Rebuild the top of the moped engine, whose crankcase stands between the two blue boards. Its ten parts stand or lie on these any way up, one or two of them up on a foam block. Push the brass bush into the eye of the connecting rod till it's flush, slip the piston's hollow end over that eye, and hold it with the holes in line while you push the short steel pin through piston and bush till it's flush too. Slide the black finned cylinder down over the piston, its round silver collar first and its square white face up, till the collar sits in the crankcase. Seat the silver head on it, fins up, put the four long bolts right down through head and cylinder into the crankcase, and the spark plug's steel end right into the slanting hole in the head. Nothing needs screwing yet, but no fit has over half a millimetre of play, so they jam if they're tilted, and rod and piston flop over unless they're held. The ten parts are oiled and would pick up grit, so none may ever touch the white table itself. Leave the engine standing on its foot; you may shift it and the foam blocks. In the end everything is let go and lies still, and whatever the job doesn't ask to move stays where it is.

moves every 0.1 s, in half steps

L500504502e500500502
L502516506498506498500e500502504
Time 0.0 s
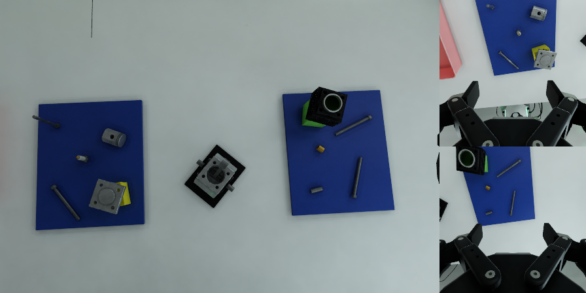C582 R603627269500600500600500490088e599579152 L399624269503600491599496490088e396583161

L505534512498512494500e500504510
L509556520496520490500e497506518
L513578529497528484500e493508524
L514598533495534480500e489510529
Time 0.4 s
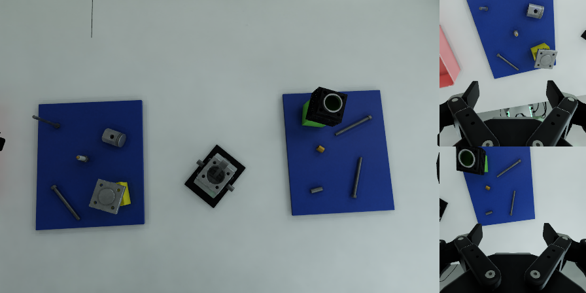C582 R603627269500600500600500490088e599579152 L400632271506599488598492481088e396583163

L514614535495540474500e482512533
L516624535498544468500e474514535
L519630531500546462500e466514534
L519632527504546458500e459514530
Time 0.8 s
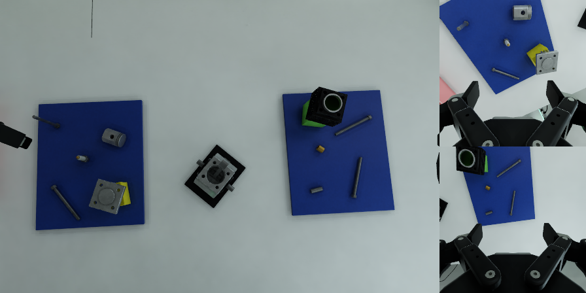C582 R603627269500600500600500490088e599579152 L401648275515597483591480463088e393585168

L521628521508546454500e451514526
L525620515514546451500e445514519
L527606511519546447500e437514513
L530590509525544445500e432514505
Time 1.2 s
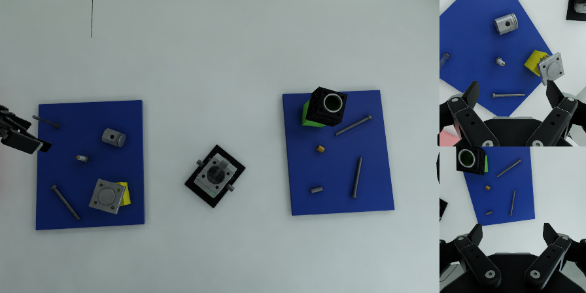C582 R603627269500600500600500490088e599579152 L404667278533593481572463442088e386588172

L530570509533540445500e428512497
L530550509539536446500e425512486
L528528509545532448500e423510476
L524508509548528450500e426508466
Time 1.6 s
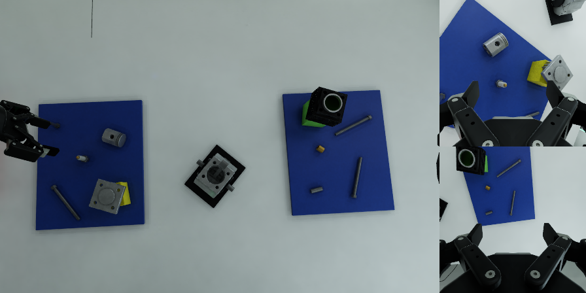C582 R603627269500600500600500490088e599579152 L407677279555582489545459421088e374589170

L522490511552524454500e428508459
L518474511554522461500e432506453
L514462511554518467500e436506449
L510454510553514471500e441506445
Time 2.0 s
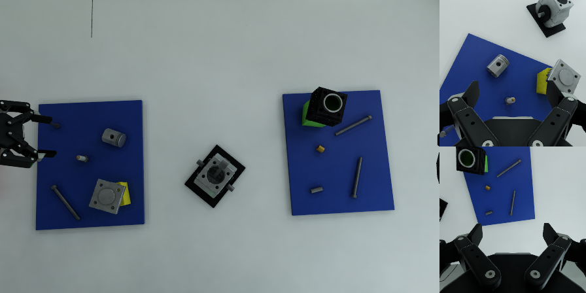C582 R603627269500600500600500490088e599579152 L409675280568574500530472409088e366590165

L508450510551512476500e447506445
L504450506547510480500e452506448
L504454504539508484500e460506454
L504460504533504486500e468506462
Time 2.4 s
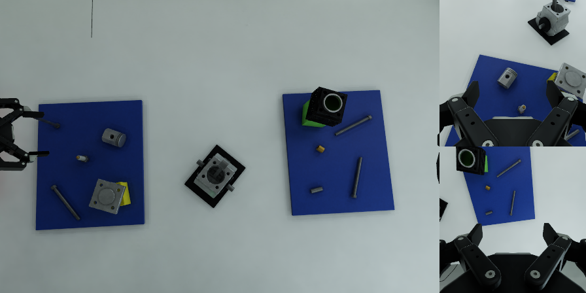C582 R603627269500600500600500490088e599579152 L408667281574566512523493403088e361590157

L506472502523502489500e473506473
L506482502516502491500e479506481
L508488500510500492500
L508490502508500492500
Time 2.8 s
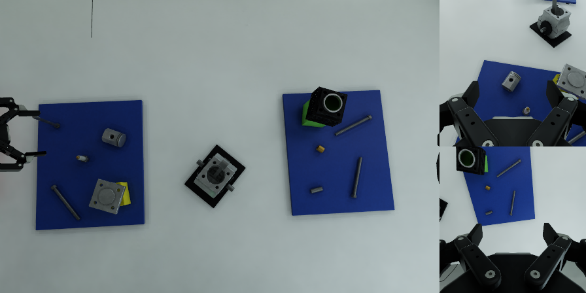C582 R603627269500600500600500490088e599579152 L408665281575564516522498402088e359590155

L508492502506500492500
L508492502506500494500
L506494500504500494500
L504494500
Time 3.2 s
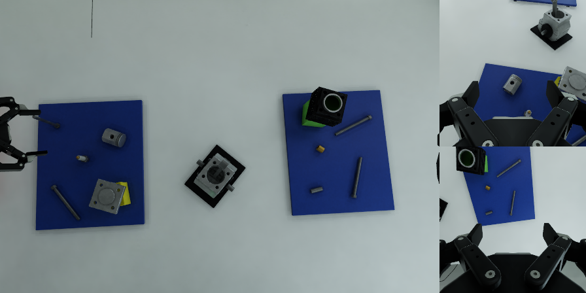C582 R603627269500600500600500490088e599579152 L409665281576563517522500402088e359590155

hold
hold
hold
hold
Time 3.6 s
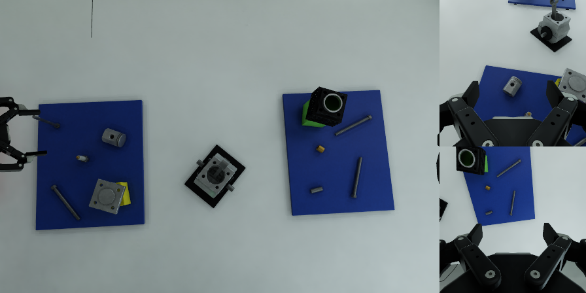C582 R603627269500600500600500490088e599579152 L409664281577561517522500402088e357591154

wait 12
R496510500500496500500 L488496503
R490520502500492500500 L478490507500502504500
R480542503502480502500 L451478514500504506460
R472562507504472502500 L427466519500508506460
R472562505504472504500 L429466517498510508460
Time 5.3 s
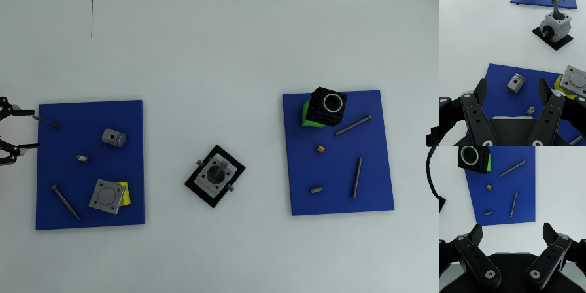C582 R601632270500600500600500499088e598579152 L403661283577561518522501402062e357591155

R466570500504470504500 L423478520498510510474
R462574498504466506500 L421492522498512510491
R460572496506466506500 L425500520496512508500
R460576494506464506460 L427522521496512506500
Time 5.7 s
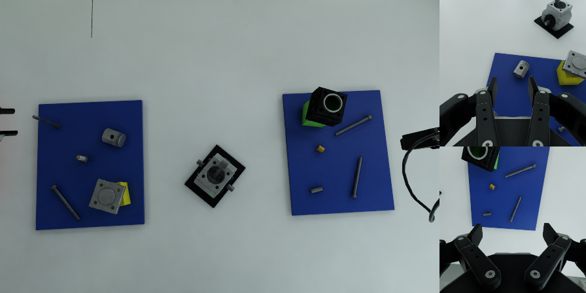C582 R597643272499600500599501515088e598579152 L392660286574565515518502402044e356593159

R460578492506464508460 L429542523496512504500
R460576490506464508460 L435556523498512502500
R462576490506464508470 L443572521498514500500
R464578490506462508485 L451582522498514498500
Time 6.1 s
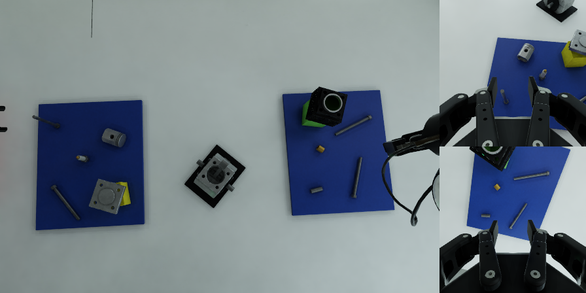C582 R592655272497600501595502532044e598579152 L383668289572568512515502401044e351598164

R466578492506464508494 L457586520496514498500
R468580494508464508500 L469592521496514500500
R468580498508464506500 L479596519496514500500
R468582500508464506500 L485600519498512502500
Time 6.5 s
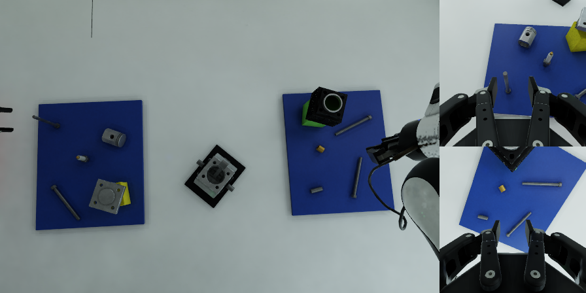C582 R589666272496600503588503547041e597579152 L379679291572569509511501401044e346604169

R468588502506462506500 L491596520498512502500
R468592504506460508500 L491592520498510504500
R472586507506464508500 L493582520500508504500
R474588509506464506500 L493564518500506502500
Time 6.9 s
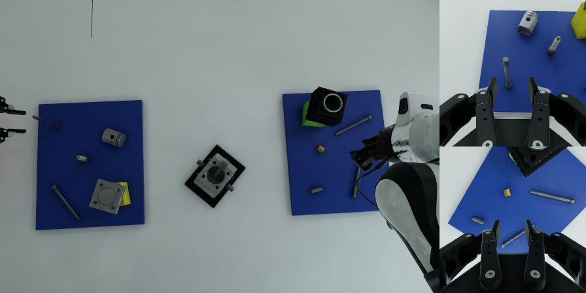C582 R585679273494600504577503563041e597580155 L379691292571570505507500400044e343610174

R474590509508462506500 L491548516
R474582509506464506500 L489536512
R476578507506468506500 L487526511
R480568507506472506500 L490522510
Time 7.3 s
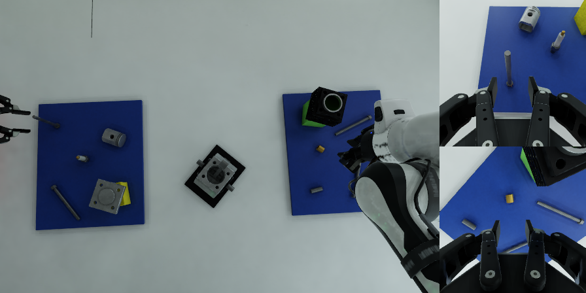C582 R583693274492600504563502577041e596582161 L379696293572569505506500400044e342613176

R482558507506476506500 L490520510
R484548505506480506500 L492518508
R486536505506484506500 L492518508
R486528503504486504500 L490518508
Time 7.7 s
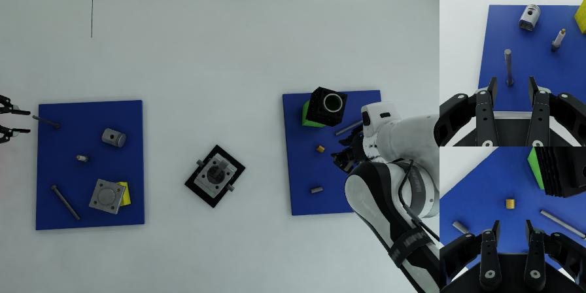C582 R582701275490599505555501583041e595583165 L378696293571570504506500400044e342613176

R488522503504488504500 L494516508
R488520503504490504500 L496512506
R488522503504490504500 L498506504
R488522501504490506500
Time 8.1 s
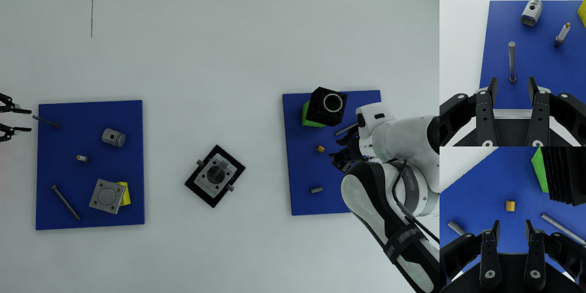C582 R581703275490599505551501586041e595584166 L378699295571570504505501400044e341615177

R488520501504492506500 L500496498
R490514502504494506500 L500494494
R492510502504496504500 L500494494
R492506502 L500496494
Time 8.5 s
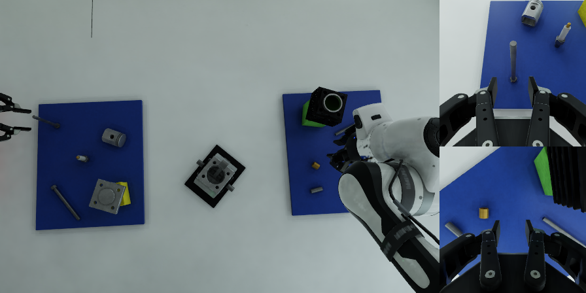C582 R581705275489599505549500587041e595584167 L378699295572570504505501400044e341616178

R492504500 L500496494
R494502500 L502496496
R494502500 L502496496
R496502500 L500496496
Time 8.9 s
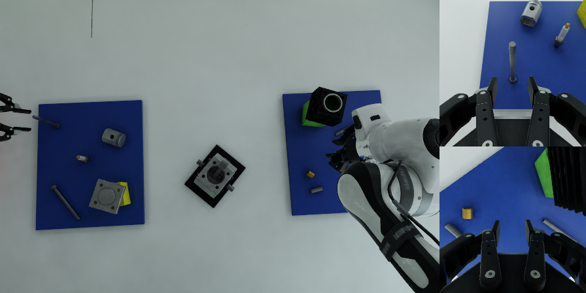C582 R580706276489599506548500588041e595584167 L378698295572570504505500400044e341616178

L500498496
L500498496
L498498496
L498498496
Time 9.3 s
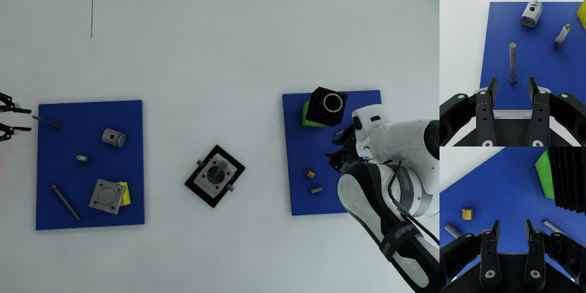C582 R580706276488599507548500588041e595584167 L378698295572570504505500400044e341616178

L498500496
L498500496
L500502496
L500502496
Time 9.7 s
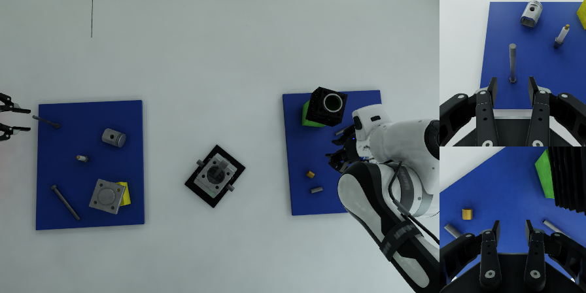C582 R580706276488599507548500588041e595584167 L378698295571570504505500400044e341615178

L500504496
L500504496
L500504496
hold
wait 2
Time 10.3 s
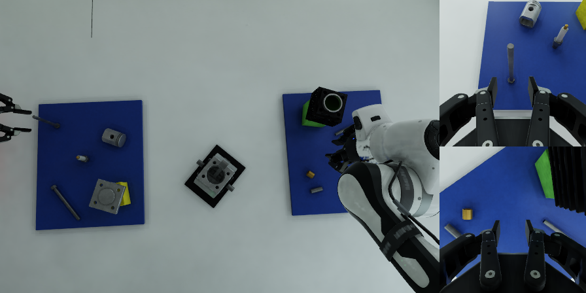C582 R580706276488599507548500588041e595584167 L378698294571570503505500400044e341615177

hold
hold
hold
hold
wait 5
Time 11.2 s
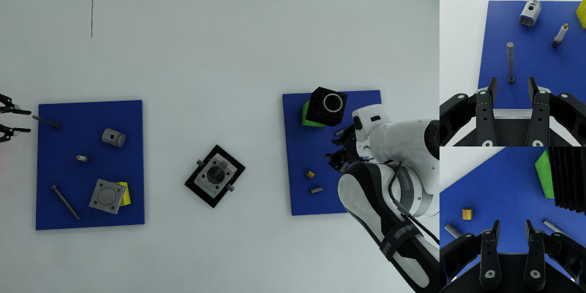C582 R580706276488599507548500588041e595584167 L378698294571570503505500400044e341615177

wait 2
R496500492 L504502502
R491500484500502500500 L506504502
R482504461500504500495 L514512501
R471508441500508500495 L522518501
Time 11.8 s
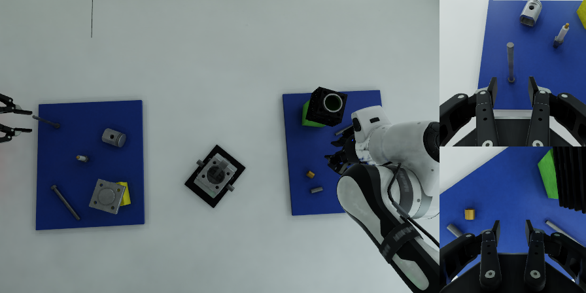C582 R579706275488599506548500588041e595584167 L378699294571570504505500400044e341615177

R462510422500512500495 L530524503
R458510412500512500500 L534528504
R465504428500510500500 L528522505
R471508437502510500500 L526522507
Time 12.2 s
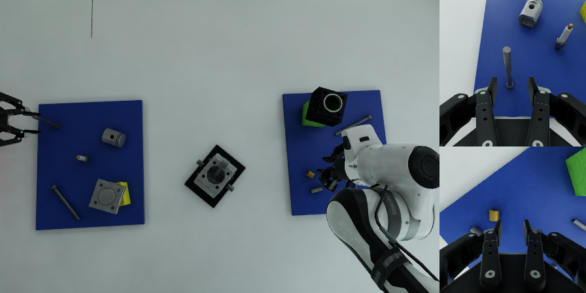C582 R574708265488599506551501586036e594582160 L382702294571571504505500400044e342615178

R476512449502510500500 L522520507
R482514461502510500500 L518516509
R485522473500508500500 L516514509
R489524485 L514512509
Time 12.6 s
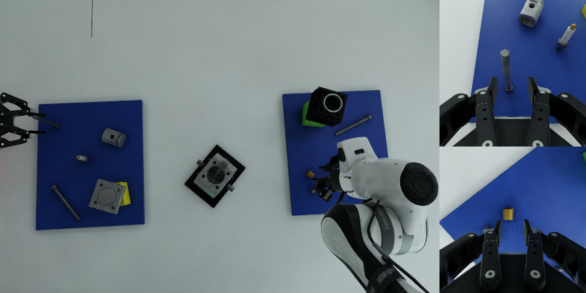C582 R572710258488599507553500585036e594580157 L384704293571571504505500400044e342615178

R490522492 L512510511
R490522498 L510510510
R488524501 L510508510
R486528503 L508506510
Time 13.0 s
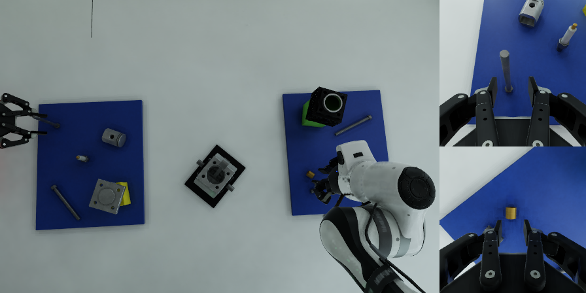C582 R572712257488599507554500584036e594580157 L385705293570571504505500400044e342615178

R488526505 L508506510
R488530507 L508506510500502498460
R488532507 L508506510500502498460
R488530507 L508504510500502498460
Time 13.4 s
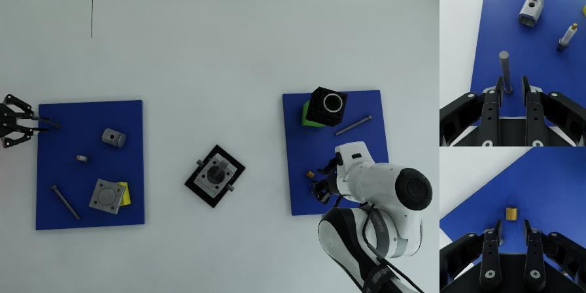C582 R571713257488599508554500584036e594581158 L385705293570571503505500400028e342615179

R488526507 L504502510500500498472
R488522507 L500500510500500498489
R488518507 L498500508500500498492
R488516507 L498500506500500498492
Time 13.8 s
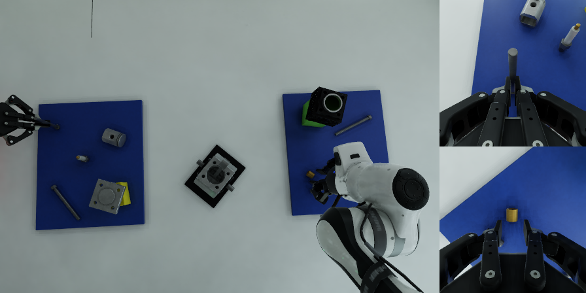C582 R571715257488599508554500584036e594581159 L386706294570571503505500400008e343615179

R490516508 L500500504500500498492
R494512508
R498506508
R500500508 L502500496
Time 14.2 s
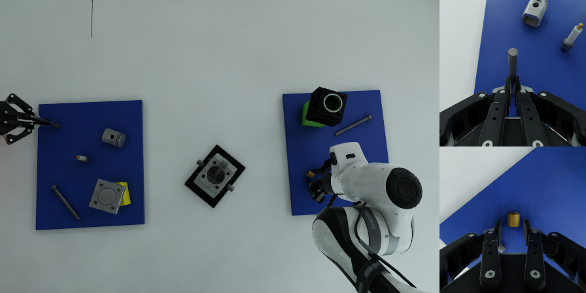C582 R570717257488599507555500583036e593582161 L385706295571571504505500400008e342616180

R500496506 L502500496
R502498504 L502500496
L502500496
L502500496
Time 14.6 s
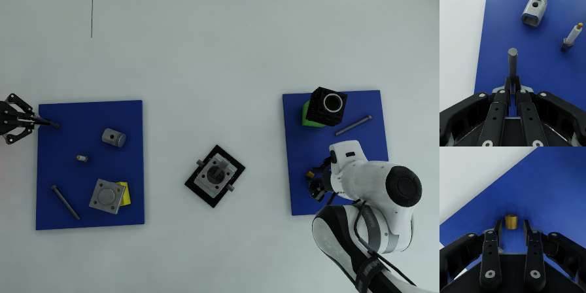C582 R569717258488599508555500583036e593582161 L385706295571571504505500400008e342616180

L502500496
L502500496
hold
hold
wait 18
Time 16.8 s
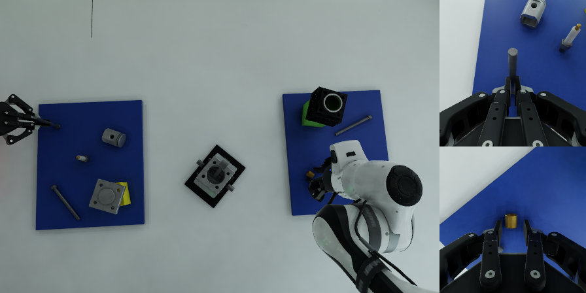C582 R570717258488599507555501583036e593582161 L386706295571570503505500400008e342616180

hold
hold
R500498498500498500465
R500498498500498500465
R500498498500500500466
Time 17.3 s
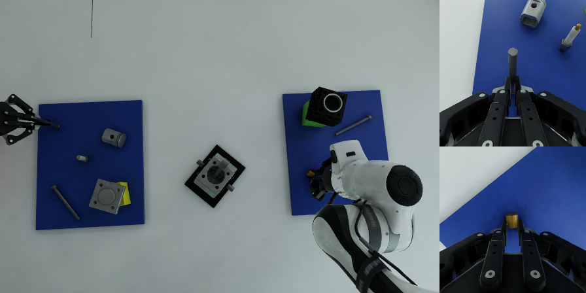C582 R570717258488599507555501584019e593582161 L386706295571570503505500400008e342616180

R500498498500500500482
R500498498500500500483
R500498498500500500483
R500498498500500500483
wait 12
R500492500 L500494500
R500484500 L500486500
R490462498502502500490 L500478500500500506492
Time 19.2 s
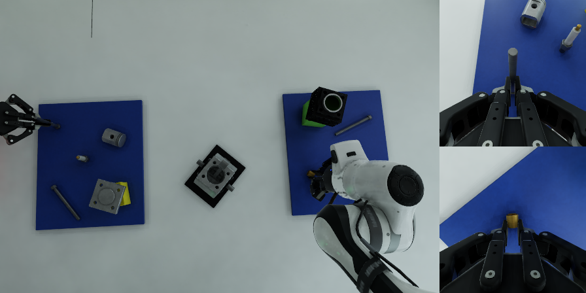C582 R570716258488599507555501584017e593581160 L386705295571570503505500400008e342616180

R480442499504502502490 L502468500499500512492
R462426496506504504490 L502470498499500524492
R446420495506506506490 L504474496498500532492
R440424493506508508490 L504480494496500536492
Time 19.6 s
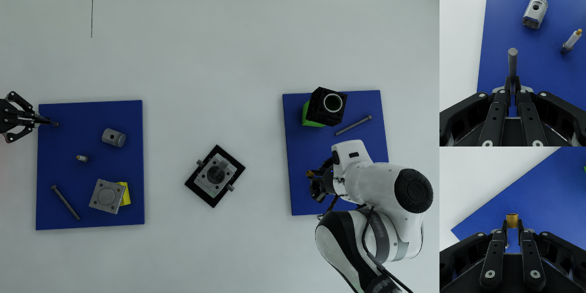C582 R565706257486599510554499584017e594580153 L387703295565576504505501400008e344613179

R430432493506508510490 L506488494496500542492
R424440494508510510490 L506494496496500546492
R428452495506510510490 L502498496498500544492
R422462494506510510490 L500500496498500548492
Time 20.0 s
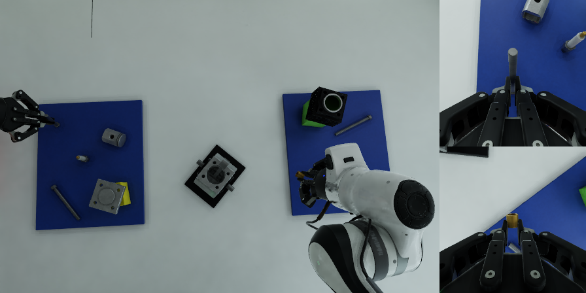C582 R555696256482597514556499583017e594578147 L390703295551586502504500400008e352607180

R416468494506510510490 L496500496498500550492
R430476497504510510490 L492496496498498544492
R422478500506510510490 L494494498498498546492
R418480506508510510490 L492494498498498548492
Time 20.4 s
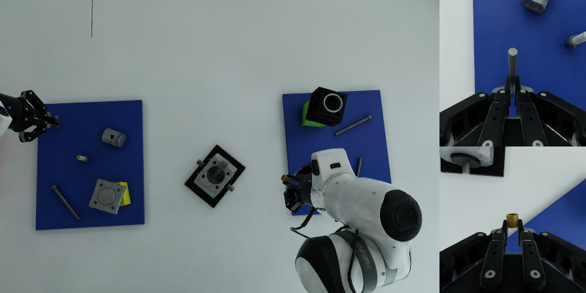C582 R544692254478596515557500582017e593578144 L391704295532595501504500400008e360602181

R428484509508510510490 L492494500498498542492
R419486510508510510490 L494492500498498544492
R413488512510510510490 L494492502500498548492
R425492514508510510490 L492490500500498540492
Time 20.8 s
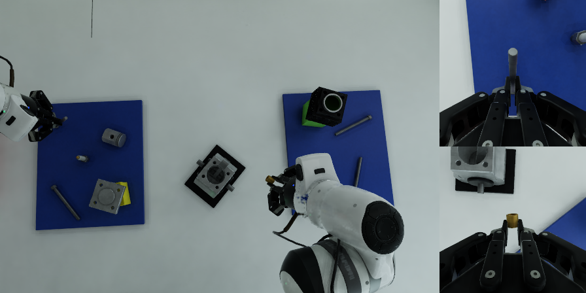C582 R533690253475595519559499581017e592578144 L392706295513599500503500400008e368600183

R417494516508510510490 L494488498500498544492
R409498520507510512490 L492488498498498548492
R425502522506508510490 L488486495498498542492
R424508530504508510490 L492484496496498544492
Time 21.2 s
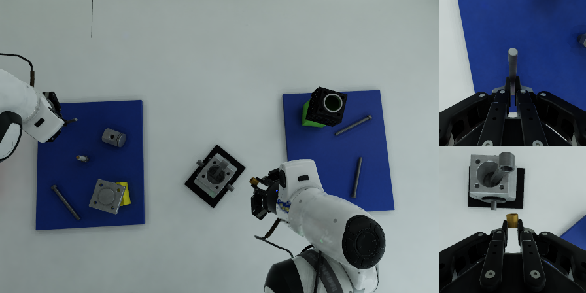C582 R524687252473594522560499580017e591578143 L394708295496600500503500400008e374599186

R426512537504508508490 L490480498498498546492
R440514539502508508490 L484478501498496538492
R446518541502506506490 L488476503498496538492
R454518542502504504490 L486476505498496542492
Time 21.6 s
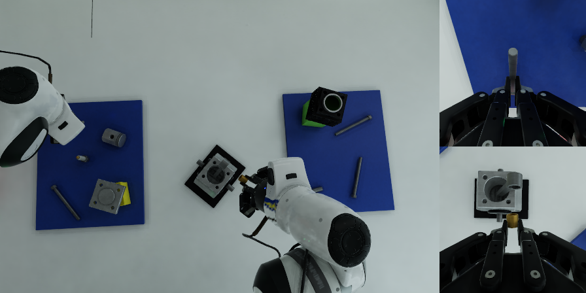C582 R517686254470593523561500579017e589579147 L395710294476597499502500400008e380599188

R462518540 L486478507498496546492
R468516537 L494482508498496546492
R475516531 L497486512498496546492
R481516527 L497492514498496546492
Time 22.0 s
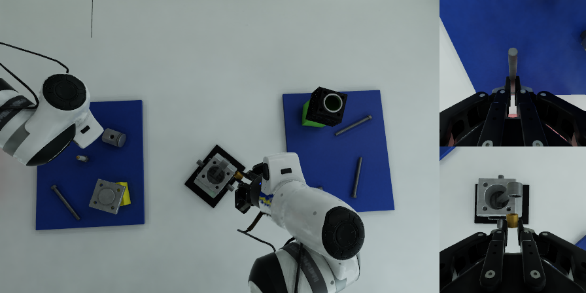C582 R514686256469592523561501579017e588579149 L395709293454589499502500400008e386600191

R483516525 L497498518498494544492
R483516523 L497502518498494544492
R483516523 L497506520498494538492
R485516521 L495506520498494532492
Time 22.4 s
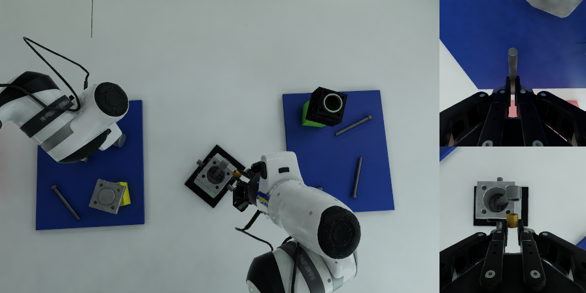C582 R513687257469592524562500578017e588580151 L395711293438578499501500400008e391604196

R489514516 L493504520499494524492
R495508512 L491500518499492518492
R502500506 L489500516499492514492
R504496500 L489496516499494512492
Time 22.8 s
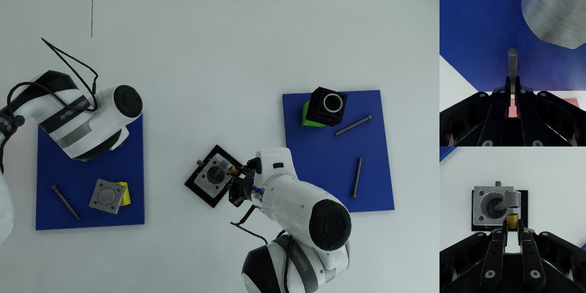C582 R511689259469592524563500578017e586580154 L396714293433574498502499400008e393608200

R506494498 L491494516500494510492
R506494494 L493492514500494508492
R506496494 L493488514502494508492
R506496494 L493486512502494508492
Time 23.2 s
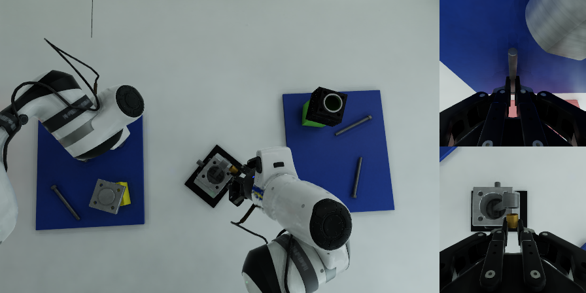C582 R512689260469592524563500578017e586580154 L395715293432574498502499400008e394609201

R506496494 L493484512502494508492
R506496494 L493484512500496508492
R504496494 L493484512500496508492
R504496492 L495486512500496506492
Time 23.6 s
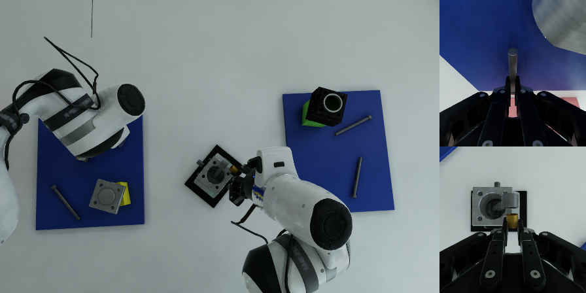C582 R512689260469592525563500578017e587580154 L395714294431572498503499400008e394609201

R504496492 L498492510
R504498492 L498498506
R506500492
R504502494
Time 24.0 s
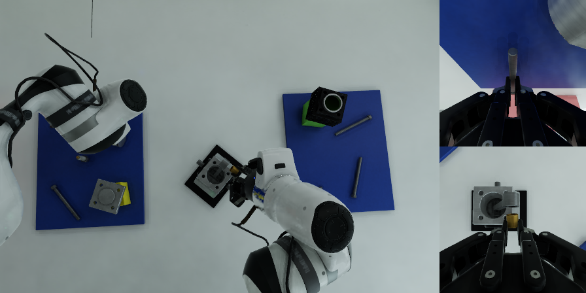C582 R512688259469592525563500578017e587580153 L395713295430571496505500400008e395611202

R502502496
hold
L500496498
L500496498
L500496498
L500496498
L500496498
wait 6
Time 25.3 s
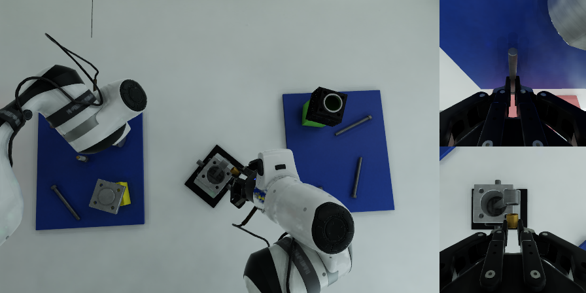C582 R512689259470592525563500578017e587580153 L395713295430571496504499400008e395611202

L498498498
L498498498
L498498498
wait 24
R498500502 L500502500
R496500504 L500504500
R494500506 L500508500
R490498508 L498510500
R488500507 L498512500
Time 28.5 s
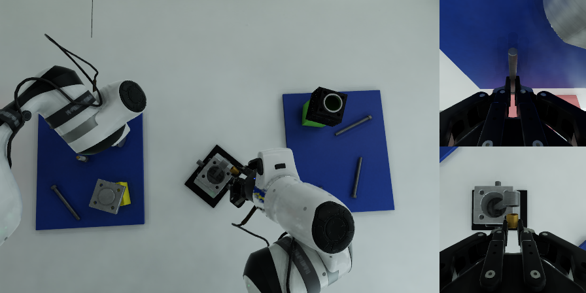C582 R512688259469592525563500578017e587580153 L394713295430571496504499400008e395610202

R486502509 L498512502
R486504509 L498510502502500500518
R486506509 L500508504502500500518
R484506509 L500506504502500500518
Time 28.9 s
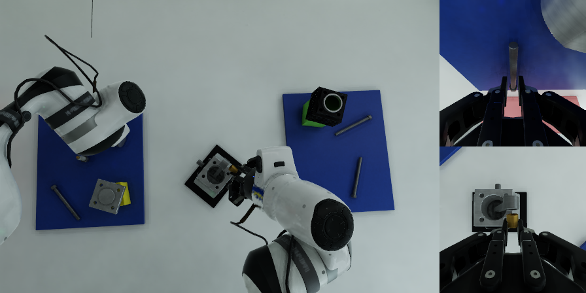C582 R511687260469592525563500578017e587580153 L394714294430572496504499400021e395610202

R484508509 L500506504502500500509
R484510509 L500502504
R484510507 L498498504
R486512505 L500482502
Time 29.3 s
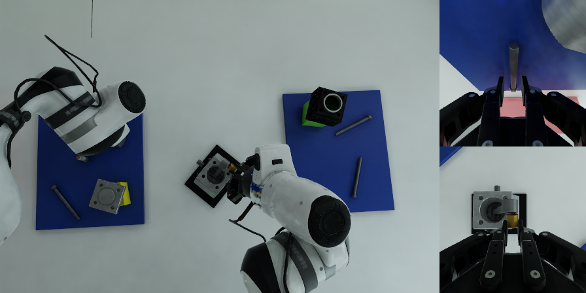C582 R510688261469592524563501578017e586581155 L394714295430572497504499400026e395610201

R486512503 L502468502500500498500
R488512503500498496490 L512440499498504492540
R488510503 L520418495497508486540
R488508501 L519426489495508484540
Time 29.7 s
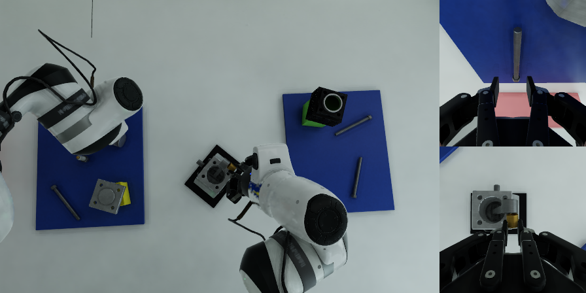C582 R510689261470592524563500578017e586581156 L396707296433574499502500400046e394607199

R488506501496500496490 L531426481493512478530
R488504503494500494490 L543430474491516472517
R488504503494500494490 L547440472489516471500
R492502506492500492490 L560448469491518470500
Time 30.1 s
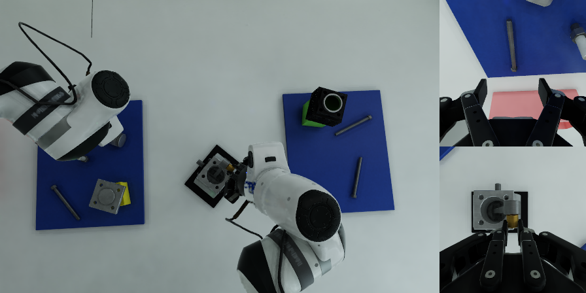C582 R509689261473594522563500578017e585581157 L402697294443582501495498400070e392600192

R494500506492500490490 L572458467492520466500
R496500504491500488490 L572470467492520468500
R496500504491498488490 L574492465494522468500
R496500504491498488490 L572510467494522468500
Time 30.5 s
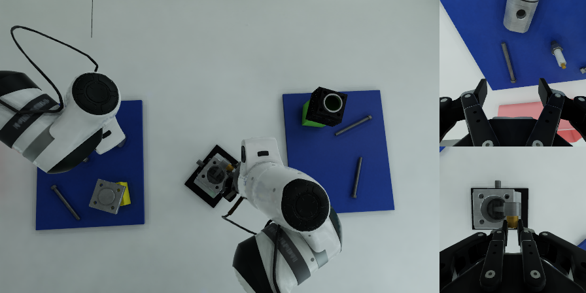C582 R509689261479596517563500578017e585582159 L414693291457590504485497401070e392595186

R496500506490500490490 L568522469493522470500
R496500506492500490490 L553530472495518474500
R496500506492500492490 L541528478495516478500
R496500504494500492490 L531524483497512482500
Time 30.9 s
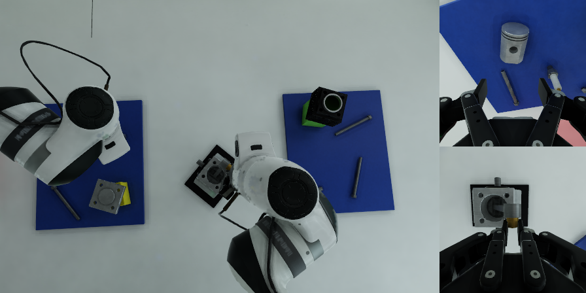C582 R509688261484598513563500578017e584583161 L422699287469595506476498403070e390594184

R498500504496500494490 L525518487497510484500
R498500504496500494490 L521512489497510486500
R498500502496498496490 L518508491497508488500
L514500493498506492500
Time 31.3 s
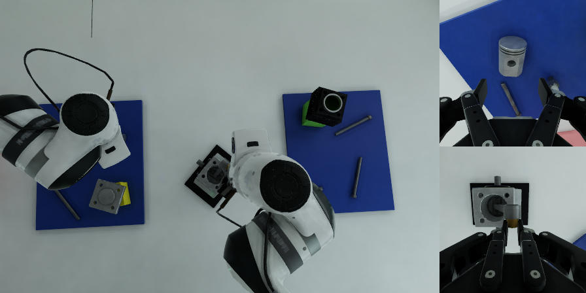C582 R509688261486598510563501578017e583584163 L424702286474596507473499404070e389594183

R500500502498498496490 L514500495498506492500
R500500502498498494490 L516502495498506492500
R500500502496500494490 L516504493496508490500
L514502495496506492500
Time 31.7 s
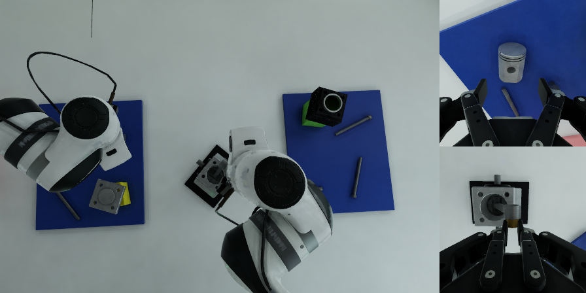C582 R509688261488599509562500578017e583584164 L426703286476597507471500404070e389594183

L510498496496504492500
L508494498498504494500
L508494500498502494500
L506494498
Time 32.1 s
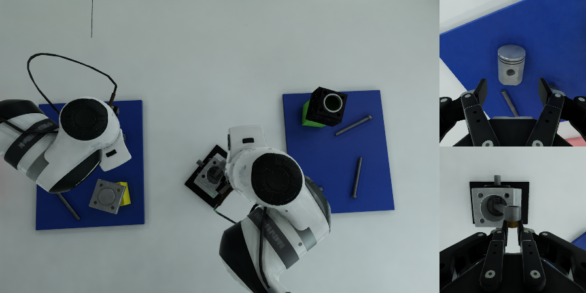C582 R508688262489599508563501578017e582585164 L426704285478597507470500404070e388594183

L506492498
L504492500
L502492500
L500492502
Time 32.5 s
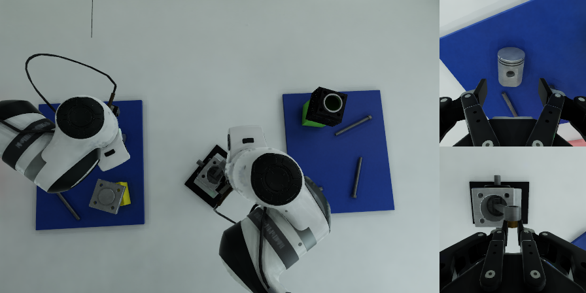C582 R509688261489599508563500578017e582585164 L427704285480598506470500405070e388593183

L500494502
hold
hold
hold
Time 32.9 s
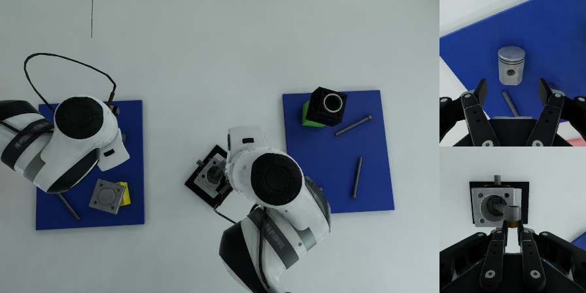C582 R509688261489599508563500578017e582585164 L427703285480598507470500405070e389593183

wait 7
L500506500
R500500500 L500510502
R500500502 L498522502
R498498502 L496534504
R498498502500500498537 L494548504
R498498502500500498537 L494560506
R498498504500500500537 L498566510
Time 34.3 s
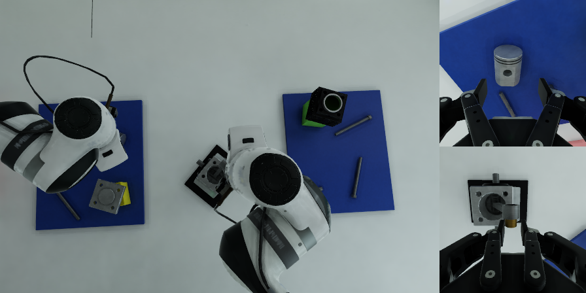C582 R510688262491599508563499578034e582585164 L425706285480598506470499405070e388594183

R492498502500500502527 L499566512
R490490498500498502515 L503560512
R490482494 L505550512
R497468488500494502500 L505540512
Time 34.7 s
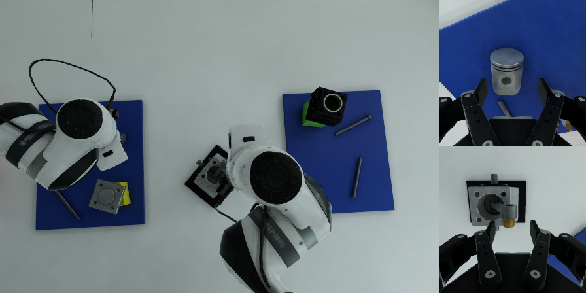C582 R510687262491599509563499578055e582585164 L424712285480598505469499405070e386596186

R503456484500492500500 L508532510
R505452482502480496500 L508526510
R505450480504470494500 L508524510
R501458482508458490500 L508522510504500502460
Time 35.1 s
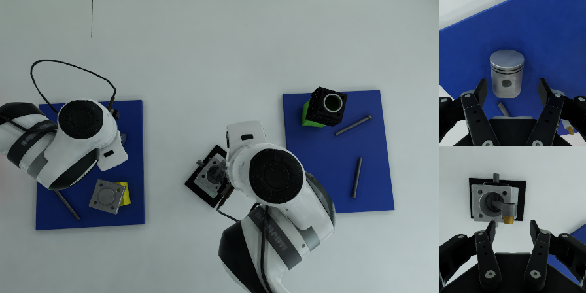C582 R510683262492599509557497582055e582584164 L424713285480598505469499405070e386596187

R499468484511452486500 L506522510504500502460
R495478484509446484500 L508522508502500500460
R493482484509444484500 L506516506502498500460
R491484488507444484500 L504512504500498498460
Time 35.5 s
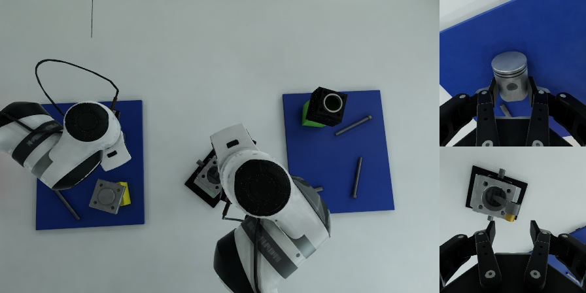C582 R509681262498599512534489593055e582584163 L424714286479597507469500405042e386597187

R490486490507444484500 L504512502500500498460
R488488491505444482500 L504512502498500498460
R486490493505444482500 L504512502
R484492495503444482500 L504512502
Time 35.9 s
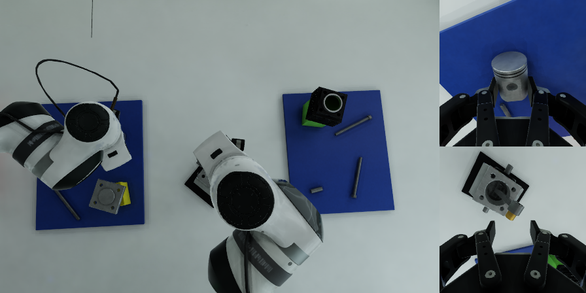C582 R509679262504599516508484598055e581584162 L424714286478597507469500405042e386597187

R482496497503444482500 L504512502
R482498499501444480500 L504512502
R480500499501444480500 L504512502
R478500499499444480500 L504512502
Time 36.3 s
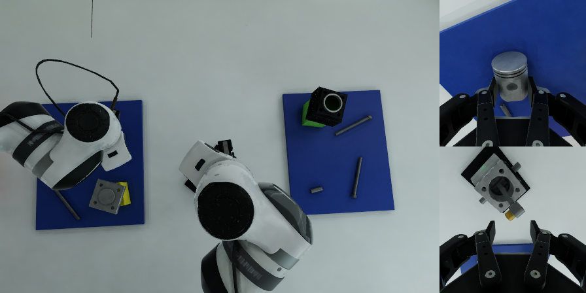C582 R508679262509598519484483597055e580585163 L424714286478597507469500405042e387597187

R478500499499444480500 L504512502
R480500499497444480500 L504512502
R480500499497444480500 L504512502
R480502499495444478500 L504512502
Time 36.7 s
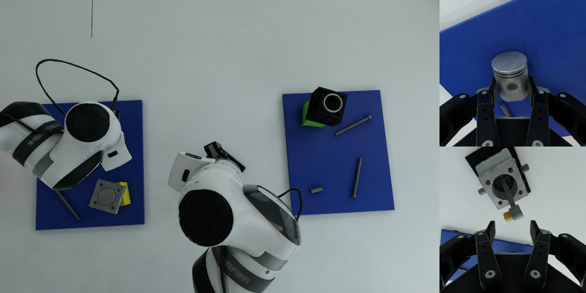C582 R506679263515596523454486588055e578586165 L424714286478597507469500405042e387597187

R480502499495444478500 L504512502
R478502499493446478500 L504512502
R478504499493446478500 L504512502
R480502499493454482500 L504512502
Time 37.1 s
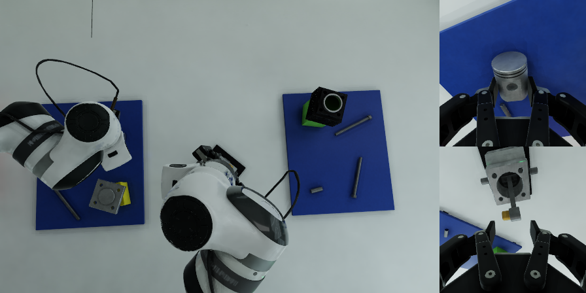C582 R505679263520595525433495574055e577587166 L424714286478597507469500405042e387597187

R482502497495462486500 L504512502
R486502495496474490500 L504512502
R488500495496482494500 L504512502
R490500494496486496500 L504512502
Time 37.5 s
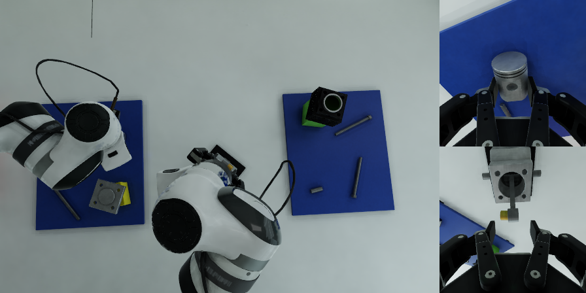C582 R504679264522594527426499567055e576588167 L424714286478597507469500405042e387597187

R490500494496490498500 L504512502
R490500494496492498500 L504512502
R490500492498492500500 L504512502
R490500494498494500500 L504512502
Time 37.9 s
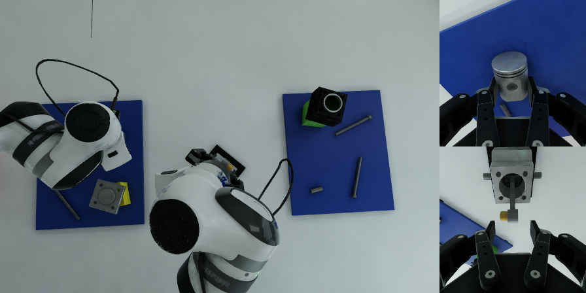C582 R503679263522594526423500564055e576588167 L424714286478597507469500405042e387597187

R494500496 L504512502
L504512502
L504512502
L504512502
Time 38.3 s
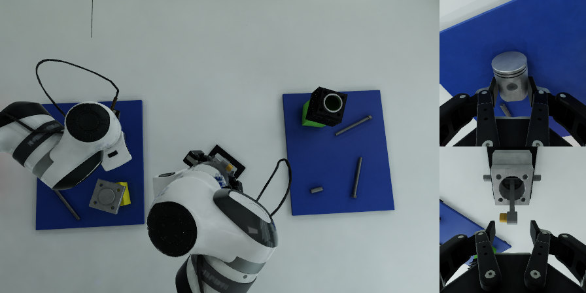C582 R503679263522594527422500563055e576588167 L424714286478597507469500405042e387597187

L504512502
L504512502
L504512502
L504512502
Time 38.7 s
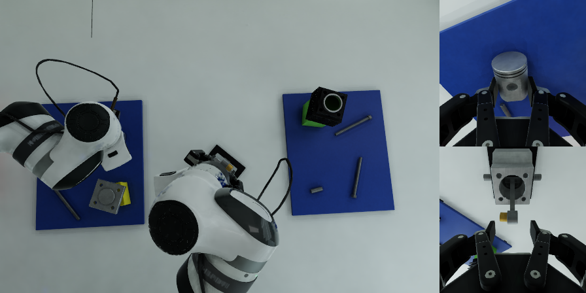C582 R503679263522594526423500563055e576588167 L424714286478597507469500405042e387597187

L504512502
L504512502
L504512502
L504512502
L504512502
L504512502
R500506500 L504512502498500498514
R502510500 L504512502498500498514
R504522504 L504512502498500498514
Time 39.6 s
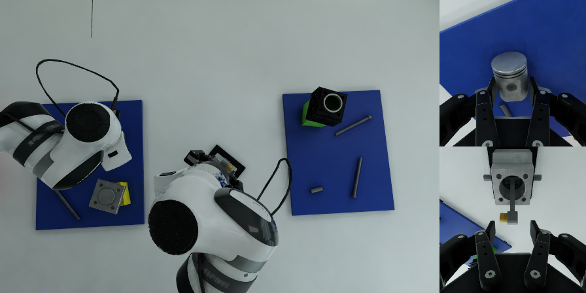C582 R503679263522594526423500563055e576588168 L424714286478597507469500405045e387597187

R506534506 L502512502498500498511
R508540508 L500502504
R508540510 L498490506
R508536510 L498482506
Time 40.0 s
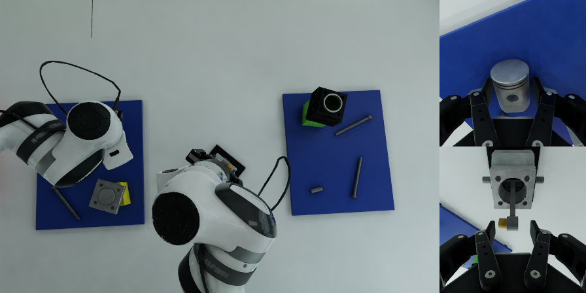C582 R504684264522594524423502563055e575589170 L425717286480598506470500405056e385599190

R508528508 L496482502
R508524506 L496486496
R510522506 L496490492
R510522506 L496492492
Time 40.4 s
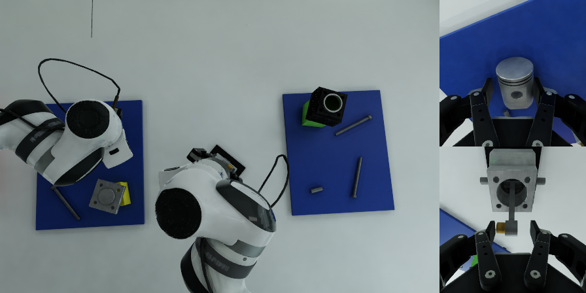C582 R504687265522595524422502563055e575590171 L426717287481598507470500405056e386599190

R510516506 L494492492
R508514504 L492492492
R508510504 L492494492
R508508502 L494496494
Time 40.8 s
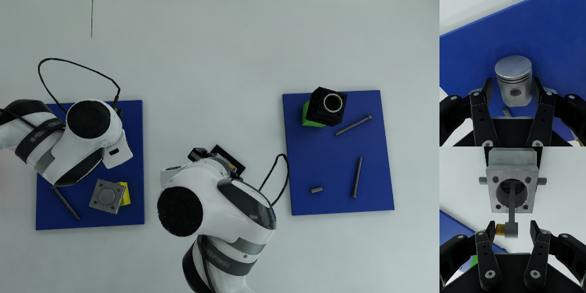C582 R504689265522595524422502563055e575590172 L425716287480598506470500405056e386599189

R508508502 L496498494
R506506502506502500460 L498502494
R506506502506502500460 L498502494
R506506502506502500460 L498502496
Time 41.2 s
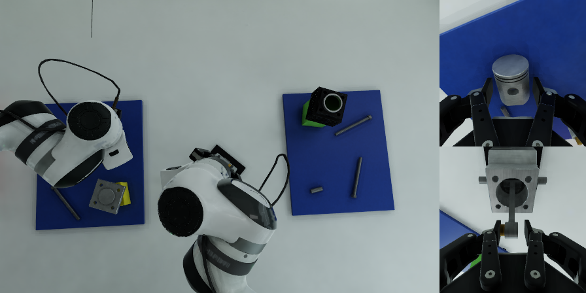C582 R505689266522594525422502563030e575590172 L425715286479598506469500405056e386598189

R506504500504502502463
R504502498504500500478
R502500498502500502481
R502500498502500500481
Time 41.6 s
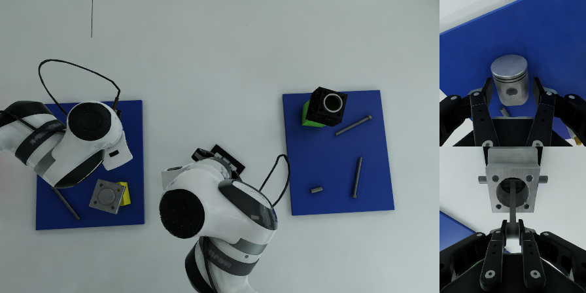C582 R505690266522594526422501563020e575590171 L425715286479597506469499405056e386598189

R502500498502500500481
hold
hold
L504500500
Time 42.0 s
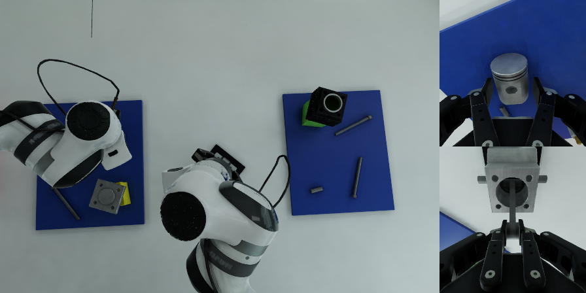C582 R505690266522594527422500563020e575590171 L424715286479597506469499405056e386598189

L504500500
L504500500
hold
hold
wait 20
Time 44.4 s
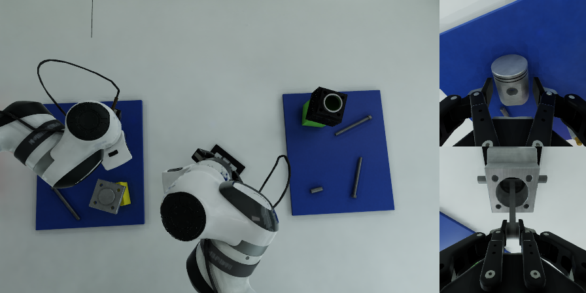C582 R505690266522594527422500563020e575590171 L425715286479598506469500405056e386598189

R502500498498498500490 L500500500500500500460
R502500498498496500490 L500500500500500500460
R500500500498488500490 L500500500500500500460
R498500502498482500490 L500500500500500500460
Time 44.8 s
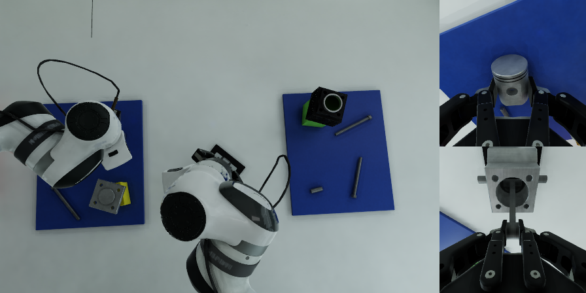C582 R505690266522594527422500562020e575590171 L425715286479598506469500405042e386598189

R494500504500474500490 L500500500500500500460
R492500506500468500490 L500500500500500500460
R488500507500464502490
R486500509500462504490
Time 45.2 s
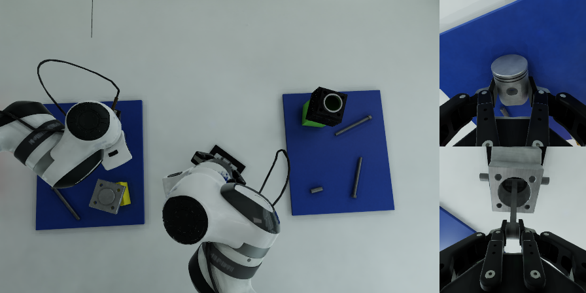C582 R505690266521594528416503554020e576589170 L425715286479598506469500405042e386598189

R481500511500460506490
R479500511502460506490
R475500513502460508490
R473500513502460508490
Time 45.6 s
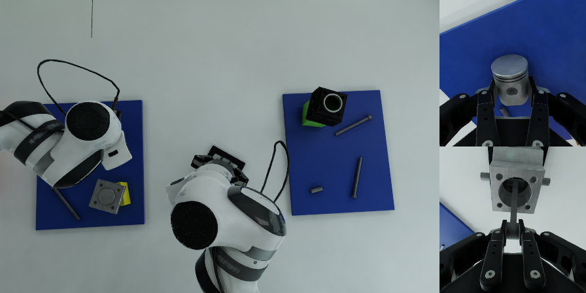C582 R505690266517594531409503541020e577588169 L425715286479598506469500405042e386598189

R471500513500460508490
R469500513500460508490
R467500510500460508490
R465500510500460508490
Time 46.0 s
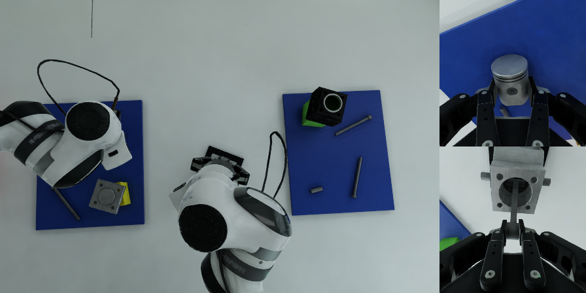C582 R504690267513594533404504528020e578588168 L425715286479598506469500405042e386598189

R466498508500460510490
R466498506500460510490
R466498504500460510490
R464498502498460510490
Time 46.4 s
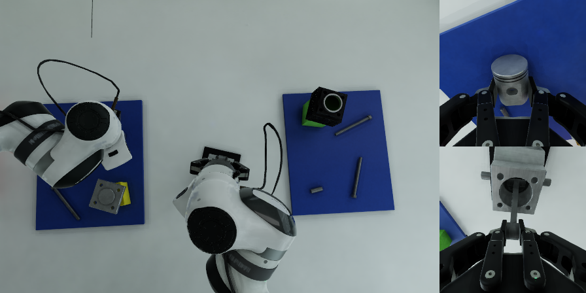C582 R503690268508593535401504511021e579587168 L425715286479598506469500405042e386598189

R466498502498462510490
R466498500498466510490
R468498500498474510490
R470498501498478510490
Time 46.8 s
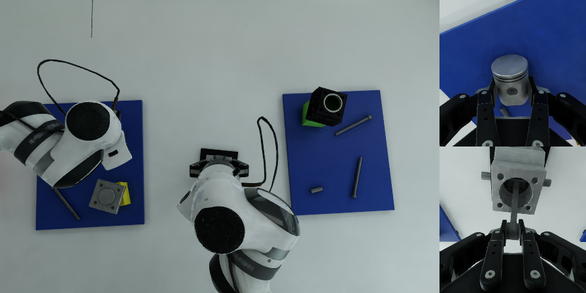C582 R502690268504594535400504500021e580587168 L425715286479598506469500405042e386598189

R472498501498484510490
R474498501498486510490
R474498501498488510490
R474498501500490510490
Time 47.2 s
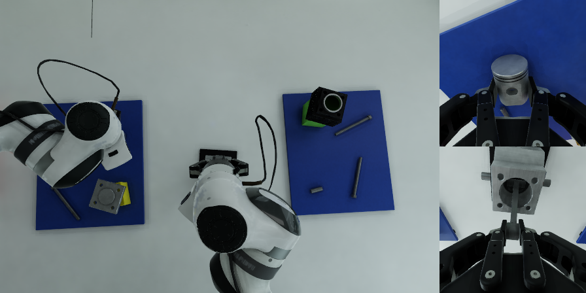C582 R501690268502594534400504496021e580587168 L425715286479598506469500405042e386598189

R476498501500492510490
R478498501500494508490
R480498501500498506490
R482498501
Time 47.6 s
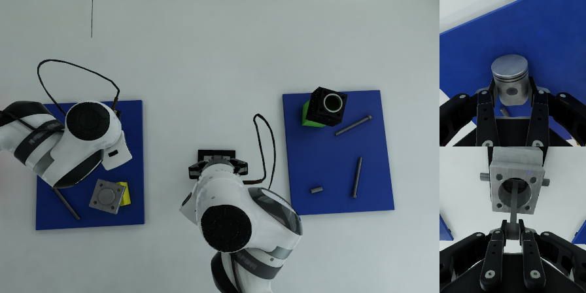C582 R500690268500594534400502493020e580587168 L425715286479598506469500405042e386598189

R484498501
R484498501
R484498501
R484498501
R486498501
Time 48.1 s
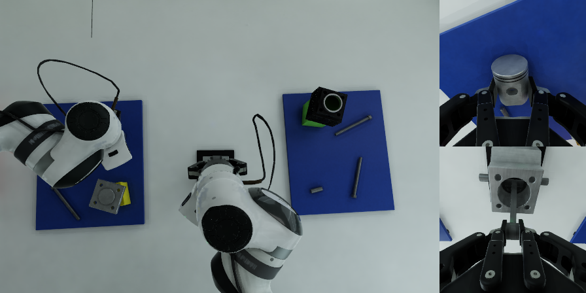C582 R499690268498594534400501493020e580587168 L425715286479598506469500405042e386598189

R488498501
R492498504
R494498504
R496498504
R496498504
R496498504
R496498504
R496498504
R496498504
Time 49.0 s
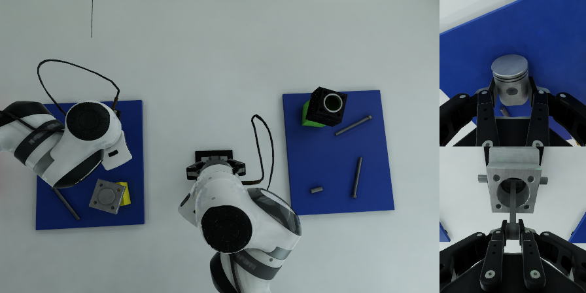C582 R498690268498594534400500493020e580587168 L425715286479598506469500405042e386598189

R496498504
R498498504
R500498504
R502498504
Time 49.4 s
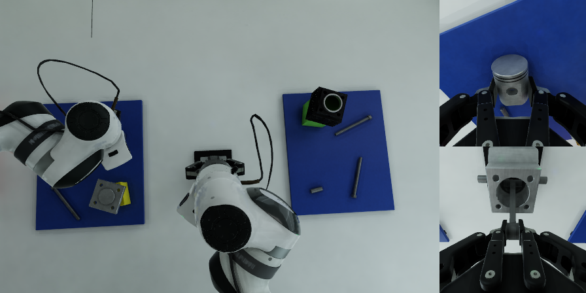C582 R498690268497594534400500493020e580587168 L425715286479598506469500405042e386598188

R502498504
R502498502
R502498502
R502498502
R502498502
R502498502
R504498502
R504498502
R504498502
R504498502
R504498502
R504498502
R504498502
R504498502
R504498502
R504498502
R504498502
R502498502 L500492500
L500486500
R500500502500500500536 L508462498500498494490
R500500500500500500536 L514440499500496490490
R500500500500500500536 L524420495501494482490
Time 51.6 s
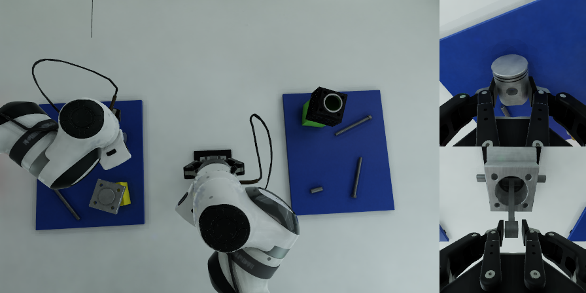C582 R497689268497594534400499494036e580587168 L427711286484599505471501404042e386596186

R504504498500500500526 L530408493501492476490
R510512494498500498513 L528418493501494478490
R514510493 L536424492501492474490
R514504491 L547430488499490470490
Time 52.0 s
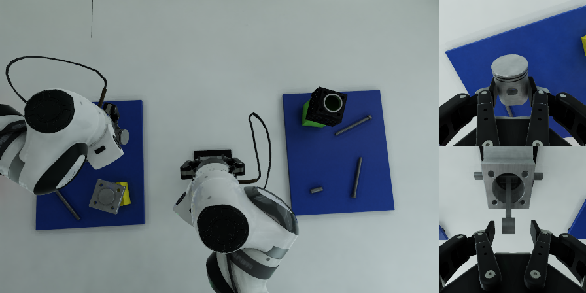C582 R496688268497594535400499494056e580587168 L433699284498600505475504403042e386592180

R513500489 L549438488499490470490
R511484484 L555440489500490468490
R511468480 L561442487500490466490
R511460477 L561446487502490468490
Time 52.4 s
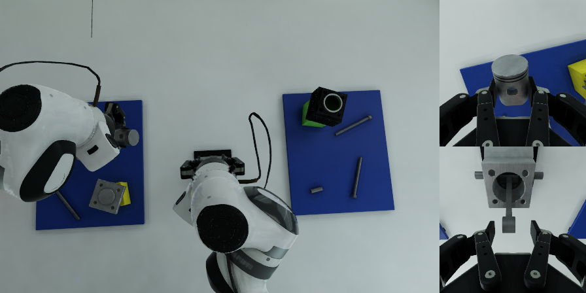C582 R496687269497594535400499494056e580587168 L443690282516599503481506402042e385589175

R513442471 L565448487500490468490
R516430465 L571448485500488468490
R518428461 L569452487497490470490
R532434459494504502500 L573454487497490470490
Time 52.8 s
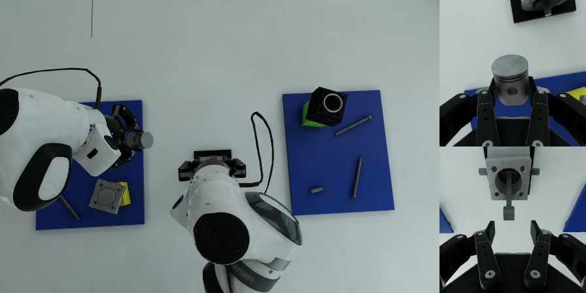C582 R496678267498593536400499496056e581585164 L454684279533594502488507401042e385588172

R546442460492508504500 L577456488498488468490
R550454462492510504500 L572458491498490468490
R574472461490518506500 L576460492496490466490
R596486461486526509500 L582460492496490464490
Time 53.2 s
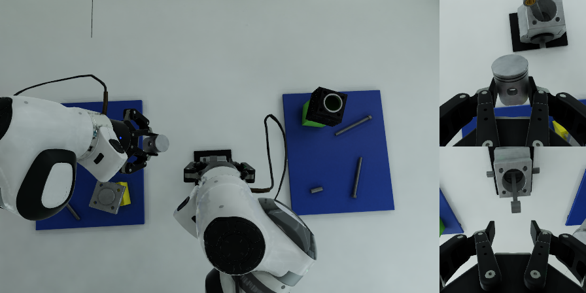C582 R500672265498594534400497502056e582583159 L463680276544590502494506400042e385587171

R594496462488524509500 L572464495496494468490
R602502461488528509485 L576466494494494466490
R606508457488532509485 L578464496492494462490
R596510459488530509486 L574464498492494462490
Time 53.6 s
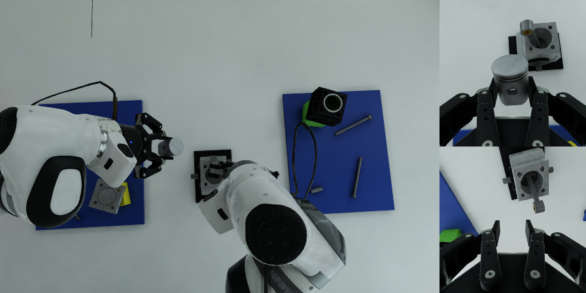C582 R513672263498596528402493518041e586580153 L474677273555583503499504400042e384588171

R602514457488534509500 L580464496492494460490
R604518457487538511500 L586464494490494457490
R596518459490534510500 L582466496490496459490
R598520457490536510500 L588470494490496457490
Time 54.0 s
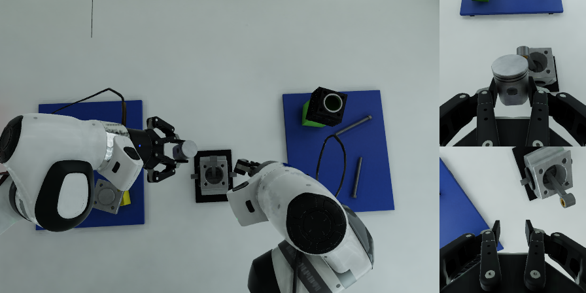C582 R526675261499597522407491535041e588579149 L482676271565576502503501400042e380590175

R598522457489538512500 L594470494490496457490
R590522458489536512500 L588472494490498459490
R594524458489536512500 L586476494490498459490
R594528458490538510500 L582478496490498459490
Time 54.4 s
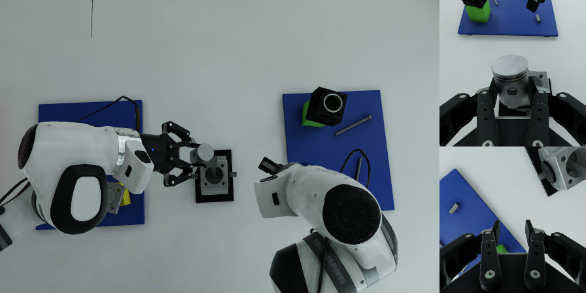C582 R538679259499599517415490552041e590578146 L492675269575566502505497400042e376594180

R586526460490536510500 L572480499490498463490
R586530460490538510500 L560488501492500468490
R586534460490540510500 L550496502493500472490
R578530462492536510500 L542500506495500476490
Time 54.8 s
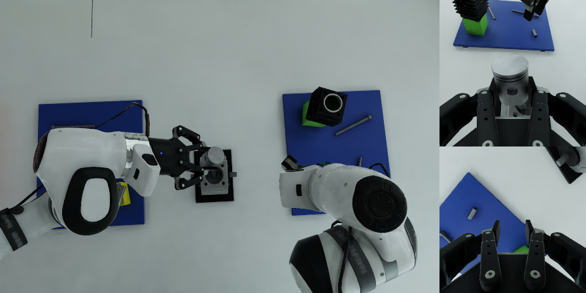C582 R550685257499599512426492567041e591578145 L499677267581559501506494400042e373599185

R580536462490538510500 L534502508495500480490
R580540462492540510500 L530500509497502484490
R572536463492536508500 L525496511497502486490
R570544465492538508500 L523492513497500488490
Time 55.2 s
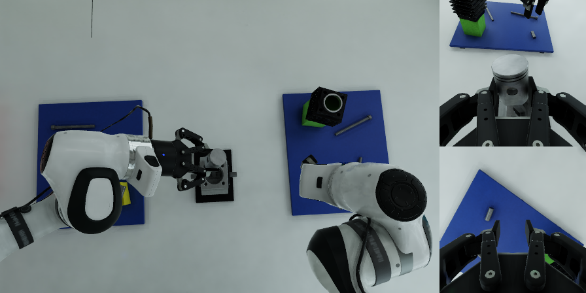C582 R561691255500600506439495579041e592578145 L500679266582557500505492400042e372601188

R564548469494538508500 L521488513499500488490
R557550471494536508500 L521486513499500488490
R539538478496526508500 L521486513499500488490
R529536483496524508500 L521486513499500488490
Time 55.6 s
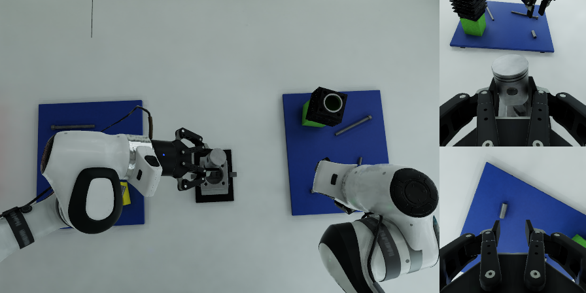C582 R569696252500600502451498587041e593578145 L500680266582557500506493400042e372601188

R523534487498522508500 L521486513499500488490
R521536489498520508500 L522486511497502488490
R520538491498518508500 L516486511496502490490
R518534491498516508500 L510490510498500492490
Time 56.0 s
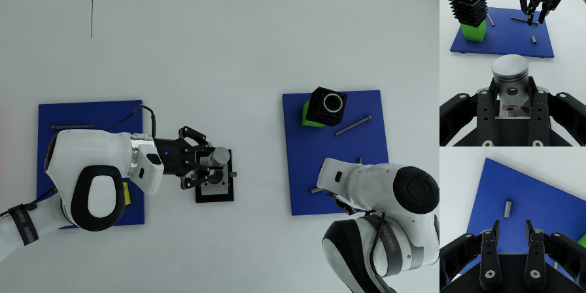C582 R573700251500600500459500591041e594578147 L502678267584554500505492400042e371604190

R514530491498514508500 L504492506
R512526493500514508500
R510524492500514508500
R510524490500514508500
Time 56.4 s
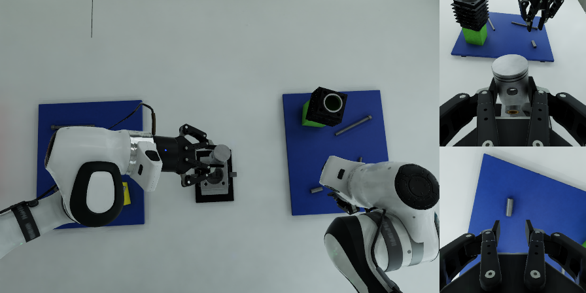C582 R575703251500600499464501593041e594579149 L503678268586551500505491401042e370606192

R510522490500512508500
R506518490500508506500
R504514492502506506500
R500510492502506506500
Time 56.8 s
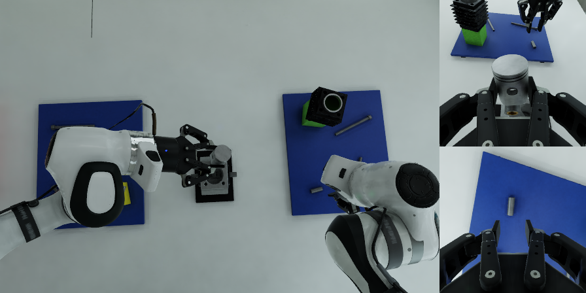C582 R576704250499600498466502594041e594579150 L503677268586551500505491401042e370606192

R500510494502504506500 L496502500
R500510492502504506500 L496504500
R500510492502504506500 L494504500
R502508492502504506500 L494504500
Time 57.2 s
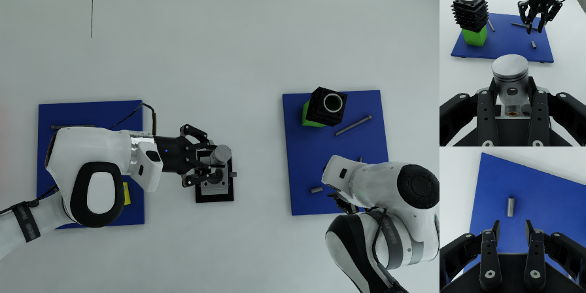C582 R576705250498600498468501595041e594579150 L503677268586551500505491401042e370606192

R502504494 L494504498
L496504498
R498496498 L496504498
R498494498 L496504498
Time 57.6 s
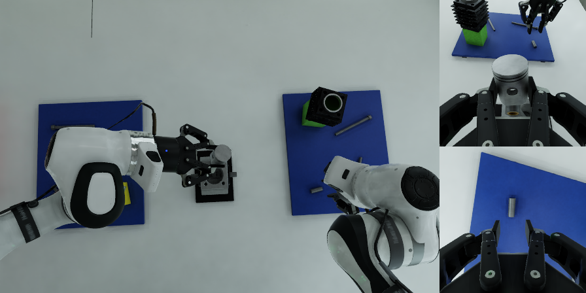C582 R576706250496600498469500595041e594579150 L503677268585552500505492400042e370605191

R498494498 L496504498
R500494498 L496506498
R500494498 L496504498
R502494498 L496504500
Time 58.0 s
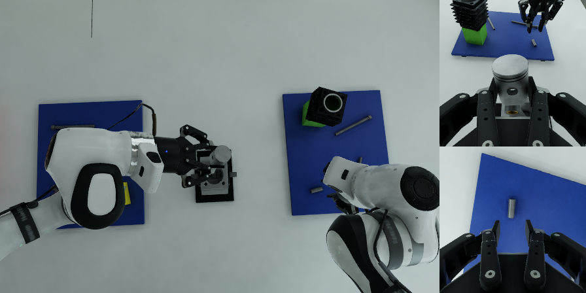C582 R576706250496600498469500595041e594579150 L503678268585553500505492400042e370605191

R502494498
R502494498
R500496498
hold
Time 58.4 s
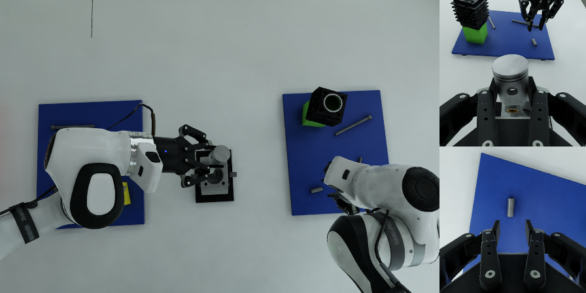C582 R576705250496600499469500595041e594579149 L502678268585553500506492400042e370605191

R500500496
R500502496
hold
hold
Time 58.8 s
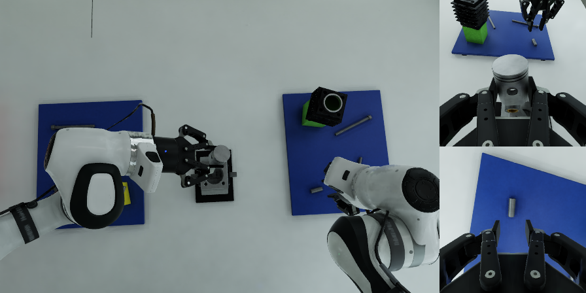C582 R576706249496600499469500595041e594579149 L502678268585553500506492401042e370605191

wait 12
R500504500 L502500498
R498508502 L502502498500502500490
R498518502 L502508498500504502490
R498530502 L502512496
R498544504 L502514498502504504490
R498556508 L502516498
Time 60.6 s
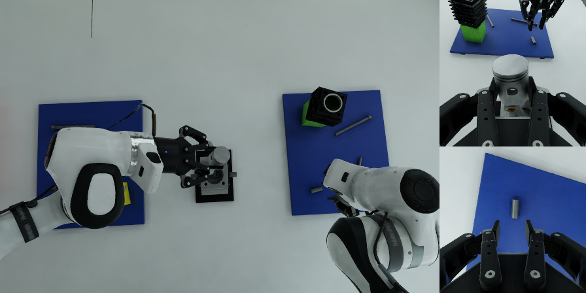C582 R576707248497600498469501595041e594579150 L502679267584554499504492400042e370605191

R495562512 L502514498
R495564516 L502514500
R495556516 L500516500
R495548518 L500516500
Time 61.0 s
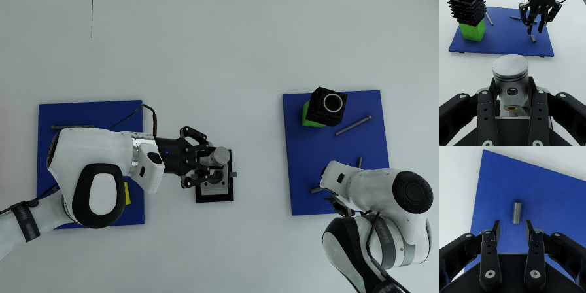C582 R576712248496600498469501595041e594579152 L502680267584554499504492400042e371605191

R495538518 L498516500
R495530518 L498514500
R495524516 L496512500
R495522516 L494510500
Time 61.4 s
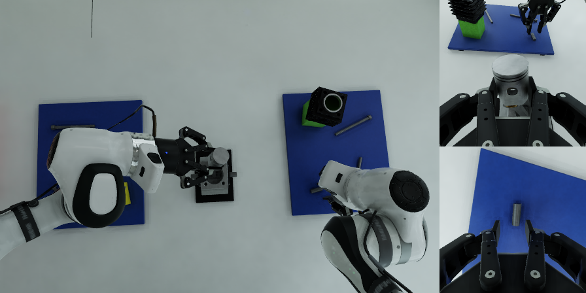C582 R576715248496600498469501595041e594580154 L502681267584555499504492400042e371605191

R497522516 L492508500
R497522516 L492508500504502496490
R497520514 L492506500504500490490
R498516510 L492506500505500486490
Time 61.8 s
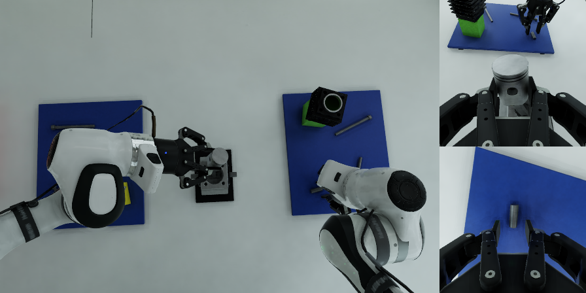C582 R576717249495600499469500595041e594580156 L501682267584555499504492400041e370605191

R500508508 L494502500505500478490
R500500508 L494502500503500472490
R500498506 L494502500504498466490
R500498504 L494504500502498462490
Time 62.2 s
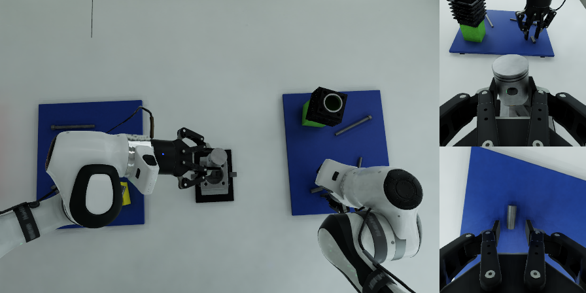C582 R575718250496600499468500595041e594581157 L501682267587549500503493400041e366610193

L496504500502496462490
L496506500502496462490
L498508500502496468490
L498510498501496472490
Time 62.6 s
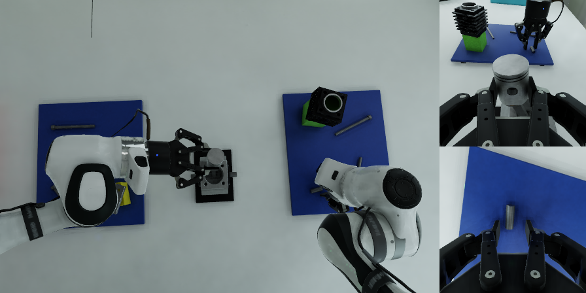C582 R575717250496600499469500595041e594581158 L500682267592539500503494400041e359619197

L500510498501496480490
L500510496501498484490
L502508496501498488490
L502506496500498490490
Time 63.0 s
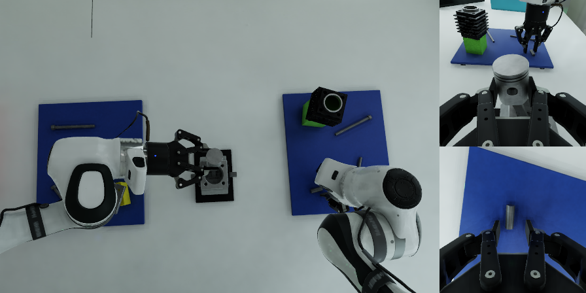C582 R575717250496600499469500595041e594581158 L500683267594534501503493400041e356624198

L502504498502498492490
L502504498502498492490
L502504498502498492490
L502504498502498492490
L502502498500498492490
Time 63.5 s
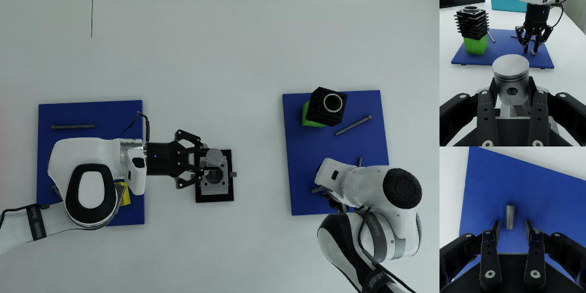C582 R575717250496600499469500595041e594581158 L500684267594534501504493400041e355625199

L502502498500500492490
hold
L502496498
L502494500
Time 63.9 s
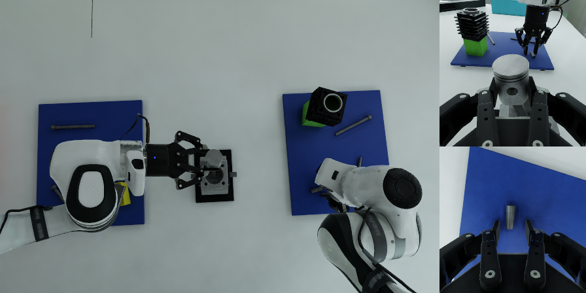C582 R575717250496600499469500595041e594581158 L500685267595531502504493400041e354628199

L502494500
L502492500
L502492500
L502494500
L502494500
L502494500
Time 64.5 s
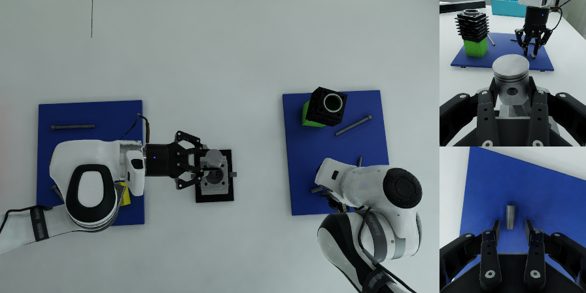C582 R575717250496600499469500595041e594581158 L500684267595530502504493400041e354629199

L502496500
hold
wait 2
Le520464493
Le535440488
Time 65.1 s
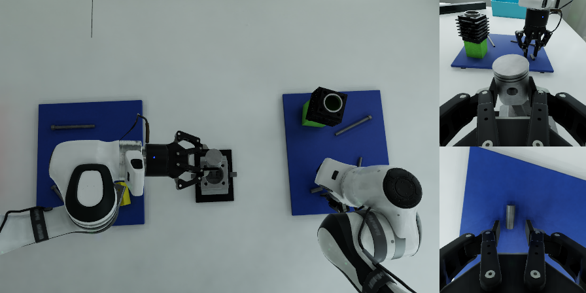C582 R575717250496600499469500595041e594581158 L500684267596529502504492400041e354628199

Le551416480
L502504502504500508490e565402477
L502508506504500510490e575398474
L500510506502500508490e577406472
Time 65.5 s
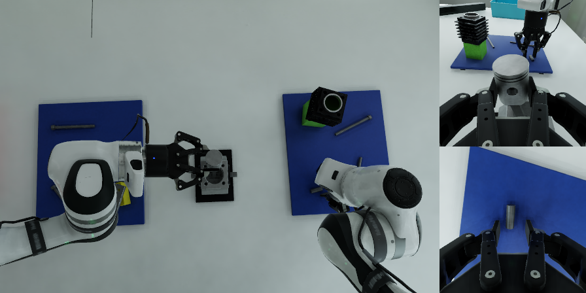C582 R575717250496600499469500595041e594581158 L500683266596529502504493400041e360618197

L500508504
L500508502
L498506500
L498506500498498492490
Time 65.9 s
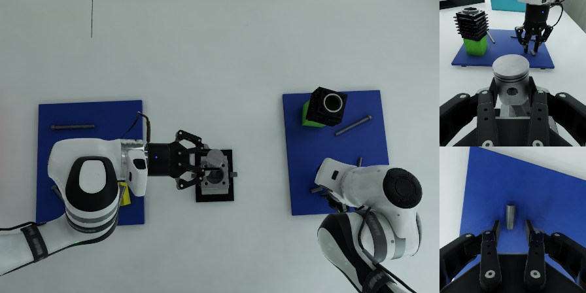C582 R575717250496600499469500595041e594581158 L501683267594534502504495400041e369607193

L498506500496498492490
L498506500496498492490
L498506500498500494490
L498504500
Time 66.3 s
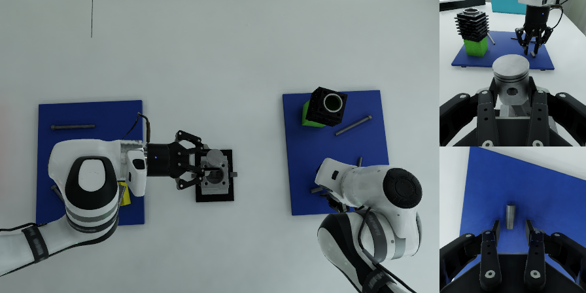C582 R575717250496600499469500595041e594581158 L501684267595532502504494400041e368608193

hold
hold
L498496502
L498494502
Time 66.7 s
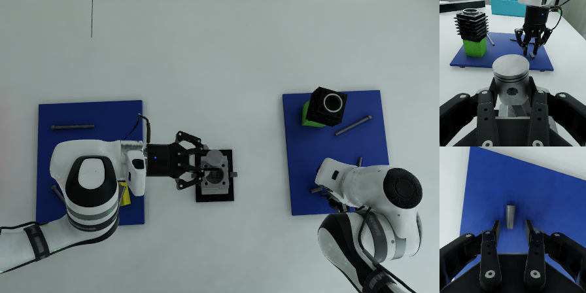C582 R575717250496600499469500595041e594581158 L501685267595530501504493400041e367610194

L498494502
L498494502
L498494502
L498494502
hold
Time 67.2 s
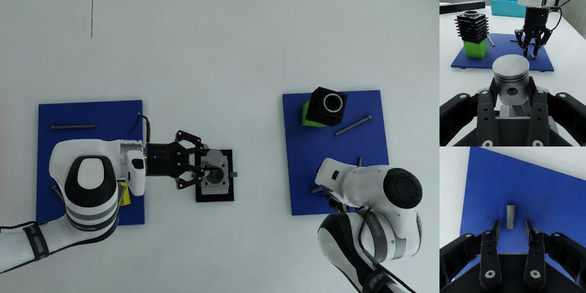C582 R575717250496600499469500595041e594581158 L501684267595530501503494400041e367610194

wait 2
L498504498
L498504498
L498504498
L498504498
L498504498
L498504498
L498504498
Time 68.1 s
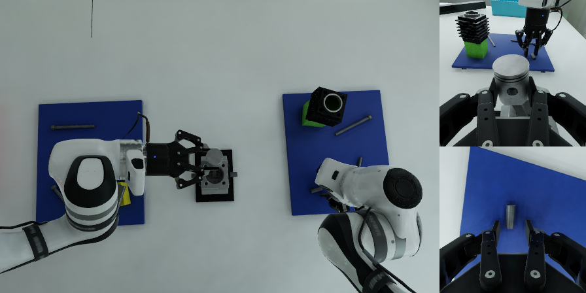C582 R575717250496600499469500595041e594581158 L501683267595530502504494400041e366610194

L498506498
L498506498
R502502498 L500512498
L500516498
R500502500 L500522498
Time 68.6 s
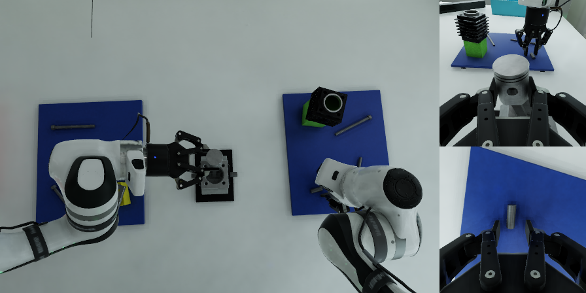C582 R576717250496600499469500595041e594581158 L501684267595531502504494400041e366610194

L500526500
L500524500
L500526502500502500490
L500530502
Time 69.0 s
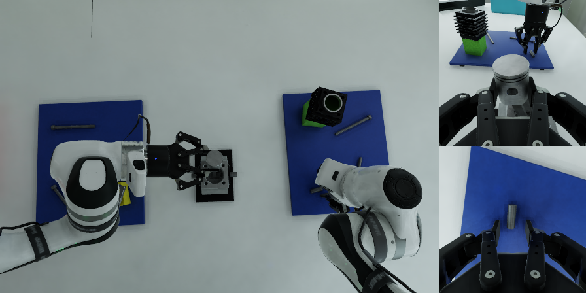C582 R576717250496600498469500595041e594581158 L501686266595532501504493400041e367610195

L500526502
R500502502500498500460 L500526504
R500500502500498500460 L502524504
R500500502500498500461 L502522504
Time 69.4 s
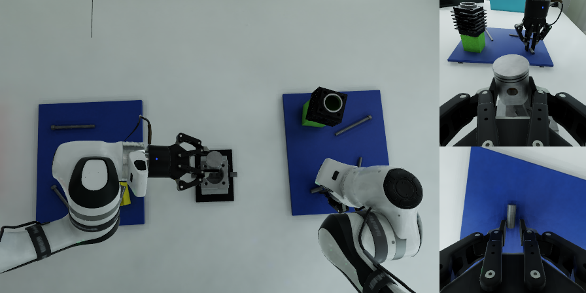C582 R576717250496600499469500595018e594581157 L501688266595533501503493400041e367611195

R500504500500500500477 L502520506
R500504500500500500489 L502518506
R500504500500500500489 L502516506
R500504500500500500489 L502514506
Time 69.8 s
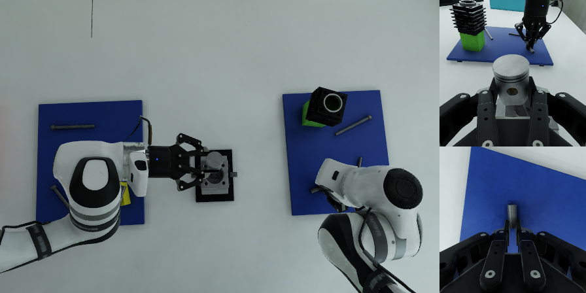C582 R576717250496600499469500595012e594581157 L501688266595533501503492400041e367611195

L502514508
L502514508
L502512508
L502506508
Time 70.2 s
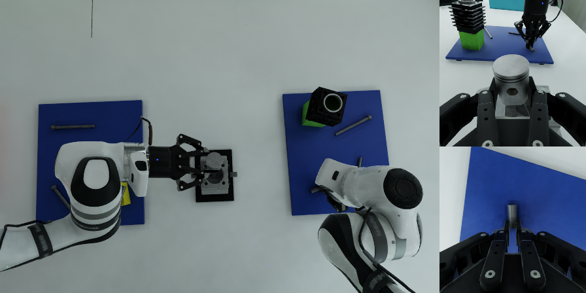C582 R576717250497600499469500595012e594581157 L500690266595532500503493400041e367612196

L502500508
L502496506
L502494506
L502494504
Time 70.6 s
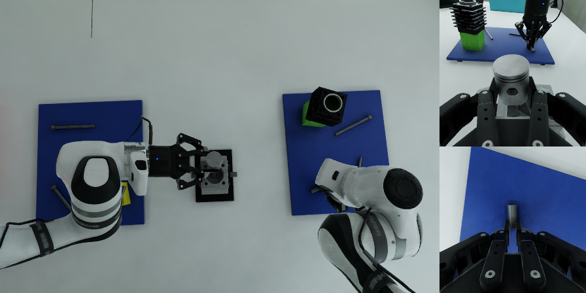C582 R576717250497600499469500595012e594581157 L500691266595531500503493400041e366614197

L502494504
L502494500
L502496498
L502498496
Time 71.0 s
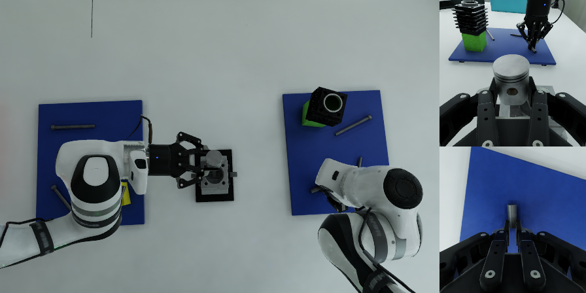C582 R576717250497600499469500595012e594581157 L500690267595531501503494400041e366614197

L502498496
L502498496
L502498496
L502498496
L500498496
L500498496
L500498496
L500498496
L500498496
L500498496
L500498496
L500498496
L500498496
L500498496
L500500496
L500500496
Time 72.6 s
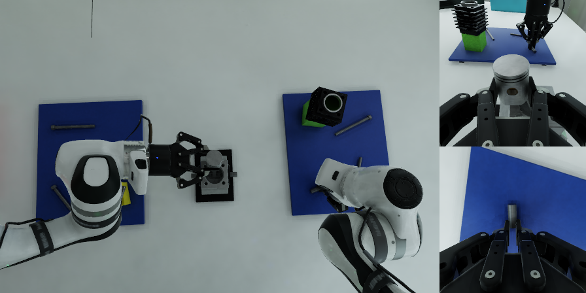C582 R576717250497600499469500595012e594581157 L501690267595531501503494400041e366613197

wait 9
R500496500
R500488500
R490464504500504500490
R480442507500506500490 L500498498
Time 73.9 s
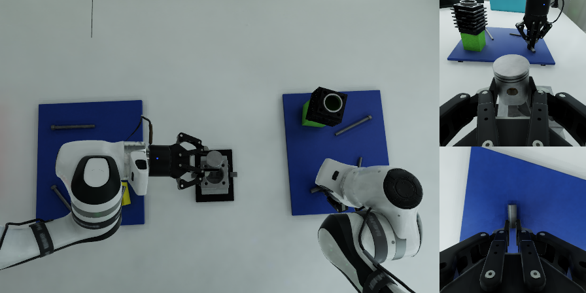C582 R575717250497600499469500595012e594580157 L501690267595531501503493400041e367613197

R461418514500514500490
R445398517500520500490
R439394517500522500490
R431398517500524500490
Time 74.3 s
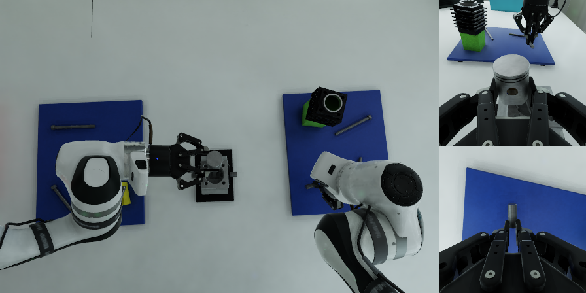C582 R569708253496600500475499597012e593580154 L501690267595531501503493400041e367613197

R429406519498526500490
R431416519498526500490
R425426522498526500490
R421434524498528498490
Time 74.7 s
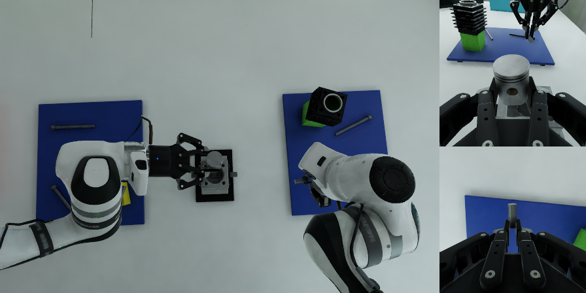C582 R559698255496600501487499599012e592579152 L501690266595531500503493400041e366613197

R433448521496522498490
R425456524496522500490
R418462530496524502490
R430472531496520502490
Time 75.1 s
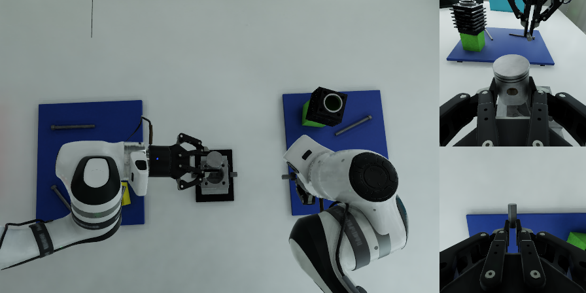C582 R549693257496600502497498600012e591580153 L501690266595531500503493400041e366613197

R420474532494522500490
R414474534494524500490
R425476528494520500490
R416476530494520500490
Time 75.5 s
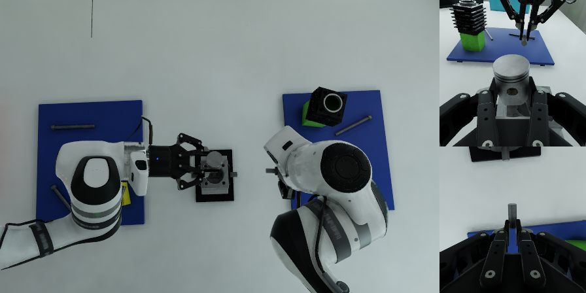C582 R540691260496600502506498600012e589581158 L501690266595531500503493400041e366613197

R412478530496522500490
R425478526496520500490
R423480524496520502490
R429480523494518500490
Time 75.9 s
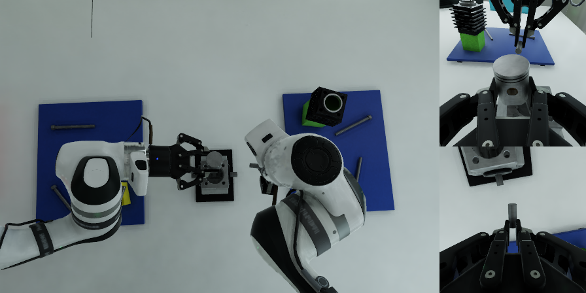C582 R528690263496600502515498599012e587584164 L501690266595531500503493400041e366613197

R433480523496518500490
R449482518496514500490
R453482516496512500490
R459484512496510500490
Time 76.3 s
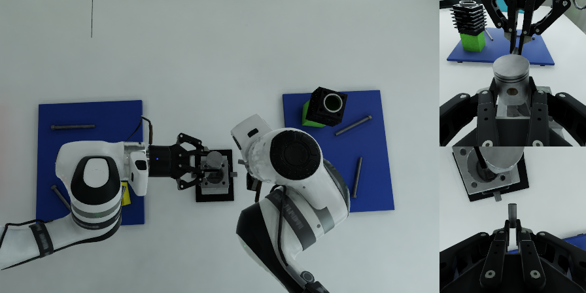C582 R521690265496600502520498598012e585586167 L501690266595531500503493400041e366613197

R461482510496508500490
R464482508496508500490
R468482508496508500490
R470482507496506500490
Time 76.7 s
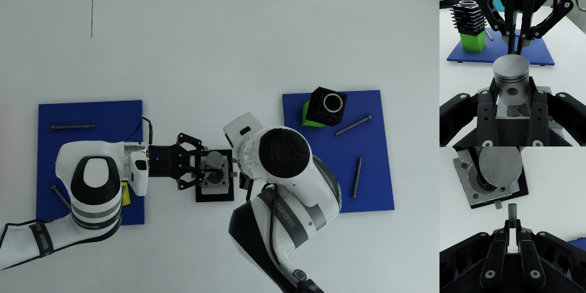C582 R517690266496600502522498598012e584587169 L501690266595531500503493400041e366613197

R470484507496506500490
R472484505496504498490
R476484505496504498490
R480484503496504500490
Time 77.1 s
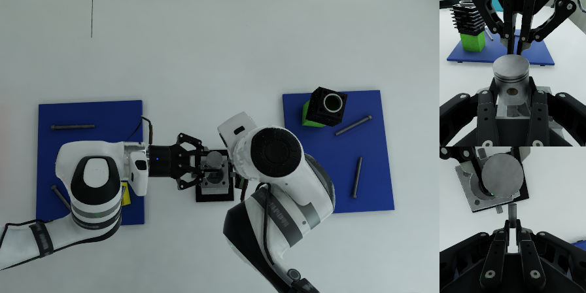C582 R515690266496600502522498598012e583587170 L501690266595531500503493400041e366613197

R484484503496504500490
R488484503496506500490
R488482503496506500490
R488482503496504500490
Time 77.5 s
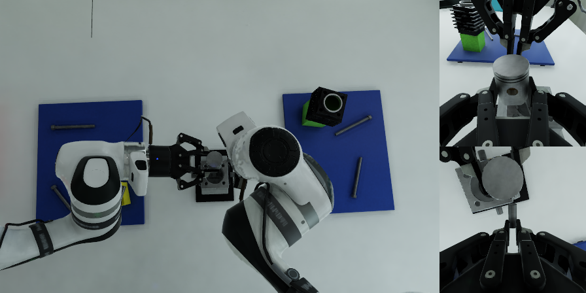C582 R514690266496600502522499598012e583587171 L501690266595531500503493400041e366613197

R488484503496504500490
R490486504
R494492504
R498498502
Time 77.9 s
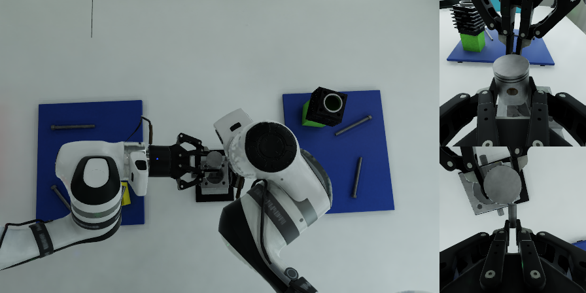C582 R513688266496600501524500597012e582588171 L501690266595531500503493400041e366613197

hold
hold
hold
hold
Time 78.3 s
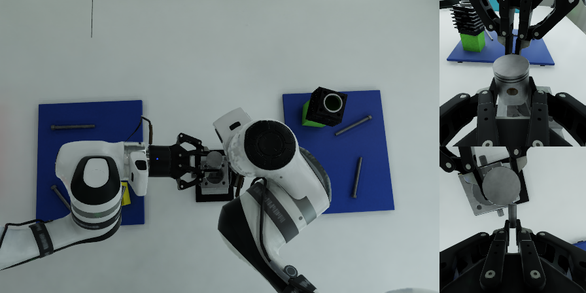C582 R513688266496600500524500597012e582588172 L501690266595531501503493400041e366613197

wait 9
L498502502
hold
L500502504
L500502504
L500502504
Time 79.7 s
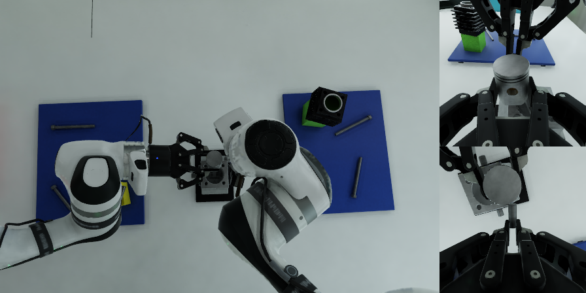C582 R513688266496600500524500597012e582588172 L501690267595531501503494400041e366613197

hold
hold
hold
hold
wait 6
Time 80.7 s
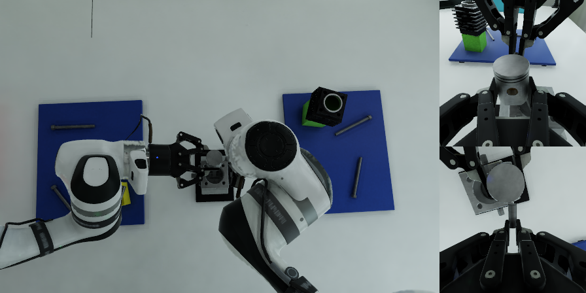C582 R513688266496600501524500597012e582588172 L501690267595531501503494400041e367613197

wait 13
R498498500
R496498500500502500490
R490496500
R486494499500504500490
R482494499
R478494499
R474494499
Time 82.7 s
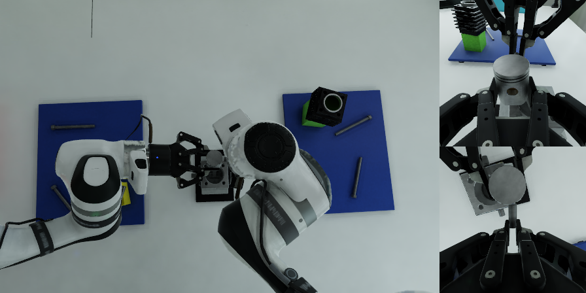C582 R512688266496600501523500597012e582588171 L501690267595531501503494400041e367613197

R472496501
R474498503
R478502505498506500490
R482506507498506498490
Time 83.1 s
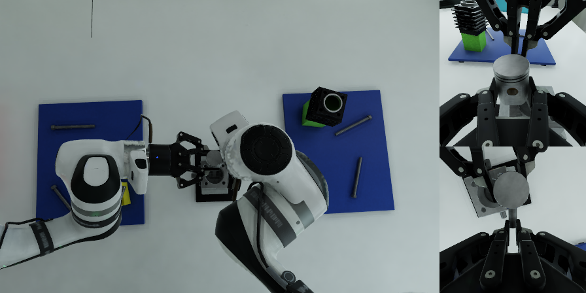C582 R511687265496600501523500597012e582588171 L501690267595531501503493400041e367613197

R482510507
R482510507
R482512507
R482508507
R482506507
R482502507
R482498505
R482498505
R482498503
R482500499
R482500497498502498490
R482502497498498498490
R482502497498494498490
R482502499498486498490
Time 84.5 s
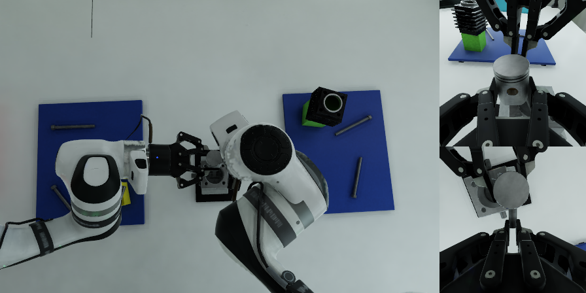C582 R511687265496600501523500597012e582588171 L501690267595531501503493400041e367613197

R482502501498480498490
R482502505498476500490
R482502507498474500490
R482502509498472500490
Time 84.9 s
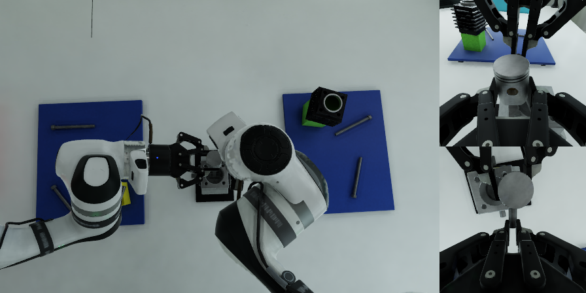C582 R511687265496600501511500599012e582588171 L501690267595531501503493400041e367613197

R479502513498472500490
R479502515498476500490
R479504517498480500490
R479504517496486500490
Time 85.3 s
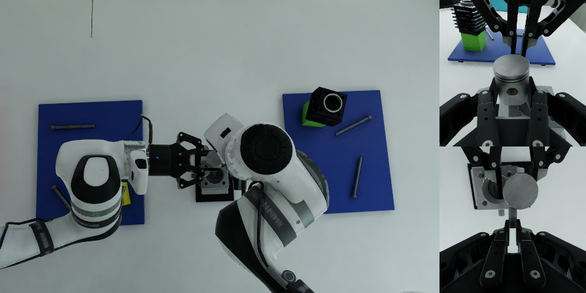C582 R511687265496600501499499600012e582588172 L501690267595531501503493400041e367613197

R477506517496492500490
R477506515
R477506515
R477504513
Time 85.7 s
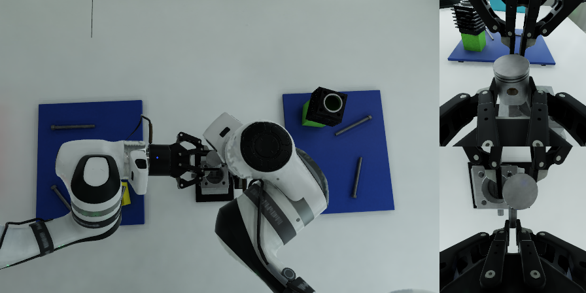C582 R511687266496600501497499600012e582589172 L501690267595531501503493400041e367613197

R477504513
R477504513
R477504513
R477504513
R477502511
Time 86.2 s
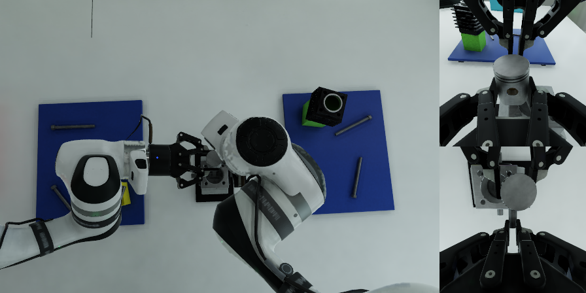C582 R511688267498600499496501600012e581590174 L501690267595531501503493400041e367613197

R478500509
R480496505
R480494503
R480494501
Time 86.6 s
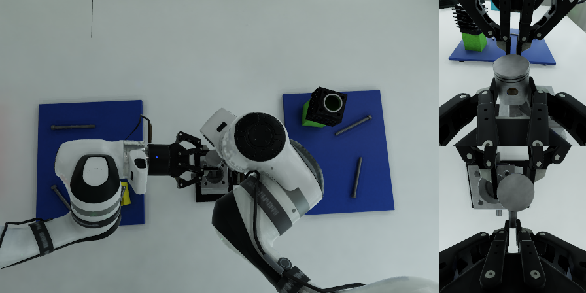C582 R511689267498600498496502600012e581590175 L500690267595531501503493400041e367613197

R482494501
R482494501
R482494501
R482494501
R482494501
R482494501
R482494501
R482494501
R484494501
R486494501
R494494502
R500496502
R504496500502508502490
R506496500502512502490
R506496498502520502490
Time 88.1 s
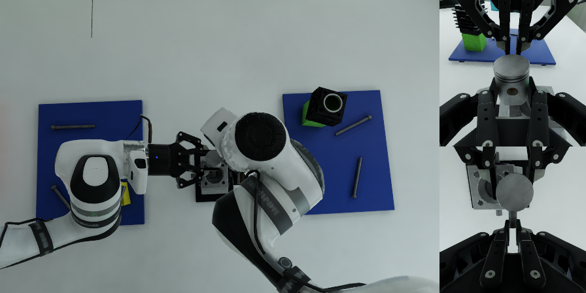C582 R511688268498600498497502600012e581590175 L500690267595531501503493400041e367613197

R508496496502528502490
R508496494504532502490
R506496494504534502490
R506496492504532502490
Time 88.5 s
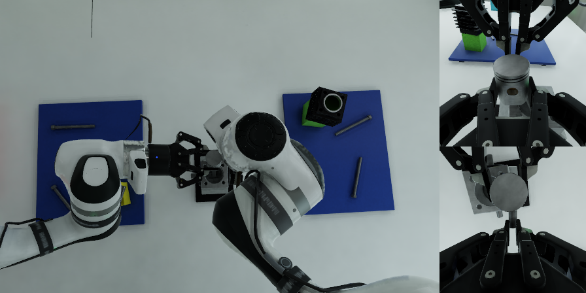C582 R511689267497600498511502599012e581590175 L500690267595531501503493400041e367613197

R506496492504532502490
R502496492504526502490
R498494490504522502490
R494494492504516502490
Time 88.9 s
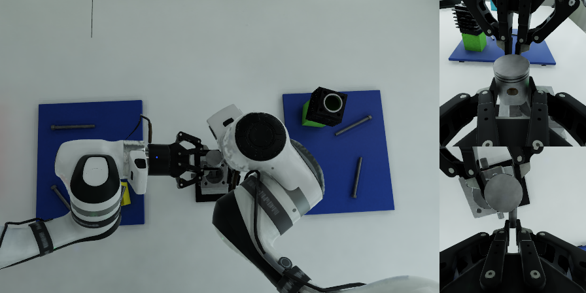C582 R511689267497600498522502598012e581590175 L500690267595531501503493400041e367613197

R490494492506512502490
R488492491506508502490
R486490491506506502490
R486488491506506502490
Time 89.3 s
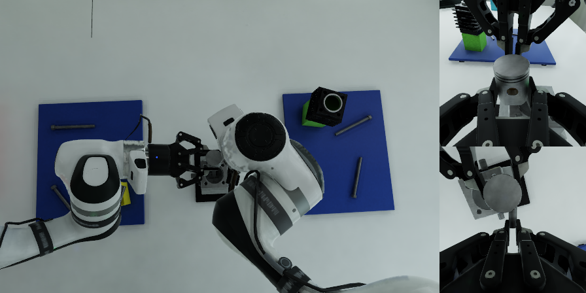C582 R511689267497600498524502597012e581590175 L500690267595531501503493400041e367613197

R486486491506506502490
R486484491506504502490
R486482491506504502490
R486484491506504502490
R486484491506504502490
R486486491506504502490
R486488491506504502490
R486488491506504502490
R486488491506504502490
R486488491506504502490
R486488491506504502490
R486488491506504502490
R486488491506504502490
R486488491506504502490
R486488491506504502490
R486488491506504502490
R486488491506504502490
R486488491506504502490
R486488491506504502490
R486488491506504502490
R486488491506504502490
R486488491506504502490
R486488491506504502490
R486488491506504502490
R488488491506506502490
R490488492506506502490
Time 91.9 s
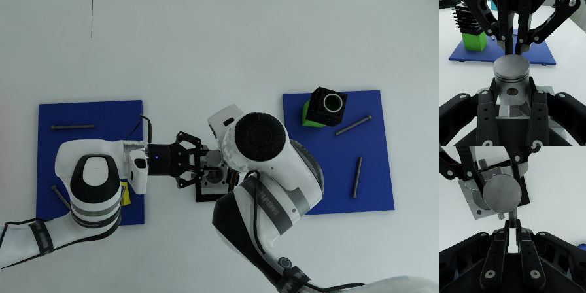C582 R511689267497600498524502597012e581590175 L500690267595531501503493400041e367613197

R494488490506508502490
R500490490506510502490
R506490490506512502490
R510490490506512502490
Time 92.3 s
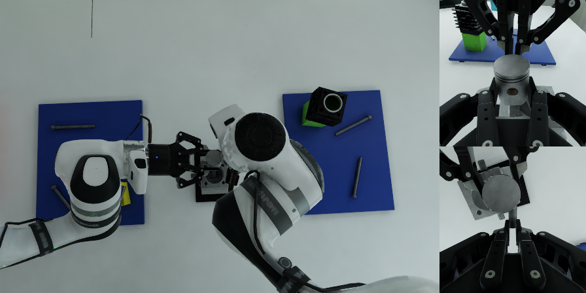C582 R511689267497600498527502596012e581590175 L500690267595531501503494400041e367613197

R510490490506512502490
R511490488506510502490
R511490488506508502490
R511490488506506502490
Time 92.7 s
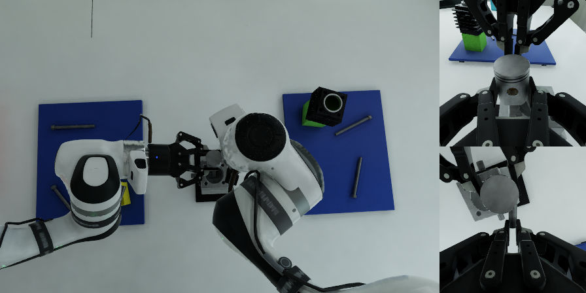C582 R511689267497600498528502596012e581590175 L500690267595531501503494400041e367613197

R511488488506506502490
R511488488504506502490
R511488486504506500490
R511490484
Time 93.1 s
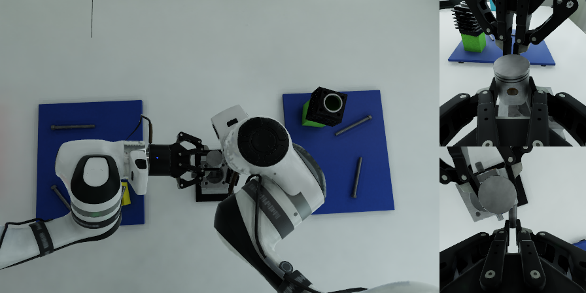C582 R511688267497600501530500595012e581589173 L501690267595531501503494400041e367613197

R509494486
R508498490 L498504502
R508504496 L496504502
R508506502 L496504502
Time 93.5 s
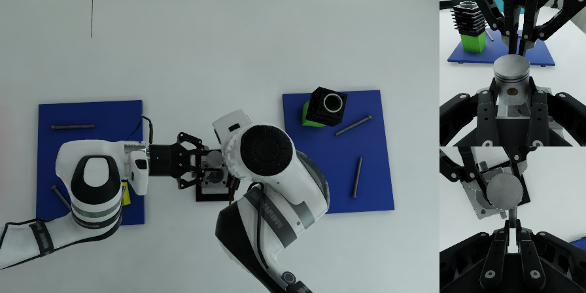C582 R511687265496600502531500595012e582588171 L501689267595531500503494400041e367613197

R506506504 L496504502
R504504504 L496504502
R500504504 L496504502
R498504502 L496504502
R498504502 L496504502
R498504502 L496504502
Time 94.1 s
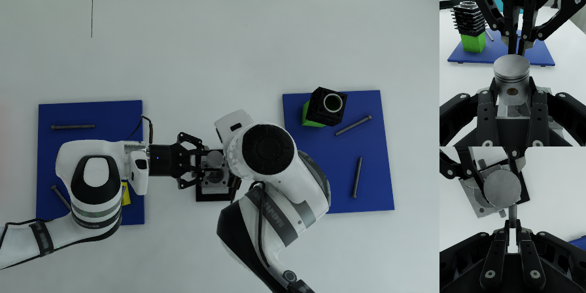C582 R512687266497600501532500595012e582588171 L501690267595531500503494400041e367613197

R498504502 L496504502
R498504502 L496504502
R498504502 L496502504
L496502506
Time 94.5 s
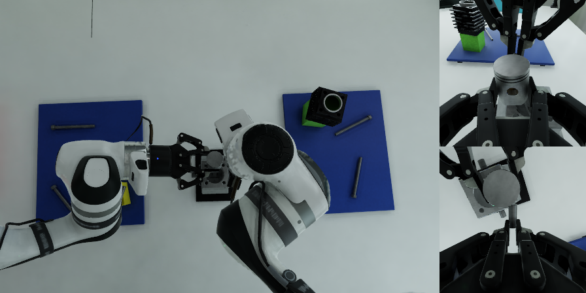C582 R512688265497600501532500595012e582588171 L501690266595531500502493400041e367613197

L498500504
R498498504 L498500504
R498496504 L498500504
R498496504 L498500504
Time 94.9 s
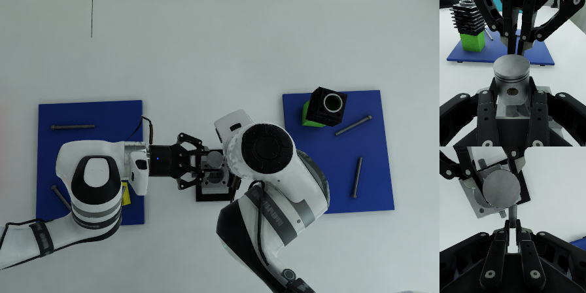C582 R512688265497600501532500595012e582588171 L501690266595531500503493400041e367613197

R500496504 L498500504
L498500504
L498500504
L498500504
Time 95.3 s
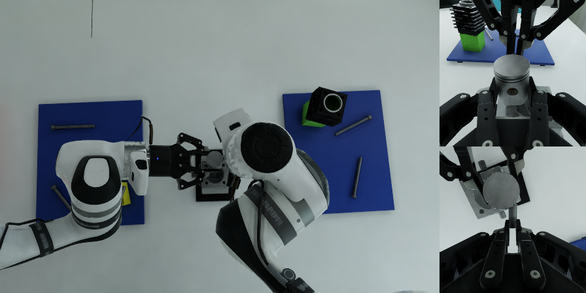C582 R512688266497600501531500595012e582588172 L501690266595531500503493400041e367613197

L498500504
L498500504
L498500504
L498500504
L498500504
L498500504
L498500504
L498500504
L498500504
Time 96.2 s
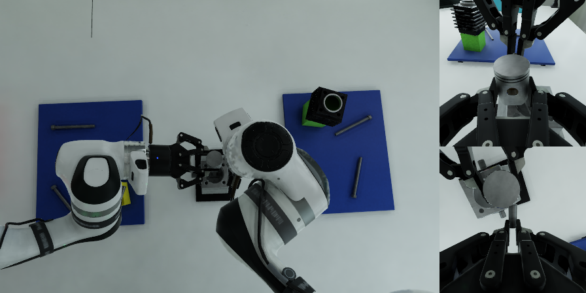C582 R512688266497600501531500595012e582588172 L501690267595531501503493400041e367613197

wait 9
R498500498
hold
R496502498
R496502496
R496502496
R496502496
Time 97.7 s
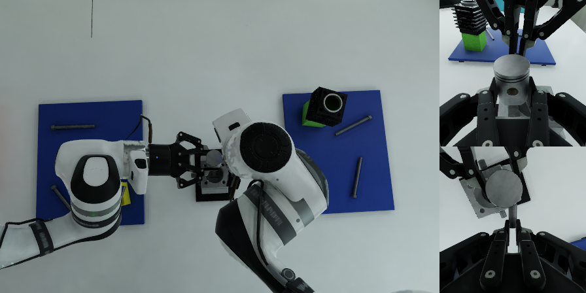C582 R512688266497600501531500595012e582588172 L500690267595531501503493400041e367613197

R494502498
R494502498
R492502498
R490502500
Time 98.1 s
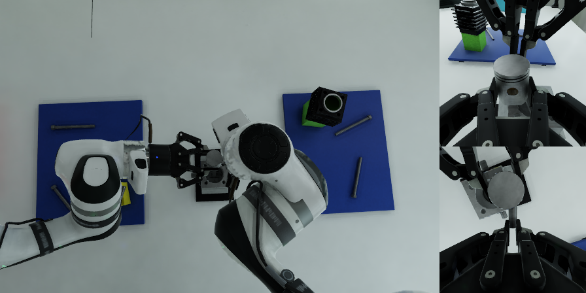C582 R511687265497600501530500595012e582588172 L500690267595531501503493400041e367613197

R490502500
R490502500
R492502502
R494504502
R494504502
R494504502
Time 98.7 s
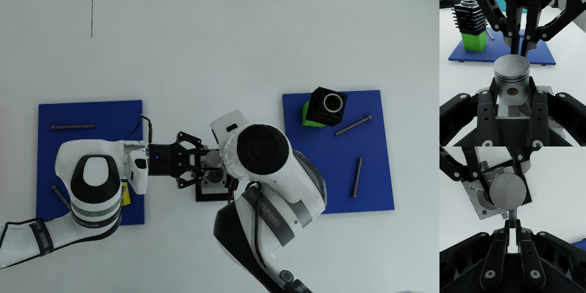C582 R511688265497600501530500595012e582588172 L500690267595531501503493400041e367613197

R494502502
R494500502
R496500502
hold
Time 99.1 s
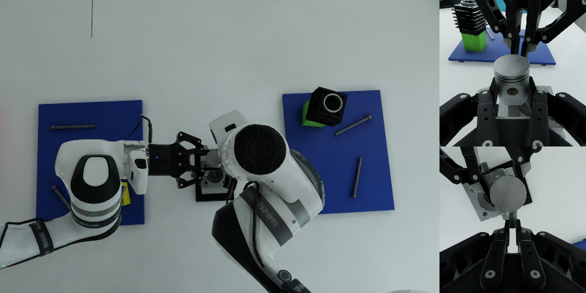C582 R510688265497600501531500595012e581589172 L500690267595531501503493400041e367613197

hold
hold
hold
hold
R496500502500498502490
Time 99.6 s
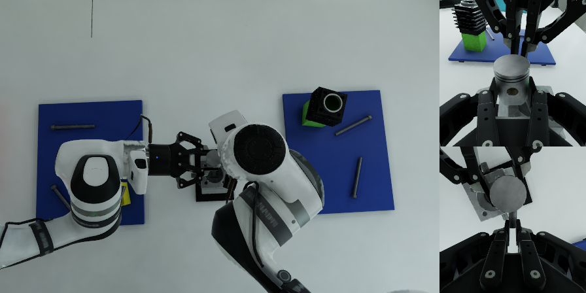C582 R510688265497600501531500595012e581589172 L500690267595531501503493400041e367613197

R496500500500496502490
R496500502500490502490
R496500502500486502490
R496500504500480502490
R496500504500478502490
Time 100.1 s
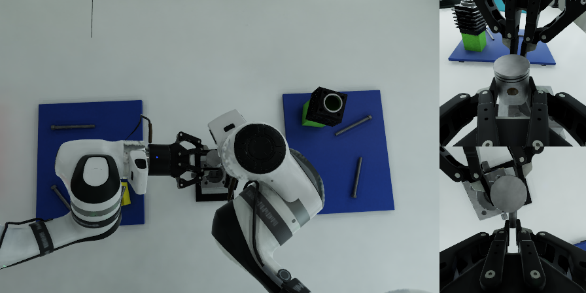C582 R510688265497600501527500596012e581589172 L500690267595531501503493400041e367613197

R496500506500476502490
R494500506500474502490
R494500506498474502490
R494500506498474502490
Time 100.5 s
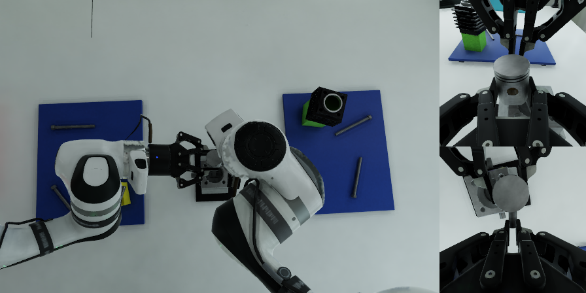C582 R510688266497600500516500599012e581589173 L500690267595531501503493400041e367613197

R494500508498474502490
R494500508500474502490
R492500508500474502490
R492500508500476504490
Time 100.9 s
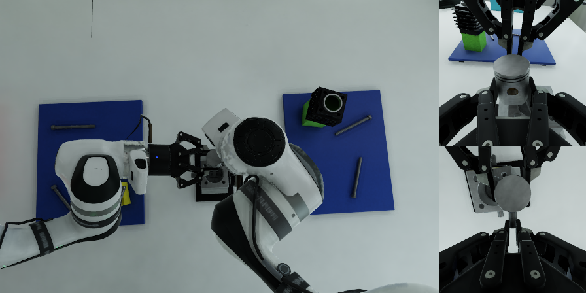C582 R510688267498600500506500600012e581590174 L500690267595531501503493400041e367613197

R490500508500480504490
R488500505500484504490
R484500505500488504490
R482500505500490504490
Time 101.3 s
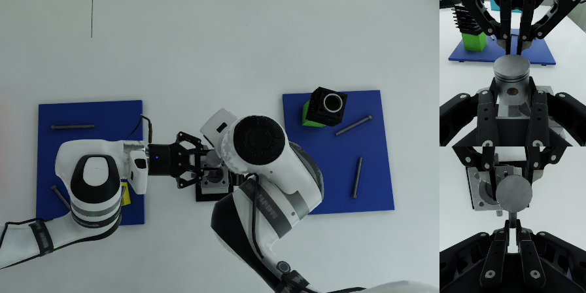C582 R510688267498600500499500600012e581590174 L500690267595531501503493400041e367613197

R482500503500492504490
R482500503500494504490
R492500504
R498500504
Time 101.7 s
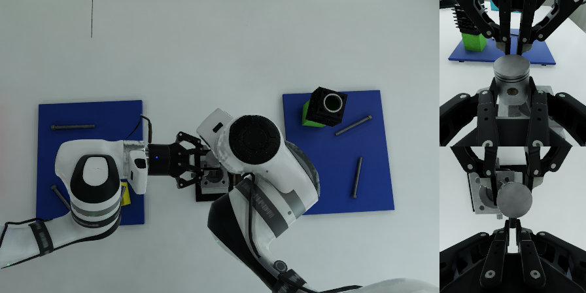C582 R509688267498600499498500600012e580590175 L500690267595531501503493400041e367613197

R498500504
R496500504
R498500504
R498500504
R498498502
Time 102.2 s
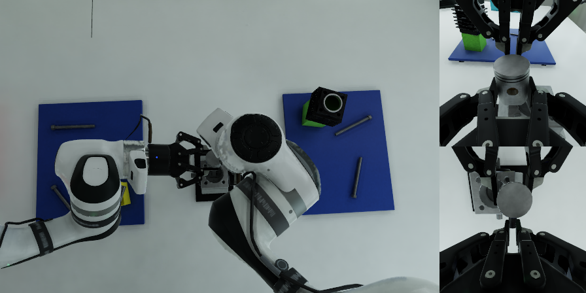C582 R509688268497600499496501600012e581591175 L500690267595531501503493400041e367613197

R498498502
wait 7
R498498502
R498498502
R496498504
R496498504 L502500500
R494498504
R494498506 L502498502
R492498506
R492498506
R492498506
R492498506
R492498506
R492498506
R492498506
R492498506
R492498506
R492498506
R492498506
R492498506
R492498506
R492498506
R492500506
R492500504
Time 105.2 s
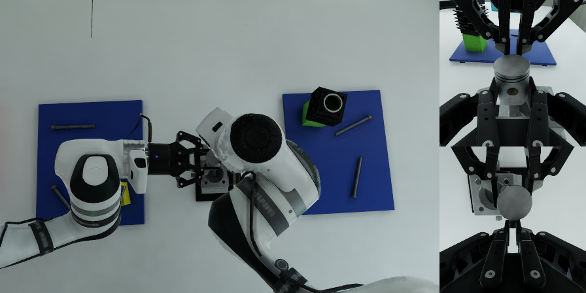C582 R507688268496600500496500600012e581591176 L500690268595531501503494400041e367613197

R496502502
hold
R504502502
R506502500
R506502500
R506502500
R506502500
R506502500
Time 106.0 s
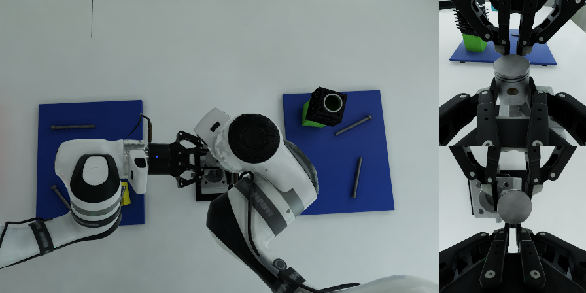C582 R507688268496600500496500600012e581591176 L500690268595531501503494400041e367613197

R506502500
R506502500
R504500500
hold
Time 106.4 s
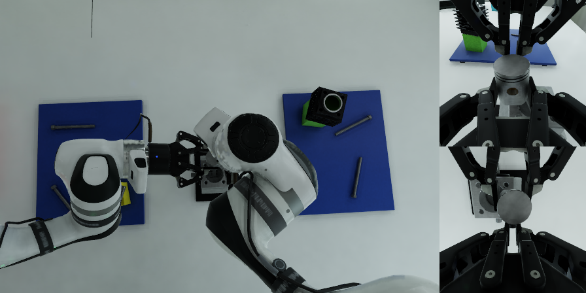C582 R507688268496600500496500600012e580591176 L500690268595531501503494400041e367613197

R502500500500500500519
R500500500500500500519
R500500500500498502519
R498502496500498506509
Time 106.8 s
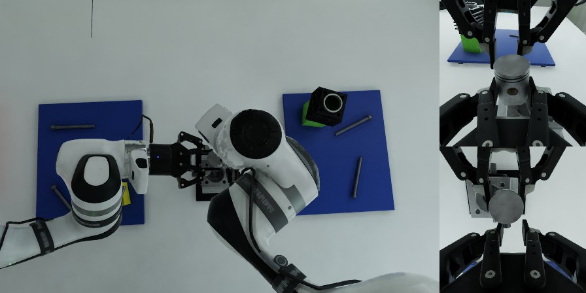C582 R507687270496600500497500600031e580591177 L501690267595531500502493400041e367613197

R499504488499496516500 L494504502
R501504486499496526500 L494504502
R503504486498496540500 L496504502
R509502482500496550500 L496502498
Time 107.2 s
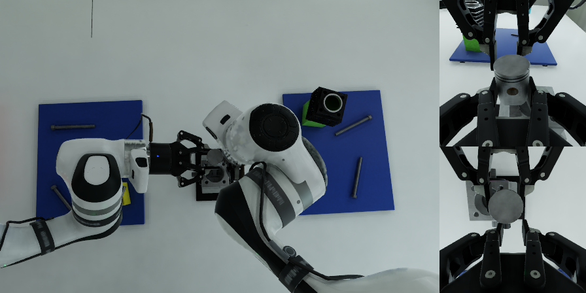C582 R507688271484599498497502600031e582591177 L501690268595531501503493400041e367613197

R513500481501498556500 L496500496
R517498481503500558500 L496500496
R521498481505500556500 L496500496
R525498481505502554500 L496500496
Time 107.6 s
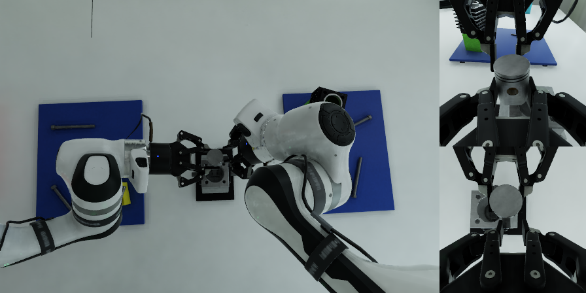C582 R506689271458591495496503600031e587589175 L501690268595531501503493400041e367613197

R529498481506502552500 L496500496
R531498481506502552500 L496500496
R533498482506502552500 L496500496
R533498482506504550500 L496502496
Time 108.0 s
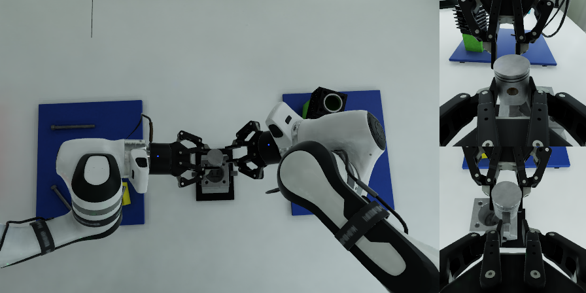C582 R507689271433574495495503600031e591588175 L501690268595531501503493400041e367613197

R531498481504502548500 L496502496
R525498481502502548500 L496502496
R513498477500500540500 L496502500
R499500472498498532500 L496504506
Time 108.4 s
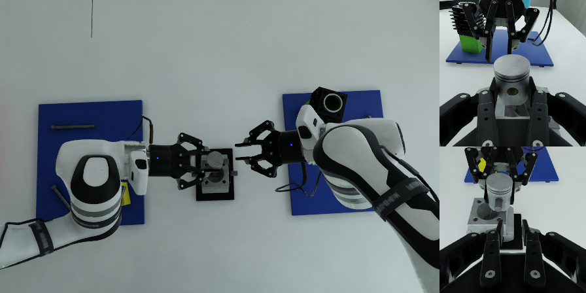C582 R513689272418557498497500600031e596589177 L501689266595530500502493400041e367613197

R489498469499498522500 L496504510
R484494467501498514500 L495504512
R482490467502498510470 L495502512502498502514
R483488469502498508470 L495502512502498502505
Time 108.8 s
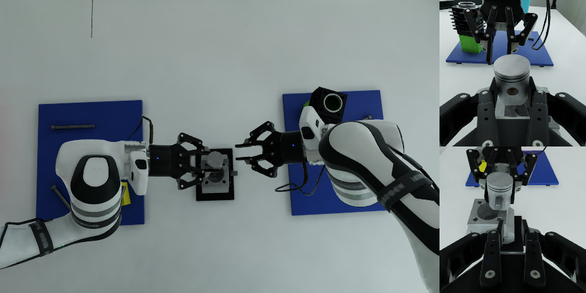C582 R512690272415552497497501600022e598590178 L501689266595530499502493400042e367613197

R487490469502498508471 L495502512502496502505
R493494472500500506487 L495502512
R495496478 L495502512
R495496484 L498500510
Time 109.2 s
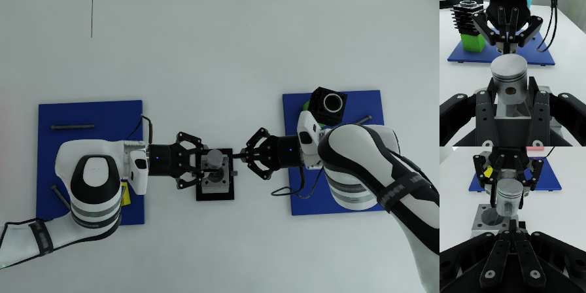C582 R510690269413549496496501600000e598590178 L501690267595531500503494400045e366613197

R490494490 L498500508
R486492493 L500498506
R486492495 L500498504
R486494497 L500498504
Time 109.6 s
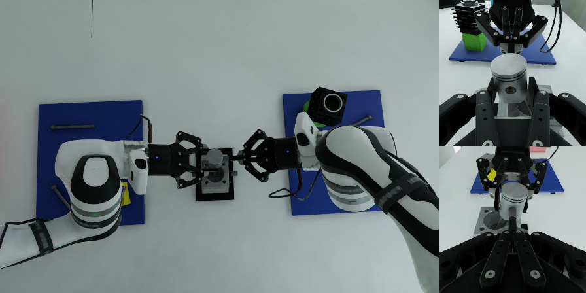C582 R508689268412548496496501600000e598590178 L500690267595531501503494400045e366613197

R486496499 L500498504
R486496501 L500498504
R482498501 L500498504
R480498503 L502498502
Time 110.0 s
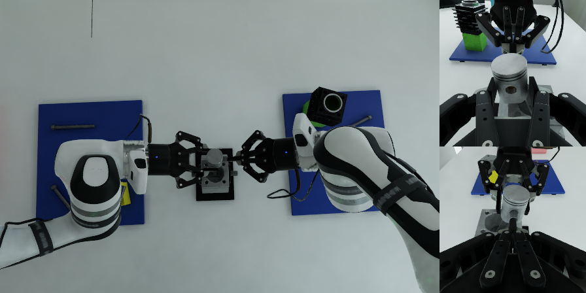C582 R507689268412548495495501600000e598590178 L500690268595531501503494400045e366613197

R478498503502502494500 L502498502
R478500503502502494500
R480500505502502494500
R482498507
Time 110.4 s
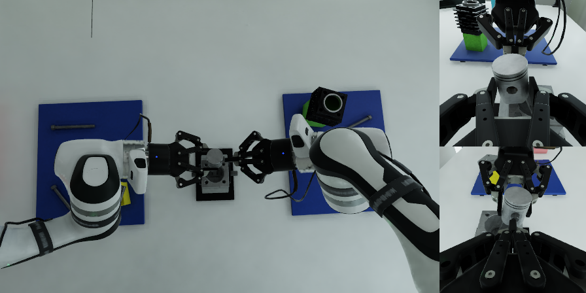C582 R505689267413548495495501600000e597590178 L500690268595531501503494400045e366613197

R482498507
R482498507
R482498507
R482498507
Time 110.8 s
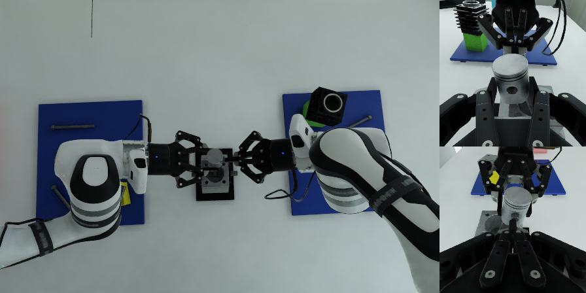C582 R505689267413549496495500600000e597590178 L500690268595531502504494400045e366613197

R482498507
R482496505
R486496501
R492496500
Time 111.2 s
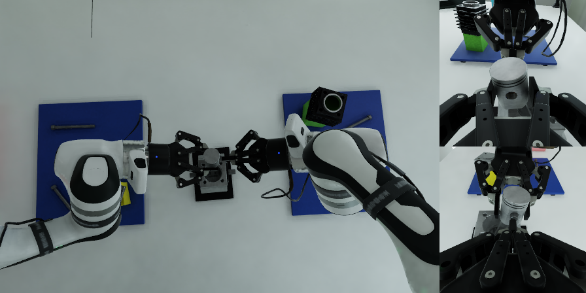C582 R503689268414550497496499600000e596590178 L500690268595531502504494400045e366613197

R498496500
hold
hold
hold
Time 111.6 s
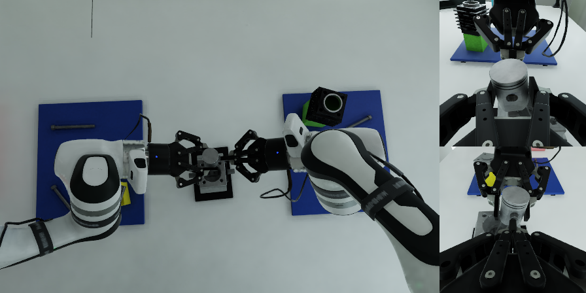C582 R503689268414550497496500600000e596590178 L500690268595531502504494400045e367613197

hold
hold
hold
hold
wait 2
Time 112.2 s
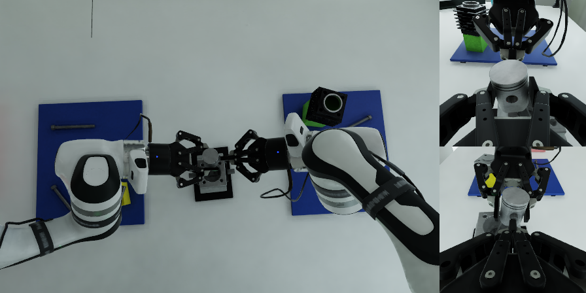C582 R503689268413550497496500600000e596590178 L501690268595531501503494400045e367613197

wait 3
R504502500 L498502500
R504502502500496500500 L496502500498498498500
R506502504500494500500 L494502502498494498500
R508504506500492500500 L490504502496492498500
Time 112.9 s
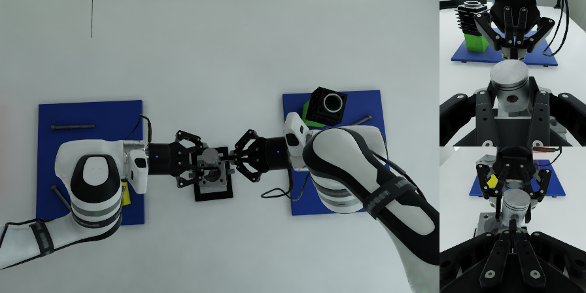C582 R503688268413550495494500600000e596590178 L500690268595531503505493400045e367613197

R508506508500492500500 L488504499496492496500
R508510510500492500500 L488502495498492496500
R507514512 L488500495498494496500
R507518512 L490498496498496494500
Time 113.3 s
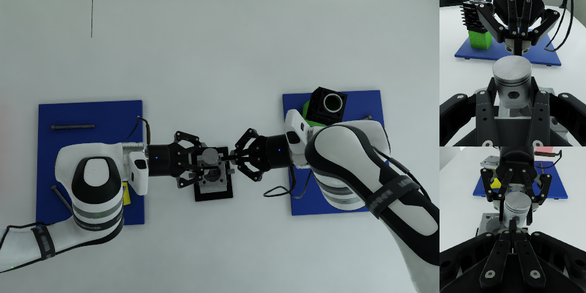C582 R503687268414550492491499600000e596590178 L500691269595532506508492401045e367613197

R505520512 L490496496498496494500
R505520512 L490496496498498494460
R503520512 L490494496498498494460
R503518512 L492494496500498494460
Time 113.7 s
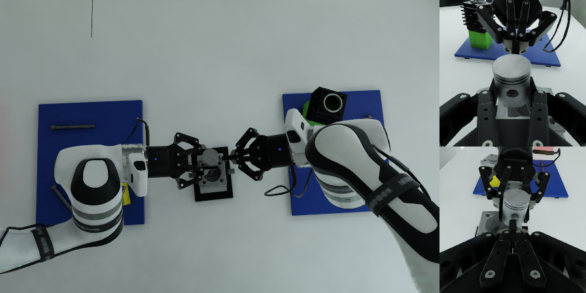C582 R504687268414550492490500600000e596590179 L500691268595531506509491401041e366614197

R502514510 L492496500500498494460
R500508508 L492498504500500496460
R500502504 L492498504500500498460
L494498504
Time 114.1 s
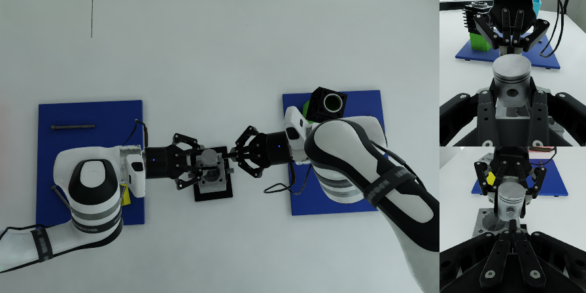C582 R504690269413549491490501600000e597592182 L499690268596528507510491401041e363616197

R502496498 L496498502
R502496496
R502498496
R502498496
R502498496
R502498496
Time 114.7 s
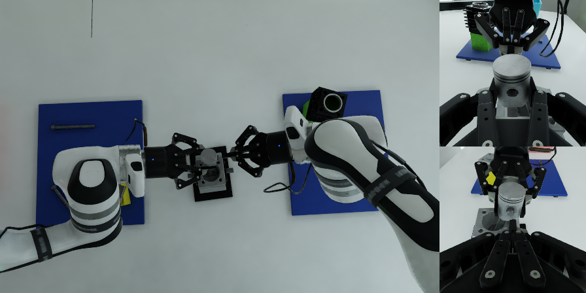C582 R504689270413549491490500600000e597592182 L499690268596528507510491401041e362617197

R502498496
R500498496 L500498498
R500498496
R496498496
R496498496
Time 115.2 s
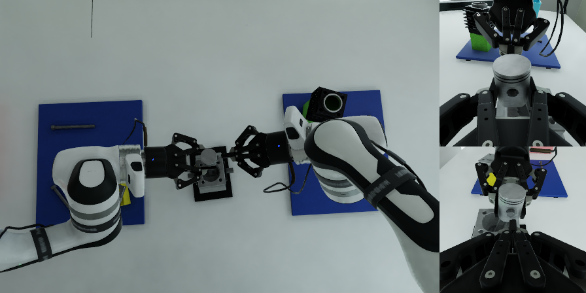C582 R503689270413549491490500599000e597592182 L499690268596528507510492401041e363616197

R494500496
R492502496
R492504496
R490504498 L500498500
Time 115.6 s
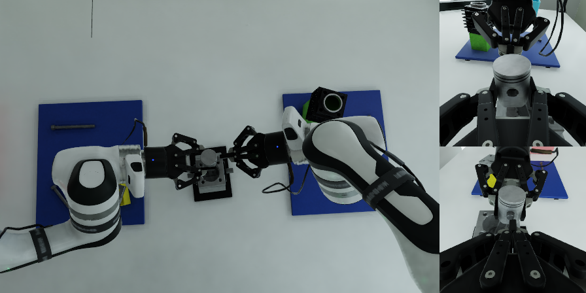C582 R503689269413549491489499599000e597592182 L498690268596529507509492401041e363616197

R492504498 L500496500
R492504498 L500496502
R494504498 L502496502
R494506498 L502496502
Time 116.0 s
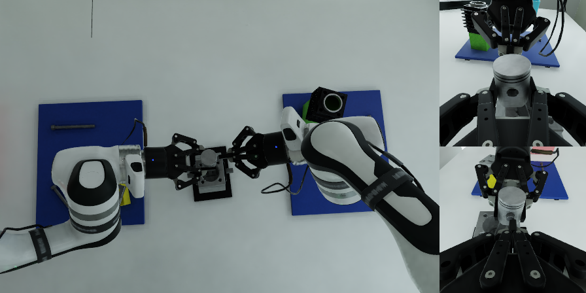C582 R502688269413549491489499599000e597592181 L498690268595529506509492401041e363615197

R496506500 L502496502
R496506500 L502496502
R496504500 L502498502
R496504498
R496502500
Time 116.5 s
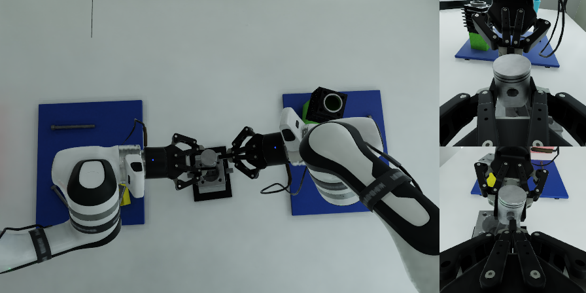C582 R502689269414550491489499599000e596592181 L498690268595529506509492401041e363615197

L502500502
L502500502
L502502500
hold
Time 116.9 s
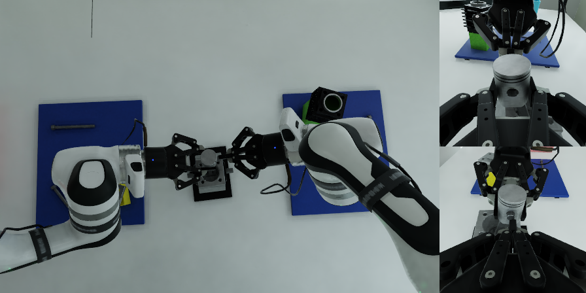C582 R502690269414550491490500599000e596592181 L498690268595529506509491401041e363615197

R498496500
R498496500
R498496500
R498496502 L502500502
R498496502
R498496502
R498496500
R498496500
R498496500
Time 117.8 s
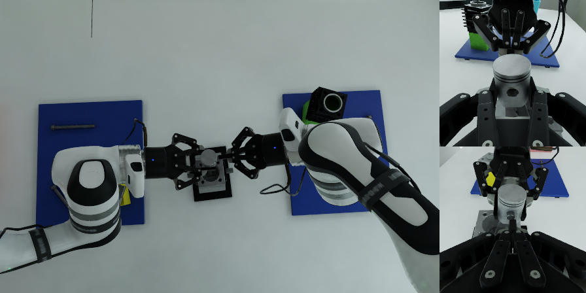C582 R502690269414550492490500600000e596592181 L498690268595529506509491401041e363615197

R498496500
R498496500
R498496500
R498496500
R498496500
R498496500
R498496500
R498496500
R498496500
R498496500
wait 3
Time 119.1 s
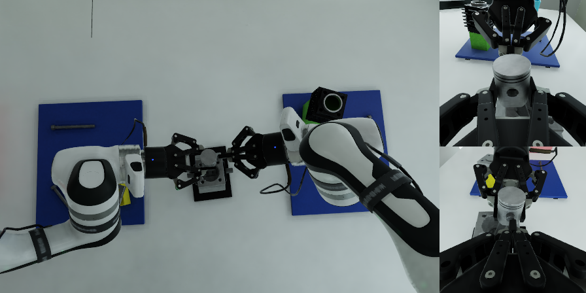C582 R502689269414550492491500600000e596592181 L498690268595529507509491401041e363615197

R498504498
R498506498
R498506498
R500504498
R500504498
R502502500498496500500 L502500502500500500514
R504502500 L500500502500500500510
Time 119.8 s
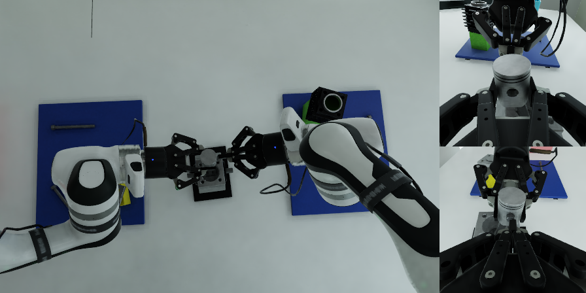C582 R501688269414550492490500600000e596592181 L498690268595529507510491401042e363615197

R504500500498494500526 L500500502500500500510
R506502504500494500526 L500502502500500500507
R512506511500498498525 L498510494
R515510515500500496512 L496514490
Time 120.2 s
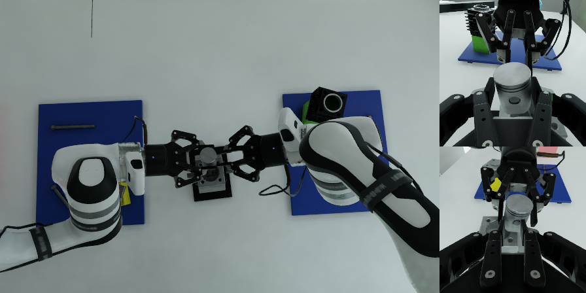C582 R500687268413548489488500599026e596592181 L499689269596528507510492401051e364615197

R517512515 L494514490
R517512515 L494514492
R517512515 L494512492
R513512513 L496510492
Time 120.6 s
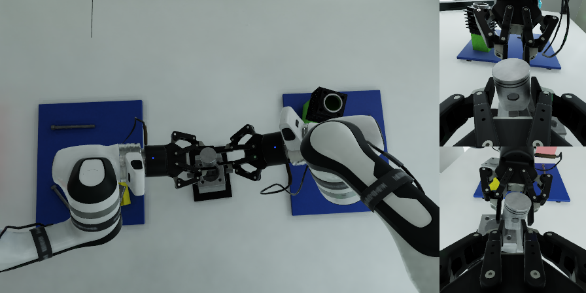C582 R501687268413549490488500599027e596592181 L499690269596528507510491401051e363616197

R506510508 L496506494
R498508504 L496502496
R494504502
R492502500
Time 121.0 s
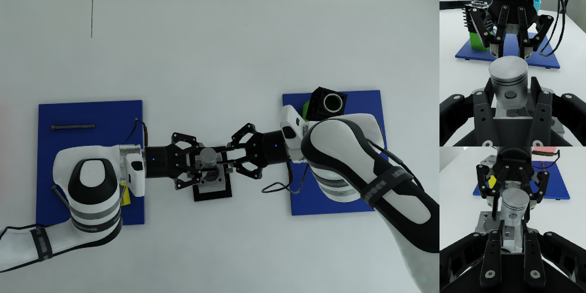C582 R502688269414549489488500599027e596593182 L499690268596529507510491401051e363616197

R490500500
R490500500
R490500500
R490502500
R490502498
R492502500
R494502500
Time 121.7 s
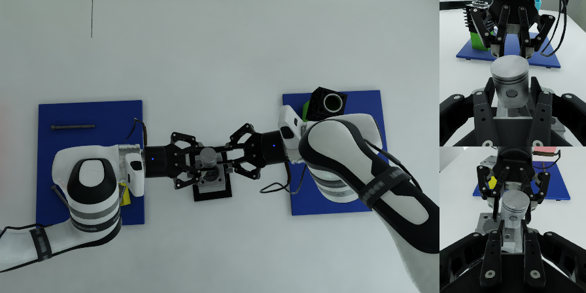C582 R501688269414550489488501599027e596593182 L498690268596529507510491401051e363616197

hold
hold
hold
hold
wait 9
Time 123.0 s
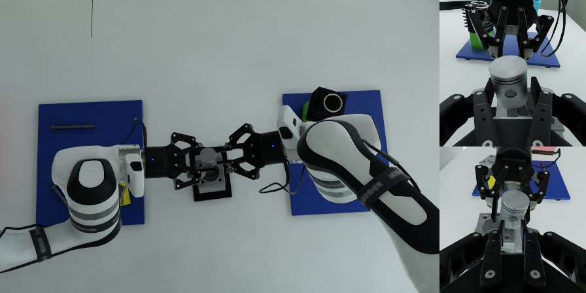C582 R500688269414550490488501599027e596593182 L498690268595529507509492401051e363615197

hold
hold
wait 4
R502502500
R502502502
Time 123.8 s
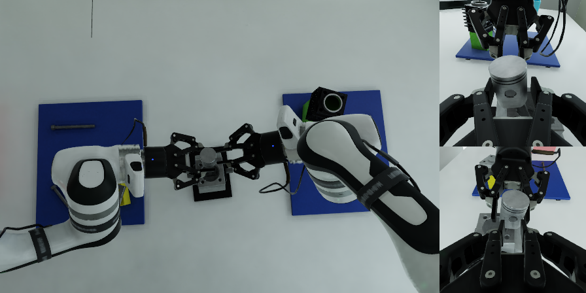C582 R500688269414550490488501599027e596593182 L498690268595529507509491401051e363615197

hold
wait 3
R500502502500500500474
R500502502500500500474
R500500502502500500475
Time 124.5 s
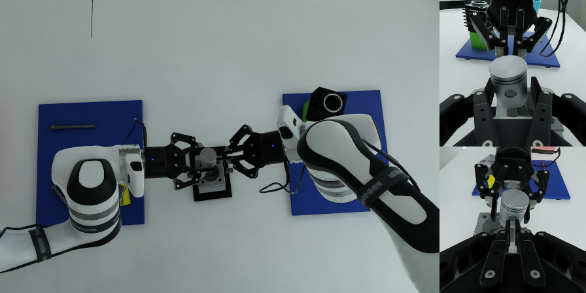C582 R501689269414550490488501599005e596593182 L498690268595529507510491401051e363615197

R500500500502500500491
hold
hold
hold
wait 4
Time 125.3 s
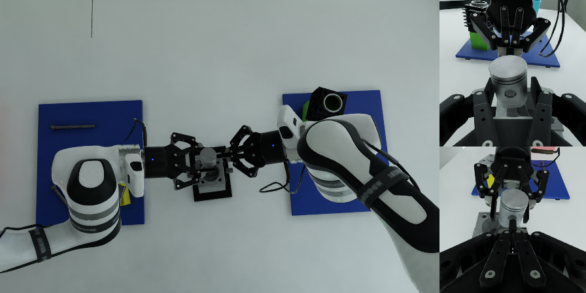C582 R501689269414550490488500599000e596593182 L498690268595529507510491401051e363615197

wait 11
R498500498
R496500500
R494500500
R492500500
R492500500
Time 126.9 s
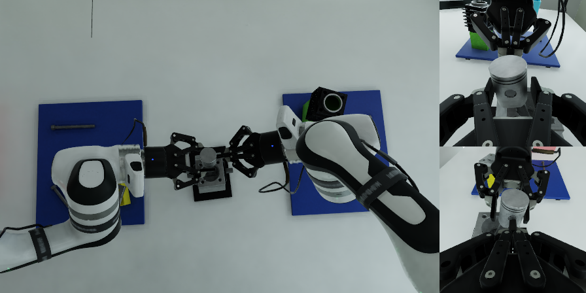C582 R500689269414550490488500599000e596593182 L498690268595529507510491401051e363615197

R492500502
R494500502
R496500502
R496500502
R496500502
R496500502
R496500502
R496500502
R496500502
R496500502
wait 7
R502500502
R506498502
R514496503
R522494503
R528492503
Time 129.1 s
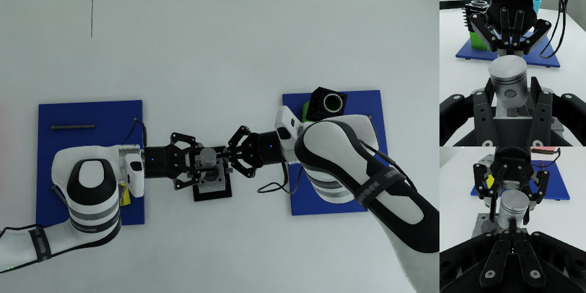C582 R500689269414550490489500599000e596593183 L498690268595529507510491401051e363615197

R528492503
R532490504
R534490502
R536488500
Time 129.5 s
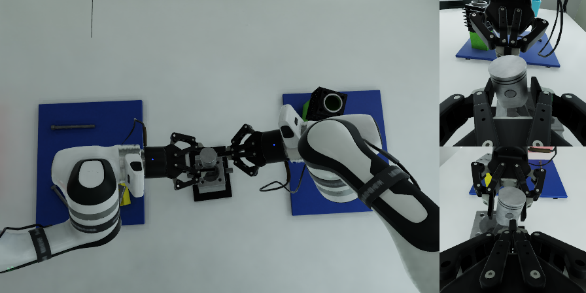C582 R501689270414550491490500599000e596593183 L498690268595529507510491401051e363615197

R532488498
R530488495
R528486493
R526486493
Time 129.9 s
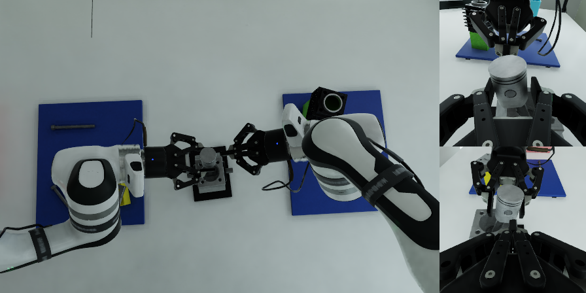C582 R503689271414550491490500600000e597593183 L498690268595529507510491401051e363615197

R524488493
R522488491
R522488491
R522488491
R522488493
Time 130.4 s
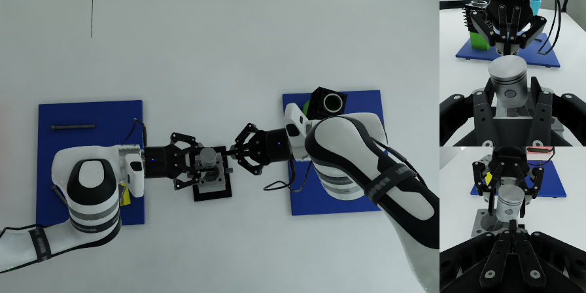C582 R504689271413549491490501599000e597593183 L498690268595529507510491401051e363615197

R518490493
R510494492
R504500490
R502506490
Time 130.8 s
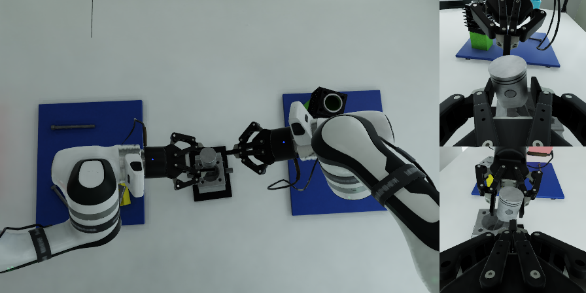C582 R506686271413549491489499599000e597592181 L498690268595529507510491401051e363615197

R502508490
R500508494
R500506498
hold
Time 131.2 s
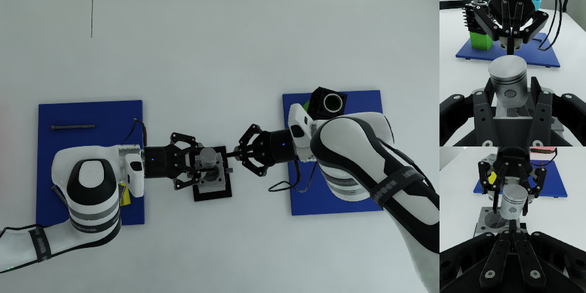C582 R506687270414550490488500599000e597592181 L498690268595529507510491401051e363615197

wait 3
R504488504500502502500
R512478505
R526450507500504506500 L500500500500500500460
R538426508500506510500 L500500500500500500460
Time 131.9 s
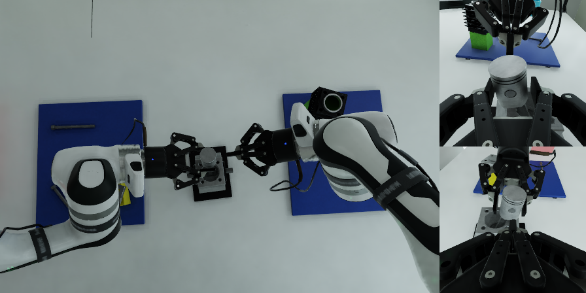C582 R507686270414550490488499599000e597591180 L498690268595529507510491401051e363615197

R540424506498508510500 L500500500500500500460
R544414506497510512500 L500500500500500500460
R542410504497512514500 L500500500500500500460
R542406502497512516500 L500500500500500500460
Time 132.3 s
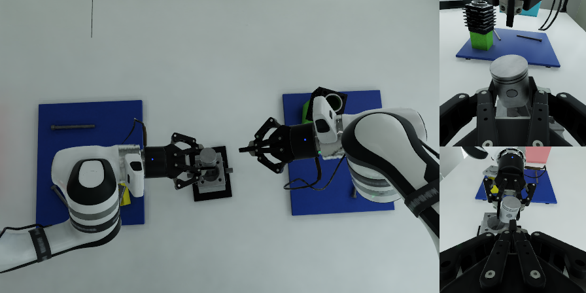C582 R514674272412547492490497599000e598587174 L498690268595529507510491401043e363615197

R532424502495512514500
R540428502495512514500
R548428504495512516500
R554426507497512516500
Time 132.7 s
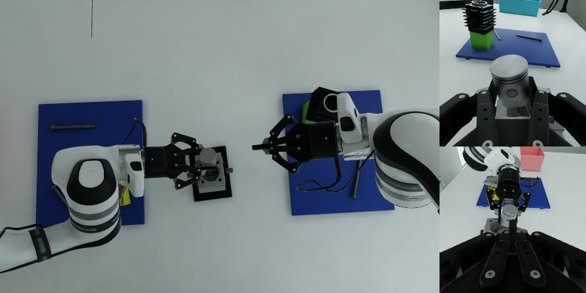C582 R521664272410543495493497600000e599584168 L498690268595529507510491401043e363615197

R570436509497514518540 L500500498
R580446512497514518540 L500500496
R584456510497514518540 L500498496
R588466512499512518540 L502498492502500500490
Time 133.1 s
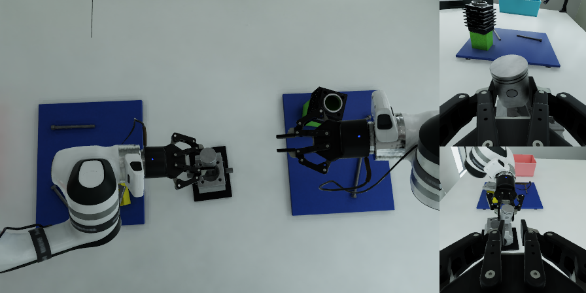C582 R533658273408539499498498600033e600583164 L498690268595529507510491401043e363615197

R590474512501512520540 L502496490
R591478514503512520540 L503496486504500500490
R567482513503510518536 L503496486
R567488515503510518524 L503494480506500500490
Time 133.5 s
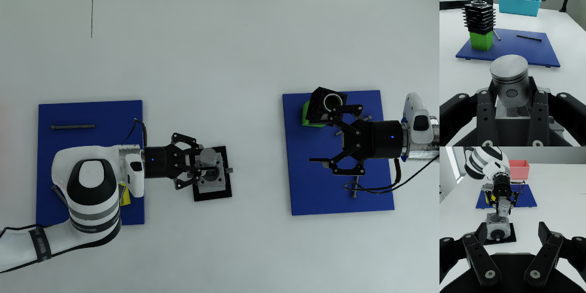C582 R547657275406534503503499600082e603583164 L498690268595529507509492401043e363615197

R569492517503510518512 L503494476506500500490
R579496520503510518500 L503492472508500500490
R561494521503508518500 L503492472
R563506525503508520500 L504492468
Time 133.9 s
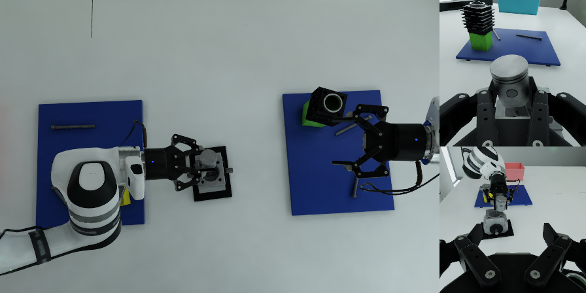C582 R558657275405531507506498600088e605583164 L498690267595530507509495401043e363615196

R565518529505508520500 L504494466506500498490
R574528534505508522500 L504494466506500498490
R559522533503508520500 L504494468
R562526535503508520500 L503496470
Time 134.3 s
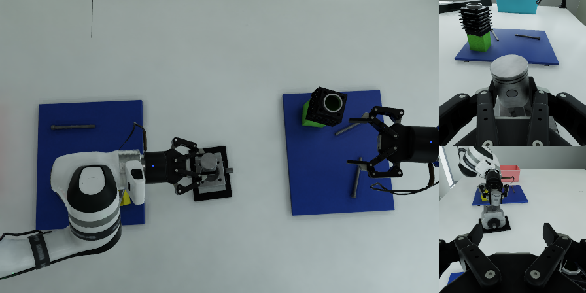C582 R568661276404528510510499599088e609584166 L499689265595530507509497400042e362615196

R564530541503508520500 L503496470504498498490
R572532543505508522500 L503496470
R560524543505506520500 L503496472
R560534547505506522500 L503498472504500496490
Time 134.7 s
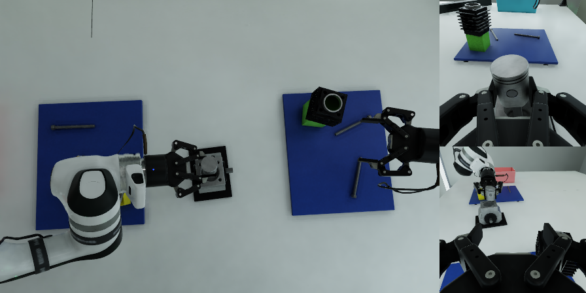C582 R577667277404523513513499599088e615587170 L499689263595531508509499400042e362614195

R560542553505508522500 L503498476
R559546555505508522500 L503498478
R545558566507510524500 L503498480
R530566576507510526500 L503498480
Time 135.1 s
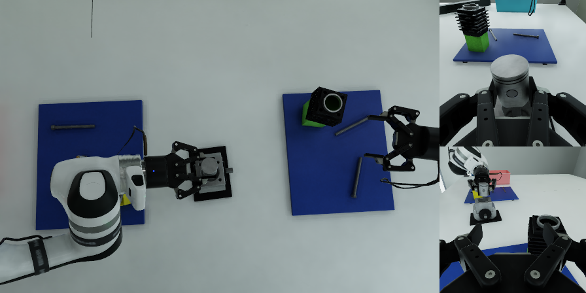C582 R585674281403518516517499599088e621593176 L499689263595531508509500400042e361614195

R516566577507510526500 L503498480
R502566580505510524500 L503498482
R492562580505510522500 L503498484
R484554575505510520500 L500498490
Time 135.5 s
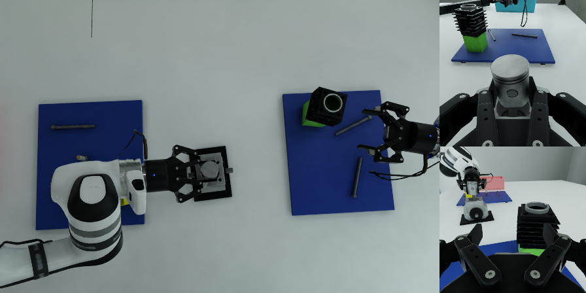C582 R585683288402510519520500598088e626601184 L499689260595531508509500400042e360615195

R483546571505510516500
R487540565505510514500
R491534560505510512500 L500500506
R493530554506510510500 L500500506
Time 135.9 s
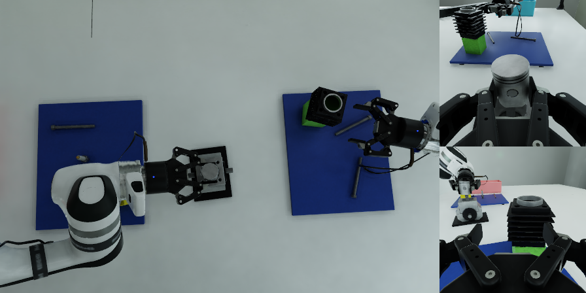C582 R583688292402505521521501598088e628606189 L499689260595529508509500400041e358618195

R496528550504510510500 L500500506
R496526548504510508500 L500500506
R496526548504510508500 L500500506
R494526548504510508500 L500500506
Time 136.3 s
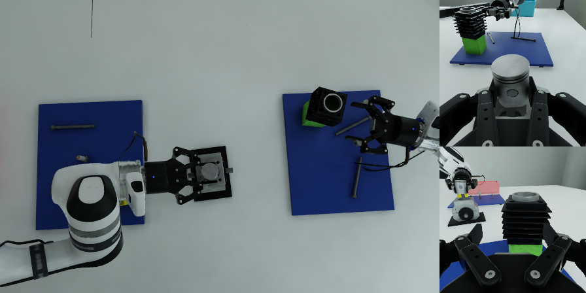C582 R583690294403504522522501598088e629608191 L499689260596528508509499400041e358618196

R496522544504508508500 L500500506
R496520542504508508500 L500500506
R498518540504508508500 L500500506
R498516538504508508500 L500500506
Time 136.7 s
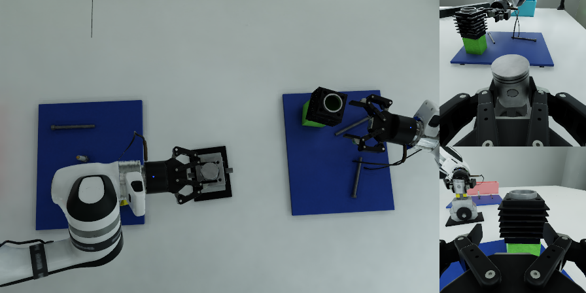C582 R582691295403503522522501597088e629610192 L499689260595528509509500400041e358618196

R498516534504508508500
R498514534504508506500
R500512534504508506500
R500512534504508506500
R498512532504508506500
R498512532504508506500
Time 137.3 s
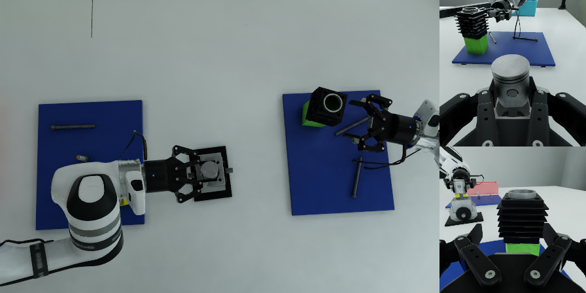C582 R582691296403503522522501597088e629610192 L499689261595529509510500400041e358618196

R498514532504508506500
R499514528502506506500
R499512520502504504500
R501506512
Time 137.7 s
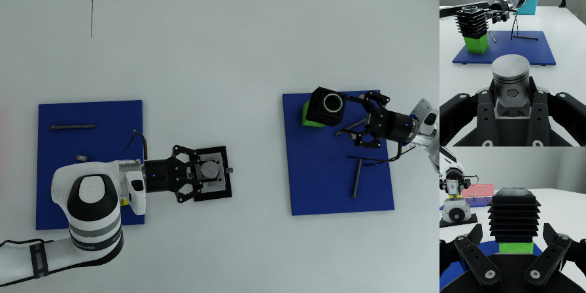C582 R582693299403500526526500597088e630613194 L499689261595530509509501400041e359617195

R502500504
R502496500
R500492496
R500494496
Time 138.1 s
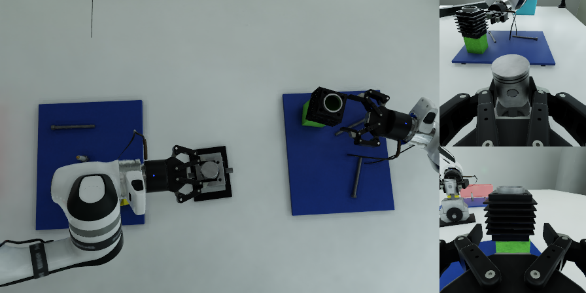C582 R582694300403499526526500597088e630614195 L499689261595529509509500400041e359617195

R498496494
R500496494
R500496494
R500496494
R500496494
R500496494
R500496494
R498498494
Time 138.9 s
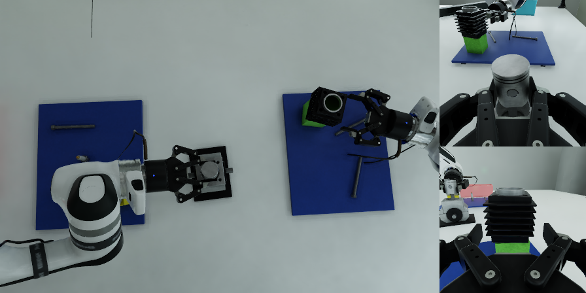C582 R582693300403500526526499597088e630613194 L499689261595529509509500400041e359617195

R498500492
R500502494
R500502496
hold
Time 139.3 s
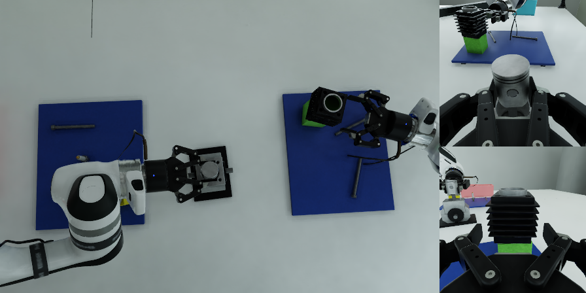C582 R581693300403500526526500597088e630613194 L499689261595529509509500400041e359617195

hold
R504502500
hold
hold
hold
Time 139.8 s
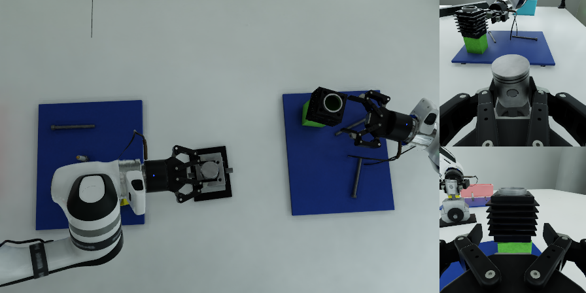C582 R582693300403500526526500597088e630613194 L499689261595529509509500400041e359617195

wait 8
R498500502
R496500502
R490500504
R486500503
R478500507
R472500509
R467500510
R465498512
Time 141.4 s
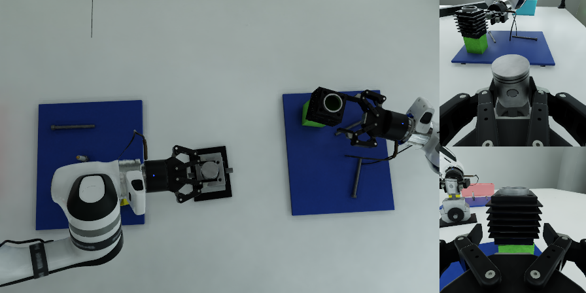C582 R579694300403501525525500597088e629613195 L499689261595529509509500400041e359617195

R463496514
R463496516
R463496516
R467496514
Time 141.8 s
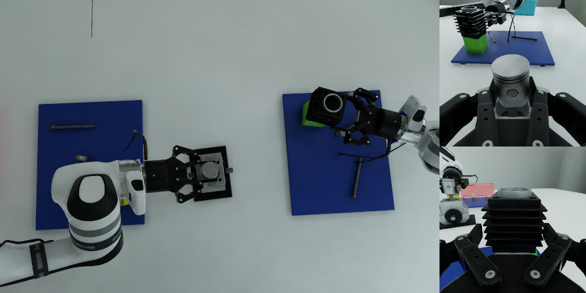C582 R574694301403501525525500597088e627613195 L499689261595529509509500400041e359617195

R473496513
R477496511
R477496511
R479498511
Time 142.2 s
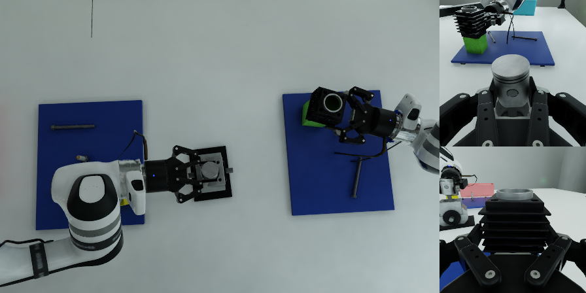C582 R571693302403501525525500597088e626613196 L499689261595529509509500400041e359617195

R479498511
R479496511
R483496511
R488496509
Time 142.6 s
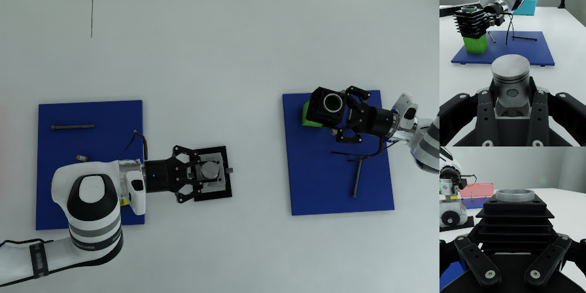C582 R569694302403501525525500597088e626613196 L499689261595529509509500400041e359617195

R490496510
R494496510
R494496510500504502460
R494496510500504502460
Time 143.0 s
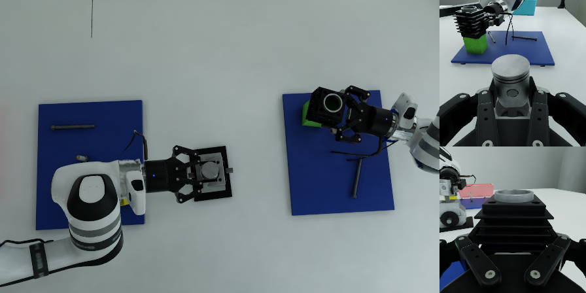C582 R569693302403501525525500597087e625613196 L499689261595529509509500400041e359617195

R494498506500502502460
R494498504500500502460
R494498504500500502460
R494498504500500502460
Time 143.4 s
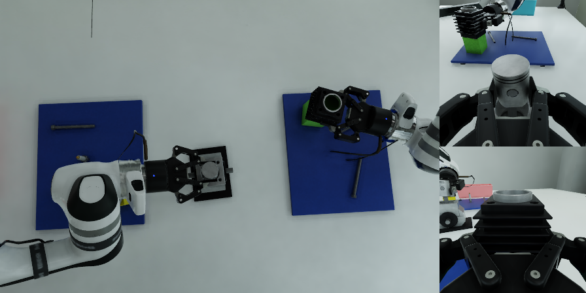C582 R569693303403500526526500597080e625613196 L499689261595529509509500400041e359617195

R494498502
R496498502
hold
hold
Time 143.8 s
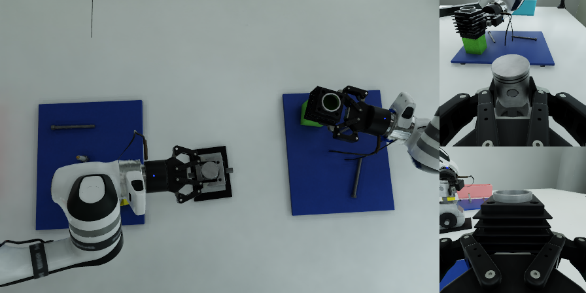C582 R568693303403500526526501597080e625613196 L499689260595529509509500400041e359617195

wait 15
R502496500
R502492500
R502484500
R502476500
R504468500
R504460500
R504460500
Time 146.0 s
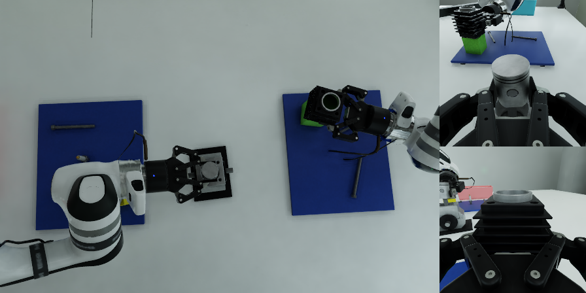C582 R568692303403499526526501597080e625613196 L499689260595529509509500400041e359617195

R504460500
R506464498
R506468496
R506470494
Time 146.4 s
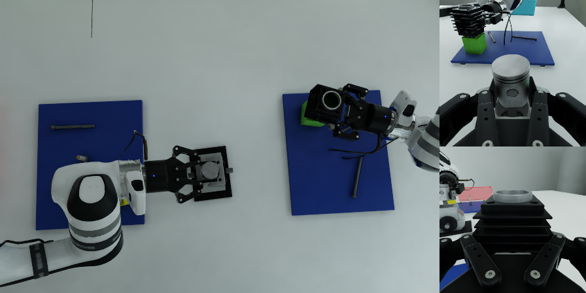C582 R568691304403499526526501597080e625613196 L499689261595529509509500400041e359617195

R504470494
R504470494
R504474494
R502480492
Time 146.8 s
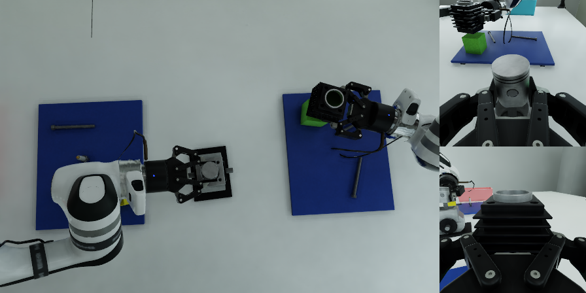C582 R568688304403499526526501597080e625611195 L499689261595529509509500400041e359617195

R500490490
R498500490
R498506494
R500508498
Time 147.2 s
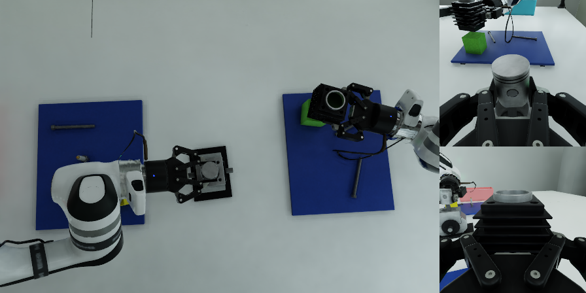C582 R568687303403500525525501597080e624610194 L499689261595529509509500400041e359617195

R500506504
R502502506
R502502508
R502502506
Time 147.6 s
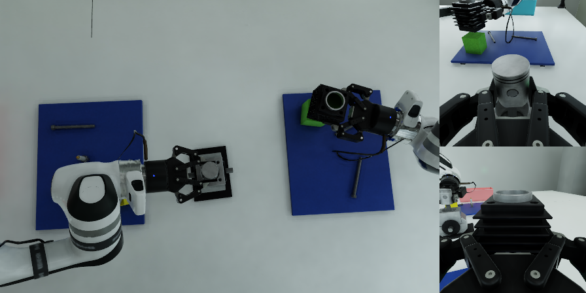C582 R568687303403499526526502597080e624609194 L499689261595529509509500400041e359617195

R502502506
R502502506
R502502506
R500502506
R500502506
R500504504
R500504504
R500504504
R500504502
R498504502
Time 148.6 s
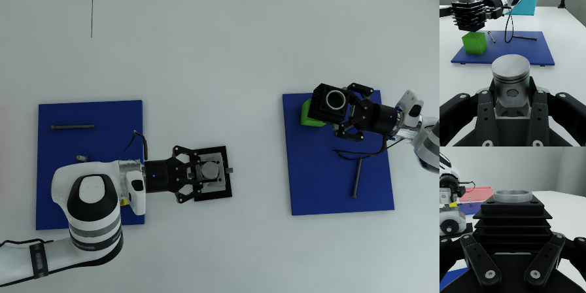C582 R569687303403500526526501597080e624609194 L499689261595529509509500400041e359617195

R498504502
R498504502
R498504502
hold
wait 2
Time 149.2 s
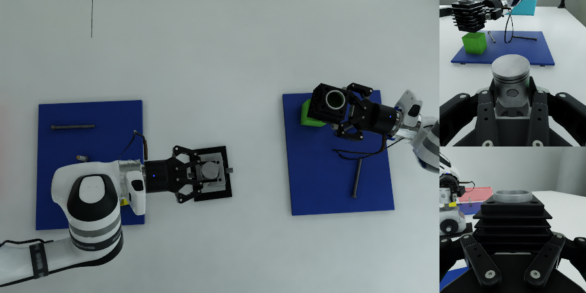C582 R568688303403499526526501597080e625610194 L499689261595529509509500400041e359617195

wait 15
R502496498496500500490
R502494498492500502490
R502486498480500505490
R500480498468500508490
R500470498457500510490
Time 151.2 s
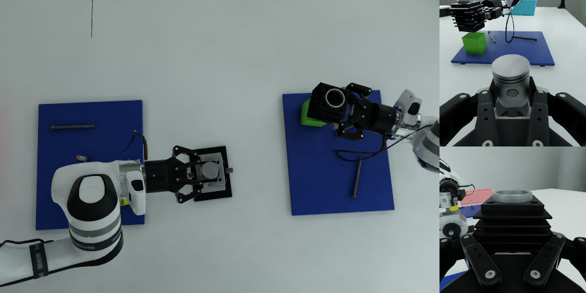C582 R568687304403499526526510596080e624610194 L499689261595529509509500400041e359617195

R500462498449500512490
R500456496445500513490
R498452494445500513490
R498452494443500513490
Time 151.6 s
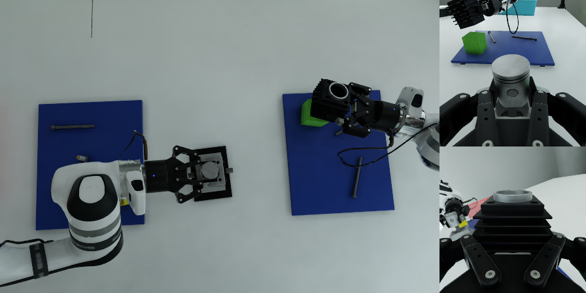C582 R569683304403499526524535590080e624609193 L499689261595529509509500400041e359617195

R498454492443500513490
R496456490443500515490
R497458488443500515490
R495460488443500515490
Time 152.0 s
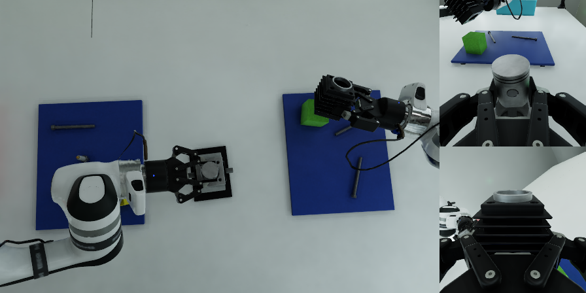C582 R569679305404500526521560577080e623606192 L499689261595529509509500400041e359617195

R495460486443500515490
R495458484443498515490
R493458482443498515490
R491458480443498515490
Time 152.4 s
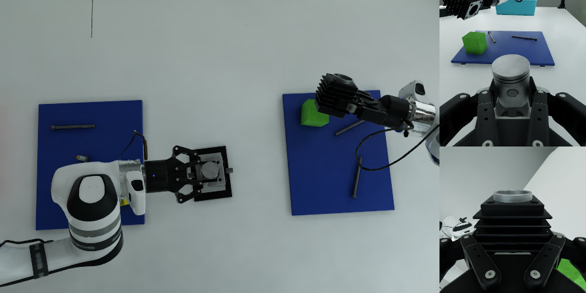C582 R568675305403500526516578560080e622605191 L499689261595529509509500400041e359617195

R489460479445498515490
R487462477445498515490
R485464475443498515490
R481464473443498515490
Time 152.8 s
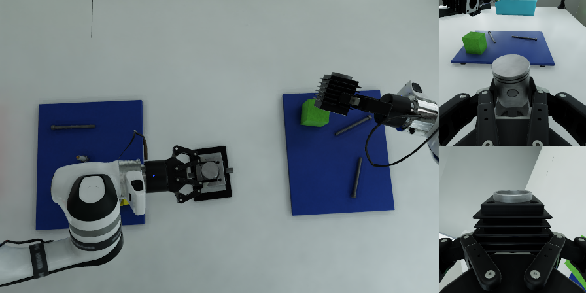C582 R567671305403499525508594534080e621603190 L499689261595529509509500400041e359617195

R479464471443498515490
R475464469443496517490
R474462467443496517490
R470464465443496517490
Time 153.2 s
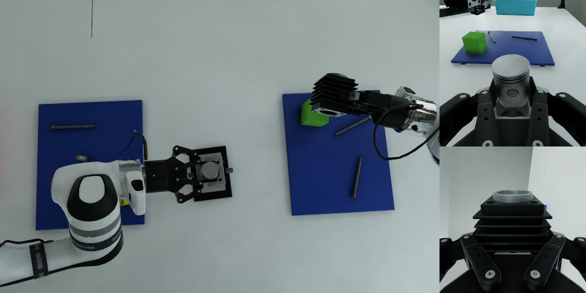C582 R564669303403499523501599510080e620602189 L499689261595529509509500400041e359617195

R466464464445496517490
R460464462445494517490
R456464460443494517490
R450466456443492515490
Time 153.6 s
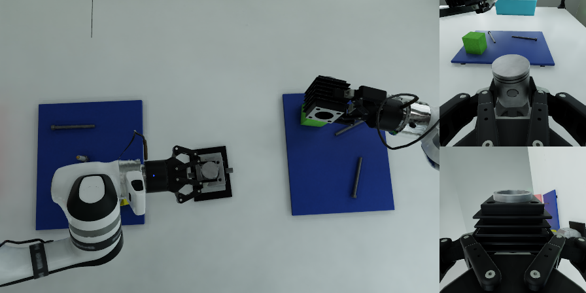C582 R559666300402497521493598483080e618600188 L499689261595529509509500400041e359617195

R448466453443492515490
R442466449445490515490
R440466449445490515490
R437468445447488516490
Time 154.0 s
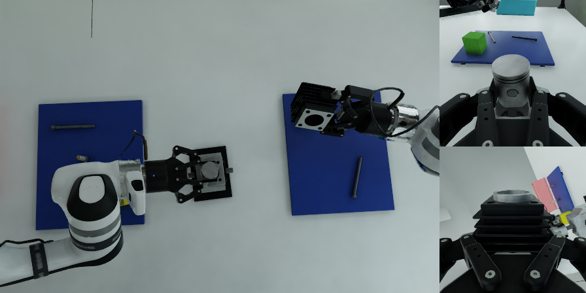C582 R550663295401494516487588454080e615598186 L499689261595529509509500400041e359617195

R435470445447488516490
R429472443447486514490
R427472440447486514490
R423472438447484514490
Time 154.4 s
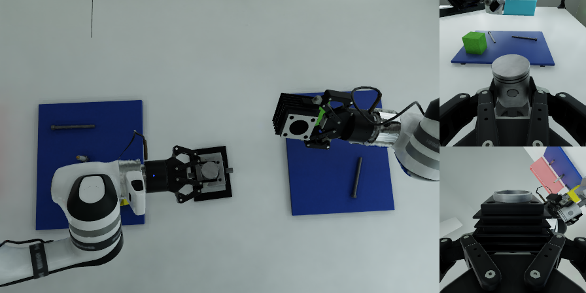C582 R540662289401491511486574434080e613597186 L499689261595529509509500400041e359617195

R419470434447484512490
R444474449462488508490
R444476449464488506490
R440474447460488508490
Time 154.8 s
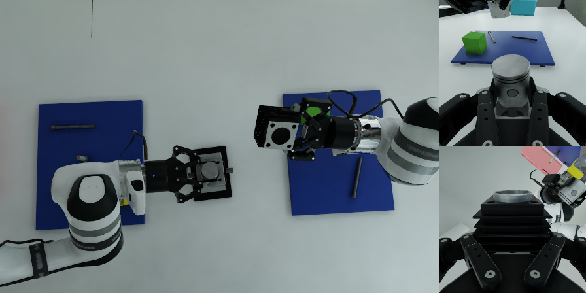C582 R528660282401488505489556418080e609596185 L499689261595529509509500400041e359617195

R452476456466490506490
R442476449464488506490
R437476445462484506490
R448476451468488506490
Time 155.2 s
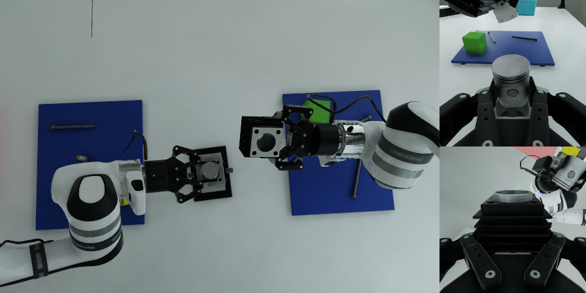C582 R520659277401485501493542410080e608596185 L499689261595529509509500400041e359617195

R440478449464486506490
R435478445460484506490
R448478453466486504490
R442480451464484504490
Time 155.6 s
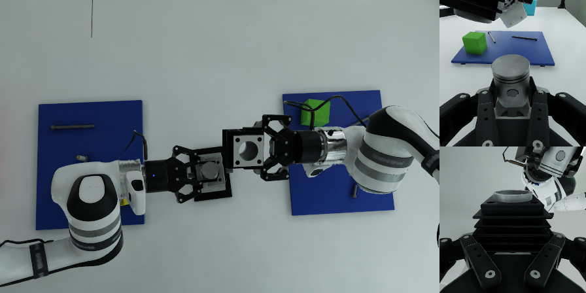C582 R510659271402482495500525403080e605596185 L499689261595529509509500400041e359617195

R444480453464484504490
R454482460468486504490
R456486464470488505490
R461490468472488505490
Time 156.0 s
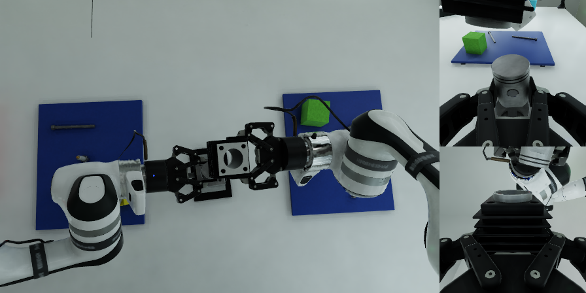C582 R503658266402481491507512401080e603595186 L499689261595529509509500400041e359617195

R467494472474490503490
R475502479478492503490
R483508487484494503490
R486512493486496505490
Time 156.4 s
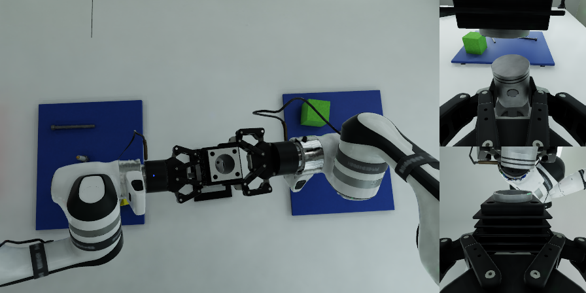C582 R498659262403480489511502401080e601596186 L499689261595529509509500400041e359617195

R492514498490498504490
R494514500492500504490
R496514500494500504490
R496510500
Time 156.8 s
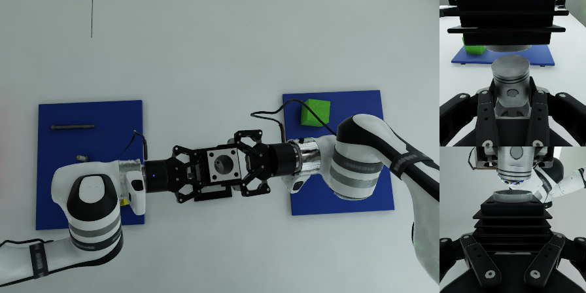C582 R498661262403479489512499401080e602597188 L499689261595529509509500400041e359617195

R496508500
R496504500
R496500500
R496498500
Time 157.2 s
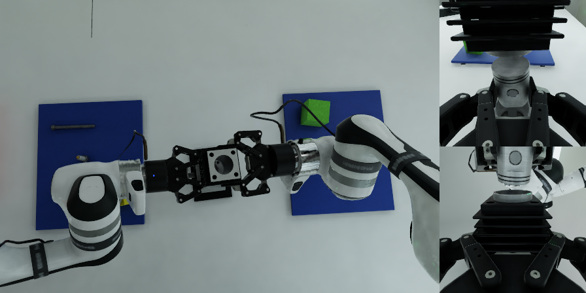C582 R498662262403479489512498401080e602598188 L499689261595529509509500400041e359617195

R496498500
R496498500
R496498500
R496498502
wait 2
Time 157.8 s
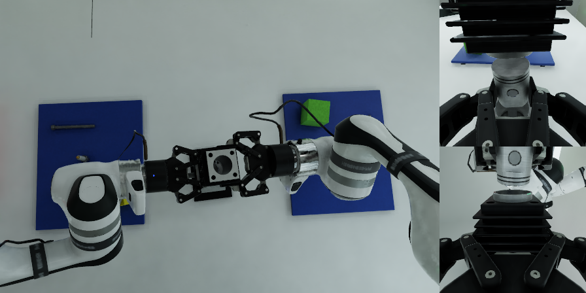C582 R497662262403478489512498401080e602598189 L499689261595529509509500400041e359617195

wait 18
R502502498
hold
R500506498
R500510498500500502490
R500512498
R500512498498502504490
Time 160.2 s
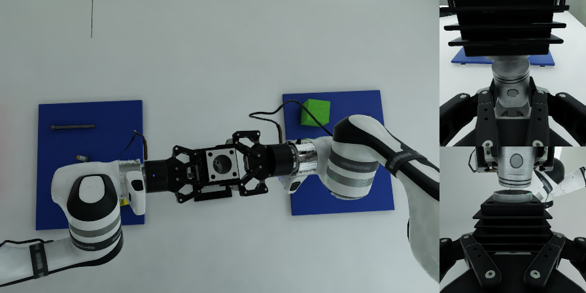C582 R497663262403477489511498401080e602599189 L499689261595529509509500400041e359617195

R500510498
R500508498
R500506498
R498504498
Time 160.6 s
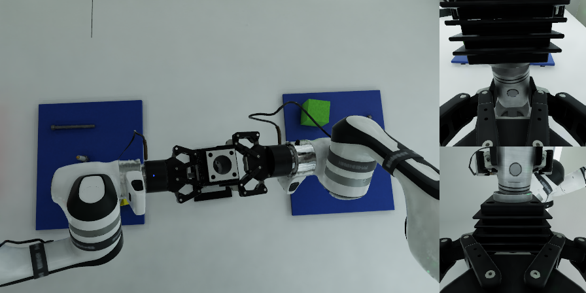C582 R497665262403476490511498401080e602600191 L499689261595529509509500400041e359617195

R498504498
R496504498
R494504498
R492504498
R490504498
R490504500
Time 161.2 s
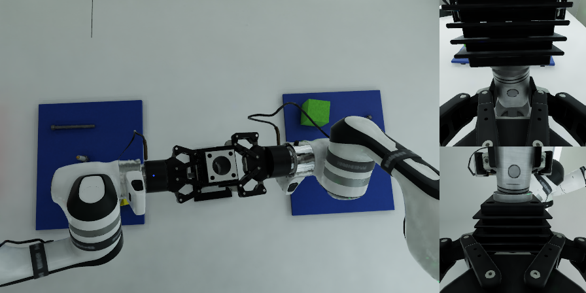C582 R497665262404476490511498401080e602600191 L499689261595529509509500400041e359617195

R490504500500500498490
R490504500
R490504500502500494490
R488504501502500490490
R486504501503500486490
R486506499503500482490
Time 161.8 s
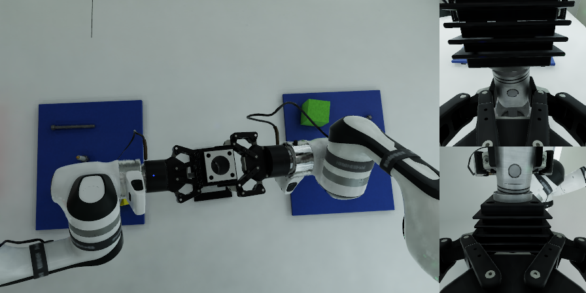C582 R496665262404476490511498401080e602600191 L499689261595529509509500400041e359617195

R486508497503500478490
R486508497503500476490
R486510495501500472490 L500500496
R486512495501500470490 L502500494
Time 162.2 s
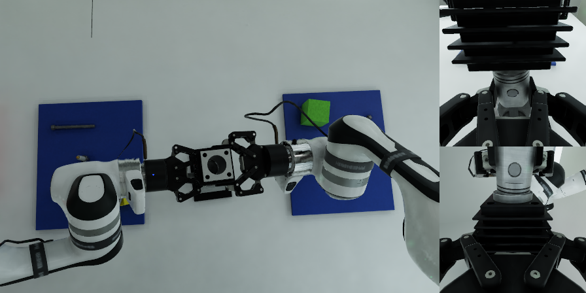C582 R495665262403479490511498401080e601599190 L499689261595529509510500400041e359617195

R488512493503500470490 L502500494
R490514494503500470490 L502500494
R492516494503500470490 L502500494
R494518494503500470490 L502500494
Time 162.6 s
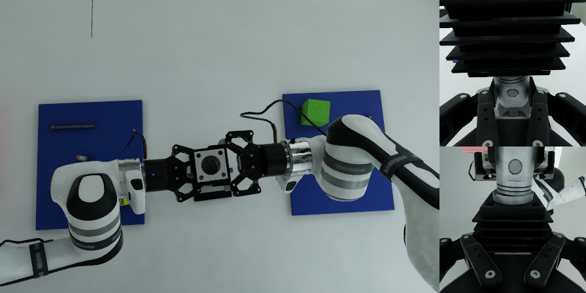C582 R493664262402486489511498401080e600597187 L499689261595529509510500400041e359617195

R496520494503500472490 L502500494
R498522494501500474490 L502500494
R502524494501502476490 L502500494
R504526496501502480490 L502500494
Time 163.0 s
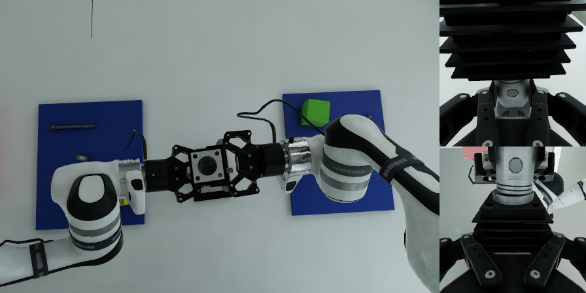C582 R492664262401490489512498401080e599596186 L499689261595529509510500400041e359617195

R506526496501502480490 L502500496
R506526496501502482490 L502500496
R506526496501502482490 L502500496
R506526496503502482490 L502500496
R506526496503502482490 L502500496
R506526496503502482490 L502500496
R508526496501502482490 L502500496
R508526496501502484490 L502500496
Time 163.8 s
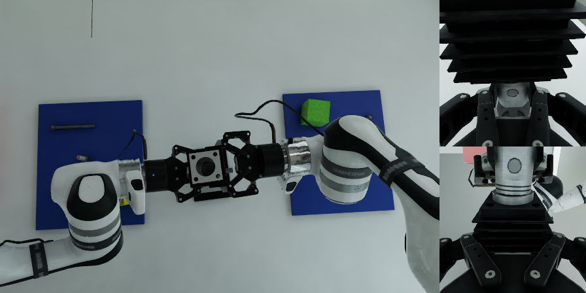C582 R491666261401495489512498401080e598594184 L499689261595529509509500400041e359617195

R510522498500502490490 L502500496
R510512500
R508510502
R506508502
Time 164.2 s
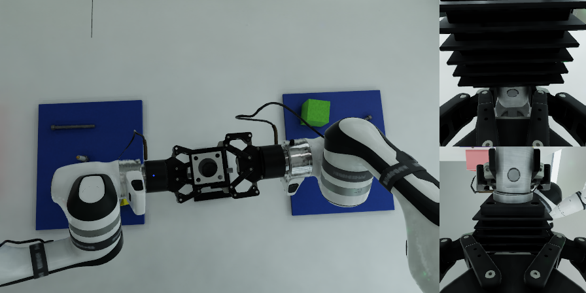C582 R492668261401499489511498401080e597593183 L499689261595529509509500400041e359617195

R504504502
hold
R498492504
R498492504
R498490504
R498490504
R498490504
R498490504
R498490504
R498490504
R498490504
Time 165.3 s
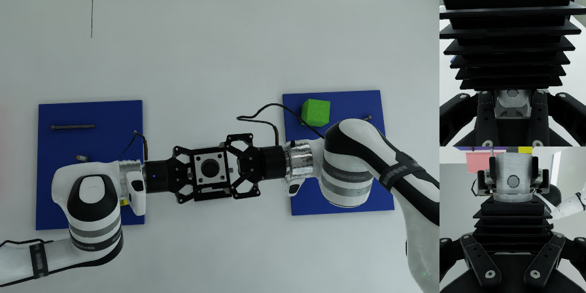C582 R493669261401500490510497401080e597593183 L499689260595529509509500400041e359617195

R498490504
R498490504
R498492504
R498492504
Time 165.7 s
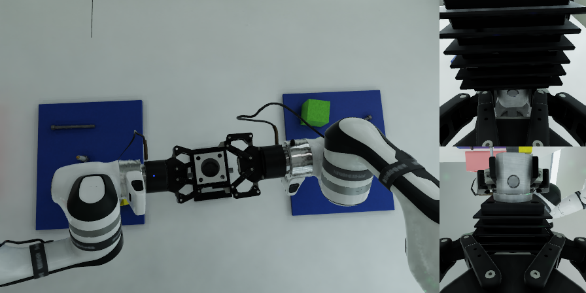C582 R493669261401499489511497401080e597594184 L499689261595529509509500400041e359617195

R498492502
R498494502
R498494502
R498496500
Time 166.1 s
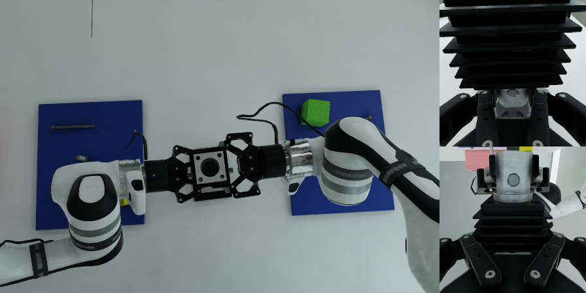C582 R493668261401498489511498401080e597594184 L499689261595529509509500400041e359617195

hold
hold
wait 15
L500500500500500500521
L500500500500500500521
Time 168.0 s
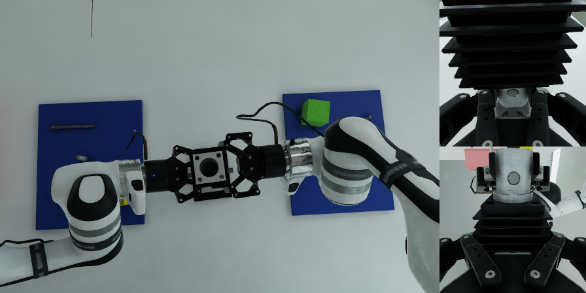C582 R493668261401498489511498401080e598594184 L499689261595529509509500400043e359617195

L498500500500500500521
L494500502500500500516
R500500494 L478496509
R500500494 L463494510
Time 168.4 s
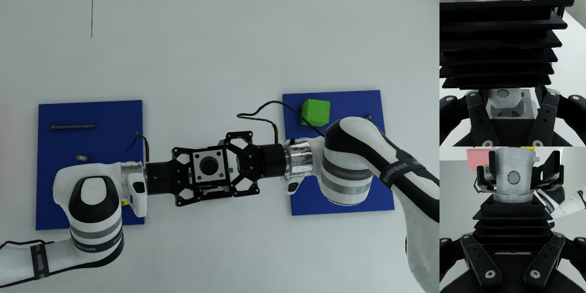C582 R493668262401498490510498401080e598594184 L500689259595529508508500400062e359617196

R500500494 L438492509
R500500494 L416486506
R500500494 L398474501502500498526
R500502492 L388464499502504500526
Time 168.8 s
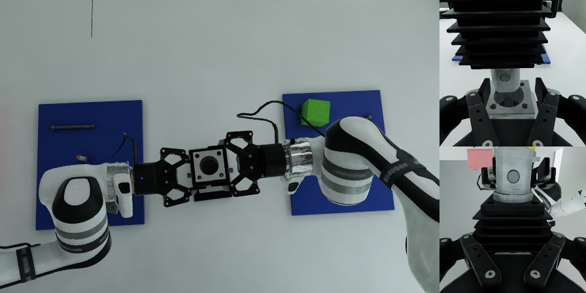C582 R493668262401498490510498401080e598594184 L491688259596526508508499400069e353616190

R500502492 L398468495502506504525
R500502492 L400468491500508506512
R500502492 L403468485498512508500
R500502492 L403466481498514508500
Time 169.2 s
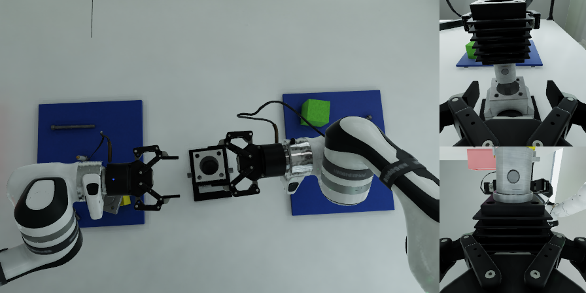C582 R493668262401498490510498401080e598594184 L479681257598520503503501400087e346612180

R500502492 L397474479496516508500
R500502492 L391482479496518508500
R500502492 L391490477496518508500
R500502494 L391502479496518508500
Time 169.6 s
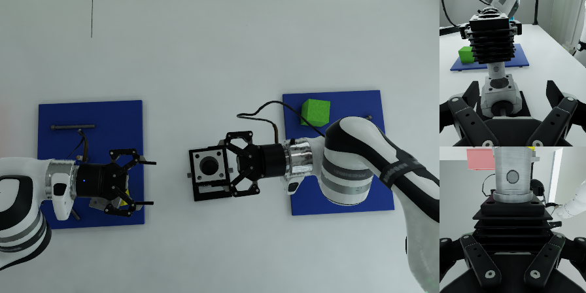C582 R493668262401498490510498401080e598594184 L467676253598518495495502400087e343609171

R500502494 L389514479496518508500
R500500496 L393522483496516508500
L392530489496516506500
L394536491496516506500
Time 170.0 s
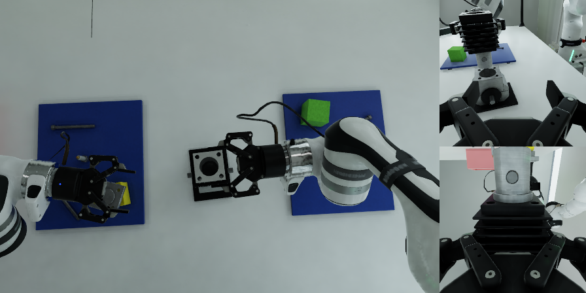C582 R493668261401498490510498401080e598594184 L452678248598515485484502401087e339609165

L414530496496514506500
L424532500496512506500
L432532501498512504500
L438532501498510504500
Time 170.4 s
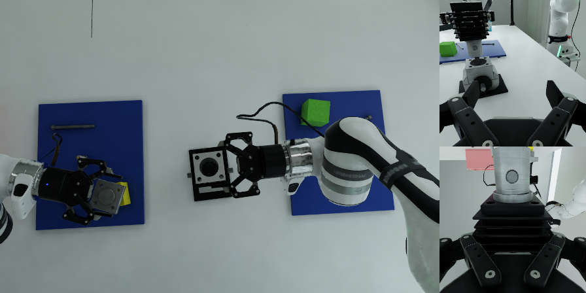C582 R493668261401498489511498401080e598594184 L444683245597515479479500402087e338610165

L450524508500508502500
L457520510500508502500
L461516510500508500500
L461516510500506500500
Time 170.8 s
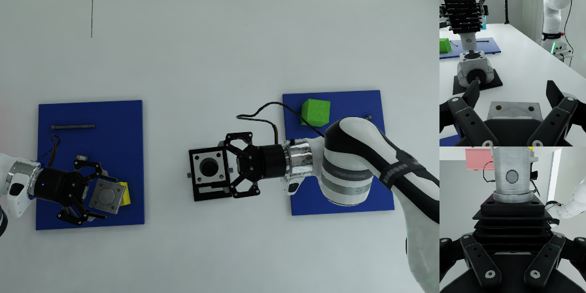C582 R493668261401498489511498401080e597594184 L439686244596515475475500403087e337611166

L463514512
L463512512500504500500
L465510512
L465510512500506500500
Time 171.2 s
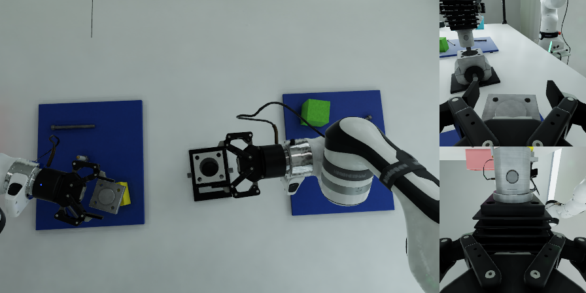C582 R493668261401498489511498401080e598594184 L437688243595514473473500404087e337613167

L465510512
L469508515
L473506515
L475502515
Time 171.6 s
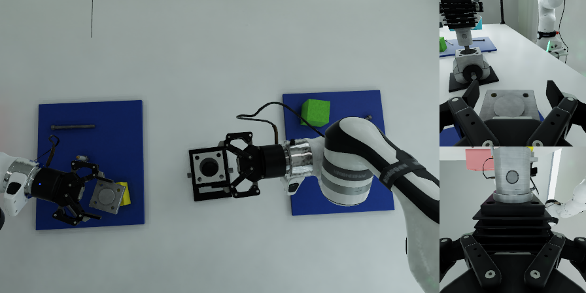C582 R493668261401498489511498401080e597594184 L436689243595513472472500404087e336614167

L477502515
L477502515
L477502515
L479500513
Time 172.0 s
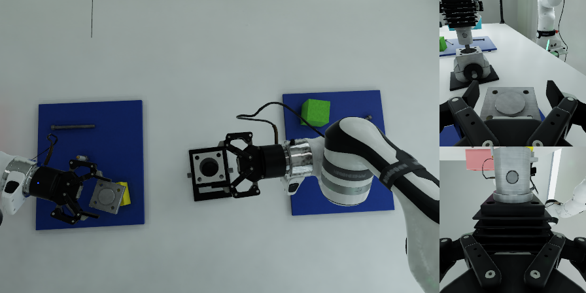C582 R493668261401498489511498401080e597594184 L434690244595514472471501404087e336614167

L486500509
L494500506
hold
hold
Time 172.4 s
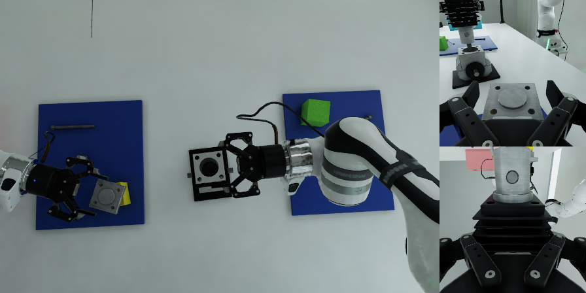C582 R493668261401498489511498401080e597594184 L432690245595514472471501404087e335615168

hold
hold
hold
hold
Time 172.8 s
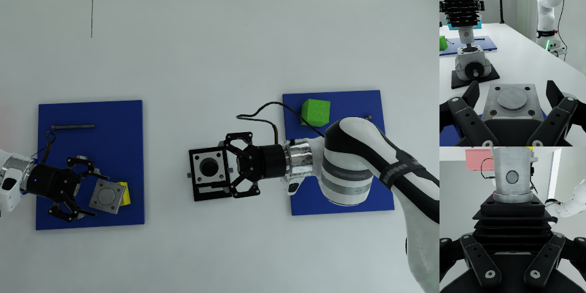C582 R493668261401498489511498401080e597594184 L433690245595514471471500404087e335615168

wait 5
R500502500 L500502500
L500504500
R502506500502500502490 L500512500
R502510498 L500518500
R502516498502500504490 L502526500
R502520498504500506490 L504530502
R502528498504500506490 L506534502
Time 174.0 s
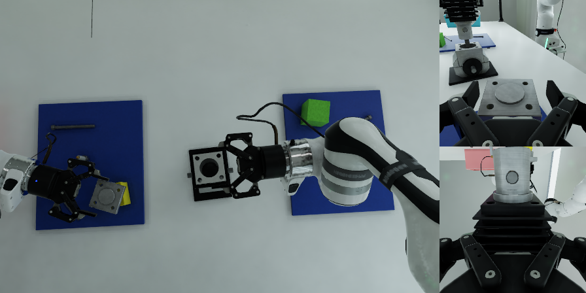C582 R493668261401498489511498401080e597594184 L432692244595515471471499404087e335616168

R502536500504500506490 L506534506
R502544502504500506490 L506532506
R502550504504500506490 L506530508504498496500
R500552506506500506490 L504526508504498496500
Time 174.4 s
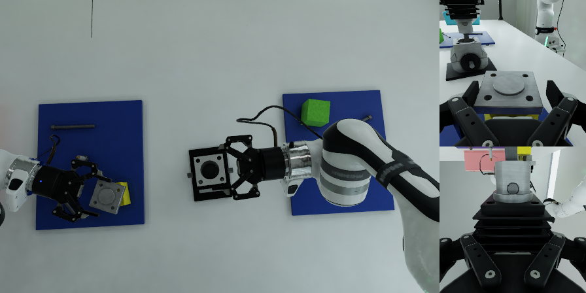C582 R493671260401497489511498401080e598595185 L432696244595514471471497404087e335618170

R500552506508500506490 L504524508506498496500
R500550506512500505490 L504520508506498496500
R500546508514500505490 L504516508506498498500
R500536510512502505490 L504512508506498498500
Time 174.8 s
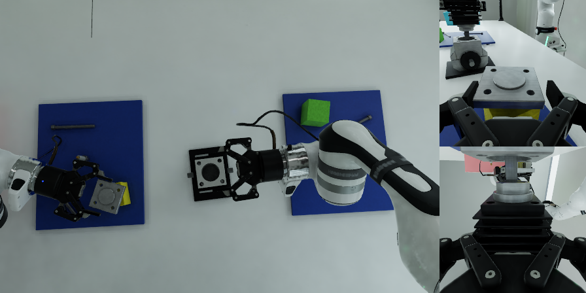C582 R493675259401497488512501401080e598597187 L432697244595513471471497404087e334619171

R498534510512502505490 L504510506506498498500
R498534510514502505490 L504510506506498498500
R498534510514502505490 L504510506506498498500
R498536510514502505490 L504508506
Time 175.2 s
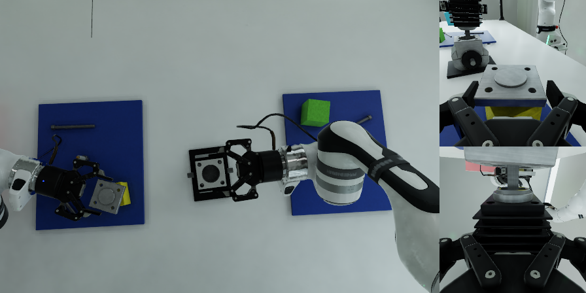C582 R493678259401497488511507401080e598598188 L432698244595514471471499404087e334619171

R498536510514500505490 L504504504
R497534512510500504490
R497530512508500504490
R497524514506502504490
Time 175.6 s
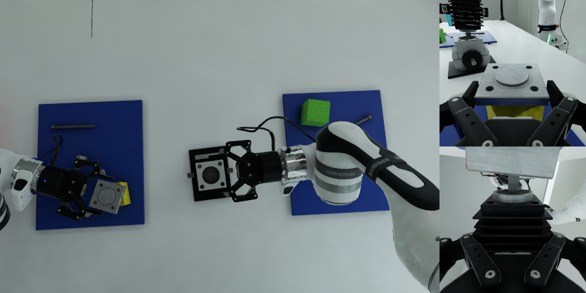C582 R493680258401497488512509401080e598599189 L433699244595514472471500404087e334620171

R497522514506502504490
R497520514506502502490
R497520514506502502490
R497518514
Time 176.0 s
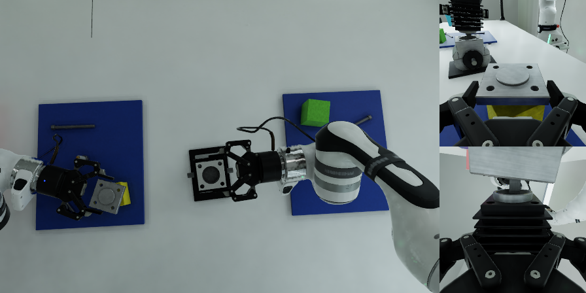C582 R493680259401496488511511401080e598599190 L433699245595514472472500404087e334620171

R497516512
R498510508
R500504504
hold
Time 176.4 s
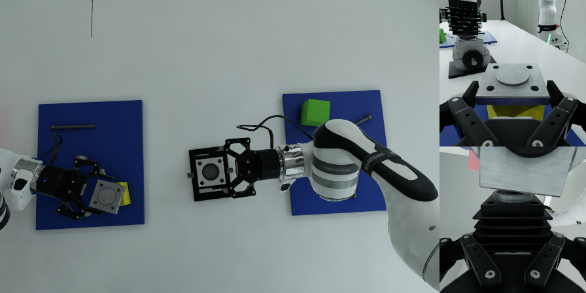C582 R493683260401495489510512401080e599602193 L433699245595514472472500404087e334620171

R500496496
R500496496
R500496494
R500496494
R500494494
R500494494
R500494494
R500494494
R500494494
R500494494
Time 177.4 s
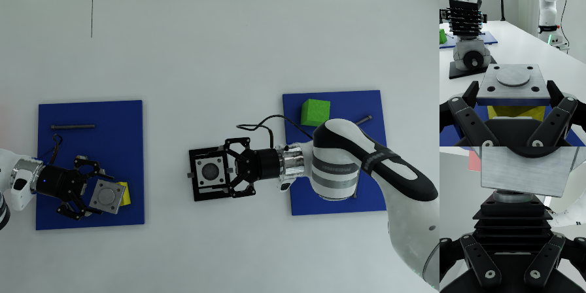C582 R493683261401496489511513401080e599602193 L433699245595513472472500404087e334620171

R500496496
R502498496
R502498496
hold
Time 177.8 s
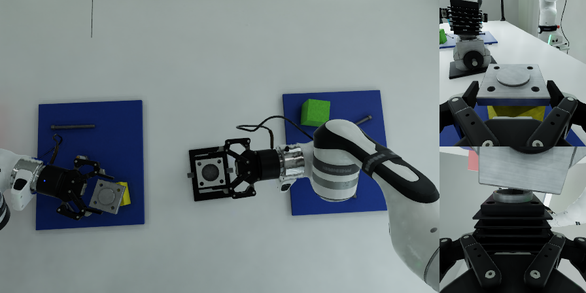C582 R493682260401496489511513401080e599601192 L433699245595513472472500404087e334620171

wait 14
R500500502
R500502502 L498500498
R500506502
R500508502 L498500496
R500510502
R500514502
R500514500
R500516500
R500516498
R500516496
R500516494
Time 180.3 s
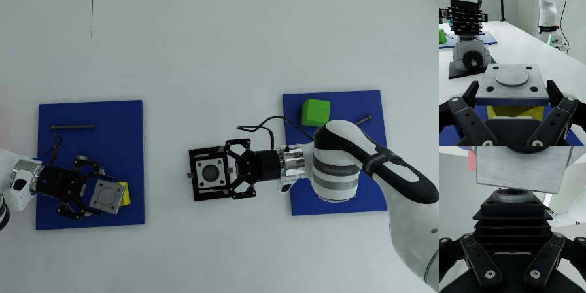C582 R493682260401496489511512401080e599601192 L433699244595513472472500404087e334620171

R500516492
R500516492
R500514492
R500514494498500500490 L500500500500502502460
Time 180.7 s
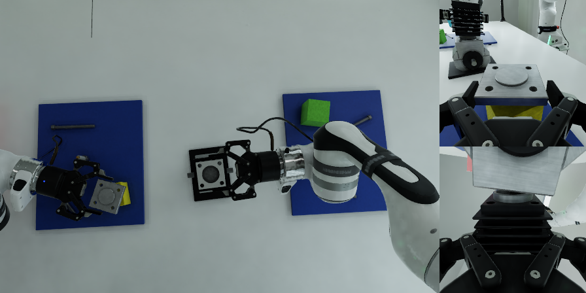C582 R493683259401496489511512401080e599601192 L433699244595513472472500404087e334620171

R500512496 L500500500500502502460
R500512500494500500490 L500500500500502502460
R500512502492500500490 L500500502500502502460
R500514504488500499490 L500500500500502500460
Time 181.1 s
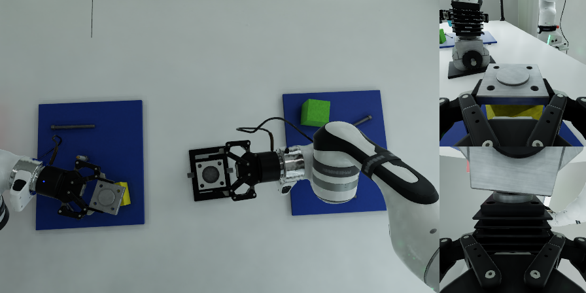C582 R493683259401496489511509401080e599601192 L432699244595513472472500404073e334620171

R500514506488500499490 L502500502500502500460
R498514508488500499490
R498516510488500499490
R497518512488500499490
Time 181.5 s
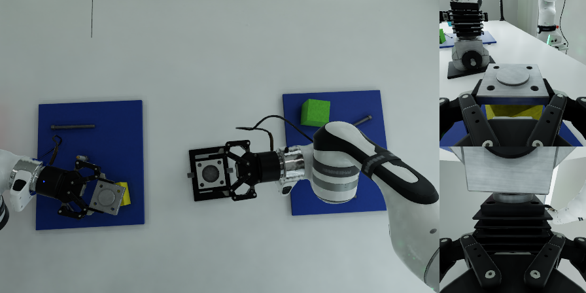C582 R493683259401496489511504401080e599601192 L433699244595513472471500404073e334619171

R497520512490502500490
R497522514494502502490
R497524514
R497526514 L498500502
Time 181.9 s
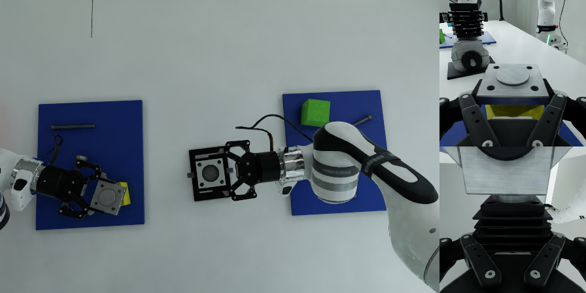C582 R493684259401496489511501401080e599601192 L433699244595514471471500404073e334620172

R497524516 L496502502
R497522516
R497522516
R497522516
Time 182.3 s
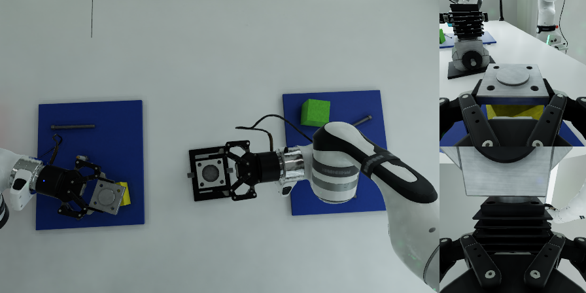C582 R493684259401496489511501401080e599601192 L432699244595513471471500404073e334620172

R497522516
R497522514
R497520512
R498520508
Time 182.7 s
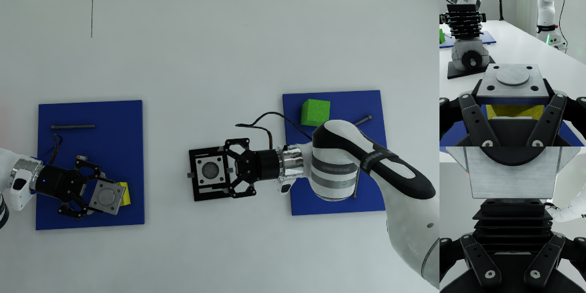C582 R493685260401495489511500401080e599603194 L432699244595514471471500404073e334620172

R498518502
R500506500
R500506500
R500506500
R500506500
R500506500
R500506500
R500506500
R500506500
R500506500
R500506500
R500506500
R500506500
R500506500
R500506500
R500506500
R500506500
R500506500
R500506500
R500506500
R500506500
R500506500
R500506500
R500506500
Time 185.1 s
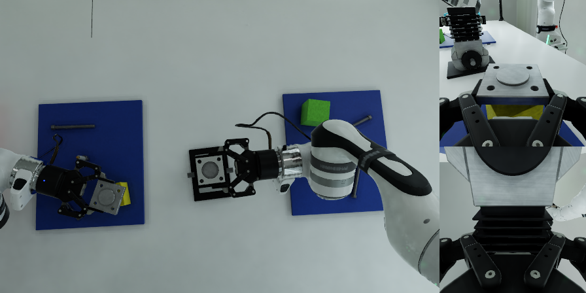C582 R493686261401494489511500401080e599604195 L432699244595513471471500404073e334620172

R500506500
R500506500
R500506500 L500498500
R500506500 L500496500
R500504500500500496490 L500492500
R500504500500498498490 L500486500
R500502500 L500478500
L500470500
R500500500 L500460500
L498454500
L496456498
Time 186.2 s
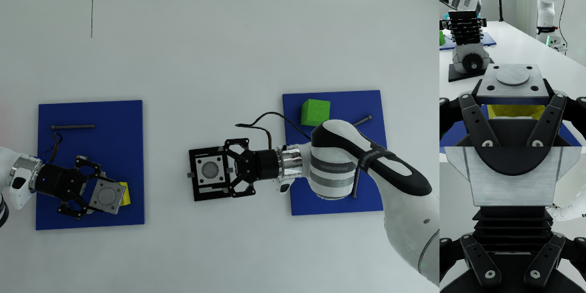C582 R493686261401494489511500401080e599604195 L433696245595513471471500404073e334620171

L494458496
L494460494
L496460494
L498464494
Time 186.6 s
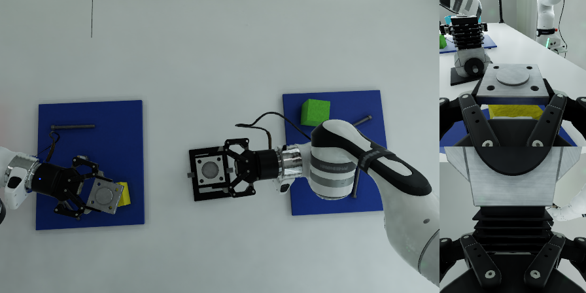C582 R493686261401494489511500401080e599604195 L433693245595513471471501404073e334619170

R500500500500498500514 L498466494
R500500500500498500509 L498466492
R500500500500498500509 L498470492
R500500500500498500506 L496474492
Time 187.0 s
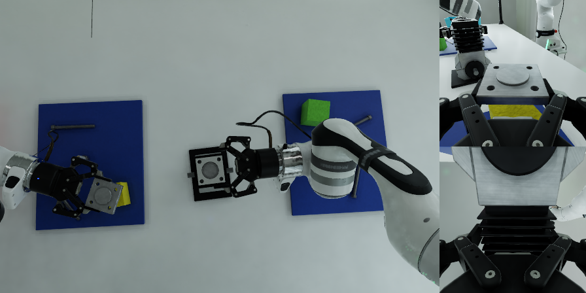C582 R493686262401494489511500401088e599604195 L433691245595513471470501405073e333619169

R498500492 L498478492
R498500492 L498480492
R498500492 L498480492
R498500492 L498480492
R498500492 L498482492
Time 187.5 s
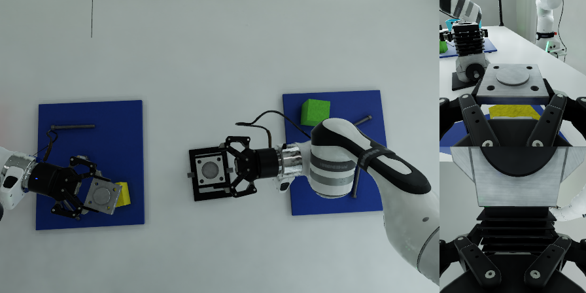C582 R493686261401494489511500401088e599605195 L433689245595511471471501404073e334618169

R500498492 L498490492
R500498494 L498498492500498506490
R500498496 L500504494
R500496496 L500504496
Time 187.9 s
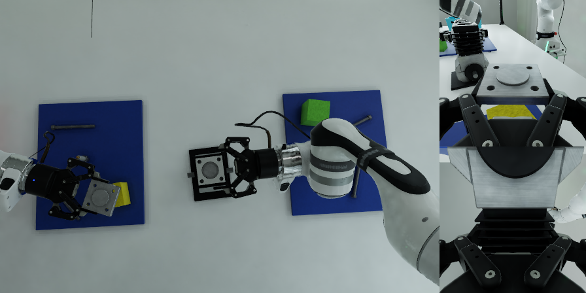C582 R493686261401494488512500401088e599605195 L432688244595514471471499404073e336614167

R500496498
R500496498
R500496498 L502500504
R502496498 L502500504
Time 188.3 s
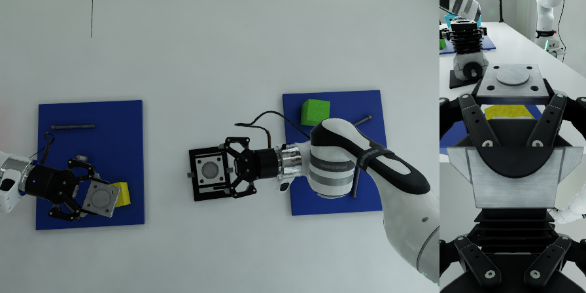C582 R493686261401494488512500401088e599605195 L432689244595515471471498404073e337613167

R502496498 L502500504
R502496498 L502500504
R502498498 L502500504
L502500504
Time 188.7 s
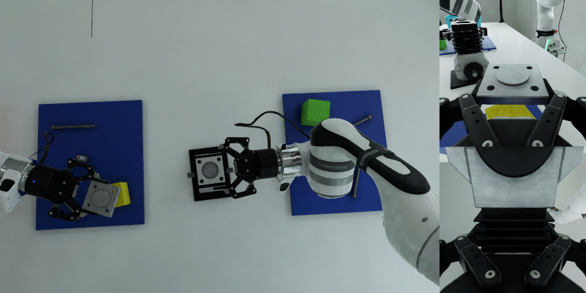C582 R493686261401494488512500401088e599605195 L432689244595515471471500404073e336613167

L502500504
hold
hold
hold
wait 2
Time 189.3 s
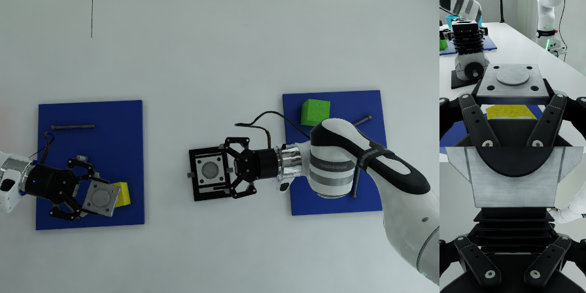C582 R493686261401494488512500401088e599605195 L432689244595515472471500404073e336613167

hold
hold
hold
hold
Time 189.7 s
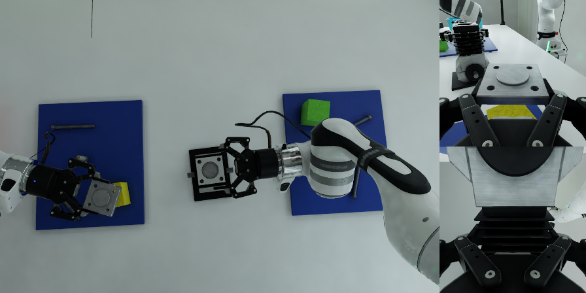C582 R493686261401494488512500401088e599605195 L433689244595513472472500404073e336615167

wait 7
R504498500 L498498500496500502490
R508498500 L498496500492500504490
R518498503 L498488498480498507490
R526498503 L498480498469496511490
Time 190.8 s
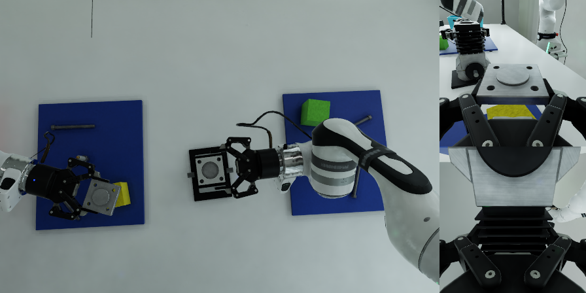C582 R494686261401494488512500401088e599605195 L433688245595513472472497404073e335615167

R536496504 L500470498459496514490
R544498504 L500462496453496516490
R548496504 L498462492449496518490
R552496506 L496464492447496522490
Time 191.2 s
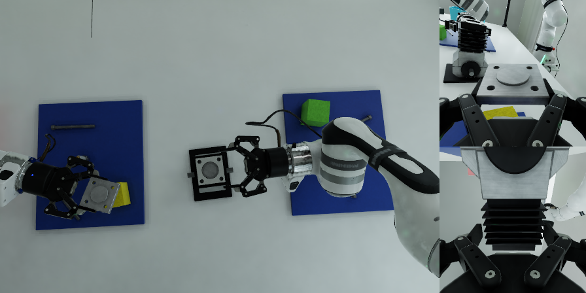C582 R500686262401493488512500401088e602604195 L433684246596510472476473407073e337613167

R558488507 L496466490447496524490
R566480507 L498468490447494524490
R576472506502500494500 L498468490447494524490
R582466504506500490500 L498470490447494524490
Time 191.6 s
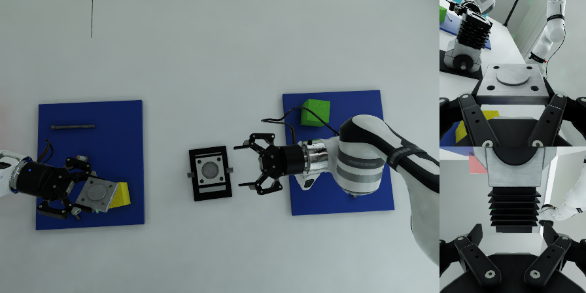C582 R510683263401493488512501401088e605602192 L433679246596510472482447417073e341608167

R584468496517502481500 L498472490447494524490
R583472490523504473500 L498474492447494524490
R579478484532504467500 L500474492447494524490
R575486480538504462500 L502474492447494524490
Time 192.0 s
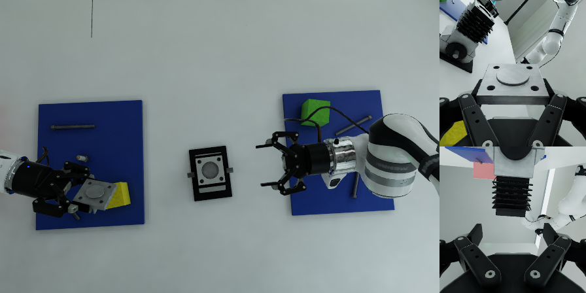C582 R523679263401505488512509401088e606595184 L433675245595511472489426434073e346603166

R573496479542502458500 L504476494447494522490
R573504479544502458500 L506476494447492522490
R575508480544500458460 L508478496447492522490
R577510482544498458460 L510480496447492522490
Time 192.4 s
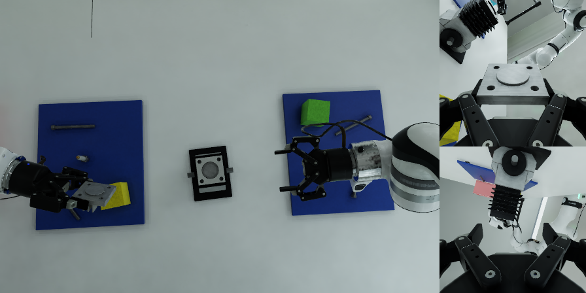C582 R534680259404528490517525405079e603587172 L434672245596510473497410456073e350599165

R577512484544496458460 L514482497447492520490
R577510486544494460466 L518482497445492519490
R577510488544492460481 L524486499445492519490
R577510488542490460490 L528488497445492519490
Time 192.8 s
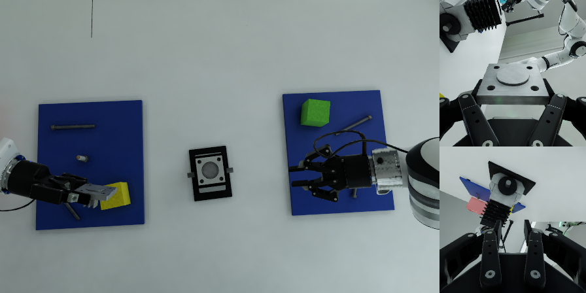C582 R545682256413548494527538411037e600582162 L436669246596509474505402481073e354597165

R577512488542488458500 L534490500445490517490
R577512488540486458500 L536492498445490517490
R577510488540484458500 L540496498445490515490
R575510488538484460500 L542498498445490515490
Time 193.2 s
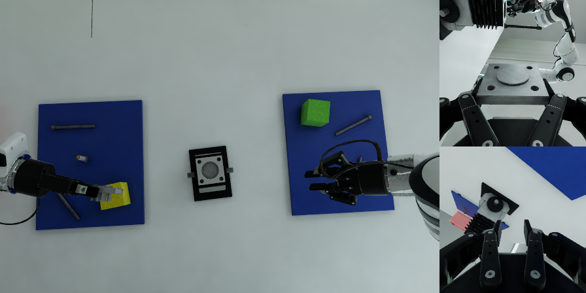C582 R557686254426567497543544421037e597580154 L440666247597507476509401509073e357595166

R575510488538482460500 L548498500445488513490
R575512488536480460500 L550500504445486513490
R577514488534476458500 L556504507445486513490
R575514490532476457500 L560508509445486513490
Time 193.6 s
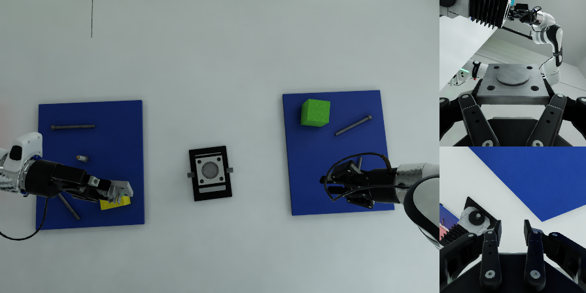C582 R567689252440580501558545432037e595578147 L446664248598503479510406533073e361593167

R572514491530474457500 L568508511445486513490
R570514491528474457500 L572508511445486511490
R568518491526472457500 L576508512445484509490
R566520491526470457500 L578508512446484507490
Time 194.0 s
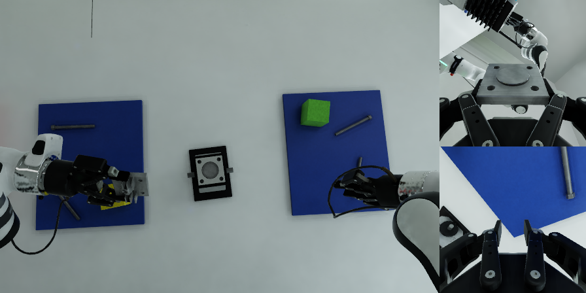C582 R580694249461592505577535446037e593578142 L457663251599498486507421561073e365592169

R564522493524468457500 L582510512446486507490
R562524493522468457500 L584512512446486505490
R560528495520468457500 L585510514446486503490
R558530497518468457500 L589508516446486501490
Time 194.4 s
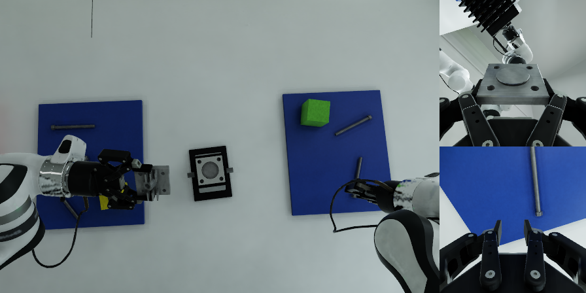C582 R591701247482598508590520461037e591578140 L469663253600494493502441581073e368592171

R552530498514470459500 L589508516448486500490
R546530500512472461500 L591508516448488498490
R532520504511478471500 L589506516446488493490
R520512509511484478500 L589504518446488489490
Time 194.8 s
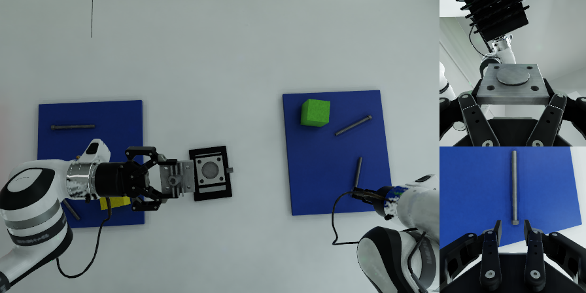C582 R598707245500599510597503475037e590578140 L482663256600493501496464593073e371592175

R507500512509490488500 L585502520447490487490
R501494516506496494500 L577502520449490486490
R495488518506498498500 L557500519461492486490
R495488520506500498500 L547502522467494486490
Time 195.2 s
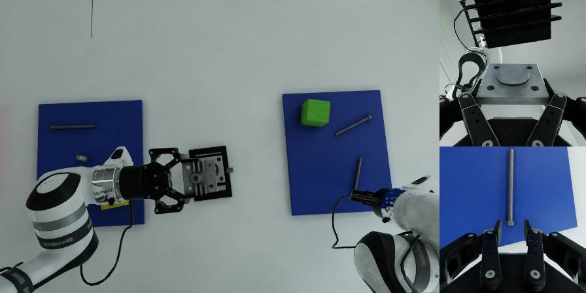C582 R600708244502599511597500477037e589578140 L493664257599489507491486599073e372595179

R493488520506500498500 L539504524471494489490
R493488520506500498500 L531506523474494491490
R493488516 L525512521482496493490
R495490512 L519518517488496495490
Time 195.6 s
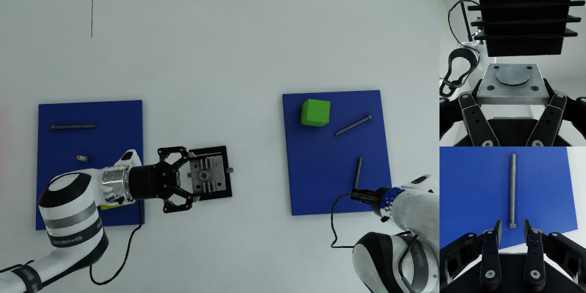C582 R599707246503599513597500477037e589578140 L497665258599486510489497599073e371598183

R498492508 L515520517490496496490
R500494506 L511516515492496496490
R500496502 L511514515496498498490
L509516512
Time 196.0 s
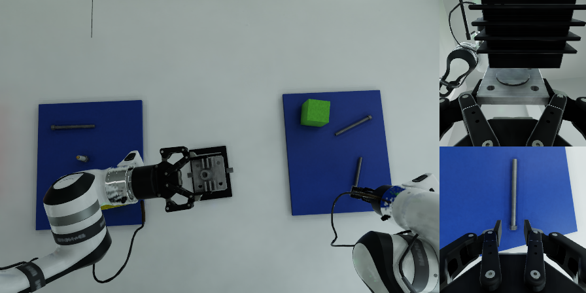C582 R599706247503599514597500477037e589578140 L497667258598486511489500599073e370600185

L509516512
L510516510
L510514508
L510510508
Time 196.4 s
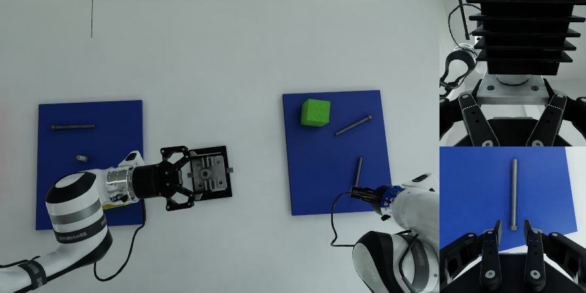C582 R599706247503599514597500477037e589578140 L497669259598486512489501599073e370601187

L510508508
L508506508
L508504508
L508504506
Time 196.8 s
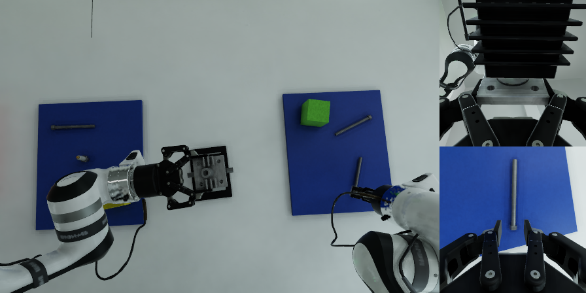C582 R599706247503599514597500477037e589578140 L498669259598486512488501599073e370602187

L506502504
hold
hold
hold
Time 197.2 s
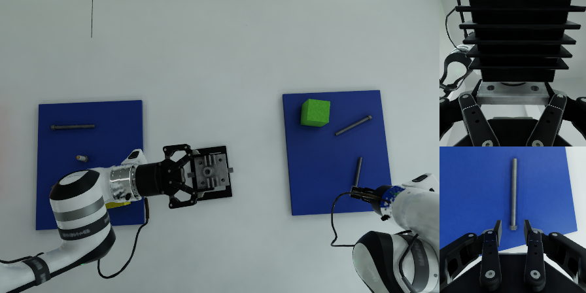C582 R599707247503599514597500477037e589578140 L499669260598485512488500599073e370603189

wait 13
R500504500 L498502498
R500506500
R500516502 L498506500500500498490
R502524502 L498510500
R502536504 L498514500
R502546508 L498516500
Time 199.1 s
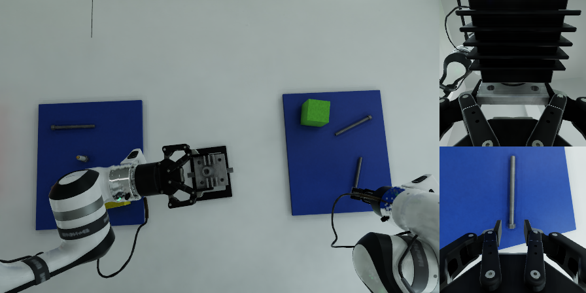C582 R599707246504599513597499477037e589578140 L498670260598486512488500599073e370603189

R499552512 L500516500
R499556516 L504514498
R497554518 L506514498
R497550520 L508514496
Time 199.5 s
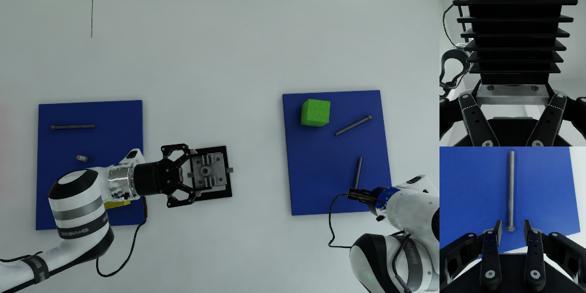C582 R600712246505599513597498477037e591578143 L497671260598486512488500599073e370603189

R499542518 L508514496
R499536518 L508514498
R497530518 L506512498
R497526518 L506510498
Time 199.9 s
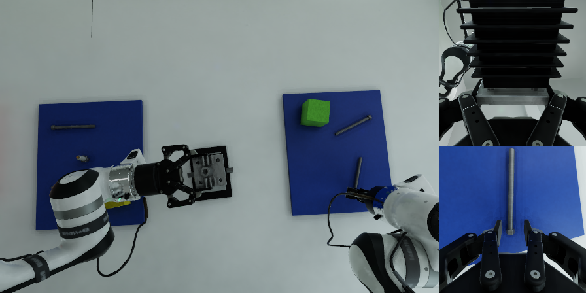C582 R600714246505599513597498477037e592578146 L497672260598486512488500599073e370604190

R497522518 L508508498500500496514
R497522516 L508506498500500496514
R497520516 L508506498500502496514
R497520516 L506506500500500496512
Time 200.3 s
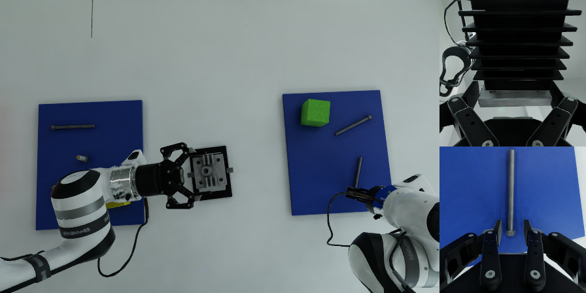C582 R600715246505599513597499477037e592578147 L498673260598485512488500599087e369605190

R497520514 L504506502
R495516512 L500504504
R496508508 L500500504
R498500508 L498498504
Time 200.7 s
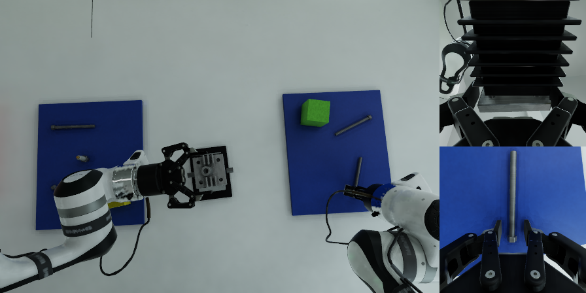C582 R600717248503599514597500477037e594579150 L498674260598484512488500599087e369606192

R498498502
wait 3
R502498498
R502498498 L500500498
R502498498 L502500500
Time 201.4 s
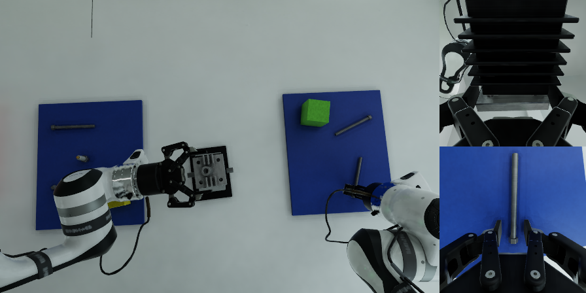C582 R599717248503599514597500477037e594579150 L498673260598483512488500599087e369607192

R502498498500500500464 L504500502
R502498498500500500464 L504500504
R500498496500500500465 L506500508
R500500494498500500481 L506500510
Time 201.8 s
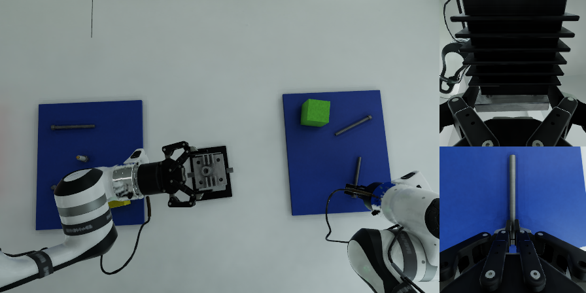C582 R599717249503599514597500477008e594579150 L499673261598483512488499599087e369607192

R500500494498500500493 L503502512
R500500494498500500493 L503502512
R500500494498500500493 L502504510
R500500494 L502504510
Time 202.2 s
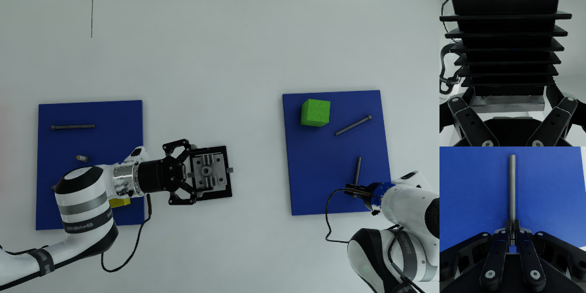C582 R599717248503599514597500477008e594579150 L499673262598483512488498599087e369607193

R500500494 L502504510
R500500494 L502504510
R500500496 L500502510
R500500496 L500502510
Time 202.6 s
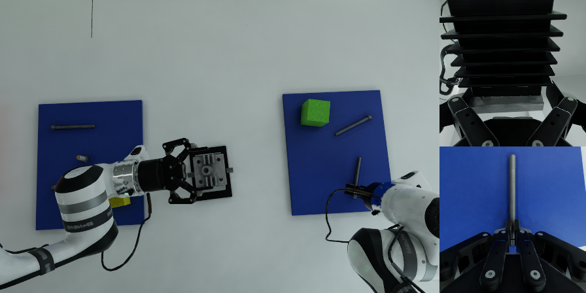C582 R599717248503599513597500477008e594579150 L499673263598484512488498599087e370607193

R500500496 L500502510
L502502508494500500500
L502502508494500500500
L502502508494500500500
L502502508494500500500
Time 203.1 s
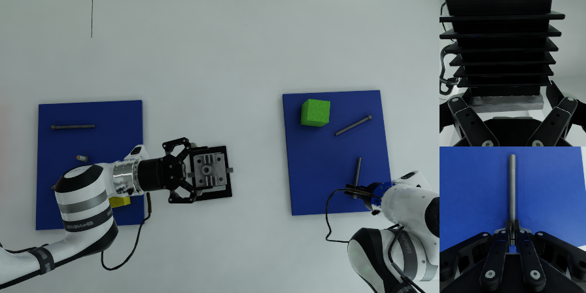C582 R599717248503599513597500477008e594579150 L499673263598484512488498599087e370607193

L502502508
L500502506
L500502506
L500502506
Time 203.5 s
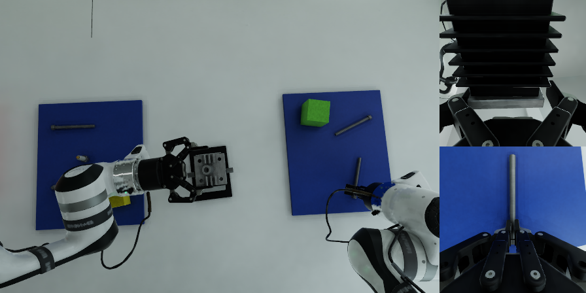C582 R599717248503599513597500477008e594579150 L499673263598484511489500599087e370607193

L500502506
L500502504
L500502504
L500502504
L500502504
L500502504
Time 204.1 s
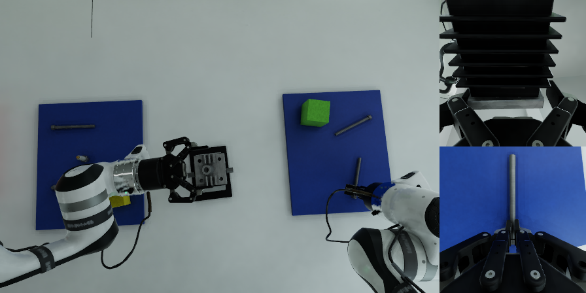C582 R599717248503599513597500477008e594579150 L499673263598483511489500599087e369608193

L500502504
L500502504
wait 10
R500492502 L498500500
R500484502
R496462502502502504493 L496498494
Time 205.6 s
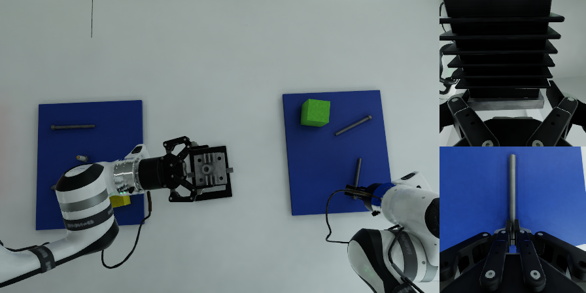C582 R599717247503599513597500477008e594579149 L499673263598484511488500599088e369608193

R492440502500504506493 L494496492
R486412505499508514493 L491490488
R477392511499512518493 L487482485
R479404517501510516493 L485482483
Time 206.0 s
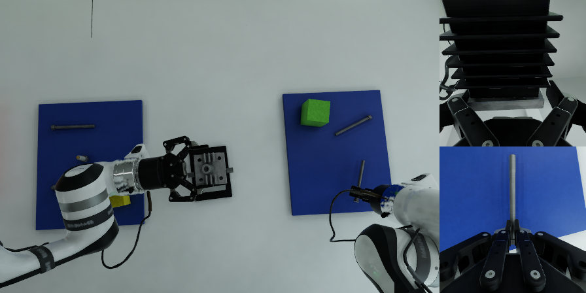C582 R598709246496599511596506472008e591578143 L499673264598485512488500599087e369607193

R473402519499514522493 L479472481
R465406518497518528493 L473466479
R467418518497516526493 L473466477
R461414522495518528493 L465460472
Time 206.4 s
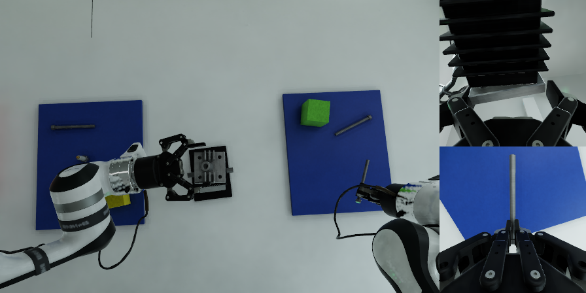C582 R594698246487599509592516464008e590578136 L498670265598484513487499599087e367607192

R455412522494520532493 L459454468
R459422520495518528493 L462458466
R453418522493522530493 L452458464498506506500
R447414522488524531493 L444462461497508512500
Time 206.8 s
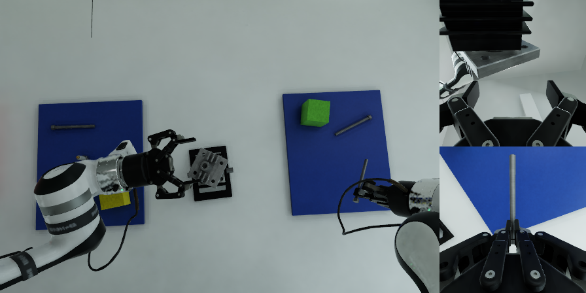C582 R587689247473596507586527456008e590578134 L492664267597481515485500599087e364605188

R451424522489522527493 L450470456497508514500
R447422524489522527493 L440486457497510524500
R441422523487524529493 L430502459496510532500
R449432520487522525493 L438514461496512532500
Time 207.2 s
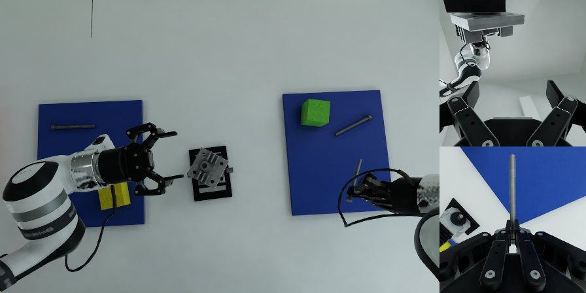C582 R578678248458591504575537444008e590578133 L481656269598487516484499599087e364597177

R447434522487522525493 L432528467494510538500
R445434521485522525493 L429540471492510542500
R445438521485520527493 L431544473490510544500
R441438523483520527493 L427550479490510548460
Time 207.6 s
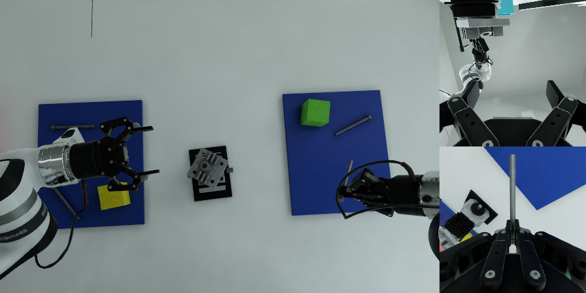C582 R569671248447585502564541436008e591577133 L469656272599502516485497599087e368591169

R439440525481520529493 L425554484490510550460
R441444527481520527493 L431554485488510547460
R439446529479520527493 L429558487488508547466
R436450531477518529493 L427562487486508547482
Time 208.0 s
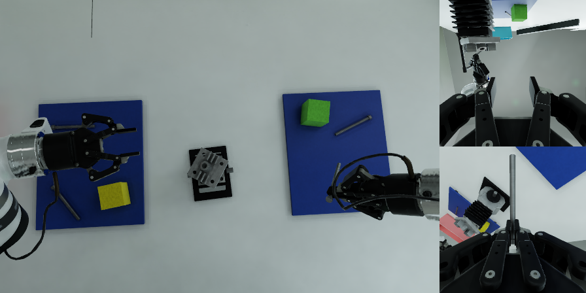C582 R560664248438578501554543428008e591577133 L458659275597518515485495599047e374587164

R438454533477518527493 L429564485486508545489
R436458535475516529493 L425564486486508545500
R434460537473516529493 L422564488486508547500
R436462537473514529493 L427560487484508545500
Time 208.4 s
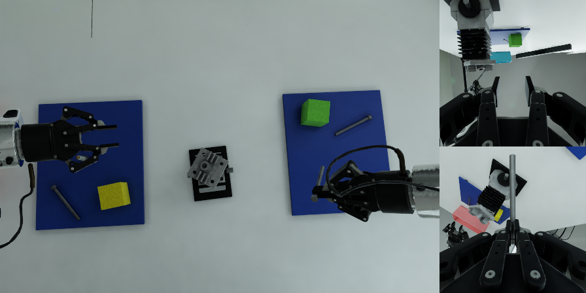C582 R548657248427568498541542419008e592577135 L444664280591539514487493599036e377586163

R434464537473514527493 L428560491484506545500
R434464537473514527493 L428562493484506545500
R436466537473512525493 L432560491486506543500
R436468535473510525493 L432560491486506543500
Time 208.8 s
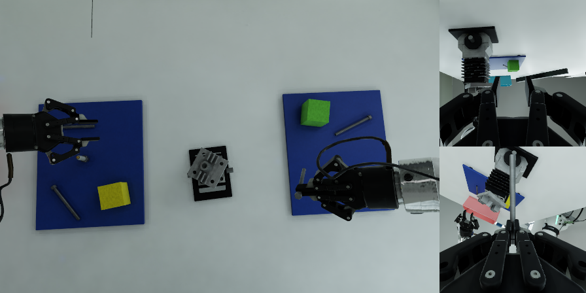C582 R538652249419558495531537412008e593577138 L431670284581557513489493599036e376586165

R436470535473510525493 L430560491486506541500
R440474535473510523493 L434558491484504539500
R440476535473508523493 L434558493484504537500
R438476535473508523493 L434560493484506537500
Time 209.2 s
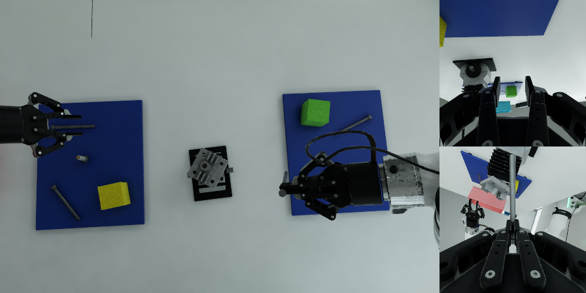C582 R530649250413549494524530408008e593578141 L420676287569571512490492599036e376587167

R442478535475506521493 L438560493484506533500
R440478535475506521493 L438562493484506533500
R440480535475506521493 L436566495484504533500
R442480535475504521493 L438564493484504533500
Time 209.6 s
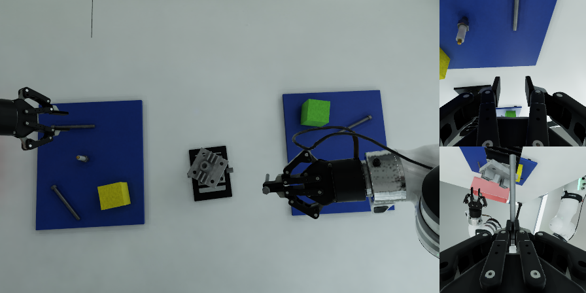C582 R521646251409540492519523405008e593578145 L409683291554583511492493599036e374590171

R440482535473504521493 L440568493482504533500
R438484535473504523493 L438570493482504535500
R440486535473502521493 L442568491484502535500
R442488535473502521493 L446570491484502535500
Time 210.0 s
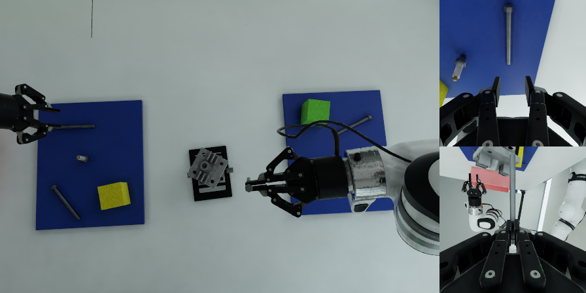C582 R512644251405529489515513402008e593579149 L398693295537592508494494600036e372593177

R446490535475502519493 L451566488484502533500
R452490536477502517493 L455560484484502531500
R462492534481502515493 L461548482487502525500
R468498533483502513493 L465540480487500521500
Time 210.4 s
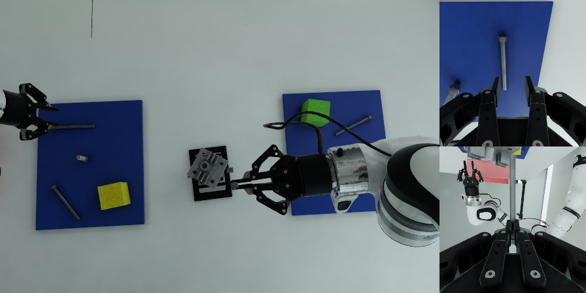C582 R505643252403521488513506401008e593580154 L393701298525597506496495600036e371597181

R475502531485502511493 L467532476487500519500
R479506531488500509493 L469528475487500517500
R481506531490500508493 L471524475487500517500
R484504531490500508493 L475520473487500515500
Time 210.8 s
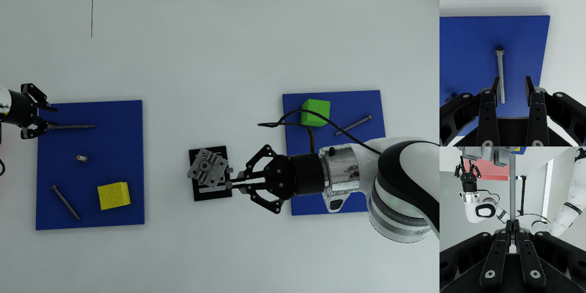C582 R503645252402518487513503401008e593580156 L390705299519598505496496600036e371598184

R486506531492500506493 L479514471489498512500
R490508532492502506493 L481510471490498510500
R493512530494502506493 L481506469490498510500
R493510530494502506493 L482506467490498510500
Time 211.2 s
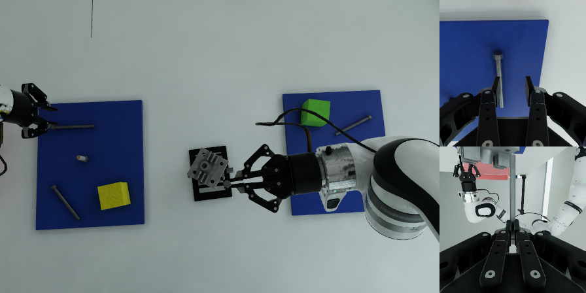C582 R502646253402517487513501401008e593581157 L389707299517598505496496600036e371599184

R493510530496502504493 L486504467490498508500
R493506528 L486504467490500508500
R493502528 L486504467490500508500
R495502528 L486504467490500508500
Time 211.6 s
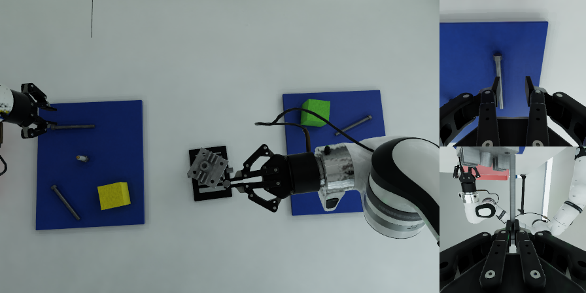C582 R502647253402517487513501401008e593581158 L388707299517598505496496600036e371599185

R495502528 L488502467490498508500
R495502528 L491500472490500506500
R497502524 L495496478494500504500
R499502516 L497492486
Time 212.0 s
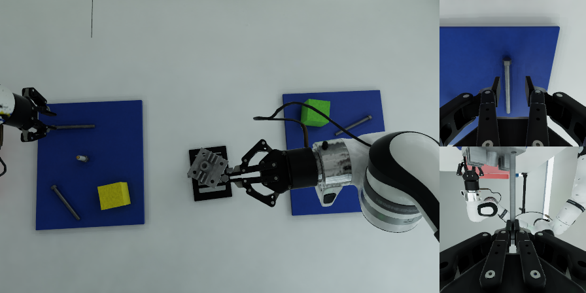C582 R501647256402515487513500401008e593582161 L388708296515599500496500600036e371599185

R502500508 L496490492
L496490494
R502498498 L498494494
R502498494 L500498496
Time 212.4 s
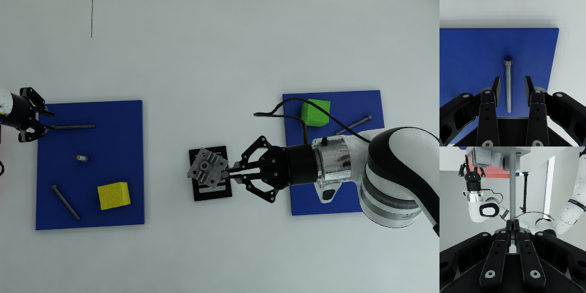C582 R501647257402515488513500401008e594582162 L387707296514599500496500600036e372598184

R502498494 L502502496
R502498494 L502504496
R502498494
R502498494
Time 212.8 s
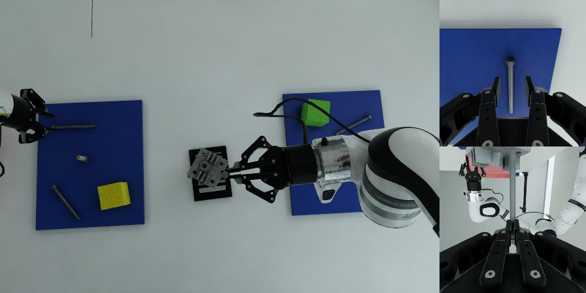C582 R501647257402515487513500401008e594582162 L387707295514599500496501600036e372598184

R502498494
R502498494
R502498494 L502498504
R502500494 L502498504
R502500494
R502502496
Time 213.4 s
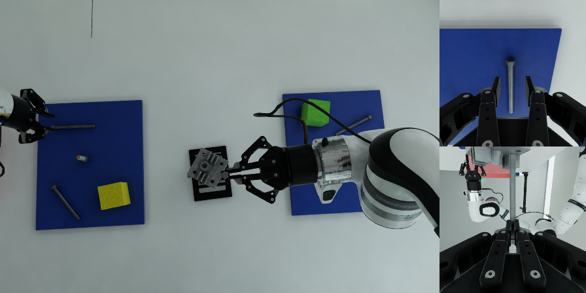C582 R501647257402515488513500401008e594582162 L387707295514599500496501600036e372598184

R502504496
R502502498
hold
hold
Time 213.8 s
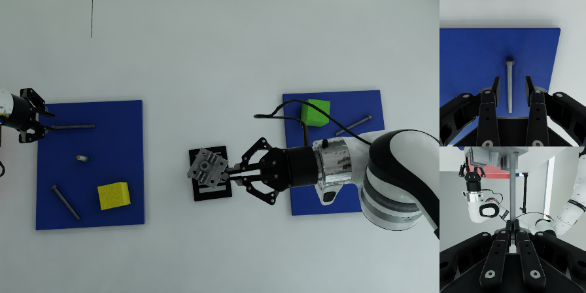C582 R501647256402515488512500401008e594582161 L387707295514599500496500600036e372598184

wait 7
R504498500 L508490496
R508498500 L516480495500504500500
R518494501 L533458490500508500540
R528490501 L549440482498512500540
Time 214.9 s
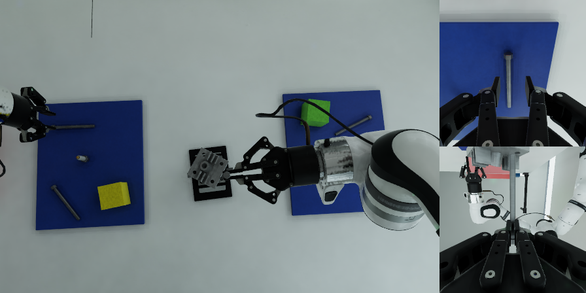C582 R502647257402516489512500401008e594582161 L390704296515599501496499600043e374597183

R528490497 L547440478498512500540
R538490494 L551434472496514502538
R545492490 L554432469496516502524
R553496488500494500493 L558432467496518502511
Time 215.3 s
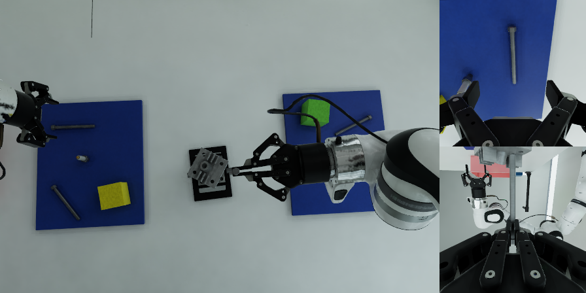C582 R507645258402515490510500400008e594581160 L398694294515599500501500600087e378593179

R543500486500494500493 L543450472496514502500
R547502486500494498493 L547452472498514500500
R553502486500492498493 L553454471496514500500
R563502485500492498493 L566452467496516500500
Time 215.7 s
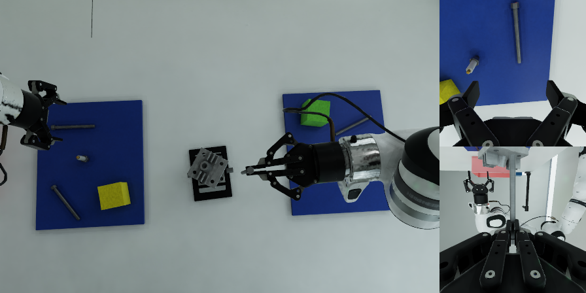C582 R514645259402515490510500401008e596581160 L406687291516599499507500600087e382590176

R551502486500494498493 L549462472496514500500
R551502488500494498493 L555462471498514500500
R549504486500494498493 L560462469498514500500
R553504484500492498493 L570458465496516500500
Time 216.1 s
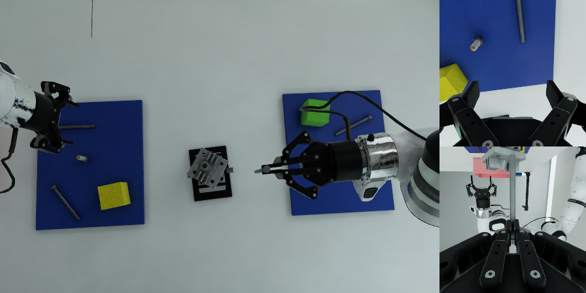C582 R521644259402515490510500400008e597581159 L416681288517599498512500599087e386588174

R545504484500492498493 L553468471496514502500
R537504486500494498493 L557468471496514502500
R529504485502494498493 L561466471498514500500
R527504485502494498493 L574462467496514500500
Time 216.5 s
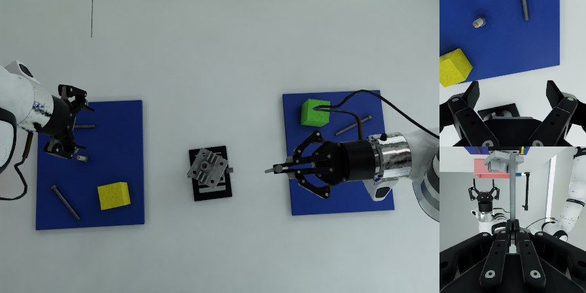C582 R526644259402515490510499400008e598581159 L426677284516599497518500598087e390587172

R521504485502492498493 L555468473498512500500
R517504485502492500493 L559468473498512500500
R513504485502492500493 L563466473498512500500
R509506484502492498493 L574466469496514500500
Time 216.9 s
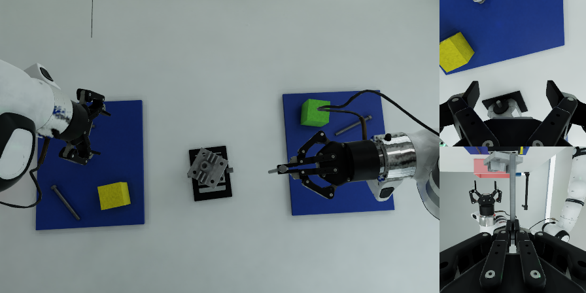C582 R528644259402515490510499400008e598581159 L437673281517599496523500597087e393586170

R509506486502494498493 L584464468496514500500
R509506486502494498493 L588464468496514500500
R506504490 L571468475498510500500
R504502494 L569470475498510500500
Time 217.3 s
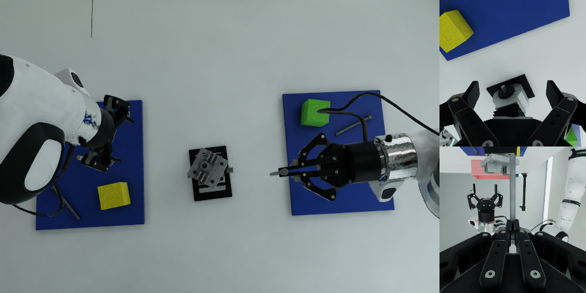C582 R529644258402515488512499401008e598581159 L450670277517598495531500595087e395586169

R502502496 L571472475498510500500
L551476480496506500500
L559476479496506500500
L565474479496508500500
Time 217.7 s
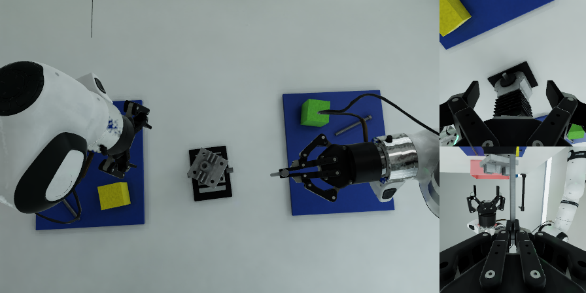C582 R529644257402516488513500401008e598581159 L460668273517598494535500594087e397586169

L579476476496510500500
L587478474496512500500
L591484476496512498500
L589490480496512498500
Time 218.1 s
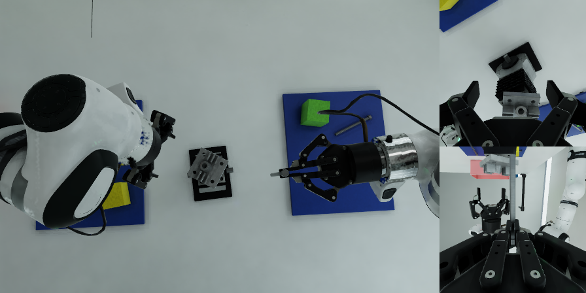C582 R529644257402516488513500401008e598581159 L473665267517598493541499591087e400586169

L560494493496508500500
L556498499494508500500
L550500502494508498500
L550500502494508498500
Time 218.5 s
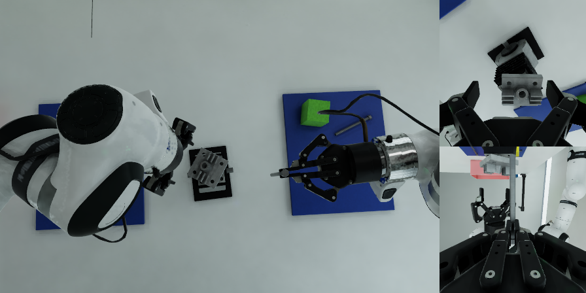C582 R529644257402516488513500401008e598581159 L482664264517598493544499590087e401587171

L542500506494506498500
L536500506496504500500
L530498507
L528498507496504500500
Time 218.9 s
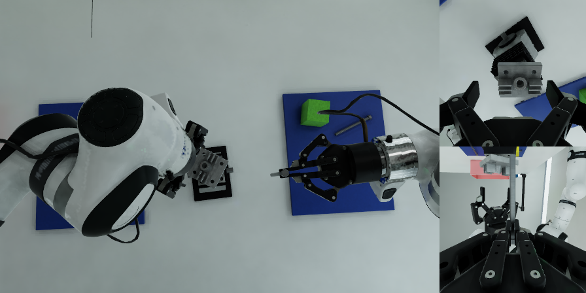C582 R529644257402516488513500401008e598581159 L487665263518598492547499588087e402588173

L524498509
L522498509
L518500511
L518500511
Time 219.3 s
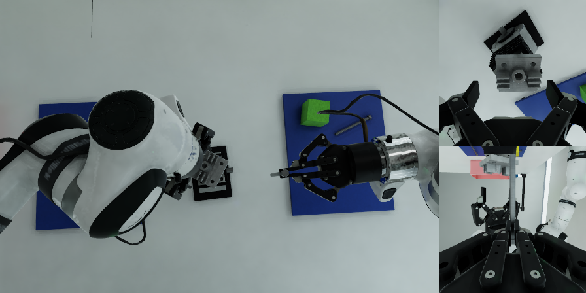C582 R529644257402516488513500401008e598581159 L490664262518598492548499588087e402588174

L518500511496502500500
L514500511
L507500512
L503500514
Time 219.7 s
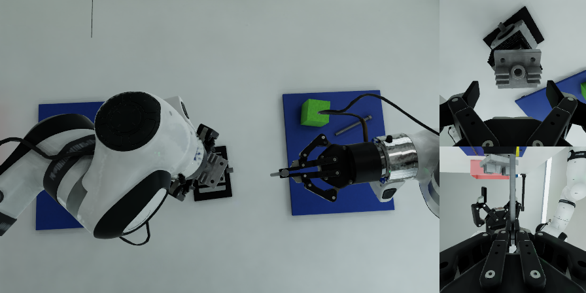C582 R529645257402516488513500401008e598581159 L492664261519598491548499588087e402589175

L503500516
L503500514
L503500514
L503502512
L506504510
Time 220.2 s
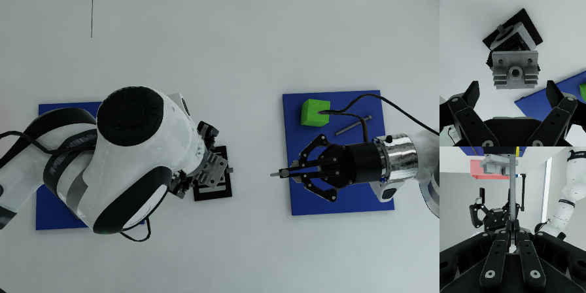C582 R529645257402516488513500401008e598581159 L492664262517598491548499587087e402589177

L504504506
L502504502
hold
L498498496
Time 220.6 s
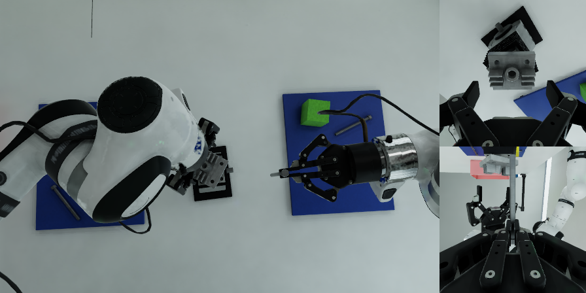C582 R529645257402516488513500401008e598581159 L492665264519598489548500587087e401591180

L498496496
L496496496
L494498498
L494498498
L492498500
L492498500
L492498498
L492498498
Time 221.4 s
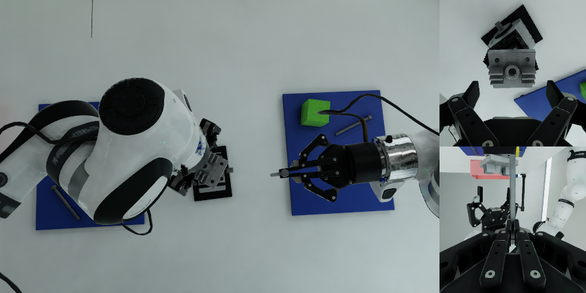C582 R529645257402516488513500401008e598581159 L493664263519598489549500587087e401591180

L492500500
L494502500
L494504500
L496506498
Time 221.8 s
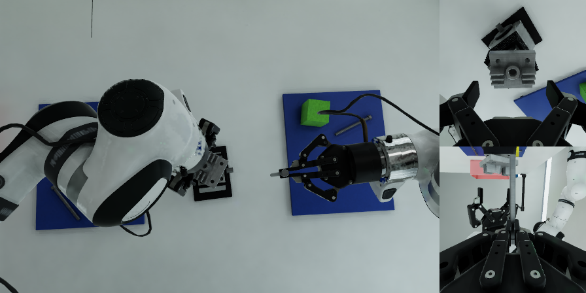C582 R529645257402516488513500401008e598581159 L492664263518598490548500587087e401591179

L498504498
hold
hold
hold
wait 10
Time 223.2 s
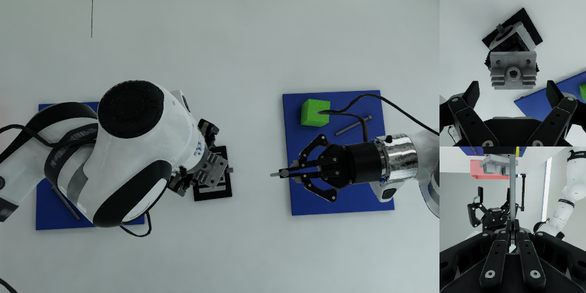C582 R529645257402516488513500401008e598581159 L492664263518598490548500588087e401591179

hold
L502504498
L502504498
L504510496
L504514496
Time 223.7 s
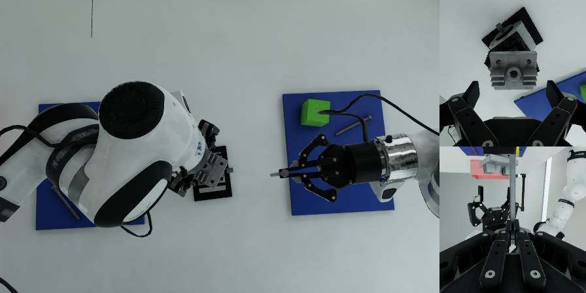C582 R529645257402516488513500401008e598581159 L492665263518598490548500588087e401591179

L506520494500498500500
L508522492
L508526492
L508528494
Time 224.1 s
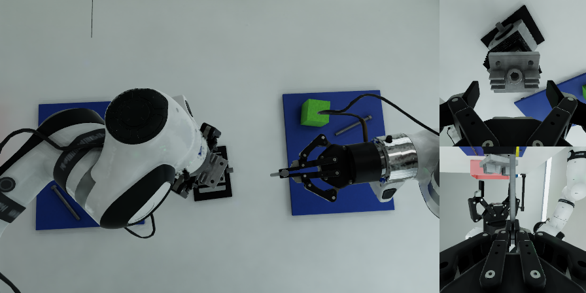C582 R529645257402516488513500401008e598581159 L493668262518598490548500588087e401591179

L508530494
L508532496
L510532496
L510528498
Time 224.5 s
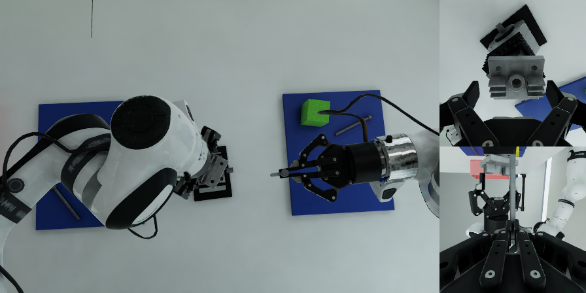C582 R529645257402516488513500401008e598581159 L493673261519598490548500588087e401591179

L512524499
L514522499
L514522499
L514518501
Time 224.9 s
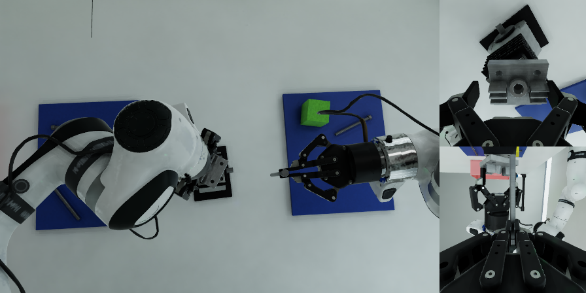C582 R529645257402516488513500401008e598581159 L493675261519598490548500588087e401591179

L516518501
L516516501
L516514501
L516512503
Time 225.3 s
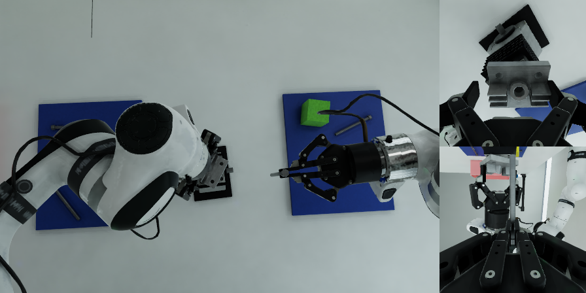C582 R529645257402516488513500401008e598581159 L493677261519598490548500588087e401591179

L514510503
L514510503
L516508503498498502460
L516508503498498502460
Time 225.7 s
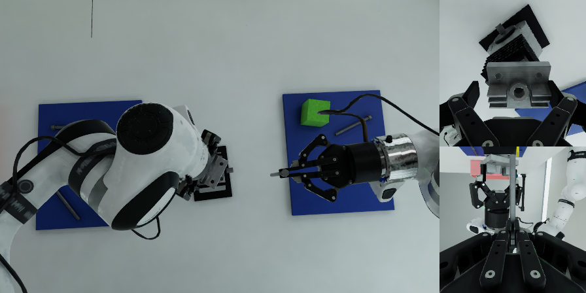C582 R529645257402516488513500401008e598581159 L494677260519598490547500588080e402591179

L514508503498500502460
L510506504498500500460
L508506504498502500460
L506506502496502500460
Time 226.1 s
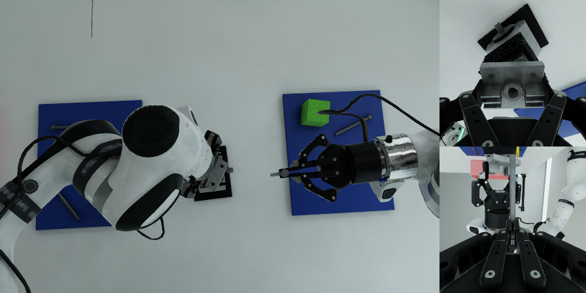C582 R529645257402516488513500401008e598581159 L494677261518598491547499588073e402591179

L506506502
L504506500
L502506500
L500506500
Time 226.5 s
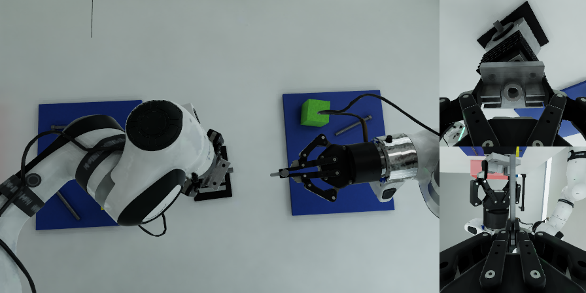C582 R529645257402516488513500401008e598581159 L496677261518598489548501588073e402592182

L498506500
L496502500
L496502498
L496502498
L496502498
L496502498
L496502498
L496502498
L496502498
L496502498
L496502498
L496502498
L496502498
L496502498
L496502498
L496502498
L496502498
L496502498
L496502498
L496502498
L496502498
L496502498
L496502498
L496502498
L496502498
L496502498
L496502498
L496502498
L496502498
L496502498
L496502498
L496500498
L496498498
L496492498
L496488498502498500490
L496484498502492500490
L496480498502488500490
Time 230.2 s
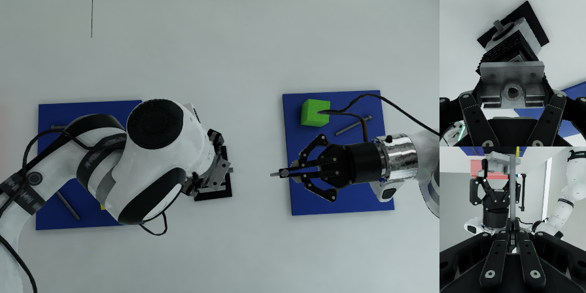C582 R529645257402516488513500401008e598581159 L496678261518598489547501588073e402593182

L496480496502478500490
L496480496502470500490
L496480494504462498490
L496480492504458498490
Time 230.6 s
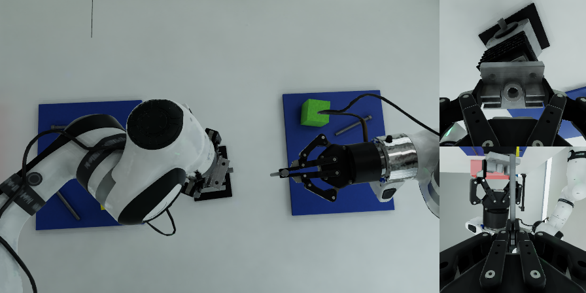C582 R529645257402516488513500401008e598581159 L496677261518598489535504594073e402592182

L496482490506456498490
L496482490508456498490
L499482488508454498490
L499482488508454496490
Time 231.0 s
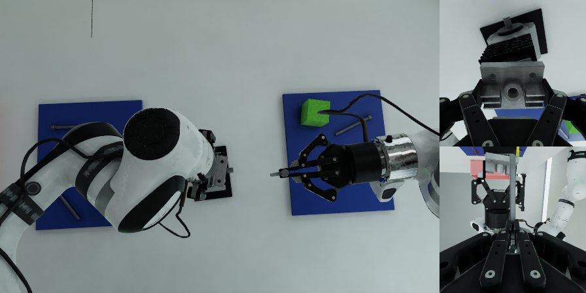C582 R529645257402516488513500401008e598581159 L496677261519598493515504599073e403591178

L499482486508456496490
L499482484508458496490
L499482484508464498490
L501482484508470498490
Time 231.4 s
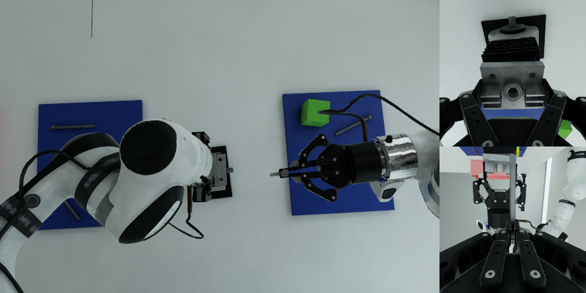C582 R529645257402516488513500401008e598581159 L496677261520598497499504600073e404589175

L501480484508478498490
L501480484506486498490
L501480484506490496490
L501480484506494496490
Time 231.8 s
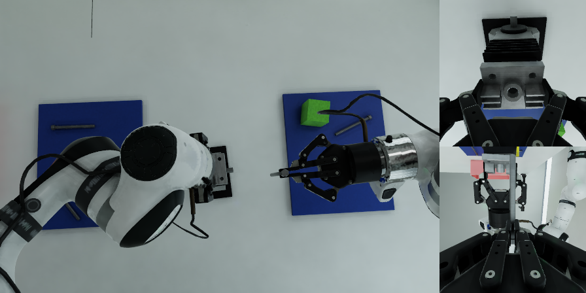C582 R529645257402516488513500401008e598581159 L496678261520598499492503600073e404588173

L501480484506494496490
L501480484506494498490
L501480484506496498490
L501480486
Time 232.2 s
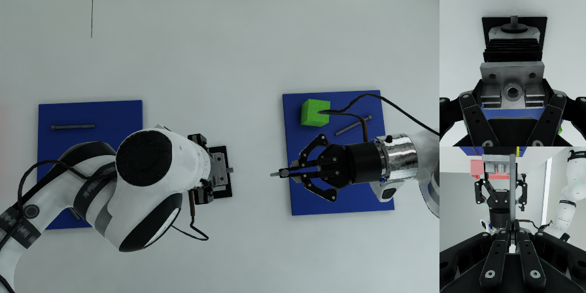C582 R529645257402516488513500401008e598581159 L496677260521598500489502599073e405587171

L501480486
L498484492
L492486506506502502490
L487488515
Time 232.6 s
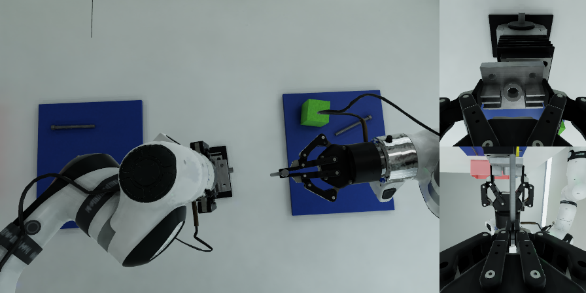C582 R529645257402516488513500401008e598581159 L497676257521598501489501599073e406586167

L489494518
L489498516
L493500512
L498500508
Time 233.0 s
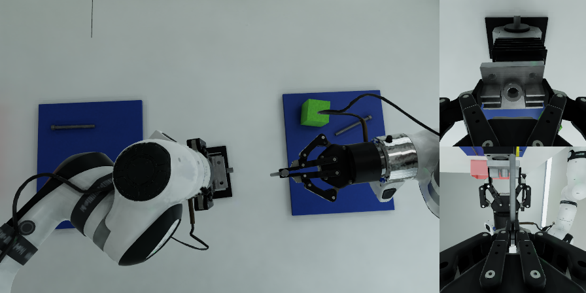C582 R529645257402516488513500401008e598581159 L495675258521598502489500599073e406585167

L502500504
L504500502
L506500502
L504500502
L504500502
L504500502
L504500502
L504500502
L504502500
L504502500
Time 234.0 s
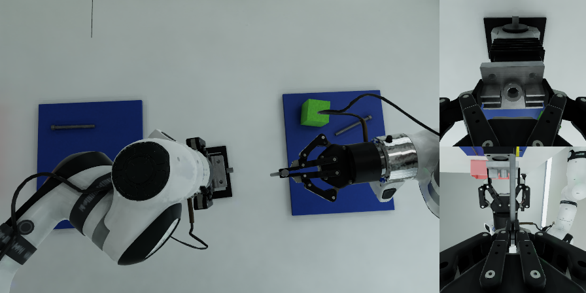C582 R529645257402516488513500401008e598581159 L495675259521598503489500599073e406585167

L504502498
L504502500
L504502500
L504502500
L504502500
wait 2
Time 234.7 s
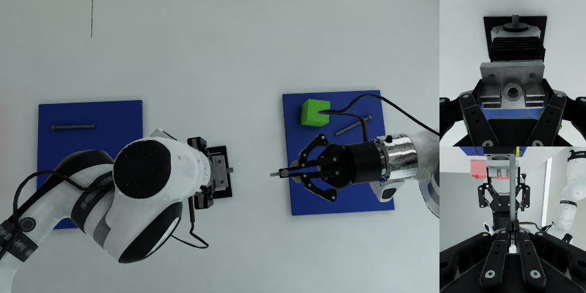C582 R529645257402516488512500401008e598581159 L496675259521598502489500599073e405586168

hold
hold
hold
hold
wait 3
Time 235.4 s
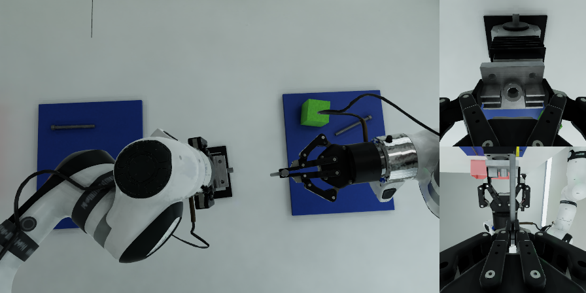C582 R529645257402516488512500401008e598581159 L496675259521598502489500599073e405586168

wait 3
L496502498
L496502498
L496506498
L494508498
L494510498500500498490
L492512498
L492514498
L492514498
L494514500
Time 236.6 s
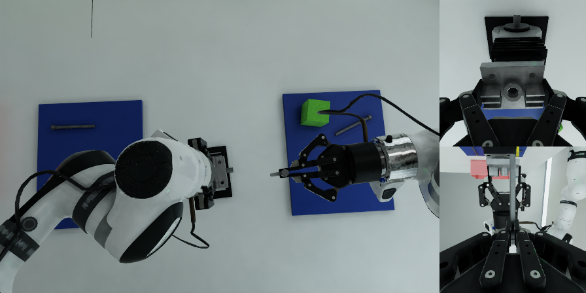C582 R529645257402515488512500401008e598581159 L496676259521598502489501599073e405586168

L494514500
L494514502
L496514502
L496514504
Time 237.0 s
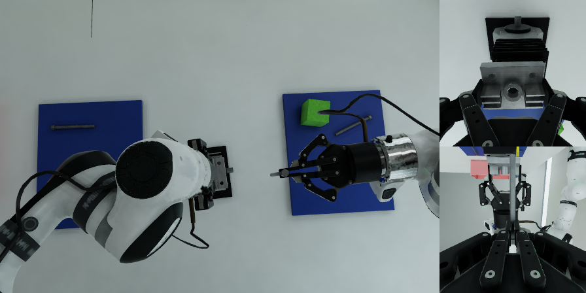C582 R529645257402515488512500401008e598581159 L496677258521598501489501599073e405586168

L496514504
L496512504502500496515
L498512504502500496515
L498510504502500496515
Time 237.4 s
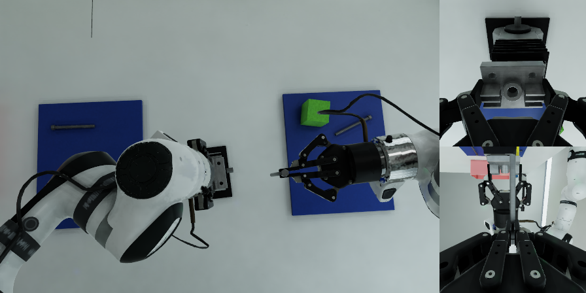C582 R529645257402515488512500401008e598581159 L495677258521598502489501599075e405586168

L498510504500500496512
L494510500
L494510498
L498506498
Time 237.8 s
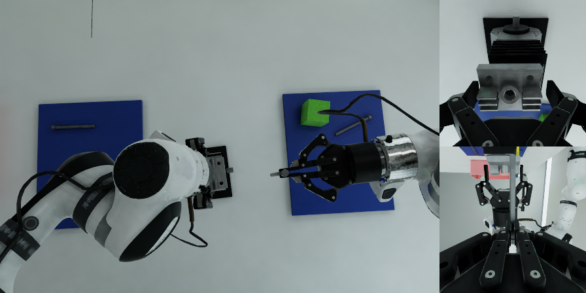C582 R529645257402515488512500401008e598581159 L495678259521598502488500599087e405586168

hold
hold
hold
hold
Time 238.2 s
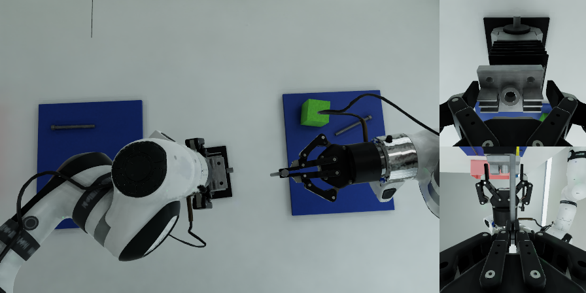C582 R529645257402515488512500401008e598581159 L495678259522597502489501599087e405586168

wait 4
L502500502
L504502504
L506504508
L508506510
L507506512
L507506514
L507504516
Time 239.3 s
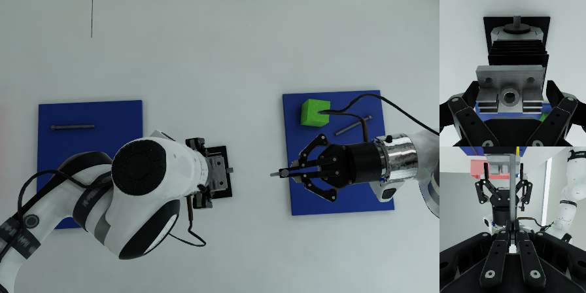C582 R529645257402515488512500401008e598581159 L495679259523597501489501599087e405586169

L505502518
L505502520
L503502520
L503504518
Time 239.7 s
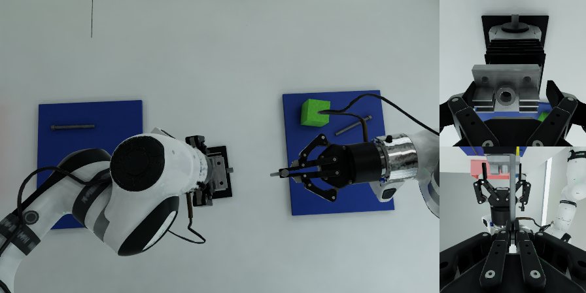C582 R529645257402515488512500401008e598581159 L496679260524597501489502599087e405586170

L503504518
L503504516
L503504516
L503504514
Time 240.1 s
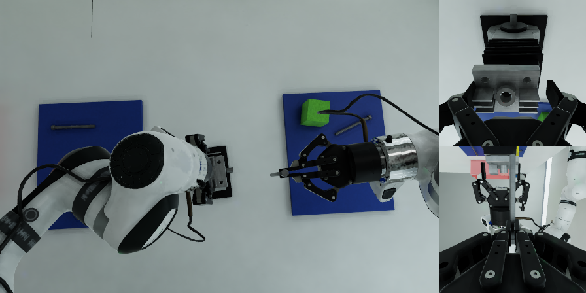C582 R529645257402515488512500401008e598581159 L496679261524597501489502599087e404587171

L503502514
L503502512
L503502512
L504504510
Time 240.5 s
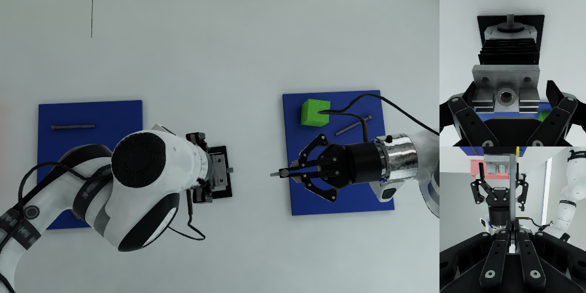C582 R529645257402515488512500401008e598581159 L496679262523597502490500599087e404587172

L504504506
L502502500
hold
L498496498
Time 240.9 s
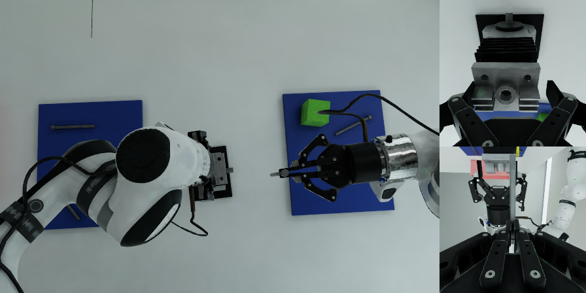C582 R529645257402515488512500401008e598581159 L496680263523597501489501599087e404588173

L496496498
L496496498
L498498498
L498498498
L498498498
L498498498
L498498498
L498498498
L498498496
L498498496
L498498492
L496498490
L497498488
L497498484
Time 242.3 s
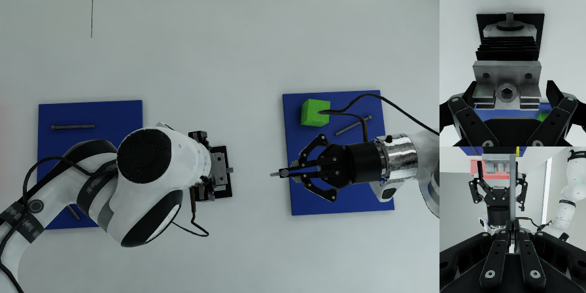C582 R529645257402515488512500401008e598581159 L497679262523597501489501599087e404588173

L497500482
L495500482
L495502484
L493502486
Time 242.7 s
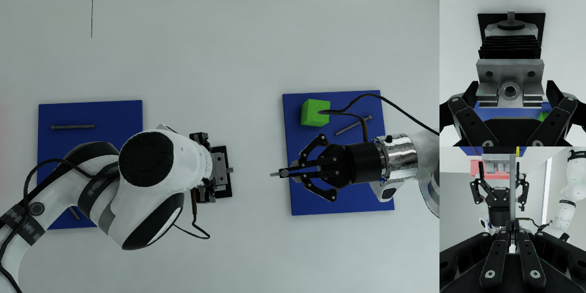C582 R529645257402515488512500401008e598581159 L497679262522597502490501599087e405588173

L493502488
L493502488
L493502488
L494502490
L494500494
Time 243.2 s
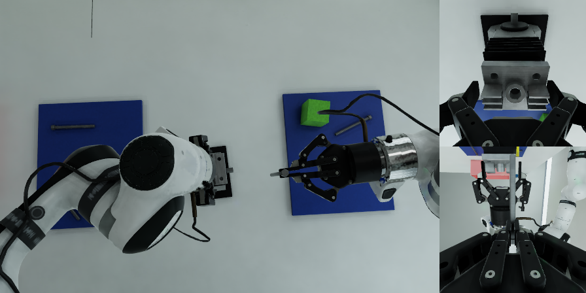C582 R529645257402515488512500401008e598581159 L497679260522598501489501599087e405587171

L496500498
hold
hold
L504500504
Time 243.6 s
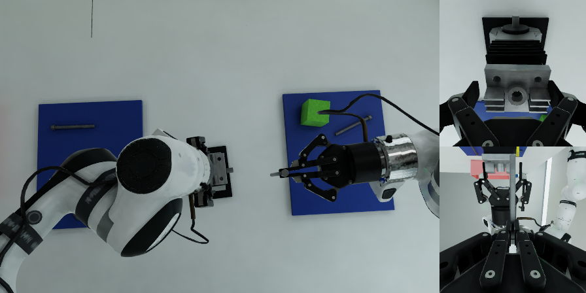C582 R529645257402515488512500401008e598581159 L496679260521598502488501599087e405587170

L506500504
L504500502
L504500502
hold
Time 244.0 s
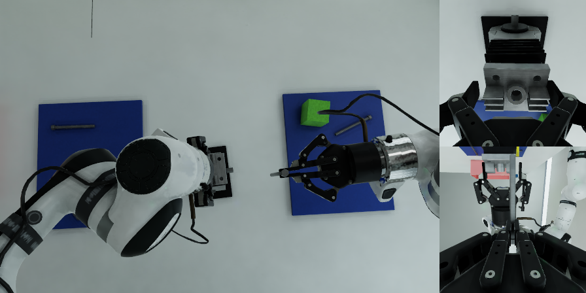C582 R529645257402515488512500401008e598581159 L496679260522598502488501599087e405587170

hold
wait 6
L502500500
L502496500
L500488500
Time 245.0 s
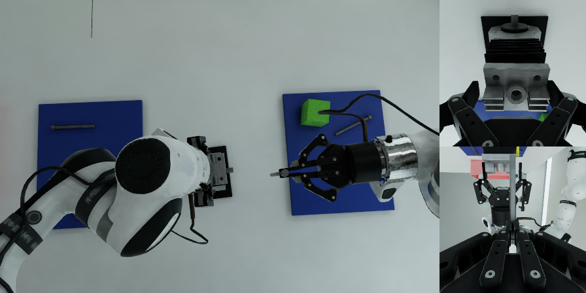C582 R529645257402515488512500401008e598581159 L496679260522597502489501599087e405587170

L498482500
L494472500
L492464500
L486456497
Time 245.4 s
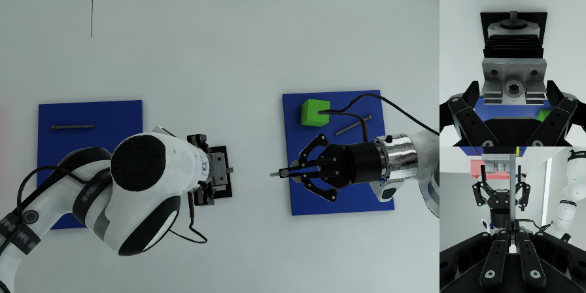C582 R529645257402515488512500401008e598581159 L497677261524597502489501599087e405586170

L482452495
L476442493502500506500
L470436491502500506500
L450438496502500508500
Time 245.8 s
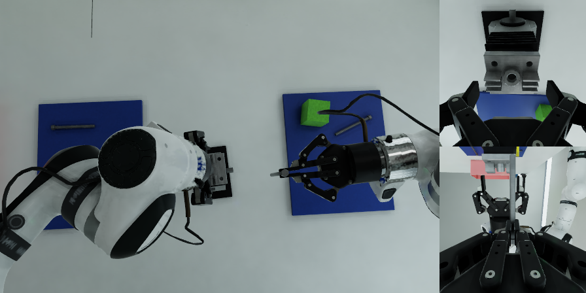C582 R529645257402515488512500401008e598581159 L495670261525597501489501599087e405585167

L428444503502500508500
L409462512502500508500
L397476517500500508500
L395490517500500510500
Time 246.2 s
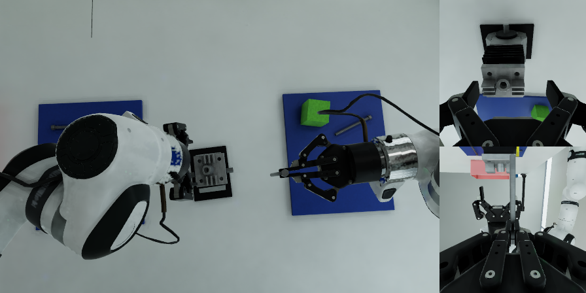C582 R529645257402515488512500401008e598581159 L486665264525597502490501600087e405584163

L393502517500500510500
L393508515500500508500
L393508513500500508500
L416504504502500508500
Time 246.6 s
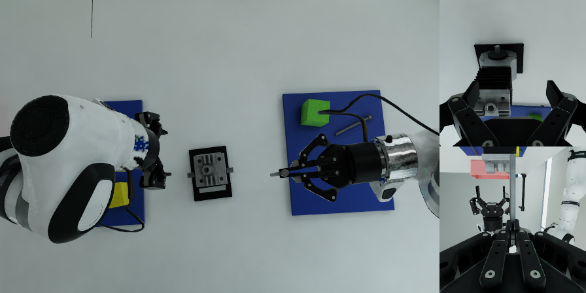C582 R529645257402515488512500401008e598581159 L473667269524597501491501600087e403583162

L418506502502500510500
L416508502502500510500
L404512505500500510500
L420508502500498508500
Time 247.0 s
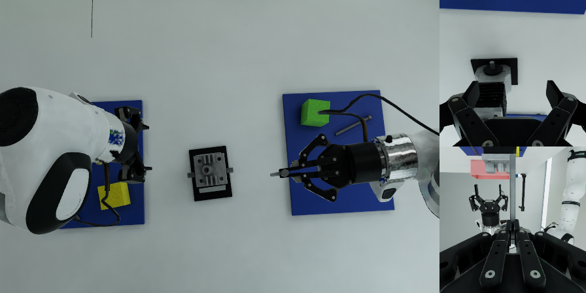C582 R529645257402515488512500401008e598581159 L460669273522597501492500600087e402583162

L418510504500498508500
L416512504500500508500
L408516508500500508500
L424512504500500508500
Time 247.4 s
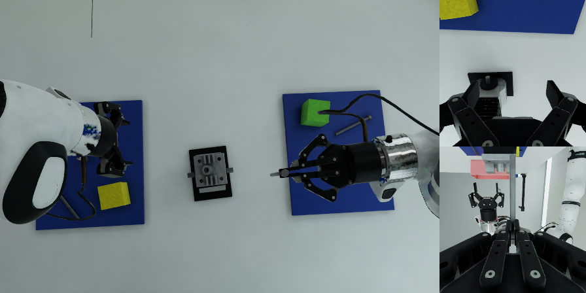C582 R529645257402515488512500401008e598581159 L449672276521598501492500600087e400583162

L422516506500500508500
L419520510500502508500
L409524516500502508500
L425522512500502506500
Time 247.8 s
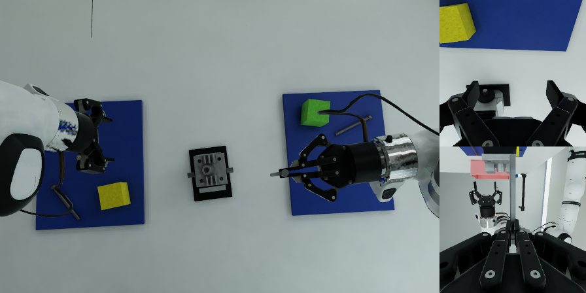C582 R529645257402515488512500401008e598581159 L438674278521598501492500600087e398583163

L425526518500502508460
L423532522500502508460
L415540528500502508460
L431534525500502506466
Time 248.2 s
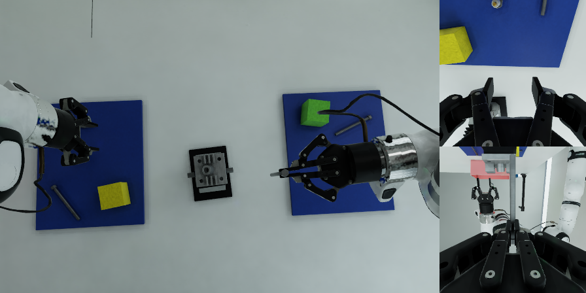C582 R529645257402515488512500401008e598581159 L429677280519598501492500600054e396584164

L431538527500502506482
L427540527500502506489
L418544530500504506500
L433536527500504506500
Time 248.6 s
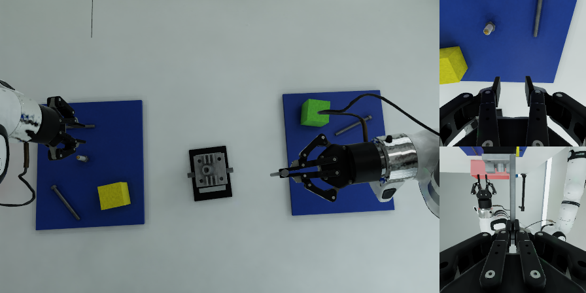C582 R529645257402515488512500401008e598581159 L417683283519598501493500600036e392585167

L431540529500504506500
L430544531500502506500
L422548534500502506500
L438538531498502506500
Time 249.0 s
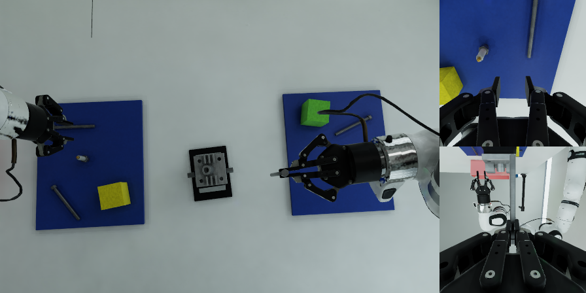C582 R529645257402515488512500401008e598581159 L409688286517598501493500600036e389586170

L438544531498504506500
L438550533500504506500
L432558535500504506500
L445548529
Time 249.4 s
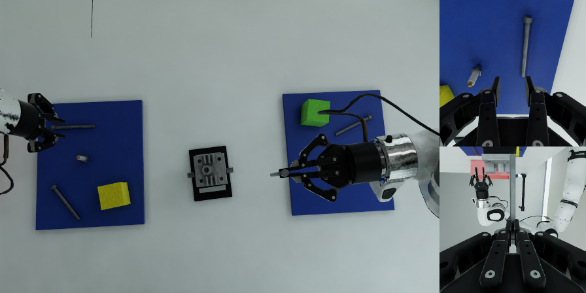C582 R529645257402515488512500401008e598581159 L399695289516599501494500600036e384589175

L449546528
L457542526
L459538524500504506500
L461534522500504506500
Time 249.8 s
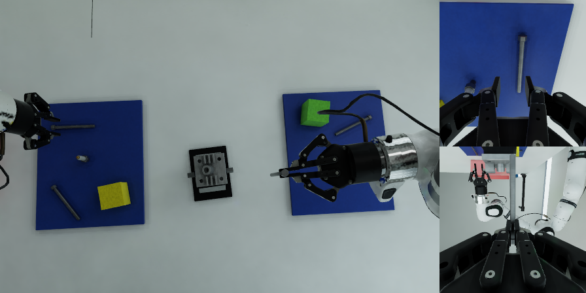C582 R529645257402515488512500401008e598581159 L394700291517599501494500600036e380592178

L465530520500502506500
L469524519
L477518517
L479516515500504506500
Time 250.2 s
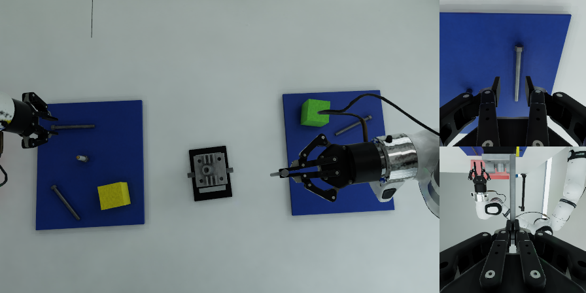C582 R529645257402515488512500401008e598581159 L391704292516599501494500600036e379594180

L479516515500504506500
L475520515500504506500
L473522517498502506500
L477520515498502506500
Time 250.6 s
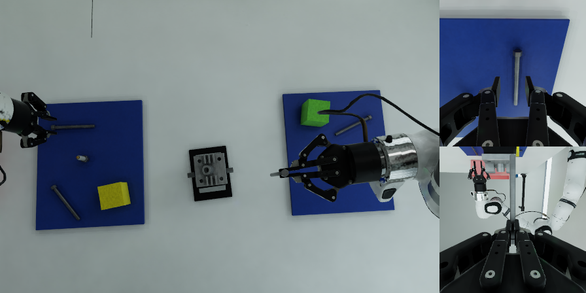C582 R529645257402515488512500401008e598581159 L390705292516599501495500600036e378594181

L481516515
L487512513
L487508511500502506500
L490508510500502506500
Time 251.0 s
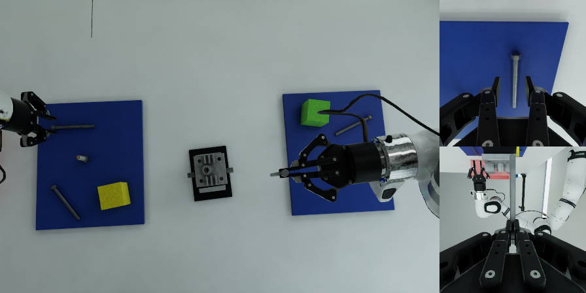C582 R529645257402515488512500401008e598581159 L389706293516599501495500600036e377595182

L490506510500502506500
L492506510
L496506508
L500504504
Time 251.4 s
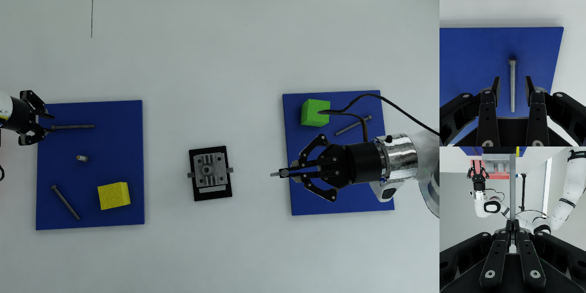C582 R529645257402515488512500401008e598581159 L387707294514599501496500600036e377596183

hold
hold
hold
L500498496
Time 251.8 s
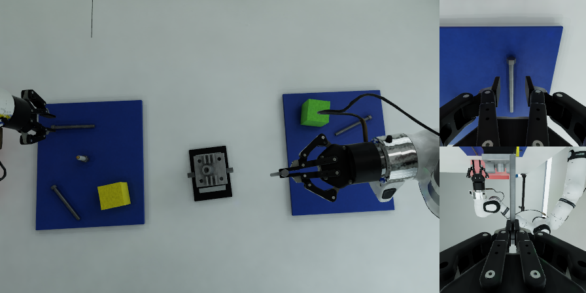C582 R529645257402515488512500401008e598581159 L388707295514599501496500600036e377596183

L498498496
L498498496
L498498496
L498498496
L500498496
L500498496
L500498496
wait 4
R494500500 L500500498
R486500499 L502504498
R468498498 L502512500
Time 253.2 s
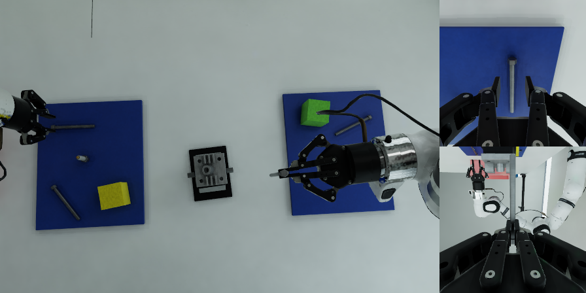C582 R528645257402515487513500401008e598581159 L387707294514599500496500600036e377596183

R452498500 L504520500
R434498501 L506532500
R422496504 L508542500
R416492506 L510548504
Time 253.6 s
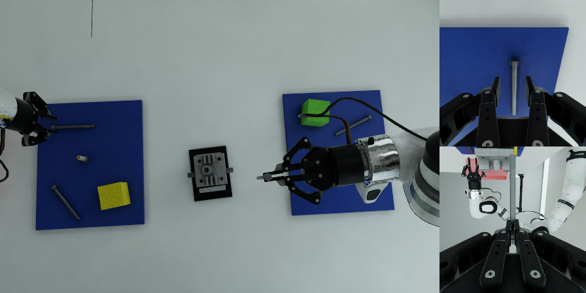C582 R520645255402516485515501401008e597581159 L388709293513599499496501600036e377596184

R416492508498506502493 L510550508
R422492508498508502493 L510546510
R432492509498508502493 L508540510
R449494510498506502493 L506530510
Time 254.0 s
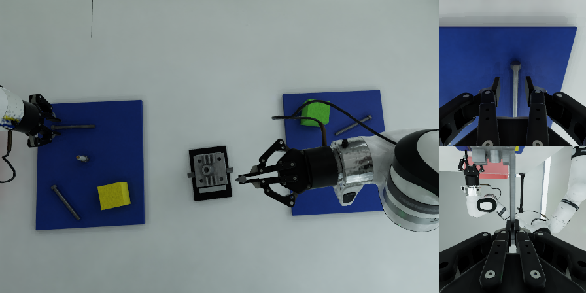C582 R509645255402516486515501401008e595581159 L389713293513599499496502600036e376598185

R457496512498506502493 L504524510
R463498514498506502493 L504522510
R467498514498508502493 L504520510
R471502515498506502493 L504520510
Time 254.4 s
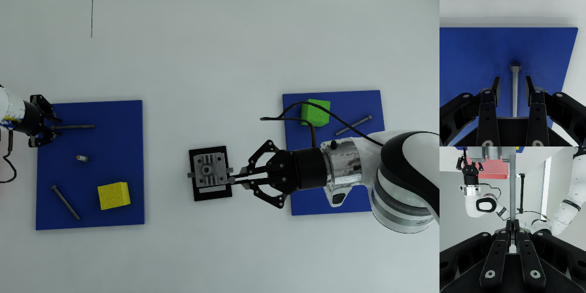C582 R504645254402517486515501401008e594581159 L389714293513599499496502600036e376598186

R475506513498506502493 L506520510
R479504513498506502493 L506518510
R483508515498506502493 L504518508
R485510515498506502493 L502512504
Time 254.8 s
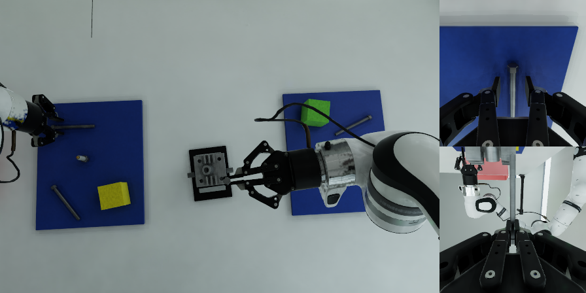C582 R502646254403517486515500401008e593581160 L389716294514599500496501600036e376599187

R487510515500506504493 L500506502
R487508513500506504493
R489504514500506504493 L500496500500500500464
R489502514502506502493 L500494500500500500464
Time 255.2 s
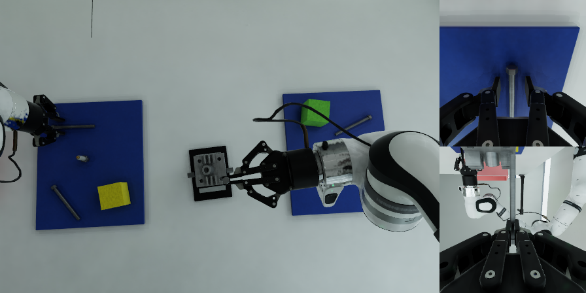C582 R502648254403517485515499401008e593582161 L389717295514599500496500600027e375599187

R491500514502506502493 L500494500500500500464
R491498512504506502493 L500496500500500500481
R491498512502506502493 L500496498500500500492
R492498510502504502493 L500496498500500500492
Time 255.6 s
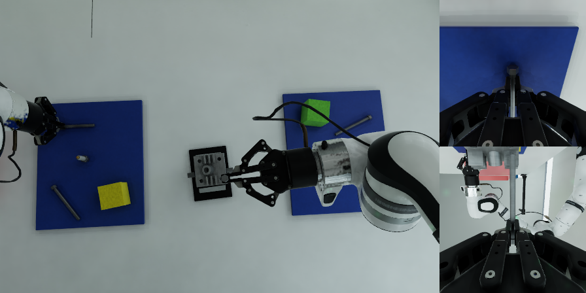C582 R501648255402517487513499401008e593582161 L389717295514599500495500600008e375599187

R496500506 L500496498500500500492
R498500504
hold
hold
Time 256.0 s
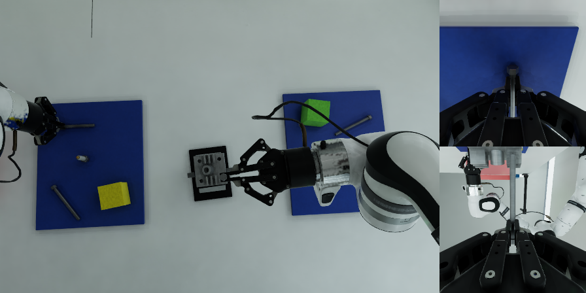C582 R501648256402516488512500401008e593582161 L389717295514599500495500600008e375599187

hold
hold
hold
hold
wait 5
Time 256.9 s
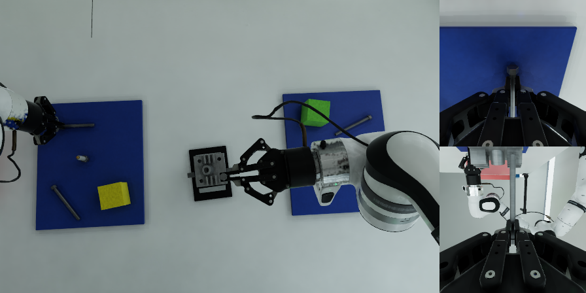C582 R501648256402516488512500401008e593582161 L389717295514599501496500600008e376599187

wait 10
R500502498
R502504498
R502508498
R502510498
R502512498
R502514498
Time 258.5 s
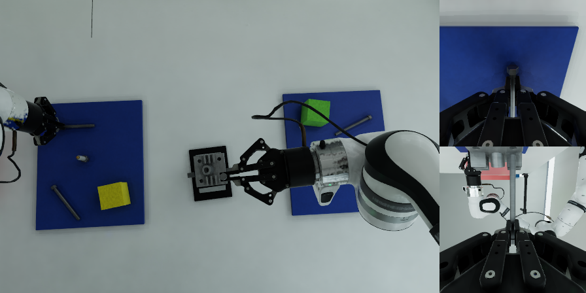C582 R501649256402516488512499401008e593582162 L389717294514599500496500600008e376599187

R502514498
R502514498
R502512496
R502512496
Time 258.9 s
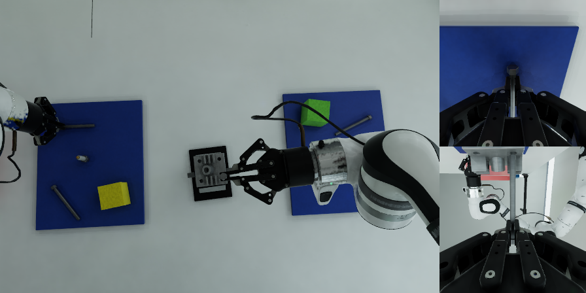C582 R501650256402516488512499401008e593582163 L389717294514599500495500600008e376599187

R502512496
R502510496
R502510496
R502510496
R502510496
R502510496
R502510496
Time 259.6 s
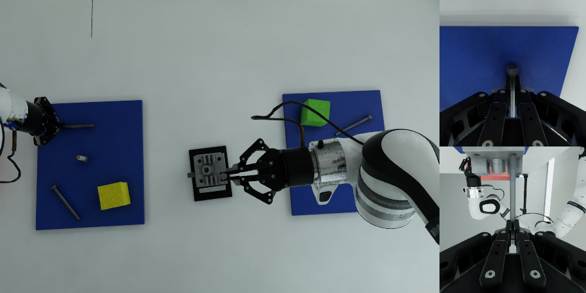C582 R501651256402515488512499401008e593583163 L389717294514599500495500600008e376599187

R502510496
R502510496
R502510496
R502510496
R502510496
R502508496
R502508496
R502508496
R502508496
R502508496
R502508496
R502508496
R502508496
R502506496
R502506496
R502504496
R502504496
R502504496
R502504494
R502504494
R502504494
R502506494
R502506494
R502504494
R502504494
R502504494
R502504494
R502506494
R502504494
R502504494
R502504494
R502504494
R502504494
R502504494
R502504494
R502504494
R502504494
R502504494
R502504494
R502504494
R502504492
R502506492
R502504492
R502504492
R502504490
R504504490
R505504488
R505504488
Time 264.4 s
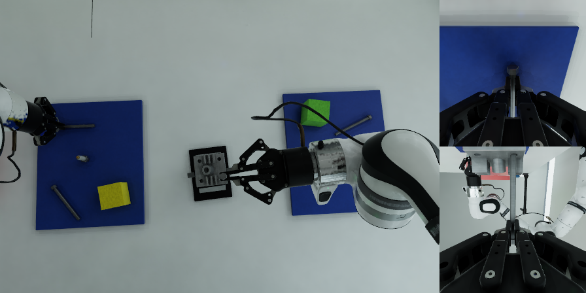C582 R501651256402515488512500401008e593583163 L389717294514599500496500600008e376599187

R505506488
R505506486
R505506486
R505506488
R505506488
R504508490
R504508490
R502510492
R502510494
R502510494
R502510494
R502510494
R502510494
R502510494
R502510494
R502510494
R502510494
R502510494
R502510494
R502510494
R502510494
R502510494
R502510494
R502510494
R502510494
R502510494
R502510494
R502510494
R502510494
R502510494
R502510494
R502510494
R502510494
R502510494
R502510494
R502510494
R502510494
R502508494
R502506494
R502502494
R502498494500500498493
R502492494
R502488496
R502484496500500500493
R502482496
R502484496
R502484496
R502486496
R502488496
R502490496
R502492494
R502492494
R502494494
R502494494
R502494494
R502494494
R502494494
R502494494
R502494494
R502494494
R502494496
R502494496
R502494498
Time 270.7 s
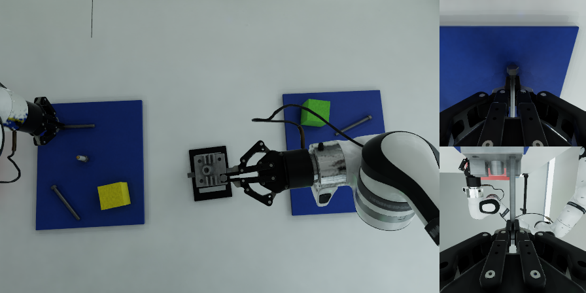C582 R501651255402515488512500401008e593582163 L389717294514599500496500600008e376599187

R500488500
R500486502
R500486502
R500488502
R500490502
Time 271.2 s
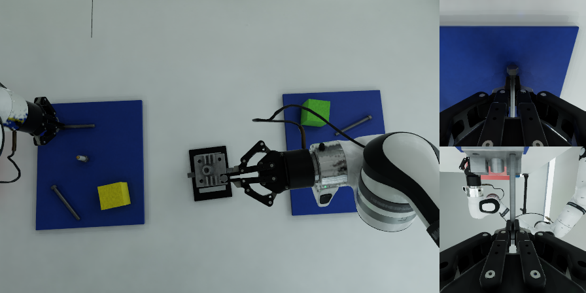C582 R501650255402515488512501401008e593582162 L389717294514599500496500600008e376599187

R500494502
hold
hold
hold
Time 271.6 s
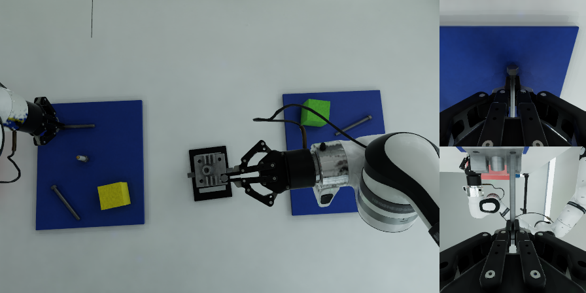C582 R501650255402515489512500401008e593582162 L389717294514599500496500600008e376599187

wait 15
R498502502
R498506502
R498508502
R498510502
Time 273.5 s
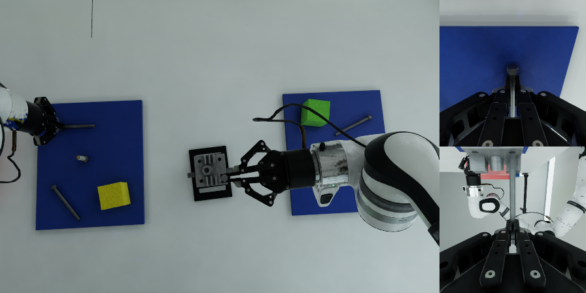C582 R501650255402515488512500401008e593582162 L389717294514599500496500600008e376599187

R498510502
R498510502
R498510500
R498508500
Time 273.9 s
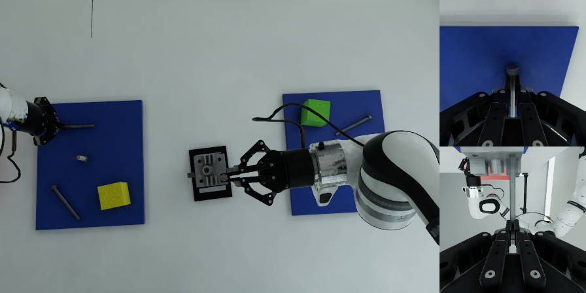C582 R501651255402515488512499401008e593582163 L389717294514599500496500600008e376599187

R498508500
R500506500
R500506500
R498506500
R500504500
hold
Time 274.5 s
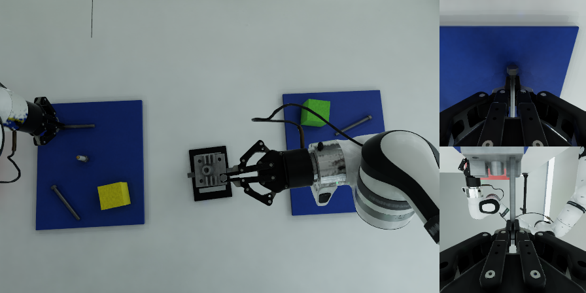C582 R501651255402514488512499401008e593583163 L389717294514599500496500600008e376599187

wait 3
R500502500
R500504500
R500506500
R500508500
R500512502
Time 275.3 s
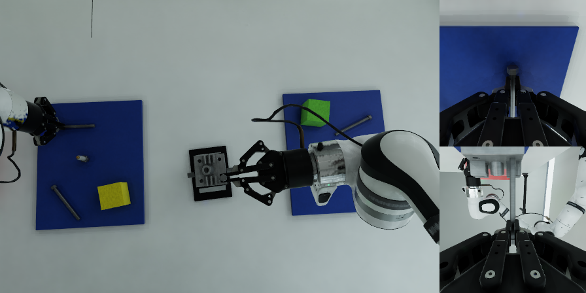C582 R501652255402514488512500401008e593583163 L389717294514599500496500600008e376599187

R500514502
R500518502
R500518502
R500516500
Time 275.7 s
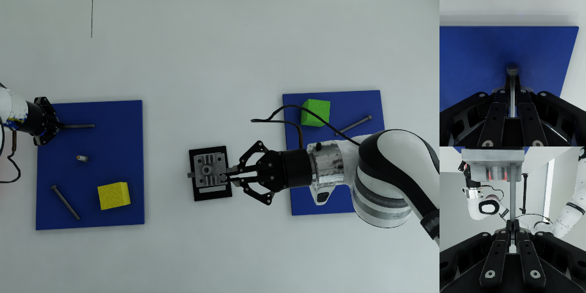C582 R501653255402514488513500401008e594583164 L389717294514599500496500600008e376599187

R502514500
R502512500
R500510500
R500510500
R500510500
R500510500
R500510500
R500510500
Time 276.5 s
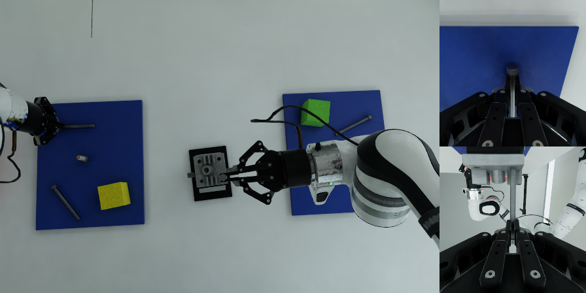C582 R501654256402514488512500401008e594583165 L389717294514599500496500600008e376599187

R500506498
hold
R502496498
R502494498
R502494498
R502494498
R502494498
R502494498
R502494498
R502494498
R502496498
R502498498
R502502498
R500506498
R500512498
R500518498
R500526498
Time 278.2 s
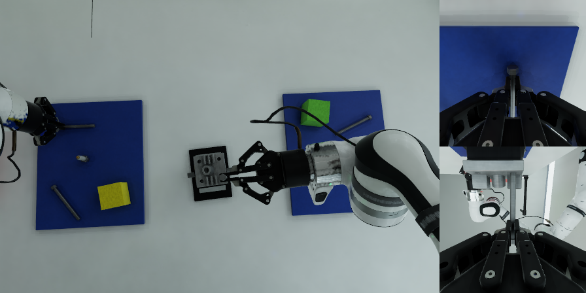C582 R501656256402515488512500401008e594583165 L389717294514599500496500600008e376599187

R500532498
R500540498
R500544500
R498550500
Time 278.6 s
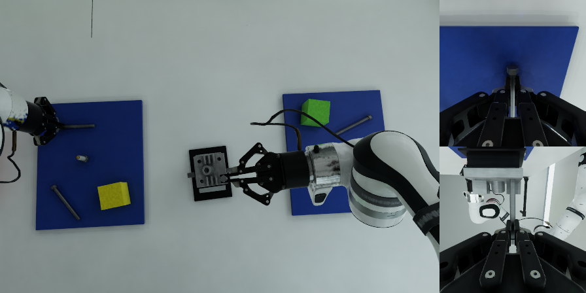C582 R501658255402515488512501401008e594584166 L389717294514599500496500600008e376599187

R498554502
R498556502
R498554500
R496550500
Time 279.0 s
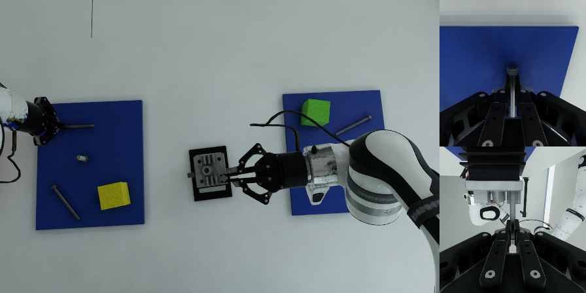C582 R501662255402515488512501401008e594585168 L389717294514599500496500600008e376599187

R496550500
R496552500
R496554500
R496556500
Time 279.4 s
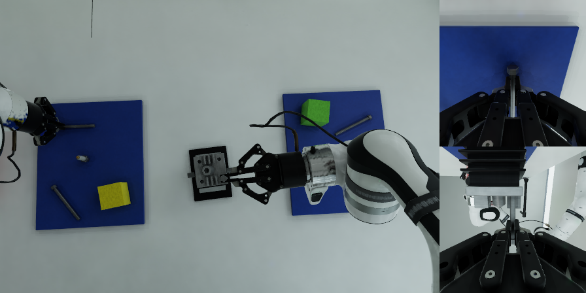C582 R501664255402514488512501401008e594585169 L389717294514599500496500600008e376599187

R496556500
R496552500
R496546500
R496540500
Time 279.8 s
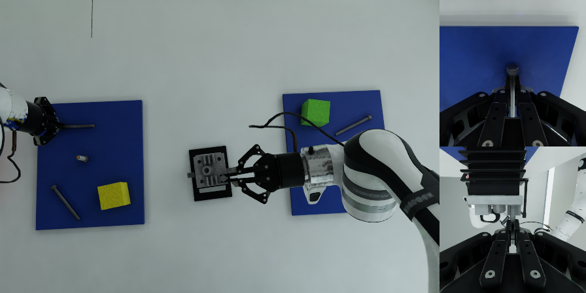C582 R501666256402514488512501401008e594586171 L389717294514599500496500600008e376599187

R498536500
R498528500
R498514500
hold
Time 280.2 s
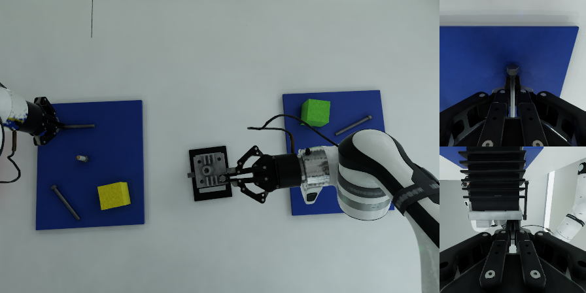C582 R501671256402515489511500401008e594587173 L389717294514599500496500600008e376599187

R498494500
R498492498
R498492498
R498492498
R498492498
R498492498
R498492500
R498492498
R498492500
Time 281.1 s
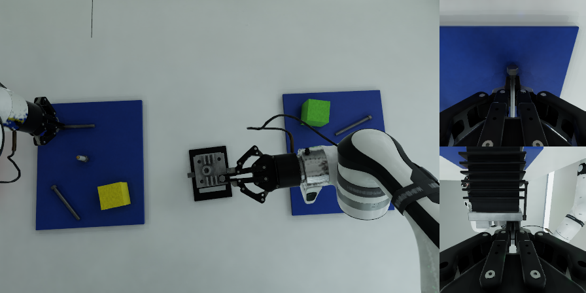C582 R501671256402515488512500401008e594587173 L389717294514599500496500600008e376599187

R498492500
R500492500
R500494500
R500494498
R500494498
R500496498
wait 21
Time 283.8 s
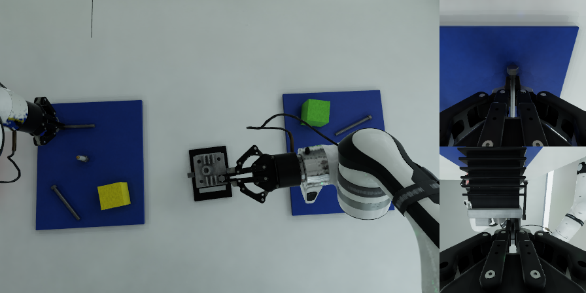C582 R501670255402515488512500401008e594587173 L389717294514599500496500600008e376599187

R500502500498502500521
R500502500498502500521
R500502500498502500521
R502498504500502500510
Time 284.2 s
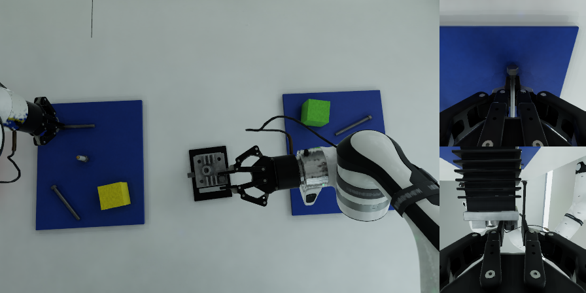C582 R500671254402515487513499401029e594587173 L389716294514599500496500600008e376599187

R504496510
R504496510
R504498510
R504500508
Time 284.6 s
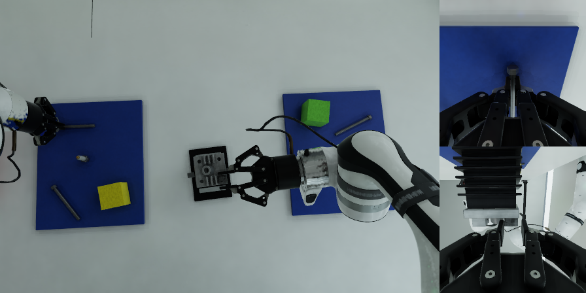C582 R500670254402515488512499401029e594587173 L389716294514599500495500600008e376599187

R504502508
R504502508
R502502506
R500502506
R500502504
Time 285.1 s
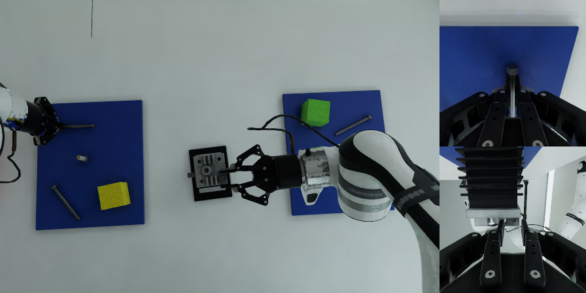C582 R501670255402515489511499401029e594587173 L389716294514599500495500600008e376599187

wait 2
R506500504
R512498503
R518498503
R522498501
R524496499
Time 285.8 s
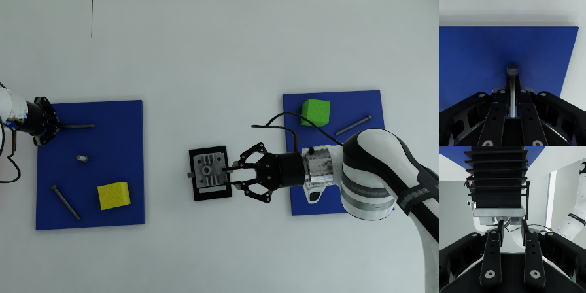C582 R503670257402515490510499400029e594587173 L389716294514599500495500600008e376599187

R520496495
R520494491
R521492487500494500500
R517494485500492500500
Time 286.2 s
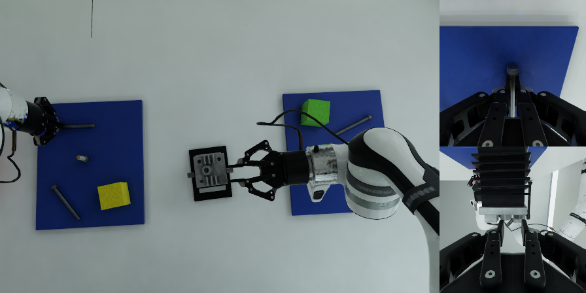C582 R505670258401515492508499400029e595587173 L389716294514599500495500600008e376599187

R515496485500492500500
R511498482500492500500
R509498480500492500500
R509500480500492498500
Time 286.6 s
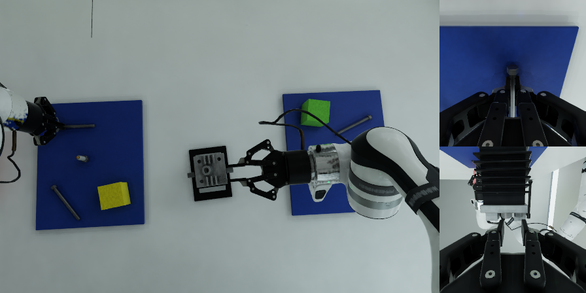C582 R506669259401514492508499400029e595587172 L389716294514599500495500600008e376599187

R509500480500492498500
R509500484500494498500
R507500488
R502500492
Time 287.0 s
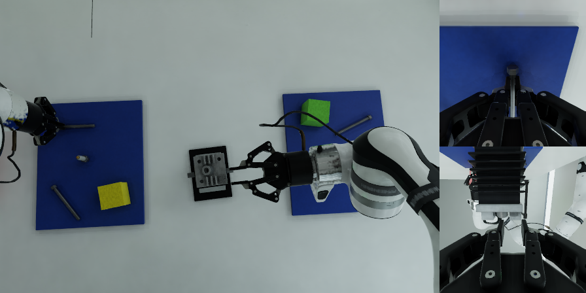C582 R507669257402514489511500401029e595587172 L389716294514599500495500600008e376599187

R500502494
R500502496
hold
hold
hold
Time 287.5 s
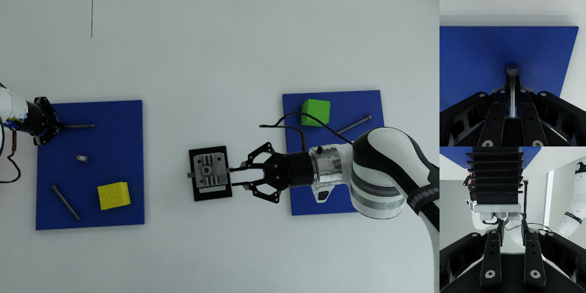C582 R507669256402515488512499401029e595586172 L389716294514599500495500600008e376599187

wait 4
R506496502 L500494500
R512492503 L500488500
R532484508 L500470502500502500492
R550476510500498496500 L500454500500504498492
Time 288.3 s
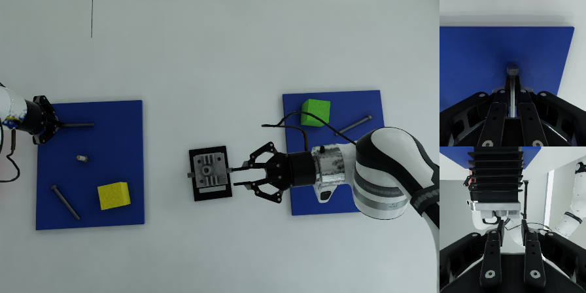C582 R509668256402515489511499401029e596586171 L389715296514599501495499600008e376599187

R571476519502498490500 L502440500500512496492
R585478528507498484500 L504430496500520492492
R575482532507498484500 L504434492500520492492
R572490537509496480500 L502438492502524490492
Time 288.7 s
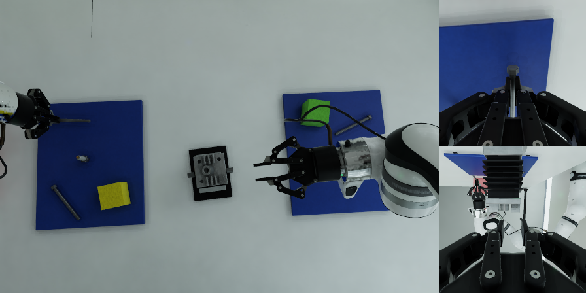C582 R521666259403523489512501401029e598584168 L389708298516599502503497600008e376598185

R572498541509494476500 L502442492503526488492
R576504548509494472500 L504442494505530486492
R554504541507496480500 L504456492503522488492
R556508543509496480508 L506456492503524488492
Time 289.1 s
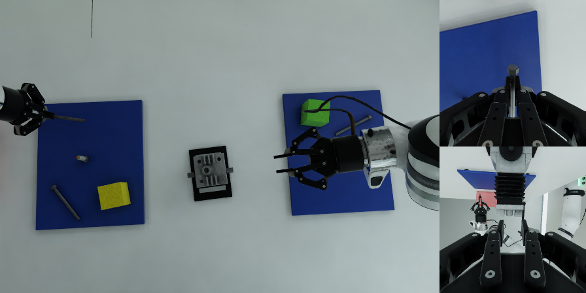C582 R532666263407535488514503401029e599584167 L389702299521598503515494599008e375597184

R562514543509496478508 L508454492505526488492
R574520552511496473507 L510448494505530486492
R556516547509498478500 L508458492505522488492
R558520553509496478500 L508458494505524488492
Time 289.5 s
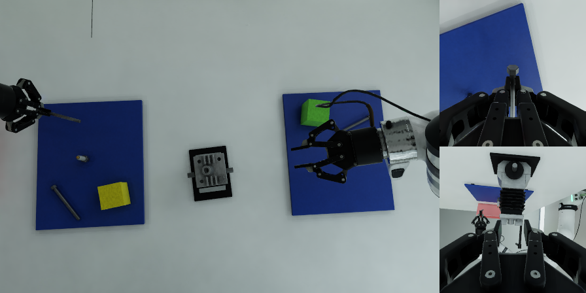C582 R543667267413547488517506402036e600584167 L389696300526596504527489596008e374597183

R562528553509496476500 L510456494507526486492
R573536562509494472500 L512452495507530486492
R555532557507496480500 L508460494505522488492
R555536561507496480500 L510460494505524488492
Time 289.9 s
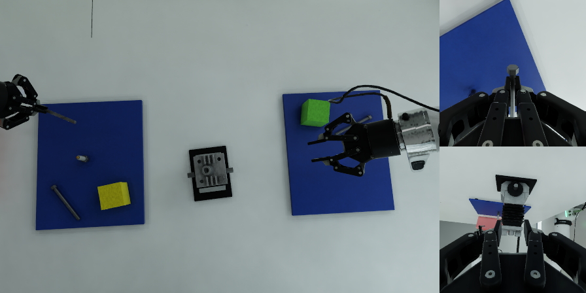C582 R553669271420559488520508402036e601585168 L390691301530595504538484591008e373597182

R561544563507494478500 L512460495507526486492
R571548567509492474500 L516456497509530484492
R553540561507494480500 L512464497507522486492
R555542563507494480500 L512464497507522486492
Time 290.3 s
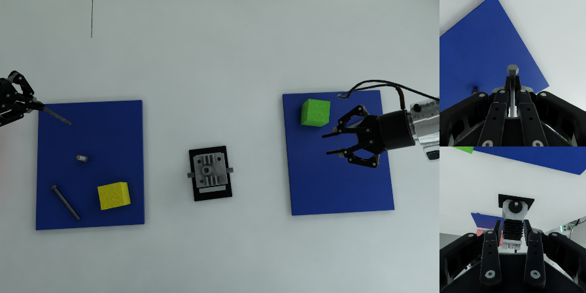C582 R562672275427567489523509403036e602586171 L391686301534594505547478585008e372597182

R561546563507494478500 L516464497509526484492
R571552567507492474500 L518460499511530482492
R553544561505494480500 L516468499507522484492
R553548563507494478500 L516468499509522484492
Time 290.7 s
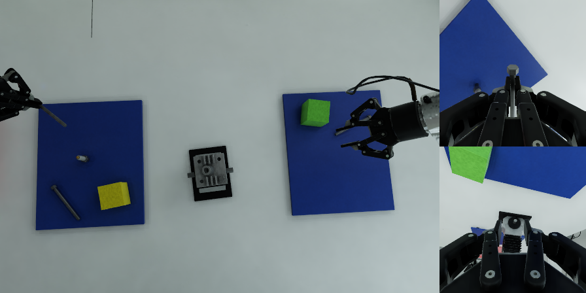C582 R574676280437577489527509404036e604588174 L392681302539592505557471577008e371596181

R557554563507492476500 L520466499511526482492
R567560565507490472500 L522462499513530483492
R549550558505492480500 L518470499509522484492
R549556560507492478500 L518470499509522484492
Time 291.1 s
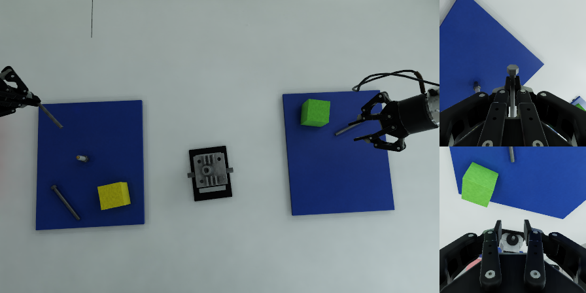C582 R583680284446584490531508405036e605590177 L394677302543590506563465569008e370596180

R553562563507490476500 L522468499511524482492
R563568565507488472500 L524464499513528481492
R543558556507490478500 L520470497511522484492
R543564558507490478500 L520470497511524484492
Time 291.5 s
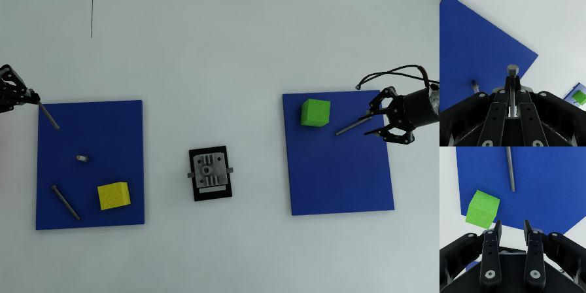C582 R593686289458590491535506406036e605592181 L396673302548587507569457558008e369596180

R547572558507488476500 L524468495513526483492
R557580561507486472500 L528464493515528481492
R540568552505488478500 L524472495511522482492
R540574552505488478500 L524470493513524483492
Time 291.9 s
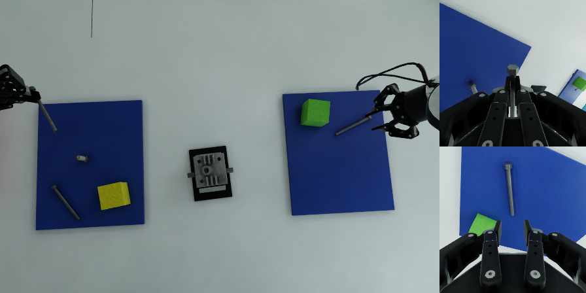C582 R602693293470595492538504408036e605595185 L398669302553585507573450547008e368596179

R543580554505486476500 L530466491517526483492
R544582552507486474500 L532464492517528481492
R540580552505488476500 L537460486521532481492
R532574548505488478500 L543458482525536479492
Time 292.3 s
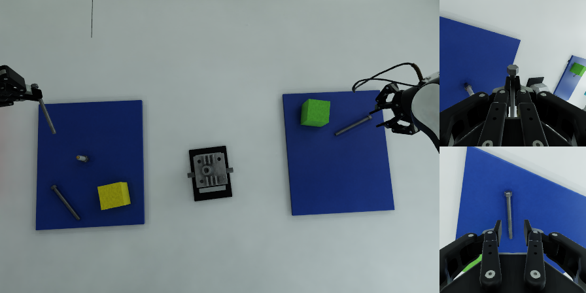C582 R609701297482598493542501409036e605598188 L402664302559581508575442531008e368596178

R518558541503490484500 L551456476529538477492
R508544536502492490500 L555458473531538477492
R499532530502494494500 L560462465533538478492
R497528528502494496500 L564464463535538480492
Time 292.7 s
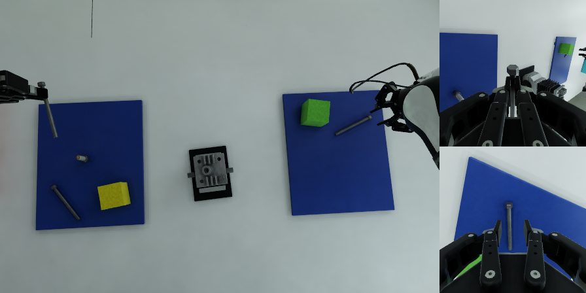C582 R611704298486599493543500410036e604600190 L410657300568572508572431506008e366595175

R495526526502494498500 L566468459537536480492
R495528524502494498500 L568470457537534482492
R495526522 L572474455539530484492
R497522518 L572476451541528486492
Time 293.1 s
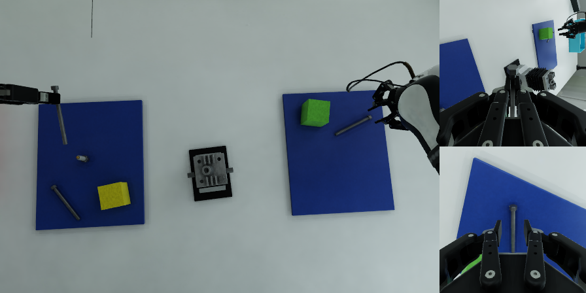C582 R611706301487599494544500410036e604601192 L421651295578562508562424478008e365593171

R500512510 L577482448541528488492
R502502504 L577488444542526492492
R502496500 L579492444542524494492
R502492496 L581496442540522494492
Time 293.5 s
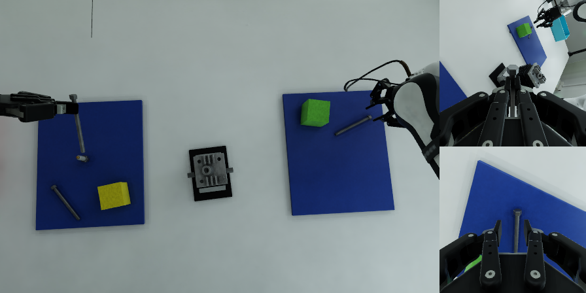C582 R611708302487599494546500411036e604603194 L431645290584553508551426456008e365591166

R500494494 L556508455528514497492
R498496492 L556512457528512497492
R498496492 L560508457532512496492
R498496492 L554508463528510495492
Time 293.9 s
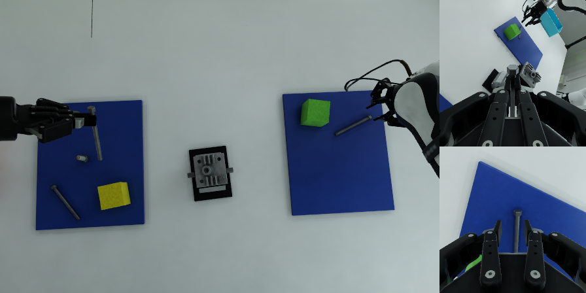C582 R611708303488599494546500411036e604603194 L442643283587548509542434438008e366588161

R498496492 L562506457530512493492
R498496492 L568502453532514492492
R498496492 L560498459529512489492
R498496492 L566492451531512485492
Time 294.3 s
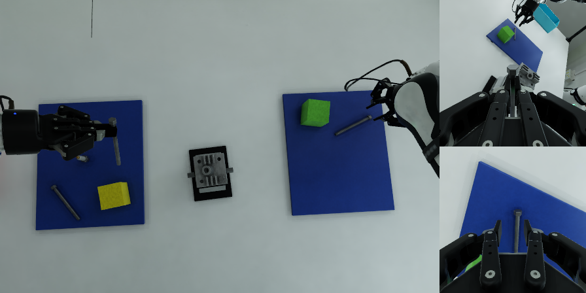C582 R611707303488599494546500411036e604603194 L451644278588546510538443427008e367587158

R498496492 L571486447533514484492
R498498492 L560486449531512483492
R498498494 L565484443533514482492
R498500496 L569484441535514480492
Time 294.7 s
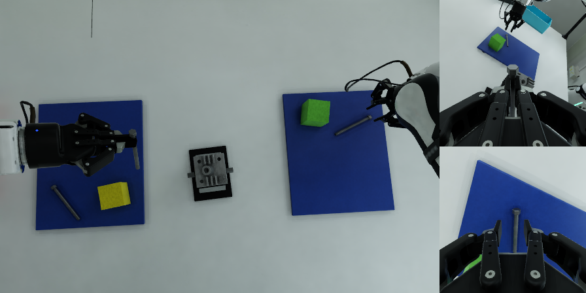C582 R611707302488599494546500411036e604603193 L462642272591540511529456415008e362589157

L555486449527510483492
L561488447529510483492
L567486445531510483492
L575486441537512482492
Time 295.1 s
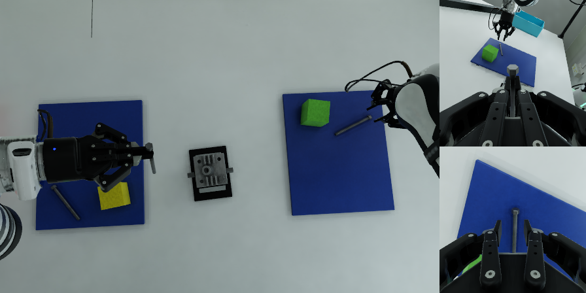C582 R611707301487599494546500411036e604602193 L470641267594533512523469408008e358591157

L579488438537512482492
L575488437539512482492
L569488437539512480492
L563490441535510482492
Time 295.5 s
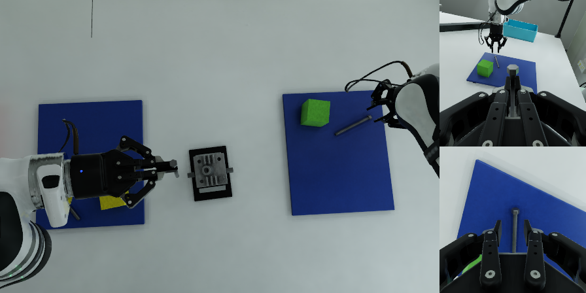C582 R611707301487599494546500411036e604602193 L480641261596527512517484403008e353595160

L559492445533510482492
L540492458523506485492
L534500468515504487492
L529508477511504488492
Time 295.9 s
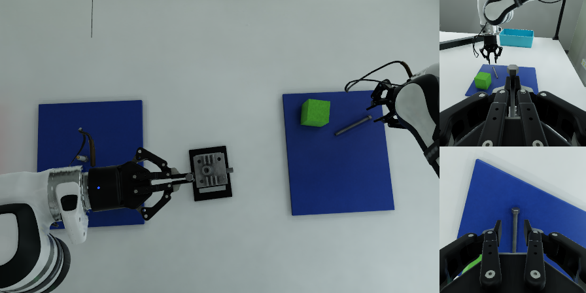C582 R611707301487599494546500411036e604602193 L487641256597520512513497401008e349600166

L521510483508502492492
L521514485504502494492
L517516487502502494492
L515516489
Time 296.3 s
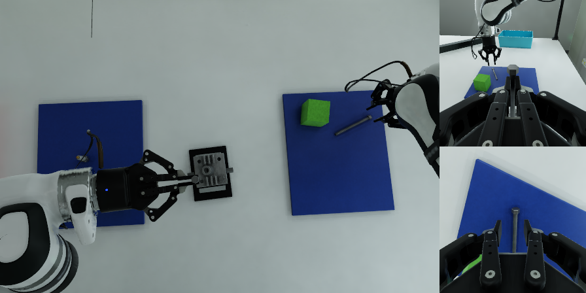C582 R611707301487599494546500411036e604602193 L490643255598518511512500401008e348603170

L512516491
L510514490
L510512490
L508512490
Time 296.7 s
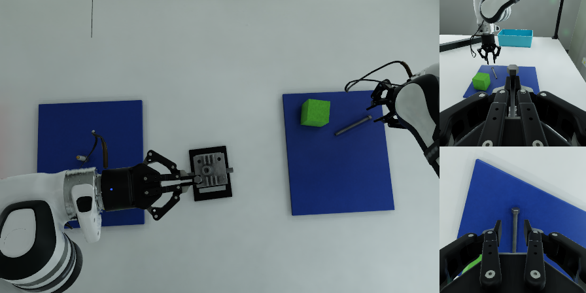C582 R611707301487599494546500411036e604602193 L491646255598518511511500401008e348604172

L508512490
L506508490
L507504488
L507500488
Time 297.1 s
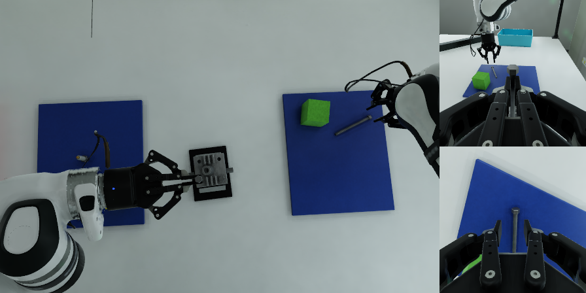C582 R611707301487599494546500411036e604602193 L491648255598518511511500401008e348605173

L505498488
L505498488
L505498488
L504498490
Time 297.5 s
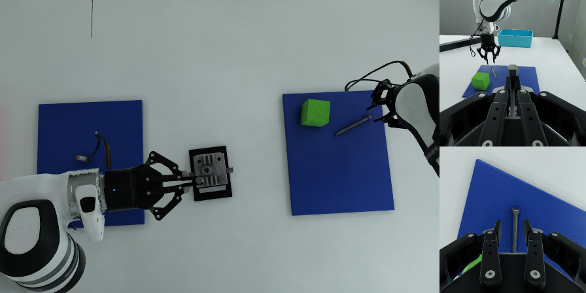C582 R611707301487599494546500411036e604602193 L492648254598517511511500401008e348606174

L502498492
L502496496
hold
hold
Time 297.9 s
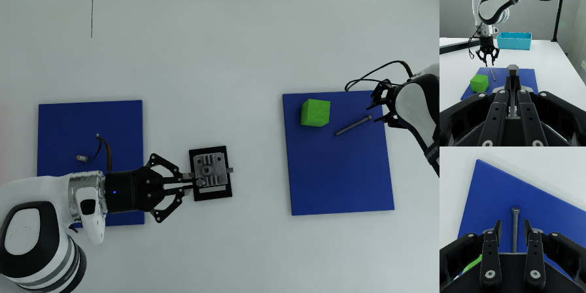C582 R611707302487599494546500411036e604602193 L492647253598515511511500401008e346608175

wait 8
R500504500 L500502502
R500506500 L500504502
R498516500 L500506504500498504492
R496522500 L498510504500498506492
R494532500 L498512504498498506492
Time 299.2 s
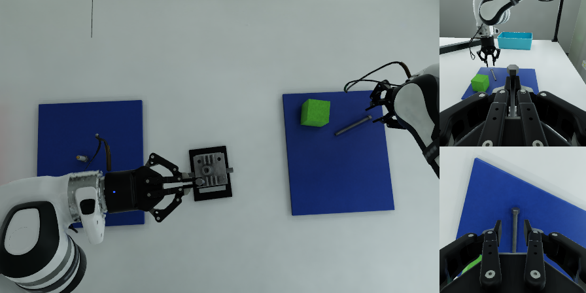C582 R611708301487599493546500411036e604603194 L492647254598516511512500401008e346608175

R494536500 L500514502498500508492
R496530502 L500514502498500508492
R498528502 L500516502498500508492
R498524502 L500516502498500506492
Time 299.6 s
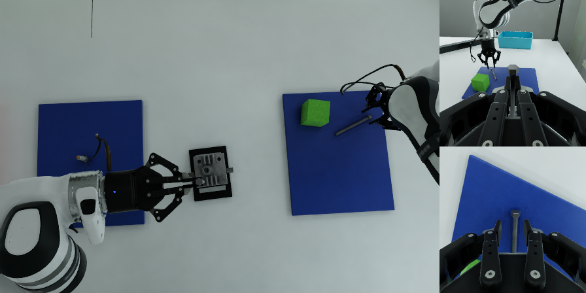C582 R610712301487599492546499411036e604605195 L492648254598516512512500401008e346608175

R498522502 L500516502498500506492
R496522500 L500518502498500506492
R496524500 L498520502498500506492
R496520498 L498520502498500506492
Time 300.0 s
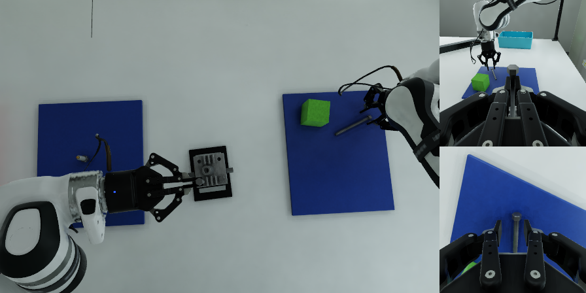C582 R610715301486599492546499411036e604605196 L492648254598516512512500401008e346607175

R498518498 L500520502498500506492
R498512500 L500520502
R498508500 L500518502
R498506500 L500516500
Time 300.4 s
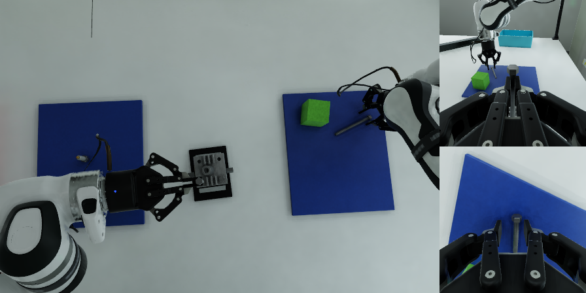C582 R610716301486599492546499411036e604606196 L492649254598517512512500401008e347607175

R498506500 L500510500
R498506498 L500506500
R498502496
R498498494500500498464
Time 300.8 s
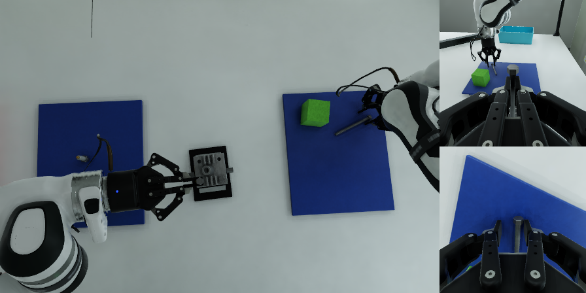C582 R610717302487599494545500411036e604606196 L492651254597519512512500401008e348606174

R498496494500500498464
R498498494500500498466 L500496500
R500500494500500498481 L500494500
R502500494498500498486 L498494500
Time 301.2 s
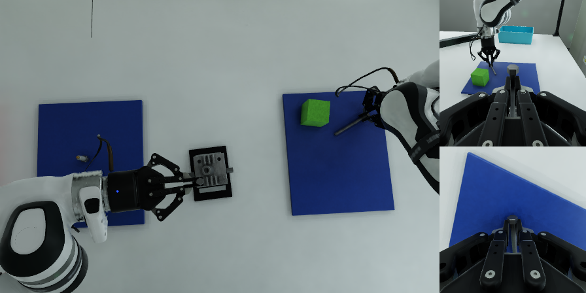C582 R609717301487599494546501411014e604605196 L492651254597519512512499401008e348606174

R502498494498500500486 L498496500
R504498496498500500486 L498496502
R504498496 L498496502
R504498496 L498496502
R504498496
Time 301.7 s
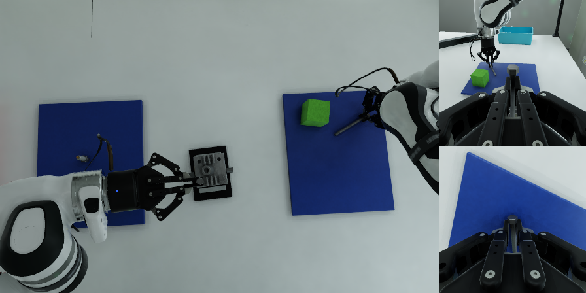C582 R609717301487599494546501411014e604605195 L492651254598519511512499401008e348606174

R502498496
hold
hold
hold
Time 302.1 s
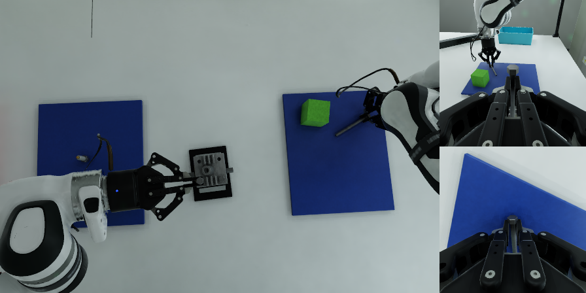C582 R610717301487599494545500411014e604605195 L492650254598519511512499401008e348606174

hold
hold
hold
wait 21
R500502500500500500515
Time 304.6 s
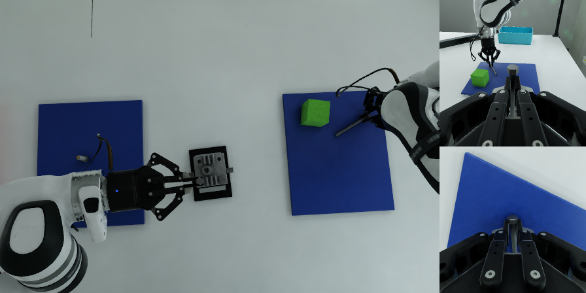C582 R609717301487599493546500411014e604605195 L492651254598519511512499401008e348606174

R500502500500500500515
R500502500500500500515
R500502500500500500506
hold
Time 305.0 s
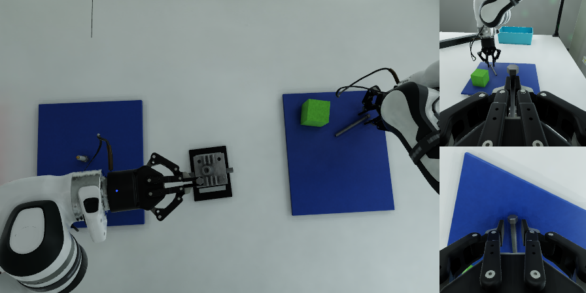C582 R609717301487599493546500411029e604605195 L492651254598519511512499401008e348606174

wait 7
L500502500
R498502498500498500500 L500504500
R496502496500494500500 L500506500
R492500494500492500500 L500508502
R490500492500490500500 L500510502
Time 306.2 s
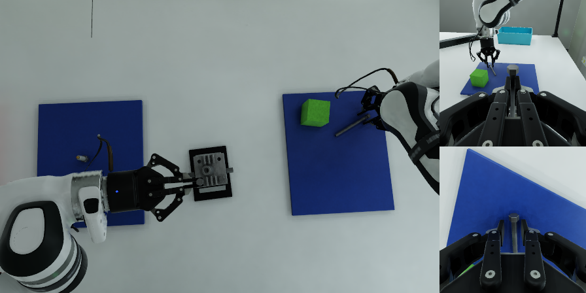C582 R608717301487599493548500412028e604605195 L492651254598519511511499401008e348606174

R492500490500490498500 L500512504
R494500490500492498500 L500514504
R499500488 L500512504
R503500488 L502510504
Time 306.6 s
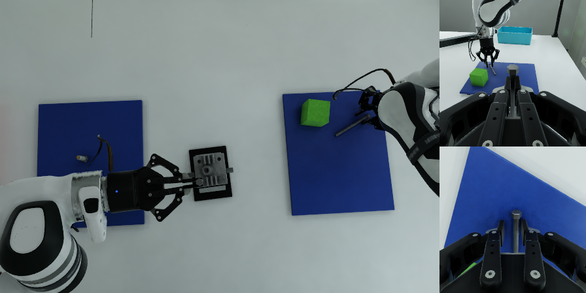C582 R607717301486599493551501414028e603605195 L491651254598519511511498401008e347606174

R504500490 L502510504
R504498490 L502510504
R504498490 L504510504
R504498492 L504510504
R504498492 L504510504
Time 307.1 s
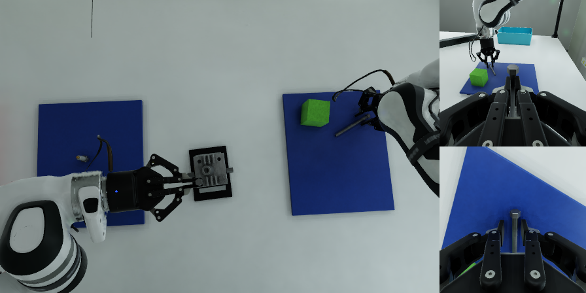C582 R607717300487599493551500414028e603605195 L491651254598518511511498401008e347607175

R504498494 L504510504
R504498498 L504510504
L502510504
L502510504
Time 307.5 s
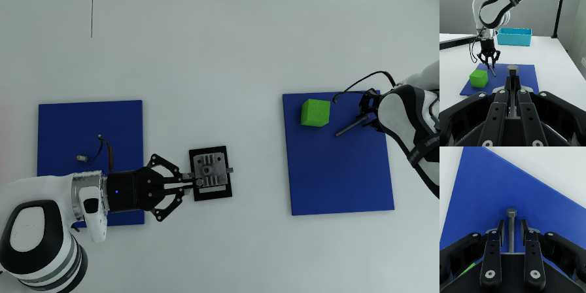C582 R608717299488599492552500414028e603604194 L492651253598517511511499401008e347608175

L502510506
L502510504
L500510504
L498510504
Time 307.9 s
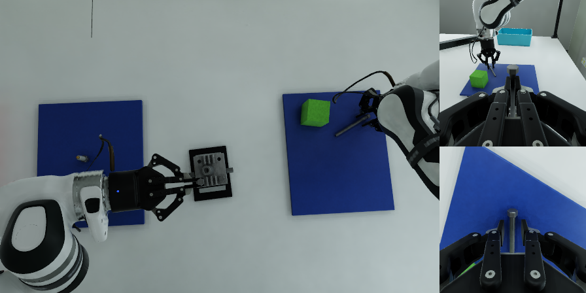C582 R608717299488599493552500414028e603604194 L492651254598517511511499401008e347608176

L498510504
L498510504
L498510504
L498510504
L498510504
L498510504
L496510504
L496510504
L496510504
L496510504
L496510504
L496510504
L496510504
L496510504
L496510504
L496508504
R500500502500500500472 L496504504
R500500502500500500472 L498500504500498500492
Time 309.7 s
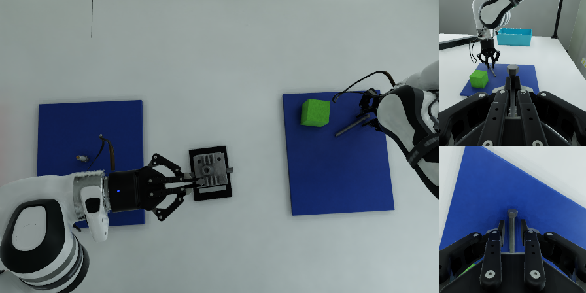C582 R608717299488599493551500414019e603604194 L492651254598517511511499401008e347608176

R500500502500500500473 L498496502
R500500502500500500489 L498492502
R500500502500500500493 L498490504
R500500502500500500493 L498488504
R500500502500500500493 L496490504
L496492504
L496494506
L496496506
L496496506
L496496506
L496496506
L496496506
L496496506
L496496506
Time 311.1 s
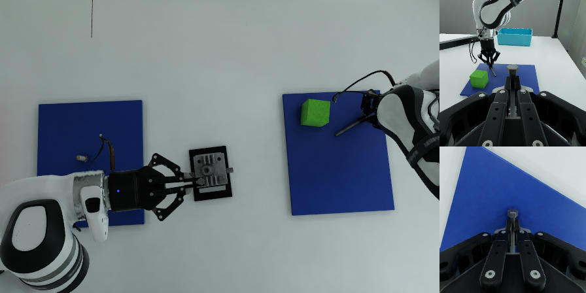C582 R608717300488599493551500414008e603604195 L492651254598518511511499401008e347608176

L496496504
L498496502
L498496500
L498496500
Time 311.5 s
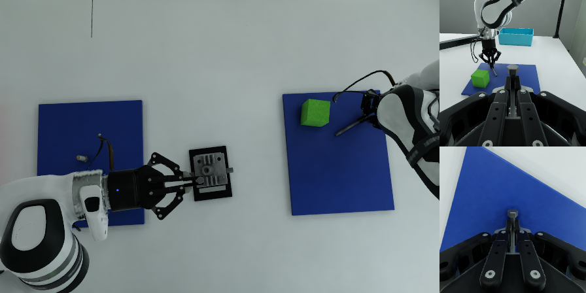C582 R608717300488599493551500414008e603604195 L492651254598518512512499401008e347608176

L498496500
L498496498
L500496498
L500496498
L500496498
L500496498
L500496498
L502496496
L502496496
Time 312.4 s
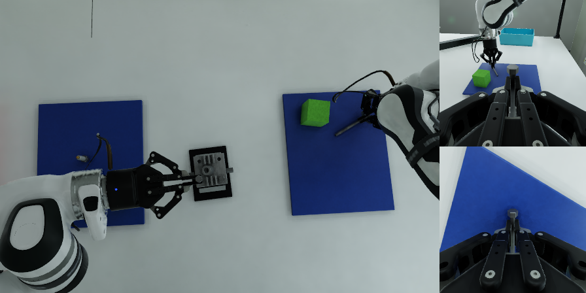C582 R608717300488599493551500414008e603604195 L491651255598518512513499401008e347608176

L504496494
L504496494
L502496496
L502498496
hold
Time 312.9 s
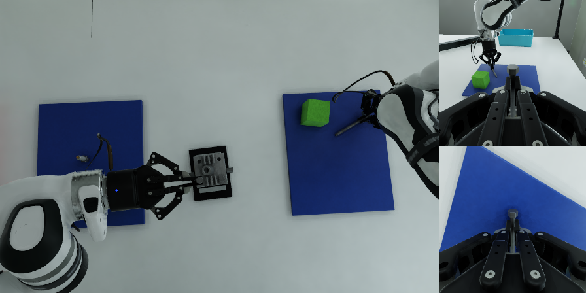C582 R608717300488599493551500414008e603604195 L492651254598517512512500401008e347608175

hold
hold
hold
hold
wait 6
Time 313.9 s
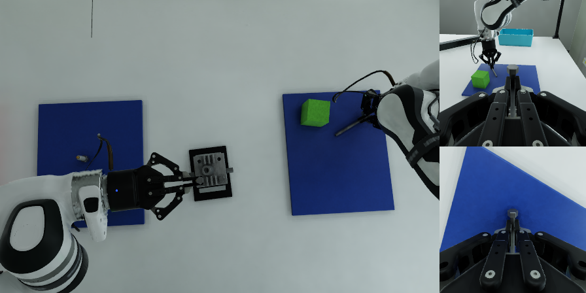C582 R608717300488599493551500414008e603604195 L492651254598517512512500401008e347607175

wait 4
L500502500
L500504500
L500506500
L498508502
L498510502500500498492
L498510504
L498510504
L498510504
L498510504
L498510504
L498510504
L498510504
L498510504
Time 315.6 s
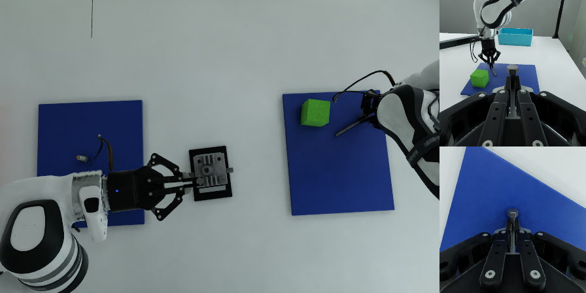C582 R608717300488599493551500414008e603604195 L492651254598518511512499401008e347607175

L500510504
L500510504
L500510504
L500510504
L500510504
L500510504
L500510504
L500510504
L500510504
L500508504
L500508502
L500504502
L500500502
L500496502500498500492
L500492502498498500492
L500490506492498498492
L499490512486498497492
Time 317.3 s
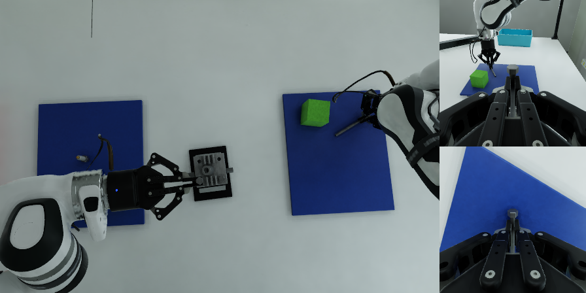C582 R608717300488599493551500414008e603604195 L491651254598517511512498401008e347608175

L499490518478498497492
L501490522472500497492
L503492524470500497492
L505492524470502499492
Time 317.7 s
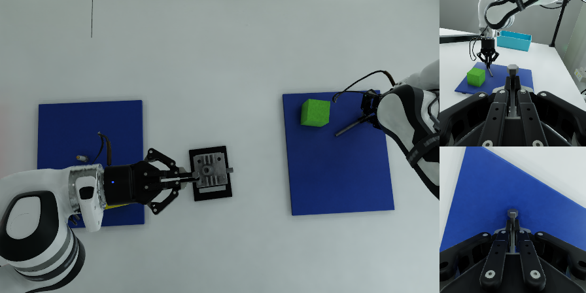C582 R608717300488599493551500414008e603604195 L490651257599514510512485402008e347608176

L509492522474502503492
L513492521478502505492
L515492515486502507492
L516492511490502508492
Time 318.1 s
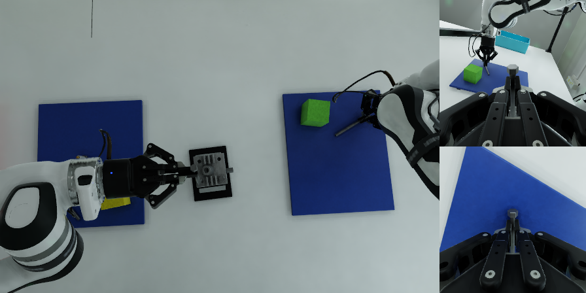C582 R608717300488599493551500414008e603604195 L489652259599513509512475404008e348607176

L516492507494502506492
L514492505496504506492
L514494505498504506492
L514498503498504506492
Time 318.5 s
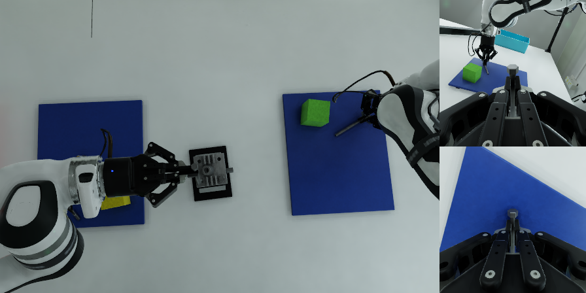C582 R608717300488599493551500414008e603604195 L490652259599514508512473404008e349606176

L514500503500502506492
L512502503
L508504504
L508506506
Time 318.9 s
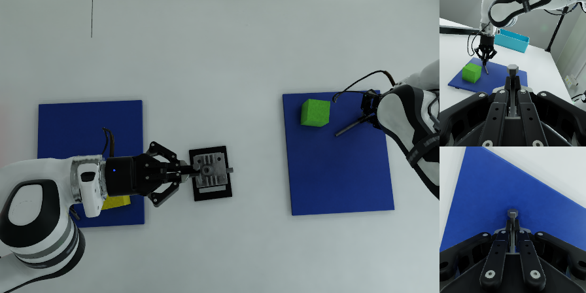C582 R608717300488599493551500414008e603604195 L490652260599514508511473404008e350606177

L506508506
L506508508
L504508508
L504510508
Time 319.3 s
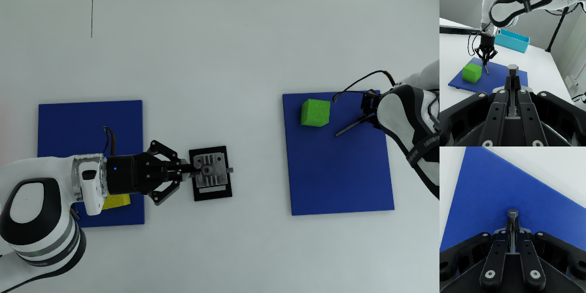C582 R608717300488599493551500414008e603604195 L491653260599514508512473404008e350606177

L504508506
L504504504
L504504504
L504504504
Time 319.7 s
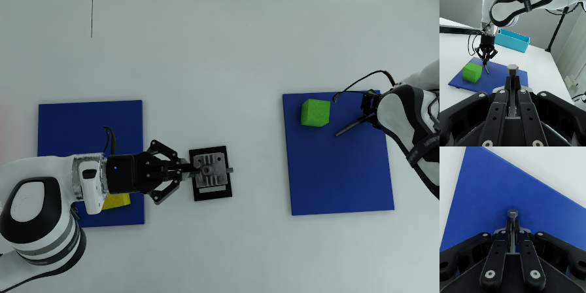C582 R608717300488599493551500414008e603604195 L491653260599514508511473404008e351606178

L504504504
L504504504
L502504504
L502504504
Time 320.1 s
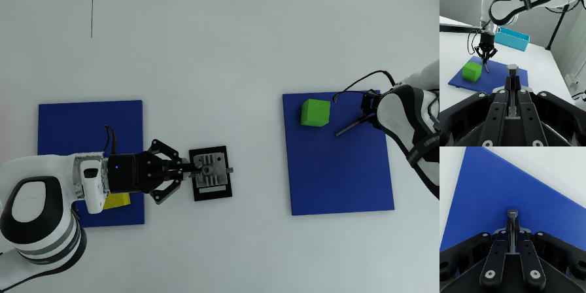C582 R608717300488599493551500414008e603604195 L491653261599515507511473404008e351605178

L500504502
L498504502
L498504502
L496504502
L496504502
L496504502
L496504502
L496504500
L498502498504500500492
L498502494510500500492
L499502488516500503492
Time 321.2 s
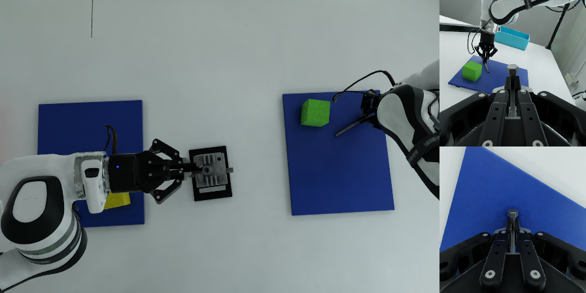C582 R608717300488599493551500414008e603604195 L491653261598516507511473404008e352605178

L499500482524500503492
L501500476528498503492
L499500474530498503492
L495500472530496501492
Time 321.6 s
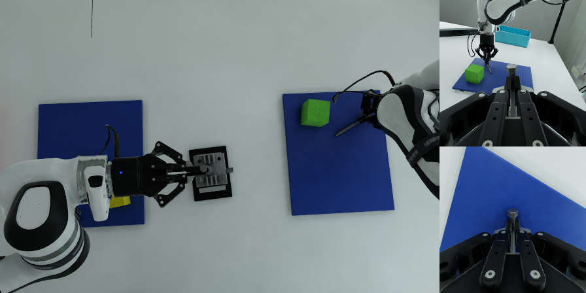C582 R608717300488599493551500414008e603604195 L493653259598518508510485402008e352604177

L491500476524496499492
L487502477520496497492
L485502477518496495492
L485504479516496495492
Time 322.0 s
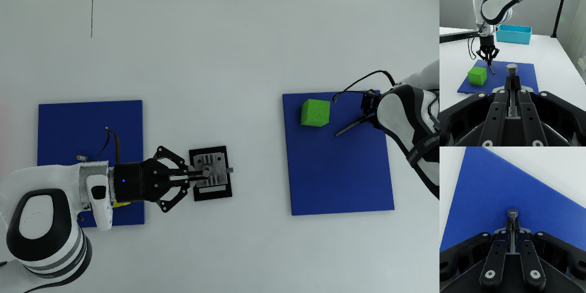C582 R608717300488599493551500414008e603604195 L494653257598520509510495401008e352605177

L485506481512496495492
L483506485508496494492
L483508487506496494492
L485508487504496494492
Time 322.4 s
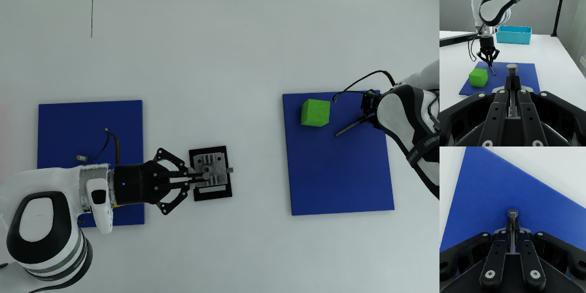C582 R608717300488599493551500414008e603604195 L494653256598519509510498400008e350606177

L484508489502494494492
L484508489502494494492
L484508489502494494492
L484508489502496496492
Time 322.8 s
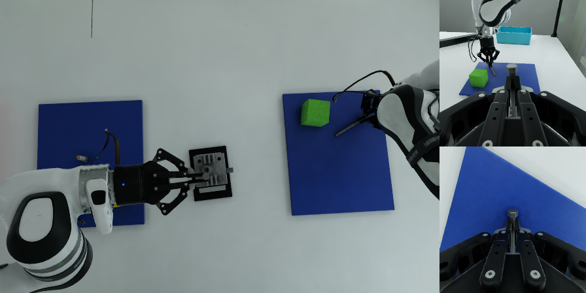C582 R608717300488599493551500414008e603604195 L494653256598519509510498400008e350606177

L484508489502496496492
L484508489502496496492
L484508489502496496492
L484508489502496496492
L484508489502496496492
L484508489502496496492
L484508489502496496492
L484508489502496496492
L484508489502496496492
L484508489502496496492
L484508489502496496492
L484508489502496496492
L484508489502496496492
L484508489502496496492
L484508489502496496492
L484508489502496496492
L484508489502496496492
L484508489502496496492
L484508489502496496492
L484508489502496496492
L484508489502496496492
L484508489502496496492
L484508489502494496492
L482508489502494496492
L481508487502494494492
L479508487502494494492
L477506485502494494492
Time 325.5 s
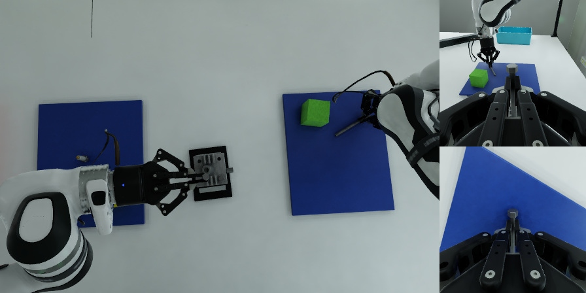C582 R608717300488599493551500414008e603604195 L494653256598518510510499401008e350607178

L475506485502492494492
L475506485502492494492
L475506485502492494492
L475506485502494494492
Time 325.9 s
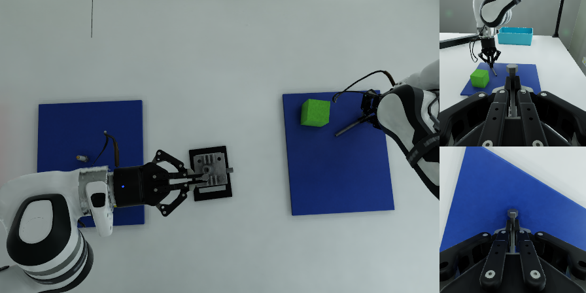C582 R608717300488599493551500414008e603604195 L494653256598518511511499401008e349608178

L475506485502494494492
L475506485500494494492
L477506485500494494492
L477506485500496494492
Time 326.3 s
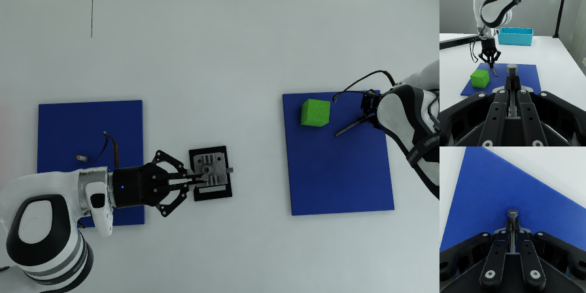C582 R608717300488599493551500414008e603604195 L493653255598517511511499401008e348608178

L477504485500496494492
L477504485500496494492
L477504485500496494492
L477504485500496494492
L477504485500496494492
L477504485500496494492
L477504485500496494492
L477504485500496494492
L477504485500496494492
L477504485500496494492
L477504485500496494492
L477504485500496494492
L477504487500496494492
L477504485500496494492
L479504487500496494492
L479504487502496494492
L479504487502496494492
L479504487502496494492
L479504487500496494492
L479504487500496496492
L479504487500496496492
L479504487500496496492
L477504487500496496492
L477504487500496496492
L475504485500496496492
L473506485500496494492
L471506485500496494492
L469506484500496494492
L469506484500496496492
L471506483502496496492
L473506483502496496492
L475502485502496494492
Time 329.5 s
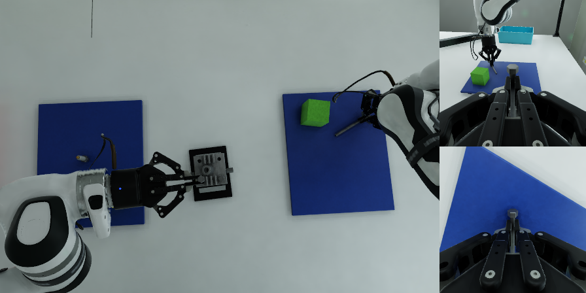C582 R608717300488599493551500414008e603604195 L492655255598518511512499401008e348608177

L479496487502496494492
L482484489502498492492
L488474489500498490492
L492472492500498490492
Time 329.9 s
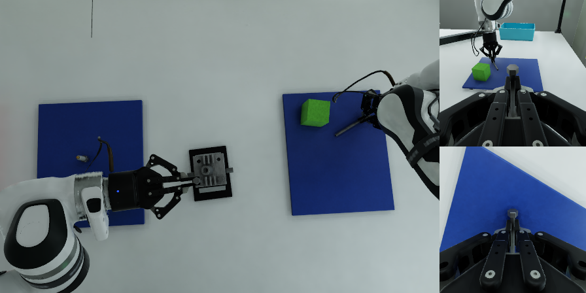C582 R608717300488599493551500414008e603604195 L490657254597520513513500401008e346609176

L494474492500500490492
L498474492498500490492
L500474494498502490492
L504474494498502492492
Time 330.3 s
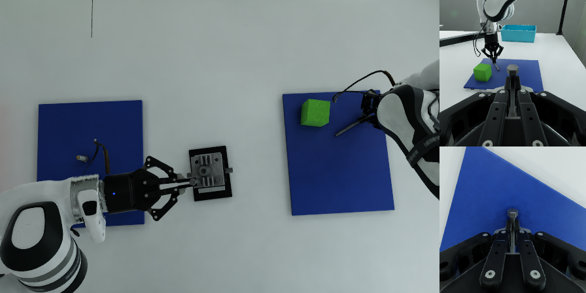C582 R608717300488599493551500414008e603604195 L488657254597518514514500401008e344611176

L508474496498502494492
L510476496500502494492
L510476500
L508478502
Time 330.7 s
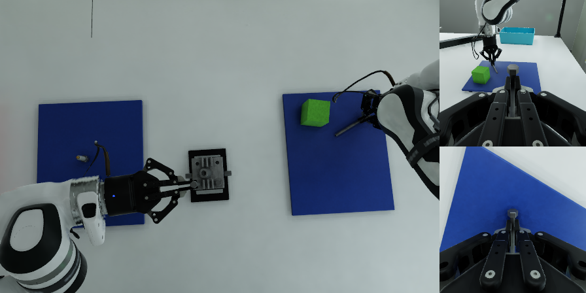C582 R608717300488599493551500414008e603604195 L489656253598517513514500401008e343611176

L504486506
L504510504
L504524502
L504528502498502506492
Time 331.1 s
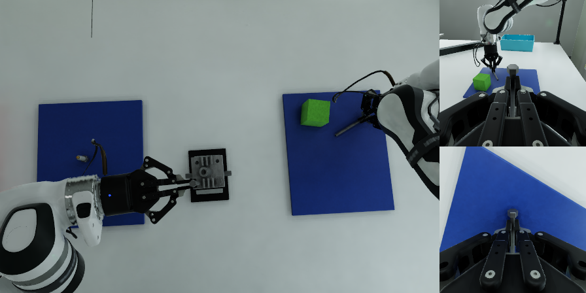C582 R608717300488599493551500414008e603604195 L489651253598512513514500401008e342613176

L504526502498502506492
L506524502500500508492
L506518502500500508492
L506512502502500508492
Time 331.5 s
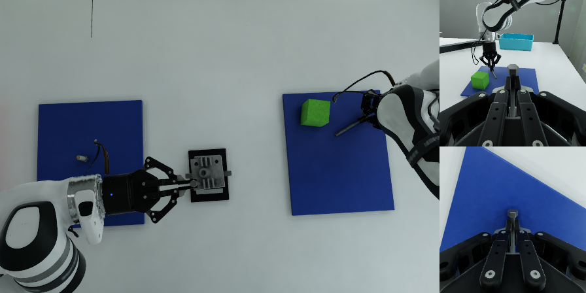C582 R608717300488599493551500414008e603604195 L489653253598512513513498401008e342613176

L504510504502500506492
L502508504502500506492
L502506504502500506492
L500504504
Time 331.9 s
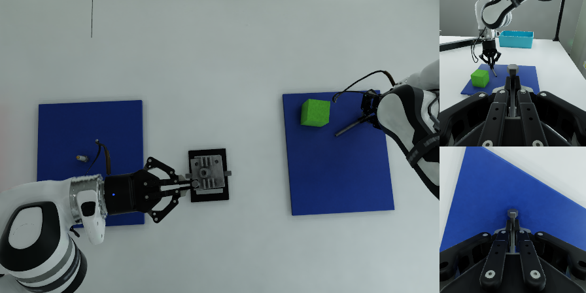C582 R608717300488599493551500414008e603604195 L490654253598515513513499401008e343612176

L500500504
hold
hold
L498496500
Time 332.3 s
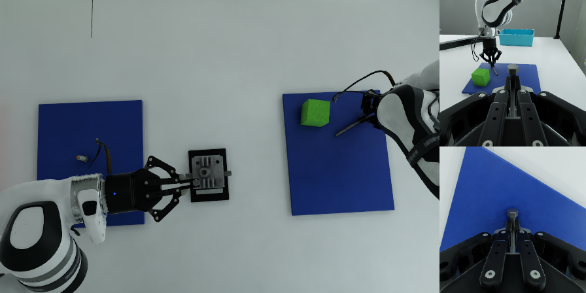C582 R608717300488599493551500414008e603604195 L490654253598516513513500401008e344611176

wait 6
L498502498
hold
L500504500500500502492
L502508500
L502512500
L502516500
L502520500
L502524500
L502526500
L502528498
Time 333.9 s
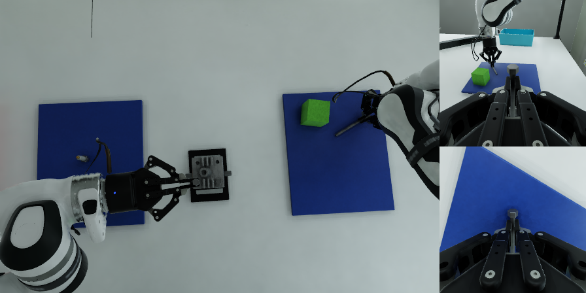C582 R608717300488599493551500414008e603604195 L490655254598516513513499401008e344611176

L502526498
L502526498
L502526498
L502526498
L502524498
L502522498
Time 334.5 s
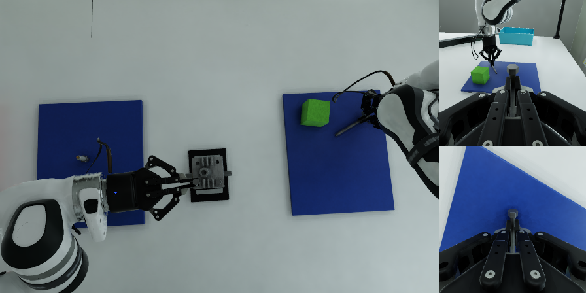C582 R608717300488599493551500414008e603604195 L490656254598516512513499401008e344611177

L502516498
L502508498
hold
hold
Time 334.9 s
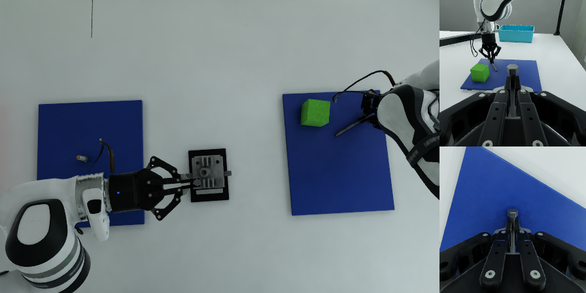C582 R608717300488599493551500414008e603604195 L490659253598518512513500401008e345611178

L500494500
L500494500
L500494500
L500494500
L500494500
L500494500
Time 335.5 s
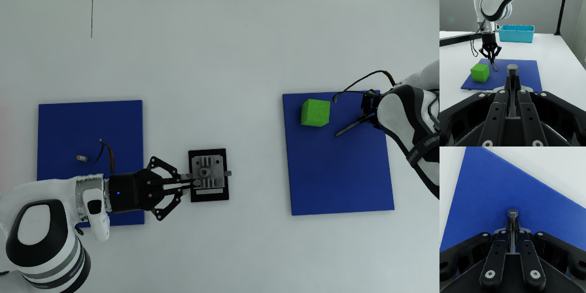C582 R608717300488599493551500414008e603604195 L490659253598517513513500401008e344612178

L500494500
L500494500
L502494500
L502496500
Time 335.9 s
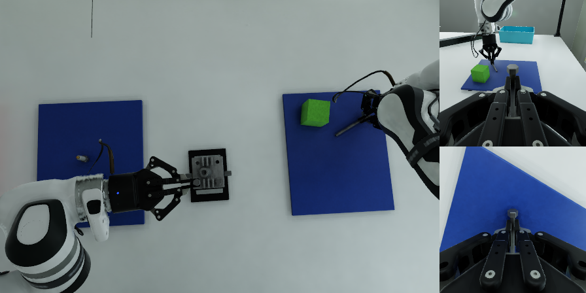C582 R608717300488599493551500414008e603604195 L490658253598517513513500401008e344613178

L502496500
R500494500 L502498500
R500488500 L502500500
R498470498500498502493 L500506500
R498452498500496502493 L500512500
R494428496502486508493 L500518500
R488410491501478514493 L500526500
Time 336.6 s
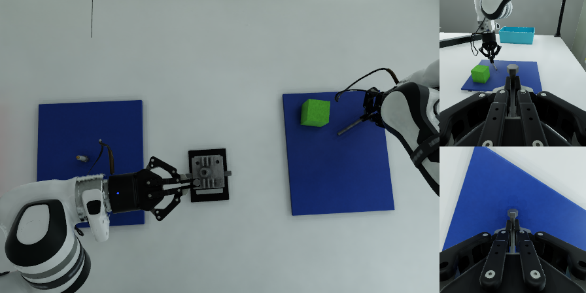C582 R608713300488599494553501415008e603603194 L490658253598516513513500401008e344613178

R480400489503468520493 L502532500
R475398487505462526493 L502536500
R469402484507458528493 L500538500
R465406484507456530493 L500536500
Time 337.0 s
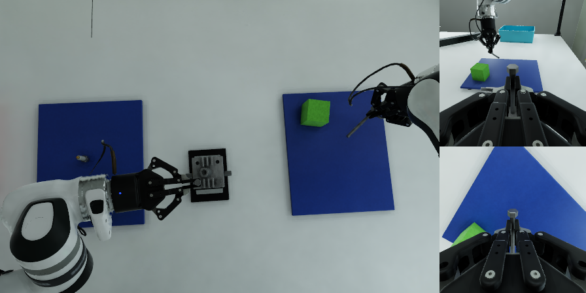C582 R604698299477597493569512428008e605599190 L490662253598516513513500401008e343615180

R459412482509454530493 L500536500
R455414482511454531493 L498538500
R449416482513454531493 L498540500
R447418479515454531493 L498542500
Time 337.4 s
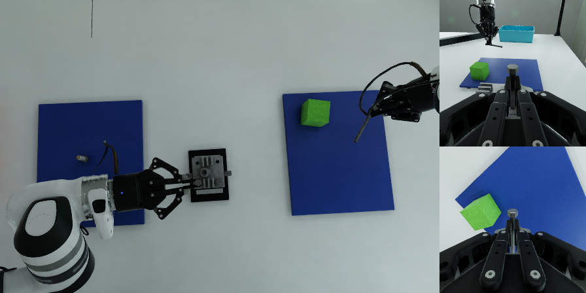C582 R598686297464593492581527448008e607597187 L490664253598515513513500401008e343617181

R443420477515456531493 L498542500
R439422475517456529493 L500542500
R437424475519456529493 L498538500
R433426473521458531493 L500536500
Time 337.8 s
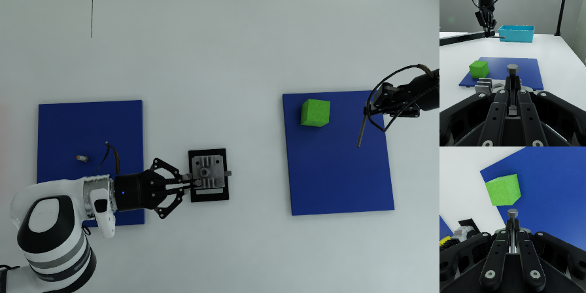C582 R589676295452587492585544471008e608595184 L490666253598515513513500401008e342619183

R431428471521458531493 L500532500
R429430469523460531493 L500530500
R426434464523460531493 L500528500500498506518
R422438462525462531493 L500526500500498506518
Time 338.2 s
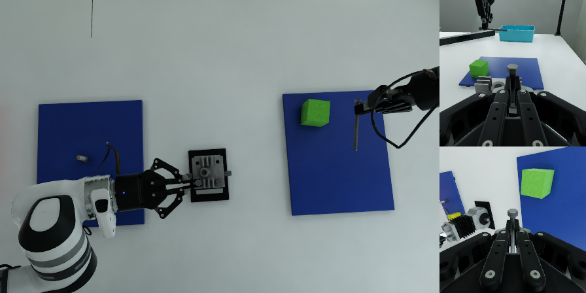C582 R578666293441580491580559495008e608593182 L490668253598515513513500401012e342620183

R420442458527462529493 L500526500500500506518
R418446454527464529493 L500516498500500502509
R444462459517476521493
R442464457519476521493 L496492502
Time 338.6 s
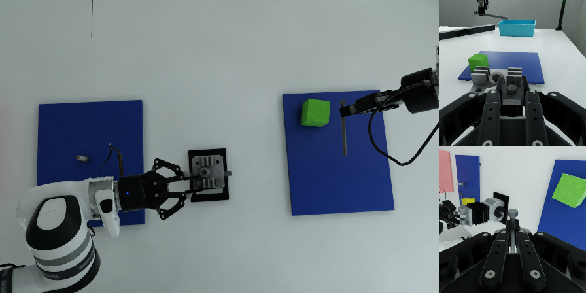C582 R567659290432573491571569517008e606591179 L491672253598518513513500401026e343621185

R438462459523474523493 L496488502
R450468464517480519493 L496488502
R444468461519480519493 L496488502
R436464461523478523493 L496488502
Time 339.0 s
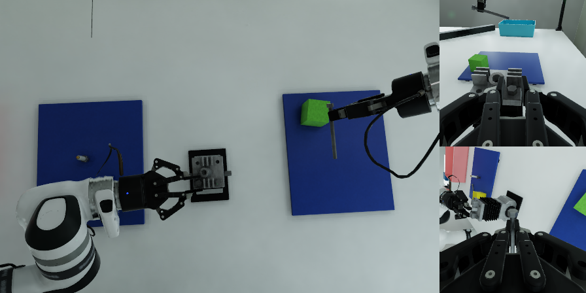C582 R558655287426566490560573533008e605589176 L491671253598517513513500401026e343621185

R448472465519482519493 L496490502
R442472463523482519493 L492494500
R434470463527482523493 L490496498
R447476467521486519493 L492500496
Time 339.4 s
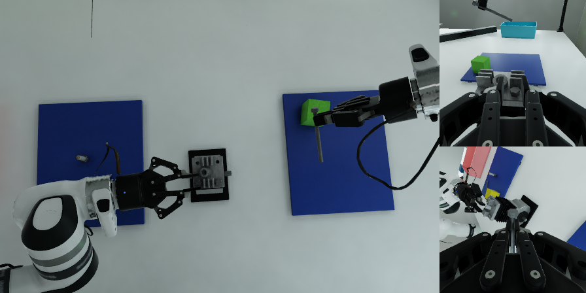C582 R548650284420559488547574549008e604588174 L489670254598517514514501401026e342621184

R441476467525486519493 L486500491
R433474467529484521493 L481500487
R447480473523490517493 L485500485
R439480471527488517493 L479500483
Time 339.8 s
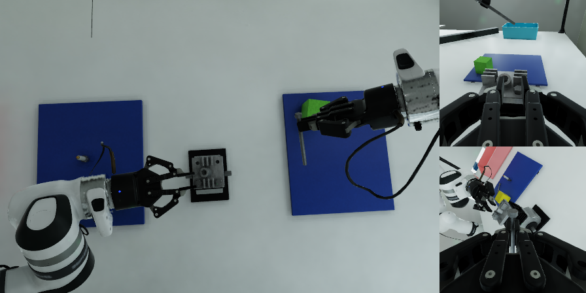C582 R539647281415551488534571562008e602586172 L487669255598516515515501401026e340621182

R431478469531486521493 L477502481
R447482473525490517493 L483504481498506504500
R439484471527490517493 L485508481498506504500
R431482471531490521493 L487510481498506506500
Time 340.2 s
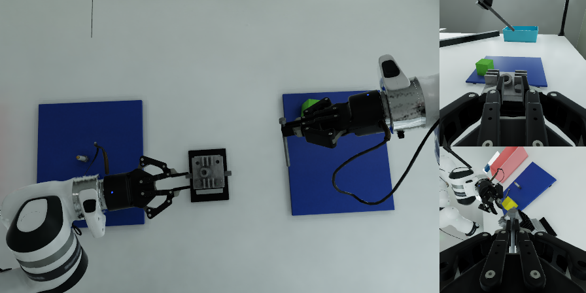C582 R531645278411545488523565572008e601586170 L484668255598514516516501401026e339621179

R421480468539488526493 L493514482496506508500
R418482466541488526493 L497514482496506508500
R424484466539490524493 L499516482496506508500
R429486469537492522493 L501518482496504508500
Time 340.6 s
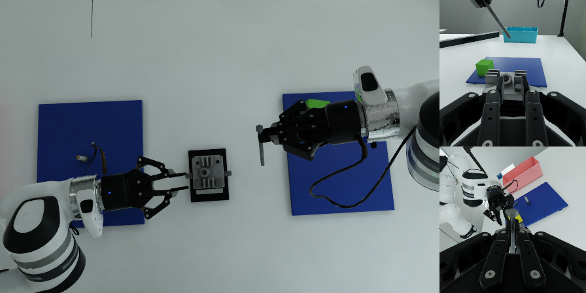C582 R518642274406532488506550587008e599585169 L483667255598513515515501401026e338620178

R437486473535494522493 L501518482496504508500
R443488475535496520493 L501518484496504508500
R447490477535496520493 L499516486496504508500
R449490478533496520493 L498512492498502508500
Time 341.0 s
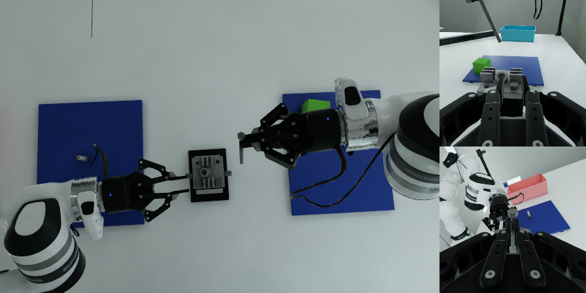C582 R509641271403523489497533594008e597585168 L483668253598514514514500401026e338620178

R453494480529498517493 L498510496500502508500
R455498482527498515493 L500508500500502506500
R461508486520500511493 L502504500
R464516490514502509493
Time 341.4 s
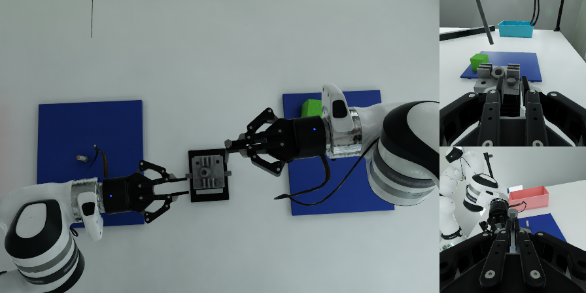C582 R503641269402517489493520598008e596585168 L483670252598517513513500401026e339617177

R474514495506502506493 L500498504
R480516497 L500494506
R482516501 L500494506
R484516505 L500494506
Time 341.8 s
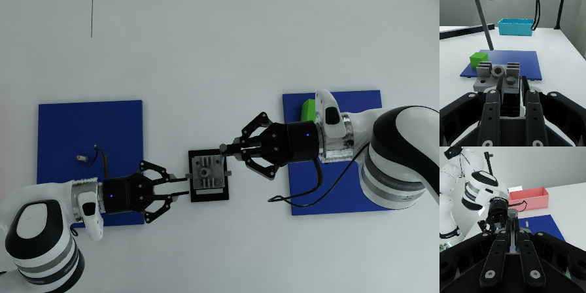C582 R501643268402516490493517598008e596585168 L483670252598518512513500401026e340616176

R484518505 L500494506
R484520505 L500494504
R486518505 L502496502
R486516505
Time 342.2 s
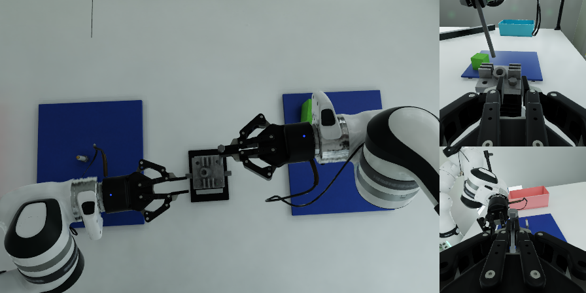C582 R500646268402516490493517598008e596585169 L483669252598518513513500401026e340616176

R488512505
R488508505
R488506505
R488504505
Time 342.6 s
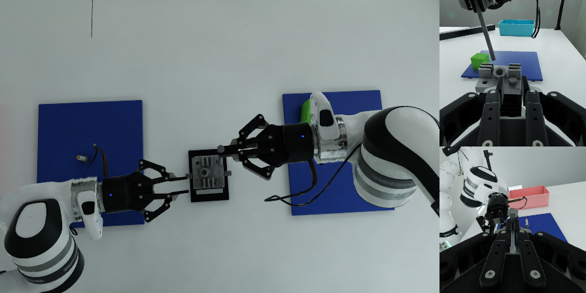C582 R500648268402516490493517598008e596585170 L483669252598518513513500401026e340616176

R488502505
R488502505
R488500505
R490502504
R494502504
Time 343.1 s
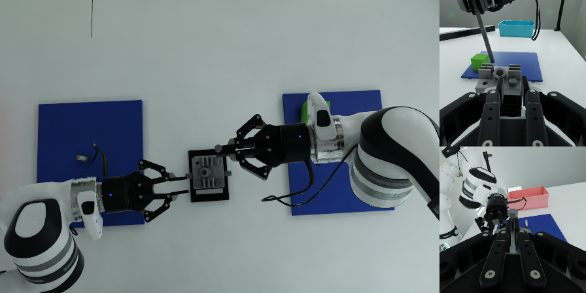C582 R499648268402515490493518598008e596586170 L483669252598517513513500401026e340616177

R498500504
R502498504
R502496504
R502496502
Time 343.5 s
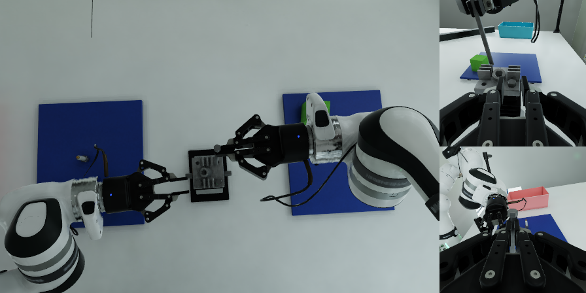C582 R498648268402515490493518598008e596586171 L483669252598516512513499401026e339617177

R502496502
R502496502
R502498502
hold
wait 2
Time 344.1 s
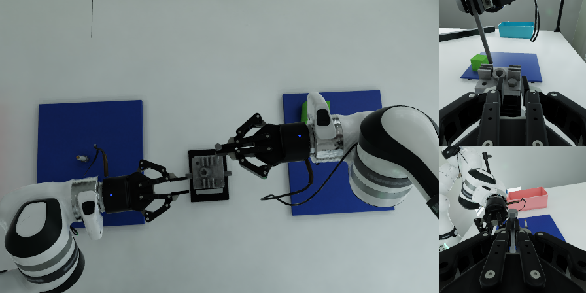C582 R499648268402515491493518598008e596586171 L483669252598517513513500401026e339617177

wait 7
L492500502496498502500
R500502498 L486500501492498504500
R500506498500500498493 L468500500480496509500
R502508498 L452498498469494515500
R502512498502498496493 L432502495459494522500
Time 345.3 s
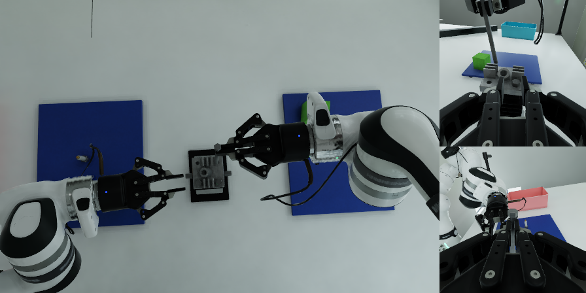C582 R498648268402515491493518598008e596586171 L480667254598517514516492402026e339615173

R502516496 L421512486453494530500
R502516496 L415532478446494537500
R502516496502498494493 L415550474444492541500
R502514496502498494493 L419562474442490543500
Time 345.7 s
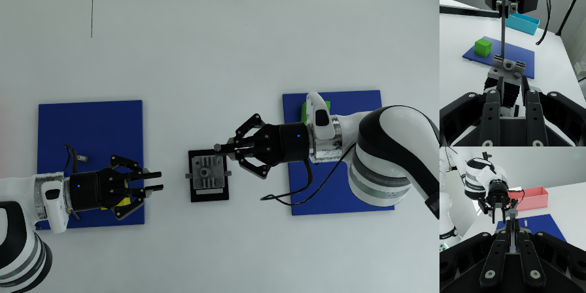C582 R498648268402515491493518598008e596586171 L469663254595527513521472406026e344602159

R502514496502498494493 L419566476442488541500
R502512496502498494493 L419566478442486541510
R504512496502498494493 L417564480442484539510
R504512496502500494493 L417564482442482537510
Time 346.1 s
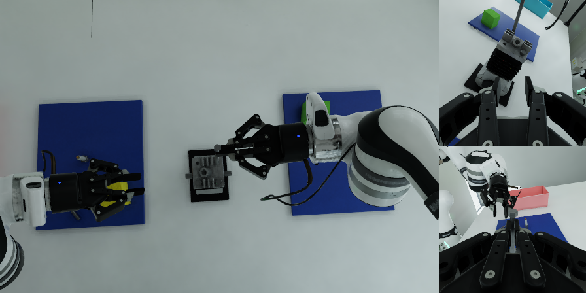C582 R499649268402516490493517598008e596586171 L458666253590543511532454417036e353593148

R502508498 L417562484442480537500
R502506498 L417562486442478537500
R500502496 L416560490442476537500
L416562490444474537500
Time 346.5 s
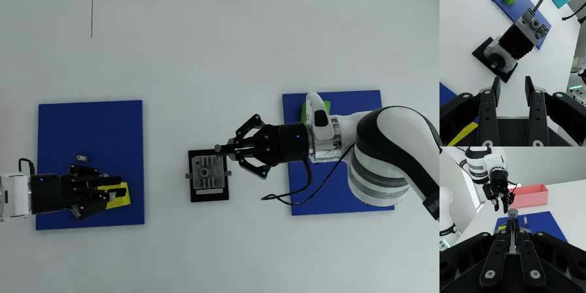C582 R499650268402517490493517598008e595586171 L448669252584554509544443431036e358589142

L416562490444472539500
L414564490446470539500
L414564490446470539500
L414566490448468538500
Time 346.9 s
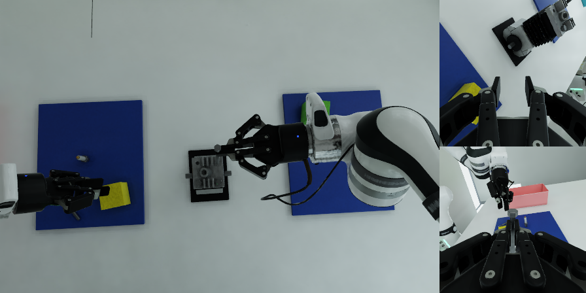C582 R499650268402517490493517598008e595586171 L437673252574567507561437451036e364586139

L412566490448466538500
L412568490448464538500
L412568488450462540500
L412568488450462540500
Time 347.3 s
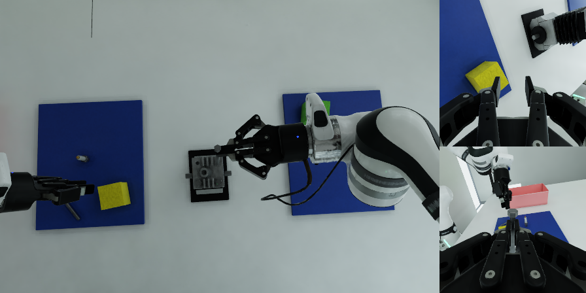C582 R499650268402517490493517598008e595586171 L425678251562578505577440477036e369584138

L413568486452460540500
R500498498 L413570486454460538500
R500500498 L411572486454458540500
R500502498 L411574486456456540500
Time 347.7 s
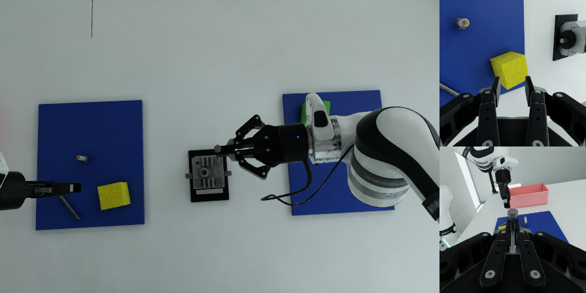C582 R499650268402517490493517598008e595586171 L415683251550586502586450501036e373582139

R500502500 L411574484458456540500
R500504502 L413576484460454540500
R500506502 L413576482460454540500
R500506504 L415580482462452540500
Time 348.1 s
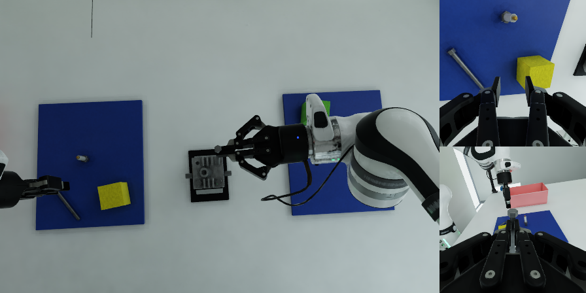C582 R499651268402518491494517598008e595586171 L405689251537593500590464525036e377581141

R500508504 L417582484464452540500
R500506506 L435568485471464531500
R498506506 L439568487475466531500
R498504508 L442568489477466529500
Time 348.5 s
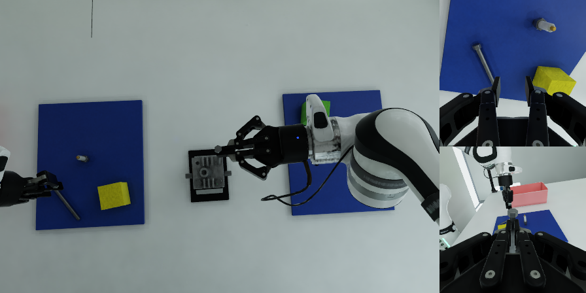C582 R499651268402518491494517598008e595586171 L398694250526596497588477542036e381581144

R498506508 L443568487479466529500
R498506508 L451560486481472525500
R498506508 L455558486481476523500
R498506510 L457556484483478521500
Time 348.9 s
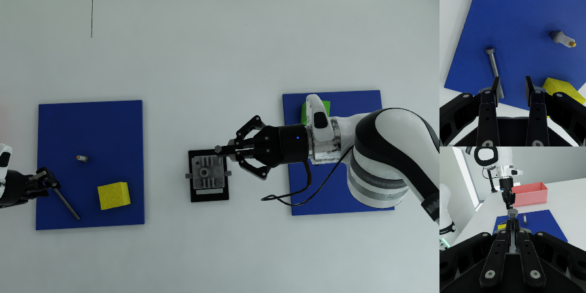C582 R499651268402518491494517598008e595586171 L395698250520598496585485551036e383581146

R498506510 L459556484483478521500
R498506510 L459554482483478521500
R498508510 L459554482483480519500
R497508512 L461554482485480519500
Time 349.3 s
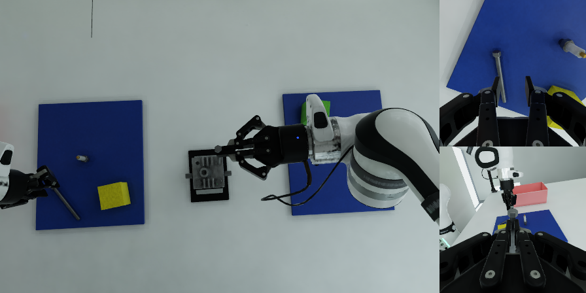C582 R499651268402518491494517598008e595586171 L393700250516599495581490558036e385581148

R497508512 L459552482485480519500
R497508512 L463548480485484517500
R500508508 L469544479485488513500
R500504506 L471540481487490511500
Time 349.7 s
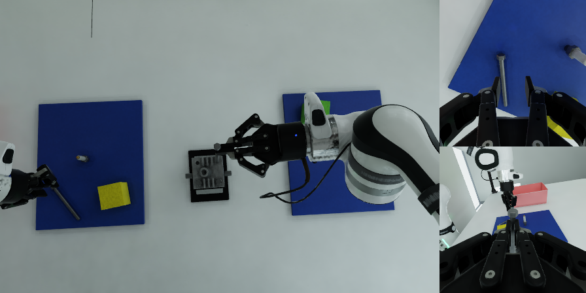C582 R498652269402517491494517598008e596587173 L392702250513599494579493560036e386581149

L471538481487490511500
L471538481487490511500
L473538481487490511500
L477534481488492509500
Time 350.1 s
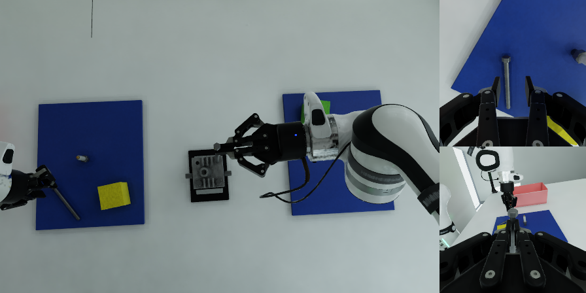C582 R498652269402517490493517598008e596587173 L390704249511599492578496563036e387581150

L485526485492496508500
L492514492494498504500
L498502496
L500494500
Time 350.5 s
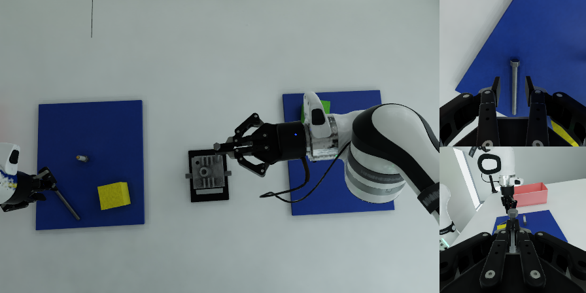C582 R498652269402517490493517598008e596587173 L388708248508599489577501564036e389581153

L502490502
L502490502
L502490502
L502492500
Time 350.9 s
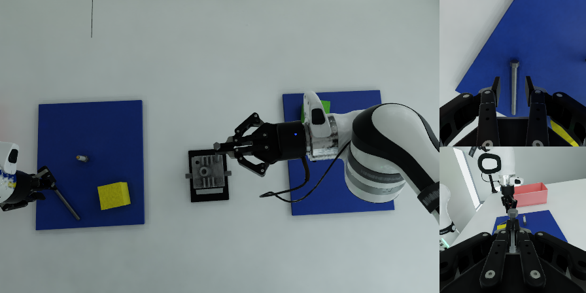C582 R498652270402517490493517598008e596587173 L388707248508599489577501564036e389581153

L502494498
L504496496
L504498496
L504498496
R502500500 L504502496
R502500498502500500493 L504506496
R502500496506500500493 L506518496
R502500494508500500493 L508530494
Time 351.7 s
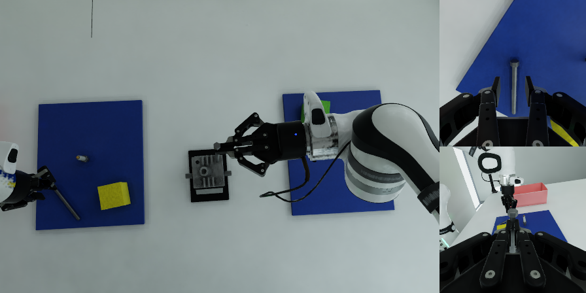C582 R498652270402517490493517598008e596587173 L388707248508599488577501564036e389581153

R502500492510500500493 L508540494
R502500490512500501493 L508546496
R503500488512500501493 L508546502
R503498486512500501493 L506546504
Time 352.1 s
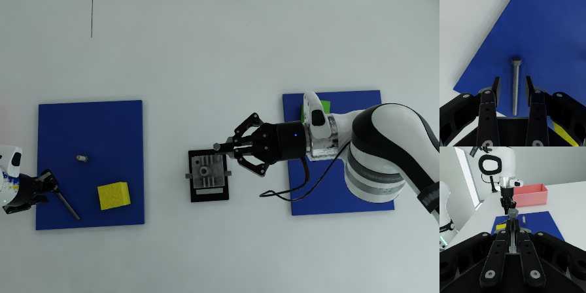C582 R498652269402517490492514599008e596587173 L389710246509599488576501565036e389581154

R503498484514502501493 L504544506
R505498484512502501493 L504540508
R505498482514504501492 L502536508
R505498482514504501492 L502534510
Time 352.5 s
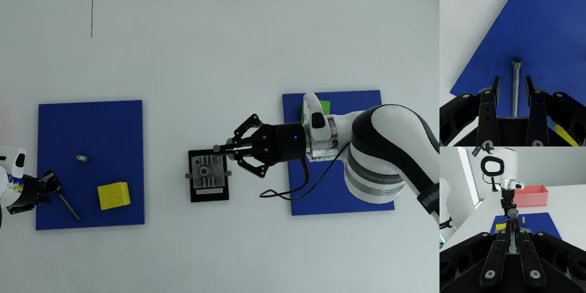C582 R498653269402517489491510599008e596587173 L389713246509599488576501565036e390581155

R505498480516504501492 L502530510
R505496480516506501492 L502528510
R505496482514506501492 L502524510
R505494484512508503492 L502524508
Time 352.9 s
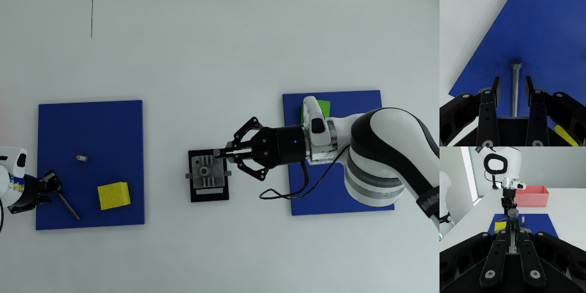C582 R498653267402518489489503599008e595586172 L389714246509599488576501565036e391581156

R505492486508508502492 L502522508
R505490488506508502492 L502522508
R504488490504508502492 L500522508502502502464
R504486492504508502492 L500516506502500502464
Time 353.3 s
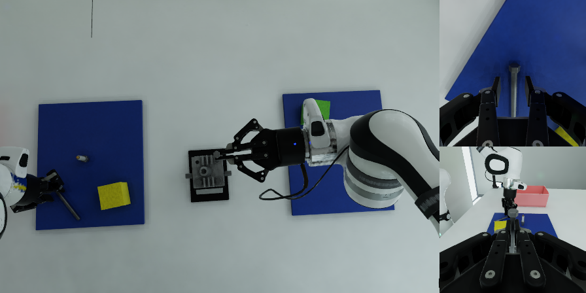C582 R498654266402518489489501599008e595586172 L389715247509599489577500564036e392582157

R504486492504508502492 L500508504500500502464
R504484492502508502492 L500502502500500500481
R504484494502506500492 L500498500500500500492
R502486494 L500498500500500500492
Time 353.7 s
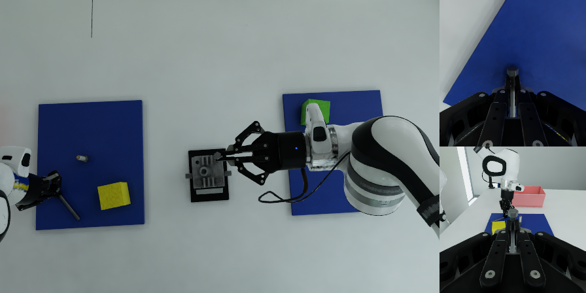C582 R499654266402518493493499600008e595585169 L389717247509599489577500564008e393582158

R502486496 L500498500500500500492
R500490500
R500494502
R500498504
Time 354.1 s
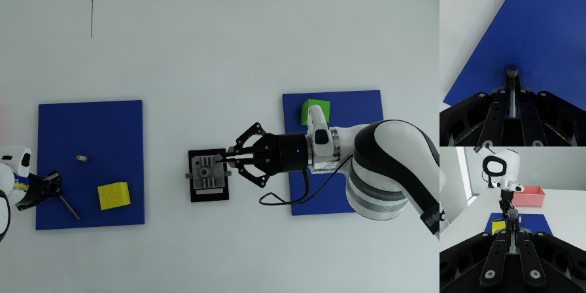C582 R499652265402519494494498600008e594584167 L389717247509599489577500564008e393582158

hold
hold
hold
hold
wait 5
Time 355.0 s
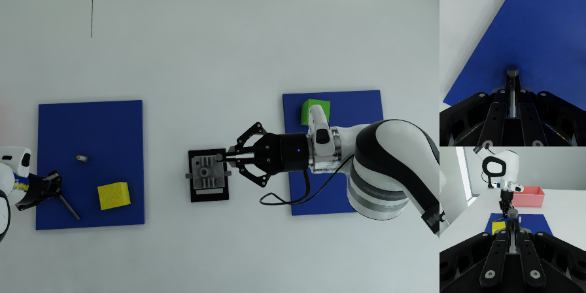C582 R499652265402518494494499600008e594584167 L389717247509599489577500564008e393582158

hold
R496500502
R496500502
R496500502
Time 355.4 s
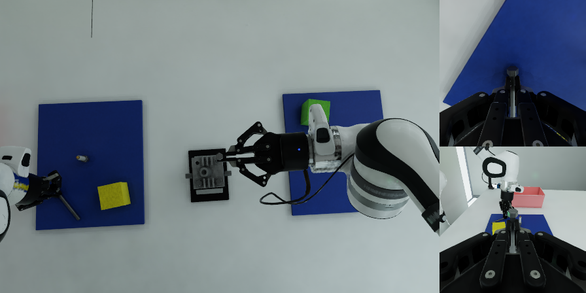C582 R499652265402518494494499600008e595584167 L389717247509599489577500564008e393582158

R496500500
R496500500
R496500498
R496500498
R496500498
R496500498
R496500498
R496500498
hold
R498502498 L500496498
R498502498 L500494498
R498506498 L500486498
R498508498 L500478498
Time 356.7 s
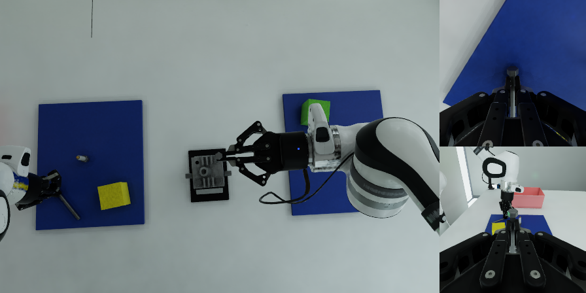C582 R499652266402518494493499600008e595584168 L389716248509599489577500564008e393582158

R498512498 L500470496
R500514498502500498493 L500464494
R500514498 L502468492
R500518498 L502468492
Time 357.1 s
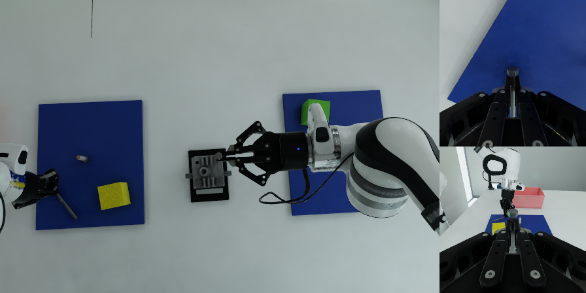C582 R499652266402518494493499600008e595584168 L389713248508599489578501563008e392582157

R500522498 L502470490
R500522498 L502474490
R500526498 L502478490
R500530498 L502480492
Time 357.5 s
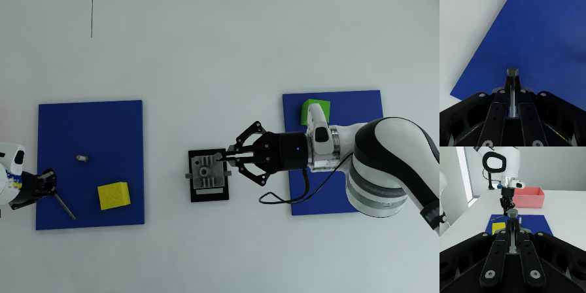C582 R499653266402517493493500600008e595585168 L389711248508599489578500563008e390581155

R500532498 L502484492
R502532498 L502488492
R502530498 L500490492
R502528498 L500490490
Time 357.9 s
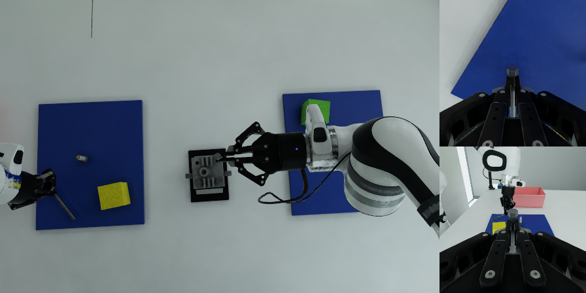C582 R499654266402517493493500600008e595585169 L389710248508599489577501563008e390581154

R502524498 L502490492
R502522498 L502492494
R502522498 L502496494
R502522498 L502502496
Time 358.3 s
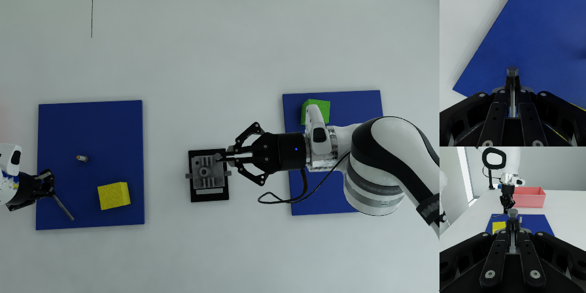C582 R499654266402517493493500600008e595585169 L389708248509599489577500564008e389581153

R502522498 L502506496
R502522500 L502506496
R502522500 L500506498
R504522500
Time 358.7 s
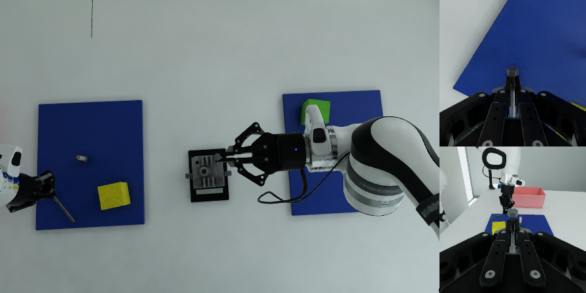C582 R499654265402517493492498600008e595585169 L389709247509599488577501564008e389581153

R504522500
R504522500
R504522500 L500500504
R504522500 L500500504
R504522500 L500500504
R504522500
R504522500
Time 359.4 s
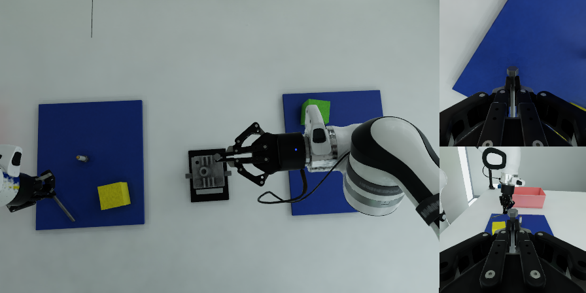C582 R498654265402517493492498600008e595585169 L389709247509599489577500564008e389581153

R504522500
R504522500
R504522500
R504520500
R504518500
R504514500
R504510498500502498493
R504506498
R504500498500502500493
R504496498
R504492498500502502493
R504492498
R504490496
R504490496
R504490498
R504490498
R504490498
R504490498
R504490498
R504490498
R504490496
R504490496
R504490496
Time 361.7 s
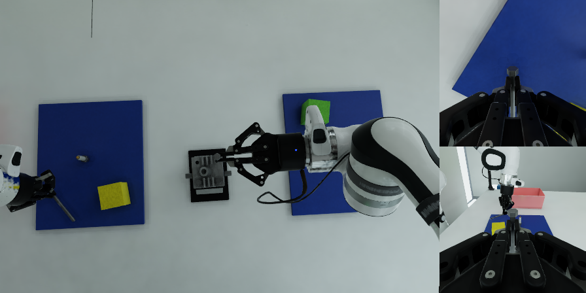C582 R498654266402516494493499600008e595585169 L389709247509599489577500564008e389581153

R504490496
R504490496
R504490496
R502494498
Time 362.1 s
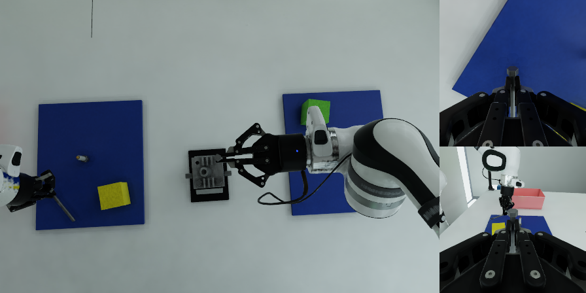C582 R499653265401516494493498600008e595585168 L389709247509599489577500564008e389581153

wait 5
R502504502
R502506502
R502508502
R500510500
R500514500
R500516500
R500520500
R500520500
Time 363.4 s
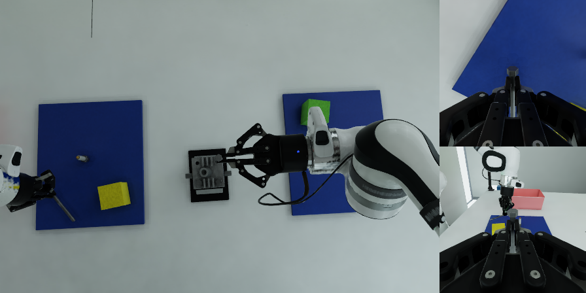C582 R499653265401516494494498600008e595585168 L389709247509599489577500564008e389581153

R500522500
R500520500
R500520500
R498520500
R498520500
R498520500
R496516500
R494512500
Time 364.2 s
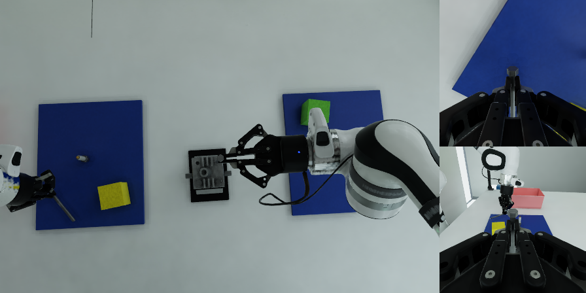C582 R500655265401516494494498600008e595585168 L389709247509599489577500564008e389581153

R494510500
R494510500
R494510500
R494510500
R494510500
R494508500
R494500500
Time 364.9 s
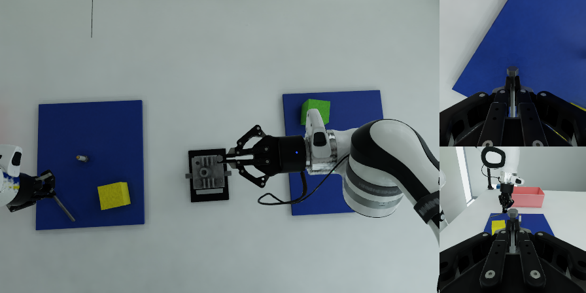C582 R499657265401516494494498600008e595585170 L389709247509599489577500564008e389581153

R496490500
R498482500
R498480500
R498482500
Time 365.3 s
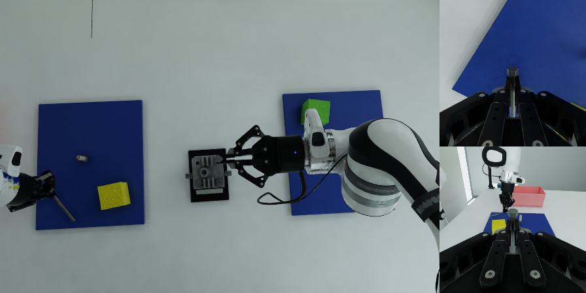C582 R499658265402516493493498600008e595586170 L389709247509599489577500564008e389581153

R500482502
R502486502
R504488502
R504490500
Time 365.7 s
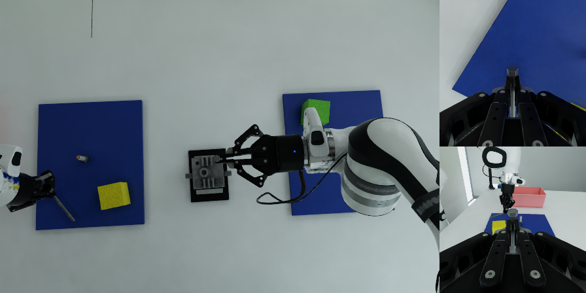C582 R498657265402516493493498600008e595586170 L389709247509599489577500564008e389581153

R504492500
R504494500
R506496500
R506500500
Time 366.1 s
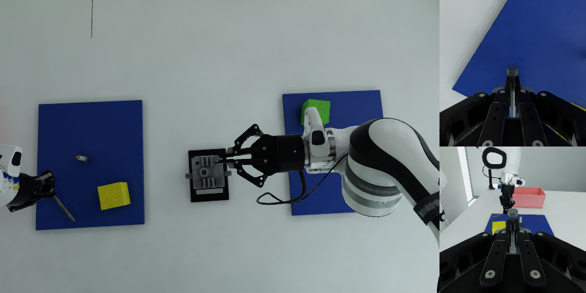C582 R498656265402516493493498600008e595585170 L389709247509599489577500564008e389581153

R506502500
R506502500
R506502500
R506504500 L500494500
R506506500 L500488500
R506512500 L508470502500506496492
R504516500 L514450503502510490492
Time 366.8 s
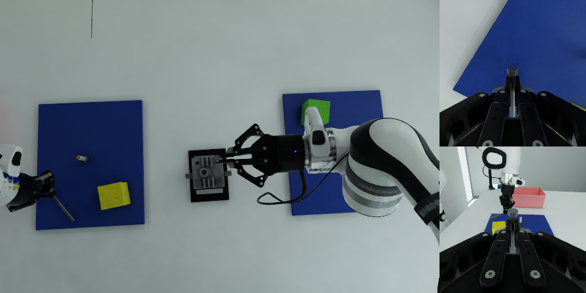C582 R498655265402516493493498600008e595585170 L389708247508599489577500563008e388581152

R504524500 L530426505503522482492
R504530500 L540406504505530474492
R504538500 L552394504508536466492
R502542500 L562392505508540462492
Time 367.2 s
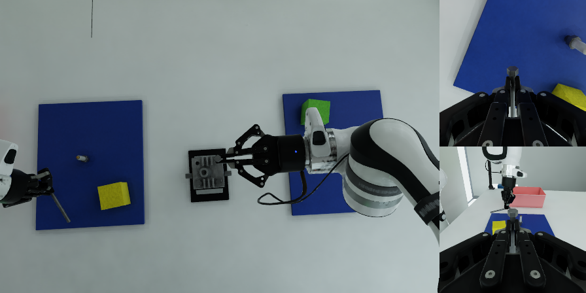C582 R499656265402516493493498600008e595585170 L393698249515598491585492552008e385581149

R502540500 L552418500506530468492
R498544502 L556422501508530468492
R496546500 L562422503510534466492
R494544500 L552434500507526470492
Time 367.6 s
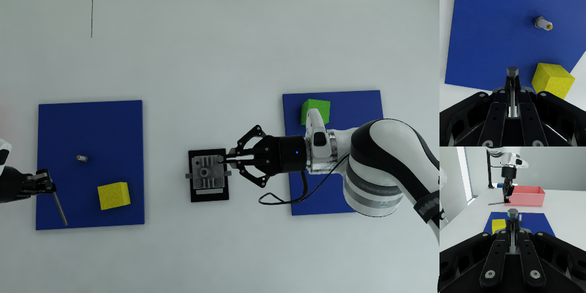C582 R500658265402517494493498600008e595585170 L400689251525596492590480538008e381581145

R494548502 L558428503510528468492
R494554500 L564420503512532467492
R494554502 L556432501509526470492
R494560500 L562426503512530469493
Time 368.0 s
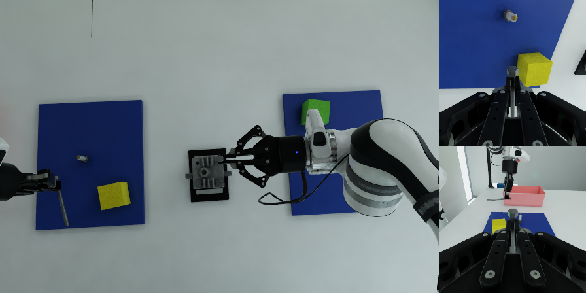C582 R500658265402516494493498600008e595586170 L406683252533594493592470526008e379581144

R494566500 L570422503514532467492
R494566500 L558434501509528470492
R494572500 L564430503514528469492
R494580500 L570426505516532465492
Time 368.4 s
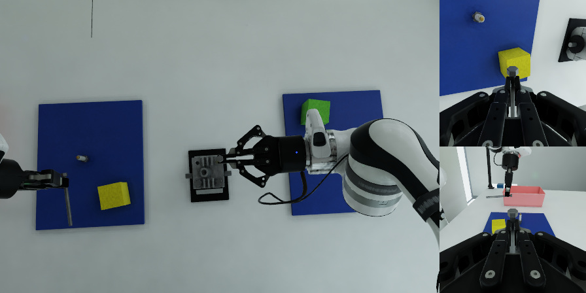C582 R500658265401516494493498600008e595586170 L415675254543590494590458510008e377582143

R494578500 L558436503513526471492
R494584500 L564430503516528469492
R494588500 L572426503518530467492
R494586500 L560434501515526471492
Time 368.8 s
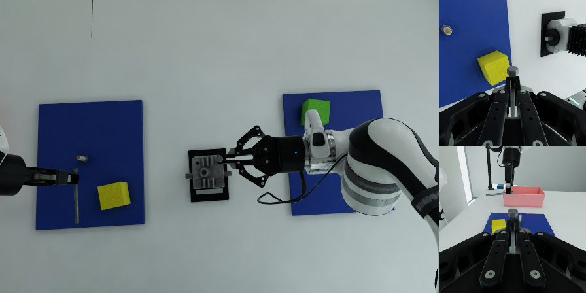C582 R500659265401515494493498600008e596586171 L423669256551586495586448495008e375582144

R494588500 L564432501517528469492
R494588500 L572428503522530465492
R494586500 L584422508526534461492
R494582500 L590420510530534459492
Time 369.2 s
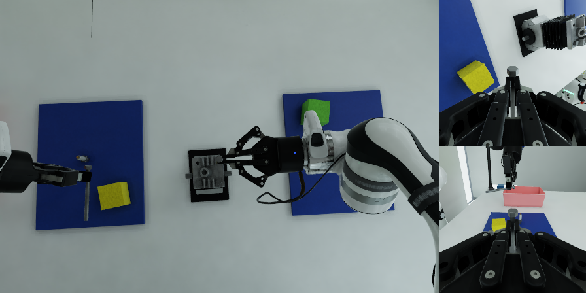C582 R500661265401514494493498600008e596587173 L431664257559580495578441480008e373583145

R494576500500500498519 L592422512532534459492
R494570500502500496519 L591424514536532460492
R494564500502500496519 L589428516536530460492
R490546496500498500508 L589428516538530460492
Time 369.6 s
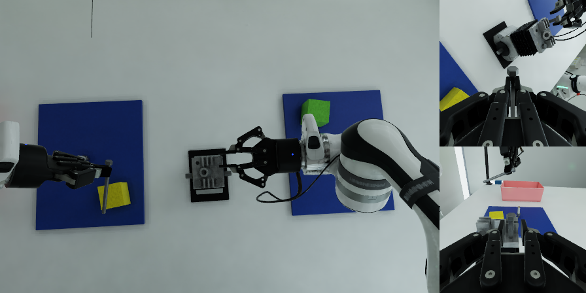C582 R500670266401516495495497600027e596588176 L445656260571570497562435456008e372584148

R488518493 L587430514538528460492
R490496498 L585430514540528460492
R492490498 L583432514540526460492
R494490498 L581434514542524458492
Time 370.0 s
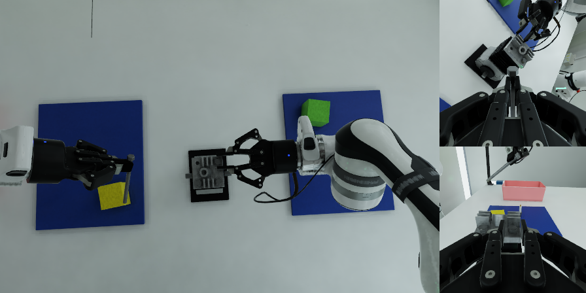C582 R499672265401515494494498600027e596590178 L458651262580560498545438436008e370585152

R498488500 L579436514542522458492
R506488500 L577438514544522458492
R516488503 L574442511544520460492
R524488501 L570444511542520460492
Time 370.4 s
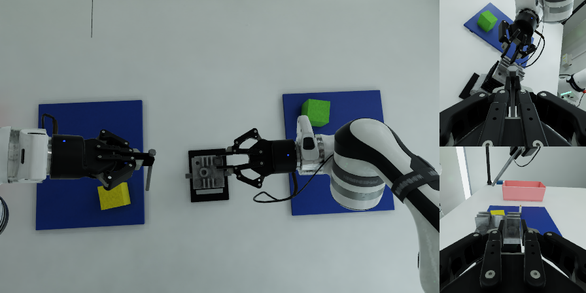C582 R499672265401515494494498600027e596590178 L469647265587548501529448420008e368587157

R532486500 L564446509540516460492
R536482498 L558448509540516460492
R536482494 L552450510538512462492
R537482490 L548452508538512462492
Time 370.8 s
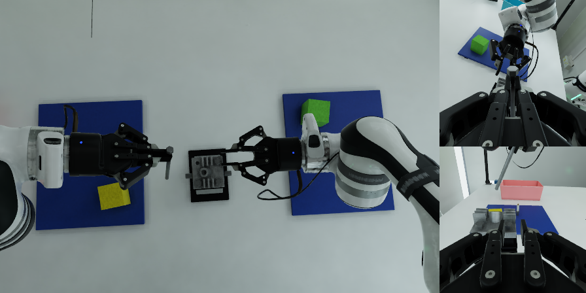C582 R502672267401515496495497600027e597590178 L478645266593538502517462409008e364590163

R531480487 L544456508536510464492
R525478485 L540458506534508464492
R519478483 L538466506530508465492
R515480483 L534472504526506467492
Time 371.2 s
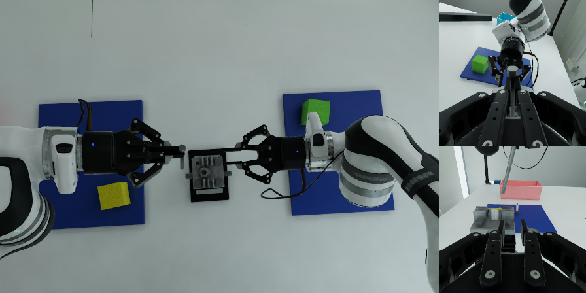C582 R504672268401515496495497600027e597590178 L484644268596528503510477403008e360595170

R513480483 L530484503517504473492
R513480483 L526490501511502477492
R513482485 L520486501507500480492
R511488486 L514486501505500482492
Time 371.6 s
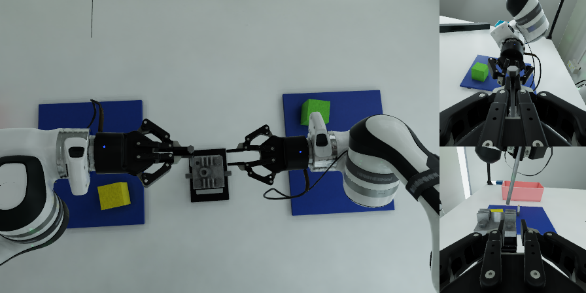C582 R505670267401515494494496600027e598589177 L487646268597523503507482402008e358599175

R507494488 L512486503503500484492
R500500490 L508488502503500486492
R498502494 L508490504503500486492
R496502498 L506490504503498486492
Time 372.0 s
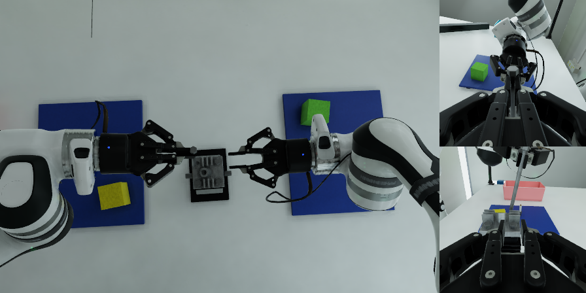C582 R506669265401516494493497600027e598588175 L488649268597523503507482402008e358600176

R498502502 L506486504503498486492
R500502504 L504484502501498486492
R500502506 L504482502501500486492
R500502506 L504480502501500486492
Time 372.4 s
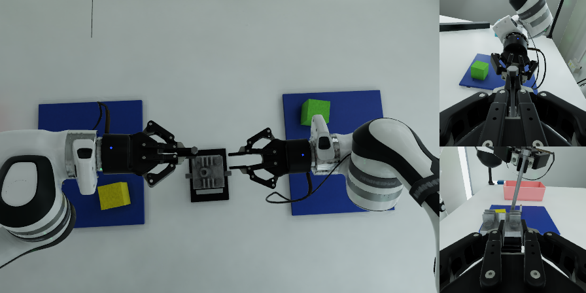C582 R506669265401516494493498600027e598588175 L489651268597523503507482402008e358600177

R498502504 L504478502503500486492
R498502504 L504476502503500486492
R498502504 L502474502503498486492
R498502504 L502474502503498486492
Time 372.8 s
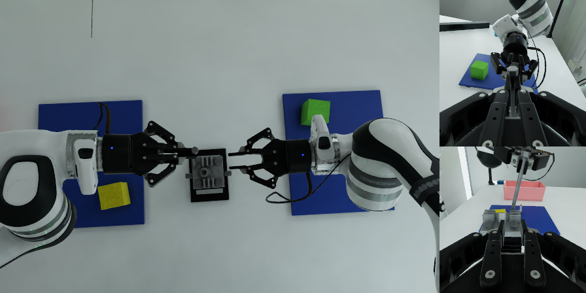C582 R506669265401516494493498600027e598588175 L489651268597522503507482402008e358601177

R498502504 L502474502503498486492
R498502504 L502476500501500488492
R498502504 L502480500500500490492
R498502504 L502486500500500494492
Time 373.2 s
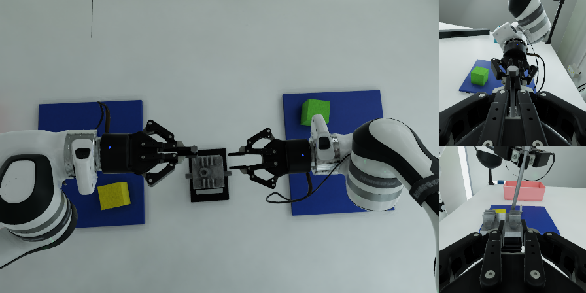C582 R506669265401516494493498600027e598588175 L489648268598517503506483402008e356602178

R498502504 L502490500
R498502504 L502496500
R498502504
R498500504
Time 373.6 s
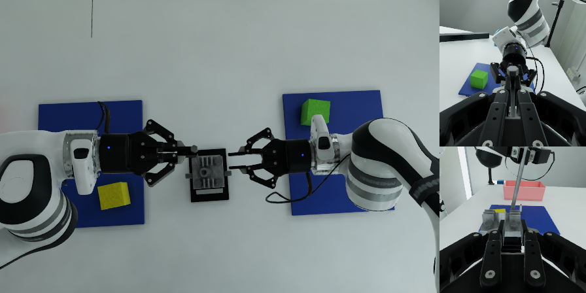C582 R506669265401516494493498600027e598588175 L489647268599515503506483402008e355603179

R498500504 L500504500
R498500504 L500504500
R498500504 L500504500
R498500504 L500504500
R498500504 L500504500
L500504500
L500504500
L500504500
L500504500
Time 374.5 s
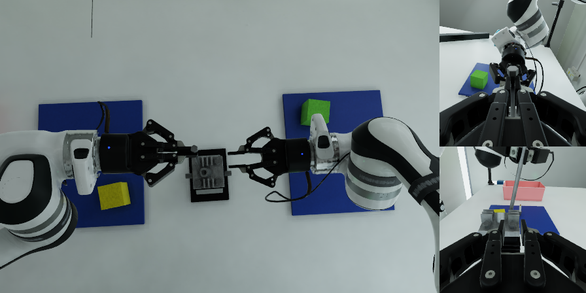C582 R506669266401515494493498600027e598588176 L489647268599516503506483402008e355603179

L500504500
L500504500
L500504500
hold
hold
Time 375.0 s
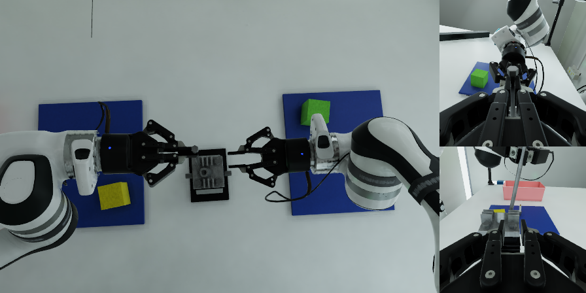C582 R506669266401515494493498600027e598588176 L489647268599517503506483402008e356603178

hold
hold
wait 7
R506498500 L496500500
R512498501 L498502500
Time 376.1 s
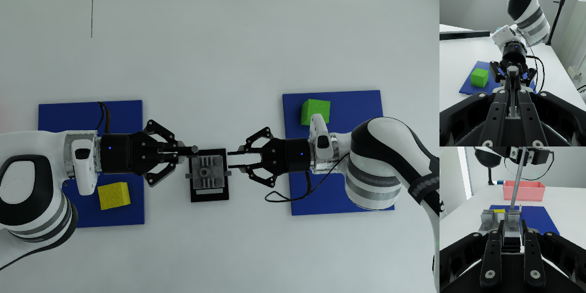C582 R506669265401515494493498600027e598588176 L489648268598517504507483402008e356602178

R528494501 L498506498
R544492502 L498510496
R566482503500498500540 L498512494
R580472498500496500540 L500512494
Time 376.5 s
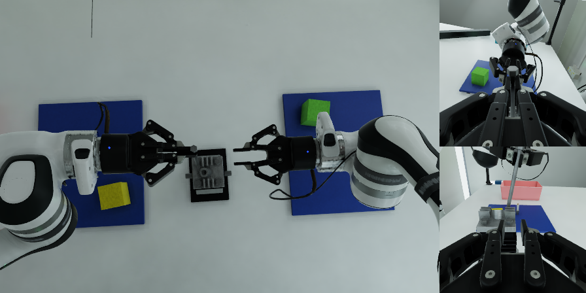C582 R510669268401515496495498600034e599588176 L489649268598517504507482402008e356602178

R594460492500496500540 L500510494
R601452489498496498540 L500508494
R577460484498496496535 L502504496
R575458480498494496523 L502502496
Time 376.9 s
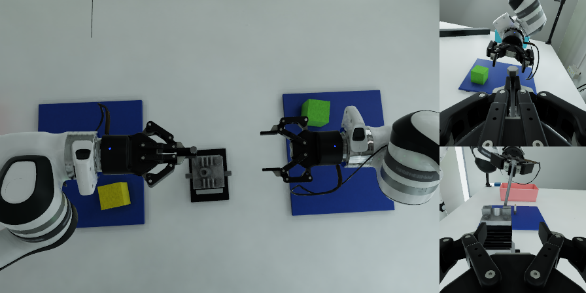C582 R522665270401514496496497600083e601587174 L489650268598518504507482402008e356603178

R577456478498494496511
R563464477498494496500 L502500496
R573462479498494496500
R573462479496494496500
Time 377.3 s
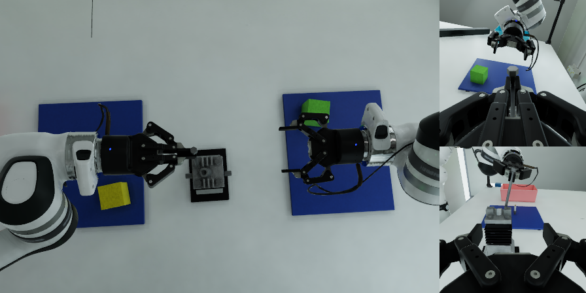C582 R530661270401514496495496600088e603586172 L489650268598518503507482402008e356603178

R567464479496494496500
R565466481496496496500
R557470479498496496500
R549474476498496496500
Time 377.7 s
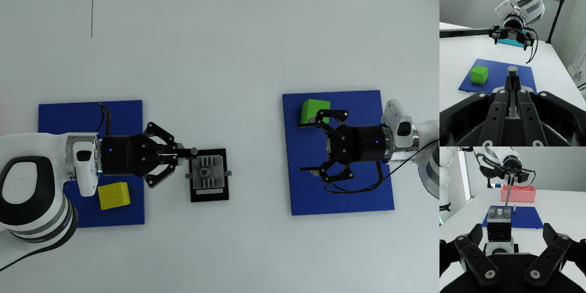C582 R538657271401514496496496600088e604586170 L489650267598518503506483402008e356603178

R541476476496494496500
R535480476496494496500
R533480476496494496500 L500498500
R527484475496494496500
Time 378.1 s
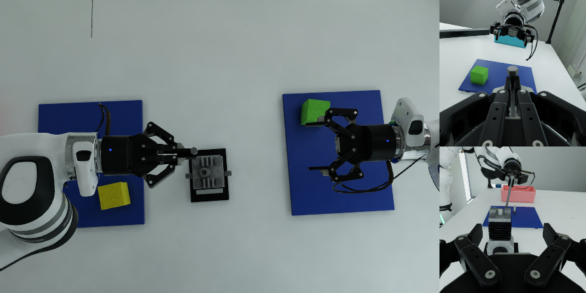C582 R543654271401514496495496600088e605585170 L489650268598517503506483402008e355603178

R521488475496494496500 L500502502
R517490475496496496500 L502504502
R513492475496496496500 L502506502
R513492475496496496500 L502508502
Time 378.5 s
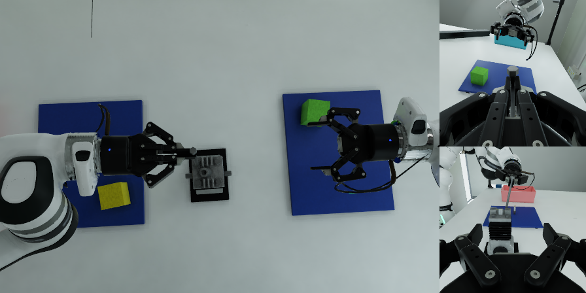C582 R544654271401514495495497600088e605585169 L488650268599516503506483402008e355604179

R513492475496496496500 L502510504
R513492477 L504510506
R509494482 L504508506
R505498488 L506508508
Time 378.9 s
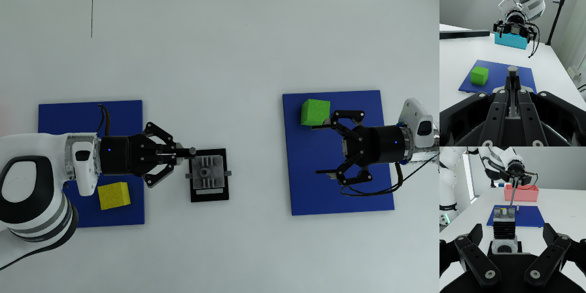C582 R545653269401515494493498600088e605585168 L488651268599516503506483402008e354604179

R500502492 L506510508
R498504496 L506512510
R498504498 L506512510
L504512510
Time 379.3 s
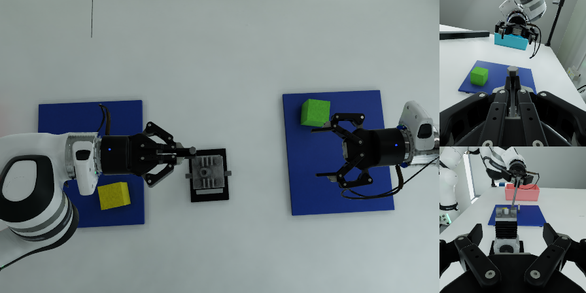C582 R545653268401516494493499600088e605584167 L488651268599515503506482402008e354605179

L504512508
L504512508
R500500504 L504512508
R500500504 L504512508
R500500504 L504510508
R500500504 L502510506
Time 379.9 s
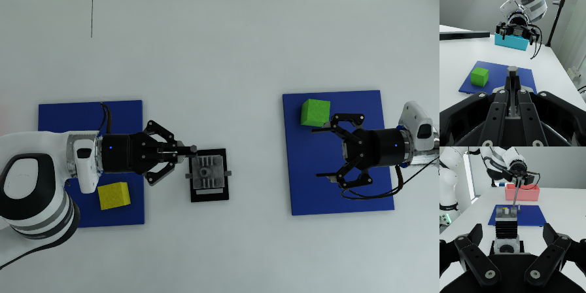C582 R545653268401516494493499600088e605584167 L489651269599515503506482402008e354605180

R500500504 L500510502
R500500504 L498510500
R500500504 L498508500
R500500504 L498504498
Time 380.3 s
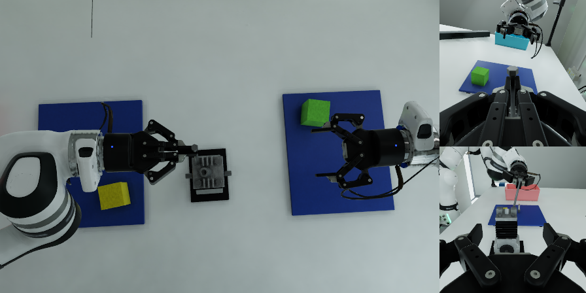C582 R545653268401516494493499600088e605584167 L489652269599515503506482402008e355605181

R500500504 L498504498
R500500504 L498504498
R500500504 L498504498
R500500504 L498504500
R500500504 L498504500
L498504500
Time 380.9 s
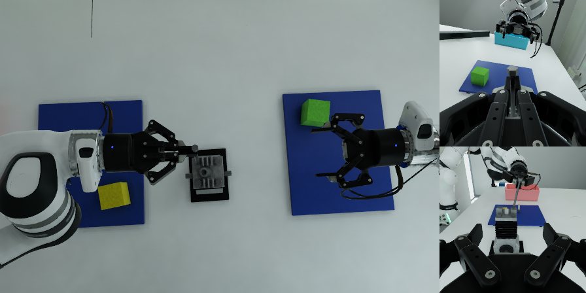C582 R545653268401516494493498600088e605584167 L489652269599516503506483402008e355605181

L496504500
L496504500
L496504500
L496504500
L496504498502500504492
L496502496504500504492
L496502494506500502492
L496502492508498502492
L496502490512498501492
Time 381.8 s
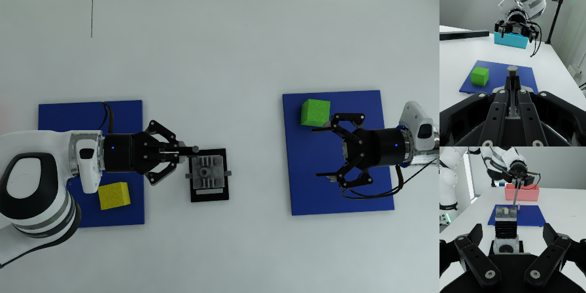C582 R545653268401516494493498600088e605584167 L489652268599516503505485401008e355605181

L497502488514498501492
L497500488514498501492
L495500488512496499492
L495500488512496499492
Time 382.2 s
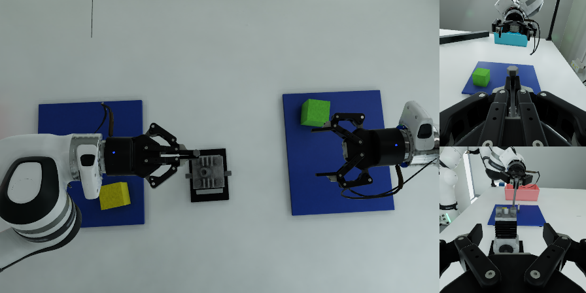C582 R545653268401516494493498600088e605584167 L490652267598517503504492400008e354605180

L495498488512496497492
L493496488512496495492
L492494490510496494492
L492492490508496492492
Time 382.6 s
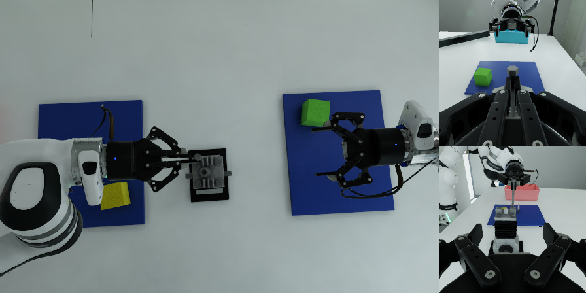C582 R545653268401516494493498600088e605584167 L490653265598519504504499400008e354604179

L490490494504496490492
L490488496502496490492
L490488498500494490492
L490488498500494490492
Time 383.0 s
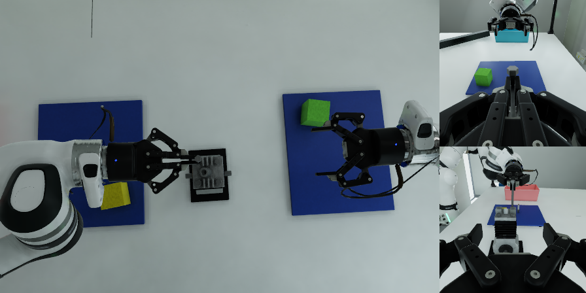C582 R545653268401516494493498600088e605584167 L490653265598519504504501400008e354604179

L490488498498494490492
L490488498498496490492
L492486500498498490492
L496480500498500490492
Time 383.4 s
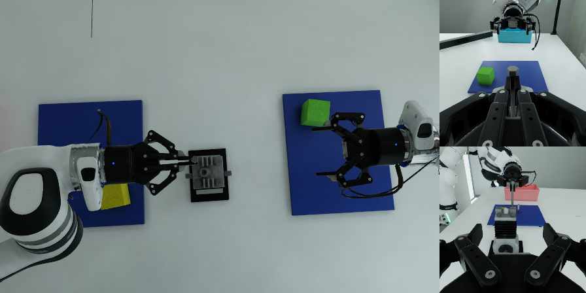C582 R545653268401516494493498600088e605584167 L489655265598518507507501400008e352606179

L502478500498500492492
L506478500
L508480500
L508480498
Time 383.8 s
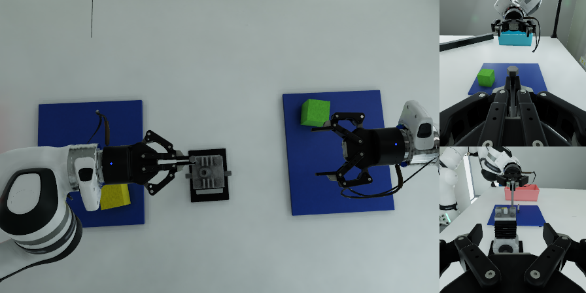C582 R545653268401516494493498600088e605584167 L488654265598516507507500400008e350608179

L508482498
L506484500
L506490500
L504494502
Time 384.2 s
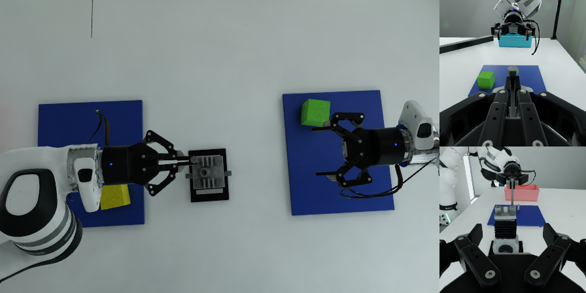C582 R545653268401516494493498600088e605584167 L489652264599515507507500400008e350607179

L502496502
hold
hold
hold
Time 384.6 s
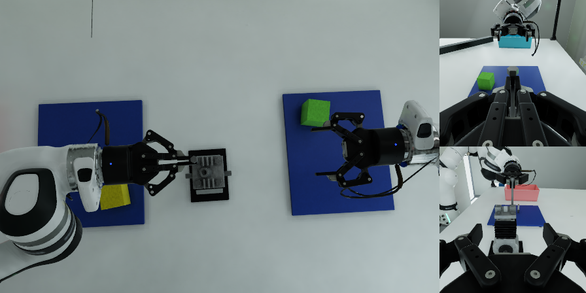C582 R545653268401516494493498600088e605584167 L489652265599515507507501400008e350607179

hold
hold
L502504502
L502504502
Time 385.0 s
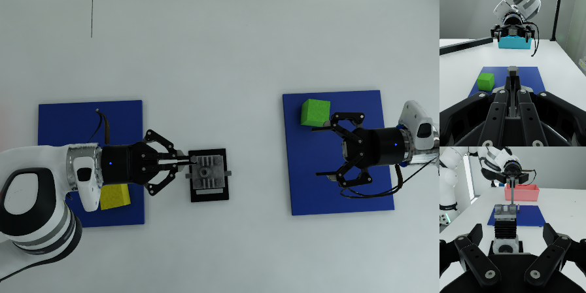C582 R545653268401516494493498600088e605584167 L489651265599514507507500400008e350607179

L502506500
L502506500
L502506500
L502506500
L502508500
L502508500
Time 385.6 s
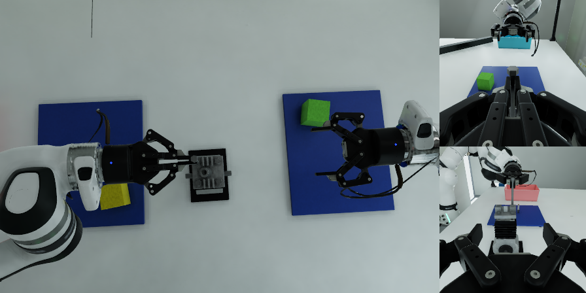C582 R545653268401516494493498600088e605584167 L489652265599514506507500400008e350607179

L502510500
L500510498
L500510498502500502492
L500510498
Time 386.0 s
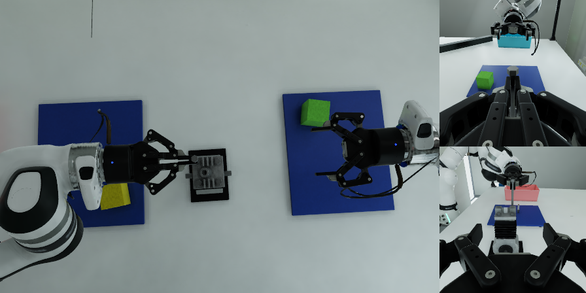C582 R545653268401516494493498600088e605584167 L489653265599515506507499400008e350608179

L500510498
L500512498502500504492
L500512498
L500514498
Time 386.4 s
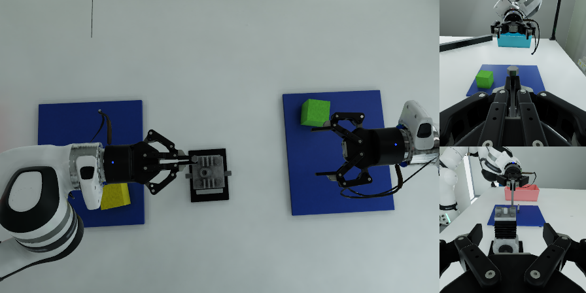C582 R545653268401516494493498600088e605584167 L489654265599515506507498400008e350608180

L500514498
L500516498
L500516498
L500518496
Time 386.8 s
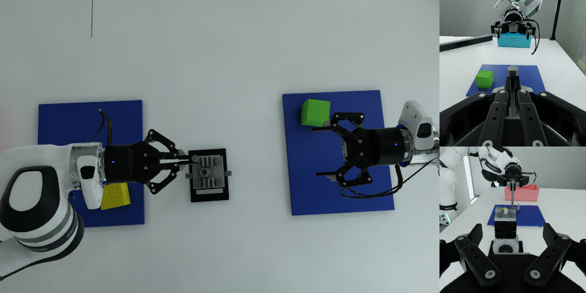C582 R545653268401516494493498600088e605584167 L489654265599515506506498400008e351608180

L500518496504500504492
L500518496504500506492
L500518496504500506492
L500518496504500506492
L500518496504500506492
L500518496504500506492
L498516496504500504492
L498516498
L498516498
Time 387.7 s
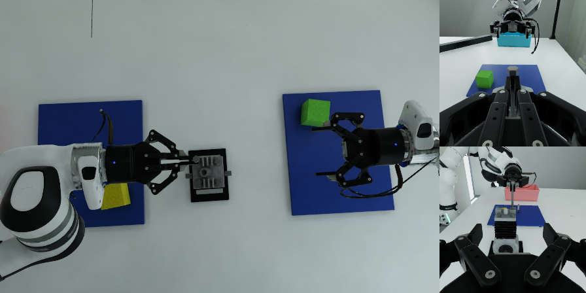C582 R545653268401516494493498600088e605584167 L489655265599515506506500400008e351608180

L498514498
L496506500
hold
L496498500
L496498500
L496498500
L496498500
L496496500
L496496500
L496496500
L496496500
L496498500
L496500500
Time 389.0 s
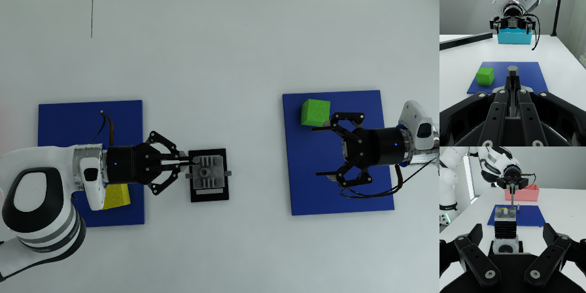C582 R545653268401516494493498600088e605584167 L489656265598517507507501400008e351608180

L498506500
L500510498
L500516498
L500522498
L500528498
L502530498
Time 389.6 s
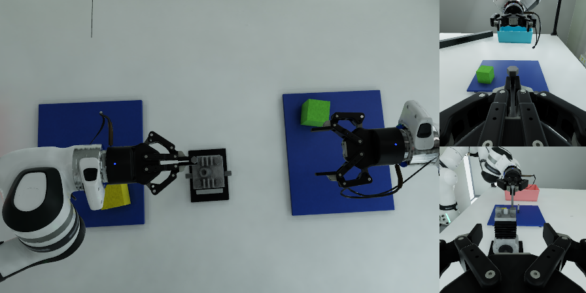C582 R545653268401516494493498600088e605584167 L488658265598517507507500400008e351608180

L504530498
L506534498
L506540498
L506546498500502496492
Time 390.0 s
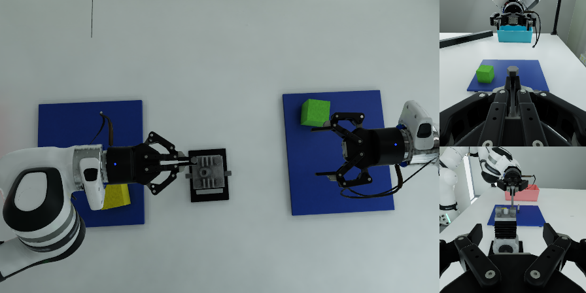C582 R545653268401516494493498600088e605584167 L488658265598517507507500400008e351608180

L506550498
L506554498
L506560500
L506564500
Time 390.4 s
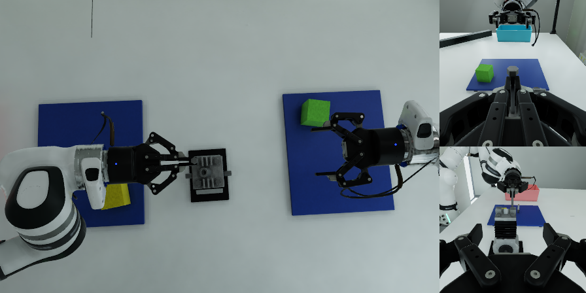C582 R545653268401516494493498600088e605584167 L488660265598517506506501400008e351608181

L506562498
L506560498500500494492
L504556498500498494492
L504554500500498494492
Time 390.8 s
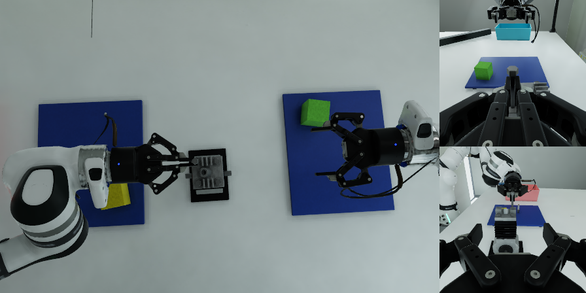C582 R545653268401516494493498600088e605584167 L489664265598517505505501400008e351610183

L504552500500498494492
L504552498
L504550500498498496517
L504550500498498496517
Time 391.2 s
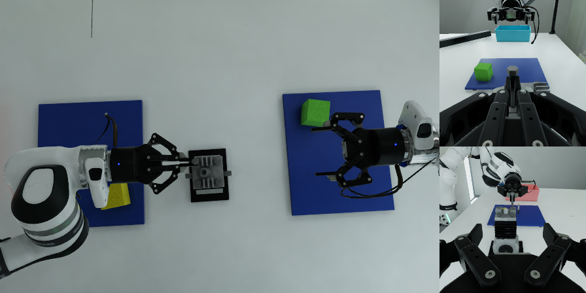C582 R545653268401516494493498600088e605584167 L488665265599516505505501400012e350611184

L504550500500498498517
L508540496500500496508
L518510495498500492500
L520488497498500490500
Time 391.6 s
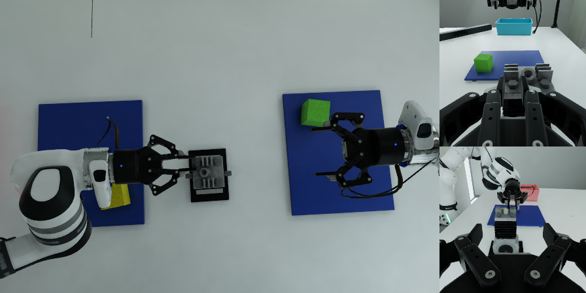C582 R545653268401516494493498600088e605584167 L488672264598518506506501400025e350613185

L514486499498500492500
L506486502498500494500
L500486504
L498488506
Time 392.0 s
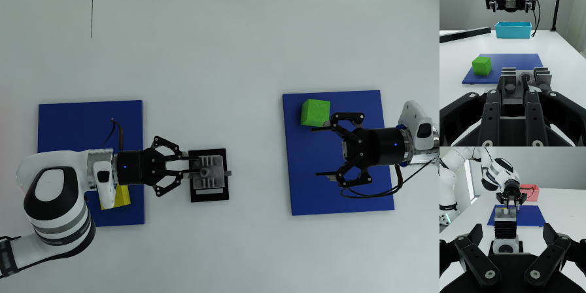C582 R545653268401516494493498600088e605584167 L489672264599516506506501400025e349616187

L498488506
L498490504
L498490502
L498492500
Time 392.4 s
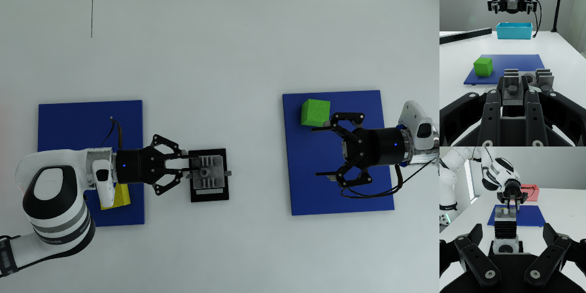C582 R545653268401516494493498600088e605584167 L489671265599515506506501400025e349616187

L498494498
L492496498
L486496497
L478496495
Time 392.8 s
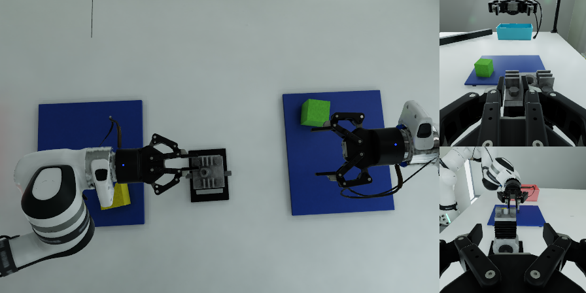C582 R545653268401516494493498600088e605584167 L489670265599515506506501400025e348616186

L474496495
L476498491
L478502489
L479504485
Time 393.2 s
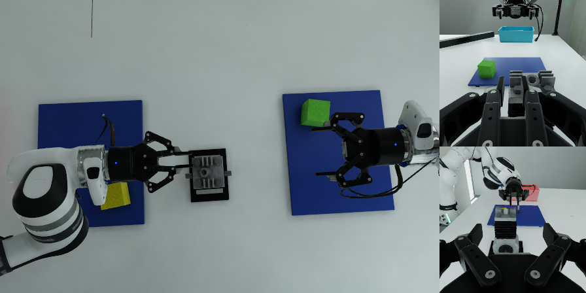C582 R545653268401516494493498600088e605584167 L486668266599513507507501400025e347616185

L479506483
L481508481
L481510481500502506500
L487512481500504506500
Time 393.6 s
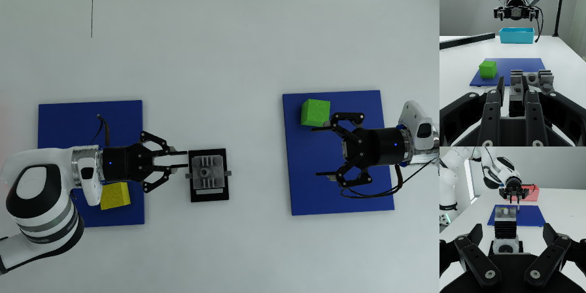C582 R545653268401516494493498600088e605584167 L483668266599512508508501400025e346616183

L491512482500504506500
L495512482498504506500
L497514482498504506500
L497514482498504506500
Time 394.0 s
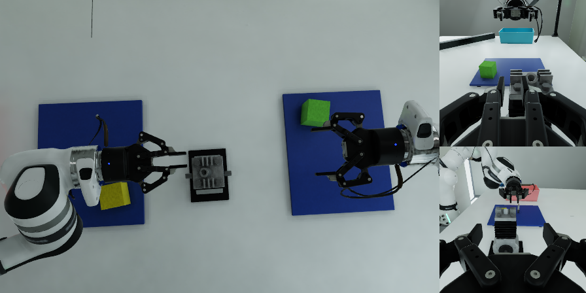C582 R545653268401516494493498600088e605584167 L483668266599512507507502400025e345616183

L497514484498504506500
L497512486498502506500
L496508492
L498506496
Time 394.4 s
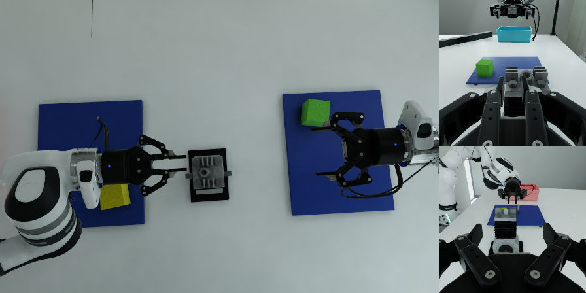C582 R545653268401516494493498600088e605584167 L482669264599513506506501400025e345615182

L498504498
hold
hold
hold
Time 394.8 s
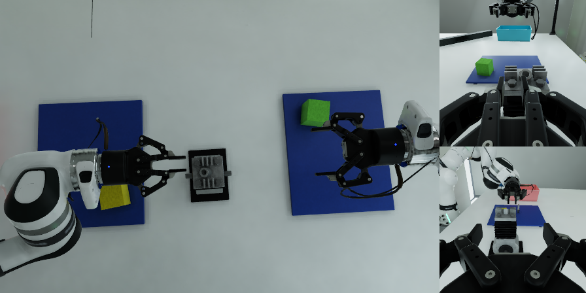C582 R545653268401516494493498600088e605584167 L482669264599514506506501400025e345615182

hold
hold
hold
hold
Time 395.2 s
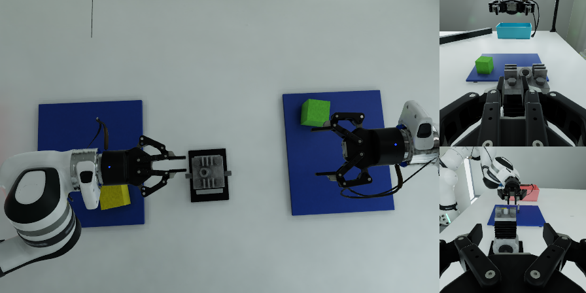C582 R545653268401516494493498600088e605584167 L482669264599516506506501400025e346614181

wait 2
L496498502
L490496502
L468498504502502504500
L446500505504506510500
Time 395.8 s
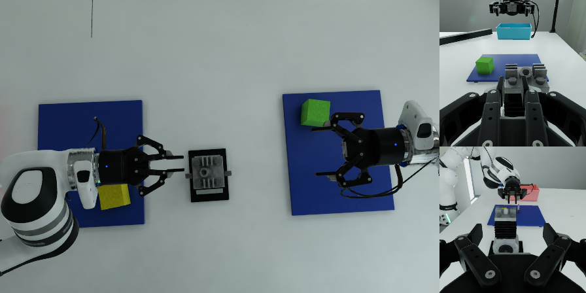C582 R545653268401516494493498600088e605584167 L480669264599515506505501400025e345613180

L424504508505510520500
L409508514505512528500
L415510516507512530500
L415516520506512532515
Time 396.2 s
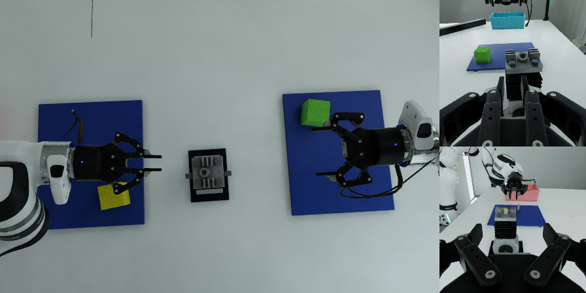C582 R545653268401516494493498600088e605584167 L467669264597525500499503400025e346606172

L417520524508514534515
L413522526508514534515
L409524528508514532500
L404524530509514530500
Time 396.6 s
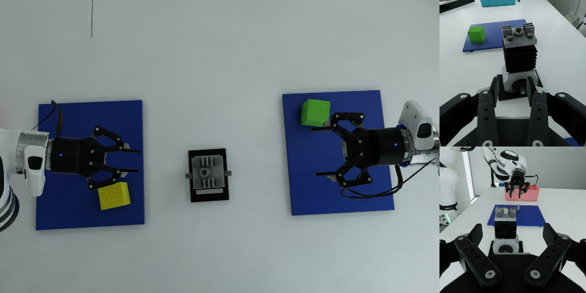C582 R545653268401516494493498600088e605584167 L454673266591540493491505401040e351600168

L405526528509514530500
L431516525507510520500
L433518525507512520500
L429522523509514522500
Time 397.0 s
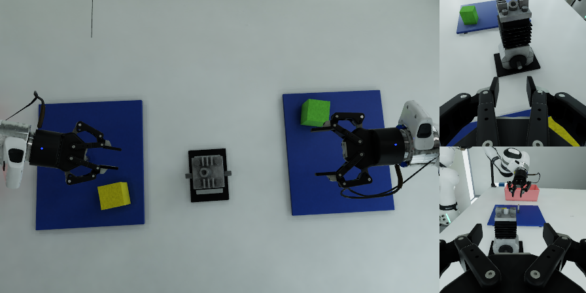C582 R545653268401516494493498600088e605584167 L442676267585551489484506402040e354597168

L417528524509516524500
L439520525507512518500
L441524527507514518500
L439532525509516520500
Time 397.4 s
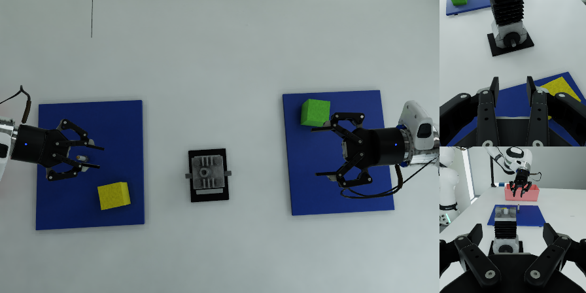C582 R545653268401516494493498600088e605584167 L430680268578561485477505403040e356597168

L429540527509518522500
L447528524507514516500
L447534524507516516500
L443544521509520518500
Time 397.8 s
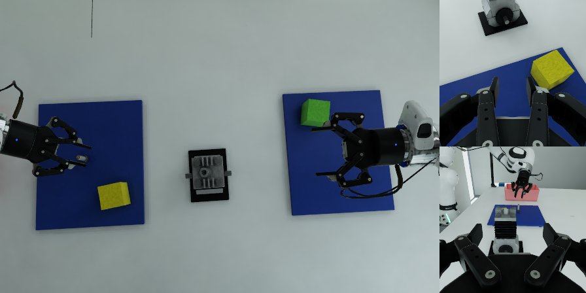C582 R545653268401516494493498600088e605584167 L420686270570569481471503404040e356598171

L437554521509522520500
L453542520509520514500
L461542518507518512500
L467540516508518510500
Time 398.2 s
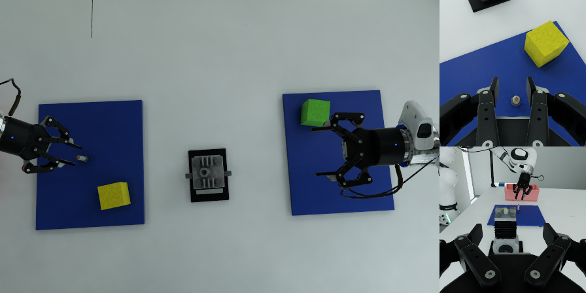C582 R545653268401516494493498600088e605584167 L412692271561576477464500407040e357599174

L471542517508518508500
L475538515506518506500
L481534515506516504500
L487530515506514502500
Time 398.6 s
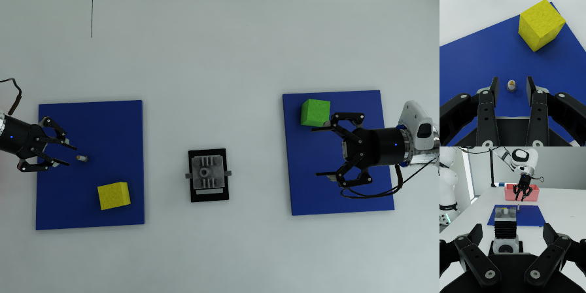C582 R545653268401516494493498600088e605584167 L406696271554580475460499408040e358599175

L493528516506512500500
L495528514504512498500
L495530514504512498500
L495530514504514498500
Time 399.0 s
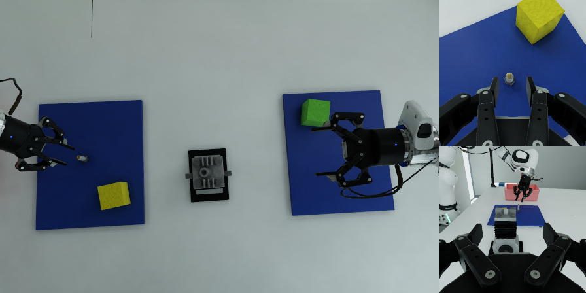C582 R545653268401516494493498600088e605584167 L404698271551582474459498409040e358600176

L497526514504512498500
L503522514504512496500
L507518514504510494500
L509518514504510492500
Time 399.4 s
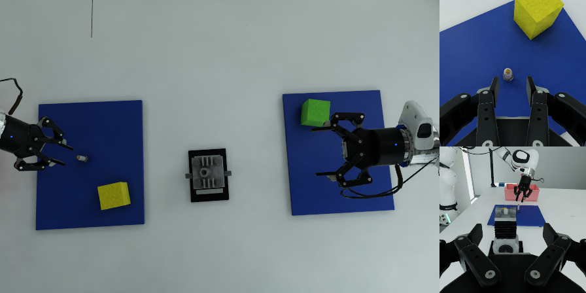C582 R545653268401516494493498600088e605584167 L403699271549583474457497410040e358600177

L509518512504510492500
L509518512504508492500
L511516513502506492500
L511512513502504494500
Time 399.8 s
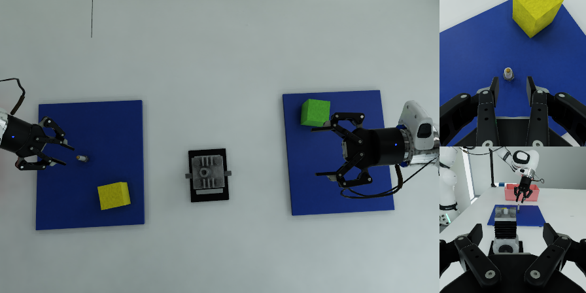C582 R545653268401516494493498600088e605584167 L403700271549583473455498411040e359600177

L509508512500502494500
L506506508
L502502506
hold
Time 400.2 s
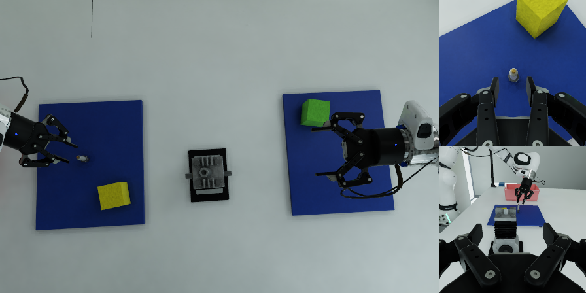C582 R545653268401516494493498600088e605584167 L404701273552581473454500411040e357603179

L498496498
L498496496
L498496496
L498496496
L498496496
L498496496
L498496496
L498496496
L500498494
L502502494
L506510492
L513520489
L517528487
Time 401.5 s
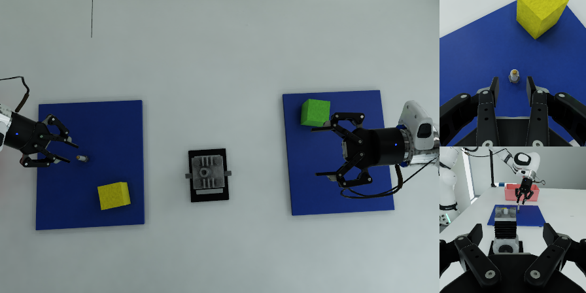C582 R545653268401516494493498600088e605584167 L405701273552581473453500412040e356603180

L521532487
L518534491
L516532493
L514532495
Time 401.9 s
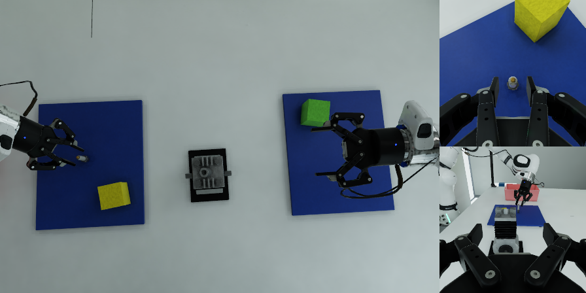C582 R545653268401516494493498600088e605584167 L408704271551581472452500412040e357603180

L512532497
L510526498
L508526500
L508524500
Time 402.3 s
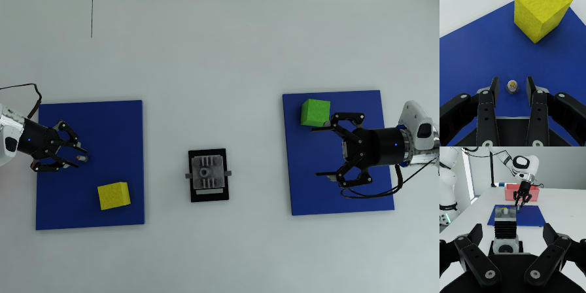C582 R545653268401516494493498600088e605584167 L409706270551581472452500412040e357603180

L506524500
L506522500
L504520502
L504518504
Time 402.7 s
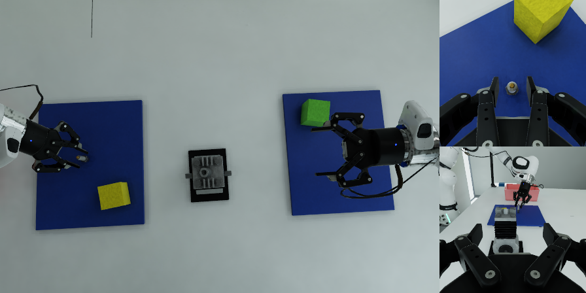C582 R545653268401516494493498600088e605584167 L409707270551581472452500412040e357603180

L504518504
L504516504
L504514502502496502460
L502510500500498500460
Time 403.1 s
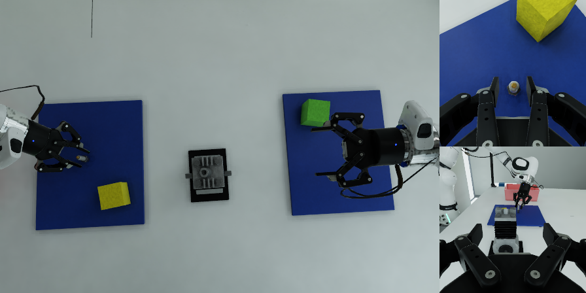C582 R545653268401516494493498600088e605584167 L409708270551582473453500412040e357603180

L500504500500498500460
L498500500500500500477
L500498502500500500487
L500498502500500500487
L500498502500500500487
L500498502
L500498502
L500498502
L500498502
L500498502
L500498502
L500498502
L500498502
L498498500
L498500500
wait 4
L500494500
L500488500
L500474500
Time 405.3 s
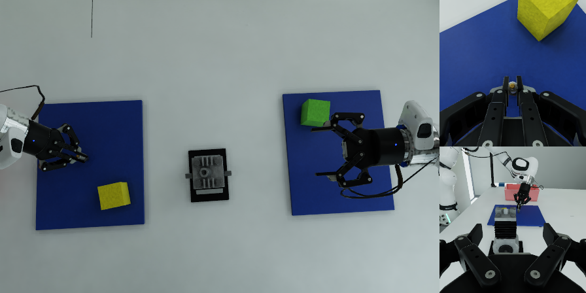C582 R545653268401516494493498600088e605584167 L409709271551582473454500411013e357603181

L500460498
L502444494
L502434490
L503436486
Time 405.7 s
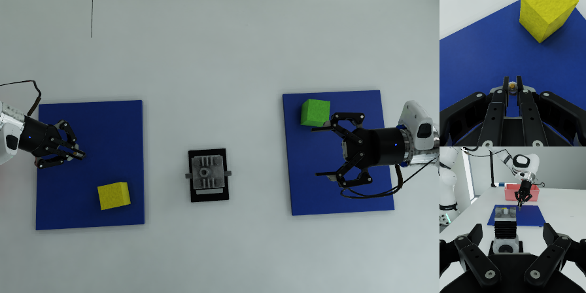C582 R545653268401516494493498600088e605584167 L409704272550583474453500412013e358602180

L501444484
L501462484
L503474484
L505482484496498496490
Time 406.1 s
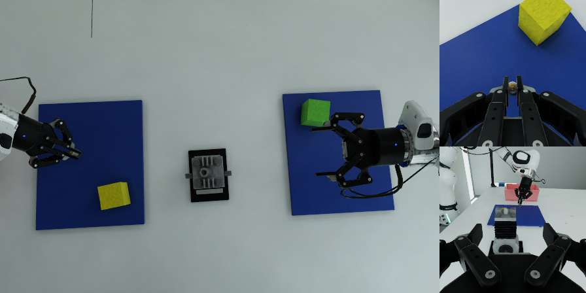C582 R545653268401516494493498600088e605584167 L409700272549583474453500412013e360600178

L505484484496498494490
L505484484496498494490
L503486486
L500492490
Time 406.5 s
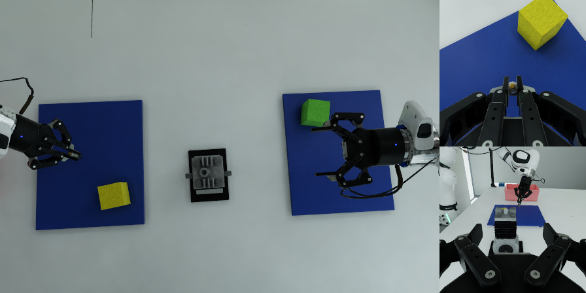C582 R545653268401516494493498600088e605584167 L409698271551582473454500411013e359600178

L502498492
L502502494
L502504496
hold
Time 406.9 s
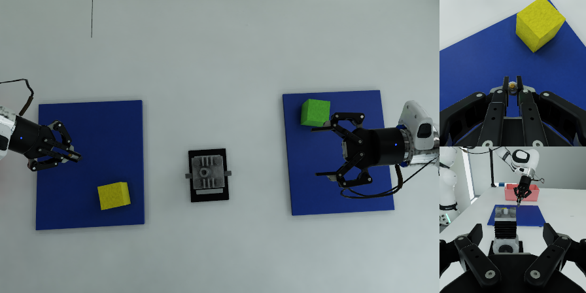C582 R545653268401516494493498600088e605584167 L410698270551581473454499411013e360599177

hold
hold
hold
hold
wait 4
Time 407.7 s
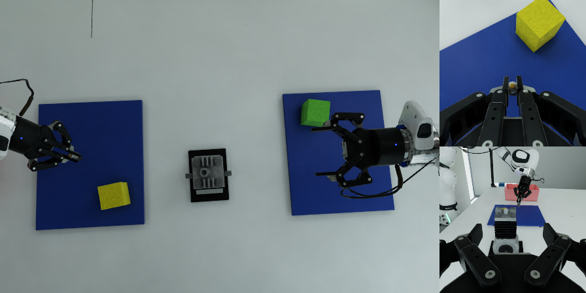C582 R545653268401516494493498600088e605584167 L410698270551582473454500411013e360599177

hold
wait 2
L506492498500498500490
L512484499500496500490
L526460495500490500490
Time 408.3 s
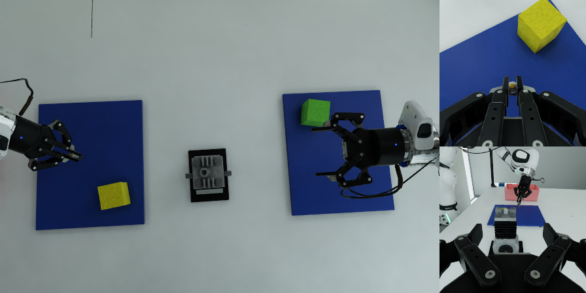C582 R545653268401516494493498600088e605584167 L410697271552581474454500411013e360599177

L540438492500486502490
L557416487500480504490
L565406481500476506490
L573408477498476508490
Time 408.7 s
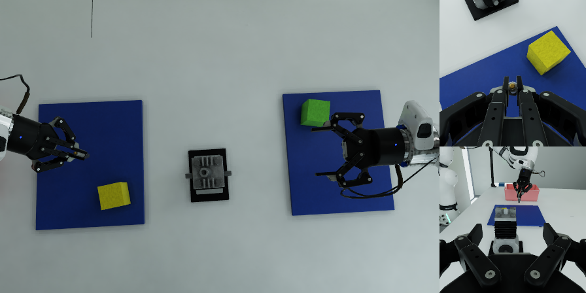C582 R545653268401516494493498600088e605584167 L420684270558579479462503407013e366593171

L577414476498476510490
L583424476498474510490
L589430478498474508490
L583444480498476510490
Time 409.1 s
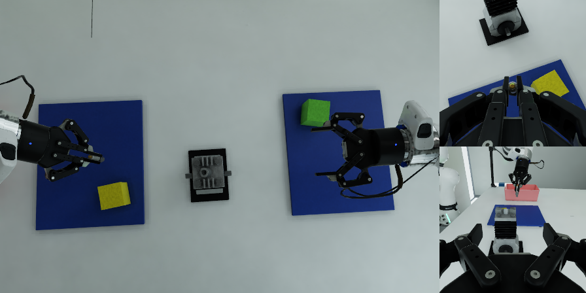C582 R545653268401516494493498600088e605584167 L435671267561578485472503404013e378585162

L577454484496478510490
L561462491496480508490
L566452495498482500490
L572442495500482496490
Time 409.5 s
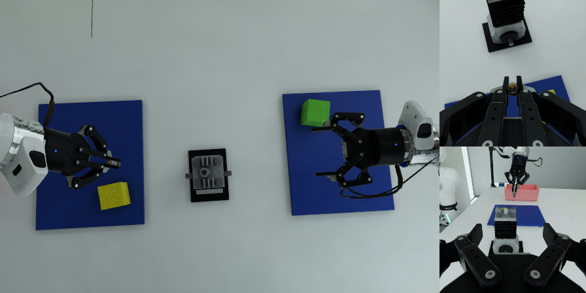C582 R545653268401516494493498600088e605584167 L445669264557582489481500402013e385582158

L562442497500486494490
L570434491500486492490
L577428490502486490490
L564428491503488488490
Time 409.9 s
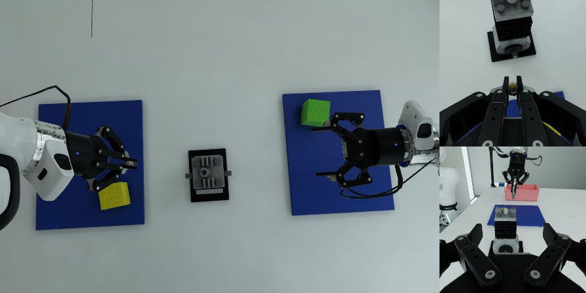C582 R545653268401516494493498600088e605584167 L455667264557582492488499401013e386582157

L573428487503488488490
L577426486503486488490
L565430487503488488490
L575432486503488488490
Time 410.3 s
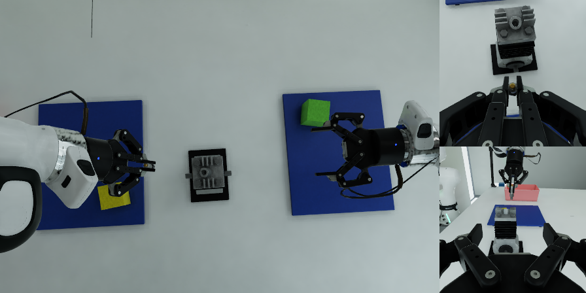C582 R545653268401516494493498600088e605584167 L465664262558581496494499400013e386582156

L581434486503486488490
L571436487503488486490
L581434486501488486490
L583434486501488486490
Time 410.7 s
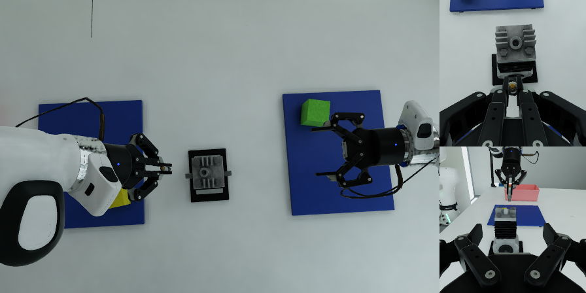C582 R545653268401516494493498600088e605584167 L475663260559581499500500400013e388582155

L579434490501488486490
L574442492501488488490
L566448495503490488490
L558452497502492490490
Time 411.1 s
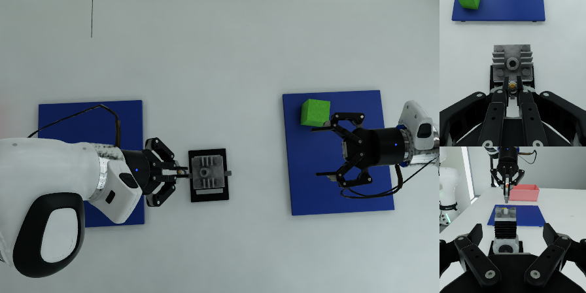C582 R545653268401516494493498600088e605584167 L483662259561579502504499400013e389581155

L548454500502494490490
L542460504502494492490
L538464506502496494490
L536468508502496494490
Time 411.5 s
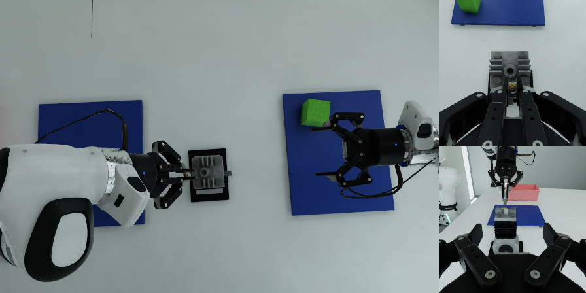C582 R545653268401516494493498600088e605584167 L486662258562578503506499400013e389581155

L536468510502496494490
L534470510504496494490
L531472512504498494490
L527468511504498494490
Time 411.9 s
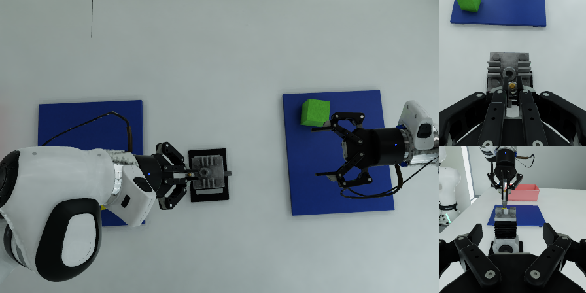C582 R545653268401516494493498600088e605584167 L487665257562578503507498400013e391581156

L525464511504500494490
L523458511504500494490
L523456511506502494490
L523454511506502494490
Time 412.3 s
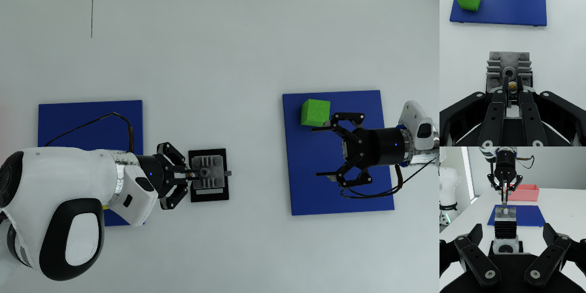C582 R545653268401516494493498600088e605584167 L488665258562578503508498400013e392581156

L523454511506502494490
L522456509504502494490
L514466507
L506478502
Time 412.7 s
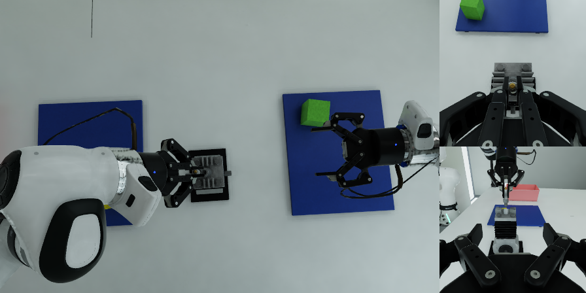C582 R545653268401516494493498600088e605584167 L491661259563577505507501400013e392581156

L500490498
L498498494
L498500494
L498500492
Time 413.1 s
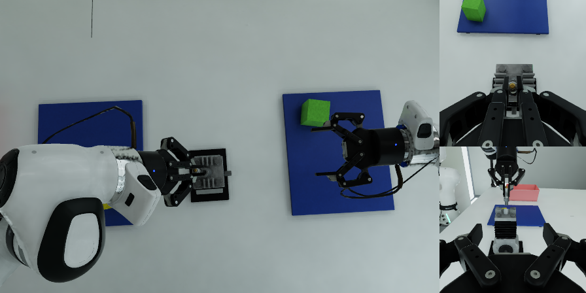C582 R545653268401516494493498600088e605584167 L491660260564577505507501400013e392581156

L498500494
L500498494
L500498496
L500498496
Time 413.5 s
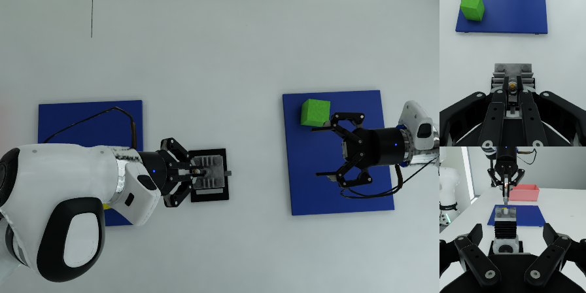C582 R545653268401516494493498600088e605584167 L491660259564577505507500400013e392581156

L500496498
hold
hold
hold
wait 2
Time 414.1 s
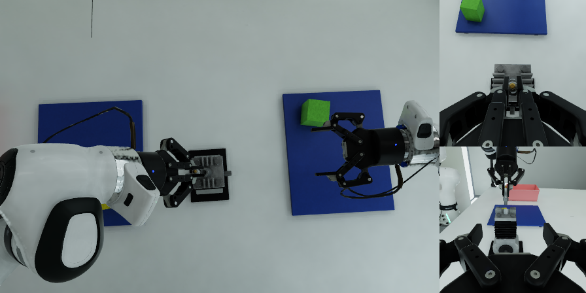C582 R545653268401516494493498600088e605584167 L491660259564577504507500400012e392581156

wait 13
L500504500
L500504500
L502508500
L504510500
L504512500
L506512502
L504510504
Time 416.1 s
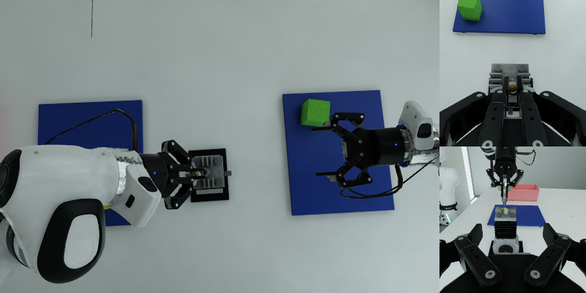C582 R545653268401516494493498600088e605584167 L491661258564577503507499400013e392581156

L504510506
L504508508
L504506510
L504506510
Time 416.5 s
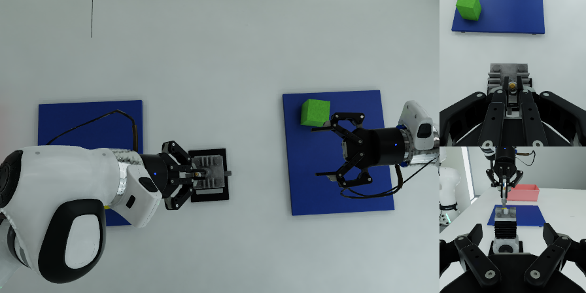C582 R545653268401516494493498600088e605584167 L491661258564577503507498400013e392581156

L506506510
L506508510
L506512510
L506514510
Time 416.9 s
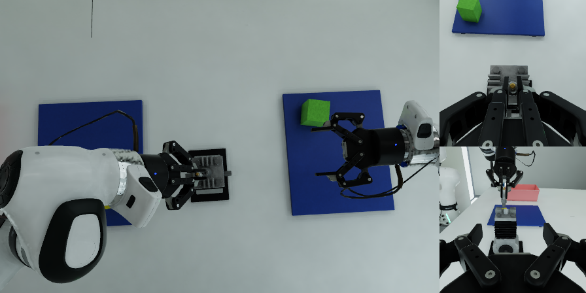C582 R545653268401516494493498600088e605584167 L492661258565576503507498400013e392581156

L506516510
L506516510
L507514512
L507514512
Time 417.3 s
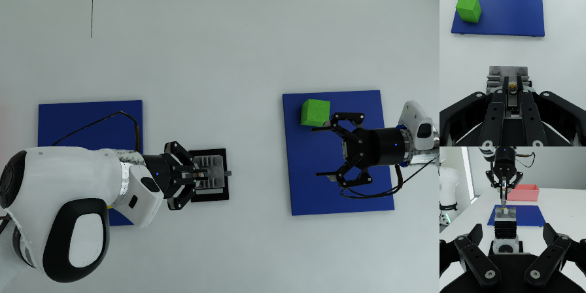C582 R545653268401516494493498600088e605584167 L493662257565576503507498400013e393581156

L507512512
L507512512
L507510512
L507510512
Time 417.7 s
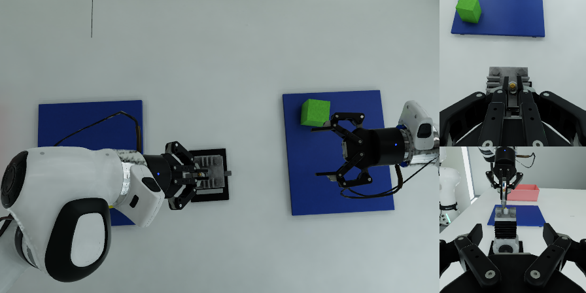C582 R545653268401516494493498600088e605584167 L493662257565575503507498400013e393581156

L507512512
L507512512
L507512512
L505512512
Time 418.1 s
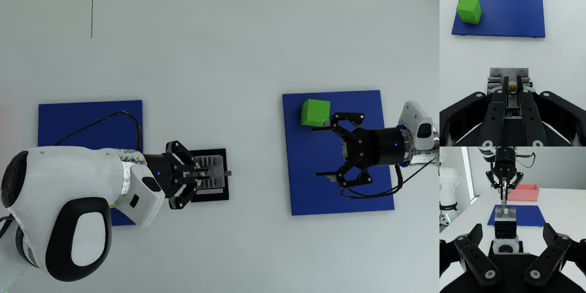C582 R545653268401516494493498600088e605584167 L493662258566575504507499400013e394581156

L506512510
L502514506
L500514504
L498514502
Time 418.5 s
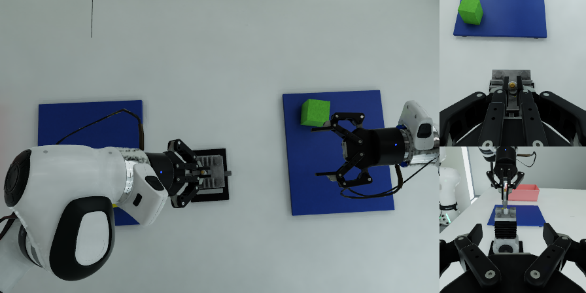C582 R545653268401516494493498600088e605584167 L494662259565576504507500400013e395581156

L498514502
L498514502
L498514502
L498514502
L498514502
L498514502
L496514502
L496512502
L494508502
L492506502502500502490
L490502502
L486498501502500500490
L484494499504502496490
L482492497506504494490
L482492495511506488490
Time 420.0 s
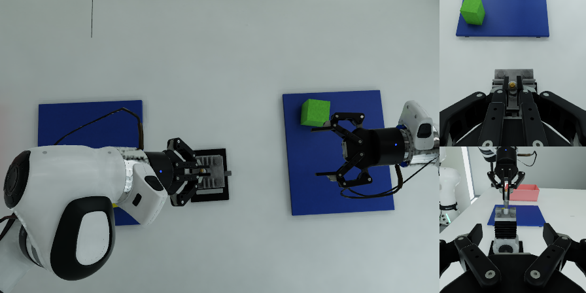C582 R545653268401516494493498600088e605584167 L494662260565576506507502400013e395581156

L482490489513508483490
L483488483515508479490
L483488475515510475490
L481488475517510473490
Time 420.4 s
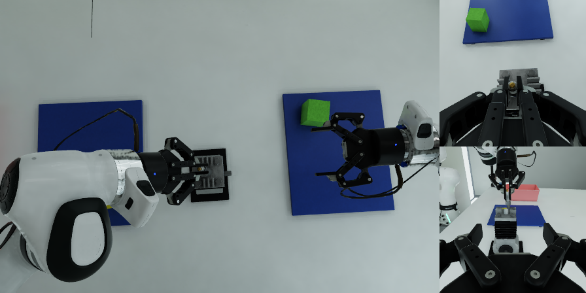C582 R545653268401516494493498600088e605584167 L493662261570571510503511401013e392582157

L481490475519512473490
L481490477519512473490
L481490477519512473490
L481490479517510473490
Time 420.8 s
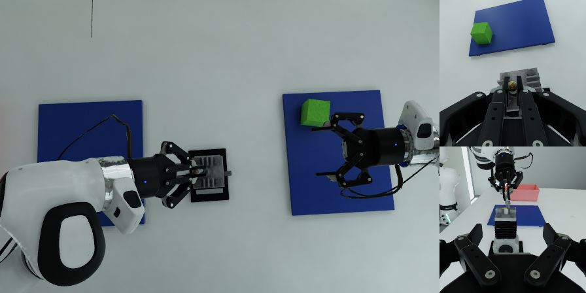C582 R545653268401516494493498600088e605584167 L492662260577562513499521402013e384583158

L481490479517510473490
L483490481515510475490
L485492481513508477490
L487492483509506480490
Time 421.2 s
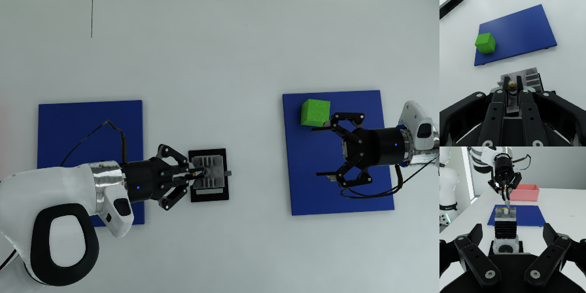C582 R545653268401516494493498600088e605584167 L491663259582555515497529404013e377585161

L489494485505504484490
L491494488501504486490
L493494488499502488490
L495494488498502490490
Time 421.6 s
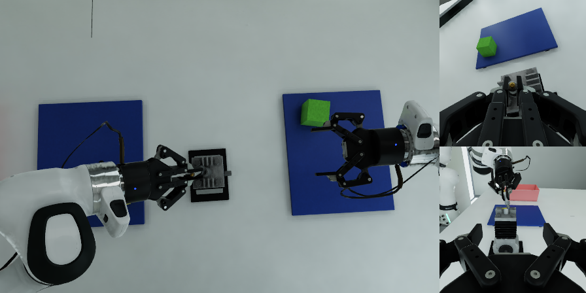C582 R545653268401516494493498600088e605584167 L491663259584553515497531405013e374586163

L495494488498502492490
L495494488498502492490
L495494488498502492490
L495494488498502492490
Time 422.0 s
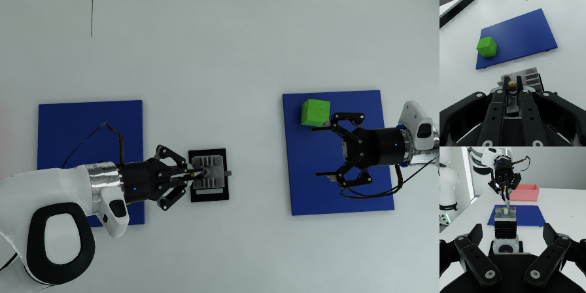C582 R545653268401516494493498600088e605584167 L491663259584552515497531405013e373587163

L495494488498502492490
L497492488498502494490
L501492488
L504490490
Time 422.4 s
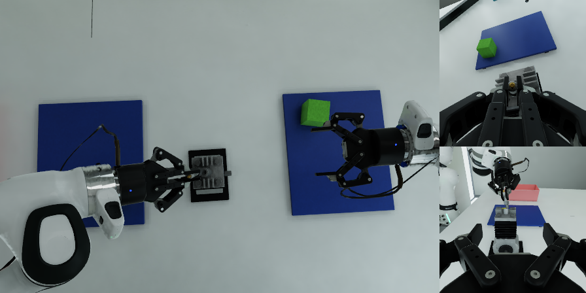C582 R545653268401516494493498600088e605584167 L489663258586550514499530405013e369588164

L506490494
L506490498
L506490500
L504492502
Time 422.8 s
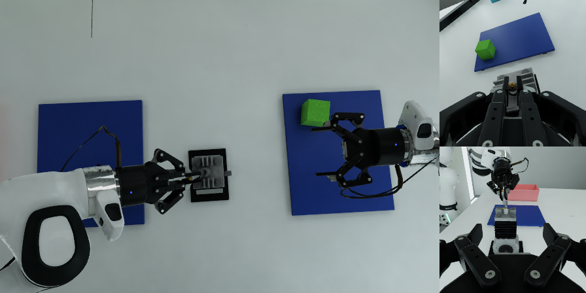C582 R545653268401516494493498600088e605584167 L490663257586549514497531405013e369589164

L502492504
L500494506
L500494506
L500496504
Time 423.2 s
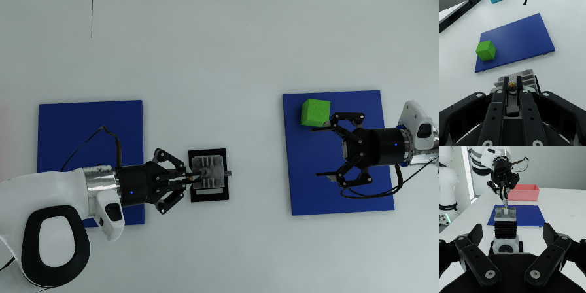C582 R545653268401516494493498600088e605584167 L490662257586549514497531405013e369589164

hold
hold
hold
hold
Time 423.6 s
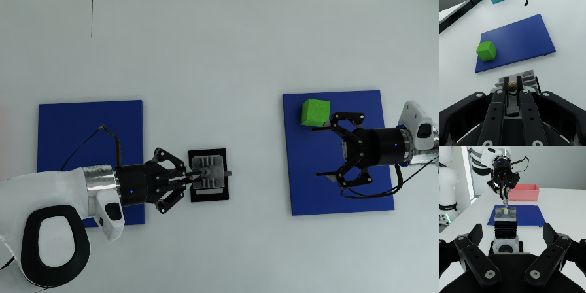C582 R545653268401516494493498600088e605584167 L490662257586549514498531405013e369589164

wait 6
L498502502
L498502504
L498504504
L498504506502502500490
L500504506
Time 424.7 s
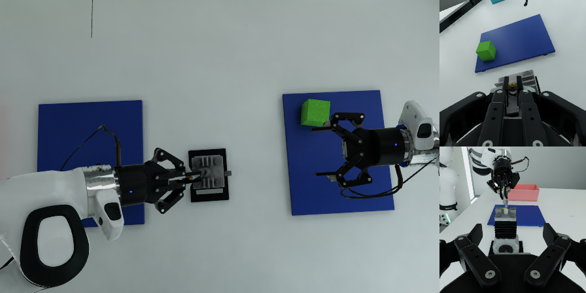C582 R545653268401516494493498600088e605584167 L490662257586549513498530405013e369589164

L500504508
L500506508
L500506506
L502508506
L504510504
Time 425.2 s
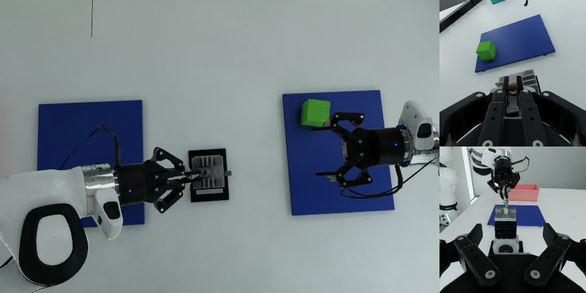C582 R545653268401516494493498600088e605584167 L490662258586549513498530405013e369589164

L504510504
L506510502
L508508502
L508506502
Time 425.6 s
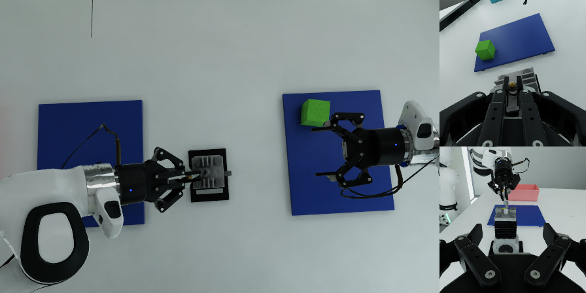C582 R545653268401516494493498600088e605584167 L490663258586549513497530405013e369589165

L506506502
L506504502
L506506500
L506506498
L506508496
L508508494
L508508494
L508510492
L508510492
L508510492
L508510492
L508510492
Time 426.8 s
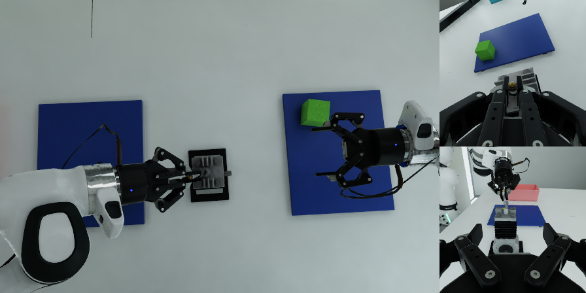C582 R545653268401516494493498600088e605584167 L490663258586549513496531405013e369589165

L508510492
L506510492
L504510492
L500510496
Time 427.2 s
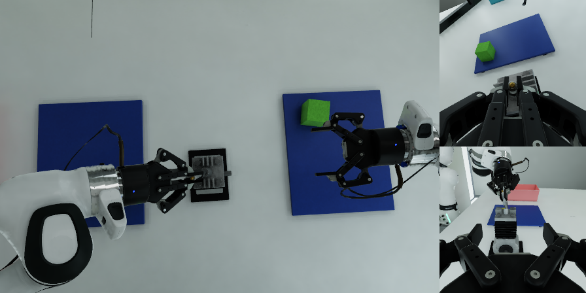C582 R545653268401516494493498600088e605584167 L491663257586549513497531405013e369589165

L500510496
L500510496
L500510496
L500510496
L500510496
L500510496
L500510496
L500510496
L500510496
L498510496
L498510496
L498510494
L496510494
L496510494
L496510492
L494510492
L494510492
L494510492
L494510492
L494510492
L494510492
L494510492
L494510492
L494510492
L494510492
L494510492
L494510492
L494510492
L494510492
L494510492
L494510492
L494510492
L494510494
L494510494500496500490
L494510494498494500490
L496510494496490500490
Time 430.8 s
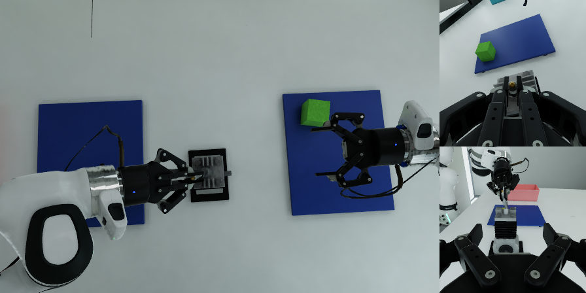C582 R545653268401516494493498600088e605584167 L491663257586549514497531405012e369589165

L494510494494488498490
L494510494492486498490
L494510494492484498490
L494510496492484496490
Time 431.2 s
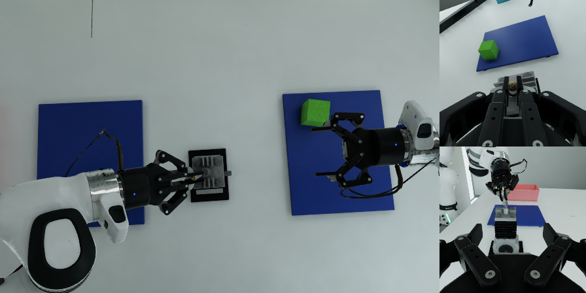C582 R545653268401516494493498600088e605584167 L491663257586548517503529404012e368589165

L496510496490484496490
L496510496490484496490
L496510496490486498490
L496510496490486498490
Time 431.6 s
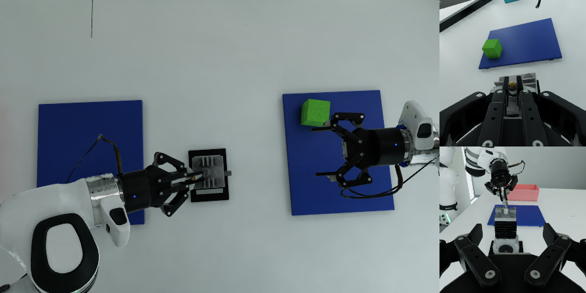C582 R545653268401516494493498600088e605584167 L491663257586546522511526404012e367590166

L496510496492488498490
L496510496492490500490
L496510496494494500490
L496510496494496500490
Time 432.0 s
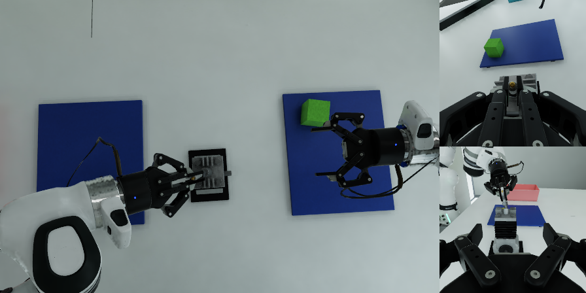C582 R545653268401516494493498600088e605584167 L491663257586546524514524404012e366590167

L496510496494496500490
L496510496494496500490
L496510496494496500490
L496510496494496500490
L496510496494496500490
L496510496494496500490
L496510496494496500490
L496510496494496500490
L496510496496496500490
L496510496496496500490
L496510496496496500490
L494510496
L494510496
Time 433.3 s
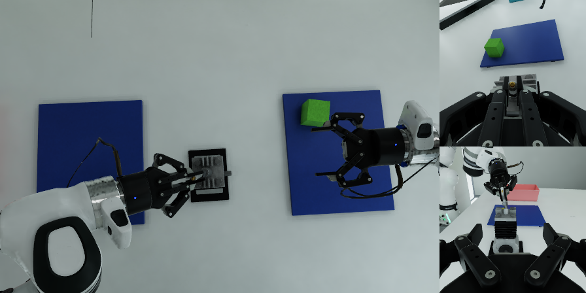C582 R545653268401516494493498600088e605584167 L491663257586546524514524404012e366591167

L494510496
L494510496
L494510496498500500490
L494508496500502502490
L494506496504504502490
L494504496508508504490
L494502496510512504490
L494500496512514507490
L492498498514516505490
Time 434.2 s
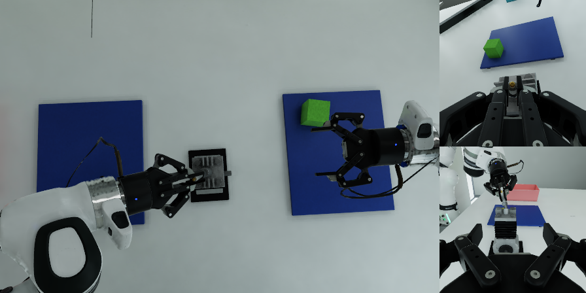C582 R545653268401516494493498600088e605584167 L492663257585546523510529405012e366591167

L492496500514516505490
L492492502514516505490
L492492502512514505490
L492490504510514502490
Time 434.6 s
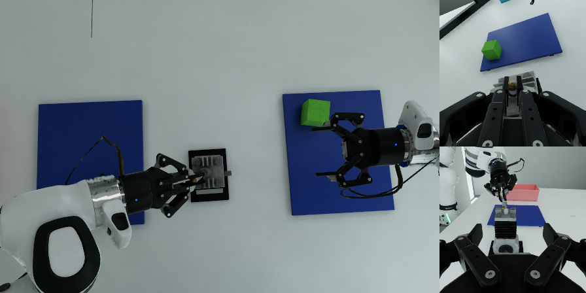C582 R545653268401516494493498600088e605584167 L492663257586547521505534406012e366591167

L492490504508510502490
L492490504506508500490
L492490506504506500490
L492490506502506500490
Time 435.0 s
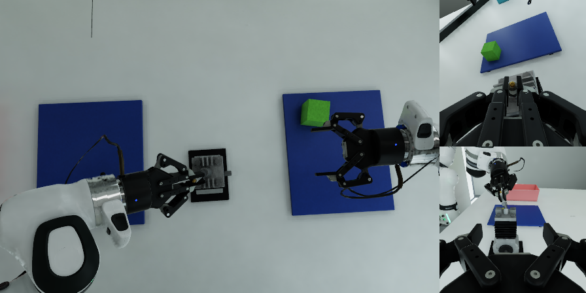C582 R545653268401516494493498600088e605584167 L492663256586547520501537407012e366591167

L492490506
L492490506
L492490508
L494492506
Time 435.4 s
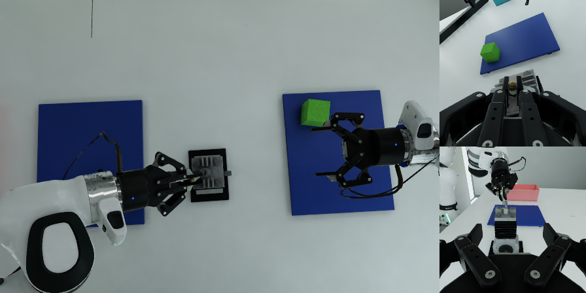C582 R545653268401516494493498600088e605584167 L490663257587547518499538407012e365591166

L500494504
L504496500
L504498498
L504498498
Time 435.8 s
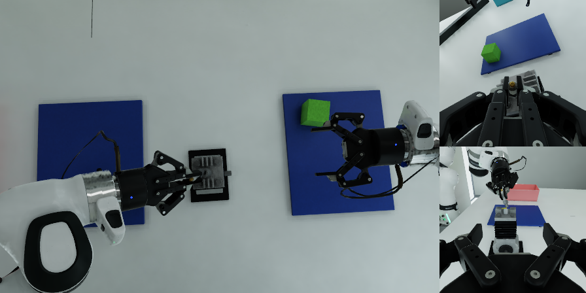C582 R545653268401516494493498600088e605584167 L490662257587546518499537407012e365591166

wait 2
L498504502
L498504504
L498504504
L498504502
L498504502
hold
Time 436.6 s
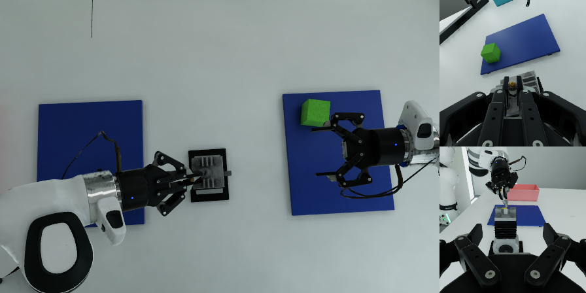C582 R545653268401516494493498600088e605584167 L491662257587547518499537407012e365590166

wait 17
L502502500
L502504500502500498490
L502506500
L502508498502502498490
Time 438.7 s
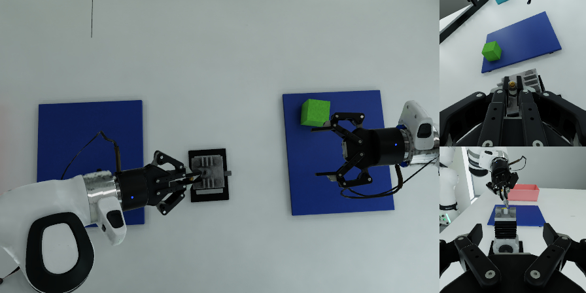C582 R545653268401516494493498600088e605584167 L490662257586547519500537407012e366590166

L504508498
L502508498502504496490
L502506498502504496490
L502506498504504496490
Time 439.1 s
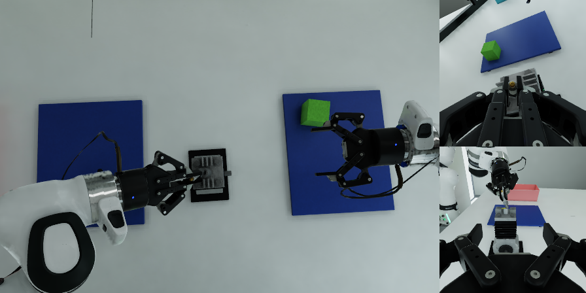C582 R545653268401516494493498600088e605584167 L490663257586548519500537407012e366590166

L504506496504504496490
L504508494504504496490
L504508494502504496490
L504510492502504494490
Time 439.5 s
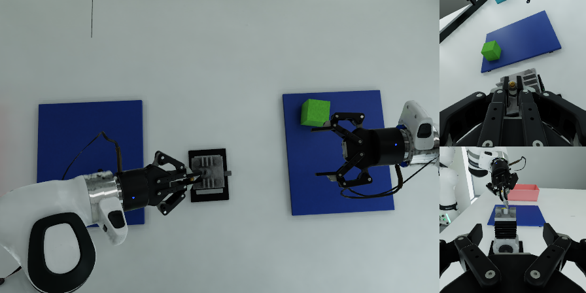C582 R545653268401516494493498600088e605584167 L491663257586548519500538407012e366590166

L504510492502504494490
L504512490502504494490
L504512490502504494490
L502512490500504494490
L502512490500504494490
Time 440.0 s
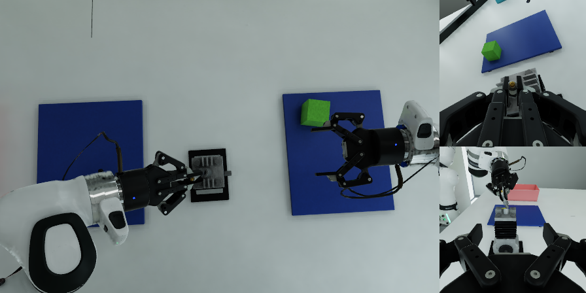C582 R545653268401516494493498600088e605584167 L491663257586548519499538408012e366591166

L502512490500504494490
L502512490
L502512490
L502512490
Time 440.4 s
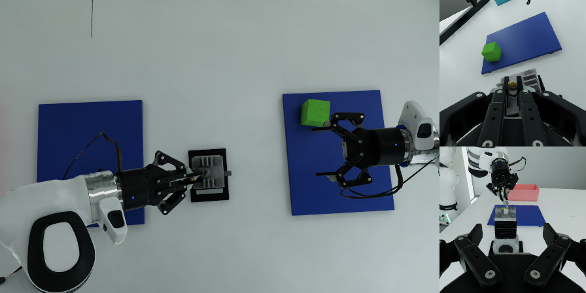C582 R545653268401516494493498600088e605584167 L491663257586547519500538408012e365591167

L502512490
L502512490
L502512490
L502512490
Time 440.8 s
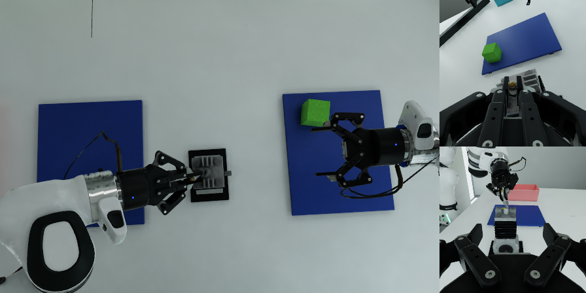C582 R545653268401516494493498600088e605584167 L491663257587546519500539408012e364592167

L502512490
L502512490
L502512490
L502512490
L502512490
L502512490
L503510488
L503510488
L503508488
L505508488
L505508486
L505506486
L505506486
L505506486
L505506486
L505506486
L505506486
L505506486
L505506486
L505506486
L505506486
L505506486
L505506486
L505506486
L505506486
L505506486
L505506486
L505506486
L505506486
L505506486
L505506486
L505506486
L505506486
L505506486502506502490
L505506486504510502490
L503508486504512504490
L503508488504516504490
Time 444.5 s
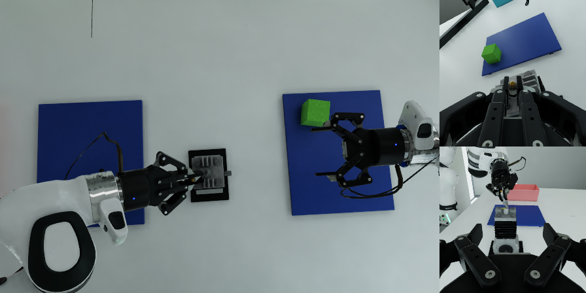C582 R545653268401516494493498600088e605584167 L491663257587546519498540408013e364592168

L503508488504518506490
L500506492506518508490
L498506494506518508490
L498506498506518510490
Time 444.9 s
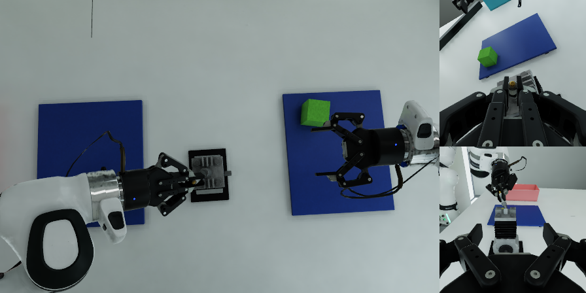C582 R545653268401516494493498600088e605584167 L492664256587546514492542410013e364592168

L498504498506520510490
L498504500506520510490
L500504500505518512490
L500506502505516512490
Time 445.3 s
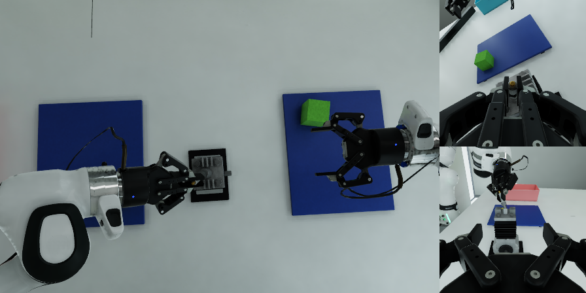C582 R545653268401516494493498600088e605584167 L492664255588547509485545412013e365592168

L500506502505512512490
L500504502504510510490
L500504502502508510490
L500504502502508508490
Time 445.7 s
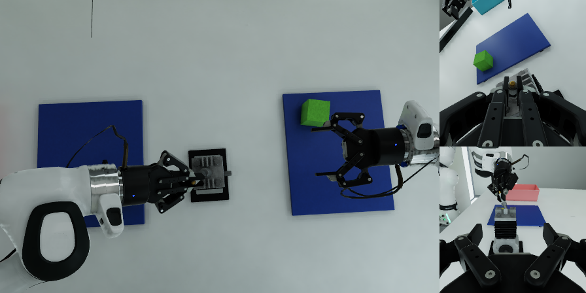C582 R545653268401516494493498600088e605584167 L492664255587548508482546413013e366591168

L500504502502508508490
L500504502500506508490
L500504502500502506490
hold
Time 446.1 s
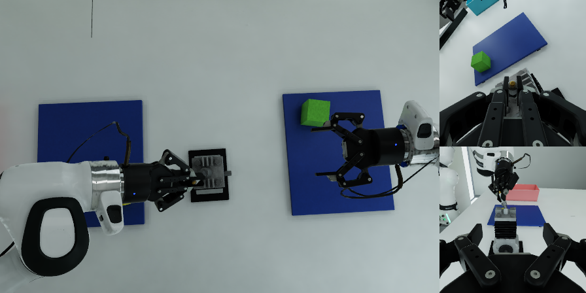C582 R545653268401516494493498600088e605584167 L492664255586550505478546414013e368590167

hold
L498504500
L498504500
L498504500
L498504500
L498504500
L498504500
L498504500
L498504500
L498504502
L498504502496496502490
L498504502492494500490
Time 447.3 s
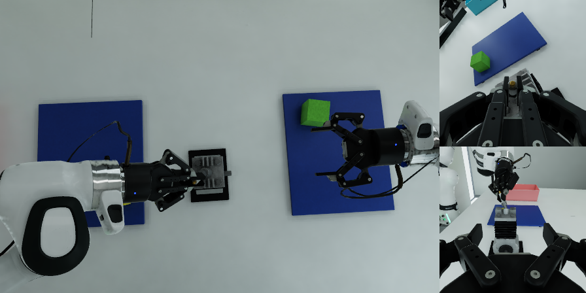C582 R545653268401516494493498600088e605584167 L492664255586551505478546414013e369590167

L498504504488494499490
L498502506484492497490
L498502506482492497490
L498504508480492495490
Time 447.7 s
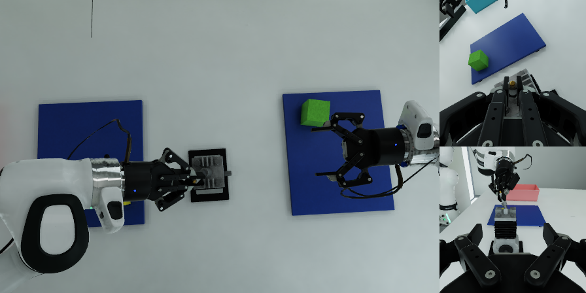C582 R545653268401516494493498600088e605584167 L492663256586551503479541411013e370589167

L498504508478492495490
L498504508478490493490
L498504508478490493490
L498504508478490493490
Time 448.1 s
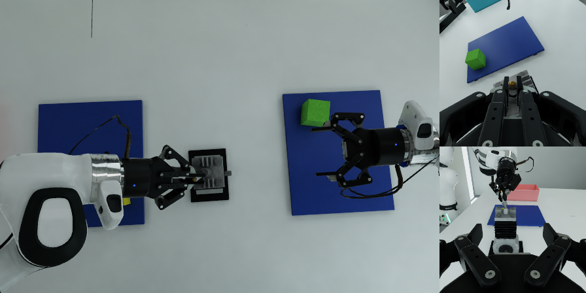C582 R545653268401516494493498600088e605584167 L492663256587550501482533407013e370589168

L498504508478490493490
L498504508476490493490
L500506508476490493490
L500506508476490493490
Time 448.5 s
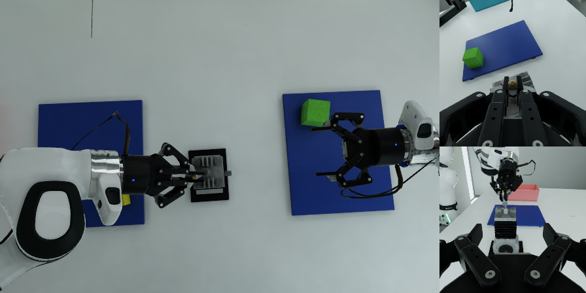C582 R545653268401516494493498600088e605584167 L492663257588548499485525404013e371590169

L500506508478490493490
L500506508478488493490
L500506508478488493490
L500506508480490493490
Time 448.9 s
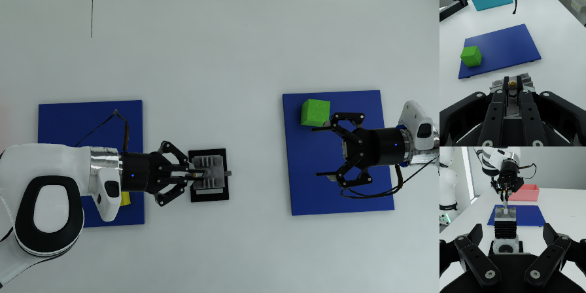C582 R545653268401516494493498600088e605584167 L492663258589546497489517402013e371590170

L500506508482490493490
L500506506484492493490
L500506506488492493490
L500504504492494496490
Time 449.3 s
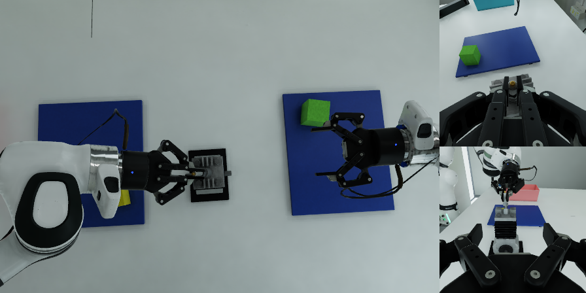C582 R545653268401516494493498600088e605584167 L492663258589545497490512401013e371590170

L500504504492494496490
L498504504494494496490
L498504504494494496490
L498504504496496496490
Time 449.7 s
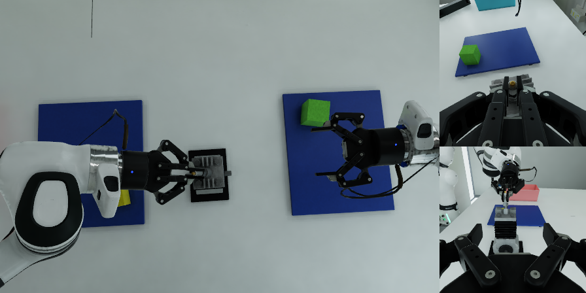C582 R545653268401516494493498600088e605584167 L492664258590544497491510401012e372590170

L498502502
L498502502
hold
hold
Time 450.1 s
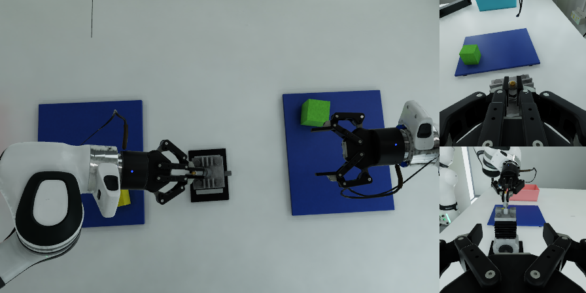C582 R545653268401516494493498600088e605584167 L492664258590543497493509401012e372590171

hold
L500502502
hold
L500504502
L502506502
L502508502
L504510502
L504512502
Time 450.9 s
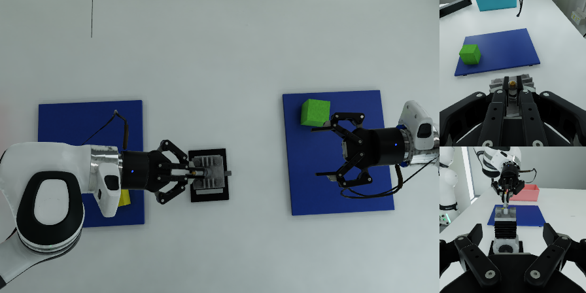C582 R545653268401516494493498600088e605584167 L492664258590543497493509401012e372590171

L506514502
L506514502
L506516500
L506514500
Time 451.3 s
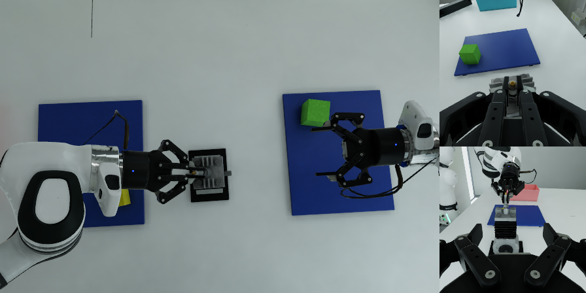C582 R545653268401516494493498600088e605584167 L492665259590543497493508401012e372590171

L506514500
L506512500
L506510500
L504508500
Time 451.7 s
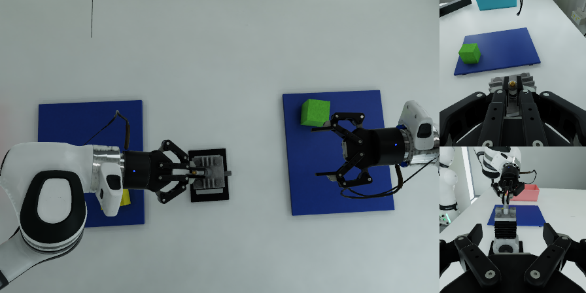C582 R545653268401516494493498600088e605584167 L492666259590543497493509401012e372591172

L504508500
L504506500
L504506500
L504506500
L504506500
L504506500
L504506500
L504506500
L504506500
L504506500
L504506500
L504506500
L504506500
L504504500
L502502500500500500520
L502502500500500500520
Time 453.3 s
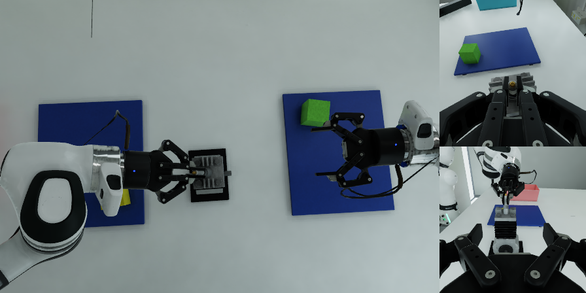C582 R545653268401516494493498600088e605584167 L492666259590543497493509401017e372591172

L500500500500500500520
L502496498500500500511
L504490500
L504486500
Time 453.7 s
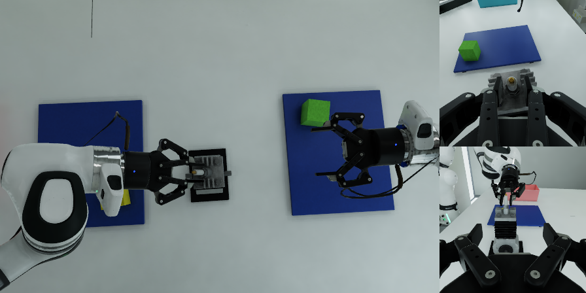C582 R545653268401516494493498600088e605584167 L492667259590544498494508401032e372591172

L502486500
L500484500
L494482500
L486480501
L476478503
L470476501
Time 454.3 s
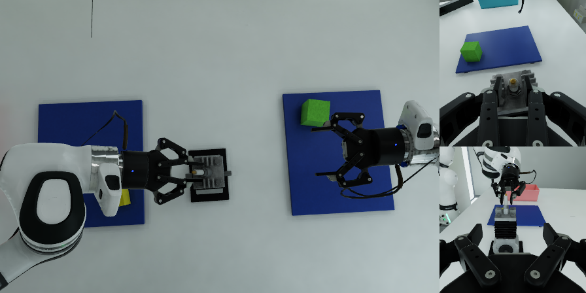C582 R545653268401516494493498600088e605584167 L491666260590544499494510401032e372590171

L466476496
L464478492
L458478490
L453476488494504498500
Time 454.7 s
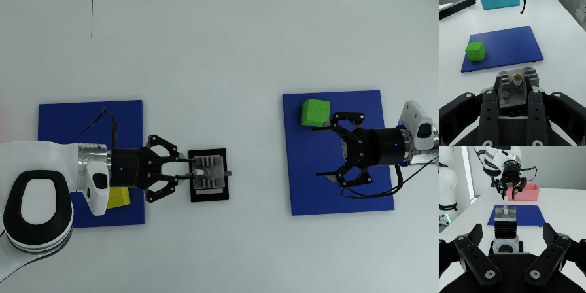C582 R545653268401516494493498600088e605584167 L487664261590544500494511401032e370590169

L439468487494504498540
L427462487494504498540
L415454486494502498540
L409450486494502498540
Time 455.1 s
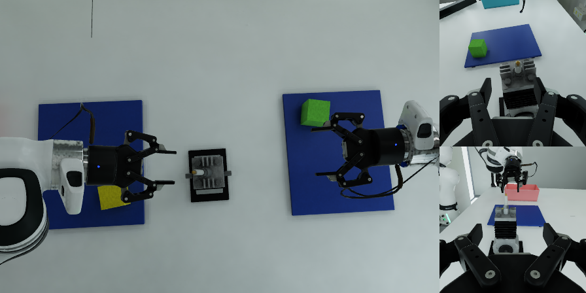C582 R545653268401516494493498600088e605584167 L476659262589545500494511401066e366589163

L427456485494502496528
L431456483494504496515
L437460481494504496500
L441462481494504496500
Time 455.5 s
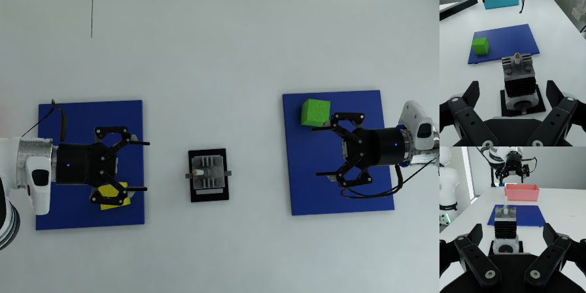C582 R545653268401516494493498600088e605584167 L466655262590544499494511401087e362590158

L451464484496502496500
L457466484
L463470484
L467472482494504500500
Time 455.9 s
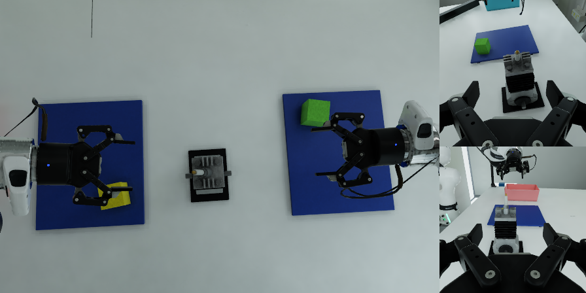C582 R545653268401516494493498600088e605584167 L460652262590544500494511401087e358590155

L469476483494504500500
L473476485494504500500
L473474487
L479478487
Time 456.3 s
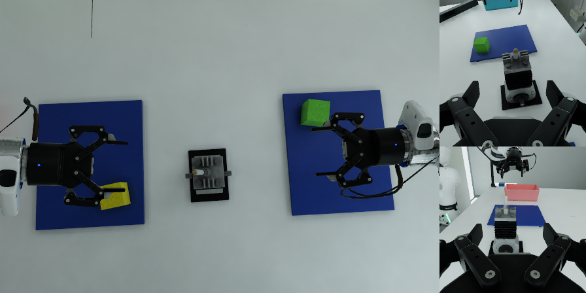C582 R545653268401516494493498600088e605584167 L457651261590544499494511401087e358591154

L479476487
L477478487
L481478487
L483480487
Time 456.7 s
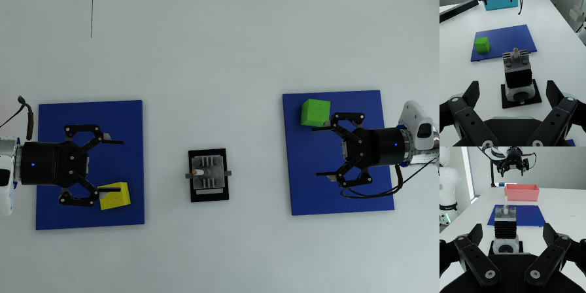C582 R545653268401516494493498600088e605584167 L456650262590544499493511401087e357591153

L487482487
L489482485
L491484486
L490484490
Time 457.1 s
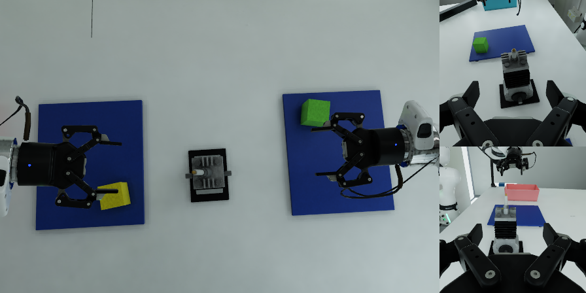C582 R545653268401516494493498600088e605584167 L455649261590544498493510401087e356591153

L494490492
L496496496
hold
hold
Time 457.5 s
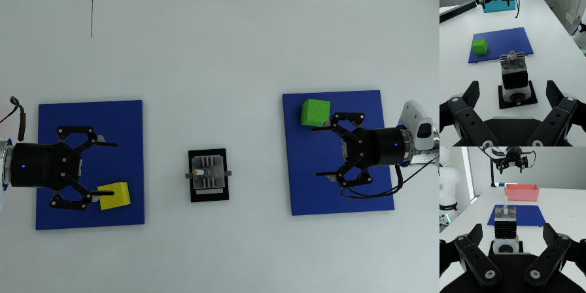C582 R545653268401516494493498600088e605584167 L454647260590543497492509401087e355592152

L502504500
L502504500
L502504500
L502504500
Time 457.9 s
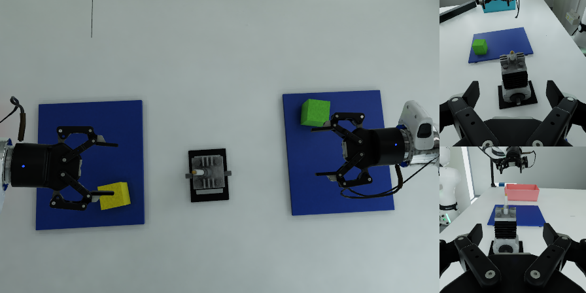C582 R545653268401516494493498600088e605584167 L454647260590543497492509401087e355592152

L502504500
L502504500
L502504500
L502504500
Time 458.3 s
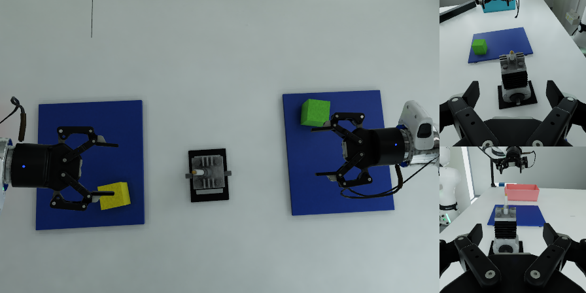C582 R545653268401516494493498600088e605584167 L454647260590543497492509401087e355592152

L502504500
hold
hold
hold
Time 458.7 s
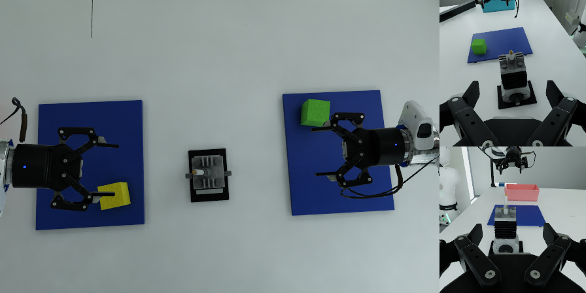C582 R545653268401516494493498600088e605584167 L454647259590543496492508401087e355592152

hold
hold
hold
hold
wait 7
done
